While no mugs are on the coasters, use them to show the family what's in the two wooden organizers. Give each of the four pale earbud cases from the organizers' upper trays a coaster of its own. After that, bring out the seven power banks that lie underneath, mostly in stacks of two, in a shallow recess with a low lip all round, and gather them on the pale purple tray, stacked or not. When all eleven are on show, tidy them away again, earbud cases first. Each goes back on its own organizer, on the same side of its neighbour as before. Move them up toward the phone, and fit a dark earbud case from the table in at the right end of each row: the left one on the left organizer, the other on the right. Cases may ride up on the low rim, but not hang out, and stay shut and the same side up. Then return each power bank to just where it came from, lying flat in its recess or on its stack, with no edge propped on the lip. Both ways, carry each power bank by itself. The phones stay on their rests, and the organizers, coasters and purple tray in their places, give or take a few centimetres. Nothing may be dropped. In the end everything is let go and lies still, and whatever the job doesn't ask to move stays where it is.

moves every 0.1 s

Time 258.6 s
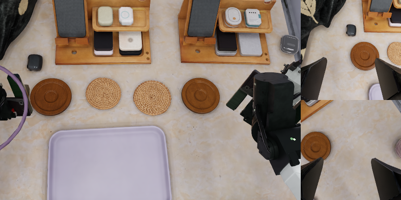C567 R581680324536564567584508447087 L436677331501540591600493502087

L507501504500500500483
L514503508500500501483
R500501506501498499483 L526504515500499501487
R501502511502496499483 L534500522503498501500
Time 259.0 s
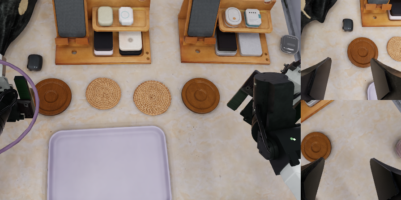C567 R581679325536564568585509447077 L441683331503546588600495499071

R501503513502495499487 L530491525506496500500
R502505520503492497500 L531481531509495499500
R503504528504489496500 L532477534511493498500
R503504533505488495500 L534477535511494497500
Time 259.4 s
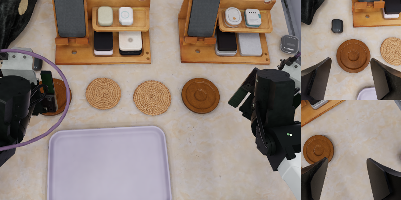C567 R581682330532562571588509452070 L451686337501548588600499499070

R503503539507485495500 L537482534510494498500
R502502542509483494500 L537484533509494498500
R502500543509483494500 L537482533509494498500
R501499545510482494500 L539483532509494497500
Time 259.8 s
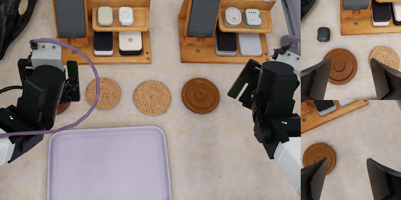C567 R582685340525559577593507464070 L463688345500546589600501500070

R500497547511482494500 L538485532508494498500
R500496546511482494500 L537486530508494498500
R500495546512482493500 L538488530507495498500
R500494546512482493500 L538488529507495498500
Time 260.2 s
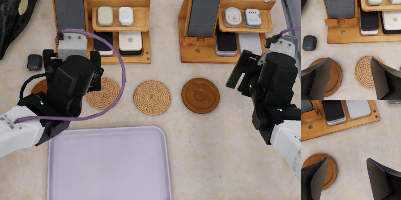C567 R582689350517554582597506476070 L472689351498545589600502501070

R501490545513483494500 L536488528506495498500
R501486536512486495500 L527487521506495498500
R501481535512487495500 L521489517505496499500
R500476534513489495500 L517490514504496500500
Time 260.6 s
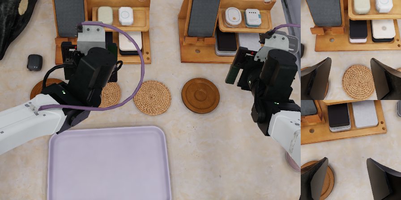C567 R582693358507550586599504489070 L482690358497542590600501503070

R501477534512490496500 L518491515504496500500
R501480529510491496500 L517492513503497500500
R502481525509492497500 L514494509503497500500
R502480523509493497500 L511493508503497500500
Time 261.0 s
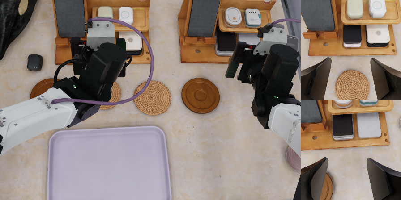C567 R582692364502547588600503496070 L486690362496541591600501504070

R502481522509494497500 L510493508503497500500
R502482521508495497500 L511492508503497500500
R502483521508495497500 L511492508502497500500
R503482520507495497500 L510492507502497501500
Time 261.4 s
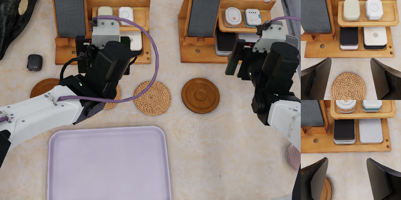C567 R582693367499545589600502500070 L489690364496541591600501504070

R504482517507496497500 L507492505502497501500
R504482514506497497500 L504493503502497501500
R503482512506498498500 L502493502502497500500
R502483511506498498500 L502493502502497500500
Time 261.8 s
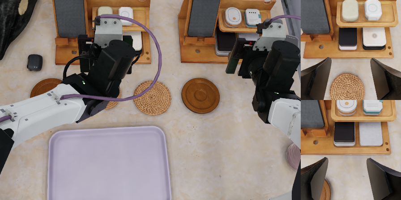C567 R582692368498544590600502502070 L490690364495541591600502505070

R503483511506499498500 L502492502502498500500
R503485510505499498500 L502492503502498500500
R502490507503499499500 L502493502
R501496503 L502495502
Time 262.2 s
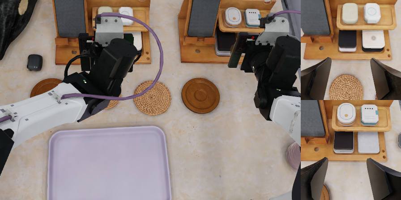C567 R582688371497539592600500503070 L490689365494540591600502506070

hold
R499503499
R499503499
R499502499
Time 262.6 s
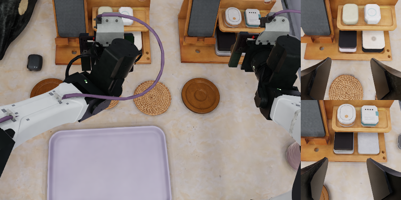C567 R582688371497539592600500503070 L490689365493540592600502507070

R499502499
R500502499
R500502499
R500502499
R499502499
R500502499
R499499506498501500485 L500497508499500500479
R499496514497502500485 L499494516498500500479
R498491527495503500489 L498490529495500500485
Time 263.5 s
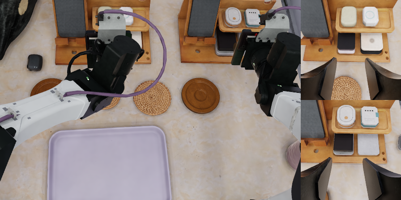C567 R583687374497540592600500503056 L492687367493539592600502507051

R497488536493504500500 L496490538493501500500
R496491533492504500500 L492494537491501501500
R495496532490505501500 L491499537489502501500
R497501529488506502500 L493504533488503502500
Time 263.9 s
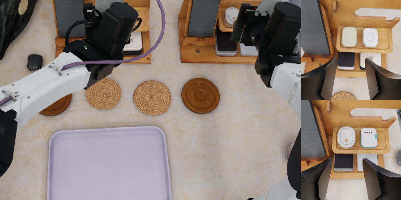C567 R582681387498543590600499502056 L490681380492543590600500509050

R497503529488507502500 L496505533488504502500
R497504520490506501500 L496508522489504502500
R497510513492505501500 L494513517491504503500
R498514510494504501500 L495516513493504503500
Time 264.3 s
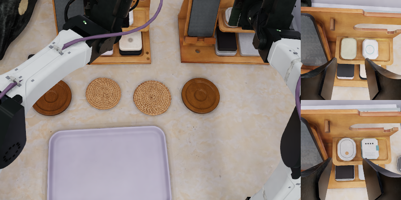C567 R581681395501549587600500499056 L489681389493549587600500508050

R500514512496503501500 L496516515495503502500
R499512513497503501500 L497514515496503502500
R499507511498503501500 L495511514497502501500
R498502510 L495507513498502501500
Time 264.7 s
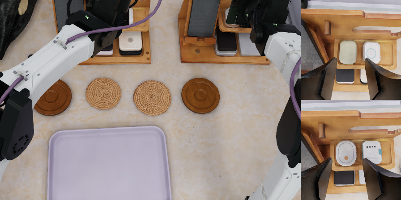C567 R581685399502552585600500498056 L489685393493551586600501508050

R498501509 L496504512
R498501509 L497504511
R498503509 L496505511499503501500
R498504508 L496506510499503501500
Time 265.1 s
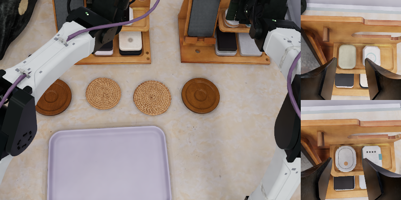C567 R582686402502552586600500498056 L490685396493551586600500507050

R497502504 L495505508499502501500
R497501502 L496503506
R497499500 L496501504
R497499501 L497500503
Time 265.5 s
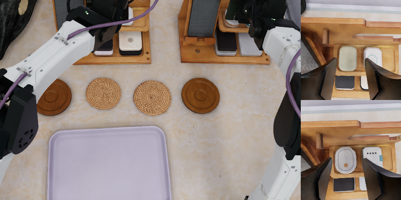C567 R582686403502552585600500498056 L489686397493551586600501507050

R497499501 L497500503
R497499501 L497500503
R497499500 L497500503
R498500500 L497501502
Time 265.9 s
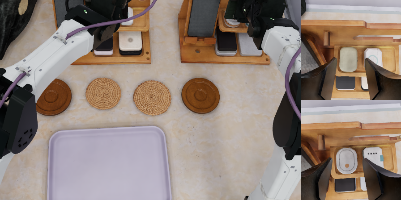C567 R581686403503552586600500497056 L489686397494551586600501506050

L498502501
L500502500
L501502499
L501502499
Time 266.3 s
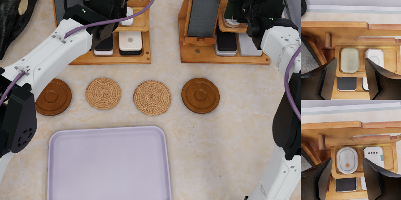C567 R581686403503552585600500496056 L488686398494552585600501506050

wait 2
L499509504
L497518509500501500500
L497517508
L497512507
L498504505
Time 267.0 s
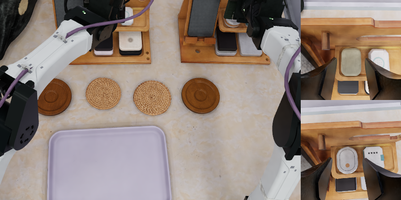C567 R581686403503552585600500496056 L487691399495553584600502505050

L500499503
R499507502500496499500 L501499502
R499513505500494499500
R499521506500493500500 L500508500
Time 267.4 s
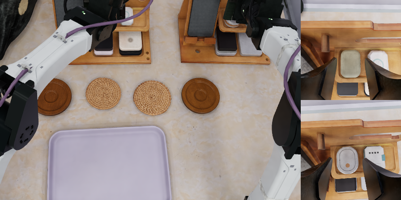C567 R580688403502553585600500497056 L488691400495552585600501505050

R499525507501493500500 L499514500
R499524506502494499500 L499520500
R501521505503496499500 L500521500
R502517502503497499500 L500516502
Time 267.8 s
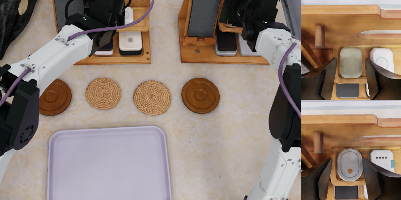C567 R579694406499552585600500501056 L487696399495552585600501504050

R502515498 L500510502
R502514496 L500505502
R502511495 L499502502
R502509496 L499502501
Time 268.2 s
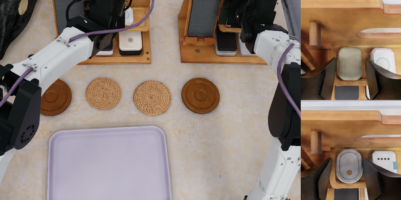C567 R579696406499551586600500501056 L488697399496551586600501504050

R502508496 L499502500
R502508496 L499503500
R503504498 L499503500
L499503500
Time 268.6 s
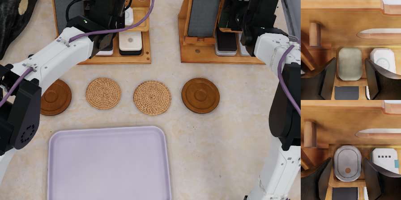C567 R580698405498552586600500502056 L488698400496551586600501505050

R501499500500500500479 L499502500499500501478
R499500500500500500479 L499500500499500501478
R499500500499500500484 L500499499499500500483
R499500500499500500488 L500499499500500500487
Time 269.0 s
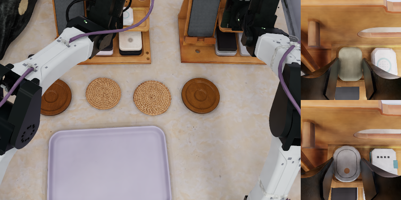C567 R580698405498551586600500503047 L487698400496552585600501505042

R499500499499500500488 L500499499500500500487
R499500500499500500488 L500499499500500500487
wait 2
R499496499 L500494499
R499491499 L500489499
R500483499 L500482499
R500476499 L500474498
R500476499 L500475499
R499477500 L501475501
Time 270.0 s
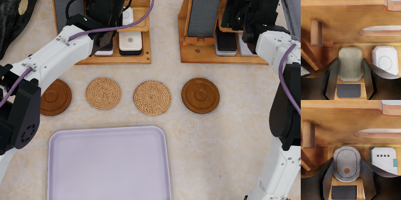C567 R580697404498555584600500503047 L487698399495554584600503504042

R499477501503500500490 L502477502503500498490
R500477501504500500490 L502477503503500498490
R500477501504500500490 L503476503504500498490
R500477501504500500490 L503477504504500498490
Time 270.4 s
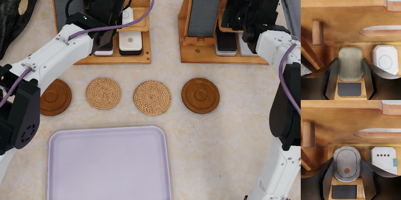C567 R580697404498555583600500503047 L487697398494555583600504504042

R500478502504500500490 L503479504504500498490
R500479503504500500490 L502482503503500498490
R500481504505500500490 L501486501503500498490
R500485505504500500490 L500490500
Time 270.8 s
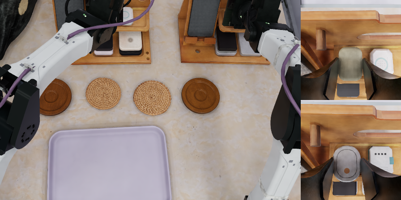C567 R580694404498554584600500503047 L487694399495554584600502504042

R500491504503500500490 L500491500
R500495504 L500492500
R500499503 L500494500
R500500502 L500498500
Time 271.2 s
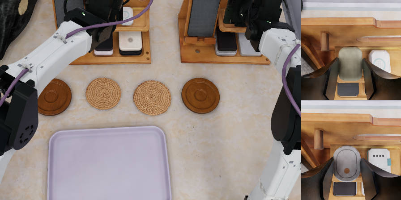C567 R580692404498553585600500503047 L487691400495552585600501505042

R500500502
L500505499
L500506499
L500504500
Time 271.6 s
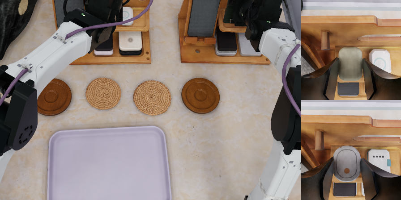C567 R580692404497552585600500503047 L487692399495552585600502505042

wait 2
R500502500
R500502500
R500502500
R500499491
R499497482
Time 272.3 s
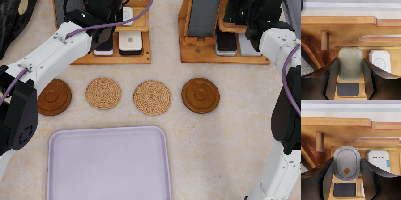C567 R580691405497552586600500503047 L487692399495552585600501505042

R499493467 L501498494
R499490455 L501496487
R499489457 L500496484
R493492458 L500489476
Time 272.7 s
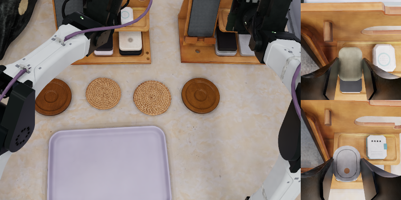C567 R579686394497551586600500503047 L485694396495554584600503504042

R488500458 L504481470
R484511457 L506480466
R476516460497501500490 L504481464503498499490
R467517466 L499485465503498499490
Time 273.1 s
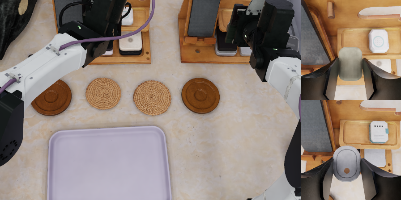C567 R575685383496550586600501505047 L487689386497553584600502502042

R463520467 L492492465502497499490
R474518474498503499490 L491497475501496500490
R478518474498505499490 L486501477502496499490
R478516473498506499490 L482504477502496499490
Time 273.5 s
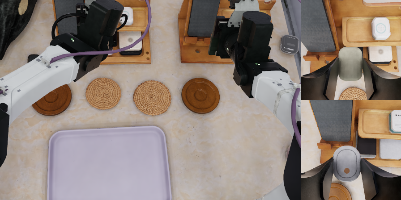C567 R565687376494550586600501507047 L484688378497553585600502503042

R473519468498506499490 L474512469501497500490
R478518473498504499490 L480506478502497500490
R479518473498505499490 L480503481503497499490
R481519472498506499490 L478503482504497499490
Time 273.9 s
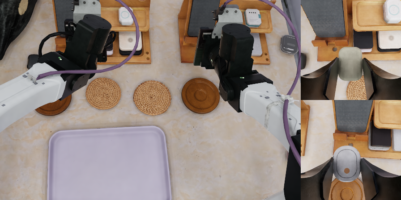C567 R555689369494550586600501507047 L478690368497553584600502503042

R475522467498506499490 L471510475502497499490
R479519471498505499490 L477509481
R481519472498505499490 L477507483502498500490
R483519472498507499490 L476507483502498499490
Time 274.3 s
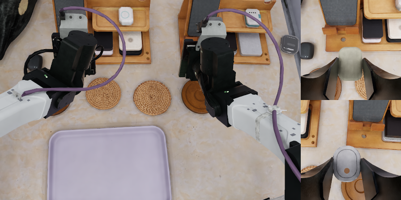C567 R546692362493550586600501507047 L471692361496552585600501504042

R478521467498507498490 L470514475
R482520471497505498490 L477511480
R484520472497506498490 L478509482
R487520472498507497490 L479510481
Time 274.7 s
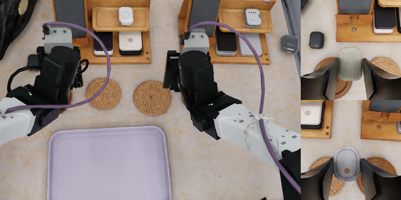C567 R536694356492550586600502508047 L464695353495552585600501505042

R482522467498508497490 L473516474
R485522470498506497490 L478514480
R488527474497507497490 L480517483
R494532479497508496490 L484520486
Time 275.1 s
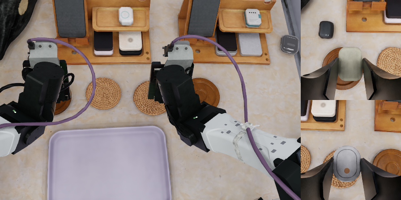C567 R527695349491549587600504508047 L457698346495551586600500505042

R494536480497508495490 L482526484
R496538481496506494490 L486521488
R504539487496506494490 L494517497
R511537493496506494490 L499516503
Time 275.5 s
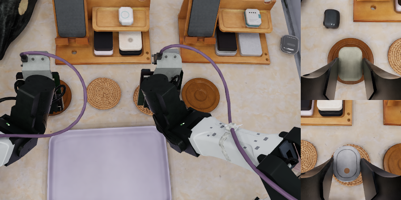C567 R521699346492549587600504507047 L453703342495552586600500505042

R513537496497506494490 L501518504
R513536495496505494490 L499524502
R513533494496505494490 L498527500497500503490
R513530494497505494490 L498526499497500503490
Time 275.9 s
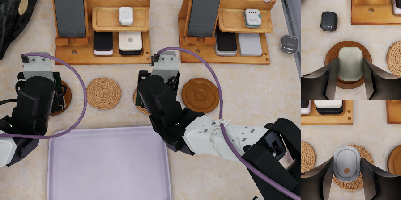C567 R520704348493549587600504506047 L454705343496550587600499505042

R514530494497505494490 L497524500497500503490
R514530494496505494490 L497524499497500502490
R514530493496504494490 L497524499496500503490
R515527493496504494490 L497522498496500503490
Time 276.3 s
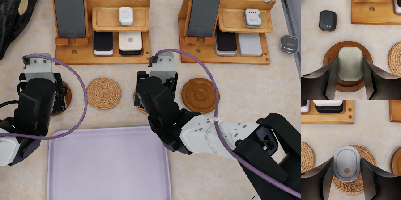C567 R520706348493549587600504506047 L454707344496549587600499505042

R515524492496504494490 L497519497496500503490
R515522491496504494490 L497517497496500502490
R515522490496504493490 L497516497496500502490
R515522490496504493490 L496517496496500503490
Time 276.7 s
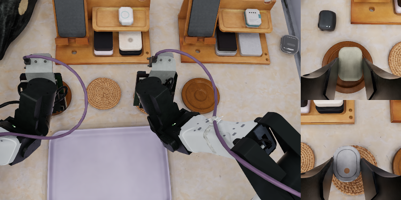C567 R520707349493548587600505506047 L454707344496549587600499505042

R516522490496504493490 L496517496496500503490
R516521491496504494490 L496516496496500503490
R512516492497503495490 L497511496497500502490
R506507496498502498490 L499504499
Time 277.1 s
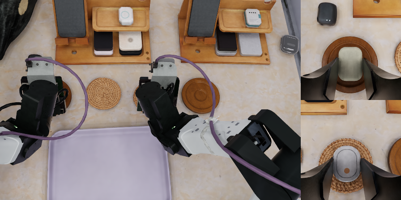C567 R523712347498551586600499503047 L453711343495552585600501505042

R502501499
hold
hold
R500500499500500499526
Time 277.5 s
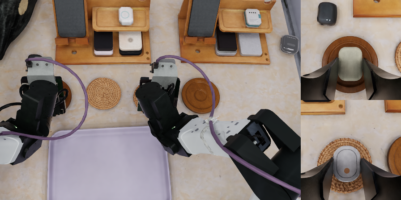C567 R524712347499551586600499502048 L453711343495552585600501505042

R500499499500500499526
R500499500500500500523
hold
hold
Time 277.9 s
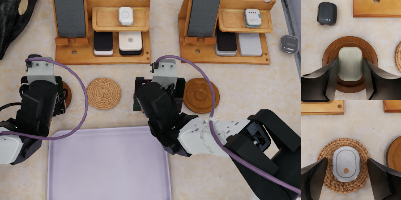C567 R524712347500551586600499501072 L453711343495552585600501505042

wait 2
R499491499
R499482499
R500467499 L500500500500500500525
R500452501 L500500500500500500525
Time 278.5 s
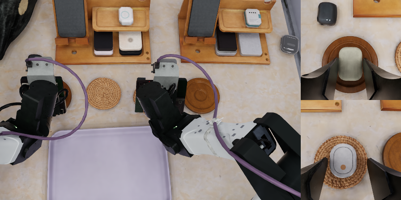C567 R525710345500553585600497501072 L453711343495552585600501505053

R498453503 L500500500500500500522
R509461511502499502487 L500493500
R522474516500499500487 L500487499
R530483518498498499490 L500482499
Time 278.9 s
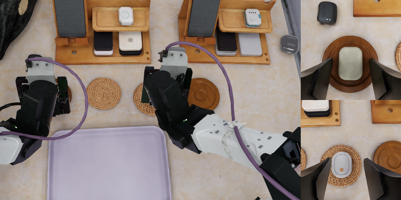C567 R529699348501551586600500499060 L453711343495553585600502505065

R534484522499497499500 L502470500500500500492
R530481524500495500500 L504460502501500499492
R527480526501494501500 L505456502501500499493
R528480527502493501500 L513464508
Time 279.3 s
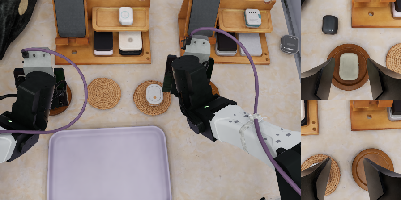C567 R542698354504554584600498496059 L454701345496550587600500505058

R527478529503493501500 L522474513499499501500
R526476529503492501500 L529483518
R526474530504492501500 L532490521498498503500
R526474531504492501500 L530495521498497503500
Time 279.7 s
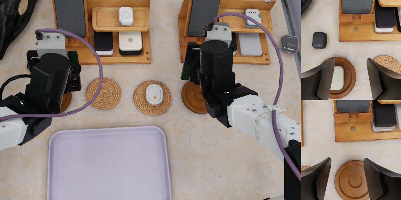C567 R554694362504554584600499496059 L463693353498548587600500503058

R527478530503492501500 L530493523499496502500
R528481529502492500500 L531491524499496502500
R528484529502492500500 L531489525500496501500
R528489529500492500500 L531489525500497501500
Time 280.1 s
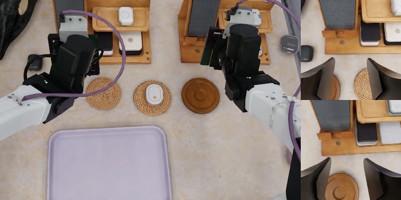C567 R565689370504552586600500496059 L474690363497547588600500503058

R529490528500492500500 L530490523500497502500
R529489529500492500500 L531491523499497502500
R529488529501492500500 L532490523499497502500
R530488529501492499500 L532491522499497502500
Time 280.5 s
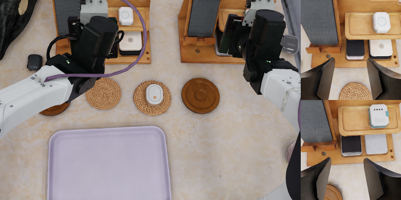C567 R577687378504552585600500496059 L484686373497545589600499503058

R530488529501492499500 L531492522499497502500
R531489528501492499500 L530493521499496503500
R530489529501493500500 L530494522499496503500
R529491530501493500500 L529495522499497503500
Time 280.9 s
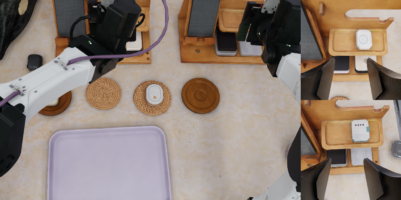C567 R589684386503552585600500496059 L495683384497543590600499504058

R527492529501493500500 L526497520499497503500
R518494522501493500500 L517500512498497503500
R508500521501493500500 L508505511497497504500
R501503522501493500500 L502509509497497504500
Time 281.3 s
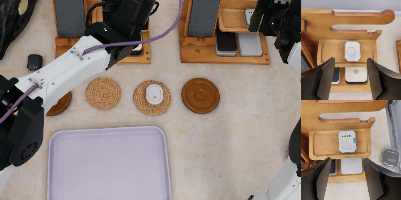C567 R596683392503553585600500496059 L501682390496542591600499505058

R498504525501493500500 L501510512497498503500
R498504523501494500500 L498511511498498503500
R498502519502494500500 L496510510498498503500
R497499517503495499500 L495507508498498503500
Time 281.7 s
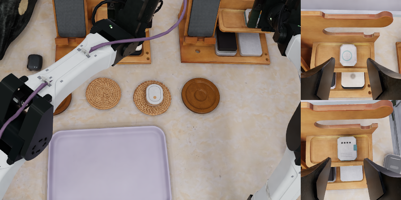C567 R596687397501554584600501498059 L504685394496543590600500505058

R497497517503495499500 L495504509498498502500
R498497518503495499500 L495503509498498502500
R498497518503495499500 L495504508498499502500
R498498516503495499500 L495506506498499502500
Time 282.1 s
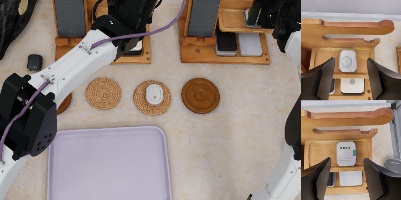C567 R597687400501553584600501498059 L503685398495542590600500506058

R497498512502495499500 L495506503497499502500
R497497510502495500500 L496504501497500502500
R497496509502495500500 L497502500
R496495509503495500500 L497502499
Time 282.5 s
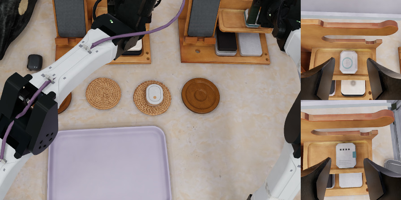C567 R597687401501554584600501498059 L503686398495543590600500506058

R495496508503495499500 L497501499
R495496508503495499500 L497501499
R496496508503496499500 L497501499
R498495507503497500500 L497503499
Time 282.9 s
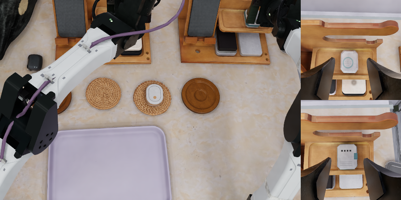C567 R596688402499554584600501501059 L503686398494544590600501506058

R499495505502498500500 L498502500
R500495503
R500496502
hold
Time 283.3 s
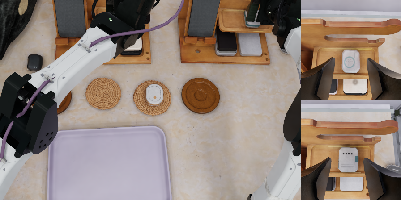C567 R595687403497552585600501503059 L502686398494545589600502506058

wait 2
R502507502 L500507503
R502514506 L500513507501502500500
R502521506 L500521508
R501526506 L500526508
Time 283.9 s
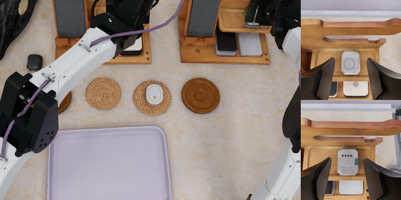C567 R596690405497552585600501503059 L502689399495545589600502505058

R501526503 L500531506
R501525502 L501531503
R500521499 L502524502
R500519496 L501515501
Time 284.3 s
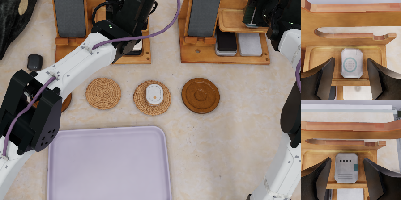C567 R596694407497550587600500503059 L501697400495546589600503504058

R499517493 L501506502
R499515492 L501503501
R499515492497501500500 L500503501
R499516491497501501500 L500504500
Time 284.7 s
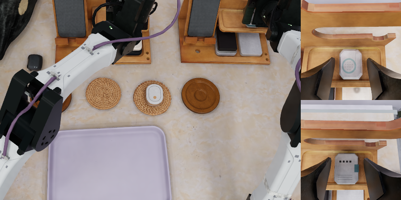C567 R596695407497550587600500503059 L502697401495545589600502504058

R499514492497501501500 L500504500
R501507495 L499504500
hold
R501498500500501500470 L500500500500500500470
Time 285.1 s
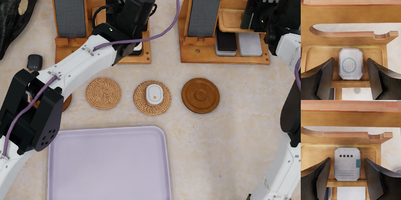C567 R596698405497552586600501503056 L502698400495545589600502504054

R500498500500500500470 L500498500500500500470
R500499500500500500478 L500497500500500500477
R500499500500500500488 L500497500500500500487
R500499500500500500488 L500497500500500500487
R500499500500500500488 L500497500500500500487
L500498500
L500498500
R500494500 L500493500
R500489499 L500488500
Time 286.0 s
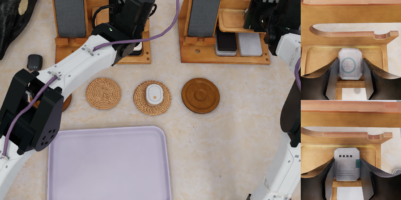C567 R596698405497552586600500503042 L502699400495545589600502504041

R500482499 L500480499
R500474499 L500473499
R500475499 L501475500
R500475499 L501479500
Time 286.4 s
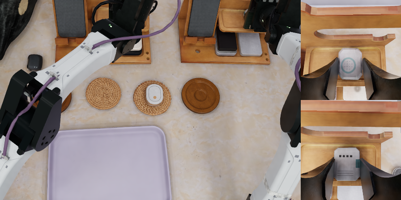C567 R596698405497553585600501503042 L502695400495546589600503504041

R500475500 L501484500
R500475501 L501488499
R500476501 L501487500
R500475502 L501487500
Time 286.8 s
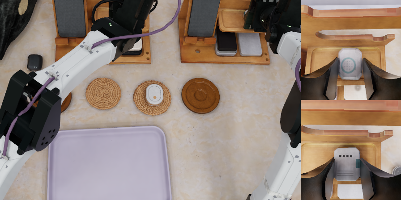C567 R596698404497555584600501503042 L501695400495546589600503504041

R501476502503500499490 L501488501
R501477504504500499490 L501490500
R501482505504500499490 L501490500
R501491504503500499490 L501491500
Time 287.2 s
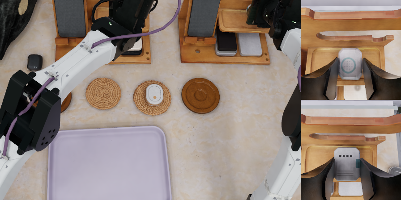C567 R596691405497553585600501503042 L501694400495546589600503504041

R501500502 L500491501
R501505501 L499491501
R500505501 L500492501
R500505501 L500493500
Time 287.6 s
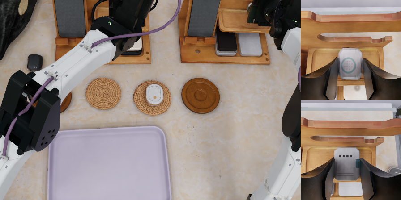C567 R596691405497552585600501503042 L502693400495545589600503504041

R500505500 L500495500
R500504500
R500504500
R500505500 L500502500
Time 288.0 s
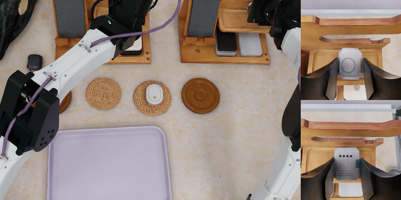C567 R596690405497551586600500503042 L502692401495545589600502504041

R500506499 L500502500
R500506499 L500502500
R500506499 L500502500
R500507498 L500502500
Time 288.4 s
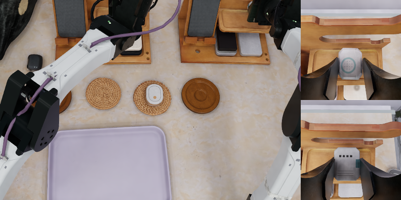C567 R596690405497551586600500503042 L502692401495545589600502504041

R499507498 L500502500
R499507498 L500502500
R499507498 L500502500
R500506498 L500502500
R500504499 L500502500
R500503500 L500502500
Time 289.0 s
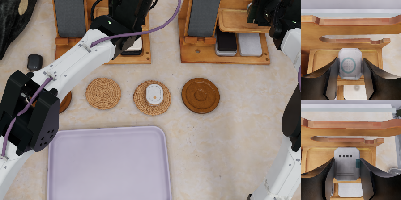C567 R596691405497551586600500503042 L502692401495545589600502504041

R500503500 L500502500
R500503500
R500503500 L500502500
R500503500 L499502500
R500503500
L499502500
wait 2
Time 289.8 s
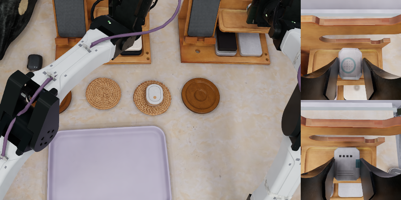C567 R596692405497552585600500503042 L502692401495545589600502504041

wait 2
R500496492
R500494483
R499489470 L500500493
R499476461 L500497486
R501463465504500499490 L500495484
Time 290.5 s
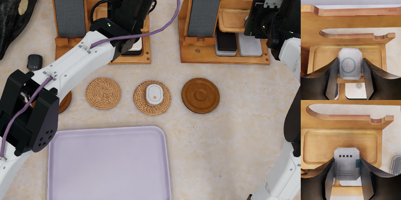C567 R595696396497556583600501503043 L500695398494547588600504504041

R498464464505500499490 L502483476
R493468465506500499490 L506474469504500497490
R489477464505500500490 L508474465504500497490
R482482468505499500490 L507477464504500497490
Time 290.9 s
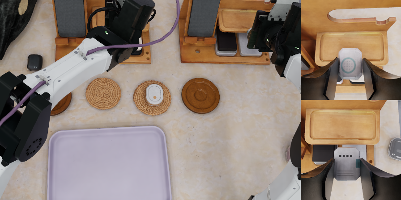C567 R594693384498557582600501502043 L500691390495547588600505504041

R476483474506500500490 L504482465504500497490
R471487474507500500490 L498492463503499498490
R464490473506500500490 L492500461502498498490
R464490474507501500490 L490504461502498498490
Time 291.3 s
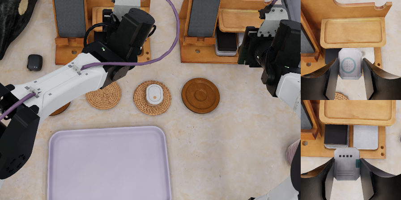C567 R585696373496557582600500505043 L498690378495547588600504503041

R467489476507502500490 L488508461503498498490
R469490476507503501490 L487509462503499497490
R470491476507504501490 L487510463503499497490
R470492476507504501490 L487509463503499497490
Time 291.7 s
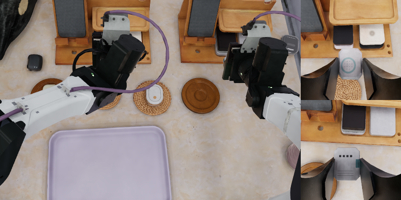C567 R575698363495557582600499507043 L492694365495547588600505504041

R469494475507504501490 L487509464504498497490
R470494475507504502490 L487510463503498497490
R471495475507505502490 L487512463503498498490
R473499479506505502490 L489517468503498498490
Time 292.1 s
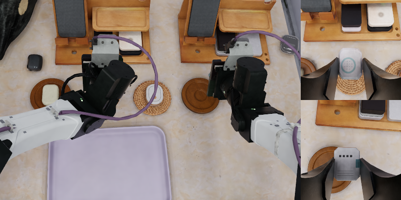C567 R565701352495556583600498508042 L487698352495546589600504504041

R477503483506506502490 L491521474503498498490
R481504488506506502490 L494522480502498498490
R489501493506506502490 L497517487
R496501501506506503490 L502515495
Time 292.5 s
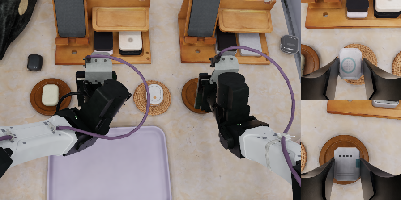C567 R559705347495556583600497508042 L485704346494545589600503505041

R500503506505505503490 L505514500
R501507507504505503490 L505518502
R500509505503504502490 L504524501
R500507504503504502490 L503529500498500504490
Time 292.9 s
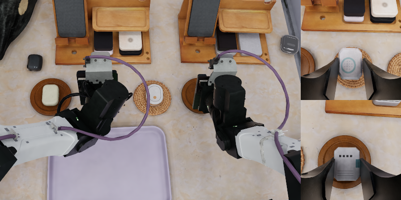C567 R558709348496554584600498506042 L486704348496542591600499506041

R500504505504503502490 L502529499498500504490
R499503505504503502490 L502526500498500504490
R499504504503502502490 L502524500498500503490
R499503504503502502490 L501524500498500504490
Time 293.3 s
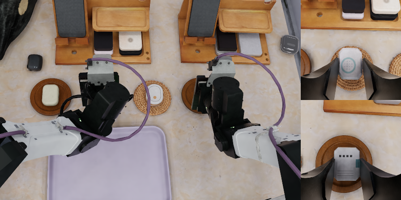C567 R558711348497553585600498505042 L487707348496542591600499506041

R499500503503502502490 L500521499498500504490
R499498502502502502490 L500519499498500504490
R499496502502502502490 L499517498498500504490
R499497501502502502490 L499516498498500504490
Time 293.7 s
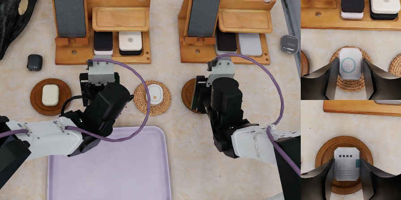C567 R558712349497553585600498505042 L487708349496542591600498506041

R499497501502502502490 L499517498497500504490
R500497501502502501490 L498518497497500505490
R500498501 L498516497497500504490
L499510498498500503490
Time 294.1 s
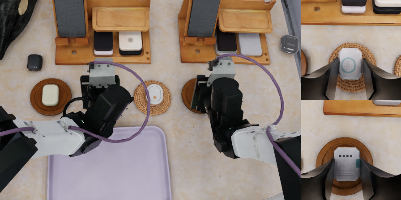C567 R558711349497552586600499504042 L487712348495544590600500506041

L500502499
hold
hold
hold
hold
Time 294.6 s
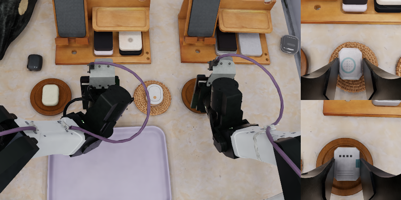C567 R558711349498551586600499503042 L486713348494544590600502506041

L502499500
L502498500
L502498501
hold
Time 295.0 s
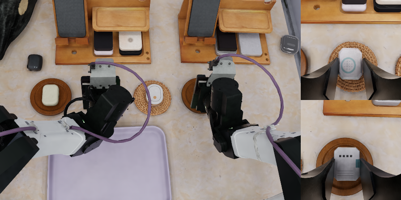C567 R558711349498551586600499503042 L487712348494544589600502506041

hold
hold
hold
R500500499499500500526 L500499500500500500524
R500500499499500500526 L500499500500500500524
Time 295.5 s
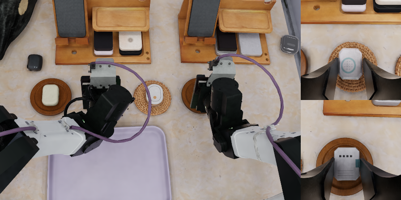C567 R558711349498551586600499503055 L487712348494544590600502506053

R500500499499500500522 L500500500500500500522
hold
hold
hold
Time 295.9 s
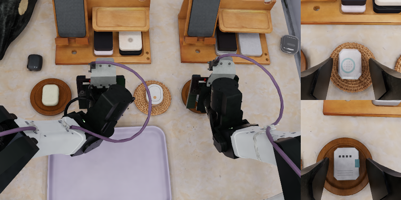C567 R558711349498551586600499503067 L487712348494544590600502506064

hold
R500490499 L499492499
R499479499 L499484498
R503461503502500501492 L500467499
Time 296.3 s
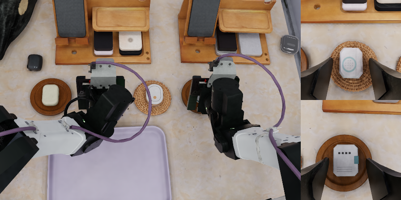C567 R559710348498553585600499503066 L486712348493545589600504506064

R506447508503500501492 L503449500
R516456520505500501494 L512448512504500498514
R526474527506500500500 L518460520506500498514
R535495531506500499500 L520480526506500501510
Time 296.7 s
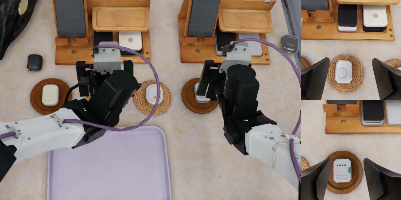C567 R561696352498546589600501501060 L490697351495541591600499506077

R525503524504498498500 L512499518503500503500
R521495531508496499500 L513508521502500504500
R521485538513495499500 L516506525504500502500
R527481547515496499500 L523498535507499500500
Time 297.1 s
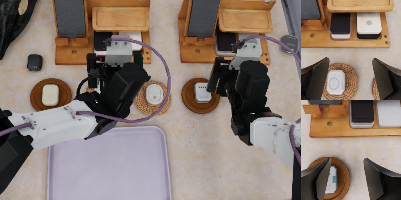C567 R571700359501546589600500499060 L496697358494538592600503505078

R525484539513497499500 L518497530507499499500
R522484540514496499500 L516498531507499499500
R521483541516495499500 L515499533507499499500
R526484545516496499500 L518498538508499499500
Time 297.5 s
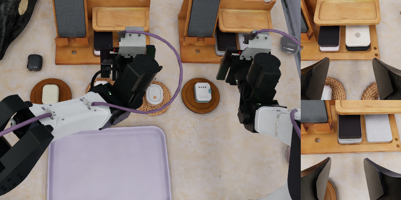C567 R578700368501539592600501498060 L504697367495532595600503504078

R523485538514497498500 L513499533507499499500
R511487535512496498500 L504504530504499499500
R499489533510496498500 L499505527
R495493532508496498500 L498505527
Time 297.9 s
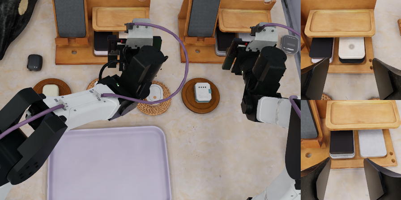C567 R582700377501533595600502498060 L506698374494529596600503506078

R496496528506497498500 L498507525
R495496523505497498500 L500509520
R495495521505498498500 L502508516
R496495519505498498500 L503508514
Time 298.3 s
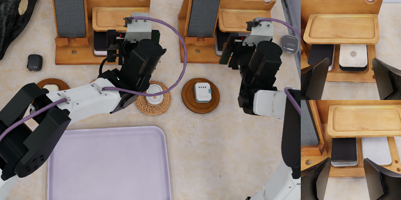C567 R581701381500532595600502500060 L505699379492528596600504507078

R497496518505498498500 L503507514501502498500
R498497518504499498500 L502507515
R498497518504499499500 L501507516
R499495516504499499500 L501506513
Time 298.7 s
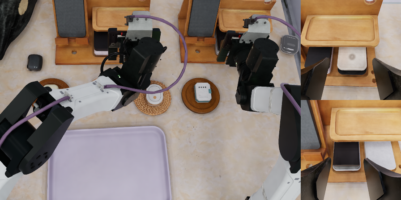C567 R579702383499531595600502501060 L506700381492528596600504507078

R500495512504499499500 L500504510500502498500
R501495509504500499500 L501503508500503498500
R501495509504500499500 L502503507500503498500
R501495509504500499500 L501503507500503498500
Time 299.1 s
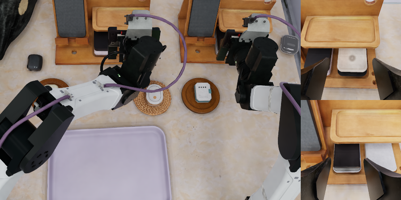C567 R579702385499531595600501501060 L506701382492528596600504507078

R501496509503500499500 L501503507500502498500
R501496507503500499500 L500503506
R501496505 L501502504
R500496503 L502501501
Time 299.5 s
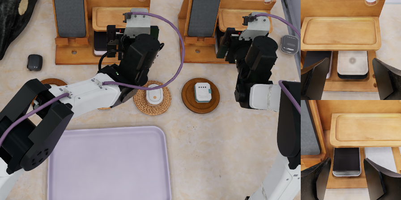C567 R579701386499528596600501501060 L505701384494528596600503506078

R500498502 L502499500
L501499500
hold
hold
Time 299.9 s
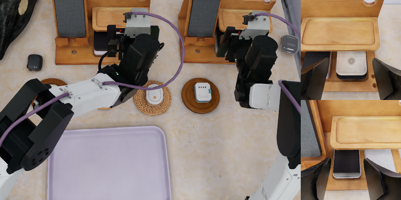C567 R579700387499527596600501501060 L506701384494528596600502505078

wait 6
L500507501
L501512502
L501515503
L501514502
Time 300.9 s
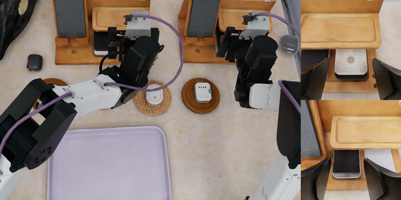C567 R579701387499527596600501501060 L506705384494529596600503505078

L501510502
L501505503
L501504503
L500506503
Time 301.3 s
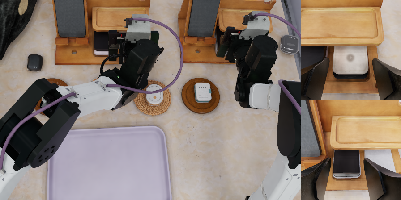C567 R579701387499527596600501501060 L506708384494529596600503505078

L500507502
L499504502
L499502502
L499499502
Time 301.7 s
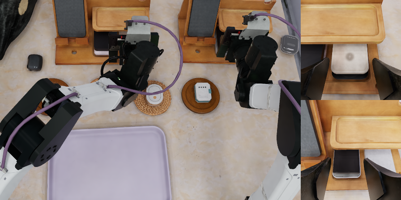C567 R579701387499527596600501501060 L506710384494528596600503505078

L499499502
hold
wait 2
L499500501500499500474
L499500501500500500474
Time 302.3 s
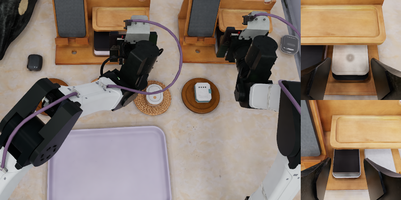C567 R579701387499528596600501501060 L506709385494528596600502506069

L500500500500500500480
L500500499500500500487
L500500499500500500487
L500500499500500500487
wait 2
L500493499
L500486499
L500486499
L500486499
L500486499
L500487499
L500486499
L500486498
L500487499
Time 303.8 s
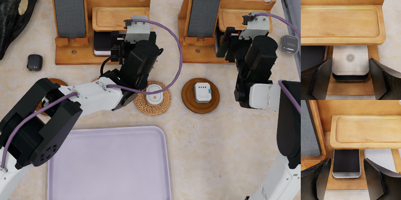C567 R579701387499528596600501501060 L506709385494529596600503506066

L500487499
L500488500
L501489501
L501490502503500497490
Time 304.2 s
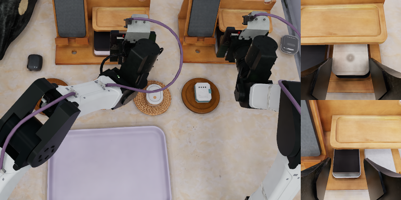C567 R579701387499528596600501501060 L505709384493531595600505505066

L502490503503500497490
L502491502503500497490
L502492502503500497490
L502494502502500498490
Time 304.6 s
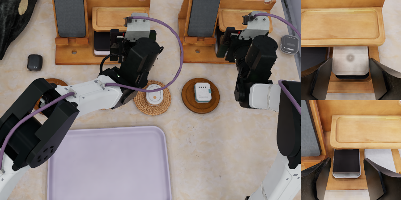C567 R579701387499528596600501501060 L506707384494529595600504506066

L501496502
hold
hold
hold
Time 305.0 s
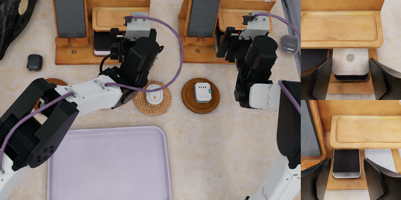C567 R579701387499528596600501501060 L506706385494528596600503506066

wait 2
L500502493
L501502486
L500502479
L500503473
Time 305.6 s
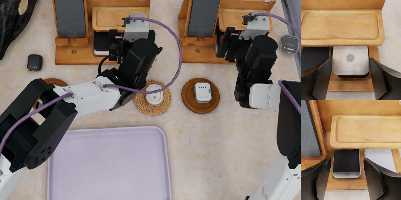C567 R579701387499528596600501501060 L505706382494528596600503505066

L502503470
L503503469
L501504469
L499505470
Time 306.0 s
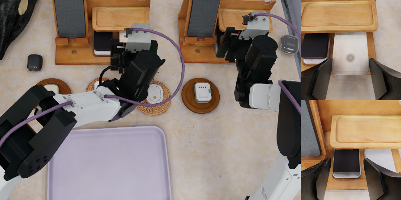C567 R579701387499528596600501501060 L507705374496528596600503504066

L498504471
L498503471
L497494469
L496484467
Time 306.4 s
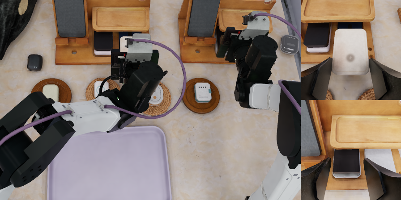C567 R579701387499528596600501501060 L507703367496528596600502504066

L488485462
L481491456500499501490
L475504453498500503490
L473514453498500504490
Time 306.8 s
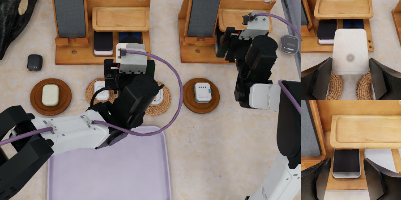C567 R579701387499528596600501501060 L504696355498526596600500502066

L475517455498500503490
L475515455499501502490
L481512467
L481510467
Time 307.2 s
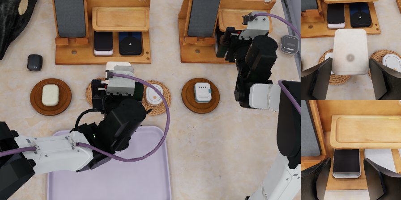C567 R579701387499528596600501501060 L498697343501527596600501499066

L481510466500500501490
L475515457
L479514465499500503490
L479513467500500502490
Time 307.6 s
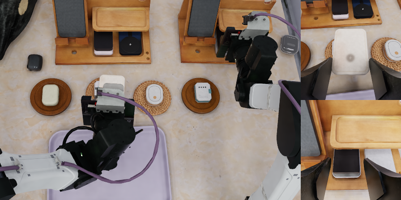C567 R579701387499528596600501501060 L494697333504527596600501496066

L477513466
L472517458499500504490
L478515466499499504490
L477513467499499504490
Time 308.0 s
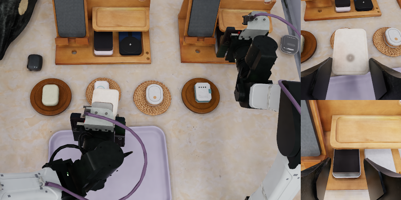C567 R579701387499528596600501501060 L490697323507526596600499493066

L473516466499499505490
L467520458498499506490
L472520466498499507490
L471520467498498508490
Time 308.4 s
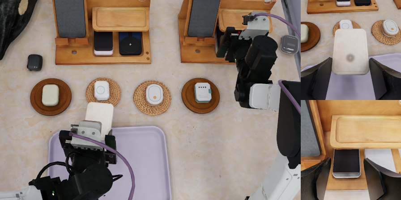C567 R579701387499528596600501501060 L486696312512524596599494490066

L467522466498498509490
L461525458498499511490
L465523468499498511490
L464527470500497512490
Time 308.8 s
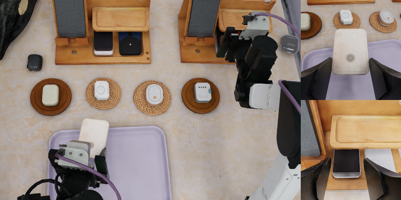C567 R579701387499528596600501501060 L483696301516525596599490486066

L463532473500496513490
L461535470500498515490
L464528478501497514490
L467528491503495513490
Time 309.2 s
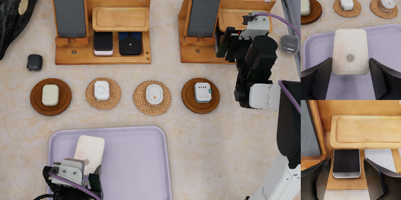C567 R579701387499528596600501501060 L480702292518529594598490484066

L471529501504494513490
L475529504505495513490
L477528504505496513490
L481523504505497511490
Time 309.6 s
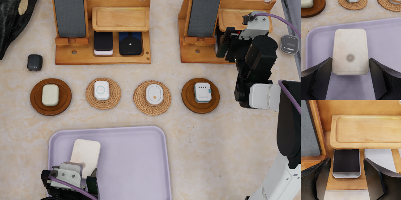C567 R579701387499528596600501501060 L478707292516530594599493485066

L483519505505497509490
L482519505505497510490
L481520505505497511490
L481519504505497512490
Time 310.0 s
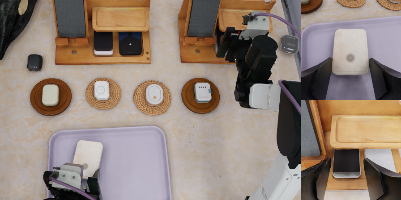C567 R579701387499528596600501501060 L479710292517529594598490485066

L480517504505497513490
L479514504505497513490
L478512504505497513490
L477512504505497514490
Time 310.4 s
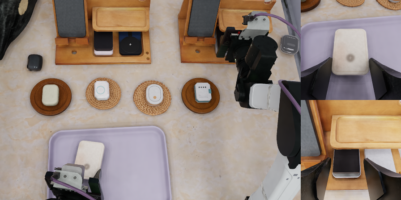C567 R579701387499528596600501501060 L480710292517528594598489485066

L476512504505497514490
L475513504505497515490
L477511504504497514490
L484507503503498510490
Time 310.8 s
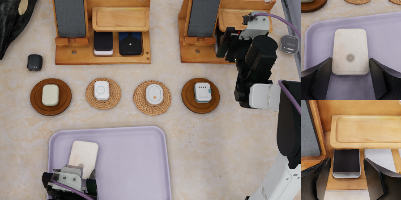C567 R579701387499528596600501501060 L476713292513528595599498487066

L491502502502498506490
L495501501501499503490
L497501501
hold
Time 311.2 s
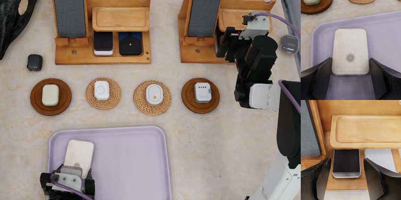C567 R579701387499528596600501501060 L474713293511527596599503488066

hold
hold
R500505501500500500511 L501500500500500499522
R499510503500500500511 L501500500500500499522
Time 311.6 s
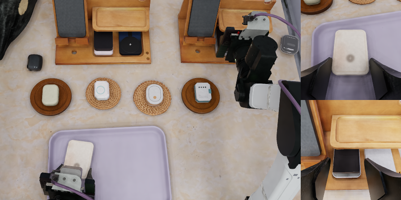C567 R579701387499528596600501501066 L474713293511526596599503488076

R499516504500500500509 L501491499500500499519
R499518504 L502483497
R499514505 L503470502499501499470
R500510506504500499500 L507458507499501498470
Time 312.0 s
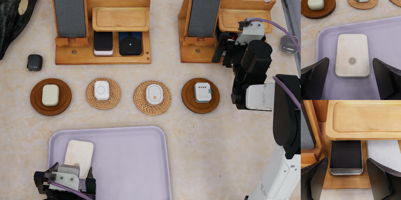C567 R579709386499531595600501501070 L473708293510525596599501489068

R500504506504500499500 L507464509499500499477
R500499505504500499500 L509477520498500503500
R500494505504500499500 L512492529497501505500
R500491505504500499500 L517498538497502505500
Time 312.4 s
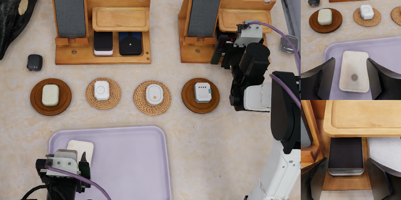C567 R579712387499531595600501501070 L471701301502524597600503497056

R500492504503500499500 L523498527497505501500
R500493504 L531495527497508498500
R499494504 L535490531498508495500
R500494504 L537488540498507493500
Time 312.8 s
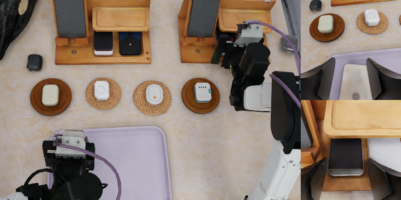C567 R579711387499530595600501501070 L472702311498526596600508500056

R499494503 L532490531499507493500
R500495503 L534490531499508494500
R500496502 L535490533499508494500
R500497502 L537489542499507494500
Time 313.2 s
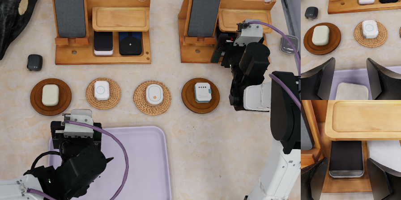C567 R579710387499529596600500501070 L475701320497527596600507501056

R500498501 L530490533500507494500
L531490532500508494500
L532491533500508494500
L535489543500506494500
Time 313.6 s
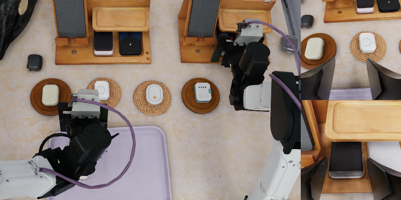C567 R579710388499528596600500501070 L478700332494528596600507504056

L530490535501506494500
L529490534501507495500
L529491534500507495500
L531489543501506495500
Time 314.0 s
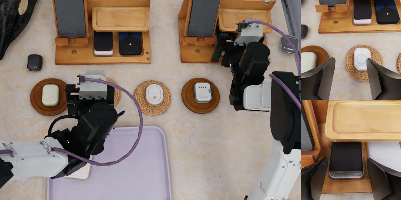C567 R579710388499528596600500501070 L481699343492527596600505506056

L527490535501506495500
L526493533500507497500
L527495534499507498500
L530493543499506497500
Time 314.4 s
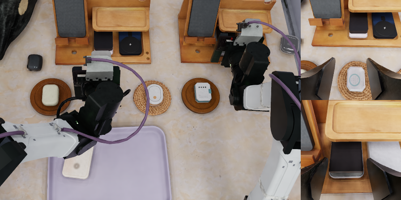C567 R579710388499528596600500501070 L484698355491526596600504509056

L525493534499506497500
L522496533499506498500
L522498534498507498500
L525497541499506498500
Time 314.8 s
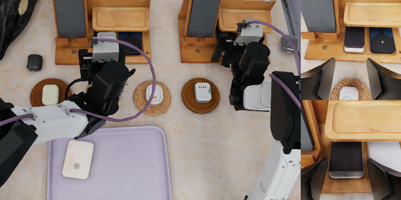C567 R579710388499528596600500501070 L487697366488527596599504511056

L521497534499506498500
L514501527499507498500
L511504520499508498500
L511504520499509497500
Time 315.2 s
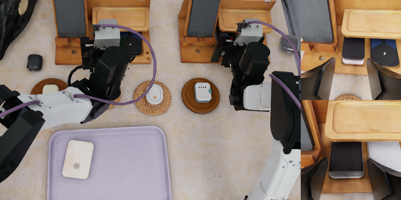C567 R579710388499528596600500501070 L486699374487528595599505512056

L511502520500508497500
L513498518501508496500
L516495515501509496500
L516495514502509496500
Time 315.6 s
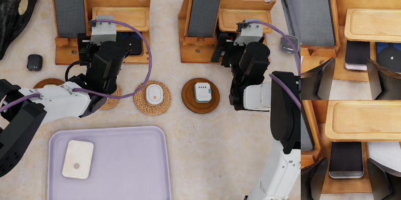C567 R579710388499528596600500501070 L483702377487529595599506512056

L516494514502508496500
L515495514502508496500
L515494515502508495500
L516492512503508495500
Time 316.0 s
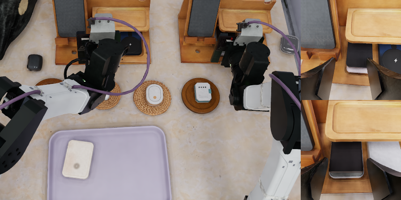C567 R579710388499528596600500501070 L482704379487530594599507512056

L517490510503508495500
L518490509503508495500
L518490509503508494500
L518490509503508494500
L518490510503507494500
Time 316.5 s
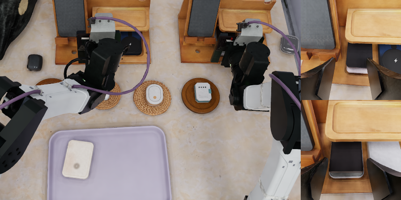C567 R579710388499528596600500501070 L483703380487530595599507511056

L516490509503507495500
L515491507503506495500
L511494504502505496500
L505498500500503498500
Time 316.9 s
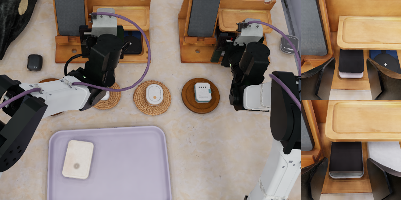C567 R579710388499528596600500501070 L486701383493528596600502506056

L503501498
L500501497
L499501497
L498501497
L498501498
L497501498
L497501498
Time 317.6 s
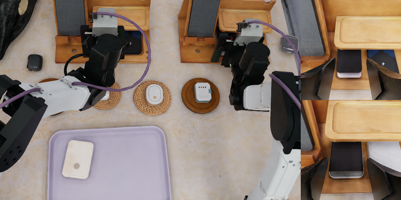C567 R579710388499528596600500501070 L487701383496528596600501504056

L497501498
L497500499
L497499499
L498499499
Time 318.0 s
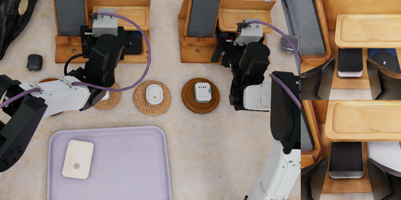C567 R579710388499528596600500501070 L487702382495529596600502505056

L499498499
L499498500
hold
hold
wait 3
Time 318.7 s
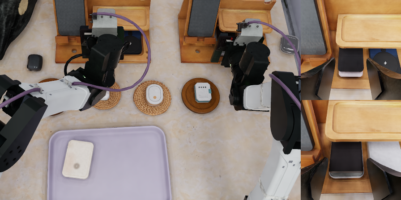C567 R579710388499528596600500501070 L486702382494529596600502505056

R500500500500500501471
R500500500500500501471
R500500500500500500479
R500500500500500500487
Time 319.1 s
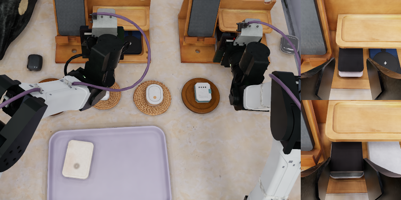C567 R579710388499528596600500501056 L486702382494529596600502505056

R500500500500500500487
R500500500500500500487
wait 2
R501493500
R502487499
R502487499
R502488500
R502489501
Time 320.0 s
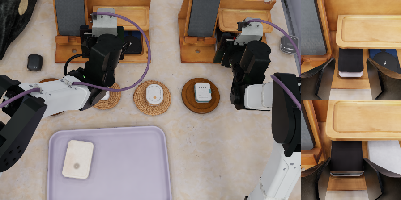C567 R579710387499531595600500501056 L486702382494529596600502505056

R502489502
R502489502503500500490
R502489502503500500490
R502489502503500500490
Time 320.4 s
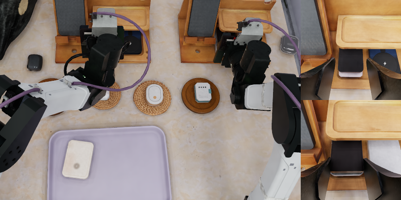C567 R579709387499531595600500501056 L486701382494528596600502505056

R502489502503500500490
R501491502503500500490
R501494502
R500498501
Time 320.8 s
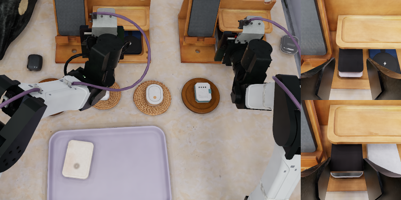C567 R579707387499529596600500501056 L486701382494528596600502505056

hold
hold
R500499494
R500499487
R500501479
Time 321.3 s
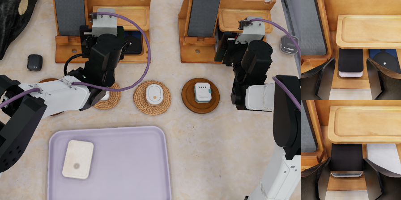C567 R579707386499528596600500501056 L486701382494529596600502505056

R499502473
R500501472
R500500473
R500498473
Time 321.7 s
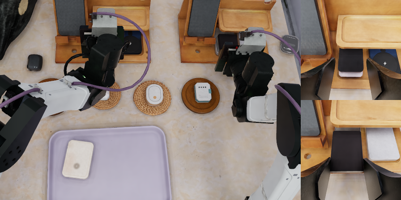C567 R579707378499529596600500501056 L486701382494529596600502505056

R501496474
R497486471
R493476469
R482481466
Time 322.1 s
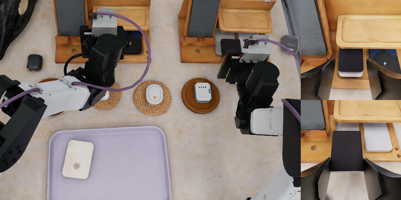C567 R579699370499525597600500501056 L486701382494529596600502505056

R473493465498499500490
R464512463495498501490
R472524470492499501490
R476522470493501501490
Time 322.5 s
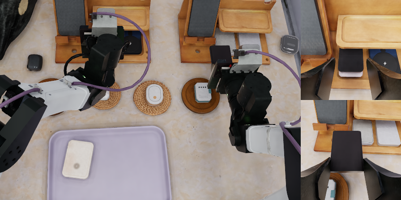C567 R568697361494525597600500506056 L486701382494529596600502505056

R478514471496503500490
R472513466496502500490
R477511472497502500490
R479510473497503501490
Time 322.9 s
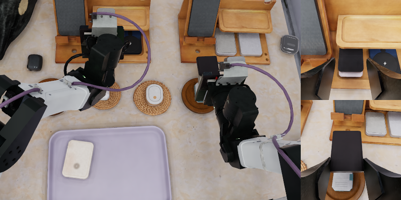C567 R559697353492525596600499509056 L486701382494529596600502505056

R481511471497504500490
R476513465497503500490
R482513471497503500490
R484514471497504500490
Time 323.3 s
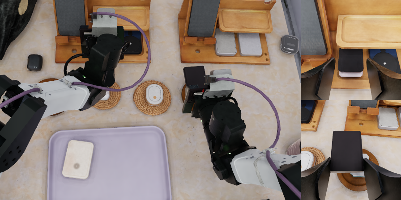C567 R550698344489525596599500512056 L486701382494529596600502505056

R485513470497505499490
R479514464497504499490
R484512471497503499490
R489514471496505498490
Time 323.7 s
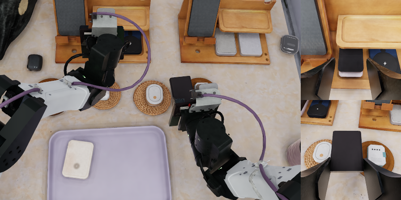C567 R541697336485523596599502515056 L486701382494529596600502505056

R490517469495506497490
R485520462494506496490
R490521467494504496490
R495522468494506495490
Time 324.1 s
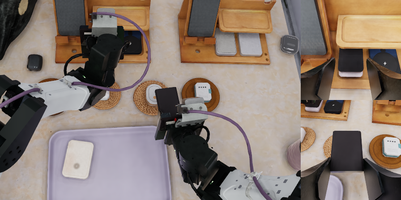C567 R531696327482522596598504518056 L486701382494529596600502505056

R498521467495507494490
R493521461495507493490
R495520468495505493490
R500518470496507492490
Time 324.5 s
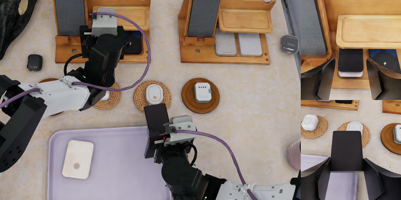C567 R525699316480525595598505520056 L486701382494529596600502505056

R500515470497508493490
R493512464499507493490
R495510471499506494490
R500514473500508492490
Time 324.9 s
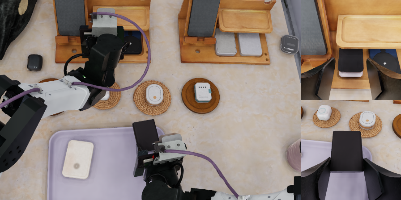C567 R518699305477526594597508522056 L486701382494529596600502505056

R506520475500509490490
R506523473501508488490
R508521478502506488490
R516523492504508488490
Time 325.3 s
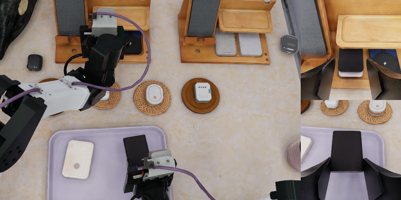C567 R513702297477530593597509522056 L486701382494529596600502505056

R521523501505508488490
R520523505506507488490
R516519505506506490490
R515515505506505491490
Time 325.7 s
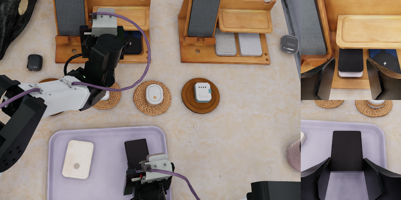C567 R513708296480531593598507519056 L486701382494529596600502505056

R516514505506505491490
R517514505506505491490
R518515505506505490490
R519516505506505489490
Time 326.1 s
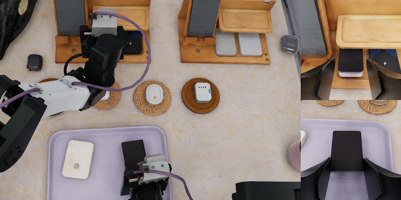C567 R511711296479531593598509519056 L486701382494529596600502505056

R521513505506505489490
R522510505506505489490
R523507505506505488490
R524508505506505488490
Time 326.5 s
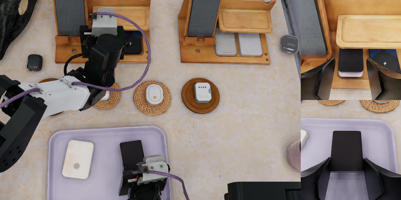C567 R510712296479530593598511519056 L486701382494529596600502505056

R525508505506505487490
R525508505506505487490
R524508504505505487490
R520505503504504489490
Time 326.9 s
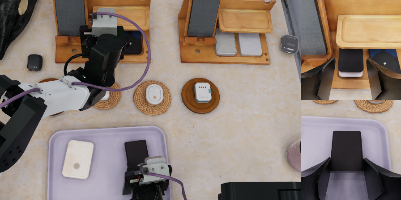C567 R514713297483529594598504517056 L486701382494529596600502505056

R514502502503503493490
R507500502502502497490
R503500501
hold
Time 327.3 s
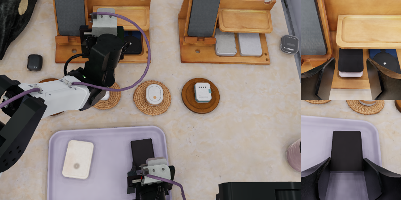C567 R517713298486527595599498515056 L486701382494529596600502505056

hold
hold
hold
R499500499499499500525 L501507503500500500512
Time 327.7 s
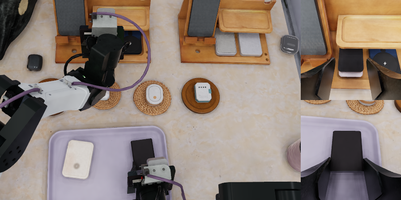C567 R517713298486526595599498514057 L486701382494529596600502505057

R499500499499499500525 L501513506500501500512
R499491499499499500522 L502521506501501500509
R498483498 L503529506
R500469501499499501494 L501529505
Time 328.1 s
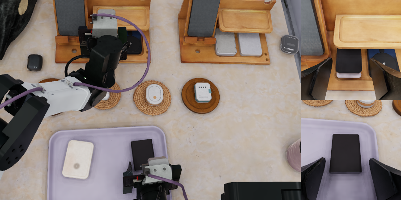C567 R517711298487526596599499514080 L487704383496528596600501504067

R502458503499499501494 L500524504
R501463504499499500495 L499514504
R508475516 L499508504
R515490527498500495500 L499509503
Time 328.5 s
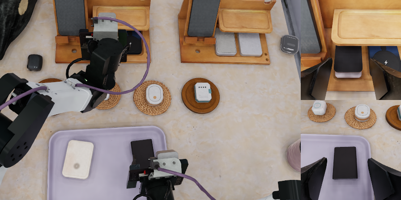C567 R520700301488524596599503512075 L487706383496527596600500504067

R520497536498499494500 L499510503
R517500536497496497500 L499510502
R509497536497492500500 L499509501
R505495537498490503500 L500504501
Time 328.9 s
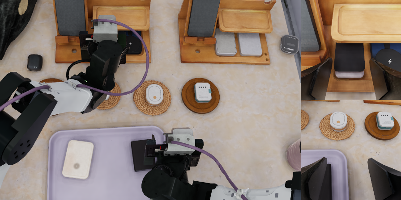C567 R532702313499526597600496502075 L487709383495528596600502504067

R495493525499489504500 L501498501
R495492524500488504500 L501496502
R498492525500488504500 L501497501
R508493532500489503500 L501497501
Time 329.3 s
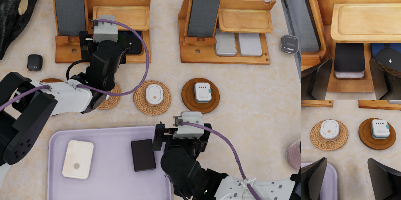C567 R537702322500528596600496502075 L487709383495528596600502504067

R503494524500490503500 L501497501
R500492523501488504500 L501497501
R501491524502487504500 L501497501
R511492530502489504500 L501497501
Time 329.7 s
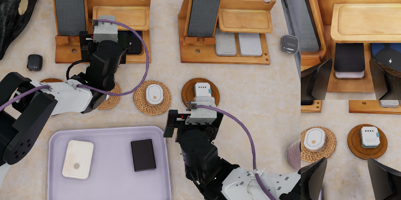C567 R543702329500529596600497501075 L487709383495528596600502504067

R505492523502489503500 L501497501
R501493522502487502500 L500498501
R503493523503486502500
R512493529503488502500
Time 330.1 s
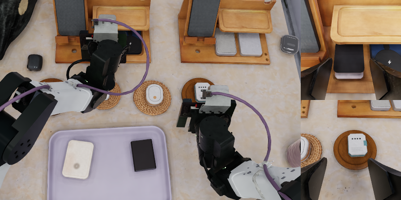C567 R554703336502531595600497498075 L487709384496528596600502504067

R505490525504489502500
R501486527505487503500
R501482532507486503500
R510480540507488503500
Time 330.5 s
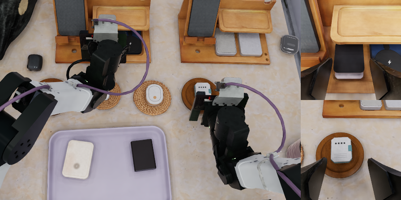C567 R563705341503534594600497497075 L487709384495528596600502504067

R504479534508489503500
R501478534508487502500
R504478535508487502500
R513479540508488502500
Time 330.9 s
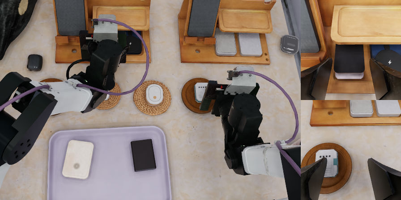C567 R570705349504534594600499497075 L487709384495528596600502504067

R509479533508490501500
R507481532508488501500
R508481533508488500500
R516480539508489500500
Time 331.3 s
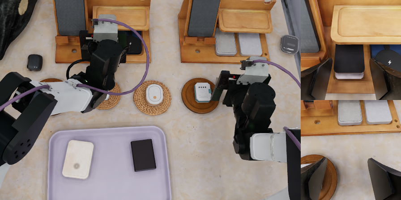C567 R578705356504534594600500496075 L487709384495528596600502504067

R512479533508490500500
R511480531508489500500
R512483530506488499500
R520485534505489499500
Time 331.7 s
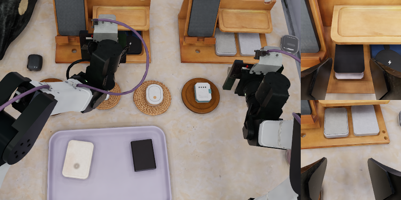C567 R587703363505532595600501494075 L487709384495528596600502504067

R515485528505490499500
R513486529505489499500
R512488530505489499500
R518489534505489499500
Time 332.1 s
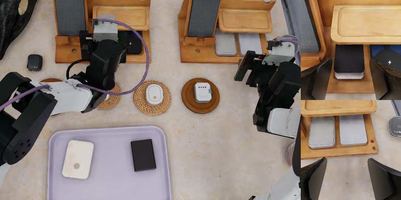C567 R594703369505532595600501494075 L487709384495528596600502504067

R515487528505490499500
R504490528505490499500
R494492528505489499500
R491494530505489499500
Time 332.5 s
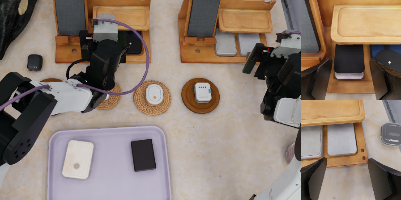C567 R601704375507532594600501492075 L487709384495528596600502504067

R491494527505489498500
R491491524506490498500
R490488523506490498500
R490487523507490498500
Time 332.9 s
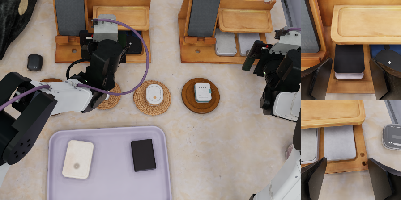C567 R602708379506533594600502493075 L487709384495528596600502504067

R489486523507490498500
R489487522507490498500
R488487522506490498500
R487485519507490498500
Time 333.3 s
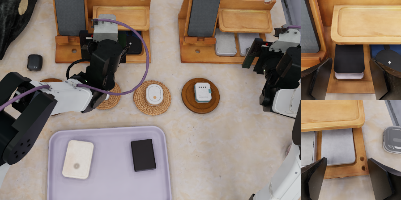C567 R603709382506533594600502493075 L487709384495528596600502504067

R487483517507490498500
R486483514506490498500
R486483514506490498500
R486484514506490498500
R486483514506490498500
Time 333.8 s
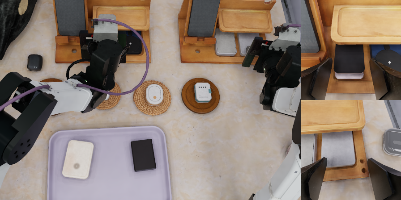C567 R603709383506533594600501493075 L487709384495528596600502504067

R487485513506490499500
R489489509505492499500
R492494504503494500500
R495497502502497500500
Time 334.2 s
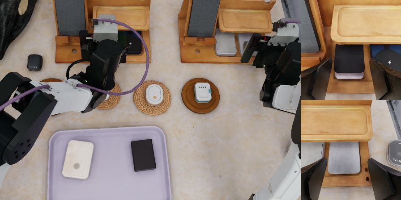C567 R600705386499529596600500501075 L487709384495528596600502504067

R498498501
hold
hold
hold
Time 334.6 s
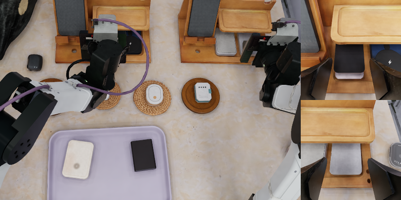C567 R599705386498527596600500502075 L487709384495528596600502504067

hold
hold
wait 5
L500500500500500500472
L501500500500500500472
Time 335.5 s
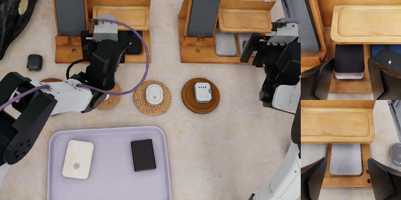C567 R599705386498527596600500502075 L487709384495528596600502504057

L500499500500500500479
L500500500500500500487
L501500500500500500487
L500500500500500500487
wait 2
L501492499
L502485499
L502485499
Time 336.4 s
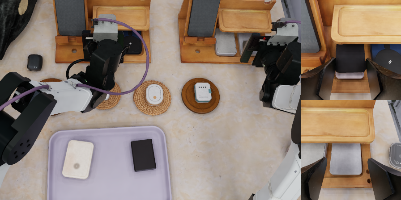C567 R599705386498527596600500502075 L487709384495529596600502504054

L502486500
L502486501
L502487502
L502487502
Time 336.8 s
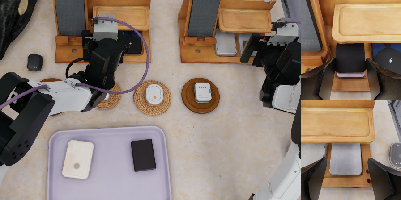C567 R599705386498527596600500502075 L486708383495530595600503504054

L502487502
L502487502
L502488503
L503488503503499498490
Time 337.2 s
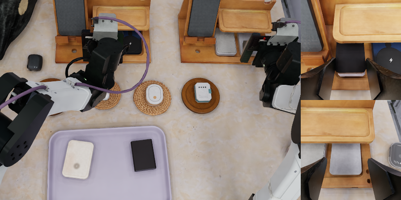C567 R599705386498527596600500502075 L486708383495531595600504504054

L503489503503499498490
L502491503502499498490
L501494502
L501497501
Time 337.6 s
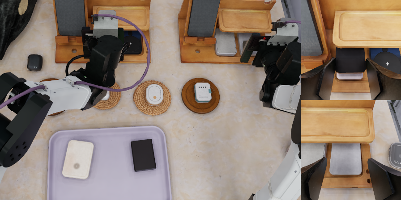C567 R599705386498527596600500502075 L487705384495529596600502504054

hold
hold
hold
hold
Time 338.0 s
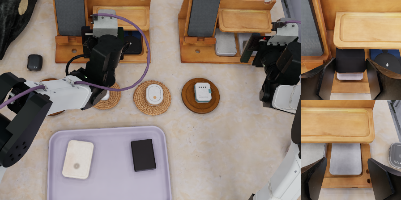C567 R599705386498527596600500502075 L487705384494528596600502505054

hold
L501502499
L501502492
L501502485
L500502478
L498503473
L496503472
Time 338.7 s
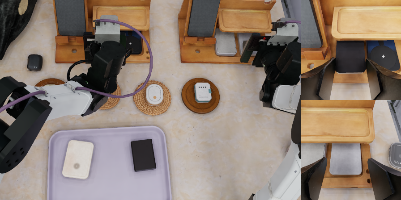C567 R599705386498527596600500502075 L488704379495529596600502504054

L496504473
L495504473
L495505473
L495500473
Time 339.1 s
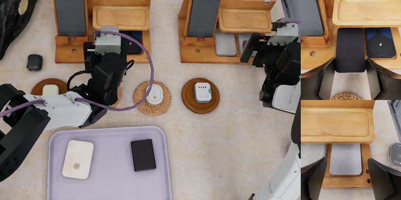C567 R599705386498527596600500502075 L489704371496529596600502504054

L495496473
L492486466
L489480460
L485487453500500501490
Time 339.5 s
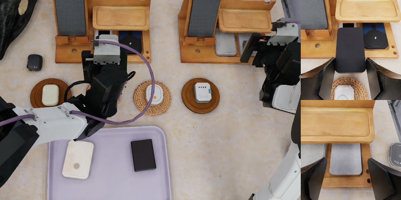C567 R599705386498528596600500502075 L489699363496527596600501504054

L483498451499501502490
L480513450497502504490
L483520464497501504490
L484518464498501503490
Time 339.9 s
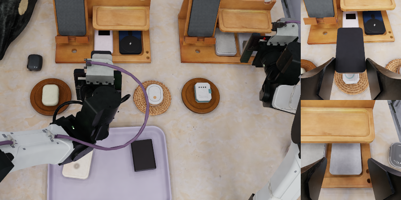C567 R599705386498528596600500502074 L487695348499527596600501500054

L485513463499501501490
L482512455
L486510465499501501490
L485509466
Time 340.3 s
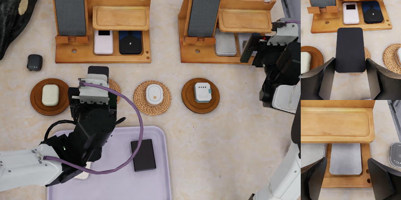C567 R599705386498528596600500502074 L485695337503526596600500497054

L483512464499500502490
L479517455498501503490
L482516464498501504490
L481516465498500504490
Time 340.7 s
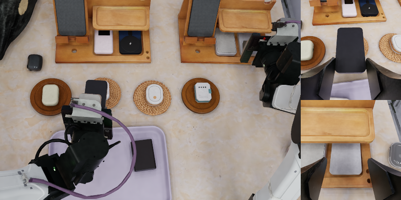C567 R599705386498528596600500502074 L484693326507525597600497494054

L478518464498499505490
L475523454497500507490
L477522464497499508490
L476521465497499508490
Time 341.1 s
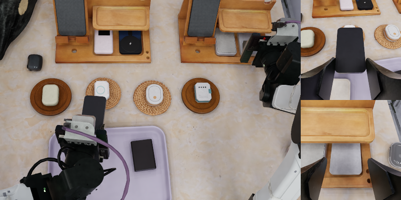C567 R599705386498528596600500502074 L483693314511524597599494490054

L473523464497498509490
L469526455497499510490
L472524465497499510490
L469529468498497511490
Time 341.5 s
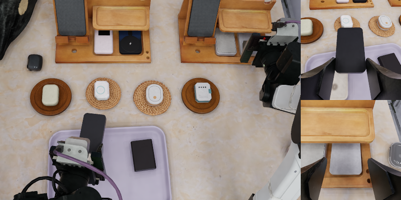C567 R599705386498528596600500502074 L482692302516524596599491486054

L466534472499496513490
L466536469500497514490
L468531476500497513490
L467532490501495513490
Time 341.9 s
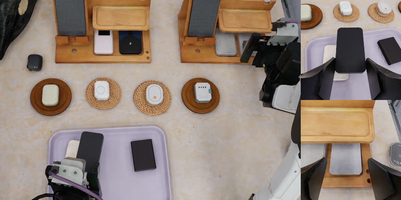C567 R599705386498528596600500502074 L481697292518527594598491484054

L470531500503494513490
L475531503504495512490
L476531503504496513490
L478527503504497511490
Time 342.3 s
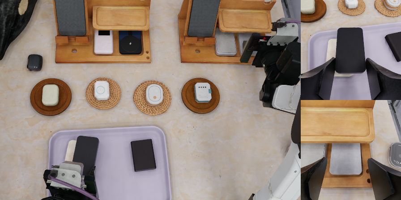C567 R599705386498528596600500502074 L479703292515528595599493486054

L480523503504497510490
L480522503504497509490
L480522503504497510490
L479522503504497511490
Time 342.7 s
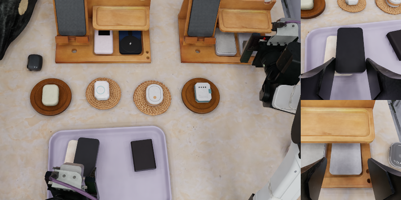C567 R599705386498528596600500502074 L479706292515528595599492487054

L479518503504498511490
L478516503504498511490
L478513503504498511490
L478513503504498511490
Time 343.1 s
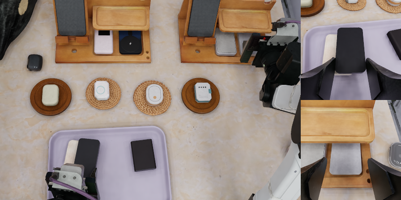C567 R599705386498528596600500502074 L479707291515528595599492487054

L478513503504498512490
L477513504504498512490
L479512504504498511490
L485507503503498508490
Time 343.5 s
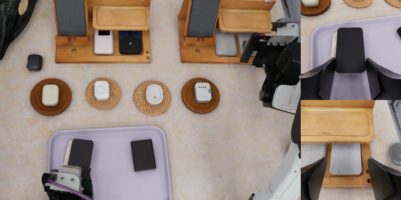C567 R599705386498528596600500502074 L475710292512528595599499488054

L493502502502499504490
L498499501
hold
hold
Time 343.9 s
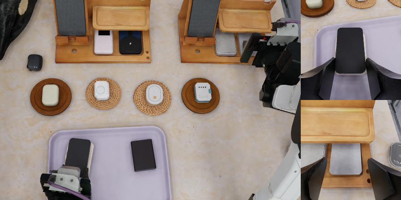C567 R599705386498528596600500502074 L474710292511526596599501488054

hold
hold
R500508501 L500500500500500501525
R500515502 L500500500500500500525
R500522503 L500490499500500500522
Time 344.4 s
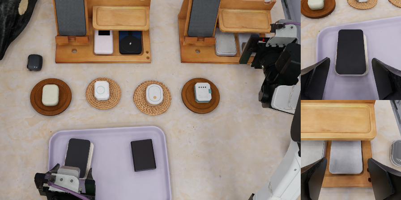C567 R599708386498530595600501502074 L473709292510525596599502489076

R500524504 L501482498
R501510506503500499500 L506470505
R501500506504500499500 L512462512498500498500
R500500503 L511469514
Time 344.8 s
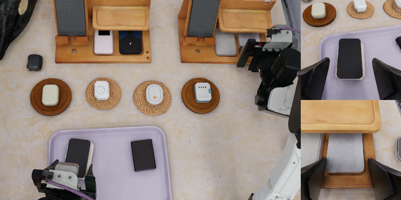C567 R599713386498528596600501502074 L474700294509524597600500490077

R500500503 L514483523497499502500
R500500503 L520496530497501503500
R500500502 L527502537496502501500
R500500502 L530500529496504498500
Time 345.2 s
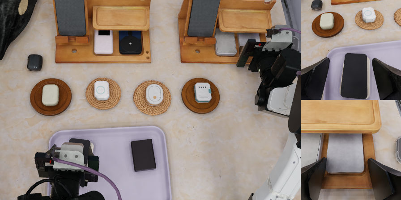C567 R599713386498528596600500502074 L473699304500525597600508498077

R500500502 L537495530497506494500
L541492533498507492500
L542494540498506492500
L535496533498505493500
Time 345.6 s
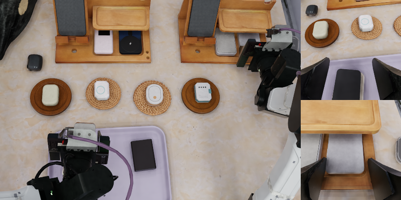C567 R600713387498527596600500502074 L477699314498526596600509500077

L537494533499506492500
L538493534499506492500
L539494542499506492500
L533495535499505493500
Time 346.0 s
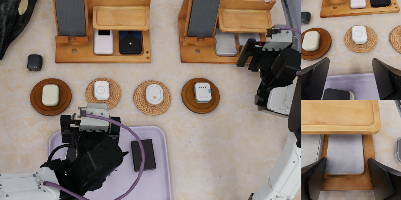C567 R600713387498527596600501502074 L483699324496527596600508502077

L533495535499506493500
L535495535500506493500
L538495543500506493500
L531496536500505493500
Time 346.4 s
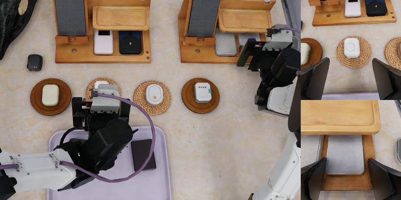C567 R600713387498527596600501502074 L488699335495527596600507504077

L530496536500505494500
L532495537500505494500
L536495544500505494500
L529497536499505495500
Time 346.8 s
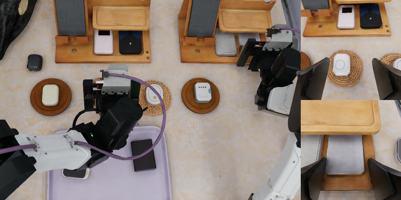C567 R600713387498527596600501502074 L494698346493526596600505506077

L526500535499505496500
L527501535498506497500
L532501543499505497500
L526501535498505497500
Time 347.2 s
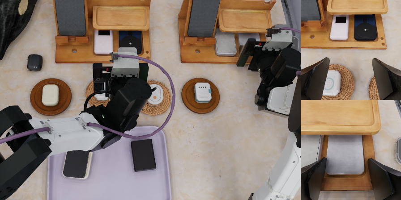C567 R600713387498527596600501502074 L498698356492526596600504507077

L525502535498505497500
L525503536498505497500
L528502542499505497500
L524504536499505497500
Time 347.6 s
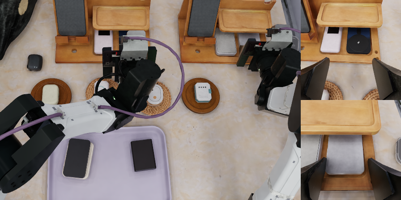C567 R600713387498527596600501502074 L503698368490526596599504510077

L517508530498506498500
L514509525498506498500
L514508525499507497500
L513508524499507496500
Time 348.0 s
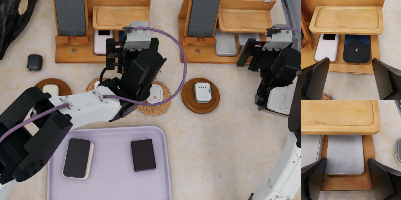C567 R600713387498527596600501502074 L504701375489527596599505510077

L512507521499507496500
L513504518500507496500
L514502516500507496500
L514501515500507496500
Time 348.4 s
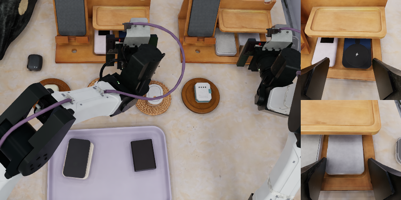C567 R600713387498527596600501502074 L504703378489528595599506510077

L514501515500507495500
L512502516500506495500
L511502514500506496500
L511501511500506496500
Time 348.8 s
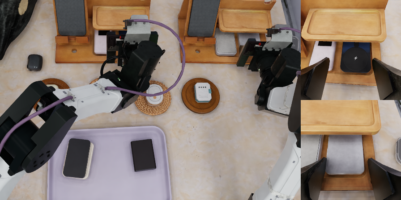C567 R600713387498527596600501502074 L504704381489528595599506510077

L512500508500506496500
L512499507500506495500
L513498507501506495500
L512498507501506495500
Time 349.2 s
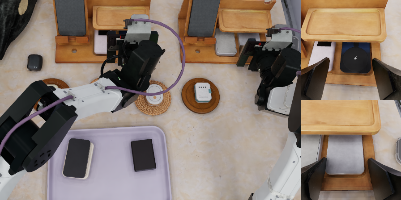C567 R600713387498527596600501502074 L504704381490528595599506509077

L511498506501506495500
L508497505501505496500
L506496504501503497500
L505496503502502497500
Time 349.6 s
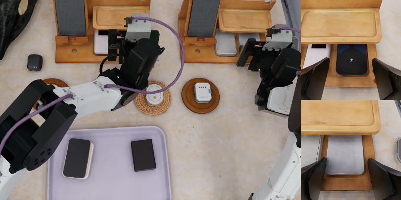C567 R600713387498527596600501502074 L506705383494529596600503505077

L504496501
L501498500
hold
L499502498
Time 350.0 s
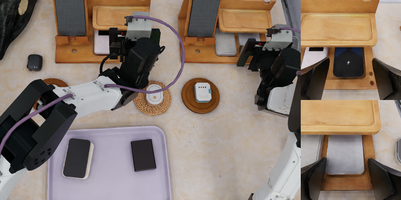C567 R600713387498527596600501502074 L507703383496527596600501504077

L498503498
L498503498
L498503499
L498503498
L498503498
L498503499
L497503499
R500501500500500500475 L497503499
R500500500500500500475 L498503499
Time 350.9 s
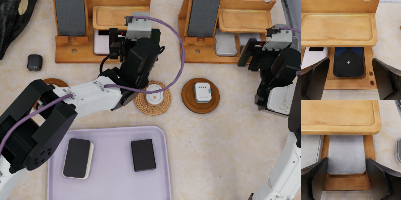C567 R599713387498527596600500502068 L507703383496527596600501504077

R500500500500500500481 L498502499
R501500500500500500482
R500500500500500500482
R500500500500500500482
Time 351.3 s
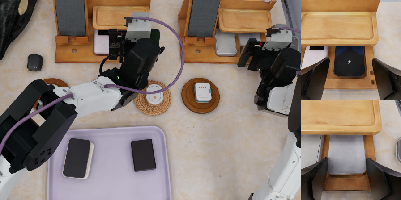C567 R599713387498527596600500502068 L507704383496527596600501504077

R501500500
hold
R500496500
R500492500
R500486500
R500480501
R501480501
R501481502
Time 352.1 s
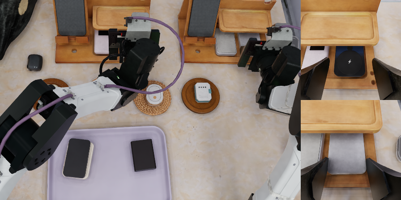C567 R599712386498531595600502502068 L507704383495527596600501504077

R501482504504500499490
R502482505505500499490
R502481505505500499490
R502481505505500499490
R501482505505500499490
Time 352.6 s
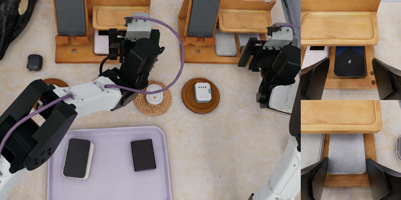C567 R599712386498532595600502502068 L507704383495527596600501504077

R502483505505500499490
R502483506505500498490
R502484506506500498490
R502484506506500498490
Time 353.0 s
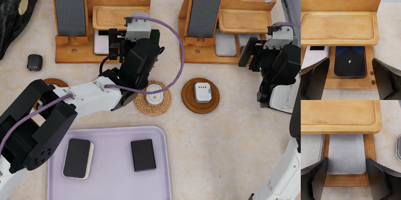C567 R599712385497533594600502502068 L507704383495527596600501504077

R502485506506500498490
R502486506506500498490
R502486506505500498490
R502488505505500499490
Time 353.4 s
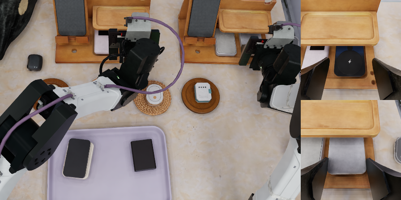C567 R599710386498531595600501502068 L507704383495527596600501504077

R501492504503500499490
R501495503
hold
hold
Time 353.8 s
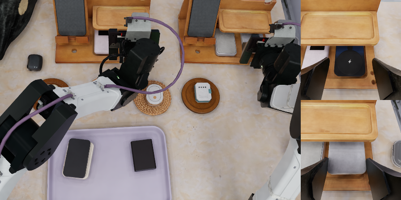C567 R599708387498528596600501502068 L507704383495528596600502504077

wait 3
R500502499
R500502499
R500503499
R500502491
R499502483
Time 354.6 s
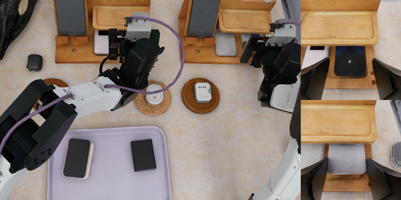C567 R599707387498528596600500502068 L507704383495528596600502504077

R499502474
R498504466
R499506463
R500506462
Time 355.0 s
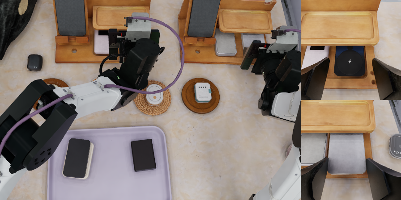C567 R599706380499528596600501501068 L507704383495528596600502504077

R500505462
R498504463
R496494465
R496486465
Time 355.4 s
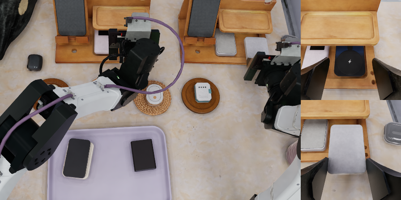C567 R600703371500527596600501500068 L507704383495528596600502504077

R483485467
R470492468498497500490
R462507469495497501490
R456522469492497502490
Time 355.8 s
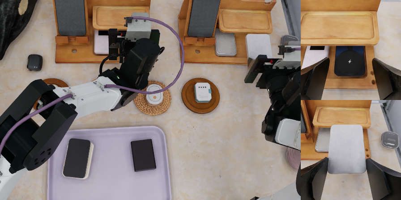C567 R593693364497520598600499503068 L507704383495528596600502504077

R455527470491498502490
R457526470491500502490
R472522477492502502490
R473520476493503502490
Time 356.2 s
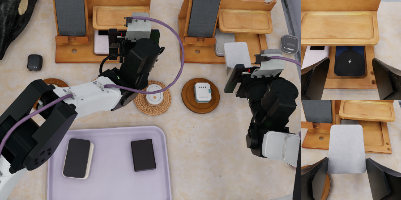C567 R579693358492522597600499508068 L507704383495528596600502504077

R474521474493504502490
R468524468493504501490
R474523474493502501490
R477522474493503501490
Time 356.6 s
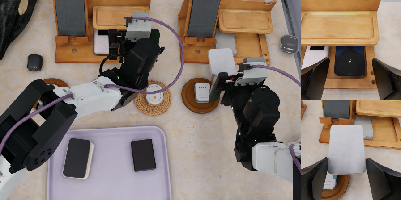C567 R569694352490522597599500510068 L507704383495528596600502504077

R479520473493504500490
R472522467493504500490
R477523472493502500490
R480525472492504500490
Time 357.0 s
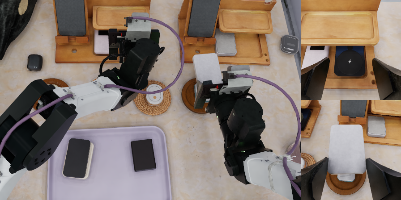C567 R558692346487521597599501513068 L507704383495528596600502504077

R483526471492506499490
R477526466492506498490
R482524471492503498490
R487524472492505497490
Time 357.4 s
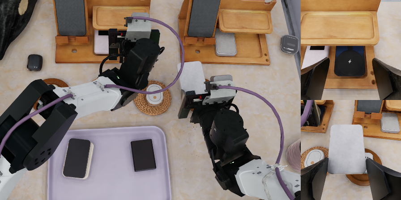C567 R547692340485521597599502515068 L507704383495528596600502504077

R489525471492506497490
R481527466492506496490
R486527471492504496490
R492527472492506495490
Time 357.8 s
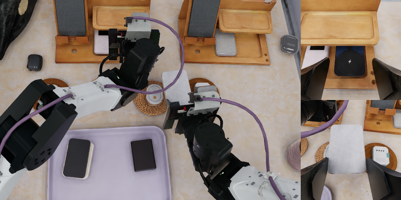C567 R537692333483521596598504517068 L507704383495528596600502504077

R494526471493507494490
R487525466493507494490
R490523472494505494490
R495521473494507494490
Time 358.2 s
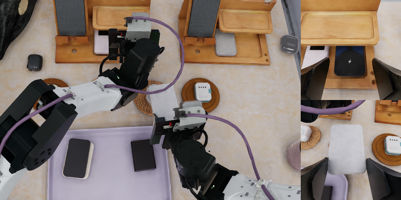C567 R529694324481523595598505519068 L507704383495528596600502504077

R496518474495508493490
R489516468496508493490
R492515475497506493490
R498516474497507492490
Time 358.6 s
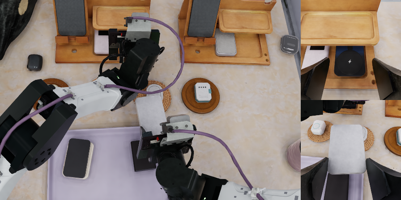C567 R521693315479523595598508520068 L507704383495528596600502504077

R504520471497509490490
R501522463497508488490
R503520471498506488490
R508525474499508487490
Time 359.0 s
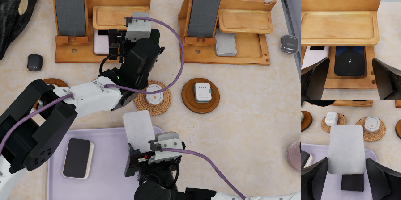C567 R514693305476525594597511522068 L507704383495528596600502504077

R515528477500509486490
R513529475501509485490
R514524480502506486490
R522526492504508486490
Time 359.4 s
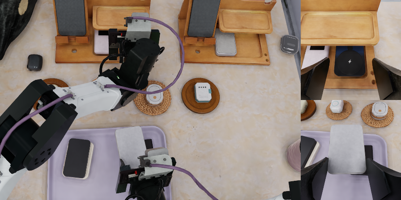C567 R510698296477530592597512520068 L507704383495528596600502504077

R529527501506508486490
R528527504507507485490
R526525504507506486490
R525522503507505487490
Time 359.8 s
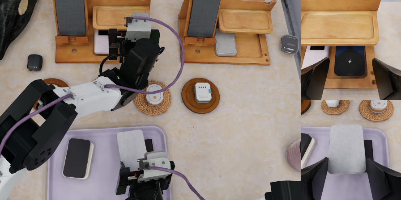C567 R510702295480531593598511517068 L507704383495528596600502504077

R527521503507505487490
R528521503507505486490
R529522504507505485490
R530522504507505485490
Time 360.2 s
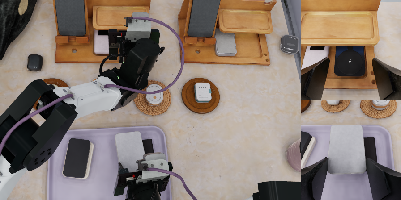C567 R509705295480532593598513517068 L507704383495528596600502504077

R531519504507504485490
R531516504507504485490
R531514504508504485490
R531513504507504484490
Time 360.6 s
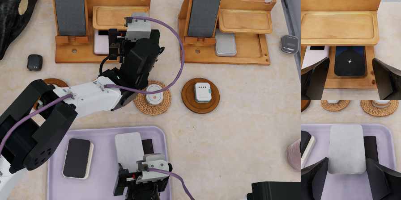C567 R509706295480531593598514517068 L507704383495528596600502504077

R532513504507504483490
R533514504507504483490
R530512504507504484490
R523507503506503487490
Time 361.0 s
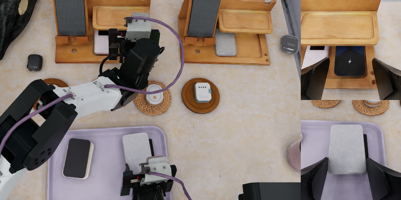C567 R514709296484529594599505515068 L507704383495528596600502504077

R513500503504502492490
R508500501502501495490
R505500501501501497490
hold
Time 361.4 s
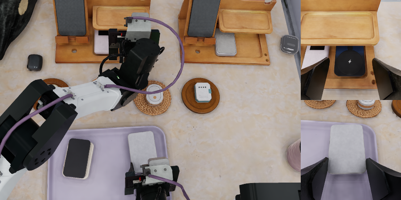C567 R517709296487527595599499514068 L507704383495528596600502504077

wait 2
R498500500
R498500500
R498500500
R498500500
R498500500
R498500500
R498500500
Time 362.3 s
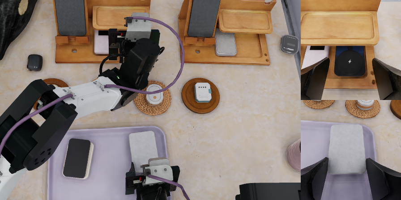C567 R517709297487527596599498514068 L507704383495528596600502504077

R498500500500500501520 L499505501
R498500500500500501520 L498511501
R498491499500500501518 L498517501500499500500
R498483498 L498523502
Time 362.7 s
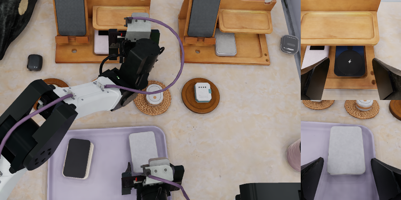C567 R518708297488526596599497513086 L507705383495527596600501504077

R502470502499500501476 L498528502
R505458507499500502476 L498530502
R507464507499499502482 L498523502
R515480517 L498514503
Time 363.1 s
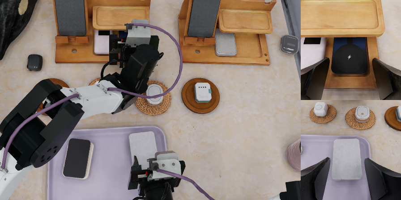C567 R518697298487524596599504512063 L507711383495529596600503504077

R521496526498499495500 L498508503
R528506534497499494500 L498505503
R515506523497496497500 L498506502
R507502522497493500500 L498506502
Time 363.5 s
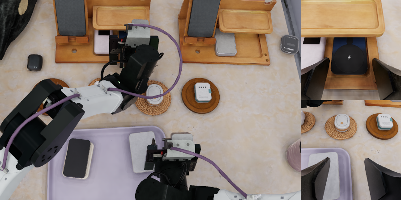C567 R529697308497525597600497504063 L507711383495528596600502505077

R505501524498491502500 L497507502
R513502531498492502500 L497506501
R508501523499492503500 L498506501
R503498523499490504500 L499503500
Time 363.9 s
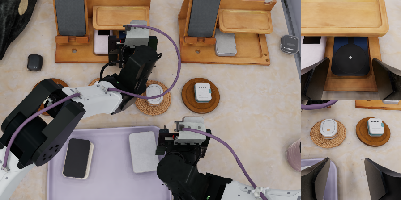C567 R536698317500527596600496501063 L506713384495528596600502505077

R503496524500489504500
R512498531500490504500
R507498522501490503500
R503497521501488503500
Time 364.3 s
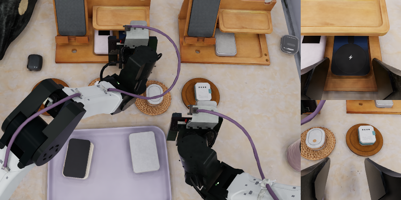C567 R543698326502528596600497499063 L506713384495528596600502505077

R503497523502488503500
R512499530501490503500
R507499523501490502500
R503497523502488503500
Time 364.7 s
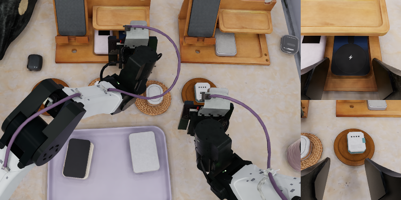C567 R551700333505531595600496496063 L506713384495528596600502505077

R502492527504487504500
R509491534505489504500
R503488528506490504500
R498482532508488504500
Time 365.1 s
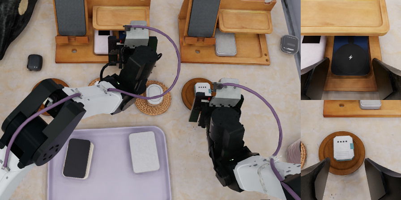C567 R559704339505534594600496496063 L506713384495528596600502505077

R501479535509488504500
R509480542508489503500
R505481533508490503500
R503481533508489502500
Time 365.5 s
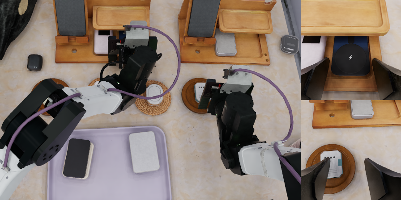C567 R566703348505534594600498495063 L506713384495527596600502505077

R504482534508489502500
R512483540508490502500
R508482533508491502500
R507482532509490501500
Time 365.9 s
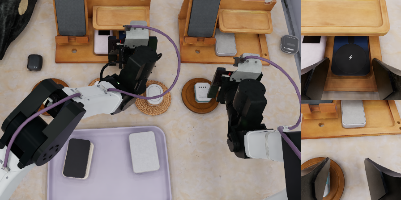C567 R573704356506535594600499494063 L506713384494527596600502505077

R507482534509489501500
R515482540508490501500
R511481533508491500500
R509482533508490500500
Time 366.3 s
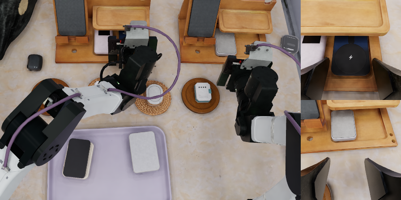C567 R580703365506533594600500493063 L506713384494527596600502505077

R507487533507490500500
R511492537505490500500
R509491530505492500500
R497493526505491499500
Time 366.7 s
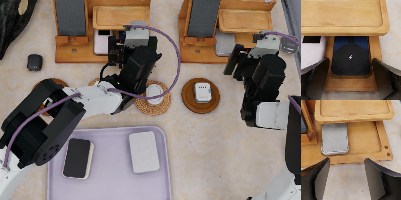C567 R586703374506532595600501493063 L506713384494527596600502505077

R486494524505490499500
R482496524505490499500
R482495523505491499500
R481492521506491499500
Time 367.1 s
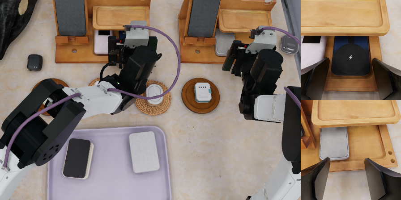C567 R585706378505533594600500494063 L506713384494527596600502505077

R482490519506491499500
R484490518506492500500
R485490517506492500500
R485490517506492500500
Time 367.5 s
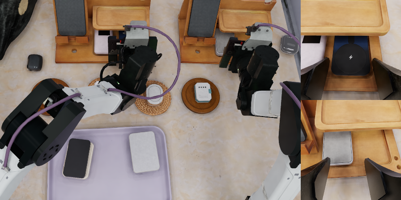C567 R584707381504533594600500496063 L506713384494528596600502505077

R485490516506493500500
R485489513506493500500
R486487511506493500500
R487486509506493500500
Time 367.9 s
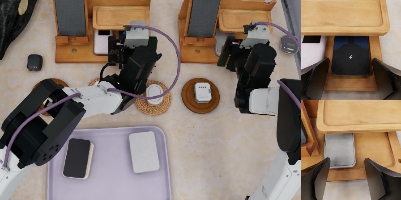C567 R583708383503533594600500496063 L506713384494528596600502505077

R489486509507493500500
R489486509506494500500
R489486509506494500500
R489486509506494500500
R491488507506494500500
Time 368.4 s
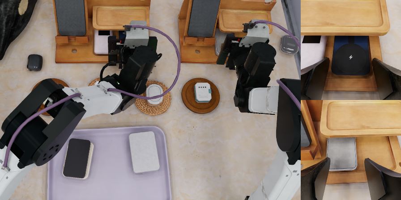C567 R581706384502531595600501498063 L506713384494528596600502505077

R493492504504495499500
R496496502502497499500
hold
hold
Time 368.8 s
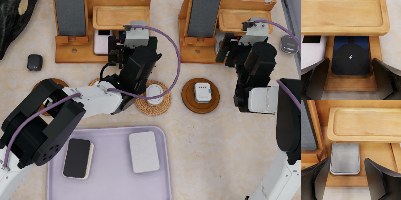C567 R580705385498528596600500502063 L506713384494528596600502505077

hold
hold
hold
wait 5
L500500500500500500475
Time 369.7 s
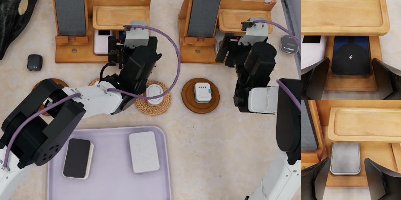C567 R580705385498528596600500502063 L506713384494528596600502505075

L500500500500500500475
L500500500500500500481
L500500500500500500487
L500500500500500500487
L500500500500500500487
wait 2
L500496500
L500492500
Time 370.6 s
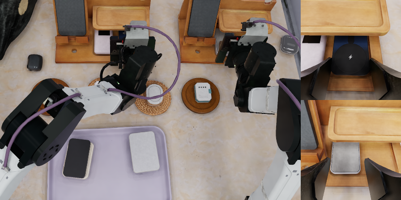C567 R580705385498528596600500502063 L506713384494528596600502505067

L500485501
L500479501
L500479501
L501480501
L502481502
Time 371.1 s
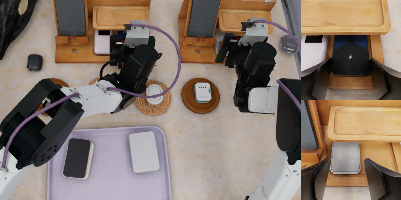C567 R580705385498528596600500502063 L505713383494530595600504505067

L502481503
L502482504502500498490
L503483504503500497490
L504483504503500497490
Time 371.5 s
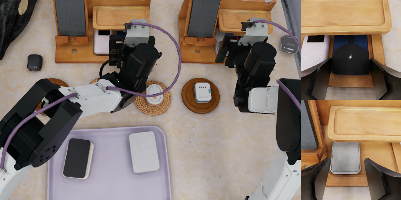C567 R580705385498528596600500502063 L505712382493531595600506505067

L505484505504500496490
L505486505504500496490
L504488505503500497490
L503491504503500497490
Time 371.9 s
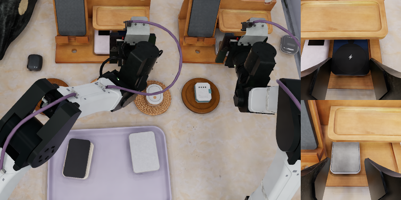C567 R580705385498528596600500502063 L505710383494530595600504505067

L502494502502500498490
L502497501
L501498501
hold
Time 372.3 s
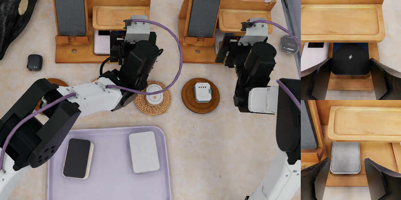C567 R580705385498528596600500502063 L506708384494529596600503505067

hold
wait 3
L500501492
L501501483
L500500474
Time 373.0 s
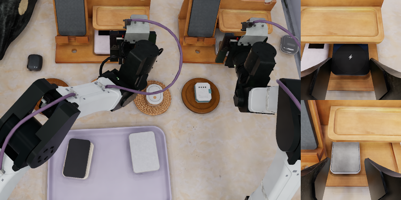C567 R580705385498528596600500502063 L506707383494528596600502505067

L498503466
L500506460
L502509459
L500511459
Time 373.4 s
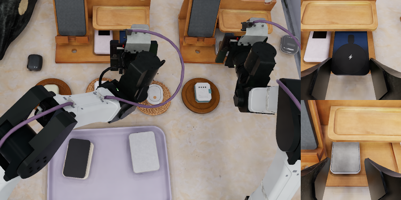C567 R580705385498528596600500502063 L507705374496527596600501504067

L497511461
L495505462
L494500463
L489491457499498502490
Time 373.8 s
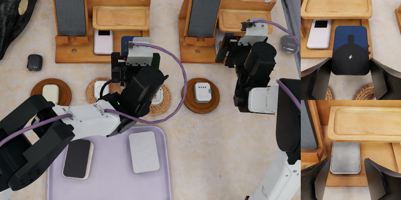C567 R580705385498528596600500502063 L508703366496527596600501504067

L483485451499499502490
L475493447498500503490
L472502448498500504490
L470514450497500505490
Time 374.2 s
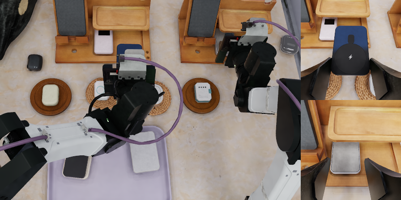C567 R580705385498528596600500502063 L504693351499524597600497501067

L475523462496500506490
L476524462496500506490
L476520461497500505490
L472518454498501505490
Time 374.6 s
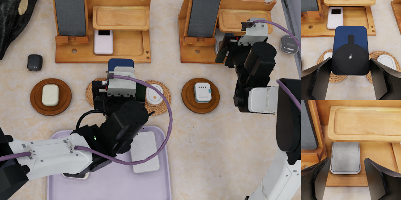C567 R580705385498528596600500502063 L499694340501526597600499499067

L476516462498500505490
L476515463499500504490
L474516463498500504490
L468521455498500506490
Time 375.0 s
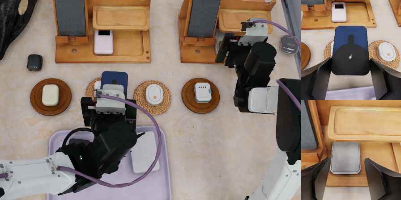C567 R580705385498528596600500502063 L494692329505525597600497496067

L473521462497500507490
L473520463498499507490
L470522462497499508490
L462527455497500511490
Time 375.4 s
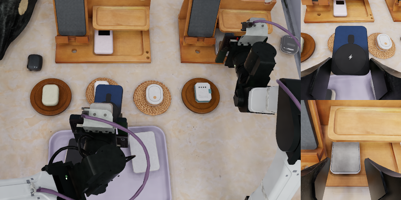C567 R580705385498528596600500502063 L491690319509523597599493493067

L466526462497499511490
L465525464497499512490
L464526463497498512490
L458529457497499514490
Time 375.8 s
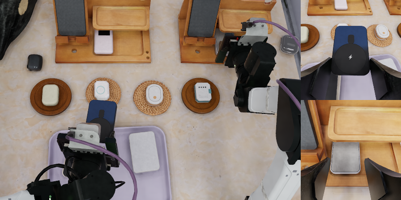C567 R580705385498528596600500502063 L487689308513524596599490489067

L461528465498498515490
L459532467499497516490
L457536470500496517490
L455537468500497518490
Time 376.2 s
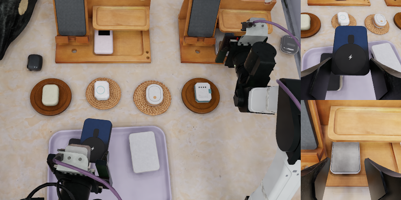C567 R580705385498528596600500502063 L484691296517526595598487486067

L456533475501497517490
L459533488503495517490
L464532498505495516490
L469531503506495516490
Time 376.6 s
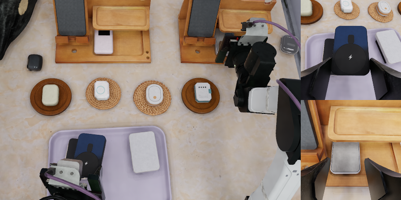C567 R580705385498528596600500502063 L481695291517530594598487487067

L471532503507496517490
L473529502507497516490
L475526502507497515490
L475524503507498514490
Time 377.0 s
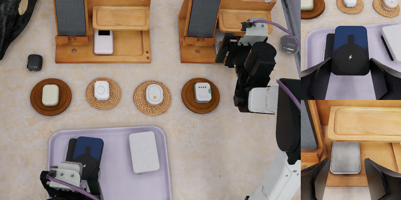C567 R580705385498528596600500502063 L480701290515531594599489488067

L475523503508498514490
L474523503508498515490
L475519504508498515490
L475516504507498515490
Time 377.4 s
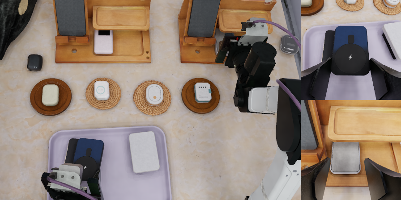C567 R580705385498528596600500502063 L480703290515531594598488488067

L474514504507498515490
L474513504507498516490
L473514504507498516490
L473514504507498517490
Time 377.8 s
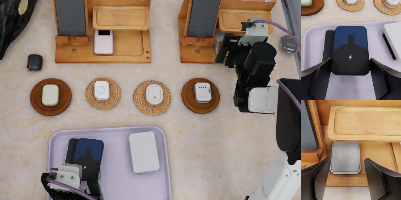C567 R580705385498528596600500502063 L479704290515530594599489488067

L475513504507498516490
L481508503506498512490
L489502502504499507490
L494499502502499503490
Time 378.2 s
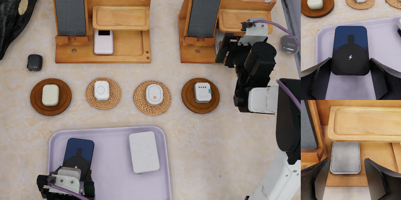C567 R580705385498528596600500502063 L474707291510527596599501489067

L497499501
hold
hold
hold
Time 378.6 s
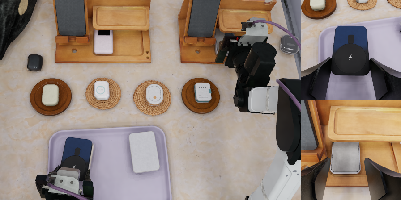C567 R580705385498528596600500502063 L473707291509527596599503489067

hold
hold
R500507501500500500512 L501500500500500499521
R499514502500500500512 L501500500500500499521
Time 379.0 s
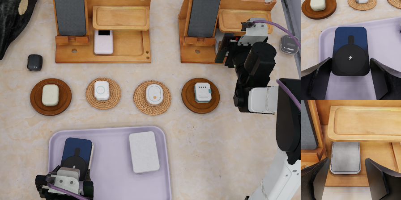C567 R580706385498529596600500502069 L473706291509526596599503490076

R499522503501500500509 L501490499500500499518
R499524504 L502484497
R500512505 L504471502497501500470
R501499505504500500500 L507462507497501500470
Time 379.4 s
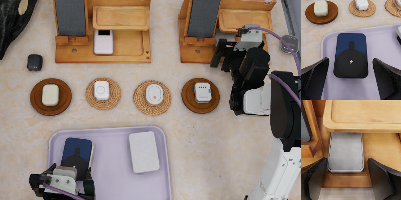C567 R579713385498528596600501502074 L473700291509524597600499490068

L506468509497501502477
L507483521497500505500
L510499531497501508500
L516506540496501507500
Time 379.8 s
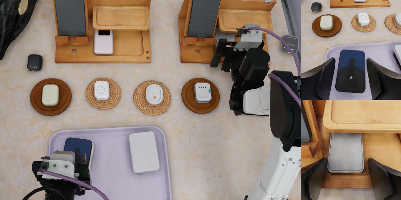C567 R579713385498528596600501502074 L472692299502522598600500498056

L519509528495505504500
L525508528495508502500
L528506531496509500500
L528508539496508499500
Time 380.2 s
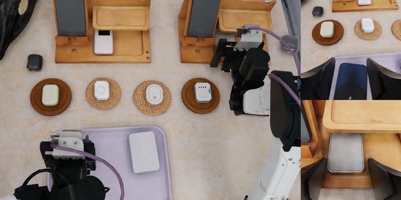C567 R579713385498528596600501502074 L473695309498524597600504501056

L526506531496508499500
L532500532497509496500
L537494536499509494500
L538496545499508494500
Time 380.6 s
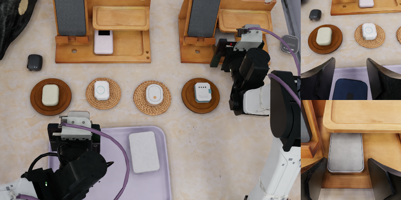C567 R579713385498528596600501502074 L475697319495526596600506503056

L531498536499508495500
L532497535499509495500
L533495537500509495500
L535496546500508495500
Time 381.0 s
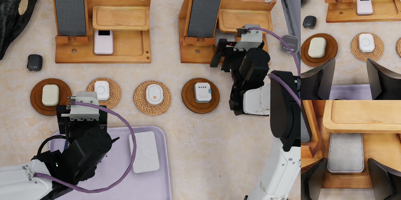C567 R579713386498528596600501502074 L478697330494527596600506505056

L529498538499507496500
L528499537499508496500
L529498538500508496500
L531499547500508496500
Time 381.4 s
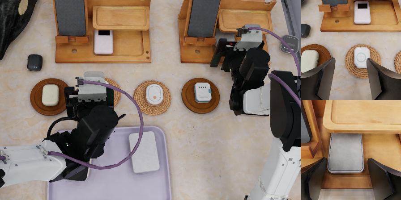C567 R579713386498528596600501502074 L481698341492527596600505507056

L527500538500508497500
L526499538500508496500
L528498539500508496500
L531498548500507496500
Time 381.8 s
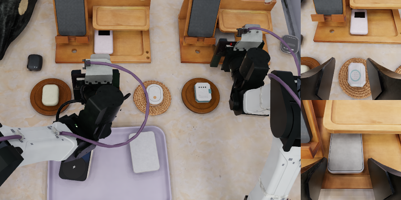C567 R579713386498528596600501502074 L484698352490527596600504509056

L526500539500507497500
L521504538499507499500
L520507538498508500500
L522506544498507499500
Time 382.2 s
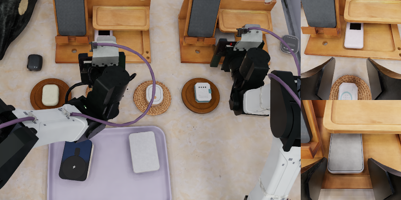C567 R579713386498528596600501502074 L487698364488526596599502511056

L519506538498507499500
L513509530498508500500
L509511524498509500500
L508512524499510499500
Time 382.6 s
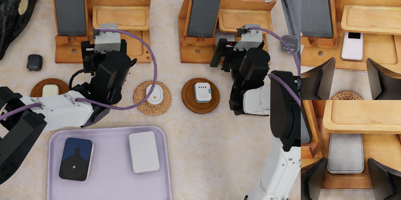C567 R579713386498528596600500502074 L487700372487527595599503513056

L507510524499509499500
L509507522500509498500
L513501520501510497500
L514500518501510496500
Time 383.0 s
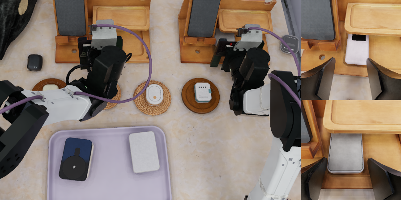C567 R579713386498528596600500502074 L484704375487529595599505513056

L514500517502510496500
L513500518502509496500
L512501518502509497500
L514498516502509497500
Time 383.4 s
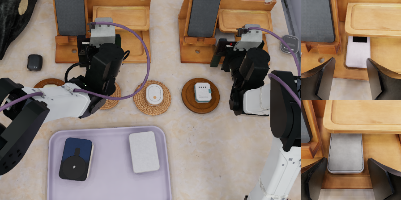C567 R579713386498528596600500502074 L483705378487530595599505512056

L514496514502509496500
L515495511503509496500
L516495510503509496500
L515495510502508496500
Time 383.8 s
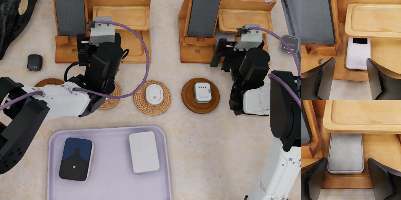C567 R579713386498528596600500502074 L483705378488529595599505511056

L515496510502508496500
L514496509502508496500
L511498506501507497500
L509499503501505498500
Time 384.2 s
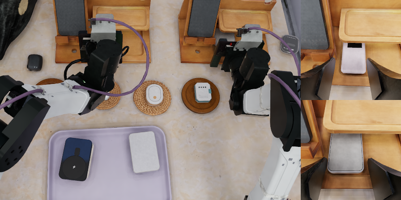C567 R579713386498528596600500502074 L485704381493528596600502507056

L506499501500503499500
L504499500
hold
hold
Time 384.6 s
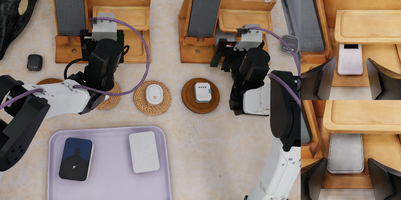C567 R579713386498528596600500502074 L487704381496528596600501504056

hold
hold
R500500500500500500475
R500500500500500500475
R500500500500500500481
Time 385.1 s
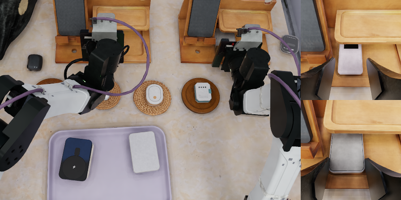C567 R579713386498528596600501502063 L487704381496528596600501504056

R500500500500500500487
R500500500500500500487
R500501500500500500487
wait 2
R500497500
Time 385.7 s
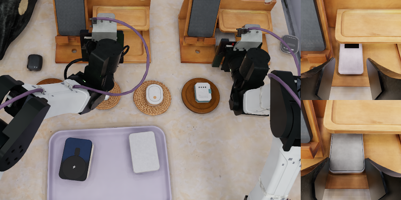C567 R579713386498528596600500502063 L486704381495528596600502505056

R500493500
R501486500
R501480501
R502480501
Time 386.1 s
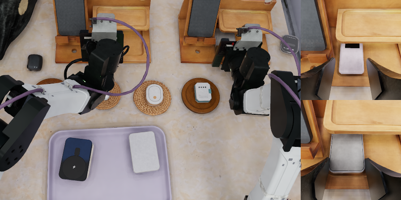C567 R579713386498528596600501502063 L486704381495528596600502505056

R501481500
R500482501
R501482502
R501482502
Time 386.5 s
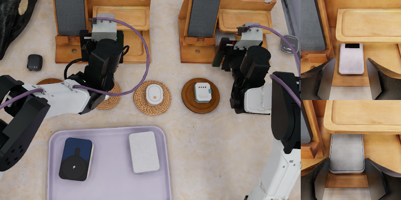C567 R579712385498530595600501502063 L486704381495528596600502505056

R501482502
R501483502
R501484503504501499490
R501487503504501499490
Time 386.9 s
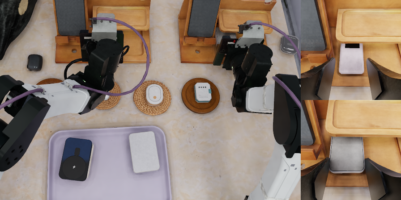C567 R579710385498530595600501502063 L486704381495528596600502505056

R501492503503500500490
R500496502
R500497502
R500497502
R500497502
R500497502
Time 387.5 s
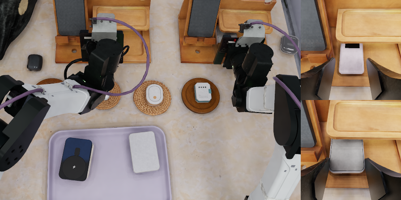C567 R579709386498529596600500502063 L486704381495528596600502505056

R500498501
hold
hold
hold
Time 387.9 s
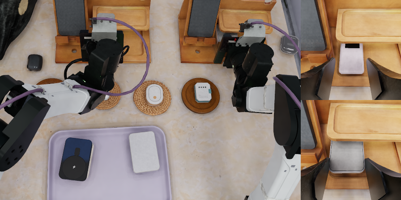C567 R579708386498528596600500502063 L486704381495528596600502505056

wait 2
R500501492
R500500484
R500500475
R500501466
R500501464
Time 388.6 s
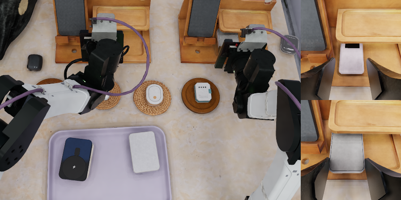C567 R580707380498528596600500502063 L486704381495528596600502505056

R499501464
R498499465
R498496465
R493486464
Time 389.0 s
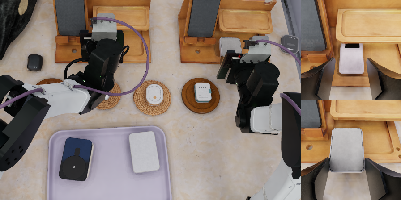C567 R580704371499527596600500501063 L486704381495528596600502505056

R487478462
R476483462
R467497461496498500490
R459516460492497501490
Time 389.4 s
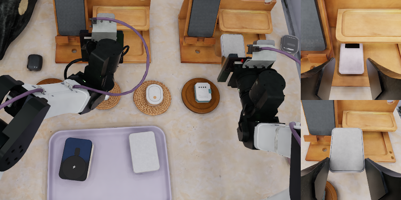C567 R576691364497518598600499503063 L486704381495528596600502505056

R471530466488499501490
R477529466489501501490
R478522466491503501490
R471520461492502501490
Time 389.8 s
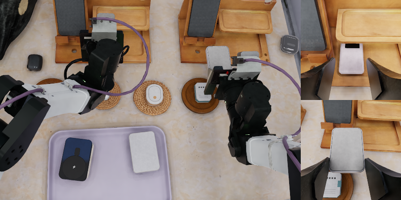C567 R564693355493522597600500508063 L486704381495528596600502505056

R476519468493502500490
R480519468493503500490
R482522466492504499490
R476523459491503499490
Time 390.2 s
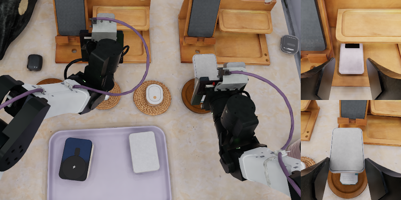C567 R555692347490521597600500510063 L486704381495528596600502505056

R482522466492502499490
R485522467492503499490
R487524465491505498490
R481526459491504497490
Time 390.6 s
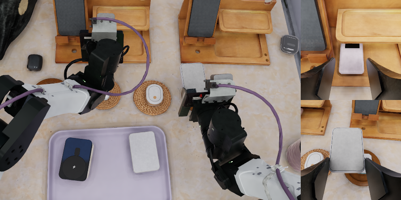C567 R546691339487520597599502513063 L486704381495528596600502505056

R486524465491503497490
R491525467492505496490
R493526465491506494490
R487526459492505494490
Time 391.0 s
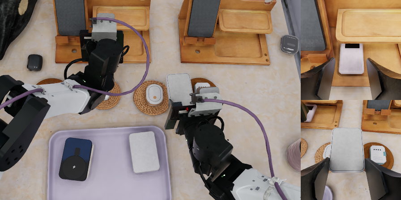C567 R537690330484521597599504515063 L486704381495528596600502505056

R492525466492504494490
R497524468493506493490
R498524467493507492490
R491521461494506492490
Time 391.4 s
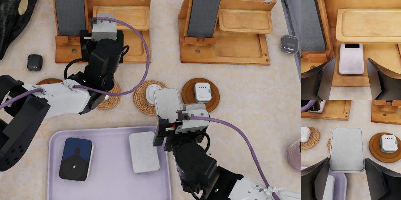C567 R529692320482523596598504518063 L486704381495528596600502505056

R494517470495504493490
R497512472497507494490
R499511471498508493490
R494511463498507492490
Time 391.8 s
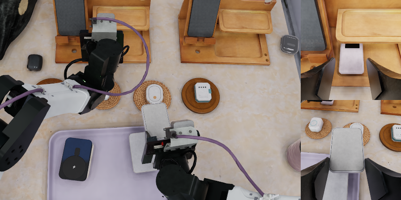C567 R522692310479525595598507520063 L486704381495528596600502505056

R498512471498505492490
R505519473499507490490
R510524475500508488490
R507525473501507487490
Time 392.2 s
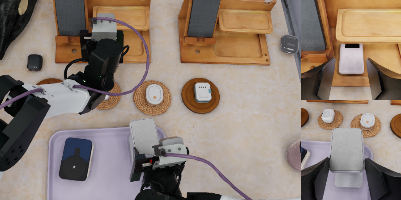C567 R517692302478527594598509520063 L486704381495528596600502505056

R507520479502505488490
R516520492504507489490
R522522501505507489490
R521523504506507488490
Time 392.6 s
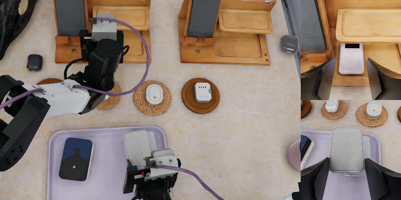C567 R513697296479530593598509519063 L486704381495528596600502505056

R519521504506505488490
R519520504506505489490
R520518504506505489490
R522519504506505488490
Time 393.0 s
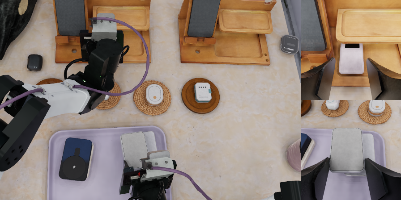C567 R511701296479530593598510519063 L486704381495528596600502505056

R523520505506505488490
R524519505506504488490
R525516504506504488490
R526513503506504487490
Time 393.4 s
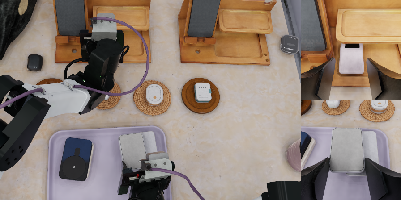C567 R510703296478530593597512519063 L486704381495528596600502505056

R526512503505504486490
R527512504505504485490
R528512504505504485490
R527512503505504485490
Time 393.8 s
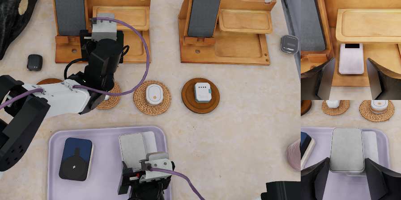C567 R511703296479529593598511519063 L486704381495528596600502505056

R526511503505504485490
R521508503504503488490
R514503502503502492490
R508500501502501496490
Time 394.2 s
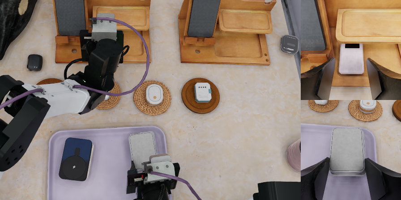C567 R517706297484528595599500516063 L486704381495528596600502505056

R503499500
hold
hold
hold
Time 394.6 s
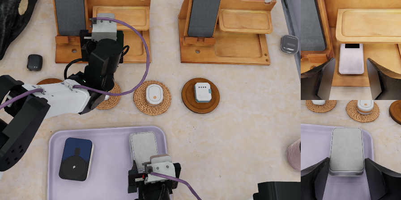C567 R518706297485527595599498516063 L486704381495528596600502505056

hold
R498500500500500501525 L501508501500500500512
R498500500500500501525 L502515501500500500512
R498492499500500501522 L502524502500500500509
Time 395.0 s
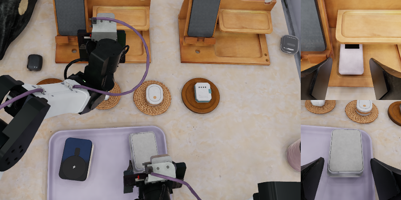C567 R518705297486526596599498515085 L486704381495528596600501505067

R497486498 L501533502
R499472500498499501484 L500534501
R499459503498499502484 L500529500
R497464503498499502488 L500519499
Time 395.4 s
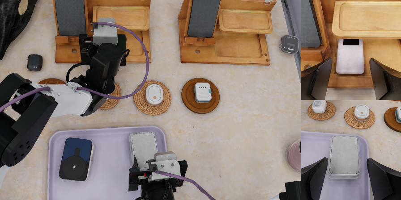C567 R519699298486525596599499515071 L487709382495528596600502505067

R502479515495500499500 L500513500
R510496528492501496500 L500513500
R512503533490501495500 L500514499
R509505534488498499500 L500515499
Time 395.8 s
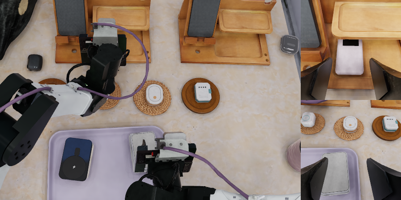C567 R524692307495527596600499505071 L487710382495527596600501505067

R504507533488495500500 L500512499
R502510533488494501500 L500506499
R501509535488493502500
R498508535488492503500 L501497500
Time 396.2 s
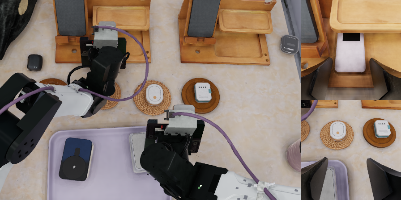C567 R531694319502536593600496500071 L487713381495529596600502505067

R495507535489492504500 L500497501
R493504538490492504500 L500497501
R488499539491492506500 L500497501
R487496539493492507500 L501497500
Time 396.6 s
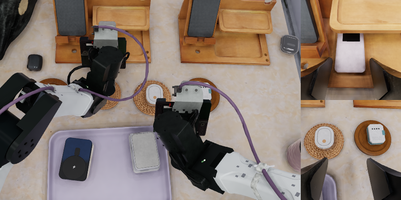C567 R537697330506545589600493497071 L487713382495529596600502505067

R484495531495492508500 L500498500
R483501524496491507500 L500498500
R481503520497491507500
R482504520498492507500 L500498500
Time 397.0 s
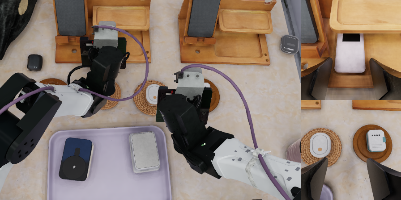C567 R538700335506550586600492498071 L487713382495529596600502505067

R481501521499493508500 L501498500
R481498520501493509500
R480495519502494509500
R481495518502494508500
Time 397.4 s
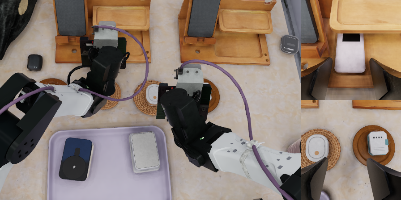C567 R539703338506552585600492498071 L487713382495529596600502505067

R481495518501494508500
R482496519501494508500
R482494517502494508500
R481493514502494508500
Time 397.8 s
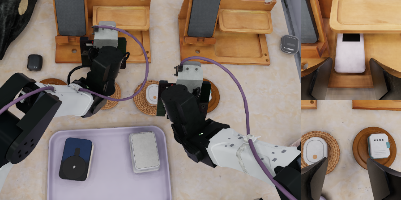C567 R539704340506553585600492498071 L487713382495529596600502505067

R480491511502494508500
R481491511502494508500
R481491511502494508500
R481491511502494508500
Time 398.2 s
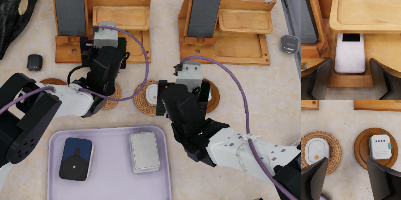C567 R538704341504553585600494499071 L487713382495529596600502505067

R483491510502495507500
R487495506501496505500
R493499502500497503500
R497502499
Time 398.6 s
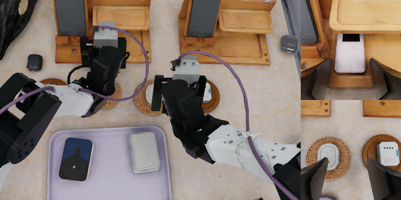C567 R534702343498551586600500503071 L487713382495528596600502505067

R500502499
R501501499
R502501499
R502501499
R502501499
R502501499
R502501499
R502501499
R502501499
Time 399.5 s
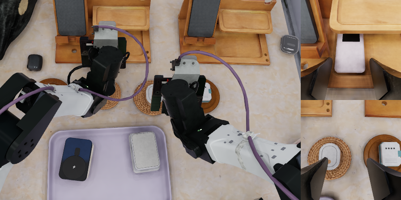C567 R534702343497551586600500504071 L487713382495528596600502505067

R502501499 L499499500500500500473
R502501499 L500499500500500500473
R502501499 L500499500500500500479
R502501499 L500499500500500500486
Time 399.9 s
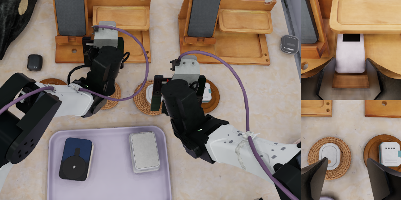C567 R534702343497551586600500504071 L487713382495529596600502505054

R502501499 L500499500500500500486
R502501499 L500499500500500500486
R502501499
R502501499
R502501499 L500496500
R501501499 L500491500
L501485501
L502479501
L502480502
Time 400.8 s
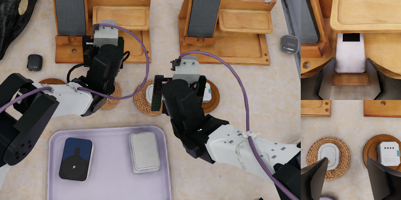C567 R534702343497552586600500503071 L486712381494531595600504504054

L502481504503500498490
L502483505504500497490
L503484505505500497490
L503484505505499497490
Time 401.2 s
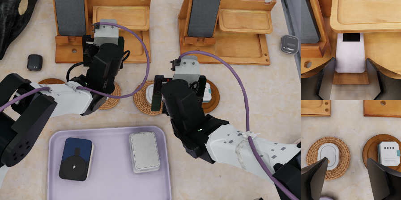C567 R534702343498552586600500503071 L486712380495533594600505504054

L503483505505499496490
L502483506505499497490
L502484506505499497490
L502487505504499497490
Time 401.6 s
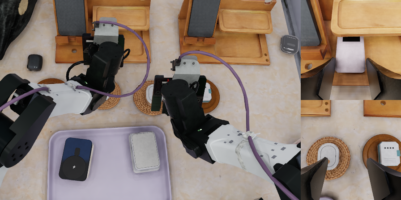C567 R534702343498552586600500503071 L487709381495531595600503504054

L501491504503499498490
L500497502
hold
L498502500
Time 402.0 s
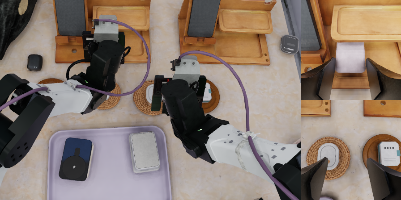C567 R534702343498552586600500503071 L487707382496529596600502504054

L498502500
L498503499
L499502499
L499502499
L499502499
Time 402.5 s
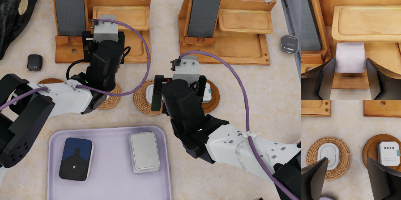C567 R534702343498552586600500503071 L487707382495528596600502505054

L499503499
L500503499
L500502499
L500502491
L500502483
L499502474
L501502465
L504500462
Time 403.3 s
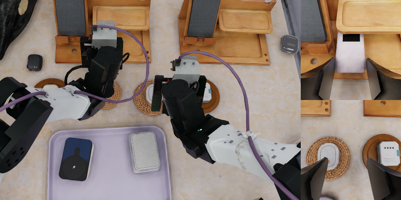C567 R534702343498552586600500503071 L486707376494529596600503505054

L505499461
L503499462
L500499463
L498490463
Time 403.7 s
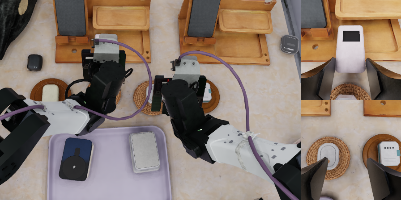C567 R534702343498552586600499503071 L488705366496528596600503504054

L497480461
L493481456
L490488451499501501490
L485502447497502503490
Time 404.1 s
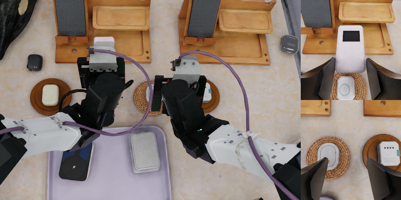C567 R534702343498552586600499503071 L488693355497524597600498503054

L486516459495502505490
L487518460495502505490
L487514460496502504490
L485514450496503504490
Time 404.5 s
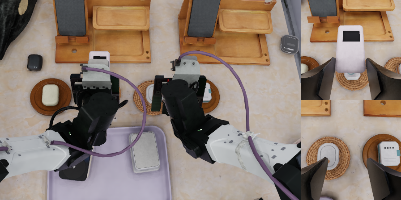C567 R534702343498552586600499503071 L485694344500525597600499501054

L488512458497502504490
L487512459497502504490
L485515458496501505490
L480518450495502506490
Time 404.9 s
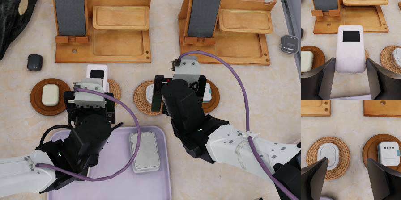C567 R534702343498552586600499503071 L484691333503523597600497497054

L483518459495501506490
L482517459496501506490
L480520458496500508490
L477524450495501510490
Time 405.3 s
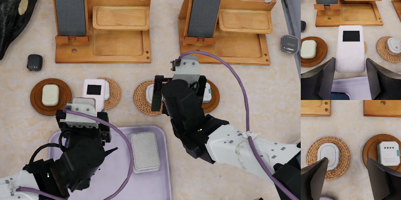C567 R534702343498552586600499503071 L483689321507522597600494494054

L479523459495501510490
L477521461496500510490
L473523460496499511490
L471525452496500513490
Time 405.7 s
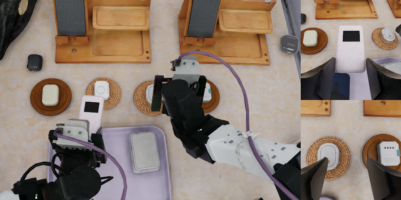C567 R534702343498552586600499503071 L482687309512523597599491490054

L473524461496500513490
L470528463497498514490
L467532466498497516490
L467532464499498516490
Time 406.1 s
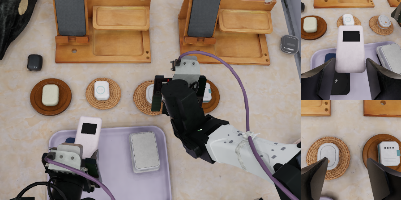C567 R534702343498552586600499503071 L480689296516526595599491486054

L471524472501498514490
L472522487503495512490
L474523497504494513490
L476526502505495514490
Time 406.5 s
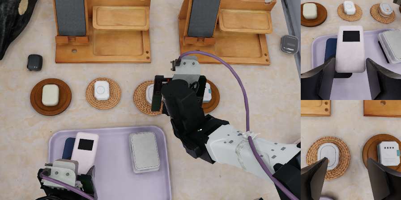C567 R534702343498552586600499503071 L478694290516530594599490487054

L479524502506497514490
L480522502506498513490
L479522502506498513490
L479523502506498514490
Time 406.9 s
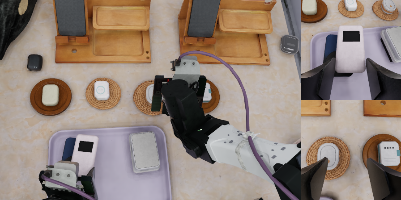C567 R534702343498552586600499503071 L478697290515530594599489488054

L479522502506498514490
L479522502507499514490
L478518502507499514490
L478515503507499514490
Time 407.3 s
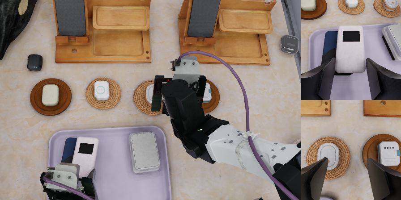C567 R534702343498552586600499503071 L479700290515530594599489488054

L479512503507498514490
L478511503507498514490
L477512503507498515490
L477511503507498515490
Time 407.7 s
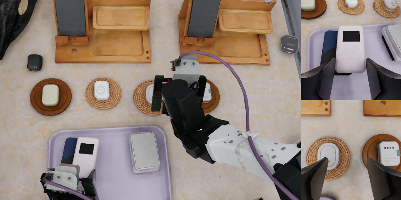C567 R534702343498552586600499503071 L478701289514529595599490488054

L478510504506499515490
L481507504505499512490
L487502503503499508490
L494499502502500505490
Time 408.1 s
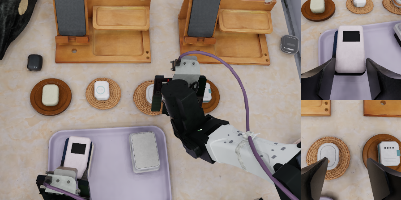C567 R534702343498552586600499503071 L474703290511526596599500489054

L497500500500500503490
hold
hold
L502500500
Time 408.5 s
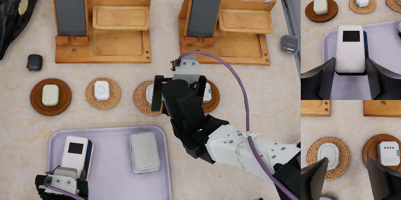C567 R534702343498552586600499503071 L472703290510526596599503489054

L503499500
L504499500
L504499500
L504499499
L504499499
L503499500
L503499500499500498524
L503499499499500498524
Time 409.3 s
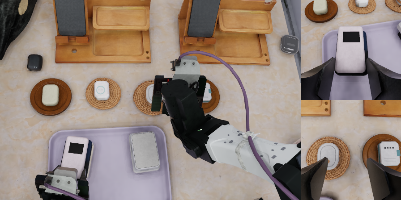C567 R534702343498552586600499503071 L472703290510526596599503489056

L503500499500500499522
hold
L499503499
L498504499
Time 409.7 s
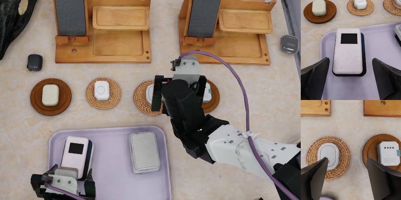C567 R534702343498552586600499503071 L474702290510525596599501489077

L498504499
L498495499
L498485498
L496471502499501502486
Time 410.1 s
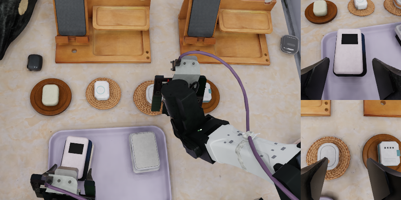C567 R534702343498552586600499503071 L474700290510526596599501490076

L495459505499501501486
L492465506499501502489
L487482519496499505500
L482500531493498509500
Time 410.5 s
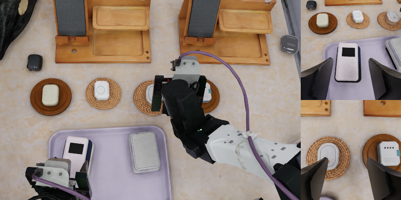C567 R534702343498552586600499503071 L472689294508525596600496492064

L480510540491498509500
L485513540490501506500
L493513538490504504500
L497512538490506502500
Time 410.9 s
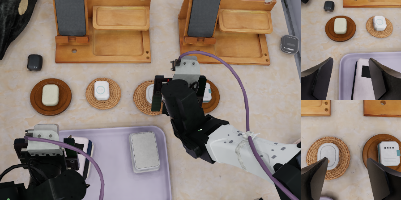C567 R534702343498552586600499503071 L463690306496532595600501503064

L503509525492508501500
L504510525492509500500
L504511528492509500500
L499511537492506499500
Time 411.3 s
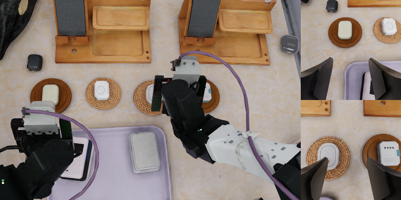C567 R534702343498552586600499503071 L458694316493541591600504506064

L502506529494506498500
R494497499 L509499531496507496500
R489495498 L510494534497507494500
R486492498 L506495540496506495500
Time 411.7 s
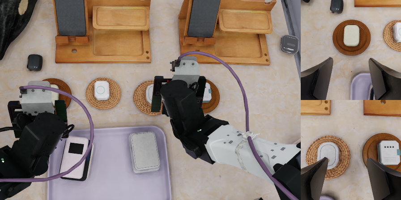C567 R534702342498552585600499503071 L454696325490547588599505509064

R485491499 L504497535497505495500
R483491503 L509501527498507495500
R483493506502502501500 L512503522500508495500
R483496506 L512504521501507496500
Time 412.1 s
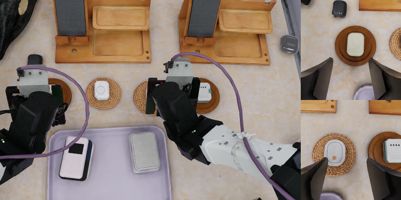C567 R530702341497553585600498504071 L451699332489552585599506509064

R484497506 L510502520502506496500
R486495506502502501500 L511498519503506495500
R487494506502502502500 L512495518503506494500
R487493507502502502500 L511494518503505494500
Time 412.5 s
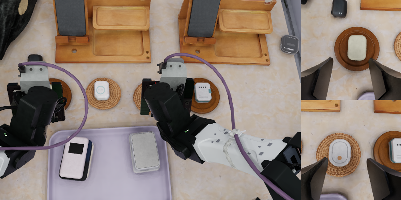C567 R527703341498553585600498504071 L450702335489554584599506509064

R488494506502502501500 L511495517503505495500
R488494506 L510496516503505495500
R489494505 L510496514503505496500
R491494505 L510494513504505495500
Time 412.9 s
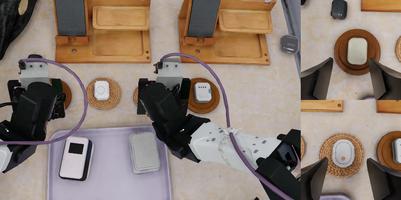C567 R525704341498553585600498503071 L450704337489555583599506510064

R493493505 L511491511504505495500
R493493505 L511490510504505495500
R493492505 L511491509504505496500
R493492505 L511491509504505496500
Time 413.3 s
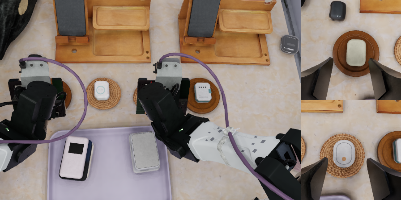C567 R525703342499552585600498503071 L451704338491554584600504509064

R494493505 L509492508503504496500
R497497502 L507494506502503497500
R500500500 L504497503
hold
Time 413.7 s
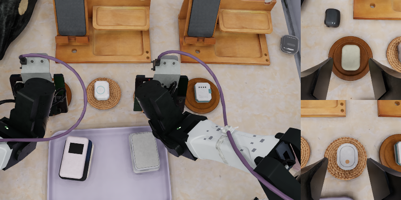C567 R523702343499551586600499502071 L453701340495552586600501505064

L500502499
L499502498
L499502498
L498501498
L498501499
L498501498
L498501499
L499501499
L499501499
R500506505 L498507503
R500512510 L498513508500501501500
R500520511 L498520509
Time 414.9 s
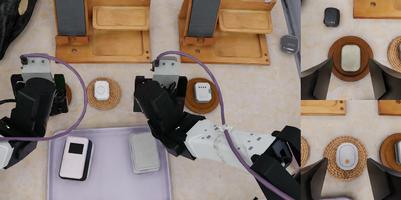C567 R523704343500552585600498502071 L452704341494553585600502506064

R499523511 L499523510
R499521511 L501522507
R500521509502499503500 L502522504502502498500
R501515506502499502500 L501516501
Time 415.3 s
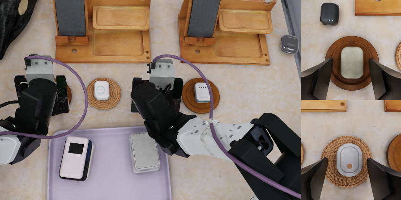C567 R522711345500552585600498501071 L452711343494553584600503505064

R502510503 L501509500
R503505501 L501502500
R503503501
R504505499 L500503498
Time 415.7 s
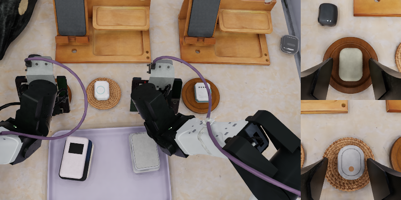C567 R522711346499551586600500501071 L453711344495551586600501505064

R505506499 L499504497
R505506498 L499504497
R503505499 L499503498
R500503499
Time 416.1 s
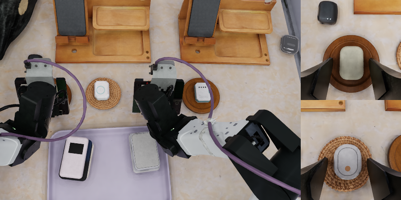C567 R523713346499551586600499502071 L452712343496552586600501504064

R499501500500499500464 L500501500500500500464
R499501500500500500464 L500501500500500500464
R500500500500500500473 L500501500499500501473
R500500499500500500489 L500501499499500501487
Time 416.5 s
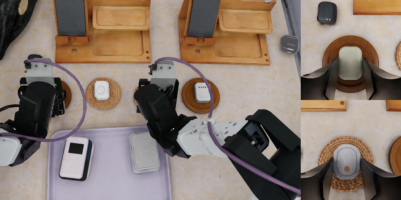C567 R523713346498551586600499502047 L452712343496551586600501504042

R500500499500500500489 L500501499499500501487
R500500499500500500489 L499501499499500501487
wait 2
R500494499 L500495499
R500488499 L500488499
R500479499 L500479498
R500470499 L500471498
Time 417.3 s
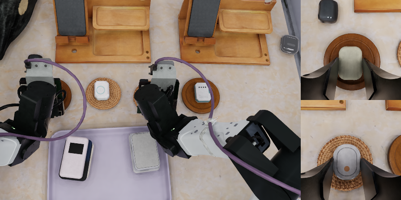C567 R524713345499552585600498503047 L452712342496554584600503504042

R499470500 L501471501
R497473503 L503473506504499498490
R495478506503501503490 L503481507504499498490
R494481507503501503490 L503485506503499498490
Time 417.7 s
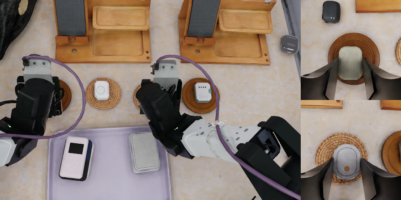C567 R525710343500554584600496503047 L451709341495555583600503504042

R493480508503501503490 L503484507504499498490
R493479509504501504490 L504483508505499497490
R493480509504501504490 L504483508505499497490
R496485506503501503490 L503485507505499497490
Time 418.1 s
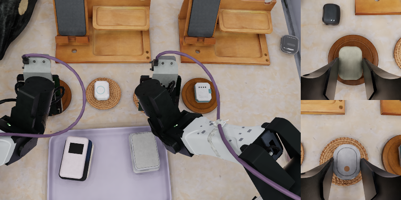C567 R524706345499552585600498503047 L452706342495554584600503504042

R498493502 L502490505503499498490
L501496502
R501502499
R501502500
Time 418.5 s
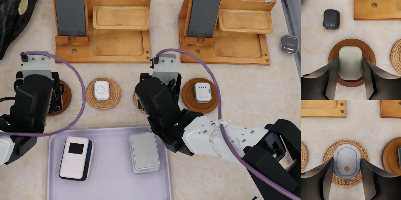C567 R523705346499552586600499502047 L452705343496552585600502504042

hold
hold
hold
R502492501
R503484502
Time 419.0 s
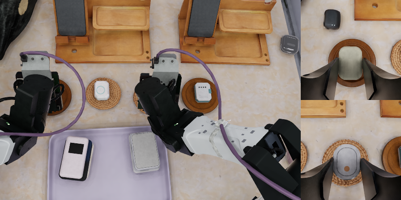C567 R523705345499552585600499502047 L452704343495552585600501505042

R514479510
R524476517
R530481520
R533488521 L501495501
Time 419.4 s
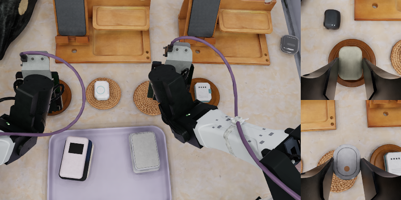C567 R529699350502550586600501497047 L452704343495552585600501505042

R530492521499495498490 L502488502
R530492523499493499490 L503482503
R531490525500493499490 L512479512
R530486527501493500490 L521479520
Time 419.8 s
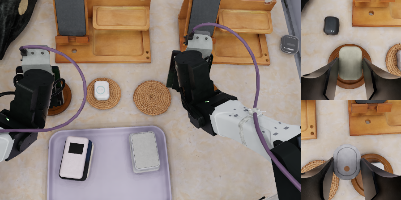C567 R542698357504553585600499495047 L453700345496551586600500505042

R527483528502492500490 L527484526
R525484527502492500490 L528494527496500502490
R525486526501492500490 L526504525494500504490
R526491525500492499490 L525506525494499504490
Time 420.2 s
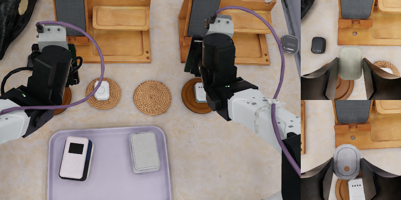C567 R554692367504550586600501495047 L464692357497548588600498504042

R517496518499492499490 L519506517494499504490
R518501518498492498490 L519504518495499503490
R518505518497492498490 L520503519495500504490
R524504522497493499490 L525502526495500503490
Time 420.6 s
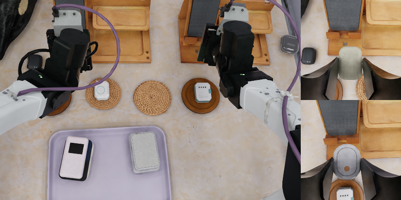C567 R562689373502550587600501497047 L471689366497548588600498505042

R521504519497494499490 L520505520495500503490
R521502519498493499490 L520506518495500504490
R520502520498493499490 L519506518494500504490
R524502523498493499490 L525503525495499504490
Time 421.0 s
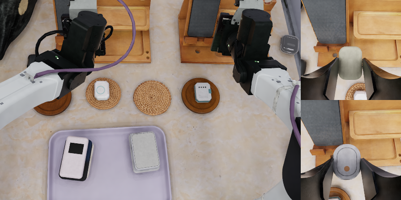C567 R570687380503550587600501496047 L479686375497548588600498504042

R521504519498494499490 L520505519495500504490
R520505520497493499490 L518508519494500504490
R518505522497493500490 L517510519493500505490
R519505527497493500490 L520508526494499504490
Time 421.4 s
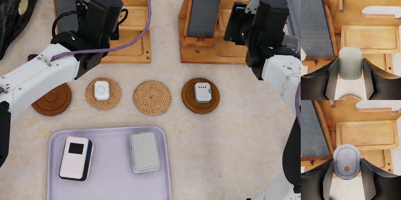C567 R579685387503550586600500496047 L486683384497547588600498504042

R517506522498494500490 L516510520494500504490
R506511520498494499490 L504517515494500505490
R495515519498493500490 L495521512493500505490
R489516521498493500490 L492521514494500505490
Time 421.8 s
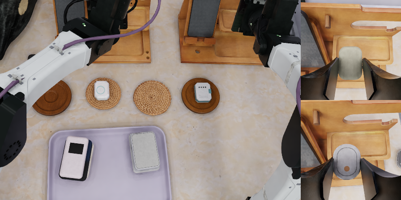C567 R584685394503551586600500496047 L491684391497548588600498505042

R490515519498494500490 L490520516495500504490
R490513516498494500490 L489519514495501504490
R489510514499494500490 L488517512495501504490
R488509513499494499490 L490515511495502504490
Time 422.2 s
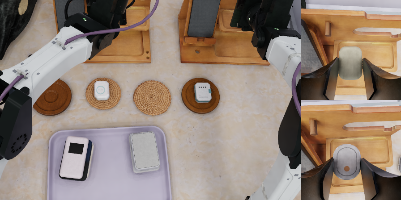C567 R584687398503551586600500496047 L489685395495548587600499507042

R487511512499494500490 L493515510495502503490
R487512511499494500490 L493516509495503503490
R487512511499495500490 L493517508495503503490
R488512509499495499490 L492517506494503504490
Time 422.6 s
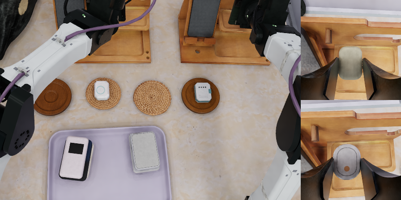C567 R583688400502551586600501497047 L488686398495548587600498506042

R489510507499495500490 L493515504495502504490
R489509505499495500490 L495514502495502503490
R491508504499495500490 L495514500495502503490
R491508504499495500490 L495514500495502503490
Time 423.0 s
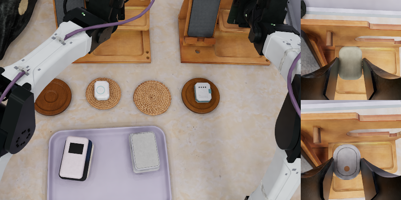C567 R582688401502551586600501497047 L488686398495549587600499506042

R491508504499495500490 L495514500495502503490
R492508503499496499490 L495513500496502503490
R492506502500496499490 L496510499497502502490
R495502501501497500490 L498505499
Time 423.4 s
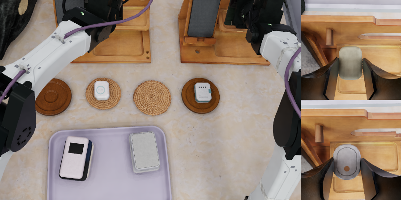C567 R580690401500553585600500500047 L487689399495552585600501505042

R498498501
R501498501
R502498501
R502498500
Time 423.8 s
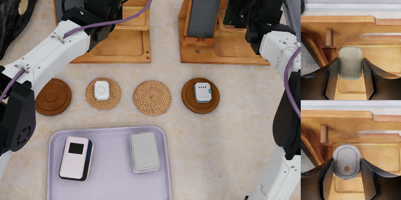C567 R579690402498552585600500502047 L487689399496552585600501504042

R502499500
R502500499
R502501498
R502502498 L500496501
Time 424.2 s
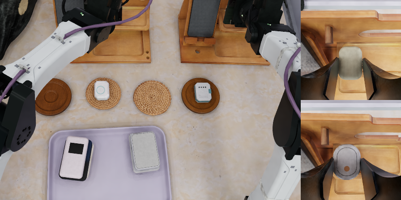C567 R579689402498551586600500502047 L487691398495553585600502504042

R502502498 L500495502
R501502498 L500494502
R501502497 L500495501
R501505500 L500498505
R502507503 L499501509
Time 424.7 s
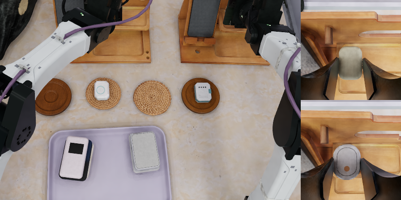C567 R579690402498552586600500502047 L487691398496553585600502504042

R501509505 L499506509
R501513505 L499510508
R501515504 L500514508
R501513503 L500514506
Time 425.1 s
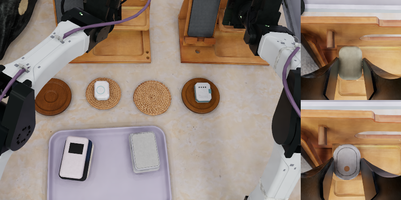C567 R579692403498551586600500502047 L486690400496551586600501504042

R501513501 L501518504
R501513501 L500521502
R500516501 L499525501
R501517501 L499528501497500502490
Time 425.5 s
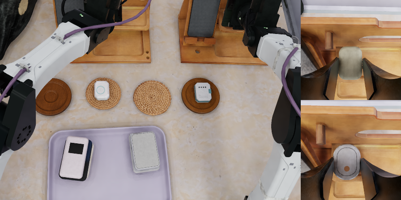C567 R579693403498551586600500502047 L487691400496550586600500504042

R501516500 L499525501497500502490
R500512500 L499521502497500502490
R501509500 L499517501
R501507501 L499514501
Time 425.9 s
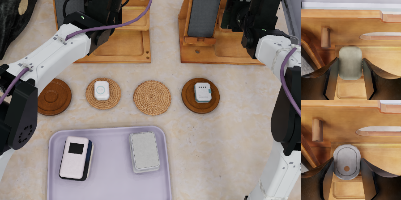C567 R579695403498551586600500502047 L487694400496551586600500504042

R501507501 L499514501
R501507500 L499514501
R501507500 L499513501
R500505500 L499508501
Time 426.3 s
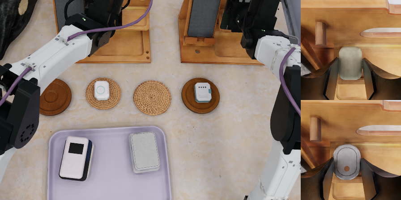C567 R579697403498551586600500502047 L487697400495552585600502504042

R500502500 L499501501
L499498501
L499497501
L499498501
L499498501
L500498501
L500498501
L499498500
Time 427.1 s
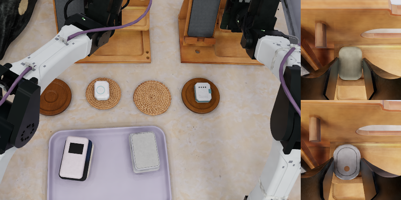C567 R579697403498551586600500502047 L486697401496552585600502504042

hold
hold
hold
R500501500499500500514
R500501500499500500506
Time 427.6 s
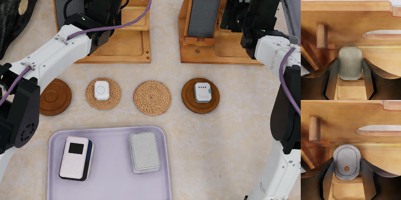C567 R579697403498551586600500502052 L486697401495552585600501504042

hold
hold
R500496500
R500497500
R501497500
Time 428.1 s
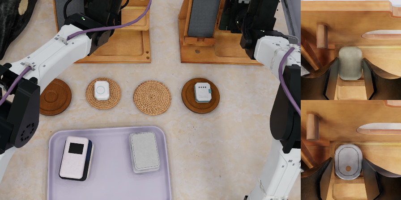C567 R579698403498552585600500502052 L486697401495552585600501504042

R501497500 L500500499500500500514
R500497500 L500500499500500500506
R500497500 L499500499500500500505
R500497500
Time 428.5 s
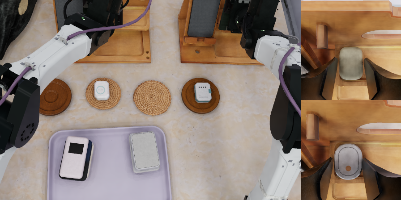C567 R579698403498552585600500502052 L486697401495552585600501504048

R500497501
R500497501
R500497501
R500488499 L500498500
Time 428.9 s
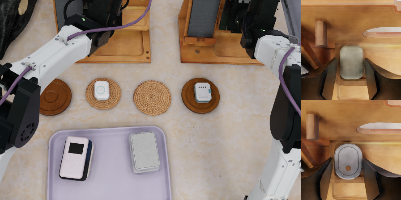C567 R579698403498553585600500502052 L486698400495553585600502504048

R500479498 L500496501
R500467497 L501486500
R500454496 L501477498
R503445486503500499500 L501464496
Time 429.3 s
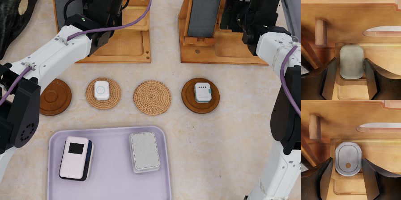C567 R579697402498556583600501502052 L486698400495553585600502504048

R507441476505500499500 L500451495
R506452463504500499513 L503445485
R504469454503500499513 L507443475503499499500
R501490455500499500510 L509451471503499498500
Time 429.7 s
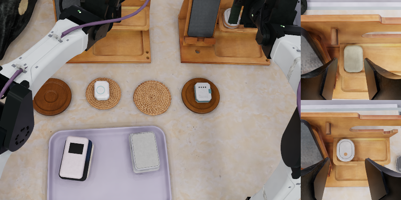C567 R581679393499551586600500501065 L486687397495553585600502504048

R492508457 L511469462502499499515
R485514460 L510489458501499500515
R480516458 L506502454500498500512
R484506472 L505498470502498499500
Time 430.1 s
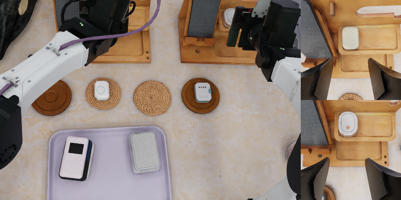C567 R579685379498556583600501502065 L488685383495555583600505502062

R480500477505499499500 L505494473505498497500
R480499477506500499500 L503492473508497495500
R479507468505501499500 L500500464508497496500
R483506473504501500500 L503496472507497495500
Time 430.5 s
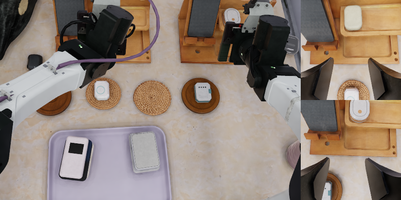C567 R573687370496556583600500504065 L487689372494555583600507502062

R484504475505502500500 L507494474508498494500
R484504475505503500500 L505495474509497494500
R480509467505502500500 L501503465508497495500
R483507473504502500500 L503499472507497496500
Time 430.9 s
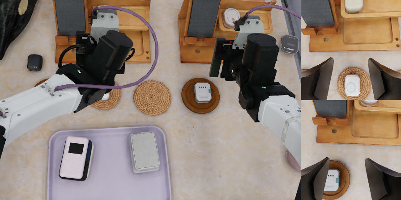C567 R567690360496555583600500505065 L487692361495552585600506502062

R485506474505502500500 L505498473508497495500
R486506475505503500500 L504498474508497495500
R484510470504503500500 L500503469507496496500
R485509473503503501500 L502502472506497496500
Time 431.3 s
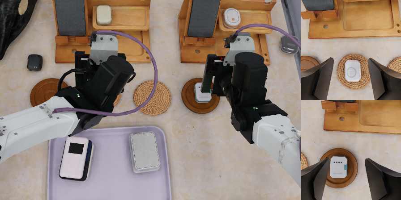C567 R562693352495554584600499506065 L487695351495550587600506502062

R490510482504504501500 L504502481506497495500
R494513488504504501500 L503504488506496495500
R496516491503504500500 L501506493505496496500
R497514492503503500500 L502506494505497497500
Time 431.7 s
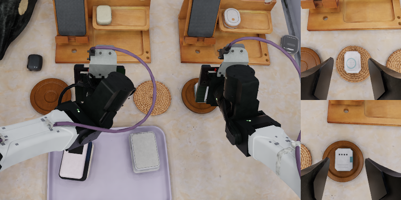C567 R560696347496554584600499505065 L486698347495547588600505504062

R497511495503503500500 L503505495504498497500
R497512495503502500500 L504505496504498497500
R497513494 L504506496503498497500
R498515494 L504507496503498498500
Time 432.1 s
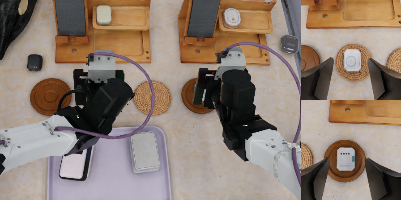C567 R559697347496552585600500504065 L486700345495546589600504504062

R498516493 L503509495502498498500
R498514495 L503508495
R499511495 L503507497
R500509496 L503506498
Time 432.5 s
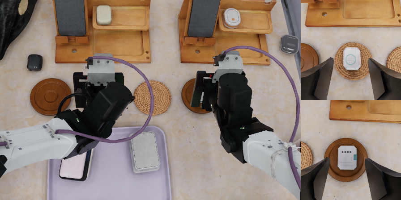C567 R558699346496551586600499504065 L486701344495544589600502504062

R501508496 L503505498
R501508495 L503506498
R501509495 L502506498
R501508496 L502506498
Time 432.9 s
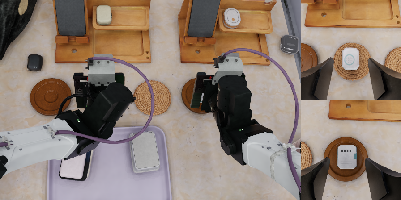C567 R558701345497551586600499504065 L487700344495543590600501505062

R501505498 L501507499
L500506500
L499504500
hold
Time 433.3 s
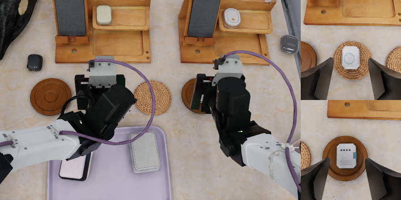C567 R558701345498551586600499503065 L487702344494544590600502506062

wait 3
R499506504 L499505505
R498512509499498500500 L499511510
R498519510 L499519512
R498521511 L499525511
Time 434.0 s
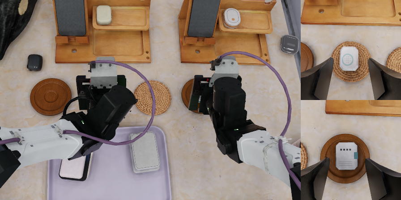C567 R558707346498554584600498503065 L488705345494544590600502506062

R498517510502498501500 L498526510
R498517509503498502500 L499524507
R498510507503498502500 L500516506
R498502506504498502500 L501508505
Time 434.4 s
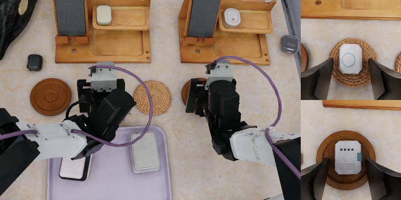C567 R557713347498554584600499503065 L487713346492544590600502507062

R499495506504498501500 L501501505
R500496504502498501500 L500499505
R500498503 L499501504
R500499502 L499501503
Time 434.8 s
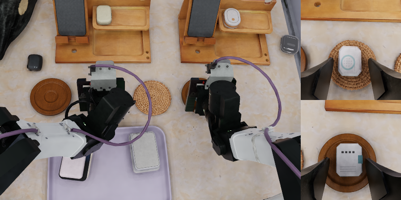C567 R557712348497552585600500504065 L487712347493543590600501507062

R501499502
R501499502 L501502499
R501499502 L501501499
R500499501501499499464 L500501499500500500465
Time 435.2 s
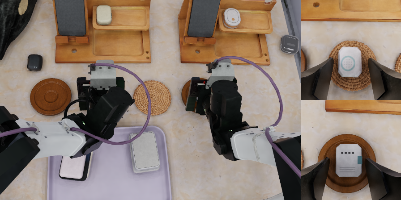C567 R557712348496552585600500505061 L487713347495544590600501505058

R500499501501499499464 L500501499500500500465
R500499501501500499473 L500501499500500500473
R500500500500500500488 L500500499500500500487
R500500500500501500488 L500500499500500500487
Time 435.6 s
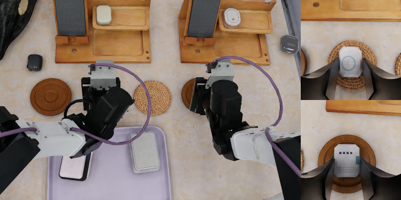C567 R557712348495552586600500506042 L487713347495544590600501505041

R500499500500501500488 L500500499500500500487
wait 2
R500493500 L499494500
R501487500 L499488500
R501478500 L499479499
R501469500 L500470499
R500471503 L500470499
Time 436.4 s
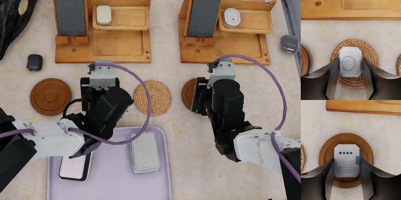C567 R557709347495552585600500506042 L486712346494545589600504505041

R500478505 L502472502
R501489503 L504477504502499498490
R501495502 L505481505502499498490
R500493503 L506480506503499497490
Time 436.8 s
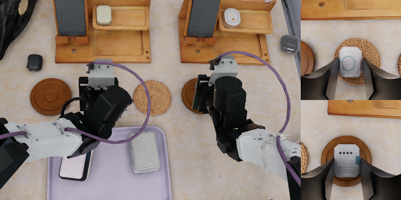C567 R558707347496553585600499506042 L485710346493547588600505505041

R500491505 L507479507503499496490
R500490505 L506480506504499496490
R500491505 L504484504503499497490
R500493503 L501491502
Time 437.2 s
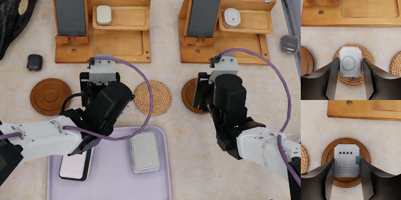C567 R558705348496552585600499505042 L487705347494544590600502505041

R500496501 L500498501
L499502499
L499502499
L499502499
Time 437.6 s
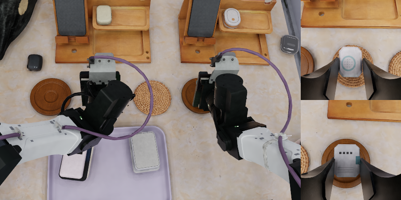C567 R558705348497552585600499504042 L487705347494544590600502505041

hold
hold
L500502499
L500502499
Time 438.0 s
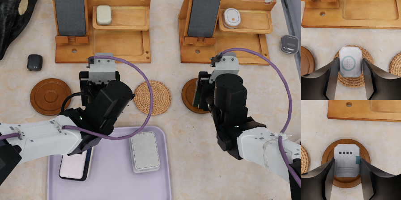C567 R558705348497552585600499504042 L487705347494544590600502506041

L501502499
L501502499
R501491501 L501502499
R502482502 L500502500
R511477513 L500496501
R519476522 L500489502
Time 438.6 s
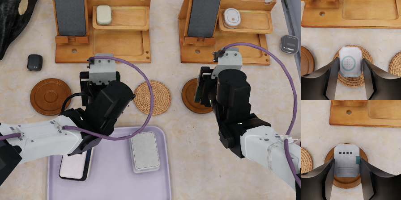C567 R559698351497549587600501503042 L487705347494544590600502506041

R526485525 L501484503
R528494525496498499490 L505477514
R525502525494495498490 L508472525
R524505526493494498490 L510469534
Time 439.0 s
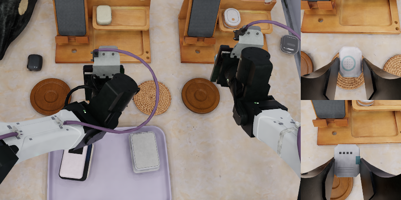C567 R569691361501547588600501498042 L490698351494543590600501506041

R516507518494494498490 L505480527
R516504519495494499490 L502492529497502503490
R516503521495494499490 L504503529495503505490
R523501528495495499490 L509503536494504505490
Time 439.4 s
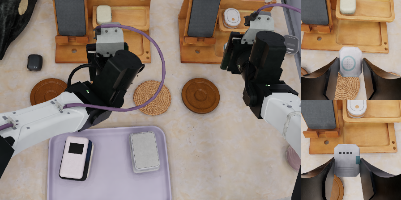C567 R575688369501549587600501499042 L492690361493540591600498508041

R519503522496496499490 L507503529495504504490
R518504521496495499490 L507500530495504504490
R517505521495494500490 L507499531495504504490
R523503528495495500490 L511497538496504504490
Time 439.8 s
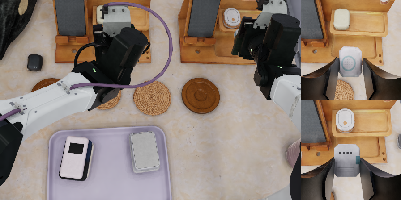C567 R582684377501549587600501498042 L496686371493541591600498508041

R519505521496496500490 L507502530496504504490
R518506521496495500490 L505504530495504504490
R516508522495495500490 L506505532494504504490
R519507529495495500490 L509502538495504503490
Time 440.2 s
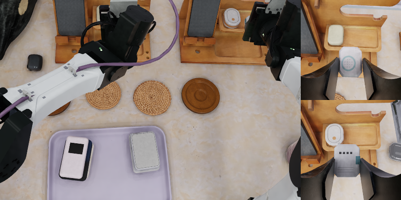C567 R589681386502548587600501498042 L499681381494540591600498507041

R518508524496496500490 L505504532496504503490
R510514520495495500490 L499514526495504504490
R502520517495495500490 L497519522494504505490
R499521519495495500490 L499520523495504504490
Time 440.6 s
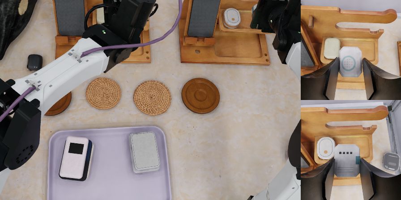C567 R594680394502549587600500497042 L500681390494541591600499507041

R498522517496495500490 L499519521496503503490
R497520514496495500490 L497518518496503503490
R497517512497495500490 L498515515497503502490
R497515511497495500490 L498513514497504502490
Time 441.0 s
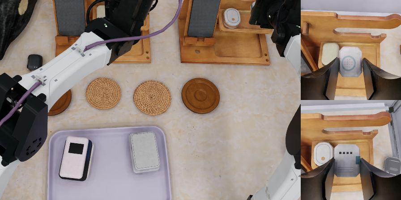C567 R594682398502550587600500497042 L500683394493542590600500507041

R497515511498496500490 L498512514497503502490
R497516510497496500490 L498513514497503502490
R497517510497496500490 L498513515498503501490
R497516507497496500490 L497514511497503502490
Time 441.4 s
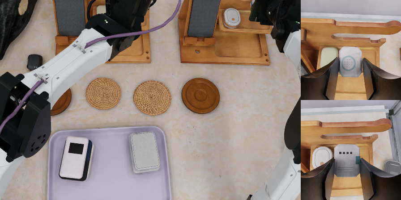C567 R595683401502550587600500497042 L500683397493542590600500507041

R497515504497496500490 L496514508497503502490
R496515502497496500490 L497511506498503501490
R496514502497496500490 L497510505498503501490
R496514502498496500490 L497510505498503501490
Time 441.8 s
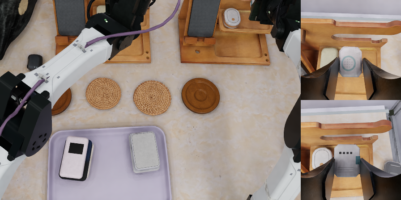C567 R595683401502550587600500497042 L500684397493543590600501507041

R496514502498496500490 L497510505498503501490
R496514501498496500490 L497510505498503501490
R497510501498497500490 L498509504
R498503500 L500507502
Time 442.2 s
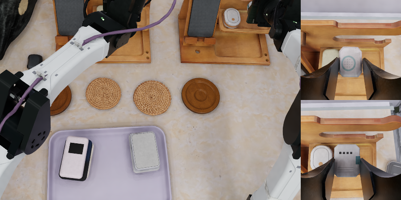C567 R594687401500552585600500500042 L498686399495545589600502505041

L503504500
R500497500 L503500499
R500497500 L502498499
R501497500 L501497500
R501497500 L500498500
R501497500 L500497500
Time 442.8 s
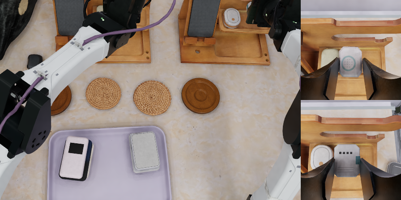C567 R594687401499552585600500501042 L498687399496545589600502504041

R500497500 L500498500
R500498500
hold
hold
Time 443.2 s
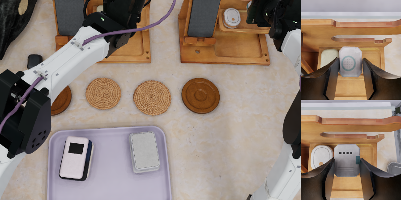C567 R594687401499552585600500501042 L498687399496545589600502504041

hold
R501498500 L501507503
R501498500 L503514506
L502514505
L502512505
L501504504
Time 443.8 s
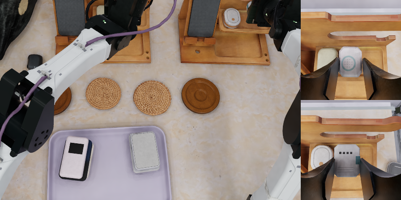C567 R594687401499552585600500501042 L499691399496546589600503504041

L501498504
R500505504 L501496504
R499512507501499500490 L501496503
R499512507 L501496503
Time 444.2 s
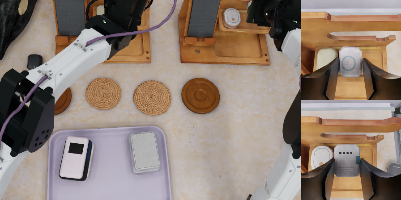C567 R594687402499552585600500501042 L499691400496545589600502504041

R499518507 L501502503
R499522506 L500507502
R499524505 L500512501
R498521504 L499512500
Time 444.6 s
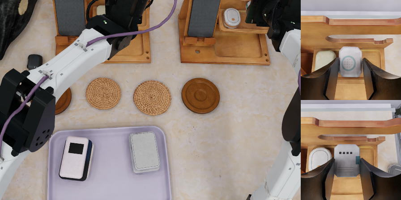C567 R594689403499551586600500501042 L500690401496543590600501504041

R498523502 L498515498
R498525500 L497519497
R497527499 L497523496497499502490
R497531497497499501490 L497523496497499502490
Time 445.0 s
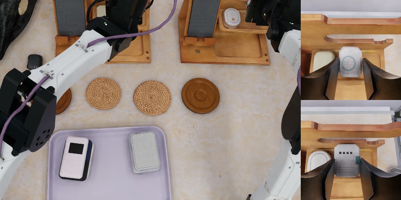C567 R594689405499549587600500501042 L500692401497543590600500504041

R497534496496499501490 L497523496
R497532496496499501490 L496520496
R497529496496499501490 L496517496
R497525495497499501490 L496514497
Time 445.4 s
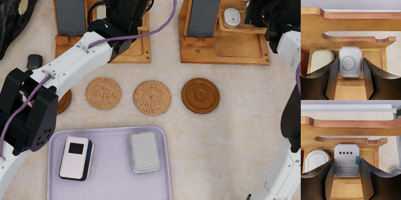C567 R594691405499550587600500501042 L500694401496543590600500504041

R497523495497499501490 L496513496
R497523495497499501490 L496513496
R497523495497499501490 L496514496
R497522495497499501490 L496512496
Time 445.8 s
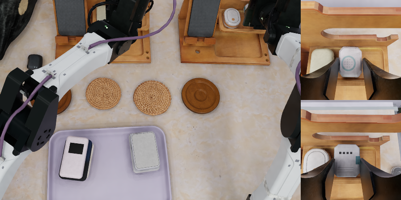C567 R594694404499551586600500501042 L500696401496544590600501504041

R497516497 L497508498
R498506499 L499503499
R499497502
R499498501
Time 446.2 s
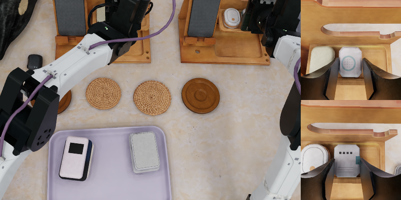C567 R594698403498552585600501502042 L499697400495545589600502505041

R499498500
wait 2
L500500500500501500514
L500500500500501500506
L500500500500501500505
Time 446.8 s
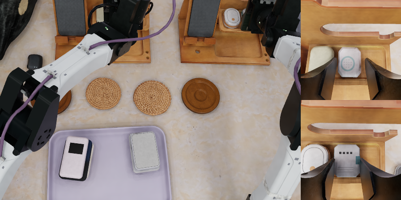C567 R594698403498552585600501502042 L499697400495544589600501505049

hold
hold
hold
hold
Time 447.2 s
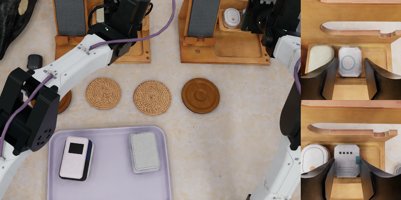C567 R594698403498552585600501502042 L499698400495545589600501505048

L501498500
L501498500
R500499500500500500514 L501489498
R500499500500500500506 L500480497
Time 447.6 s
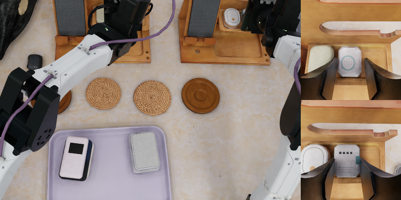C567 R594698403498552585600501502047 L499698400495545589600502505048

L501467495
L499455494
R500490499 L499445484
R500480497 L499437474
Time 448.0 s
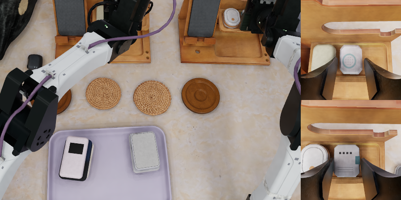C567 R594698403498552585600501502048 L499695399495547588600503504047

R500469496 L492439463503499498516
R500458494 L486448456504499498516
R500452496 L485462461504499498512
R501450490503500499500 L478476474506498497500
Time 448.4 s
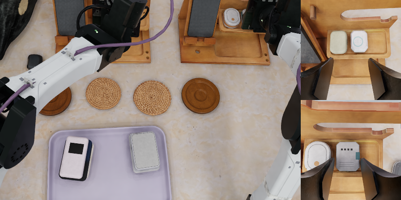C567 R593693401498554584600501502048 L494685386495548588600505502063

R501454481503500499500 L472485484507498496500
R501462472 L464493485507498496500
R501475475 L473486493507499496500
R513484476500503500529 L472479498509499494500
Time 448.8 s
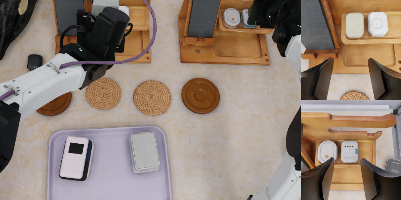C567 R592680397498550587600500503051 L485691379493548587600507504063

R523489478500505500529 L473476499510500493500
R533492474500508500522 L467484492508501494500
R531489480501507499500 L476483495507501495500
R535486486505510498500 L476483497508502495500
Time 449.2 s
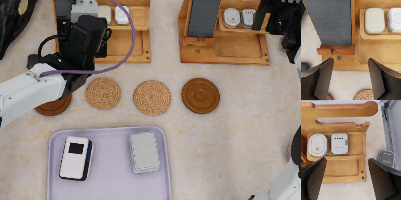C567 R599680391502550586600501497077 L474692376493546588600505506063

R539487491507512498500 L476485496508502495500
R546492491508515498500 L468491490507502496500
R541492493507513498500 L477486495507502496500
R544494494508515498500 L476484498508502496500
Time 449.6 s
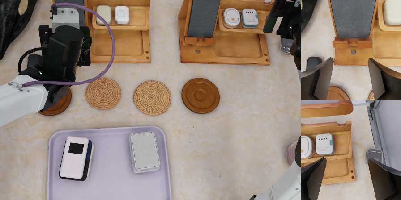C567 R609680390510546588599499489077 L464695371493545589600505506063

R544497495509515498500 L476485497508503496500
R549503494510517498500 L468492491508503496500
R543503494508515499500 L476489495507502496500
R538515496506513499500 L477488497508502496500
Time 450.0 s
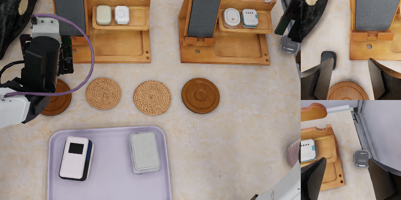C567 R618680388520539590598499479077 L453698367493544590600504506063

R532529498505511500500 L479487498508503496500
R530542498503510501500 L474491493508503497500
R528543496501509502500 L476490495507503497500
R526536497501509501500 L484491501507503497500
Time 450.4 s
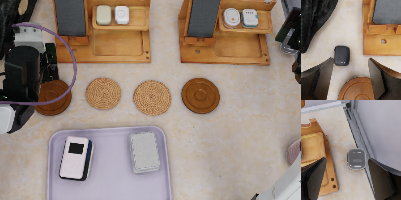C567 R623690388524538590597500474077 L444701363493543590600504506063

R521524500503507500500 L493492505507504497500
R518521502503507499500 L496495506507503497500
R517523500502506500500 L496498505506503498500
R517524498501506501500 L496500505504502498500
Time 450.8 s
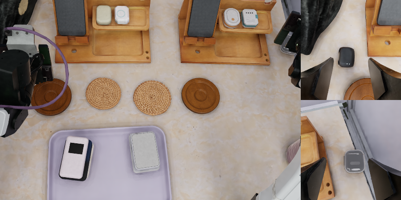C567 R625694390526535590596499473077 L442701363495539592600502505063

R516521497500506501500 L498502505503502498500
R516519497500506501500 L498505504502502499500
R514518497500506501500 L498506503
R514519496500506501500 L498507502
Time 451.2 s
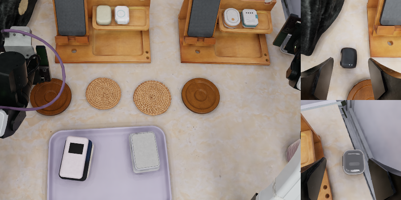C567 R626697391526534590596499473077 L440702363495538593600502504063

R514520496500506502500 L498506503
R514518495499506502500 L499503503
R513515494499506502500 L500502503
R513512494499506502500 L502500503
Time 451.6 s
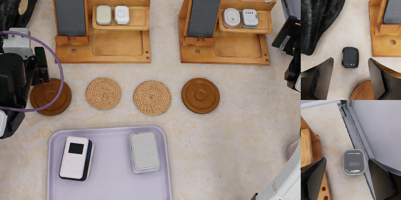C567 R627699391527533591596499472077 L439704363496537593600502504063

R513511494499506501500 L502500503
R512511494499506502500 L502501502
R512512493498505502500 L502501502
R511512494498505502500 L501501502
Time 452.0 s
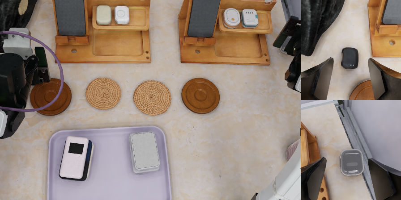C567 R628700391528533590595500470077 L440704364496537593600501503063

R508509495498503501500
R503505497
hold
R498499500
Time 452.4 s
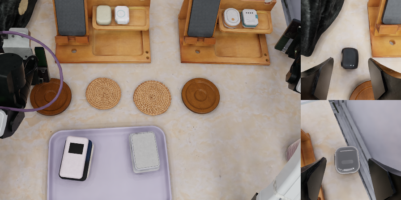C567 R630702390531535589594500467077 L439704364497537593600501503063

R498499501
R498499501
R498499501
R498499501
R498499501
R498499501
hold
R501506505 L499505506
R503512510 L498510512500501500500
R504521511 L497517514
R505524512 L498518515
R505519512503500499500 L501515512503501499500
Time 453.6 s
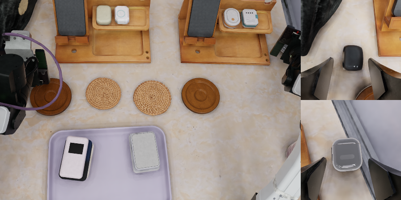C567 R630713389530540587594500467077 L438712365496540591600502503063

R506511513505500498500 L502513511504501499500
R506499514507500497500 L503504510505501498500
R505494512506500497500 L502497509505500498500
R504494509504500498500 L501494506504500499500
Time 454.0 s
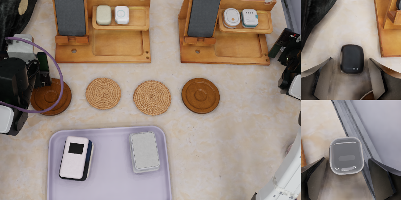C567 R631716391531537588594501467077 L438716367497539592600501502063

R503494508503500498500 L501494505
R503494507 L501494504
R503494507 L501496504
R503494507 L500497503
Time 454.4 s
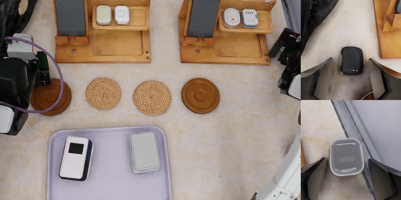C567 R631716391531536588594501467077 L438715367498537593600501502063

R502495506 L501497503
R501495504 L500498502
R501496502501500499464 L500498502500500500465
R500498501500500500464 L500500500500500500465
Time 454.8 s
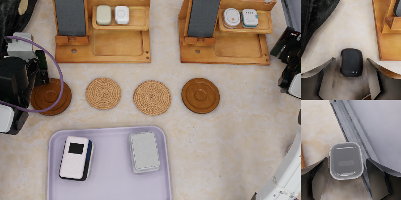C567 R632715392531535589594501467062 L438714368498536593600501502048

R500499500500500500474 L500500500500500500473
R500499500500500500486 L500501499499500500487
R500499500500500500486 L500501499499500500487
R500499500500500500486 L500501499499500500487
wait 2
R500493500 L500494499
R500486500 L499488499
R499477500 L499479499
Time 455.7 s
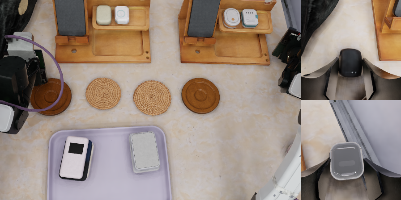C567 R632715392531535588594501467056 L439714368498538593600501502041

R499469499 L500470498
R499469499 L500470500
R499470500 L500475502
R500474502 L500485501
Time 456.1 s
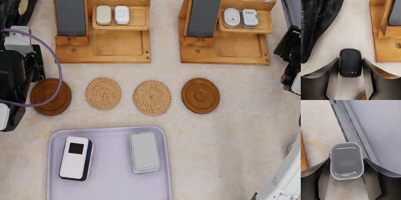C567 R631712392531537588594501467056 L438709368498537593600501502041

R500479501 L500494499
R500480501 L500493499
R500479502503500498490 L500491500
R501480502503500498490 L501491501
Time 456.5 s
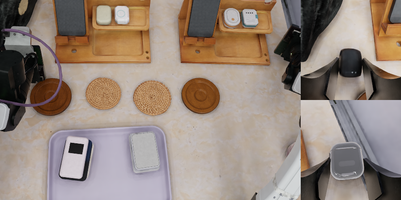C567 R632710392531537588594501466056 L438709367498539592600501502041

R501484502503500499490 L501491501
R500492501 L501493501
L500497500
R499504500
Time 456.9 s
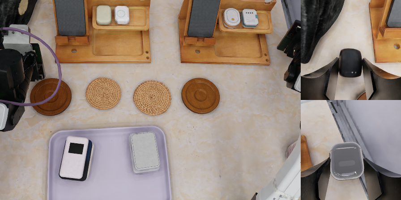C567 R632706392531534589594500466056 L438707368498537593600501502041

R499504500
R499504500
R499504500
R499504500
R499504500
R499504500
R500504500
R500503500
R500503500 L502492500
R499503500 L503483500
R500503500 L515475503
R500503500 L526470507
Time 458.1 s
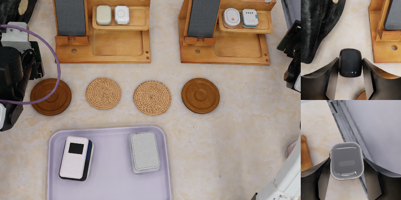C567 R632706392531534589594500466056 L439702368498536593600501502041

R499503500 L533473510
R499503500 L540482508
R500503500 L539489506497497501490
R500503500 L538491506497496501490
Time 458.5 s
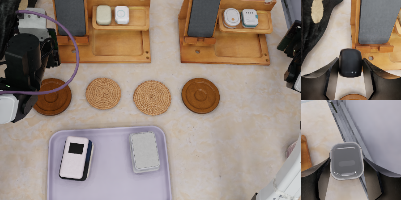C567 R632706392531534589594500466056 L452693372501534594600500499041

R500503500 L527497505497496501490
R500503500 L527505505496496502490
R500503500 L528513505494495503490
R500503500 L537513508494495503490
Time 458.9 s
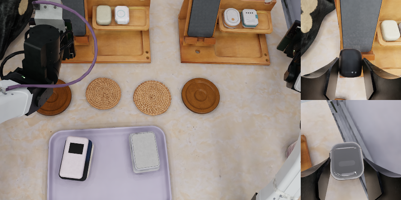C567 R632706392531534589594500466056 L460688375500532595600499500041

L531512505495497503490
R500495500 L531510505495497503490
R499488500 L529511505495496503490
R498483500 L536509509495495503490
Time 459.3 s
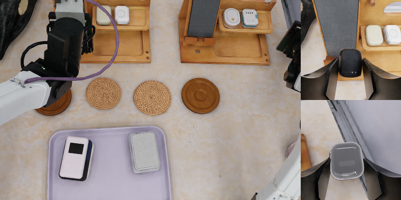C567 R632707392531536588594501466056 L472685378500533595600499500041

R499483499 L531512504496497503490
R490473499501497499490 L532513503495497504490
R482462500502494499490 L530514504495496504490
R475453499503492498490 L537510508496495504490
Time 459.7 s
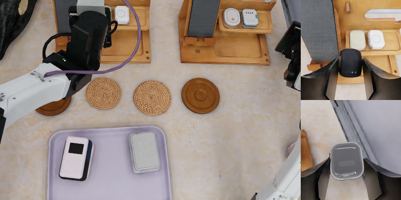C567 R630706392530539587595501468056 L483683382500533594600499501041

R479455499504493498490 L530512504496496503490
R474457497504492498490 L531515502495497504490
R469466492501490499490 L531515503495496505490
R462471489499489499490 L537512508496496504490
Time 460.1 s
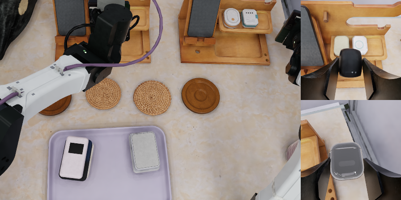C567 R623695393524534591597502474056 L494680385499532595600498501041

R468477489498490499490 L530515503496497504490
R468474491499489498490 L531517501495497505490
R468475491499488499490 L530518504494496506490
R467476490498488499490 L534515510495496505490
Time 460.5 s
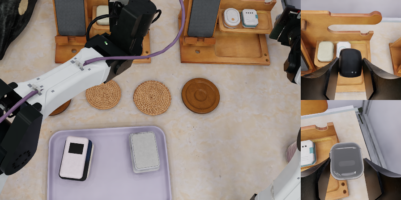C567 R615689393516534593598502483056 L505678389499532595600497502041

R470478491499489499490 L527519505495497505490
R479484500500492498490 L515527505494497506490
R488492506500495498490 L505531509494497507490
R494497510499497498490 L501529514495497506490
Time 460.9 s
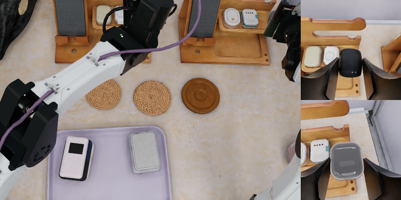C567 R609685393510535593599502489056 L512678392500533594600497501041

R497496514 L498529515496497506490
R498501513 L497528512496497506490
R498505509 L495525512496497505490
R499507507 L495523511496498505490
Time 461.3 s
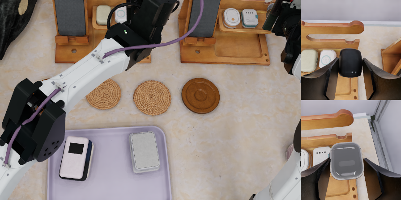C567 R608684397508534594600502491056 L513680396499533594600497502041

R499504507 L496523510496498505490
R500502508 L497524509496499505490
R500501508 L498526509496499505490
R500501505 L498527505496499506490
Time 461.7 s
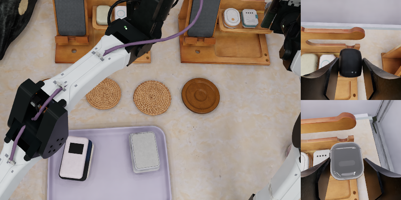C567 R608685400507534594600502491056 L513680399498533594600497504041

R500501502 L497526503496499506490
L497524501496500506490
L497522500496500505490
L497520501496500505490
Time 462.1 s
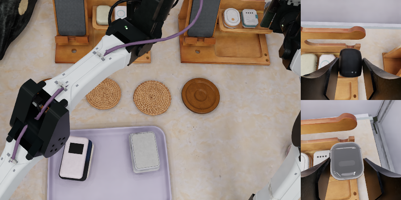C567 R607686400507535594600502492056 L513681399497533594600498504041

L497521501496500505490
L497519501497500504490
L497516500497500504490
L498509499
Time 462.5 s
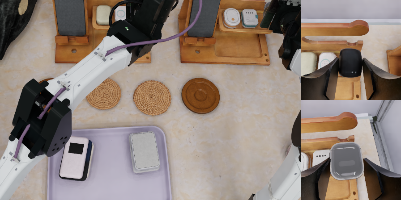C567 R607686400508535593600501492056 L513685399496536593600501504041

L499504499
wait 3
L500504501
L499507503
L498511506
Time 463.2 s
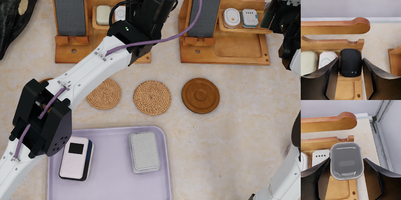C567 R608686400508535593600500491056 L512687399496537593600503503041

L497515508
L497512507
L499505506
L502498504502500498490
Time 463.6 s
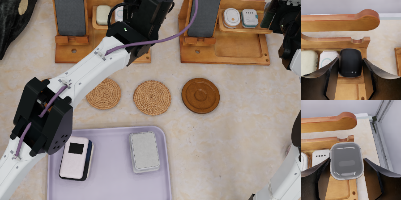C567 R608686400508535593600500491056 L510691401495538592600504504041

L504496503503500497490
L504496502502500497490
L504495502503500497490
L503502502502500498490
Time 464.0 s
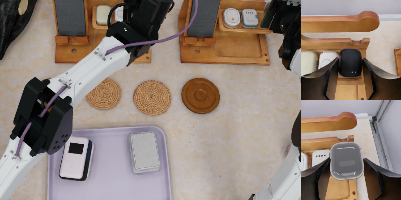C567 R608686400508535593600500491056 L511691401495537593600503504041

L503510501
R501505504 L501519500
R503512507 L500526499
R503511507 L500520499
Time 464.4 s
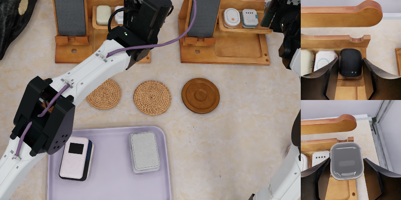C567 R608686401508535593600500491056 L511695401495537593600503504041

R502518505 L500511500
R501519503 L501504501
R501517503
R501514502 L501502500
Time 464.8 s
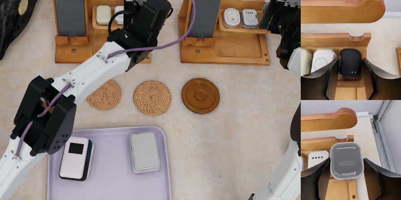C567 R608690402508535593600500491056 L511696401495536593600502504041

R501514501 L499503499
R500515499 L497503499
R500518499 L495502499
R500521498 L494500499
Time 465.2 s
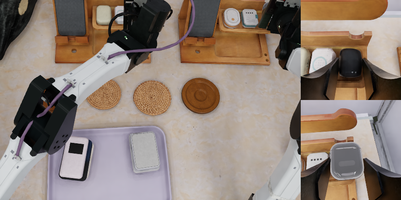C567 R608690403508534594600500491056 L511698401495535593600502504041

R499524497 L494498499
R499522496 L493498498
R499520495 L493498497497501501490
R498518494 L493498497497501502490
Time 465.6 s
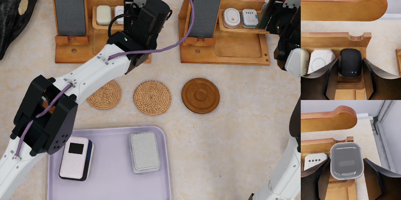C567 R609691404508533594600500491056 L511698402496534594600500505041

R498518494 L493498496497501502490
R498519493 L493498496497501502490
R498519493 L493498496497500502490
R498517494 L494498497497500502490
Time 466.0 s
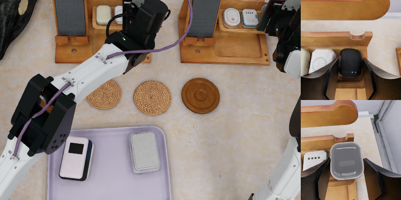C567 R608694403508534594600500491056 L511698401497535594600500503041

R499511497 L495498498498499502490
R500504499 L496498498
L497498499
R500498500 L498498500
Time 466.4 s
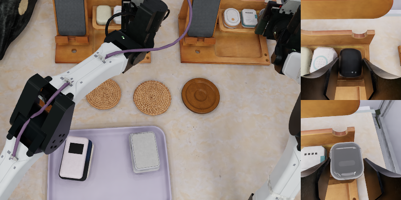C567 R608696402508535593600500491056 L510698401496537593600502503041

R500498500 L499498501
L499498501
L499498501
L499498501
L499498501
L499498501
L499498501
L500498501
L500498501
L500498501501500500514
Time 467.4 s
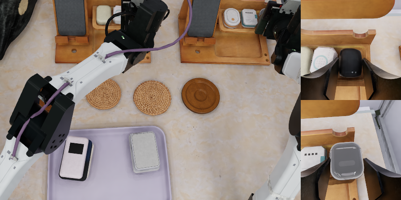C567 R608696402508535593600500491056 L509698401496537593600502504041

L500498501501500500506
L501498501
L501497501
L502497501
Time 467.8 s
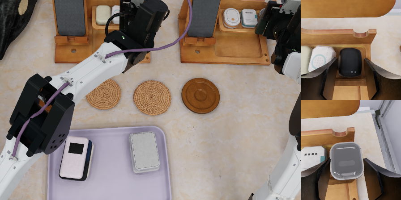C567 R608696402508535593600500491056 L509698401495537593600503504047

L502497502
L502497502
L502497502
L502497501
L502488500
L502479499
L502465496
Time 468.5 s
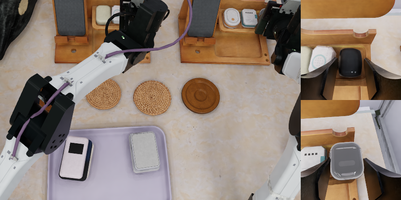C567 R608696402508535593600500491056 L509698401495537593600503504047

L502452494
L502448481
L502448469
L501458466
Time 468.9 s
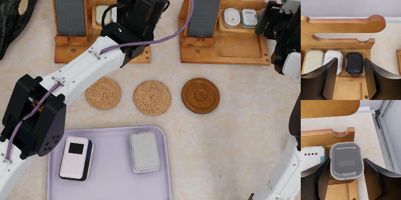C567 R608696402508535593600500491056 L507688399494536593600504505047

L503473457500502498527
L504489453499503498527
L500502450498503499521
L498501452500502497500
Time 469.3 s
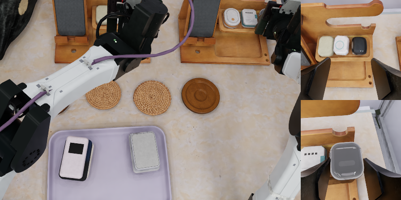C567 R608696402508535593600500491056 L504682385494538592600507503073

L496496454503502495500
L494494454504502494500
L498492465505502493500
L499492466505502493500
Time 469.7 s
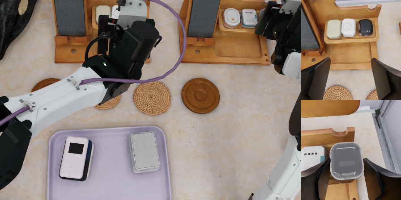C567 R608696402508535593600500491056 L500682372495537593600507502073

L498495464504502493500
L494502455503502495500
L498500463502502495500
R500499500501500500514 L498498464503502494500
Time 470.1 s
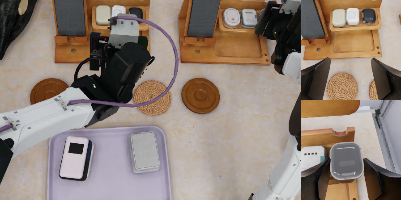C567 R608696402508535593600500491056 L497682361497535594600506500073

R500499500501500500506 L496499463503502494500
L490506455502502496500
L495504463502502496500
R501498501 L497502464502502495500
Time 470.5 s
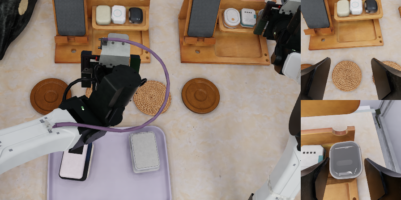C567 R608697402508535593600500491062 L493682350499533594600506499073

R501498501 L495503463502502495500
R501498501 L489509455501502497500
L493507462501502497500
R501494500 L493505463501502496500
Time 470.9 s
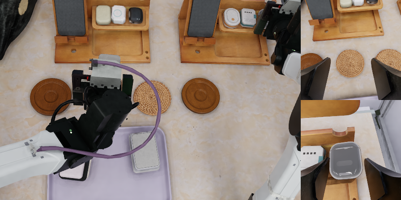C567 R608696402508535593600500491062 L490682339502532595600505497073

R500489499 L491506463501501496500
R500484498 L487511455
R500484498 L491510463
R500479497 L490510463500501498500
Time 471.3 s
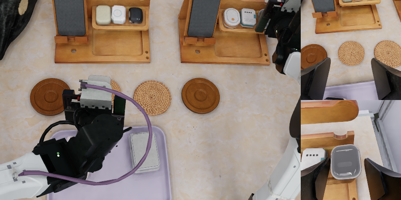C567 R608693402508533594600500491062 L487681328504529596600501495073

R500478497 L486514462
R499477496 L482518454499502502500
R500479497 L486515462
R503480500498498501500 L484515462
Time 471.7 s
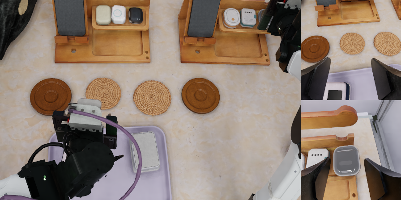C567 R608689401508534594600500491062 L484682318507527596600500492073

R507482502499496500500 L482517461498500503500
R508482504499493500500 L479521454498501504500
R509485502499494500500 L480520462498500504500
R512490503499491500500 L477520464499499504500
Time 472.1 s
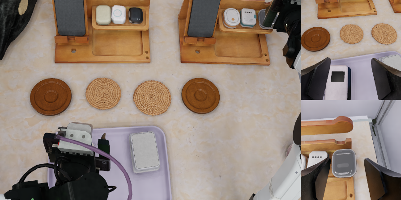C567 R610685401505534594600501495062 L482682305511526596599497490073

R513495504499489500500 L476520464499498505500
R513499505499487499500 L475522461499499506500
R513504505499487499500 L474520464500499507500
R510514505497487500500 L474521475501498507500
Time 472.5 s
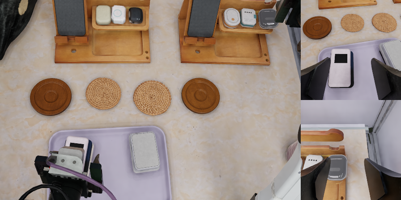C567 R615679402498530595600500503062 L478686294513528595599498488073

R507522505495488501500 L478519483501497506500
R505523504494489501500 L482517488502497505500
R505520503495490501500 L485516490502498505500
R505517503496491501500 L488513491502499504500
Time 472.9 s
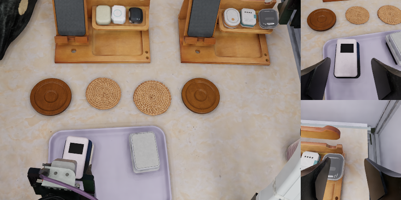C567 R616681403490531595599500511062 L475690290511529595599498489073

R505516503496492501500 L490510493503499503500
R505517503496493501500 L490510493503499504500
R505518503495493501500 L491510493503500505500
R505518502495493501500 L491509494503500505500
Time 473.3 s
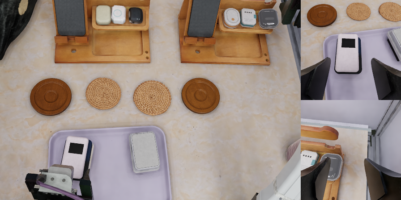C567 R618681404486531594599499515062 L474693288511529595599497490073

R504517502496495501500 L492505496503500505500
R503517501496496502500 L493503498504500505500
R502517501496497502500 L494502499504500506500
R501517501496497502500 L495501499504501506500
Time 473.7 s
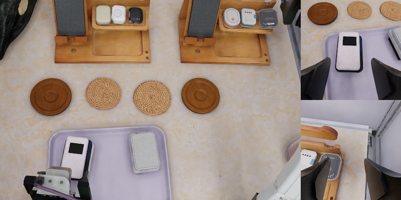C567 R618681404484531594598499518062 L473694287510529595599497490073

R502517501496498502500 L496501499504501506500
R502516500496498501500 L496500499503501506500
R501511499497499501500 L496500500503501505500
R500503500 L497499500502500503500
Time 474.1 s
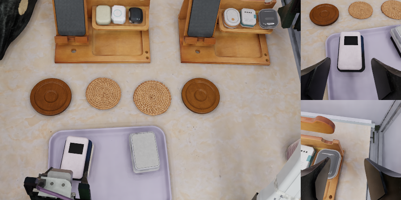C567 R618686404482535592598502519062 L472694287510527596599501490073

R500497501 L498499500
R500495502
R500497501
hold
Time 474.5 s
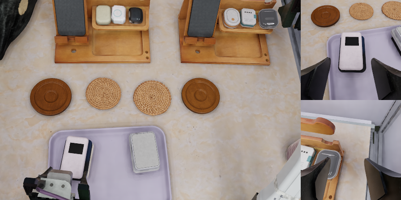C567 R618685404481535592598502519062 L472693287510526596599502490073

hold
hold
R500499500500500500460
R500499500500500500460
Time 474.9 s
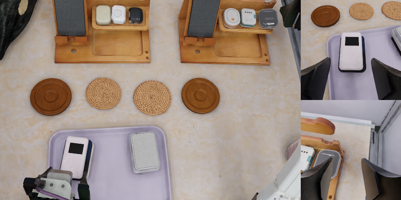C567 R618685404481535592598502519038 L472693287510526596599502490073

R500499500500500500460
R500499500500500500483
R500499500500500500488
hold
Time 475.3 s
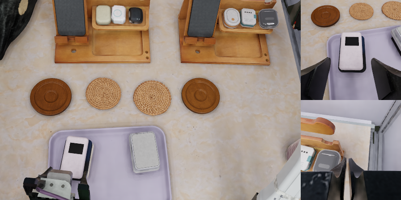C567 R618685404481535592598502519005 L472693287510526596599502490073

hold
hold
hold
R499506500500500500495
R499514499500500500495
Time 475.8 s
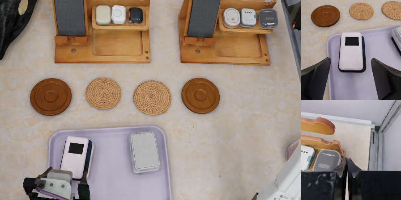C567 R619685404481534592598502519001 L472693287510526596599502490073

R498524499
R498533499
R497535497
R494536496
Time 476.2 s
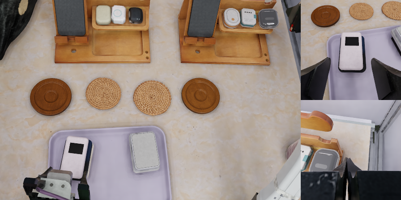C567 R619690405481534592598501519000 L472693287510526596599502490073

R492530496
R488521498
R486517498
R487516498
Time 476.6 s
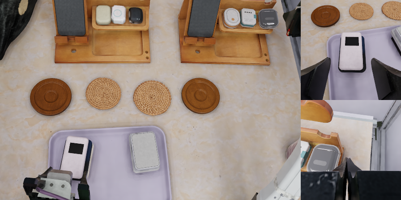C567 R618693404481533592598501520000 L472693287510526596599502490073

R485514499
R485511499
R486510499
R485510498
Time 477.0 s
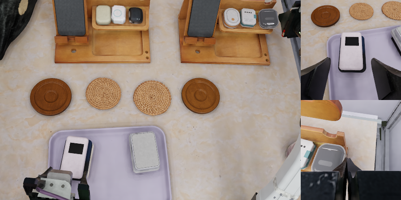C567 R615694404480534592598501521000 L472693287510526596599502490073

R485507498
R485506498
R487504498
R491501498
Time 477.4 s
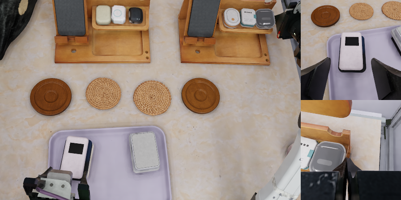C567 R613696404480535592598501521000 L472693287510526596599502490073

R493500498
R494500498
R494500498
R494500498
R494499498
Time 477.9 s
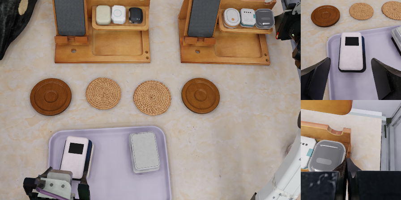C567 R612697404482535592598501519000 L472693287510526596599502490073

R495496499
R495496499
R497496499
R499496499
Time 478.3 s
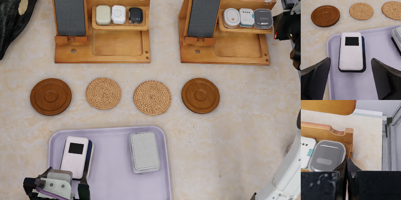C567 R611697403482535592598501518000 L472693287510526596599502490073

R499497499
R499497499
hold
hold
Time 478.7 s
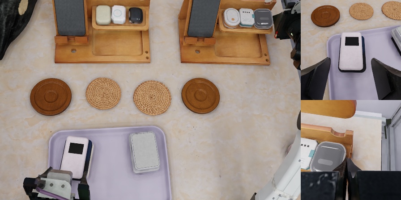C567 R611696403483534592598501518000 L472693287510526596599502490073

hold
R500502499
R499502500
R499502500
hold
R499502500
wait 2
R504499495 L501506504
R508497491 L502512509
R510490482 L502519510
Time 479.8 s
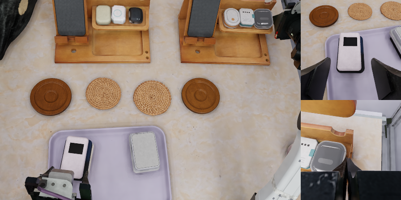C567 R611696403482535592598502519000 L472694288510526596599501490073

R511483474 L500526509
R512476467 L502526505
R514471467502500498500 L503524503
R514473470503501497500 L501522503
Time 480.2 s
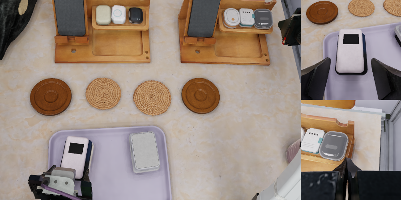C567 R613689394480535591598504520000 L473700290510526596599501489073

R512482478502501497500 L500517502
R509493487 L499512502
R508501494 L497509502
R509505496 L495508502
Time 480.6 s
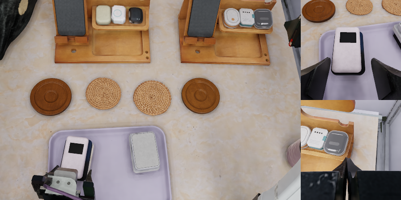C567 R613685390480534592598503521000 L474702290511526596599499489073

R509505496 L494509502500500503500
R509503497 L493508502500500503500
R507502499 L494507501500500503500
R504500501 L497504501
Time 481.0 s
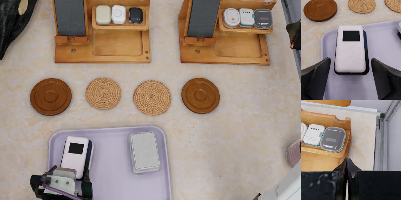C567 R615686389481535592598502520000 L472704290510526596599501489073

R502499502 L500502500
R502499502 L500501500500500500466
R502499502 L500501500500500500466
R501499502 L499500500500500500475
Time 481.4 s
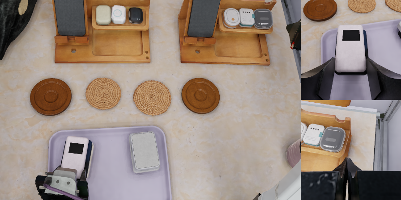C567 R615686389481535592598502520000 L473704290510526596599502489054

R501500502 L499500500500500500486
R501500502 L499500500500500500486
L499500500500500500486
hold
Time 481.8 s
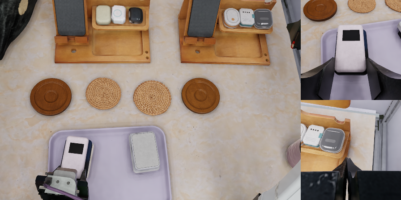C567 R615686389481534592598501520000 L473704290510526596599502489054

hold
hold
hold
L499494500
L499489500
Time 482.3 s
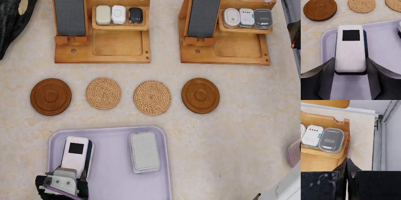C567 R616686389482534592598501519000 L472704290511526596599502489054

L499488499
L500485500
L502483500
L505480500
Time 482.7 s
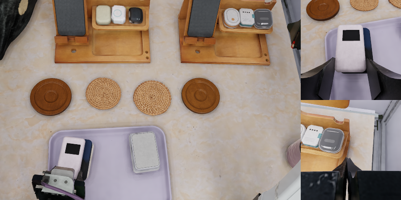C567 R616686389482534592598501519000 L470703290510528595599504488054

L507477500502499497490
L509475501502499496490
L510475501503499495490
L509478501503499495490
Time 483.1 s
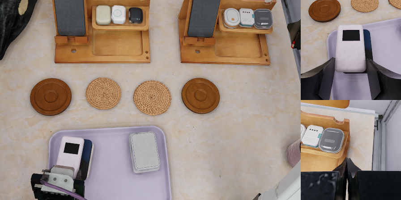C567 R616686389482534592598501519000 L470701290510530595599506488054

L509481501503499495490
L509483502503499495490
L510483502503499494490
L511483501503499494490
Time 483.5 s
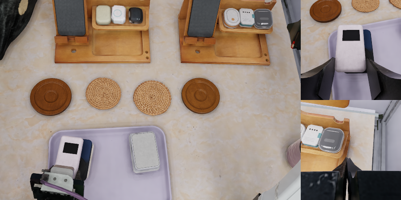C567 R616686389482534592598501519000 L470701289509530595599507488054

L511483501503499494490
L509484501503499495490
L505488502503499496490
L500493502503499498490
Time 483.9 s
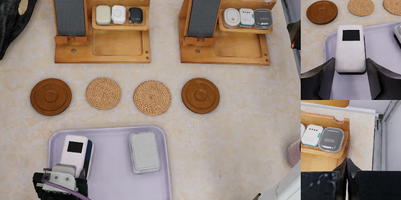C567 R616686389482534592598501519000 L473698289511529595599502488055

L499495502503499500490
L498497502503499500490
L499498502
hold
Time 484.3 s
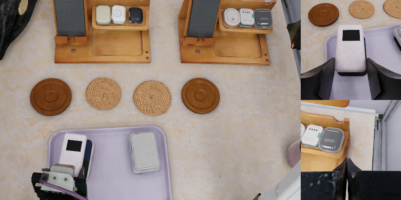C567 R616686389482534592598501519000 L472697290510527596599502489055

hold
hold
hold
hold
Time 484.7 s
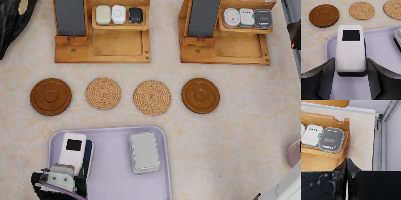C567 R616686389482534592598501519000 L472696290510527596599502490055

R493500494500500500540
R486500488500500500540
R475501478500500500540
R466498470501501500540 L499502500
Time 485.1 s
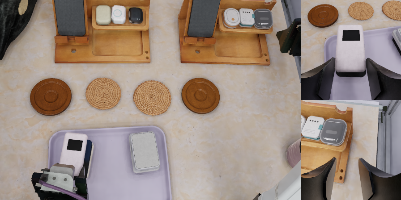C567 R613692385482538591598503519047 L473696290510527596599500490055

R461486471504500499540 L498502500
R461478474507501498529 L498501500
R464478475508501497507 L498501500
R464485472506502498500 L498501500
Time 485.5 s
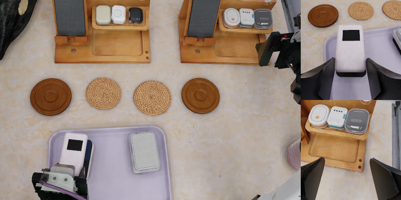C567 R603690376481537591598503519082 L473696290510527596599501489055

R474488480505502499500 L498501500
R474488480504502499500 L499501500
R474488478505502499500 L499501499
R467492470504502499500 L498501500
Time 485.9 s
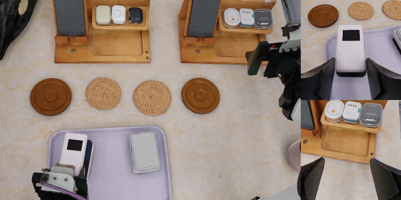C567 R593690368482536592598502519082 L473696290510527596599501489055

R473491477504501499500 L499501500
R474490478504502499500
R474491477504503500500
R468497469503503500500
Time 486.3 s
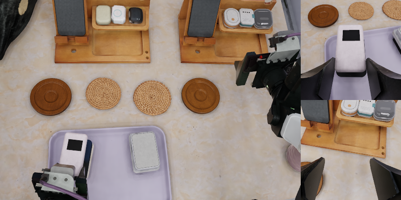C567 R584690360481535592598501520082 L473696290510527596599501489055

R475495476503502500500
R476494477504503500500 L499496501
R477496476503504500500 L500490502
R469500469502503501500 L500485503
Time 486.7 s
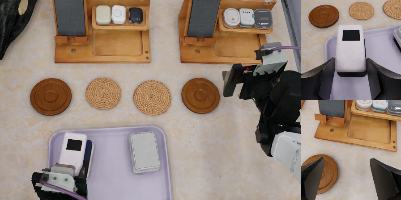C567 R575689352481533592598500520082 L472696290510527596599503489055

R476498475502503501500 L502485503
R479499476502504501500 L507488515
R479503473500505501500 L512493528500498499490
R472508466499504501500 L517496538499498498490
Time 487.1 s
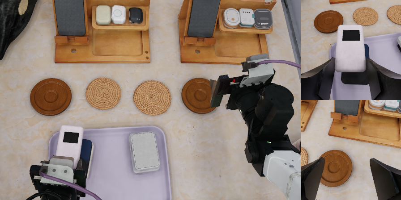C567 R566688345480530593598500521082 L470694296505525597600505494055

R480506473499504501500 L520498528498501497490
R483507473499505500500 L528499528498504496490
R483511472498507500500 L532501531498505494490
R476514465497506500500 L532504539498504494490
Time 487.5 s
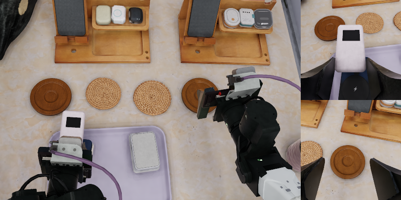C567 R556687337479528594597499522082 L472695305499527596600509498055

R483511471498505500500 L527501532499504493490
R488511473498508500500 L532497532500506491490
R489513472497509500500 L537493535501507489490
R481515466497508499500 L539494544501506489490
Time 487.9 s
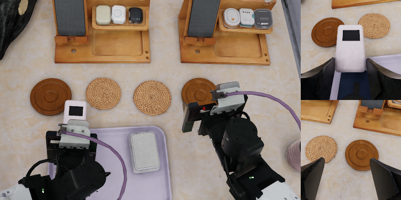C567 R547687329477527594597500524082 L472700315496529596599513500055

R488513473497507499500 L536490538502505489490
R494513474498510499500 L539486539503506487490
R494514473498510498500 L541485541504506486490
R487513467498509498500 L542487549504505487490
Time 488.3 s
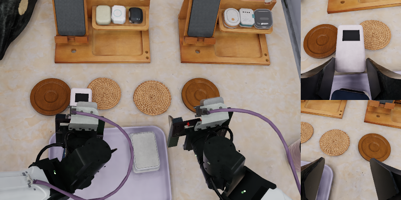C567 R538688320476527593597501524082 L476703325494530595599513503055

R493512474499508498500 L536487541503505488490
R497511477499511498500 L536487540504506488490
R495508477500511498500 L537486542504506488490
R486505471501510499500 L539487550505505488490
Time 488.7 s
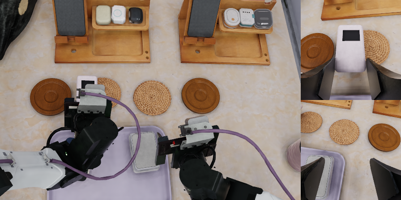C567 R532691310477530593597499524082 L479705335492531595599512505055

R490499479502509500500 L534487542505505488490
R492496481503511501500 L533486542505505489490
R492496479503511502500 L534486543505505489490
R487497474503509500500 L536486550505505489490
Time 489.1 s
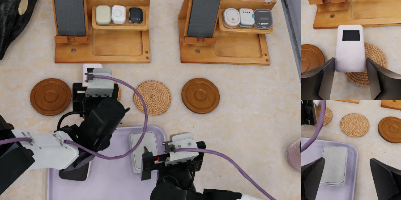C567 R523692302478530593597500523082 L483707346490531594599511507055

R491498478503508500500 L531486544505505489490
R501502488504509499500 L523490537505506490490
R508505495505509499500 L519491531504507491490
R507507497505507498500 L519491530505507491490
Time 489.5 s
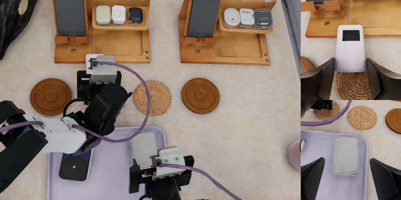C567 R519695296481531593598500520082 L483710354488532594599511509055

R504504497505505499500 L519487530506507490490
R502500498505504500500 L520483528507507489490
R502497499506504500500 L520484525506508490490
R502496500506504499500 L520484523506508490490
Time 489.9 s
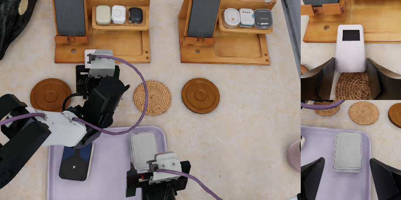C567 R518697294482531593598502518082 L482711359488532594599511509055

R503496500506503498500 L520485523506508490490
R503496500506503498500 L520486522506507490490
R504496500506503498500 L520486522506507491490
R504495501506503497500 L520486519505507491490
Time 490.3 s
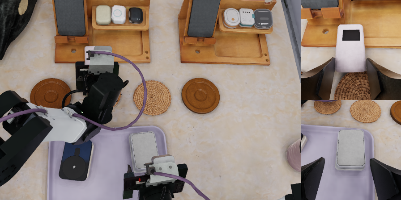C567 R516699293483531593598502517082 L482712362488532594599509509055

R506494502505503497500 L519486516505508492490
R507492503506502497500 L519485514505508492490
R508492503506502497500 L519485513505508492490
R508492503506502497500 L519485513505507492490
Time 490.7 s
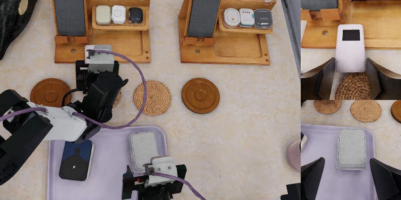C567 R516699293483531594599503517082 L482712362489532594599509509055

R508492503506502497500 L519485513505507491490
R507493503505502497500 L519485512505507492490
R505494503504501498500 L517485509505506492490
R503496502 L513486506505504494490
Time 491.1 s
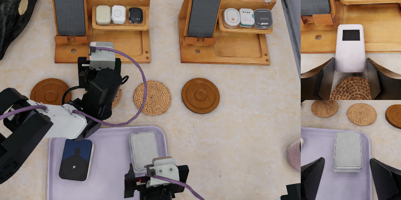C567 R518698294485527595599500515082 L485711365494530595600505504055

R501497501 L508489504504502495490
L504493502502501497490
L501496501
L500498500
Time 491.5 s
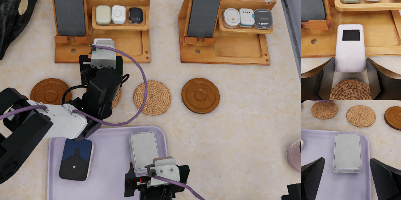C567 R518697294486526595599500515082 L487709366497528596600502502055

hold
L499498500
R500502499 L499498500
R501502499
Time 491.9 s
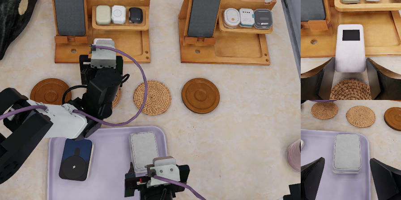C567 R518696294486526595599499515082 L487709366498528596600502502055

R501502499
R500502499
R500502499
R500502500
R500502500
R500502500 L499499506
R501502500 L499499513
R501502500 L500499520
R501502500 L500503523500499501490
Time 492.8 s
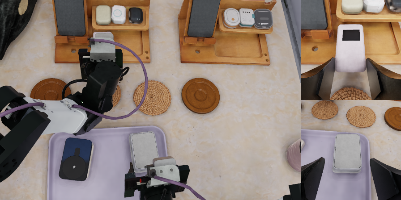C567 R518696294485526595599499515082 L487705370496526596600500504055

R501502500 L500512522
R501502500 L501518521497501503490
L501518520497502503490
L501518518496502504490
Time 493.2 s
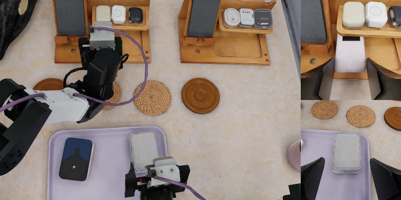C567 R518697294485526595599499515082 L486704378494525597600498506055

L502518513496503504490
L503521509496503504490
L503523505496503504490
L502524504496503504490
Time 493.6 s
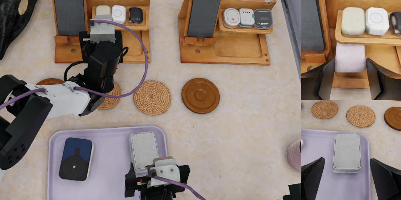C567 R518697294485526595599499515082 L486705382494525597600498506054

L502526502497503504490
L501526501497503504490
L501525500498502504490
L502521500498502503490
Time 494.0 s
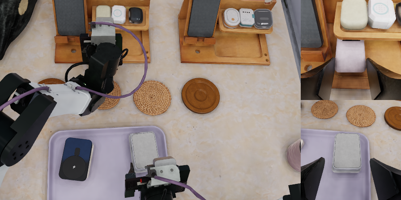C567 R518697294485526595599499515082 L486710382494528596600501506054

L502515501499502502490
L503510501
L503508501
L503509501
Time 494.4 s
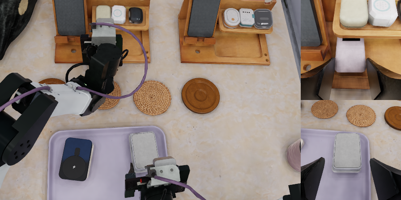C567 R518697294485527595599499515082 L486711382494528596600501506054

L502510501
L502509501
L501507500
L501502500
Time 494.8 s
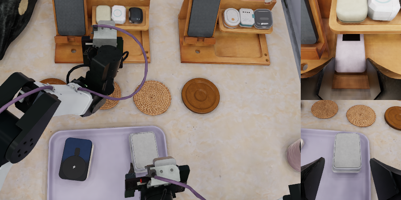C567 R518697294485527595599499515082 L486713382495529596600502504054

hold
hold
hold
hold
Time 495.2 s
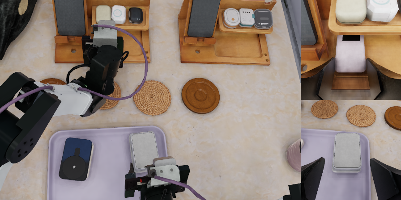C567 R518697294485527595599499515082 L487713382496528596600502504054

hold
R499505504 L499500500500500500514
R499509508 L499500500500500500508
R498515510 L499500500500500500507
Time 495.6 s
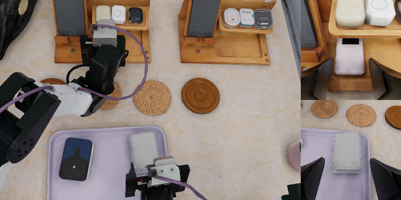C567 R518699295485526595599499516082 L487711383496526596600500504063

R496519510 L498505498
R493520507 L498501496497500502500
R492520505 L499495496497500503500
R493512503 L500485496497500503500
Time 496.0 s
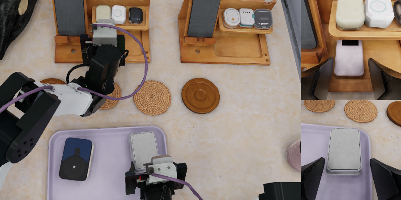C567 R519706297486527595599497516082 L487711383496526596600500504063

R494505502 L502475496497500502500
R494499502 L505466487
R496498502 L508460479
R498499502 L510465469
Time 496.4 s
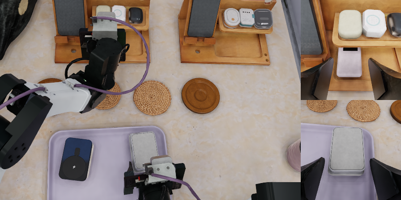C567 R517706297485526595599499516082 L488702382496525597600500504063

L511477461497500502500
L508492459495500503500
L501504468494499504500
L495509479495497504500
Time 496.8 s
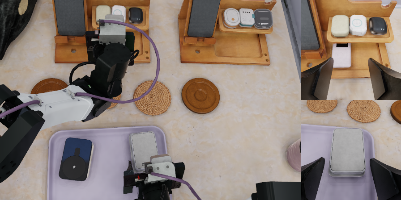C567 R517706297485526595599500516082 L493695375498524597600499502063

L493510486495497503500
R500501500500499499466 L493509488496498503500
R500501500500500500466 L495509488496499503500
R500501500500500500475 L495508488496499503500
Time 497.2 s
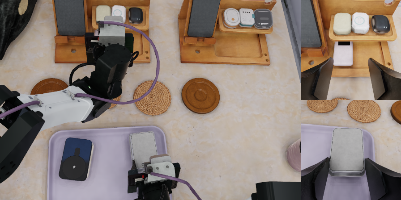C567 R517706297484526595599499516063 L492695375497525597600500503063

R500500500500500500487 L496506489496499502500
R500500499500500500487 L499501492
R500500500500500500487 L501498496
hold
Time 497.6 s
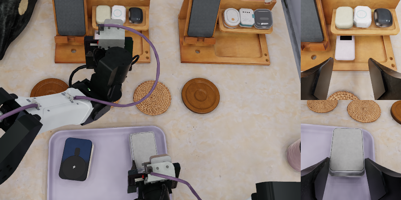C567 R517706297484526595599499516063 L491696372495528596600502504063

hold
L500502501
L500502501
R500494499
R500489499
R500488499
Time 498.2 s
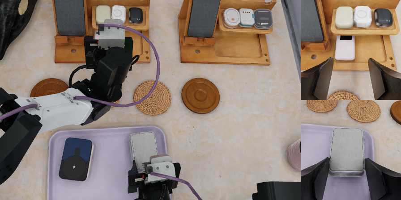C567 R518706297485527595599498517063 L491697372495528596600502504063

R499484499
R496482500
R494480500501500503490
R492478500501501504490
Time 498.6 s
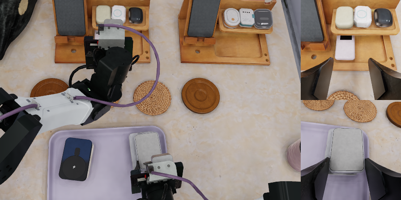C567 R520705297485528595598494517063 L491697372495528596600502504063

R491476500501501505490
R491476500501501506490
R492479501502501506490
R493483501502501506490
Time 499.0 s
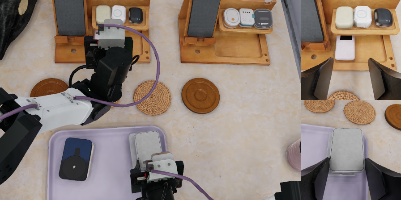C567 R519702297485529595598494517063 L491697372495528596600502504063

R492485501502501506490
R491485501502501506490
R491485501502501506490
R491485501502501506490
R492486501502501506490
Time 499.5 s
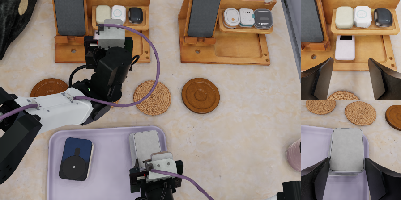C567 R518701297485529595598496517063 L491697372495528596600502504063

R495489501502501505490
R498494501
R500497501
R501498501
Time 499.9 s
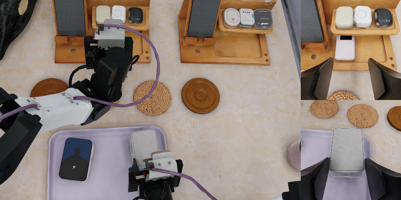C567 R517699297484528595599499517063 L491697372495528596600502504063

R501498501
R501498501
hold
hold
hold
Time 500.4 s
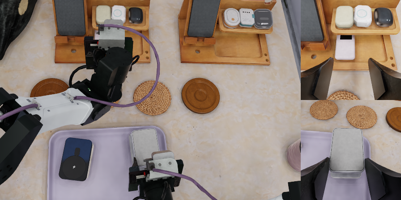C567 R517698297485527595599499516063 L491697372495528596600502504063

hold
hold
hold
hold
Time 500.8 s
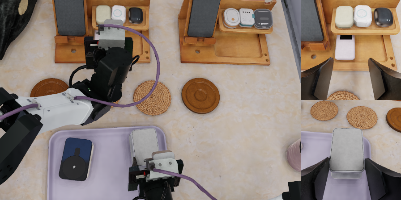C567 R517698297485527595599500516063 L491697372495528596600502504063

R501493501
R502484503
R509484516
R516488529499501498490
R519497537499501497490
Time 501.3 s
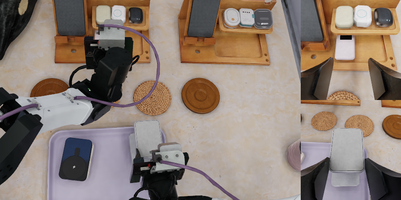C567 R520692303488524596599503512063 L491697372495528596600502504063

R522509538497499495490
R517512535497495495490
R514510536497493498490
R505506526498491500490
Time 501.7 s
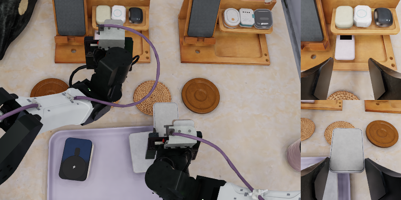C567 R530695315497526597600497504063 L491697372495528596600502504063

R505504524498490502490 L499499494500500500524
R507505524499490502490 L497499489500500500524
R514507529498491502490 L495500484500501500518
R510505523499492502490 L495500483
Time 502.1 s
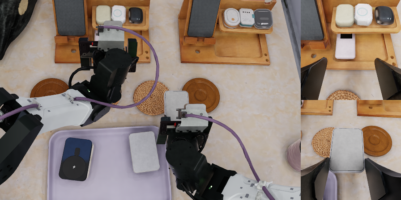C567 R538696324499526596600497502063 L490699370495529596600503504086

R508505521499490502490 L493496473
R509506522499489502490 L494487465
R517509526499489502490 L492482457503502498500
R512508520499491501490 L493481466504501497500
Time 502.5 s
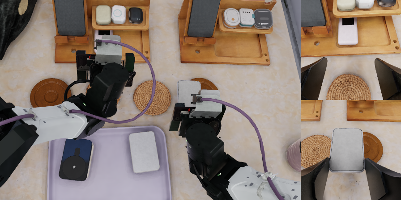C567 R547697332502528596600497499063 L489700361498531595600505500086

R508507519500489502490 L490482466504500497500
R507504521501488502490 L487486464503499497500
R516504526502489503490 L483490455
R512502521502490503490 L488488464502499498500
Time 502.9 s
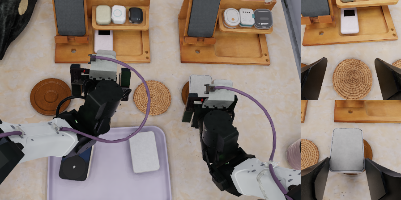C567 R554700338503530595600496498063 L488699352500530595600504498086

R507499522503488503490 L488487465503499498500
R507495524504488504490 L485489463503498498500
R513495530505489504490 L481494454502499499500
R510491527506491503490 L485493463
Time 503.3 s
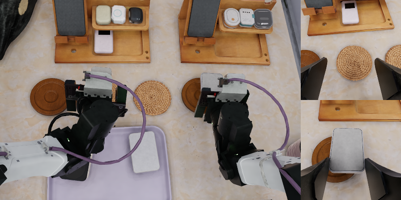C567 R565705343505534594600496496063 L486697340504529596600504495086

R507486531508489503490 L485491465502498498500
R508484533509488503490 L483492464502497498500
R516485537508489504490 L479496455501498500500
R513486530508490503490 L482497463
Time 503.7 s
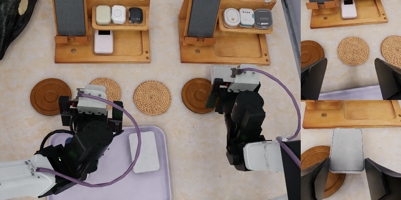C567 R573705350506534594600498495063 L485694329507527596600501493086

R511486529508489502490 L480499464
R511487529508488502490 L477503462499497503500
R519488534508489502490 L473507453498498504500
R515487529508491502490 L475506463499498504500
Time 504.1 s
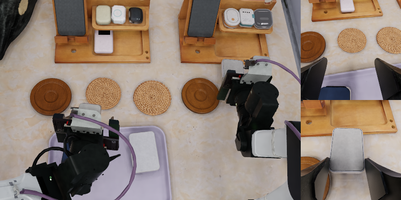C567 R582707357506535594600499494063 L484692318510526596599498490086

R503490533508490501490 L474505464499497504500
R489495539508488501490 L472508463499496505500
R486500547508488501490 L470511454499497506500
R486497538508489501490 L468509450500497506500
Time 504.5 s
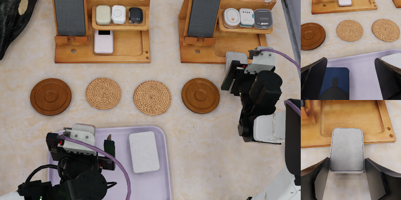C567 R585710366506535594600499494063 L483691307514526596599496487086

R485490525509490501490 L465509455500496507500
R484487512508490501490 L463511462501495508500
R485487509507490501490 L464509471502494509500
R486487509507490501490 L470504485503494507500
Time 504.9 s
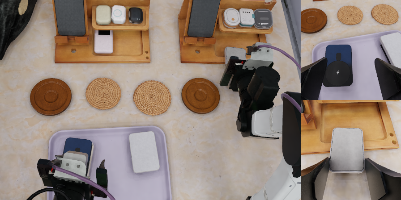C567 R584710368506533594600499494063 L480693294515529594599497485086

R486487509507490501490 L474503491504494506500
R487488508506491501490 L475507494505495506500
R489490507505492501490 L478508493505496506500
R492493505504494500490 L481506494505497505500
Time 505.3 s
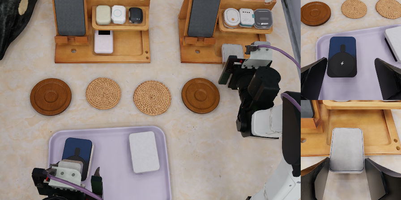C567 R582708369500529596600500500063 L477696290513531594599498487086

R495495504502496500490 L483503496506497504500
R498498502 L484501497506498504500
L485500497507498505500
L485500498507499505500
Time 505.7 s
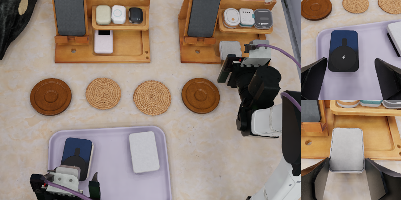C567 R580707371496527596600500504063 L476699288512532594599497488086

R502501499 L486498500507499505500
R502502498 L486496502507499505500
R502502498 L486494503507499505500
R502502499 L487494504507499506500
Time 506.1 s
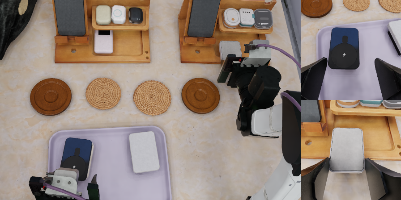C567 R580707371496527596600500504063 L476700287512532594599496489086

R502502499 L488493504507499506500
R501502499 L488493504508499506500
L490494504507500505500
L492495503505500504500
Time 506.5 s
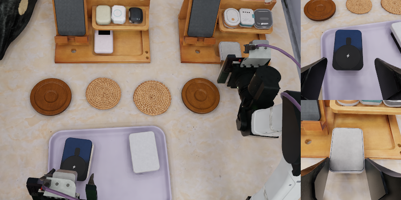C567 R580707370496528596600500504063 L474699287510528595599500489086

L495496503503500503500
L495499502
L497500501
L498501500
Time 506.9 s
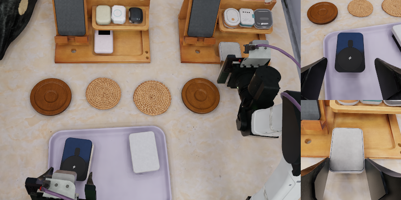C567 R580708370496529596600500504063 L473698288510526596599502489086

L498501500
L498502500
L498502500
L498502500
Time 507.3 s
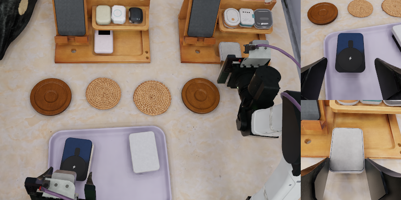C567 R581708370497529596600500504063 L473697288510526596599502489086

L499503500
L500502500
hold
hold
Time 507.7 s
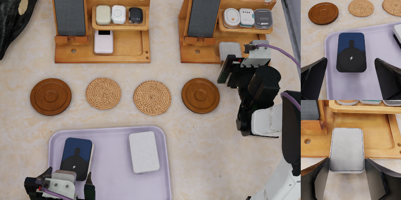C567 R581708370497529596600500503063 L473698288510526596599503489086

hold
R500499506
R500499512
R500499519
R500503522
R498511520
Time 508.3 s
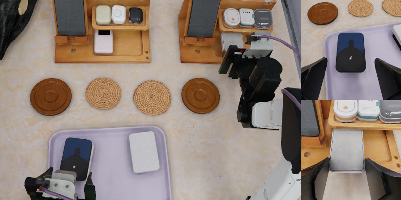C567 R581703377497524597600500503063 L473697288510526596599502489086

R497516518496500501490
R497517517496500501490
R498515516496500501490
R498512513496500501490
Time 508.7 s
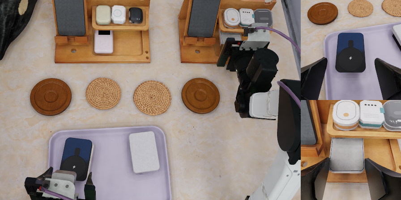C567 R581705383497525597600499503063 L473697288510526596599502489086

R498514509496500501490
R497516506497500501490
R497519503496500501490
R497521501496500501490
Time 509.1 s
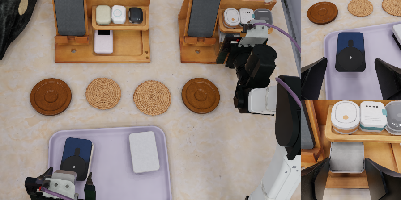C567 R581707385497526596600499503063 L473698288510526596599502489086

R498518501
R498517502
R498514501
R498510501
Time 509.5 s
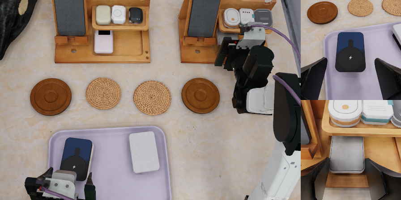C567 R581711385497529596600500503063 L473698288510527596599502489086

R498504501
R498502502
R498502502
R498502502
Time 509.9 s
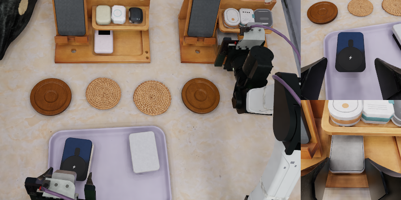C567 R581711385497529596600500503063 L473698288510527596599502489086

R498502501
R498502501
hold
hold
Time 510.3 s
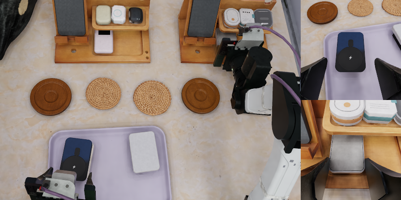C567 R580712386497528596600500503063 L473698288510527596599502489086

hold
hold
hold
hold
R501500500500500500514 L500506504
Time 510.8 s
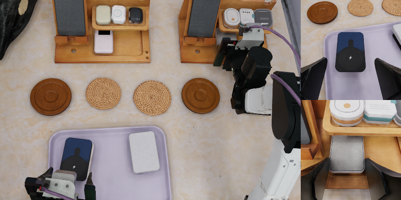C567 R580711386497528596600500503063 L473698288510527596599502489086

R500501500500500500508 L500511507
R500501500500500500507 L500518508
R500505497 L502520508
R500501494496500500500 L506521505
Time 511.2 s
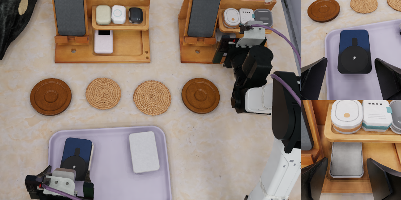C567 R580709387497524597600500503071 L471703290509527596599505489086

R500493494496500500500 L507522503500500497500
R502483487496500500500 L508515502500500496500
R504470481497500500500 L508507501500500496500
R507465471 L506500501500500495500
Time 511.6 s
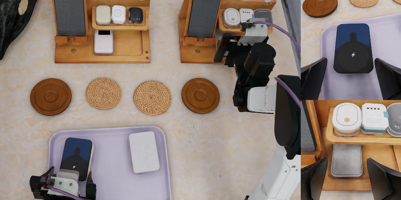C567 R580703386497525597600500503071 L472708290510526596599505489086

R510473463 L504499501500500496500
R510490460495499500500 L502499501
R510504465493499501500
R506510475493499501500
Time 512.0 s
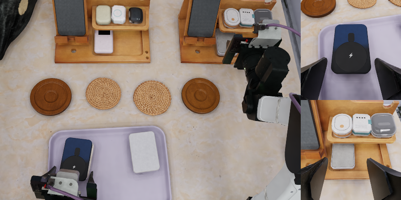C567 R583695379499522598600500501071 L473708290510526596599503489086

R501510483493498500500
R500509487494498500500
R500508487495498500500
R500506488496498500500 L500499500500500500467
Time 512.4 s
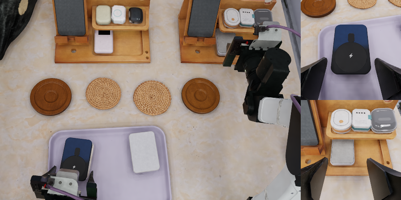C567 R583696378498525597600500501071 L473708290510526596599502489082

R500505489496498500500 L500499500500500500467
R501505490497498500500 L500500500500500500475
R501504493 L499500500500500500487
R501505496 L499500500500500500487
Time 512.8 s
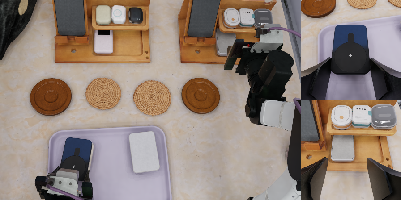C567 R584697375497527596600501503071 L473708290510526596599502489067

R500504498 L500500500500500500487
hold
hold
hold
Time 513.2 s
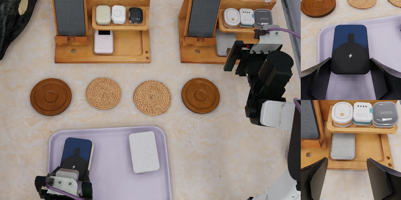C567 R583698375496528596600501504071 L473708290510526596599502489067

hold
L500494500
L500489500
L500488499
L501485500
L503484500
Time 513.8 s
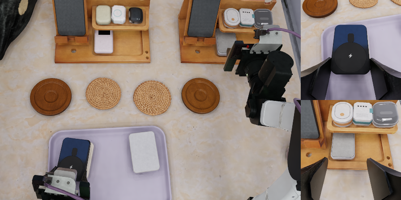C567 R583698375496528596600501504071 L471707290510528595599504488067

L505482500
L507480500502499497490
L507480500502499497490
L506481500502499497490
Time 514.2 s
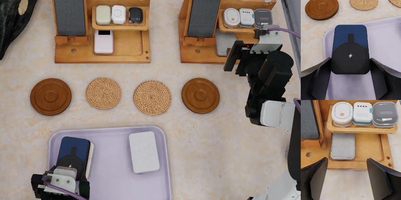C567 R583698375496528596600501504071 L471704290510528595599505488067

L506484501502499497490
L506486501502499497490
L506488501502499496490
L507489500502499496490
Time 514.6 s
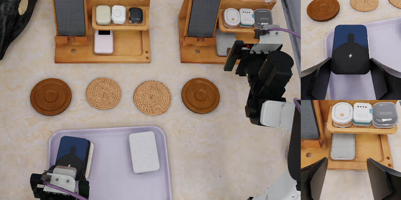C567 R583697375496527596600500504071 L471703290510529595599506488067

L508489500502499496490
L508489500502499496490
L507490501502499496490
L504493501502500497490
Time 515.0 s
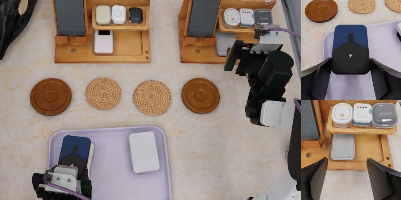C567 R583697375496527596600500504071 L473701290510529595599503489067

L500496501
L500497501
L499498501
hold
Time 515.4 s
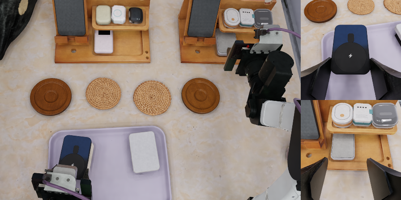C567 R583697375496527596600500504071 L473701290510528595599501489067

L498499501
L498499501
L498500501
L497501500
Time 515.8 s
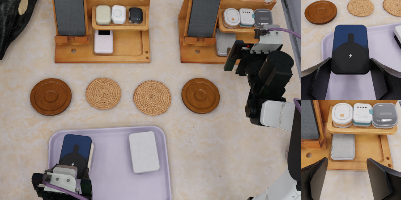C567 R583697375496527596600500504071 L473700290510527596599501489067

L498502500
hold
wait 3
L501492501
L501484502
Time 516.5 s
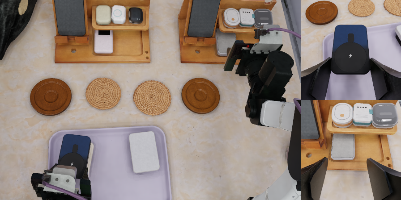C567 R583697375496527596600500504071 L473700290510526596599501489067

L508484515500499500490
L515487528500498501490
L520492533499497501490
L525499536
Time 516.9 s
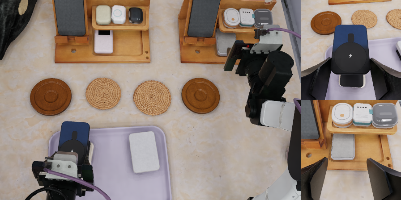C567 R583697375496527596600500504071 L473695298504524597600502495067

L532506535497502501490
L537507537496504499490
L540506540497504497490
L546499542497505493490
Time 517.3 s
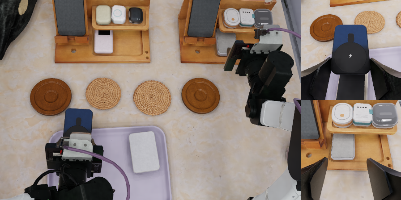C567 R583697375496527596600500504071 L475700309497526597599511500067

L550494543498505491490
L550494545499505490490
L548496545499505491490
L545498544499505492490
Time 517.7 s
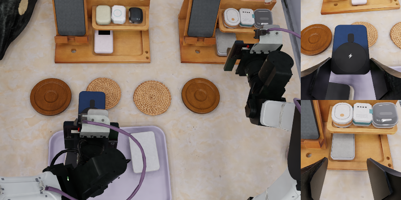C567 R583697375496527596600500504071 L483701321494527596600509503067

L544498545499505492490
L544497546500505492490
L543497547500505492490
L543498547500505492490
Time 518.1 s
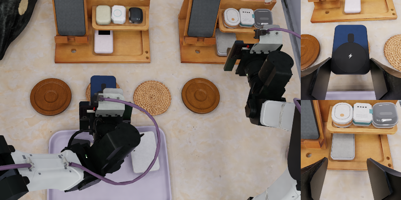C567 R583697375496527596600500504071 L490702334492527596599509506067

L542498548500505492490
L542498547500505492490
L541499548500505493490
L539501547499505494490
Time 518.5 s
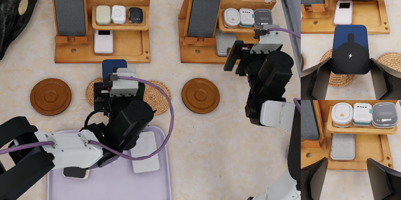C567 R583697375496527596600500504071 L498703347490526596599506509067

L536502545499505495490
L529502534498505495490
L523504530498506496490
L519506526498507496490
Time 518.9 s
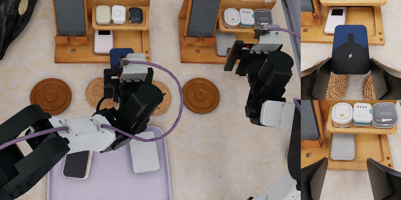C567 R583697375496527596600500504071 L502704356488526596599507511067

L518506527499507495490
L517506526499507495490
L517503524500507494490
L519499522500507494490
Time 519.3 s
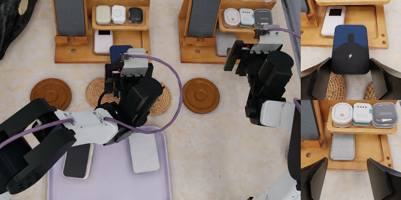C567 R583697375496527596600500504071 L502708360487528595599508511067

L520497521501508493490
L519497520501508493490
L518498520500507493490
L518497520501507493490
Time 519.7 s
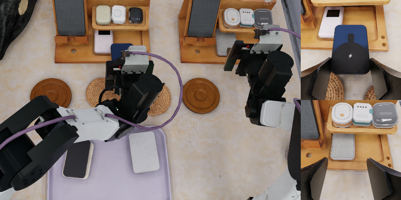C567 R583697375496527596600500504071 L502709363487528595599509511067

L518495518501507492490
L517494514501507493490
L517494512501507493490
L517494512501507493490
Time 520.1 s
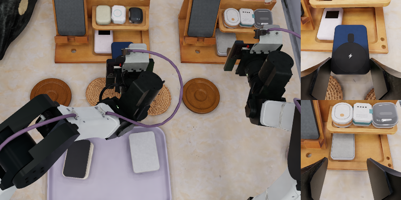C567 R583697375496527596600500504071 L503709364488528595599508510067

L517494512501507493490
L516494511501506493490
L513496508501505494490
L510497504501504496490
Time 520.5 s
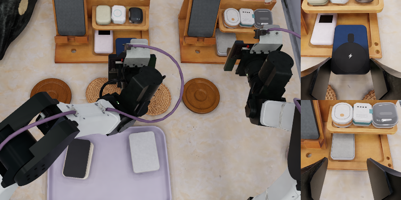C567 R583697375496527596600500504071 L505708367492528596600504507067

L507498501501503497490
L504499500
hold
hold
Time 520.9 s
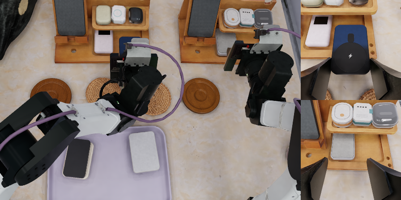C567 R583697375496527596600500504071 L507708368495528596600502505067

hold
L498501499
L498501499
L498501499
L498501499
L498501499
L498501499
R492500494500500500516 L498502499
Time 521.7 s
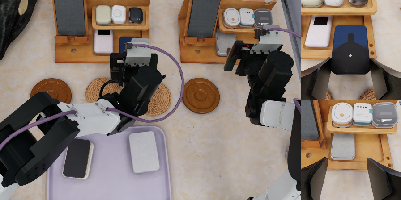C567 R583697375496527596600500504073 L507707368495527596600501504067

R485500487500500500516 L498501499
R474499477500499500512 L498501499
R466492473 L498501499
R462481474505498500500 L498501499
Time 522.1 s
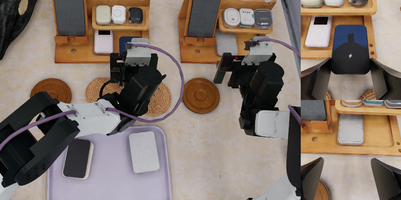C567 R577703366495533594600500506086 L507707368495527596600501505067

R463476475507500500500 L498502504
R466479474506501500500 L497502508
R467484472505502500500 L498502511
R477486479505502500500 L499501511
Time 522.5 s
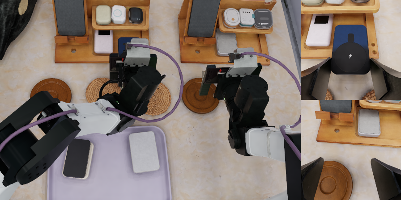C567 R567700358492532595600499509086 L506709368495528596600503505067

R478487478504502501500 L501498515
R478487477504503501500 L504495517
R471487471504502501500 L506494519
R476488477504502501500 L506495516
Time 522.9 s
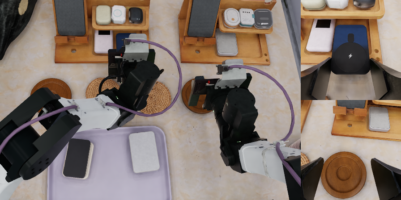C567 R557698349490529595599499511086 L505709372492527596600503507067

R479492475502503501500 L506497515499503499490
R481496473501504501500 L506499515499503500490
R475498466500502501500 L507499516499504500490
R480497473 L507500514499504500490
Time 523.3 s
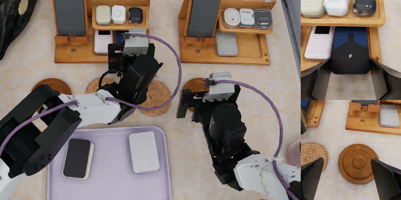C567 R549697340487527595599499513086 L505709376492526596600502507067

R483498473500504500500 L506500514498504500490
R483499472499505500500 L506500515498503500490
R477502465499504499500 L507499517499503499490
R484501472499504500500 L507499514499503499490
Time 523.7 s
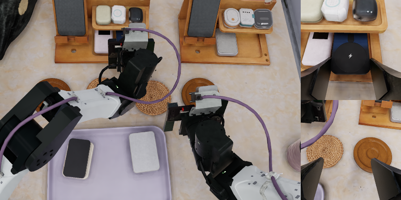C567 R540695331484526595599500516086 L504709380492527596600502507067

R488502472499505499500 L506501511499503500490
R489503470499506499500 L506503509498504500490
R483502464499505499500 L507503509499504500490
R488501470499504499500 L507502508499504499490
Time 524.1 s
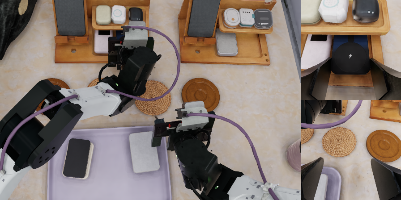C567 R532696322482527595598500519086 L504711382492527596600503507067

R492501472499506499500 L506503507499503499490
R492499471500507499500 L507503506499503498490
R484497465501506500500 L507503506500503498490
R486493473502505500500 L507502506500503498490
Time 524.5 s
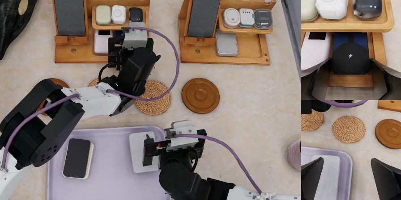C567 R526697311481528594598499520086 L504713382492528596600504507067

R489492475502507501500 L507499506500503498490
R493494474502508499500 L507498505500503498490
R491495470502506498500 L507498504500503498490
R492495471502505498500 L507498504500503498490
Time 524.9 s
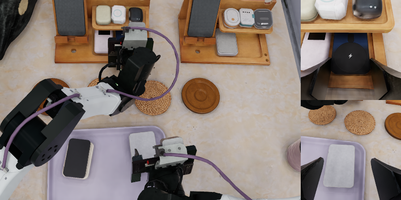C567 R520696302480529594598501520086 L504714383493528596600504507067

R503496483503507498500 L507498504500503498490
R506500489503507497500 L506498504
R506503492504506497500 L504498503
R501503492504504497500 L502498501
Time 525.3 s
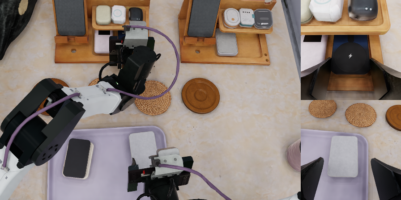C567 R519699297483531594598500517086 L506713384495528596600502504067

R499500492504503498500
R499496494505503500500
R498494495505503500500
R499495496505502499500
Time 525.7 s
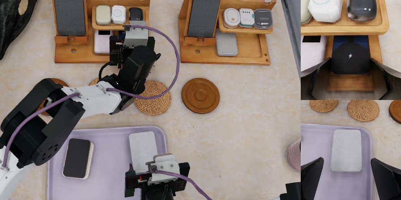C567 R518702294484531594599501517086 L506713384496528596600502504067

R499495496505502499500
R499494496506502499500
R499492498506502499500
R500490500506502498500
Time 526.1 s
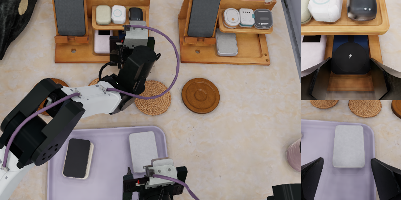C567 R517704293484532593599502516086 L506714384496528596600502504067

R502488502506501498500
R502487502506501498500
R502487502506501498500
R502487502506501498500
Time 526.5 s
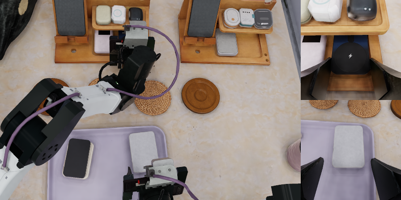C567 R517703293485531594599501516086 L506714384496528596600502504067

R502488501506501498500
R501491501504501499500
R501494501
R502498501
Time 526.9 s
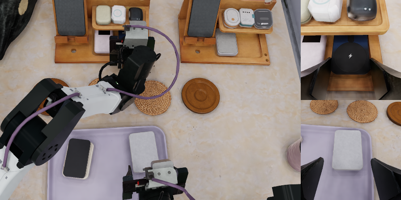C567 R517701293486527595599499515086 L506714384496528596600502504067

hold
hold
hold
hold
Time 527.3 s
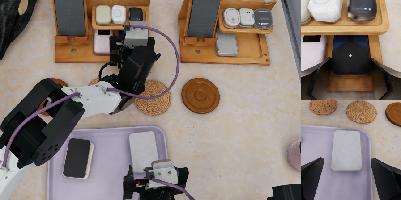C567 R518700293486527595599499515086 L506714384496528596600502504067

R498505504 L499499500500499500514
R498509507 L500499500500499500510
R498516510 L500499500500499500508
R501524510 L501502499
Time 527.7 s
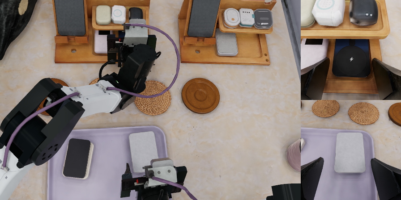C567 R516701295486526596599502514086 L505712384494527596600502506077

R502530508499499497500 L501495499
R501531504499498497500 L502486498
R500524502498498498500 L503474493
R500516501 L504462488
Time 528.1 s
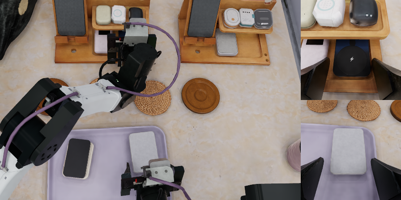C567 R516707296486525596599500514086 L505710384494528596600503506076

R501510501 L505458476
R503510501497499498500 L505464467
R505511501497499497500 L505480461
R505511501497499496500 L502499464496502504500
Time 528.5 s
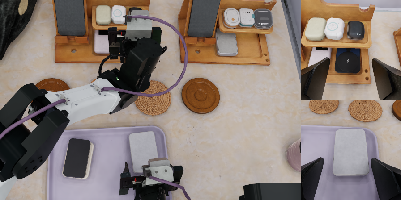C567 R516707297486524596599502514086 L508694378495524597600498505076

R505511500497499496500 L498511475495501505500
R503509499498498496500 L495516484495500505500
R502506498 L495514490496500504500
R501503499 L496512491497500504500
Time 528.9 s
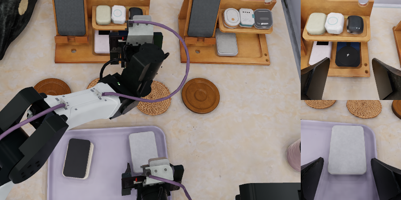C567 R517709297486527595599499515086 L508695375495525597600499505076

R499500500500500500467 L497511491497501504500
R499499500500500501467 L497511491497501504500
R499499500500500501475 L498509492497501503500
R499499500500500501487 L500504494
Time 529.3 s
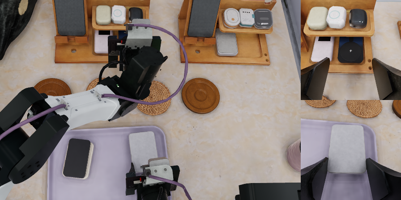C567 R517709296485527595599498516068 L506698374494528596600502505076

R499499500500500501487 L502500497
R499499500500500501487 L502498498
L501498500
hold
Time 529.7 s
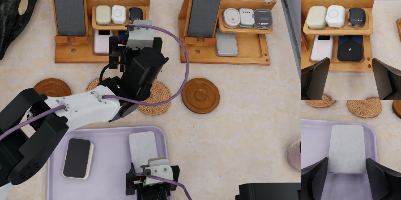C567 R517709296485527595599498516068 L507698373495528596600503505076

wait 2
R499493500
R499488500
R500487500
R500484500
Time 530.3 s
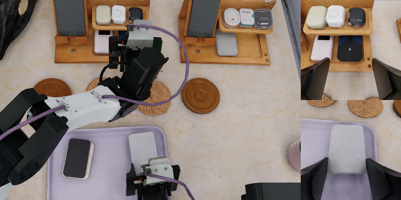C567 R517709296484529595599499517068 L507698373495528596600502505076

R500483501
R499482501
R498480501503502501490
R496478501503502502490
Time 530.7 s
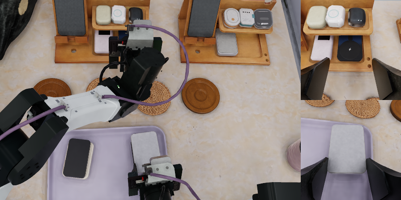C567 R519707296485530594598496517068 L507698373495528596600502505076

R494477502503502503490
R494479502503502504490
R495483502503502504490
R495485502503502504490
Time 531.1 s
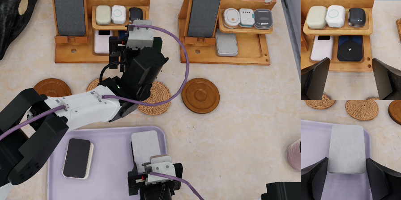C567 R519705296485530594598495517068 L507698373495528596600502505076

R494486502503502504490
R494486502503502505490
R493485502503502505490
R494486502503502505490
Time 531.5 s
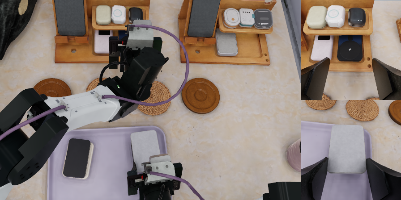C567 R518704296485530594599497517068 L507698373495528596600502505076

R496489502503502503490
R500493502503502501490
R503497502503502499490
R503498502503501499490
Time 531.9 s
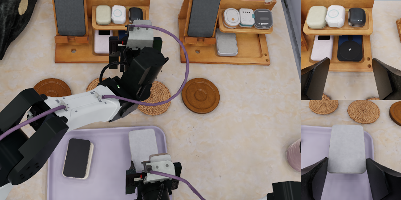C567 R517702296485528595599499516068 L507698373495528596600502505076

R502498501
hold
hold
hold
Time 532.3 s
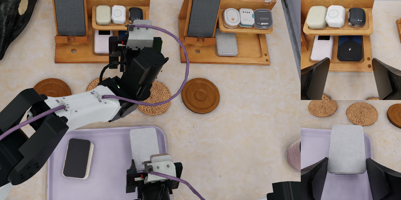C567 R517701297486527595599499514068 L507698373495528596600502505076

hold
R500502499
R501502499
R502503499
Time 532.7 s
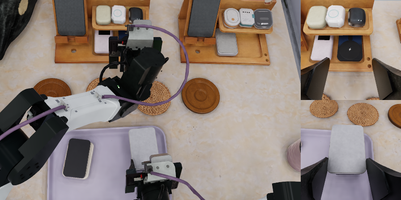C567 R516701297486526595599500515068 L507698373495528596600502505076

R502503499
R502503500
R503494502
R504485503
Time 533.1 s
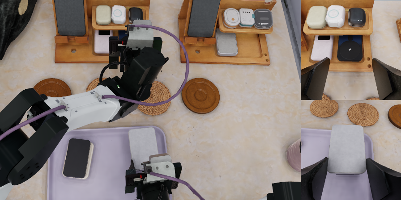C567 R516701297485526595599499515068 L507698373495528596600502505076

R511485516
R518487529499502500490
R522495537
R519501539497499499490
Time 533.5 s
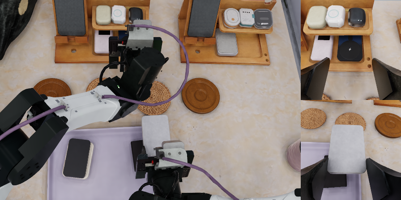C567 R525697305493524597600497508068 L507698373495528596600502505076

R511501537497495501490
R507499538497493503490
R498496528498492505490
R498495527499491506490
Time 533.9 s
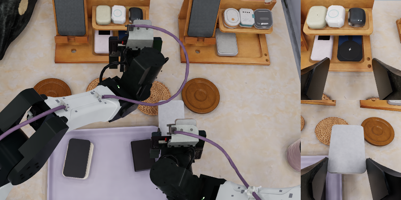C567 R533699316498527596600493504068 L507698373495528596600502505076

R501495527500490507490
R509497532500491507490
R506496526500492507490
R503493524501490508490
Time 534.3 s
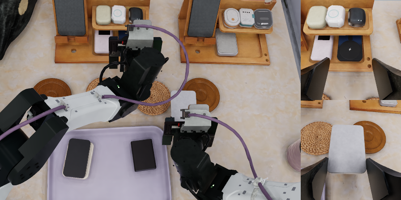C567 R542701324501529596600492501068 L507698373495528596600502505076

R504492525502489508490
R511493529503489508490
R507492524503490508490
R504490524504489508490 L498500494
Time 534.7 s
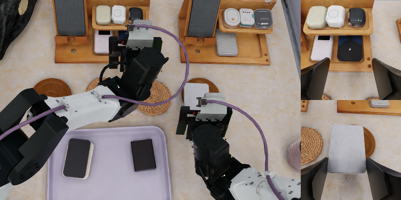C567 R551702331503531595600493499068 L507698373495528596600502505076

R504491525504488507490 L495500489
R511492528504488507490 L493500484
R508491523505489506490 L494499484
R505489524506488506490 L493493477502502498500
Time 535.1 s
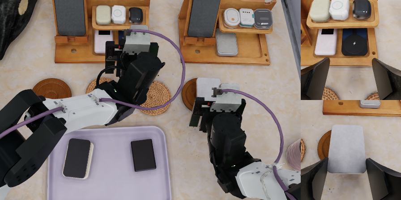C567 R561704336505533594600493497068 L504700370494530595600505505076

R505487527507487507490 L491490468503502497500
R512486532507488507490 L487491459503502497500
R508483529508490506490 L493488469503502497500
R505477533511488506490 L492488469504501496500
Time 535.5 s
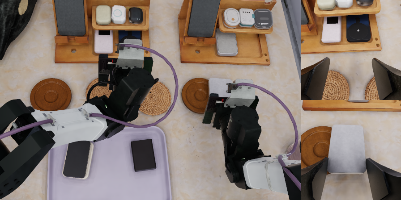C567 R570708339507538592600494495068 L502699360498530595600505501076

R506472539513487506490 L488491467503500497500
R514471543513488506490 L480496458502500498500
R511470538513490505490 L486494466502500498500
R510470537514488504490 L487492467503499497500
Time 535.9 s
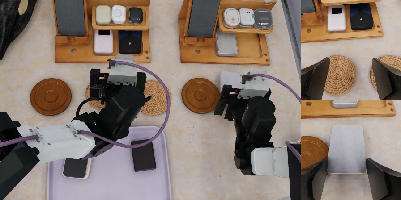C567 R579708345508538592600496494068 L498698349501530595600504498076

R511472536513487504490 L485493466504499497500
R519474539513487504490 L479498458503499498500
R516473535513489503490 L483498466
R515472534513488502490 L484495468503499498500
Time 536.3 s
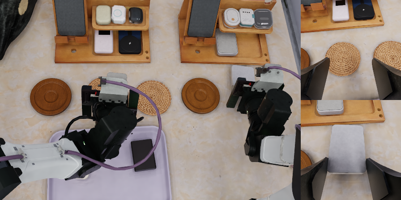C567 R589709351508538592600498492068 L494698338503529596600504495076

R515473534513488501490 L483495467503499498500
R524473536513488501490 L477500458
R520474532512490501490 L482499466
R512479537512489501490 L483498467502498499500
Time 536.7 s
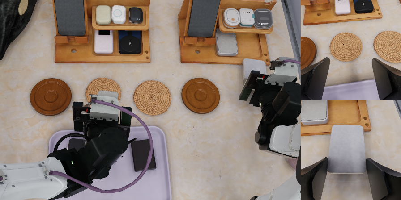C567 R598709357509536593600499491068 L491696328506528596600502493076

R502485542511488501490 L479501466501498500500
R501492550510487501490 L473506458
R500487542511488501490 L477506466
R495486528509489501490 L476506467500498503500
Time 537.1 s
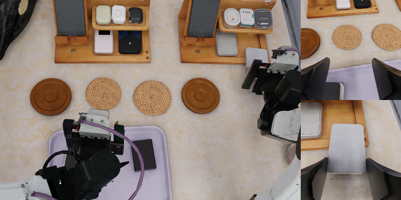C567 R601711367507534594600499493068 L488694317509526596600498491076

R491484516508490502490 L473509465500498504500
R491484512508490502490 L468512457499498505500
R491484512508490502490 L473510466500498505500
R491484512508490502490 L472509468500497505500
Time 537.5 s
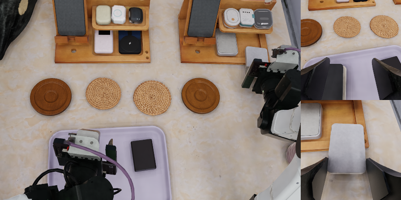C567 R601711367506534594600499494068 L485693306513527596599496488076

R491484512508490502490 L468512469501496507500
R491484512507490501490 L467513465501497508500
R491484511507491501490 L467512469502497508500
R492485509506493501490 L469512482502495508500
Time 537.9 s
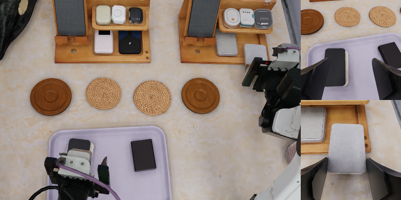C567 R600709369501531595600500498068 L482695295515528595599495485076

R493489506505494501490 L471514489503495508500
R495494502503496501490 L475514493504495507500
R497497500 L479512492504497506500
L481513493504497506500
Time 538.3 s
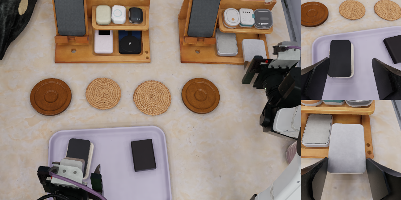C567 R598707370497527596600501503068 L479697292514530594599495487076

L481512495505497507500
R500502499 L481512496505497507500
R501502499 L483510497506498507500
R501502499 L484508497506498507500
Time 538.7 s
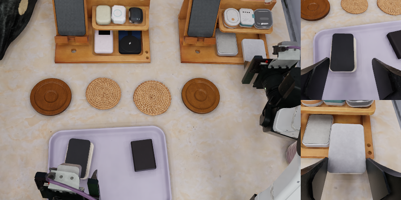C567 R598707370496527596600501504068 L477700289513531594599495488076

R501502499 L484506499506499507500
L485504500506499507500
L487501502506499506500
L487501503507499507500
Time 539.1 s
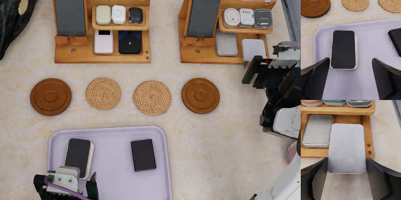C567 R598707370496527596600501504068 L476702288513531594599495488076

L488501503507499507500
L487501503507499507500
L488501503506499507500
L490501503504499506500
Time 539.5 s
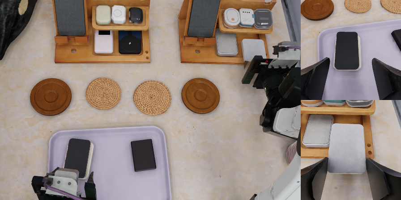C567 R598707370496527596600501504068 L474702289511528595599499488076

L494500502503499504500
L497500501
hold
hold
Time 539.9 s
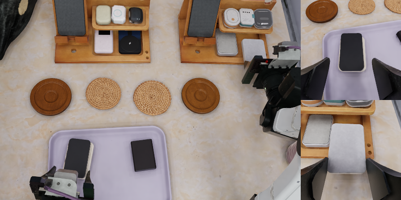C567 R598707370496527596600501504068 L473702289510526596599503489076

L502500499
L502500499
L502500499
hold
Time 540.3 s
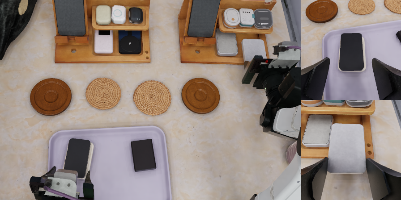C567 R598707370496527596600501503068 L473702289510526596599503489076

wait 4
R500501506
R500502512
R501502520
R501500526
R501498528
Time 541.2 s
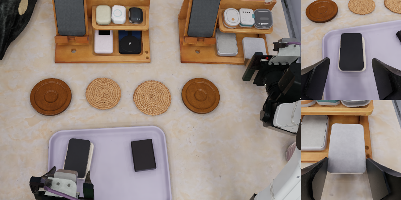C567 R600709374498529596600501502068 L473702289510526596599503489076

R498497529
R496498528
R496498525
R496497521
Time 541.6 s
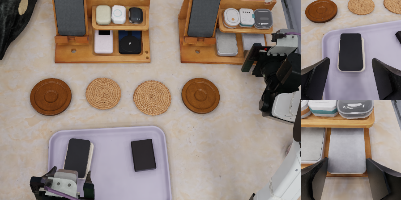C567 R600709381498528596600501502068 L473701289510526596599502489076

R496499517
R496501514
R495502513
R495503511
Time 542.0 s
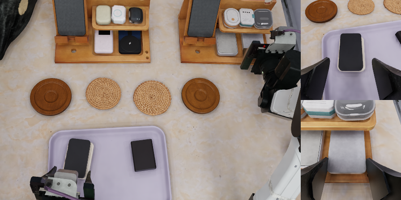C567 R601711384498529596600501502068 L473701289510526596599502489076

R495502510
R495504508
R494504506
R494504505
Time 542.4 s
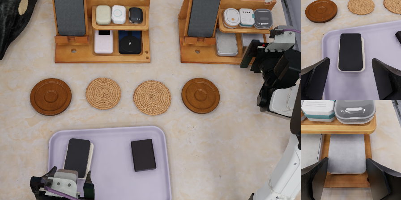C567 R601711385498527596600501502068 L473701289510526596599502489076

R494504504
R494504503
R494504503
R494504503
R494504503
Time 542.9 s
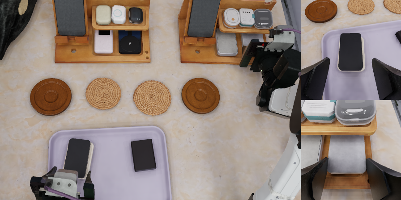C567 R600711386498526596600500502068 L473701289510526596599502489076

R495504501
R496504500
R498504499
hold
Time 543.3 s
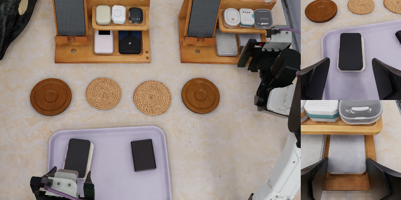C567 R599713387497527596600501503068 L473702289510526596599502489076

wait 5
R500499499 L500505504
R498499499 L500510508
R499499499 L500516510
R499499499 L497522511
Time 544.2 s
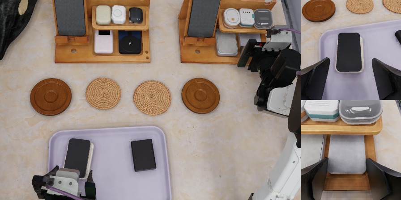C567 R599713387497527596600501503068 L474704290510526596599502489076

R499499499499501500514 L498524508
R499500499499501500509 L500523506
R499500499499500500507 L501515504
R498500499 L500508504
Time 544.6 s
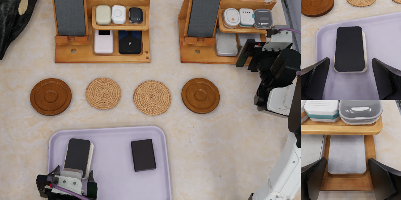C567 R599713387497527596600501502076 L474710291511526596599504488076

R498491499 L499502504500499497500
R498482499 L496502504
R498472493 L493503503
R499464490 L492503503
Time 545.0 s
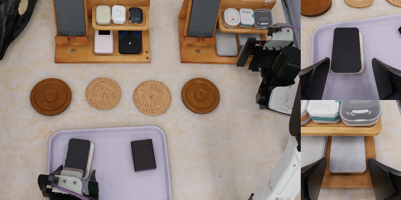C567 R599709386497529596600501502076 L475710291511526596599501488076

R499467489 L493503503
R499478483 L496501502
R499494477
R500502475497501500500
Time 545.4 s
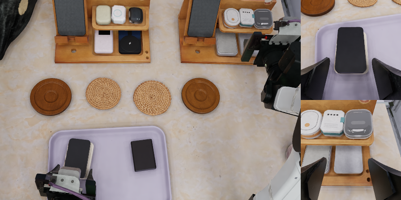C567 R598700383497527596600501502076 L473711292510526596599502489076

R500500478
R501495482
R503493485
R503493485
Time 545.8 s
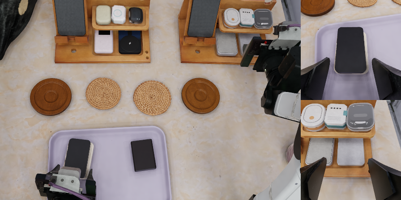C567 R597700380497528596600501502076 L473711292510526596599502489076

R504494485
R504496484
R504498486
R504499489
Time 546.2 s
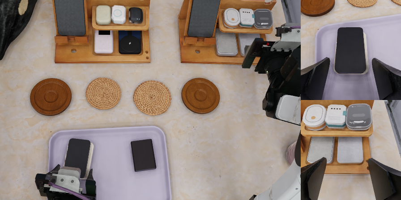C567 R598698377498527596600501502076 L473711292510526596599502489076

R503501491
R503501492
R503501492
R503501492
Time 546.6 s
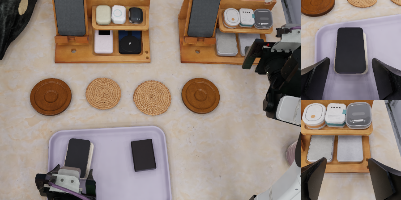C567 R598698377498528596600501502076 L473711292510526596599502489076

R503500494
R501498497
R500497500
R499498500
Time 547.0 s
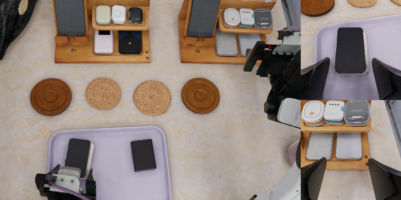C567 R598698375498528596600501502076 L473711292510526596599502489076

hold
hold
R500498501 L500500500500500500464
R501498502 L500500500500500500464
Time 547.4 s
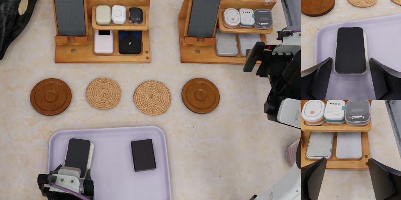C567 R598698375498528596600501502076 L473711292510526596599502489060

R500498501 L500500500500500500473
R500498501 L500500500500500500487
L500500500500500500487
L500500500500500500487
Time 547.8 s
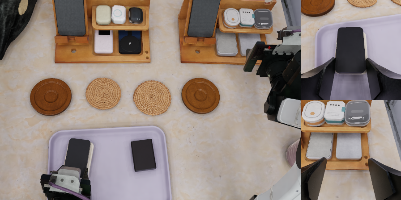C567 R598698375498528596600500502076 L473711292510526596599502489054

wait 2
L500494500
L500487500
L500479499
L501471500
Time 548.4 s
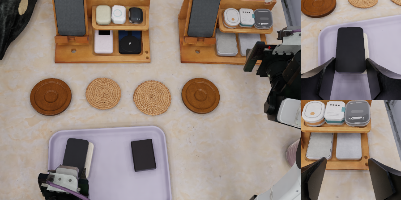C567 R598698375498528596600500502076 L472708292510527596599503488054

L503476500
L505483500
L504492500
L504495500
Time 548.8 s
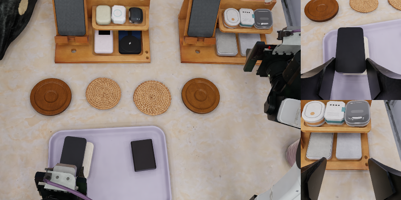C567 R598698375498528596600500502076 L471705292510528596599504489054

L507493500
L508493500
L508493500
L506495500
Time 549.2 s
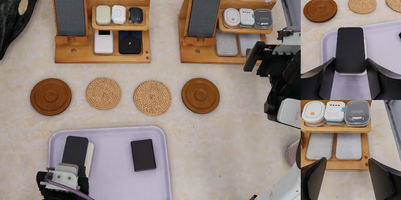C567 R598698375498527596600500502076 L473703292510528596599502489054

L502498501
L500498501
L500498501
L500498501
L499498501
L500498501
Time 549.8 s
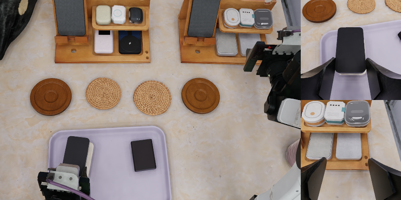C567 R598698375498527596600500502076 L473703292510527596599503489054

L500498501
L500498501
hold
hold
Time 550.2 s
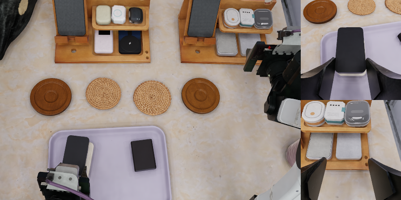C567 R598698375498527596600500502076 L473703292510526596599502489054

hold
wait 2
R492500496500499501500
R483501491
R471501483 L500495501
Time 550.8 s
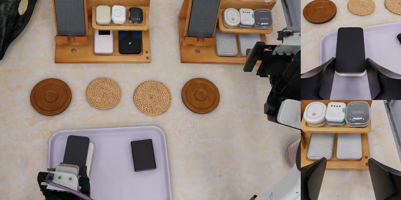C567 R597697374498527596600500503076 L473703292510526596599502489054

R460504478499498501500 L500489502
R457504477 L500484503
R459503476 L503485515499499500490
R463503475 L506490526499498502490
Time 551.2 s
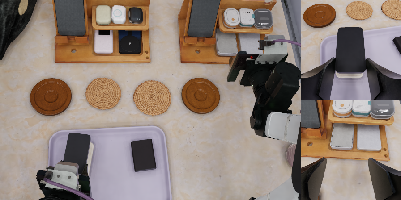C567 R583697366493528596600500507076 L474699294509525596600500490054

R463504474500502501500 L509496536499497502490
R475504481 L511501527498500502490
R476504480 L516507527497503502490
R475505478499503501500 L518509529496504501490
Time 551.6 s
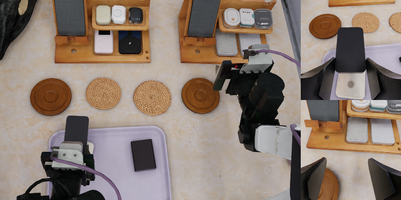C567 R573697360492527596600500508076 L474697304502524597600503498054

R468506472 L520510536496504500490
R474505478 L519507530497504498490
R477506478499503501500 L526501531498505496490
R478508476499503500500 L531497534499506494490
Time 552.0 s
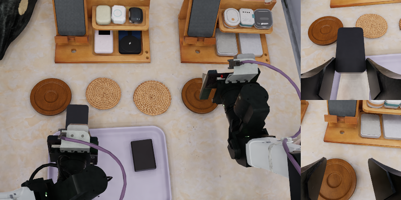C567 R563696353491526596600500510076 L475701313497526597600508501054

R471510470498503500500 L532497541499505493490
R477508475 L525498534499504494490
R480506477499504501500 L525499534499505495490
R481509475498505500500 L527498535499505495490
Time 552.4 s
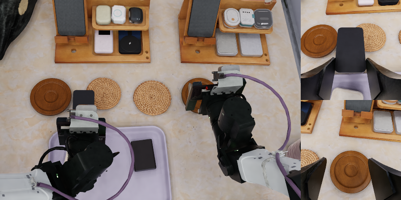C567 R554695345488525596599500512076 L478701324494526596600507504054

R475512469497504500500 L528499542499505494490
R480511474496503500500 L523500535499505495490
R484512474496505499500 L523500534500505495490
R486514473495506498500 L524500536500505495490
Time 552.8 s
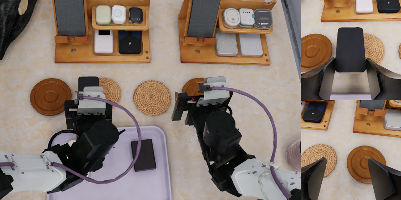C567 R544694338486523596599501514076 L481703334492527596600507507054

R478518466495505498500 L527500543500504495490
R485518472494504497500 L523499536500504494490
R490518472495506497500 L518500536500505495490
R491517470495507496500 L516503537500506495490
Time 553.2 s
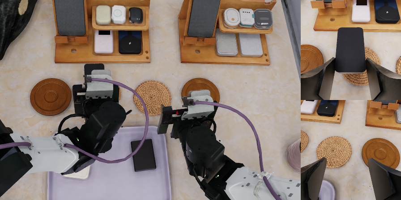C567 R535694330484523596599502516076 L484704344490527596599506509054

R484515464496505497500 L516505545500507496490
R489515470496505496500 L515503538500506495490
R495513472497507496500 L514499524501507495490
R495512471497508496500 L516495511501508495490
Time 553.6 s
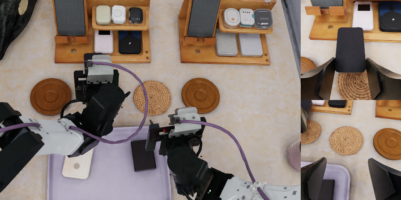C567 R528696319482525595598502518076 L482706354488528595599507511054

R488510465498506496500 L517494506501508495490
R491506473499505497500 L516494506501508494490
R495505473499507497500 L516494506501507494490
R499506472499508495500 L516494506501507494490
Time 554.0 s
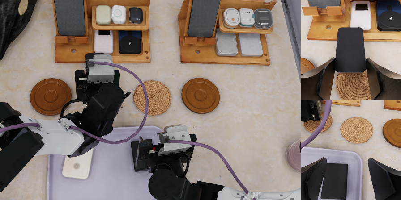C567 R522697309481526594598503519076 L484706354490529595599506509054

R496506468500507495500 L514494506502506495490
R497506469501506495500 L511495504502505496490
R508509483501507493500 L507498502501504497490
R513515489502507491500 L503501501
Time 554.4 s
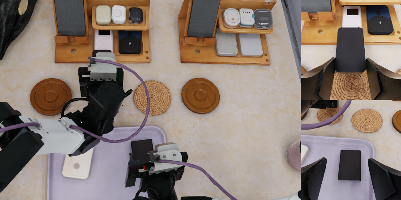C567 R517697300480528594598506519076 L487704355496527596600502504054

R512516493502506491500
R507516492503505492500 L498502500
R504513492503504493500 L496502500
R505510494503504494500 L496502499
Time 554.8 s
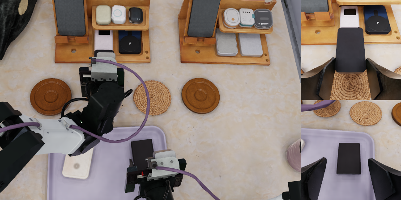C567 R516701297482529594598504518076 L488704355498527596600501502054

R506508495504504494500 L496502499
R506508496504503494500 L497502499
R505508496504503493500 L497502499
R506507497505503493500 L498502499
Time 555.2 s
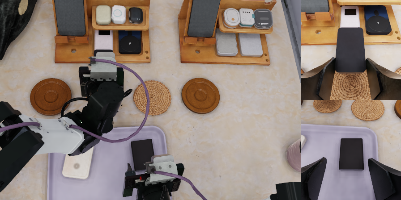C567 R515703295482530594598506517076 L488705356497527596600501502054

R506504499505503493500 L498502499
R508502501505503493500 L498502499
R509501502505503493500 L498502499
R509500503505502493500 L498502499
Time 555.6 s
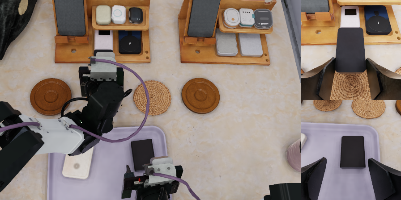C567 R515704294483530594599506516076 L488705356497527596600501503054

R509500503505502493500 L498502499
R508501502505502493500 L498501499
R507501501504501494500 L498501499
R504500501502501496500 L498501499
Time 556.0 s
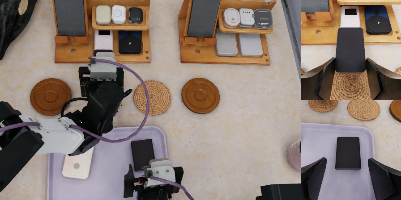C567 R517704294486527595599499515076 L488705355497527596600501503054

R502498501 L498501499
hold
hold
hold
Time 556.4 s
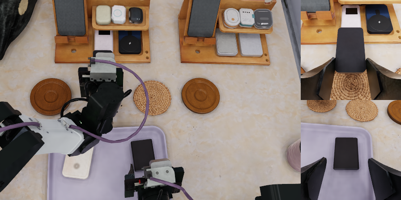C567 R517704295487527595599498515076 L487705355497528596600501503054

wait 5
L500500506
L500501512
L500501520
L503501526
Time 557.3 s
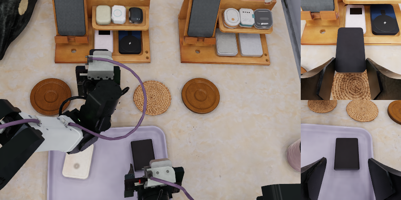C567 R517703295486527595599499514076 L485706358494528596600503506054

L508498530
L511496531501503499490
L512495522500504499490
L512496513500504499490
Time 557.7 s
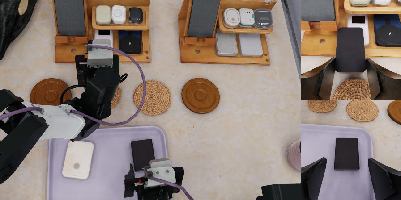C567 R517703295486527595599499514076 L484707365492528596600503507054

L512496506500504499490
L512496504500504499490
L512495504500504498490
L512495504501504498490
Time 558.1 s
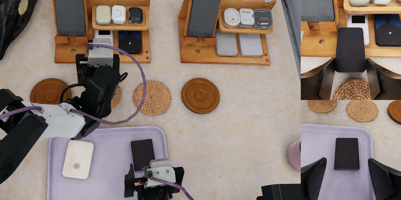C567 R517703295486527595599499514076 L484707365493528596600503506054

L511495510501504498490
L508497515
L504500520
L500501522
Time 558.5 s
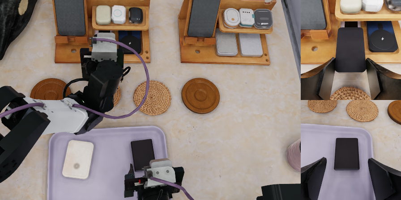C567 R517703295486527595599499514076 L487706370496527596600502503054

L498502523
L498501523
L500501522
L500501521
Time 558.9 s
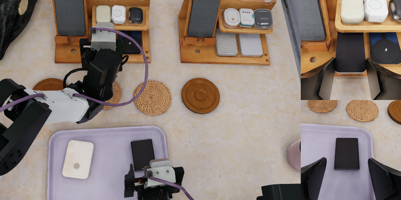C567 R517704295486527595599499515076 L486706377496528596600501504054

L500501515
L500501513
L500501511
L500500511
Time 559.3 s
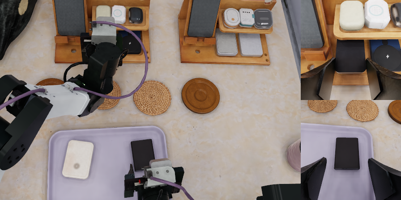C567 R517704294486527595599499515076 L486707381496528596600502503054

L499500511
L499503508
L499505506
L500507505
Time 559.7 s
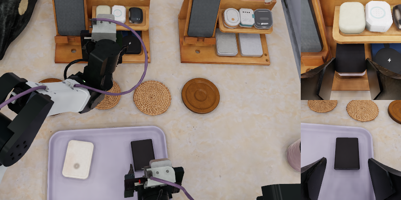C567 R517704294486527595599499515076 L486708383496529596600502503054

L500505503
L500501504
L499501502
L499500502
L499500502
L499500502
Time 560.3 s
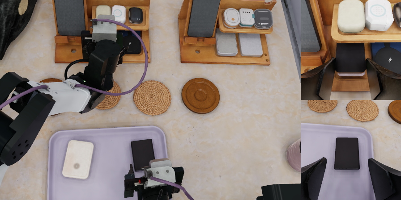C567 R517704294486527595599499515076 L486709383496529596600502503054

L499500502
L499500502
hold
hold
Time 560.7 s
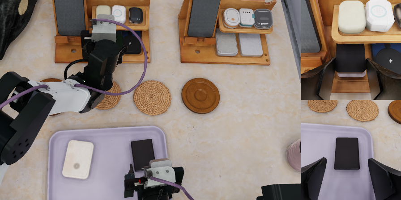C567 R517704294486527595599499515076 L486709384497528596600502503054

hold
hold
R499506504 L500500500500499500514
R498511509 L500500500500499500509
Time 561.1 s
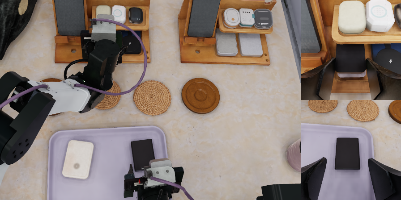C567 R516703295486527595599501515076 L486709384497528596600502503059

R498519510 L500500500500499500507
R503527509500499497500
R505532505500498495500 L500494498
R504531503500498496500 L501485498
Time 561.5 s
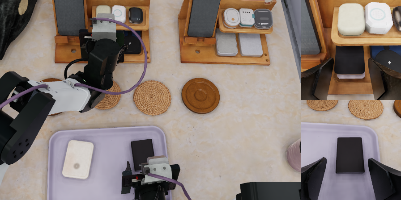C567 R515709297486527595599501514076 L486708384497527596600501503062

R503521502 L504474492
R504514502 L507465485
R506507501 L508459474
R508507501 L513455467
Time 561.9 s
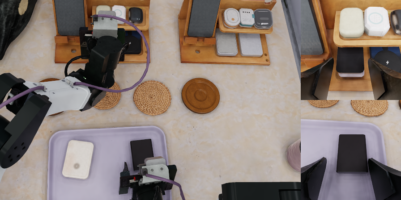C567 R514712297485526595599503515076 L487703382495528596600503504062

R509508501500500496500 L513462463
R510508501500500496500 L508478466
R509508501500500495500 L500493475497499501500
R507506500500500496500 L495500483496498502500
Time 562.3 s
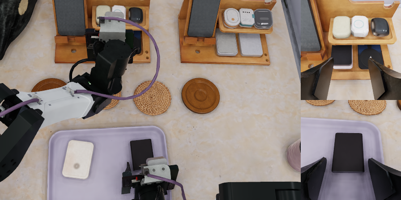C567 R516713298485526595599500515076 L492695376497526597600501503062

R503503500 L494500487497499502500
L495497489
R501500500500500500466 L496496489
R501500500500500500466 L496495489
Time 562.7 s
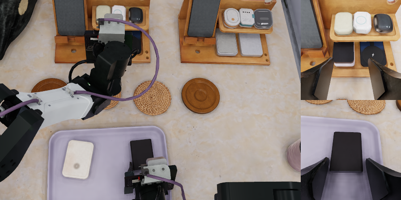C567 R516714298486526595599499515067 L491696376496527596600502503062

R500500500500500500475 L497494491
R500500500500500500487 L500494494
R500500500500500500487 L502497497
R500500500500500500487 L501502498
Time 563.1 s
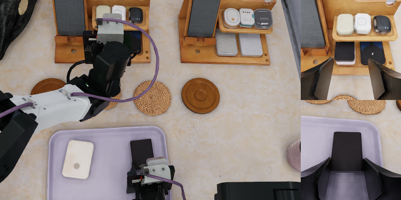C567 R516714298486526595599499515056 L491693373496527596600502504062

L500505499
L499505500
L500503500
L500502500
R500494500 L500502501
R500489499 L500502500
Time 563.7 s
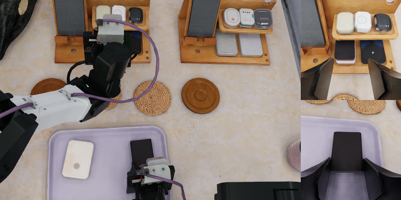C567 R516714298486527595599499515056 L491694373496528596600502504062

R500488499 L500502500
R499484500 L500502501
R497483500 L500502501
R496481500
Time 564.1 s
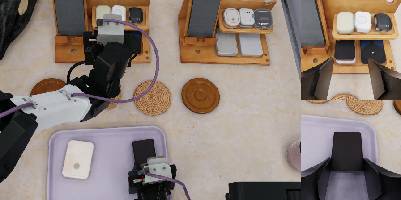C567 R518712297486528595599496516056 L491694373496528596600502504062

R495480500501501503490
R494479501501501504490
R492478501502501505490
R490480501502501506490
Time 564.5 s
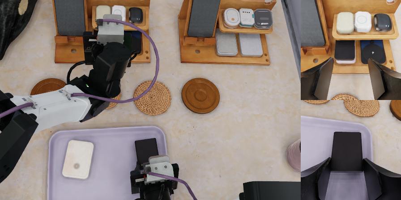C567 R519710297486529595598494516056 L491694373496528596600502504062

R489483501502501506490
R489485501502501506490
R489485501502501506490
R489485501502501507490
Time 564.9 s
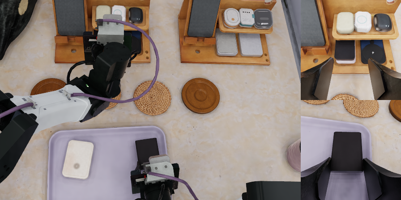C567 R519710297486529595598493516056 L491694373496528596600502504062

R488485501502501507490
R489486501502501507490
R493490502502502505490
R499495501502501502490
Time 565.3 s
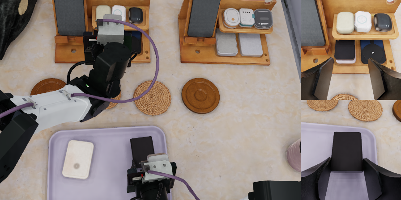C567 R516707297485528595599499516056 L491694373496528596600502504062

R502498501
R503499501
R503499501
R503499501
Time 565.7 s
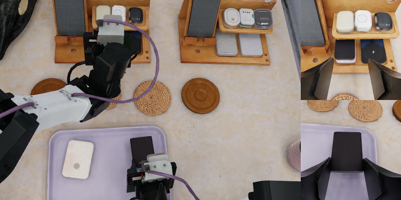C567 R516706297485528595599499516056 L491695373496528596600503504062

R502499501
R502500500
R502501500
R503502500
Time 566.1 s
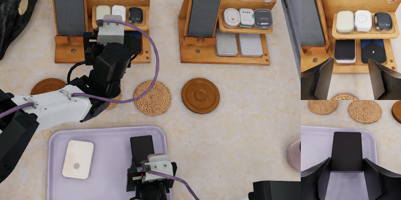C567 R516706298485526595599500515056 L491695373496528596600503504062

R503502499
R503502499
R502502499
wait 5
R501492502
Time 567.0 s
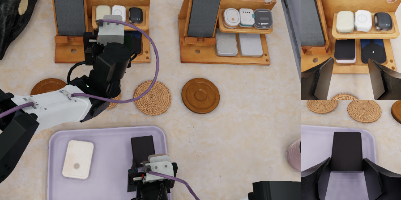C567 R516706298485527595599499515056 L491695373496528596600503504062

R502483505
R507482518499501500490 L499499494500500499524
R511485532 L498500489500500499524
R515494542499502499490 L496501483500501500518
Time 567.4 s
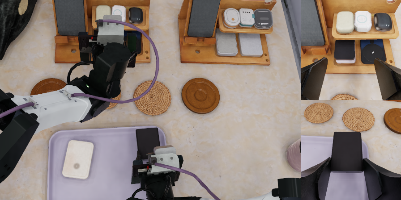C567 R521701303490525596599498511056 L490695373496528596600502504085

R514500542 L493502471
R507499540498496502490 L492499462
R504497540498494505490 L492489457502502498500
R497495531499493506490 L495481468504501496500
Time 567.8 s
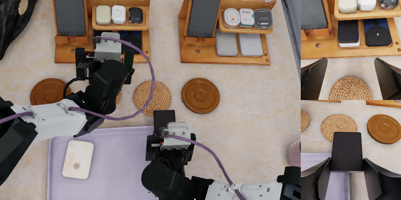C567 R530702316498527596600494504056 L488700363498531595600505501085

R500495529500492506490 L493481467504501496500
R503496528500492506490 L491486465503500496500
R511498532500492506490 L487493456
R508496527501493506490 L490493463502500498500
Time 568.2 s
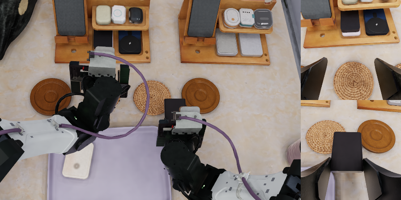C567 R536703323500528596600493502056 L487699354500530595600504499085

R506495526501492506490 L490491464503500498500
R506494526502491507490 L489492463503500498500
R513494530502491507490 L485495456
R511493525503492507490 L489493464
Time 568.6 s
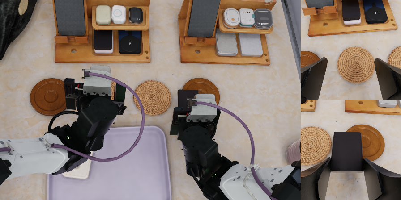C567 R547704331503530595600494498056 L485699342502529596600504496085

R509493524503491506490 L488493465502500498500
R508492525504490506490 L486495464
R514491530504491506490 L483499457501500499500
R511490526505492506490 L486498464
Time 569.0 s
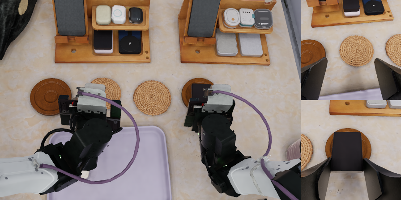C567 R557705337506533594600494496056 L484698331505528596600503494085

R509488526506490506490 L486498465
R509485529507489506490 L483501463500499500500
R516484533508490506490 L480504456
R512482531509491506490 L481505463
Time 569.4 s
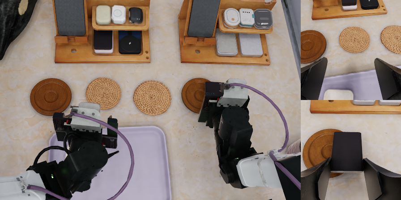C567 R568708340508537593600494494056 L483696320509526596600500491085

R509478534510490506490 L479506464500498503500
R511473537512489506490 L477509463499498504500
R519473540512490505490 L474512456499499505500
R516474535512491504490 L476509465499498504500
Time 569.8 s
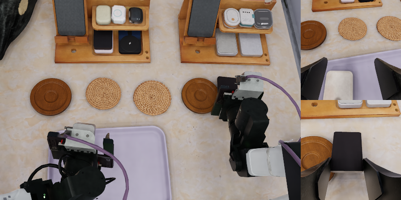C567 R577709345509537592600496492056 L482696309512526596599498488085

R506478542512490503490 L474510465500497505500
R498479548512488503490 L472512465500497506500
R497479554512489503490 L471514462500498507500
R500476551513490503490 L470512468500497507500
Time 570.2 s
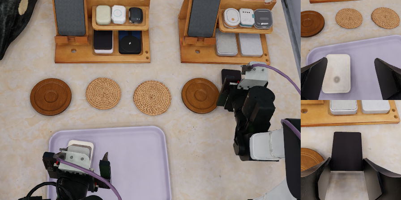C567 R580711354507538592600497494056 L482697298515527595599495485085

R498474539513491502490 L468515478501495508500
R494475528513491502490 L471516486502495508500
R492476521512492502490 L477513490503496506500
R492476520512492502490 L481511493503497506500
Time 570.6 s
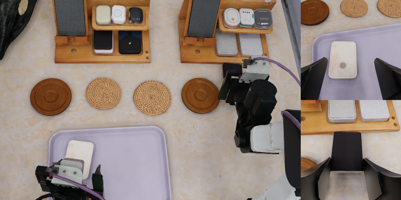C567 R581711357506537593600498494056 L478701293513529595599497487085

R492476520512492502490 L483509495504497505500
R492475520512492502490 L484507496504497505500
R493476519511493502490 L485506496504498505500
R493478515510494502490 L486505496504498505500
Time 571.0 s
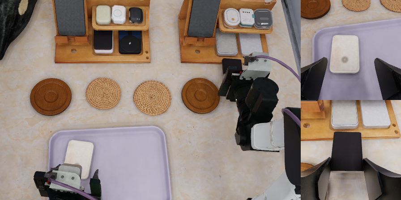C567 R580708360503533594600499497056 L476705290513530595599497488085

R494484510507495501490 L487502497505499505500
R495492504504496501490 L487500499505499505500
R497497501 L488498501505499506500
L488497502505498506500
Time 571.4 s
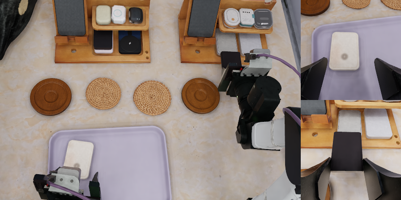C567 R579704362498527596600500502056 L476706289513530594599496488085

R501502499 L487497502505499506500
R501502499 L488497502505499506500
R501502499 L489497502505499506500
R501502499 L491498502504499505500
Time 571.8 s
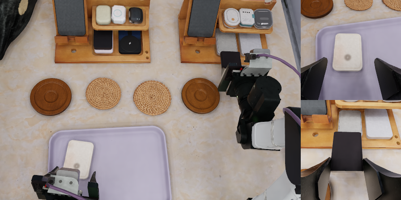C567 R579704362498527596600501502056 L474705290511527596599500488085

R501502499 L493499502502499503500
R501502499 L496500501
R501502499
R501502499
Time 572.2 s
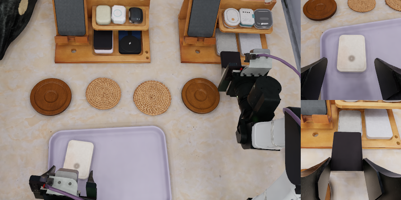C567 R579704362498527596600501502056 L473704290510526596599502489085

R501502499
hold
R501502506
R501502512
R502502520
R502501523
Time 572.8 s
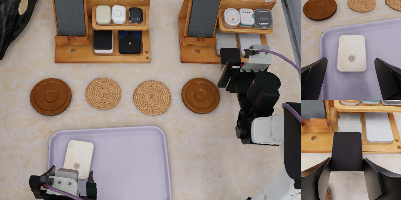C567 R579704367498527596600500502056 L473704290510526596599502489085

R502502524
R502503524
R501504516
R500504507
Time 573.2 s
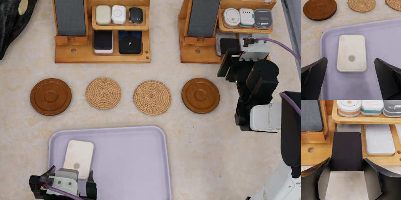C567 R579704374498527596600500502056 L473704290510526596599502489085

R499503500
R499503499
R499502499
hold
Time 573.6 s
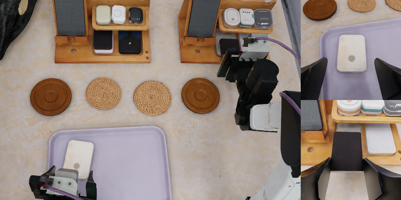C567 R579705374498527596600501502056 L473705290510526596599502489085

R499501505
R500501511
R500501518
R501501521
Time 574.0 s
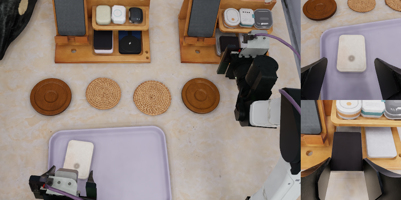C567 R579705377498528596600501502056 L473704290510526596599502489085

R501502521
R501502519
R500502514
R500502512
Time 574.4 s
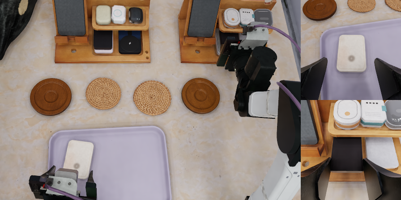C567 R580705383498528596600500502056 L473704290510526596599502489085

R499502510
R499502511
R499502510
R498504507
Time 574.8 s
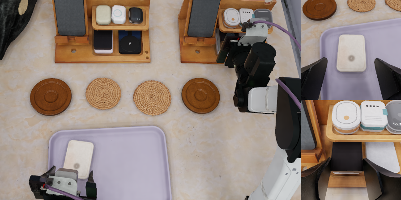C567 R580706385498528596600500502056 L473705290510526596599502489085

R498507505
R498508503
R498504503
R498499504
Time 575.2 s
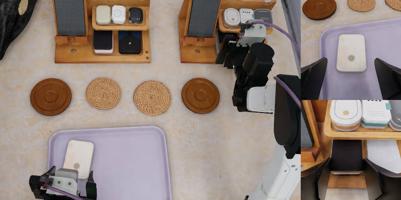C567 R580709386498530596600500502056 L473705290510526596599502489085

R498498503
R498498503
R498498503
R498498503
R498498503
R498498502
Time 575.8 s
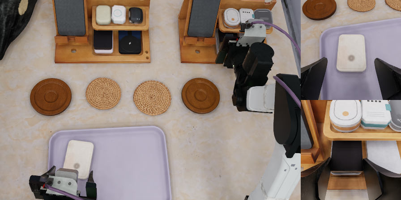C567 R580709386499529596600500501056 L473705290510526596599502489085

R497498501
R498498501
R498498501
R499498501
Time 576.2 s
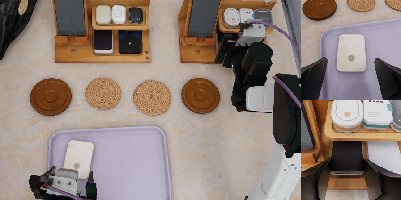C567 R580708386499529596600500501056 L473705290510526596599502489085

R500498501
R500498501
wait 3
R500499500500500500514 L501506503
R500499500500500500509 L502511507
R500500500500500500507 L503517508
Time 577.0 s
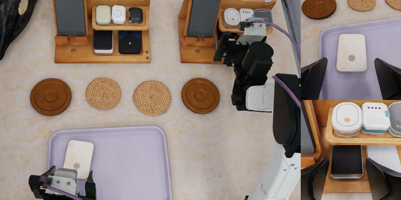C567 R580707387499526596600500501067 L473706290511526596599501489085

R500505497 L505521508
R500502495496500500500 L507522505
R499495494496500500500 L508522503
R500485492496500500500 L508515502
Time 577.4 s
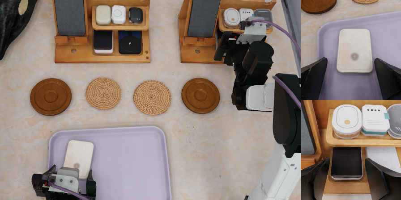C567 R580706388499526596600500501065 L472713292509527596599504489085

R501472491 L508507502
R504466479 L507501501
R508469467 L504500501
R508486467496500500500 L502501501
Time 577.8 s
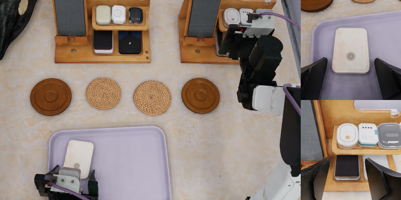C567 R580693385499521598600500501065 L474714292511526596599501489085

R507498459493500501500 L501502501
R508502456492500501500 L500502501
R506505456491499501500 L500502501
R504496456494499501500
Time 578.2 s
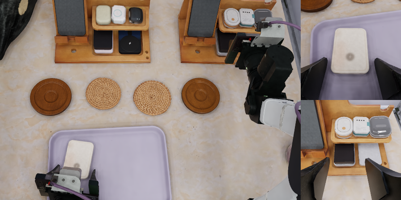C567 R582688375500523597600500500065 L474714292511526596599501489085

R502494460495499500500
R500501458493499500500
R500505464492499500500
R501512474492499500500 L500500500500501500466
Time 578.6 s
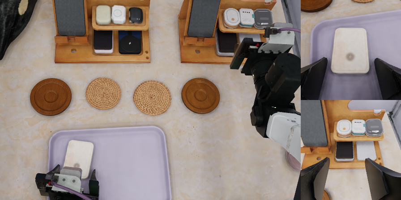C567 R582680368500520598600500500065 L474714293511527596599502489081

R502519481491499501500 L500500500500501500466
R502525484491499501500 L500500500500501500475
R502525485491499500500 L500500500500500500487
R502522486492499500500 L500500500500500500487
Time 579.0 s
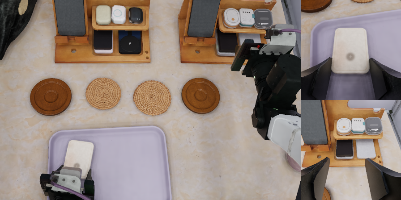C567 R582681366500522598600500500065 L474714293511526596599502488066

R502520487493498500500 L500500500500500500487
R502517489494499500500
R501509493496499500500
R499502497
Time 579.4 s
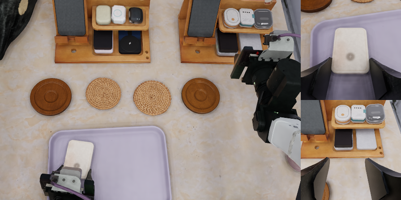C567 R583687363499528596600501500065 L474714293511526596599502488066

R499497500
R500497501 L500494499
R500498501 L500489499
L500488499
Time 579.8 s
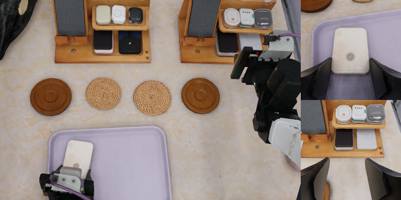C567 R583686363499528596600500501065 L473714292511527596599503487066

L501485499
L503484500
L504483500
L506481500502499497490
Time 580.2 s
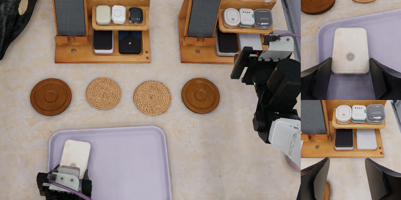C567 R583686363499528596600500501065 L472712292511528595599505487066

L507480500502499496490
L507480500502499496490
L507483500502499496490
L506486501502499496490
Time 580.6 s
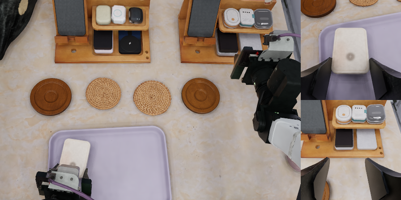C567 R583686363499528596600500501065 L472710292511528595599506487066

L507488501502499496490
L507489501502499496490
L507489500502499495490
L507489500502499495490
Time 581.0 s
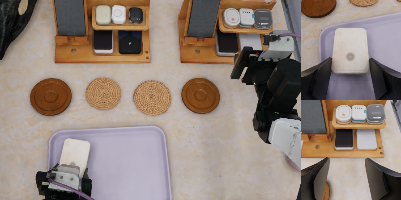C567 R583686363499528596600500501065 L472709292511528595599506487066

L507489500502499496490
L505491501502499496490
L502494501
L499497501
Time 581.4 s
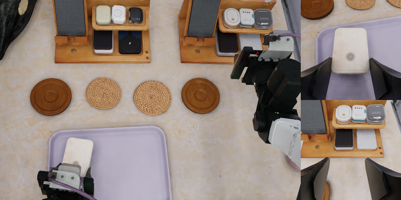C567 R583686363499528596600500501065 L474707292511528595599502487066

L499498501
L499498500
hold
hold
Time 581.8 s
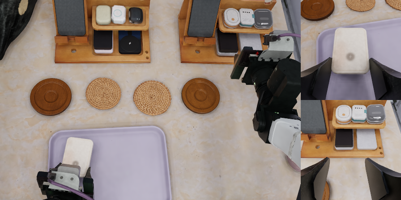C567 R583686363499528596600500501065 L474707292511527596599502488066

hold
hold
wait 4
L500493501
L500485502
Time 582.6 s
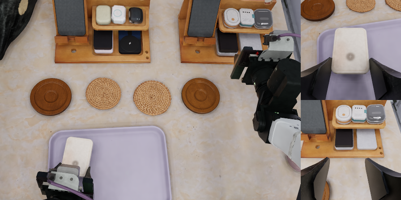C567 R583686363499528596600500501065 L474706292511526596599501488066

L508483515499499501490
L518484527499498501490
L521490531499498502490
L529497534498500502490
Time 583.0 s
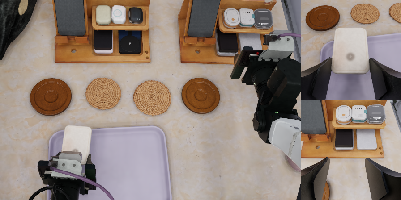C567 R583686363499528596600500501065 L474702300504525597600503495066

L536499533498502500490
L541499536498503498490
L542497539498503496490
L542496540498503495490
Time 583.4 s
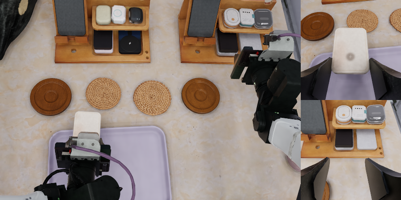C567 R583686363499528596600500501065 L481703310499526597600506499066

L542495540498503495490
L542497541499503496490
L540498540499504496490
L538499540499504497490
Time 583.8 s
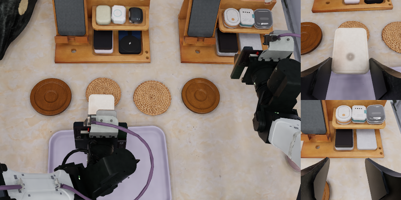C567 R583686363499528596600500501065 L489703322496526597600505503066

L537499541499504497490
L538498542499503496490
L538498542499503496490
L537499542499503497490
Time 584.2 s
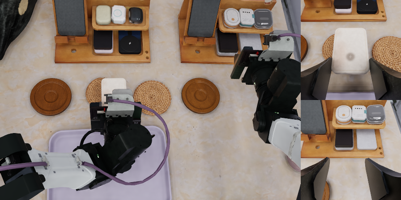C567 R583686363499528596600500501065 L497703335493525597600503507066

L534501542498503498490
L531503539498503499490
L523504529497504500490
L517506526497505500490
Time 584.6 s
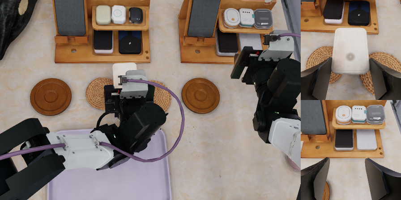C567 R583686363499528596600500501065 L504703345490525596600502510066

L512506523497505500490
L512506525498505500490
L511506524498506499490
L511504521498506499490
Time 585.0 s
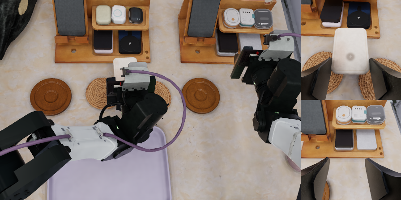C567 R583686363499528596600500501065 L504704350489526596599504511066

L512503518499507499490
L513500517499506498490
L512501516499506498490
L512500517499506497490
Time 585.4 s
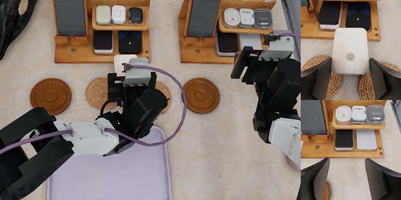C567 R583686363499528596600500501065 L504705353489527596599504510066

L511500516499506497490
L510501514499506498490
L510501510499506498490
L511500508499506498490
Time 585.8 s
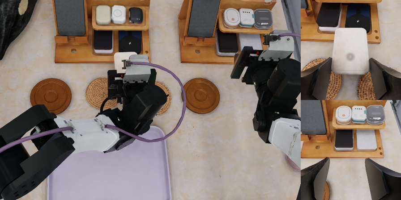C567 R583686363499528596600500501065 L504705355489527596599504510066

L511500508500506498490
L511499508500506498490
L511499507500506497490
L510498507500506497490
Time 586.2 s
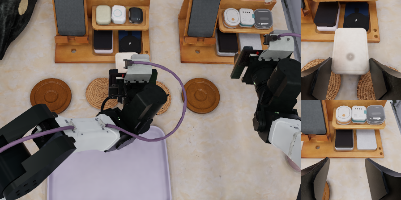C567 R583686363499528596600500501065 L505706356491528596600505508066

L508496506501504496490
L506496504501503497490
L505497502501501497490
L502499500
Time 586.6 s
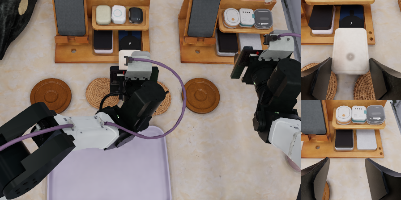C567 R583686363499528596600500501065 L507705357495528596600503505066

hold
hold
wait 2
L499501505
L499501511
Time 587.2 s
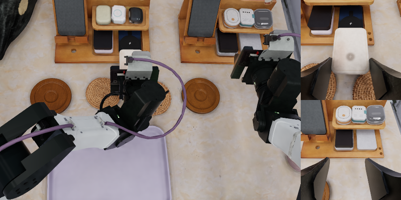C567 R583686363499528596600500501065 L507705358495527596600502505066

L499502518
L499502524
L498502526
L499502526
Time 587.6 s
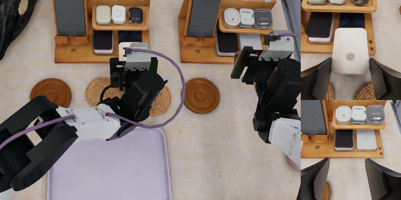C567 R583686363499528596600500501065 L507706365494527596600500507066

L500502516499501502490
L501502508499502503490
L501503501498502503490
L500502499498502503490
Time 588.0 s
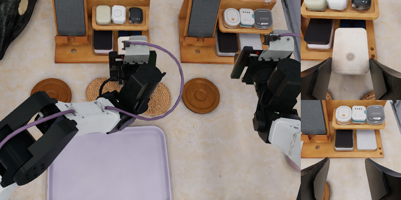C567 R583686363499528596600500501065 L506706368493526596600500507066

L501502499498502503490
L501502499498501503490
L500502505499501503490
L500502511
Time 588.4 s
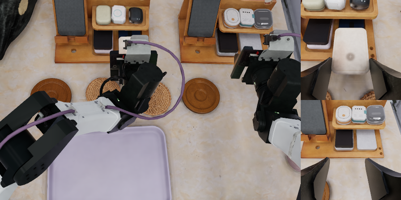C567 R583686363499528596600500501065 L507706369494527596600501506066

L499503517
L497504521
L495503523
L496503523
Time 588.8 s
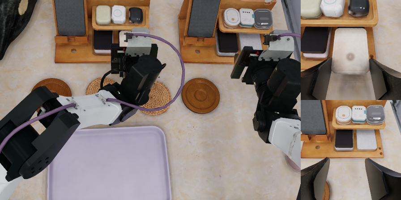C567 R583686363499528596600500501065 L506706375494527596600502506066

L498502522
L500503520
L500503514
L499503512
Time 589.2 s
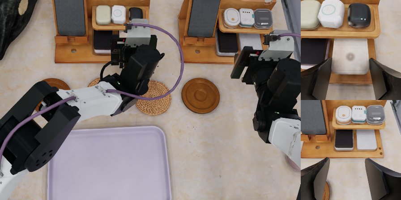C567 R583686363499528596600500501065 L506707381494527596600502506066

L498503510
L499502511
L498502510
L498505508
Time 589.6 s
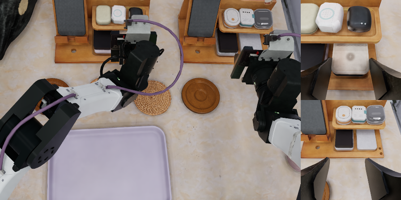C567 R583686363499528596600500501065 L506707384494527596600502505066

L498507506
L499509504
L500507503
L499503502
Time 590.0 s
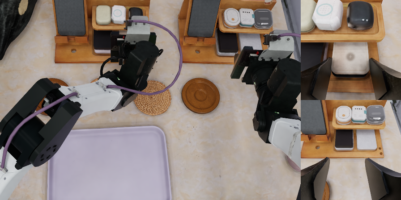C567 R583686363499528596600500501065 L506710384494528596600503505066

L499499502
L499499502
L499499502
L499499502
L499499502
L499499502
L499499502
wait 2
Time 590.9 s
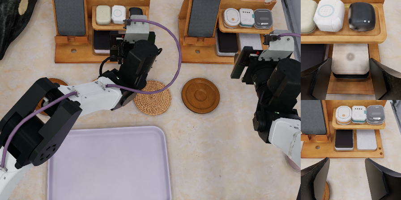C567 R583686363499528596600500501065 L505710385494528596600503505066

hold
hold
L501499500500500499514
L501499500500500499509
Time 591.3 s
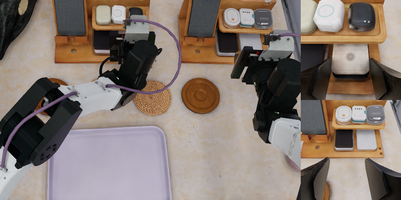C567 R583686363499528596600500501065 L506709385494528596600502505071

L501499500500500499508
L500502498
L499504497
L499504497
L499504497
L499505497
L499497498
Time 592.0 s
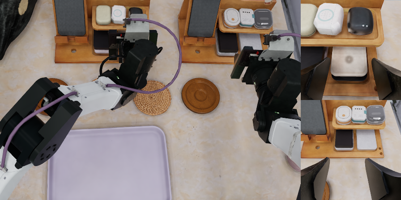C567 R583686363499528596600500501065 L506708386494527596600501505075

L500490498
L502479496
L504466495
L504456484
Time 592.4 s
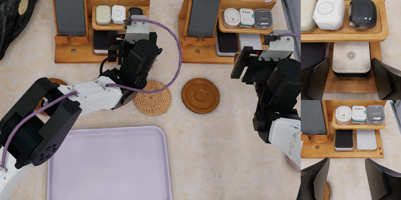C567 R583686363499528596600500501065 L505710384493531595600505505075

L505447473503500498500
L506451474504500497500
L504458466503499498500
L501470465
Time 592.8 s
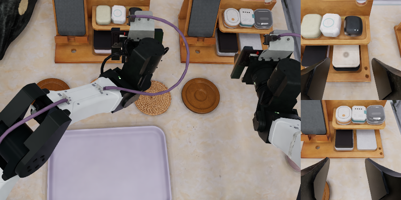C567 R583686363499528596600500501065 L508697378496528596600501503075

L494481465500497501500
L495474457500497501500
L496464451
L495467461501497500500
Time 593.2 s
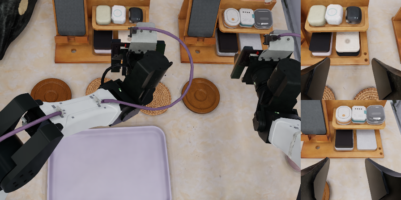C567 R583686363499528596600500501065 L509693367496529596600503503075

L495473475502497500500
L493485489501497500500
L489499495500496502500
L489501495499497503500
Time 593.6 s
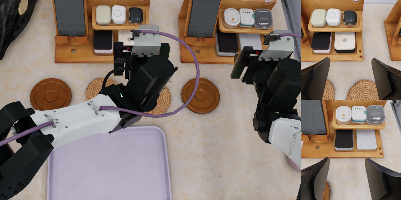C567 R583686363499528596600500501065 L511688363497528596600501503075

L489500496500497502500
L491498497500497502500
L495494499
L498490500
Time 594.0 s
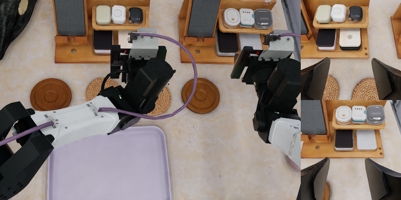C567 R583686363499528596600500501065 L508689362494529596600504505075

L500491501
L501494501
L502498501
L502501501
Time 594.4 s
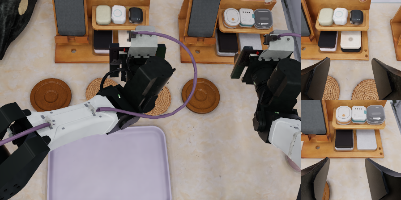C567 R583686363499528596600500501065 L508687362493528596600503506075

L502501501
L502501501
L502501501
L502501501
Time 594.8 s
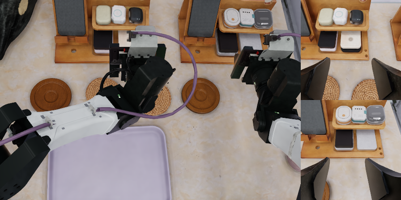C567 R583686363499528596600500501065 L508687362493528596600503506075

L502501501
L502501500
L502501501
L502501501
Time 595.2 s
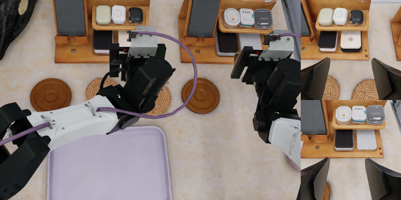C567 R583686363499528596600500501065 L508687362493528596600503506075

L502501500
L502501500
hold
hold
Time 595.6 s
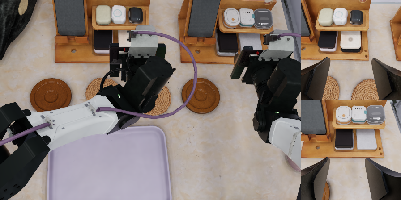C567 R583686363499528596600500501065 L508687362493527596600503506075

hold
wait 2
L501502500
done
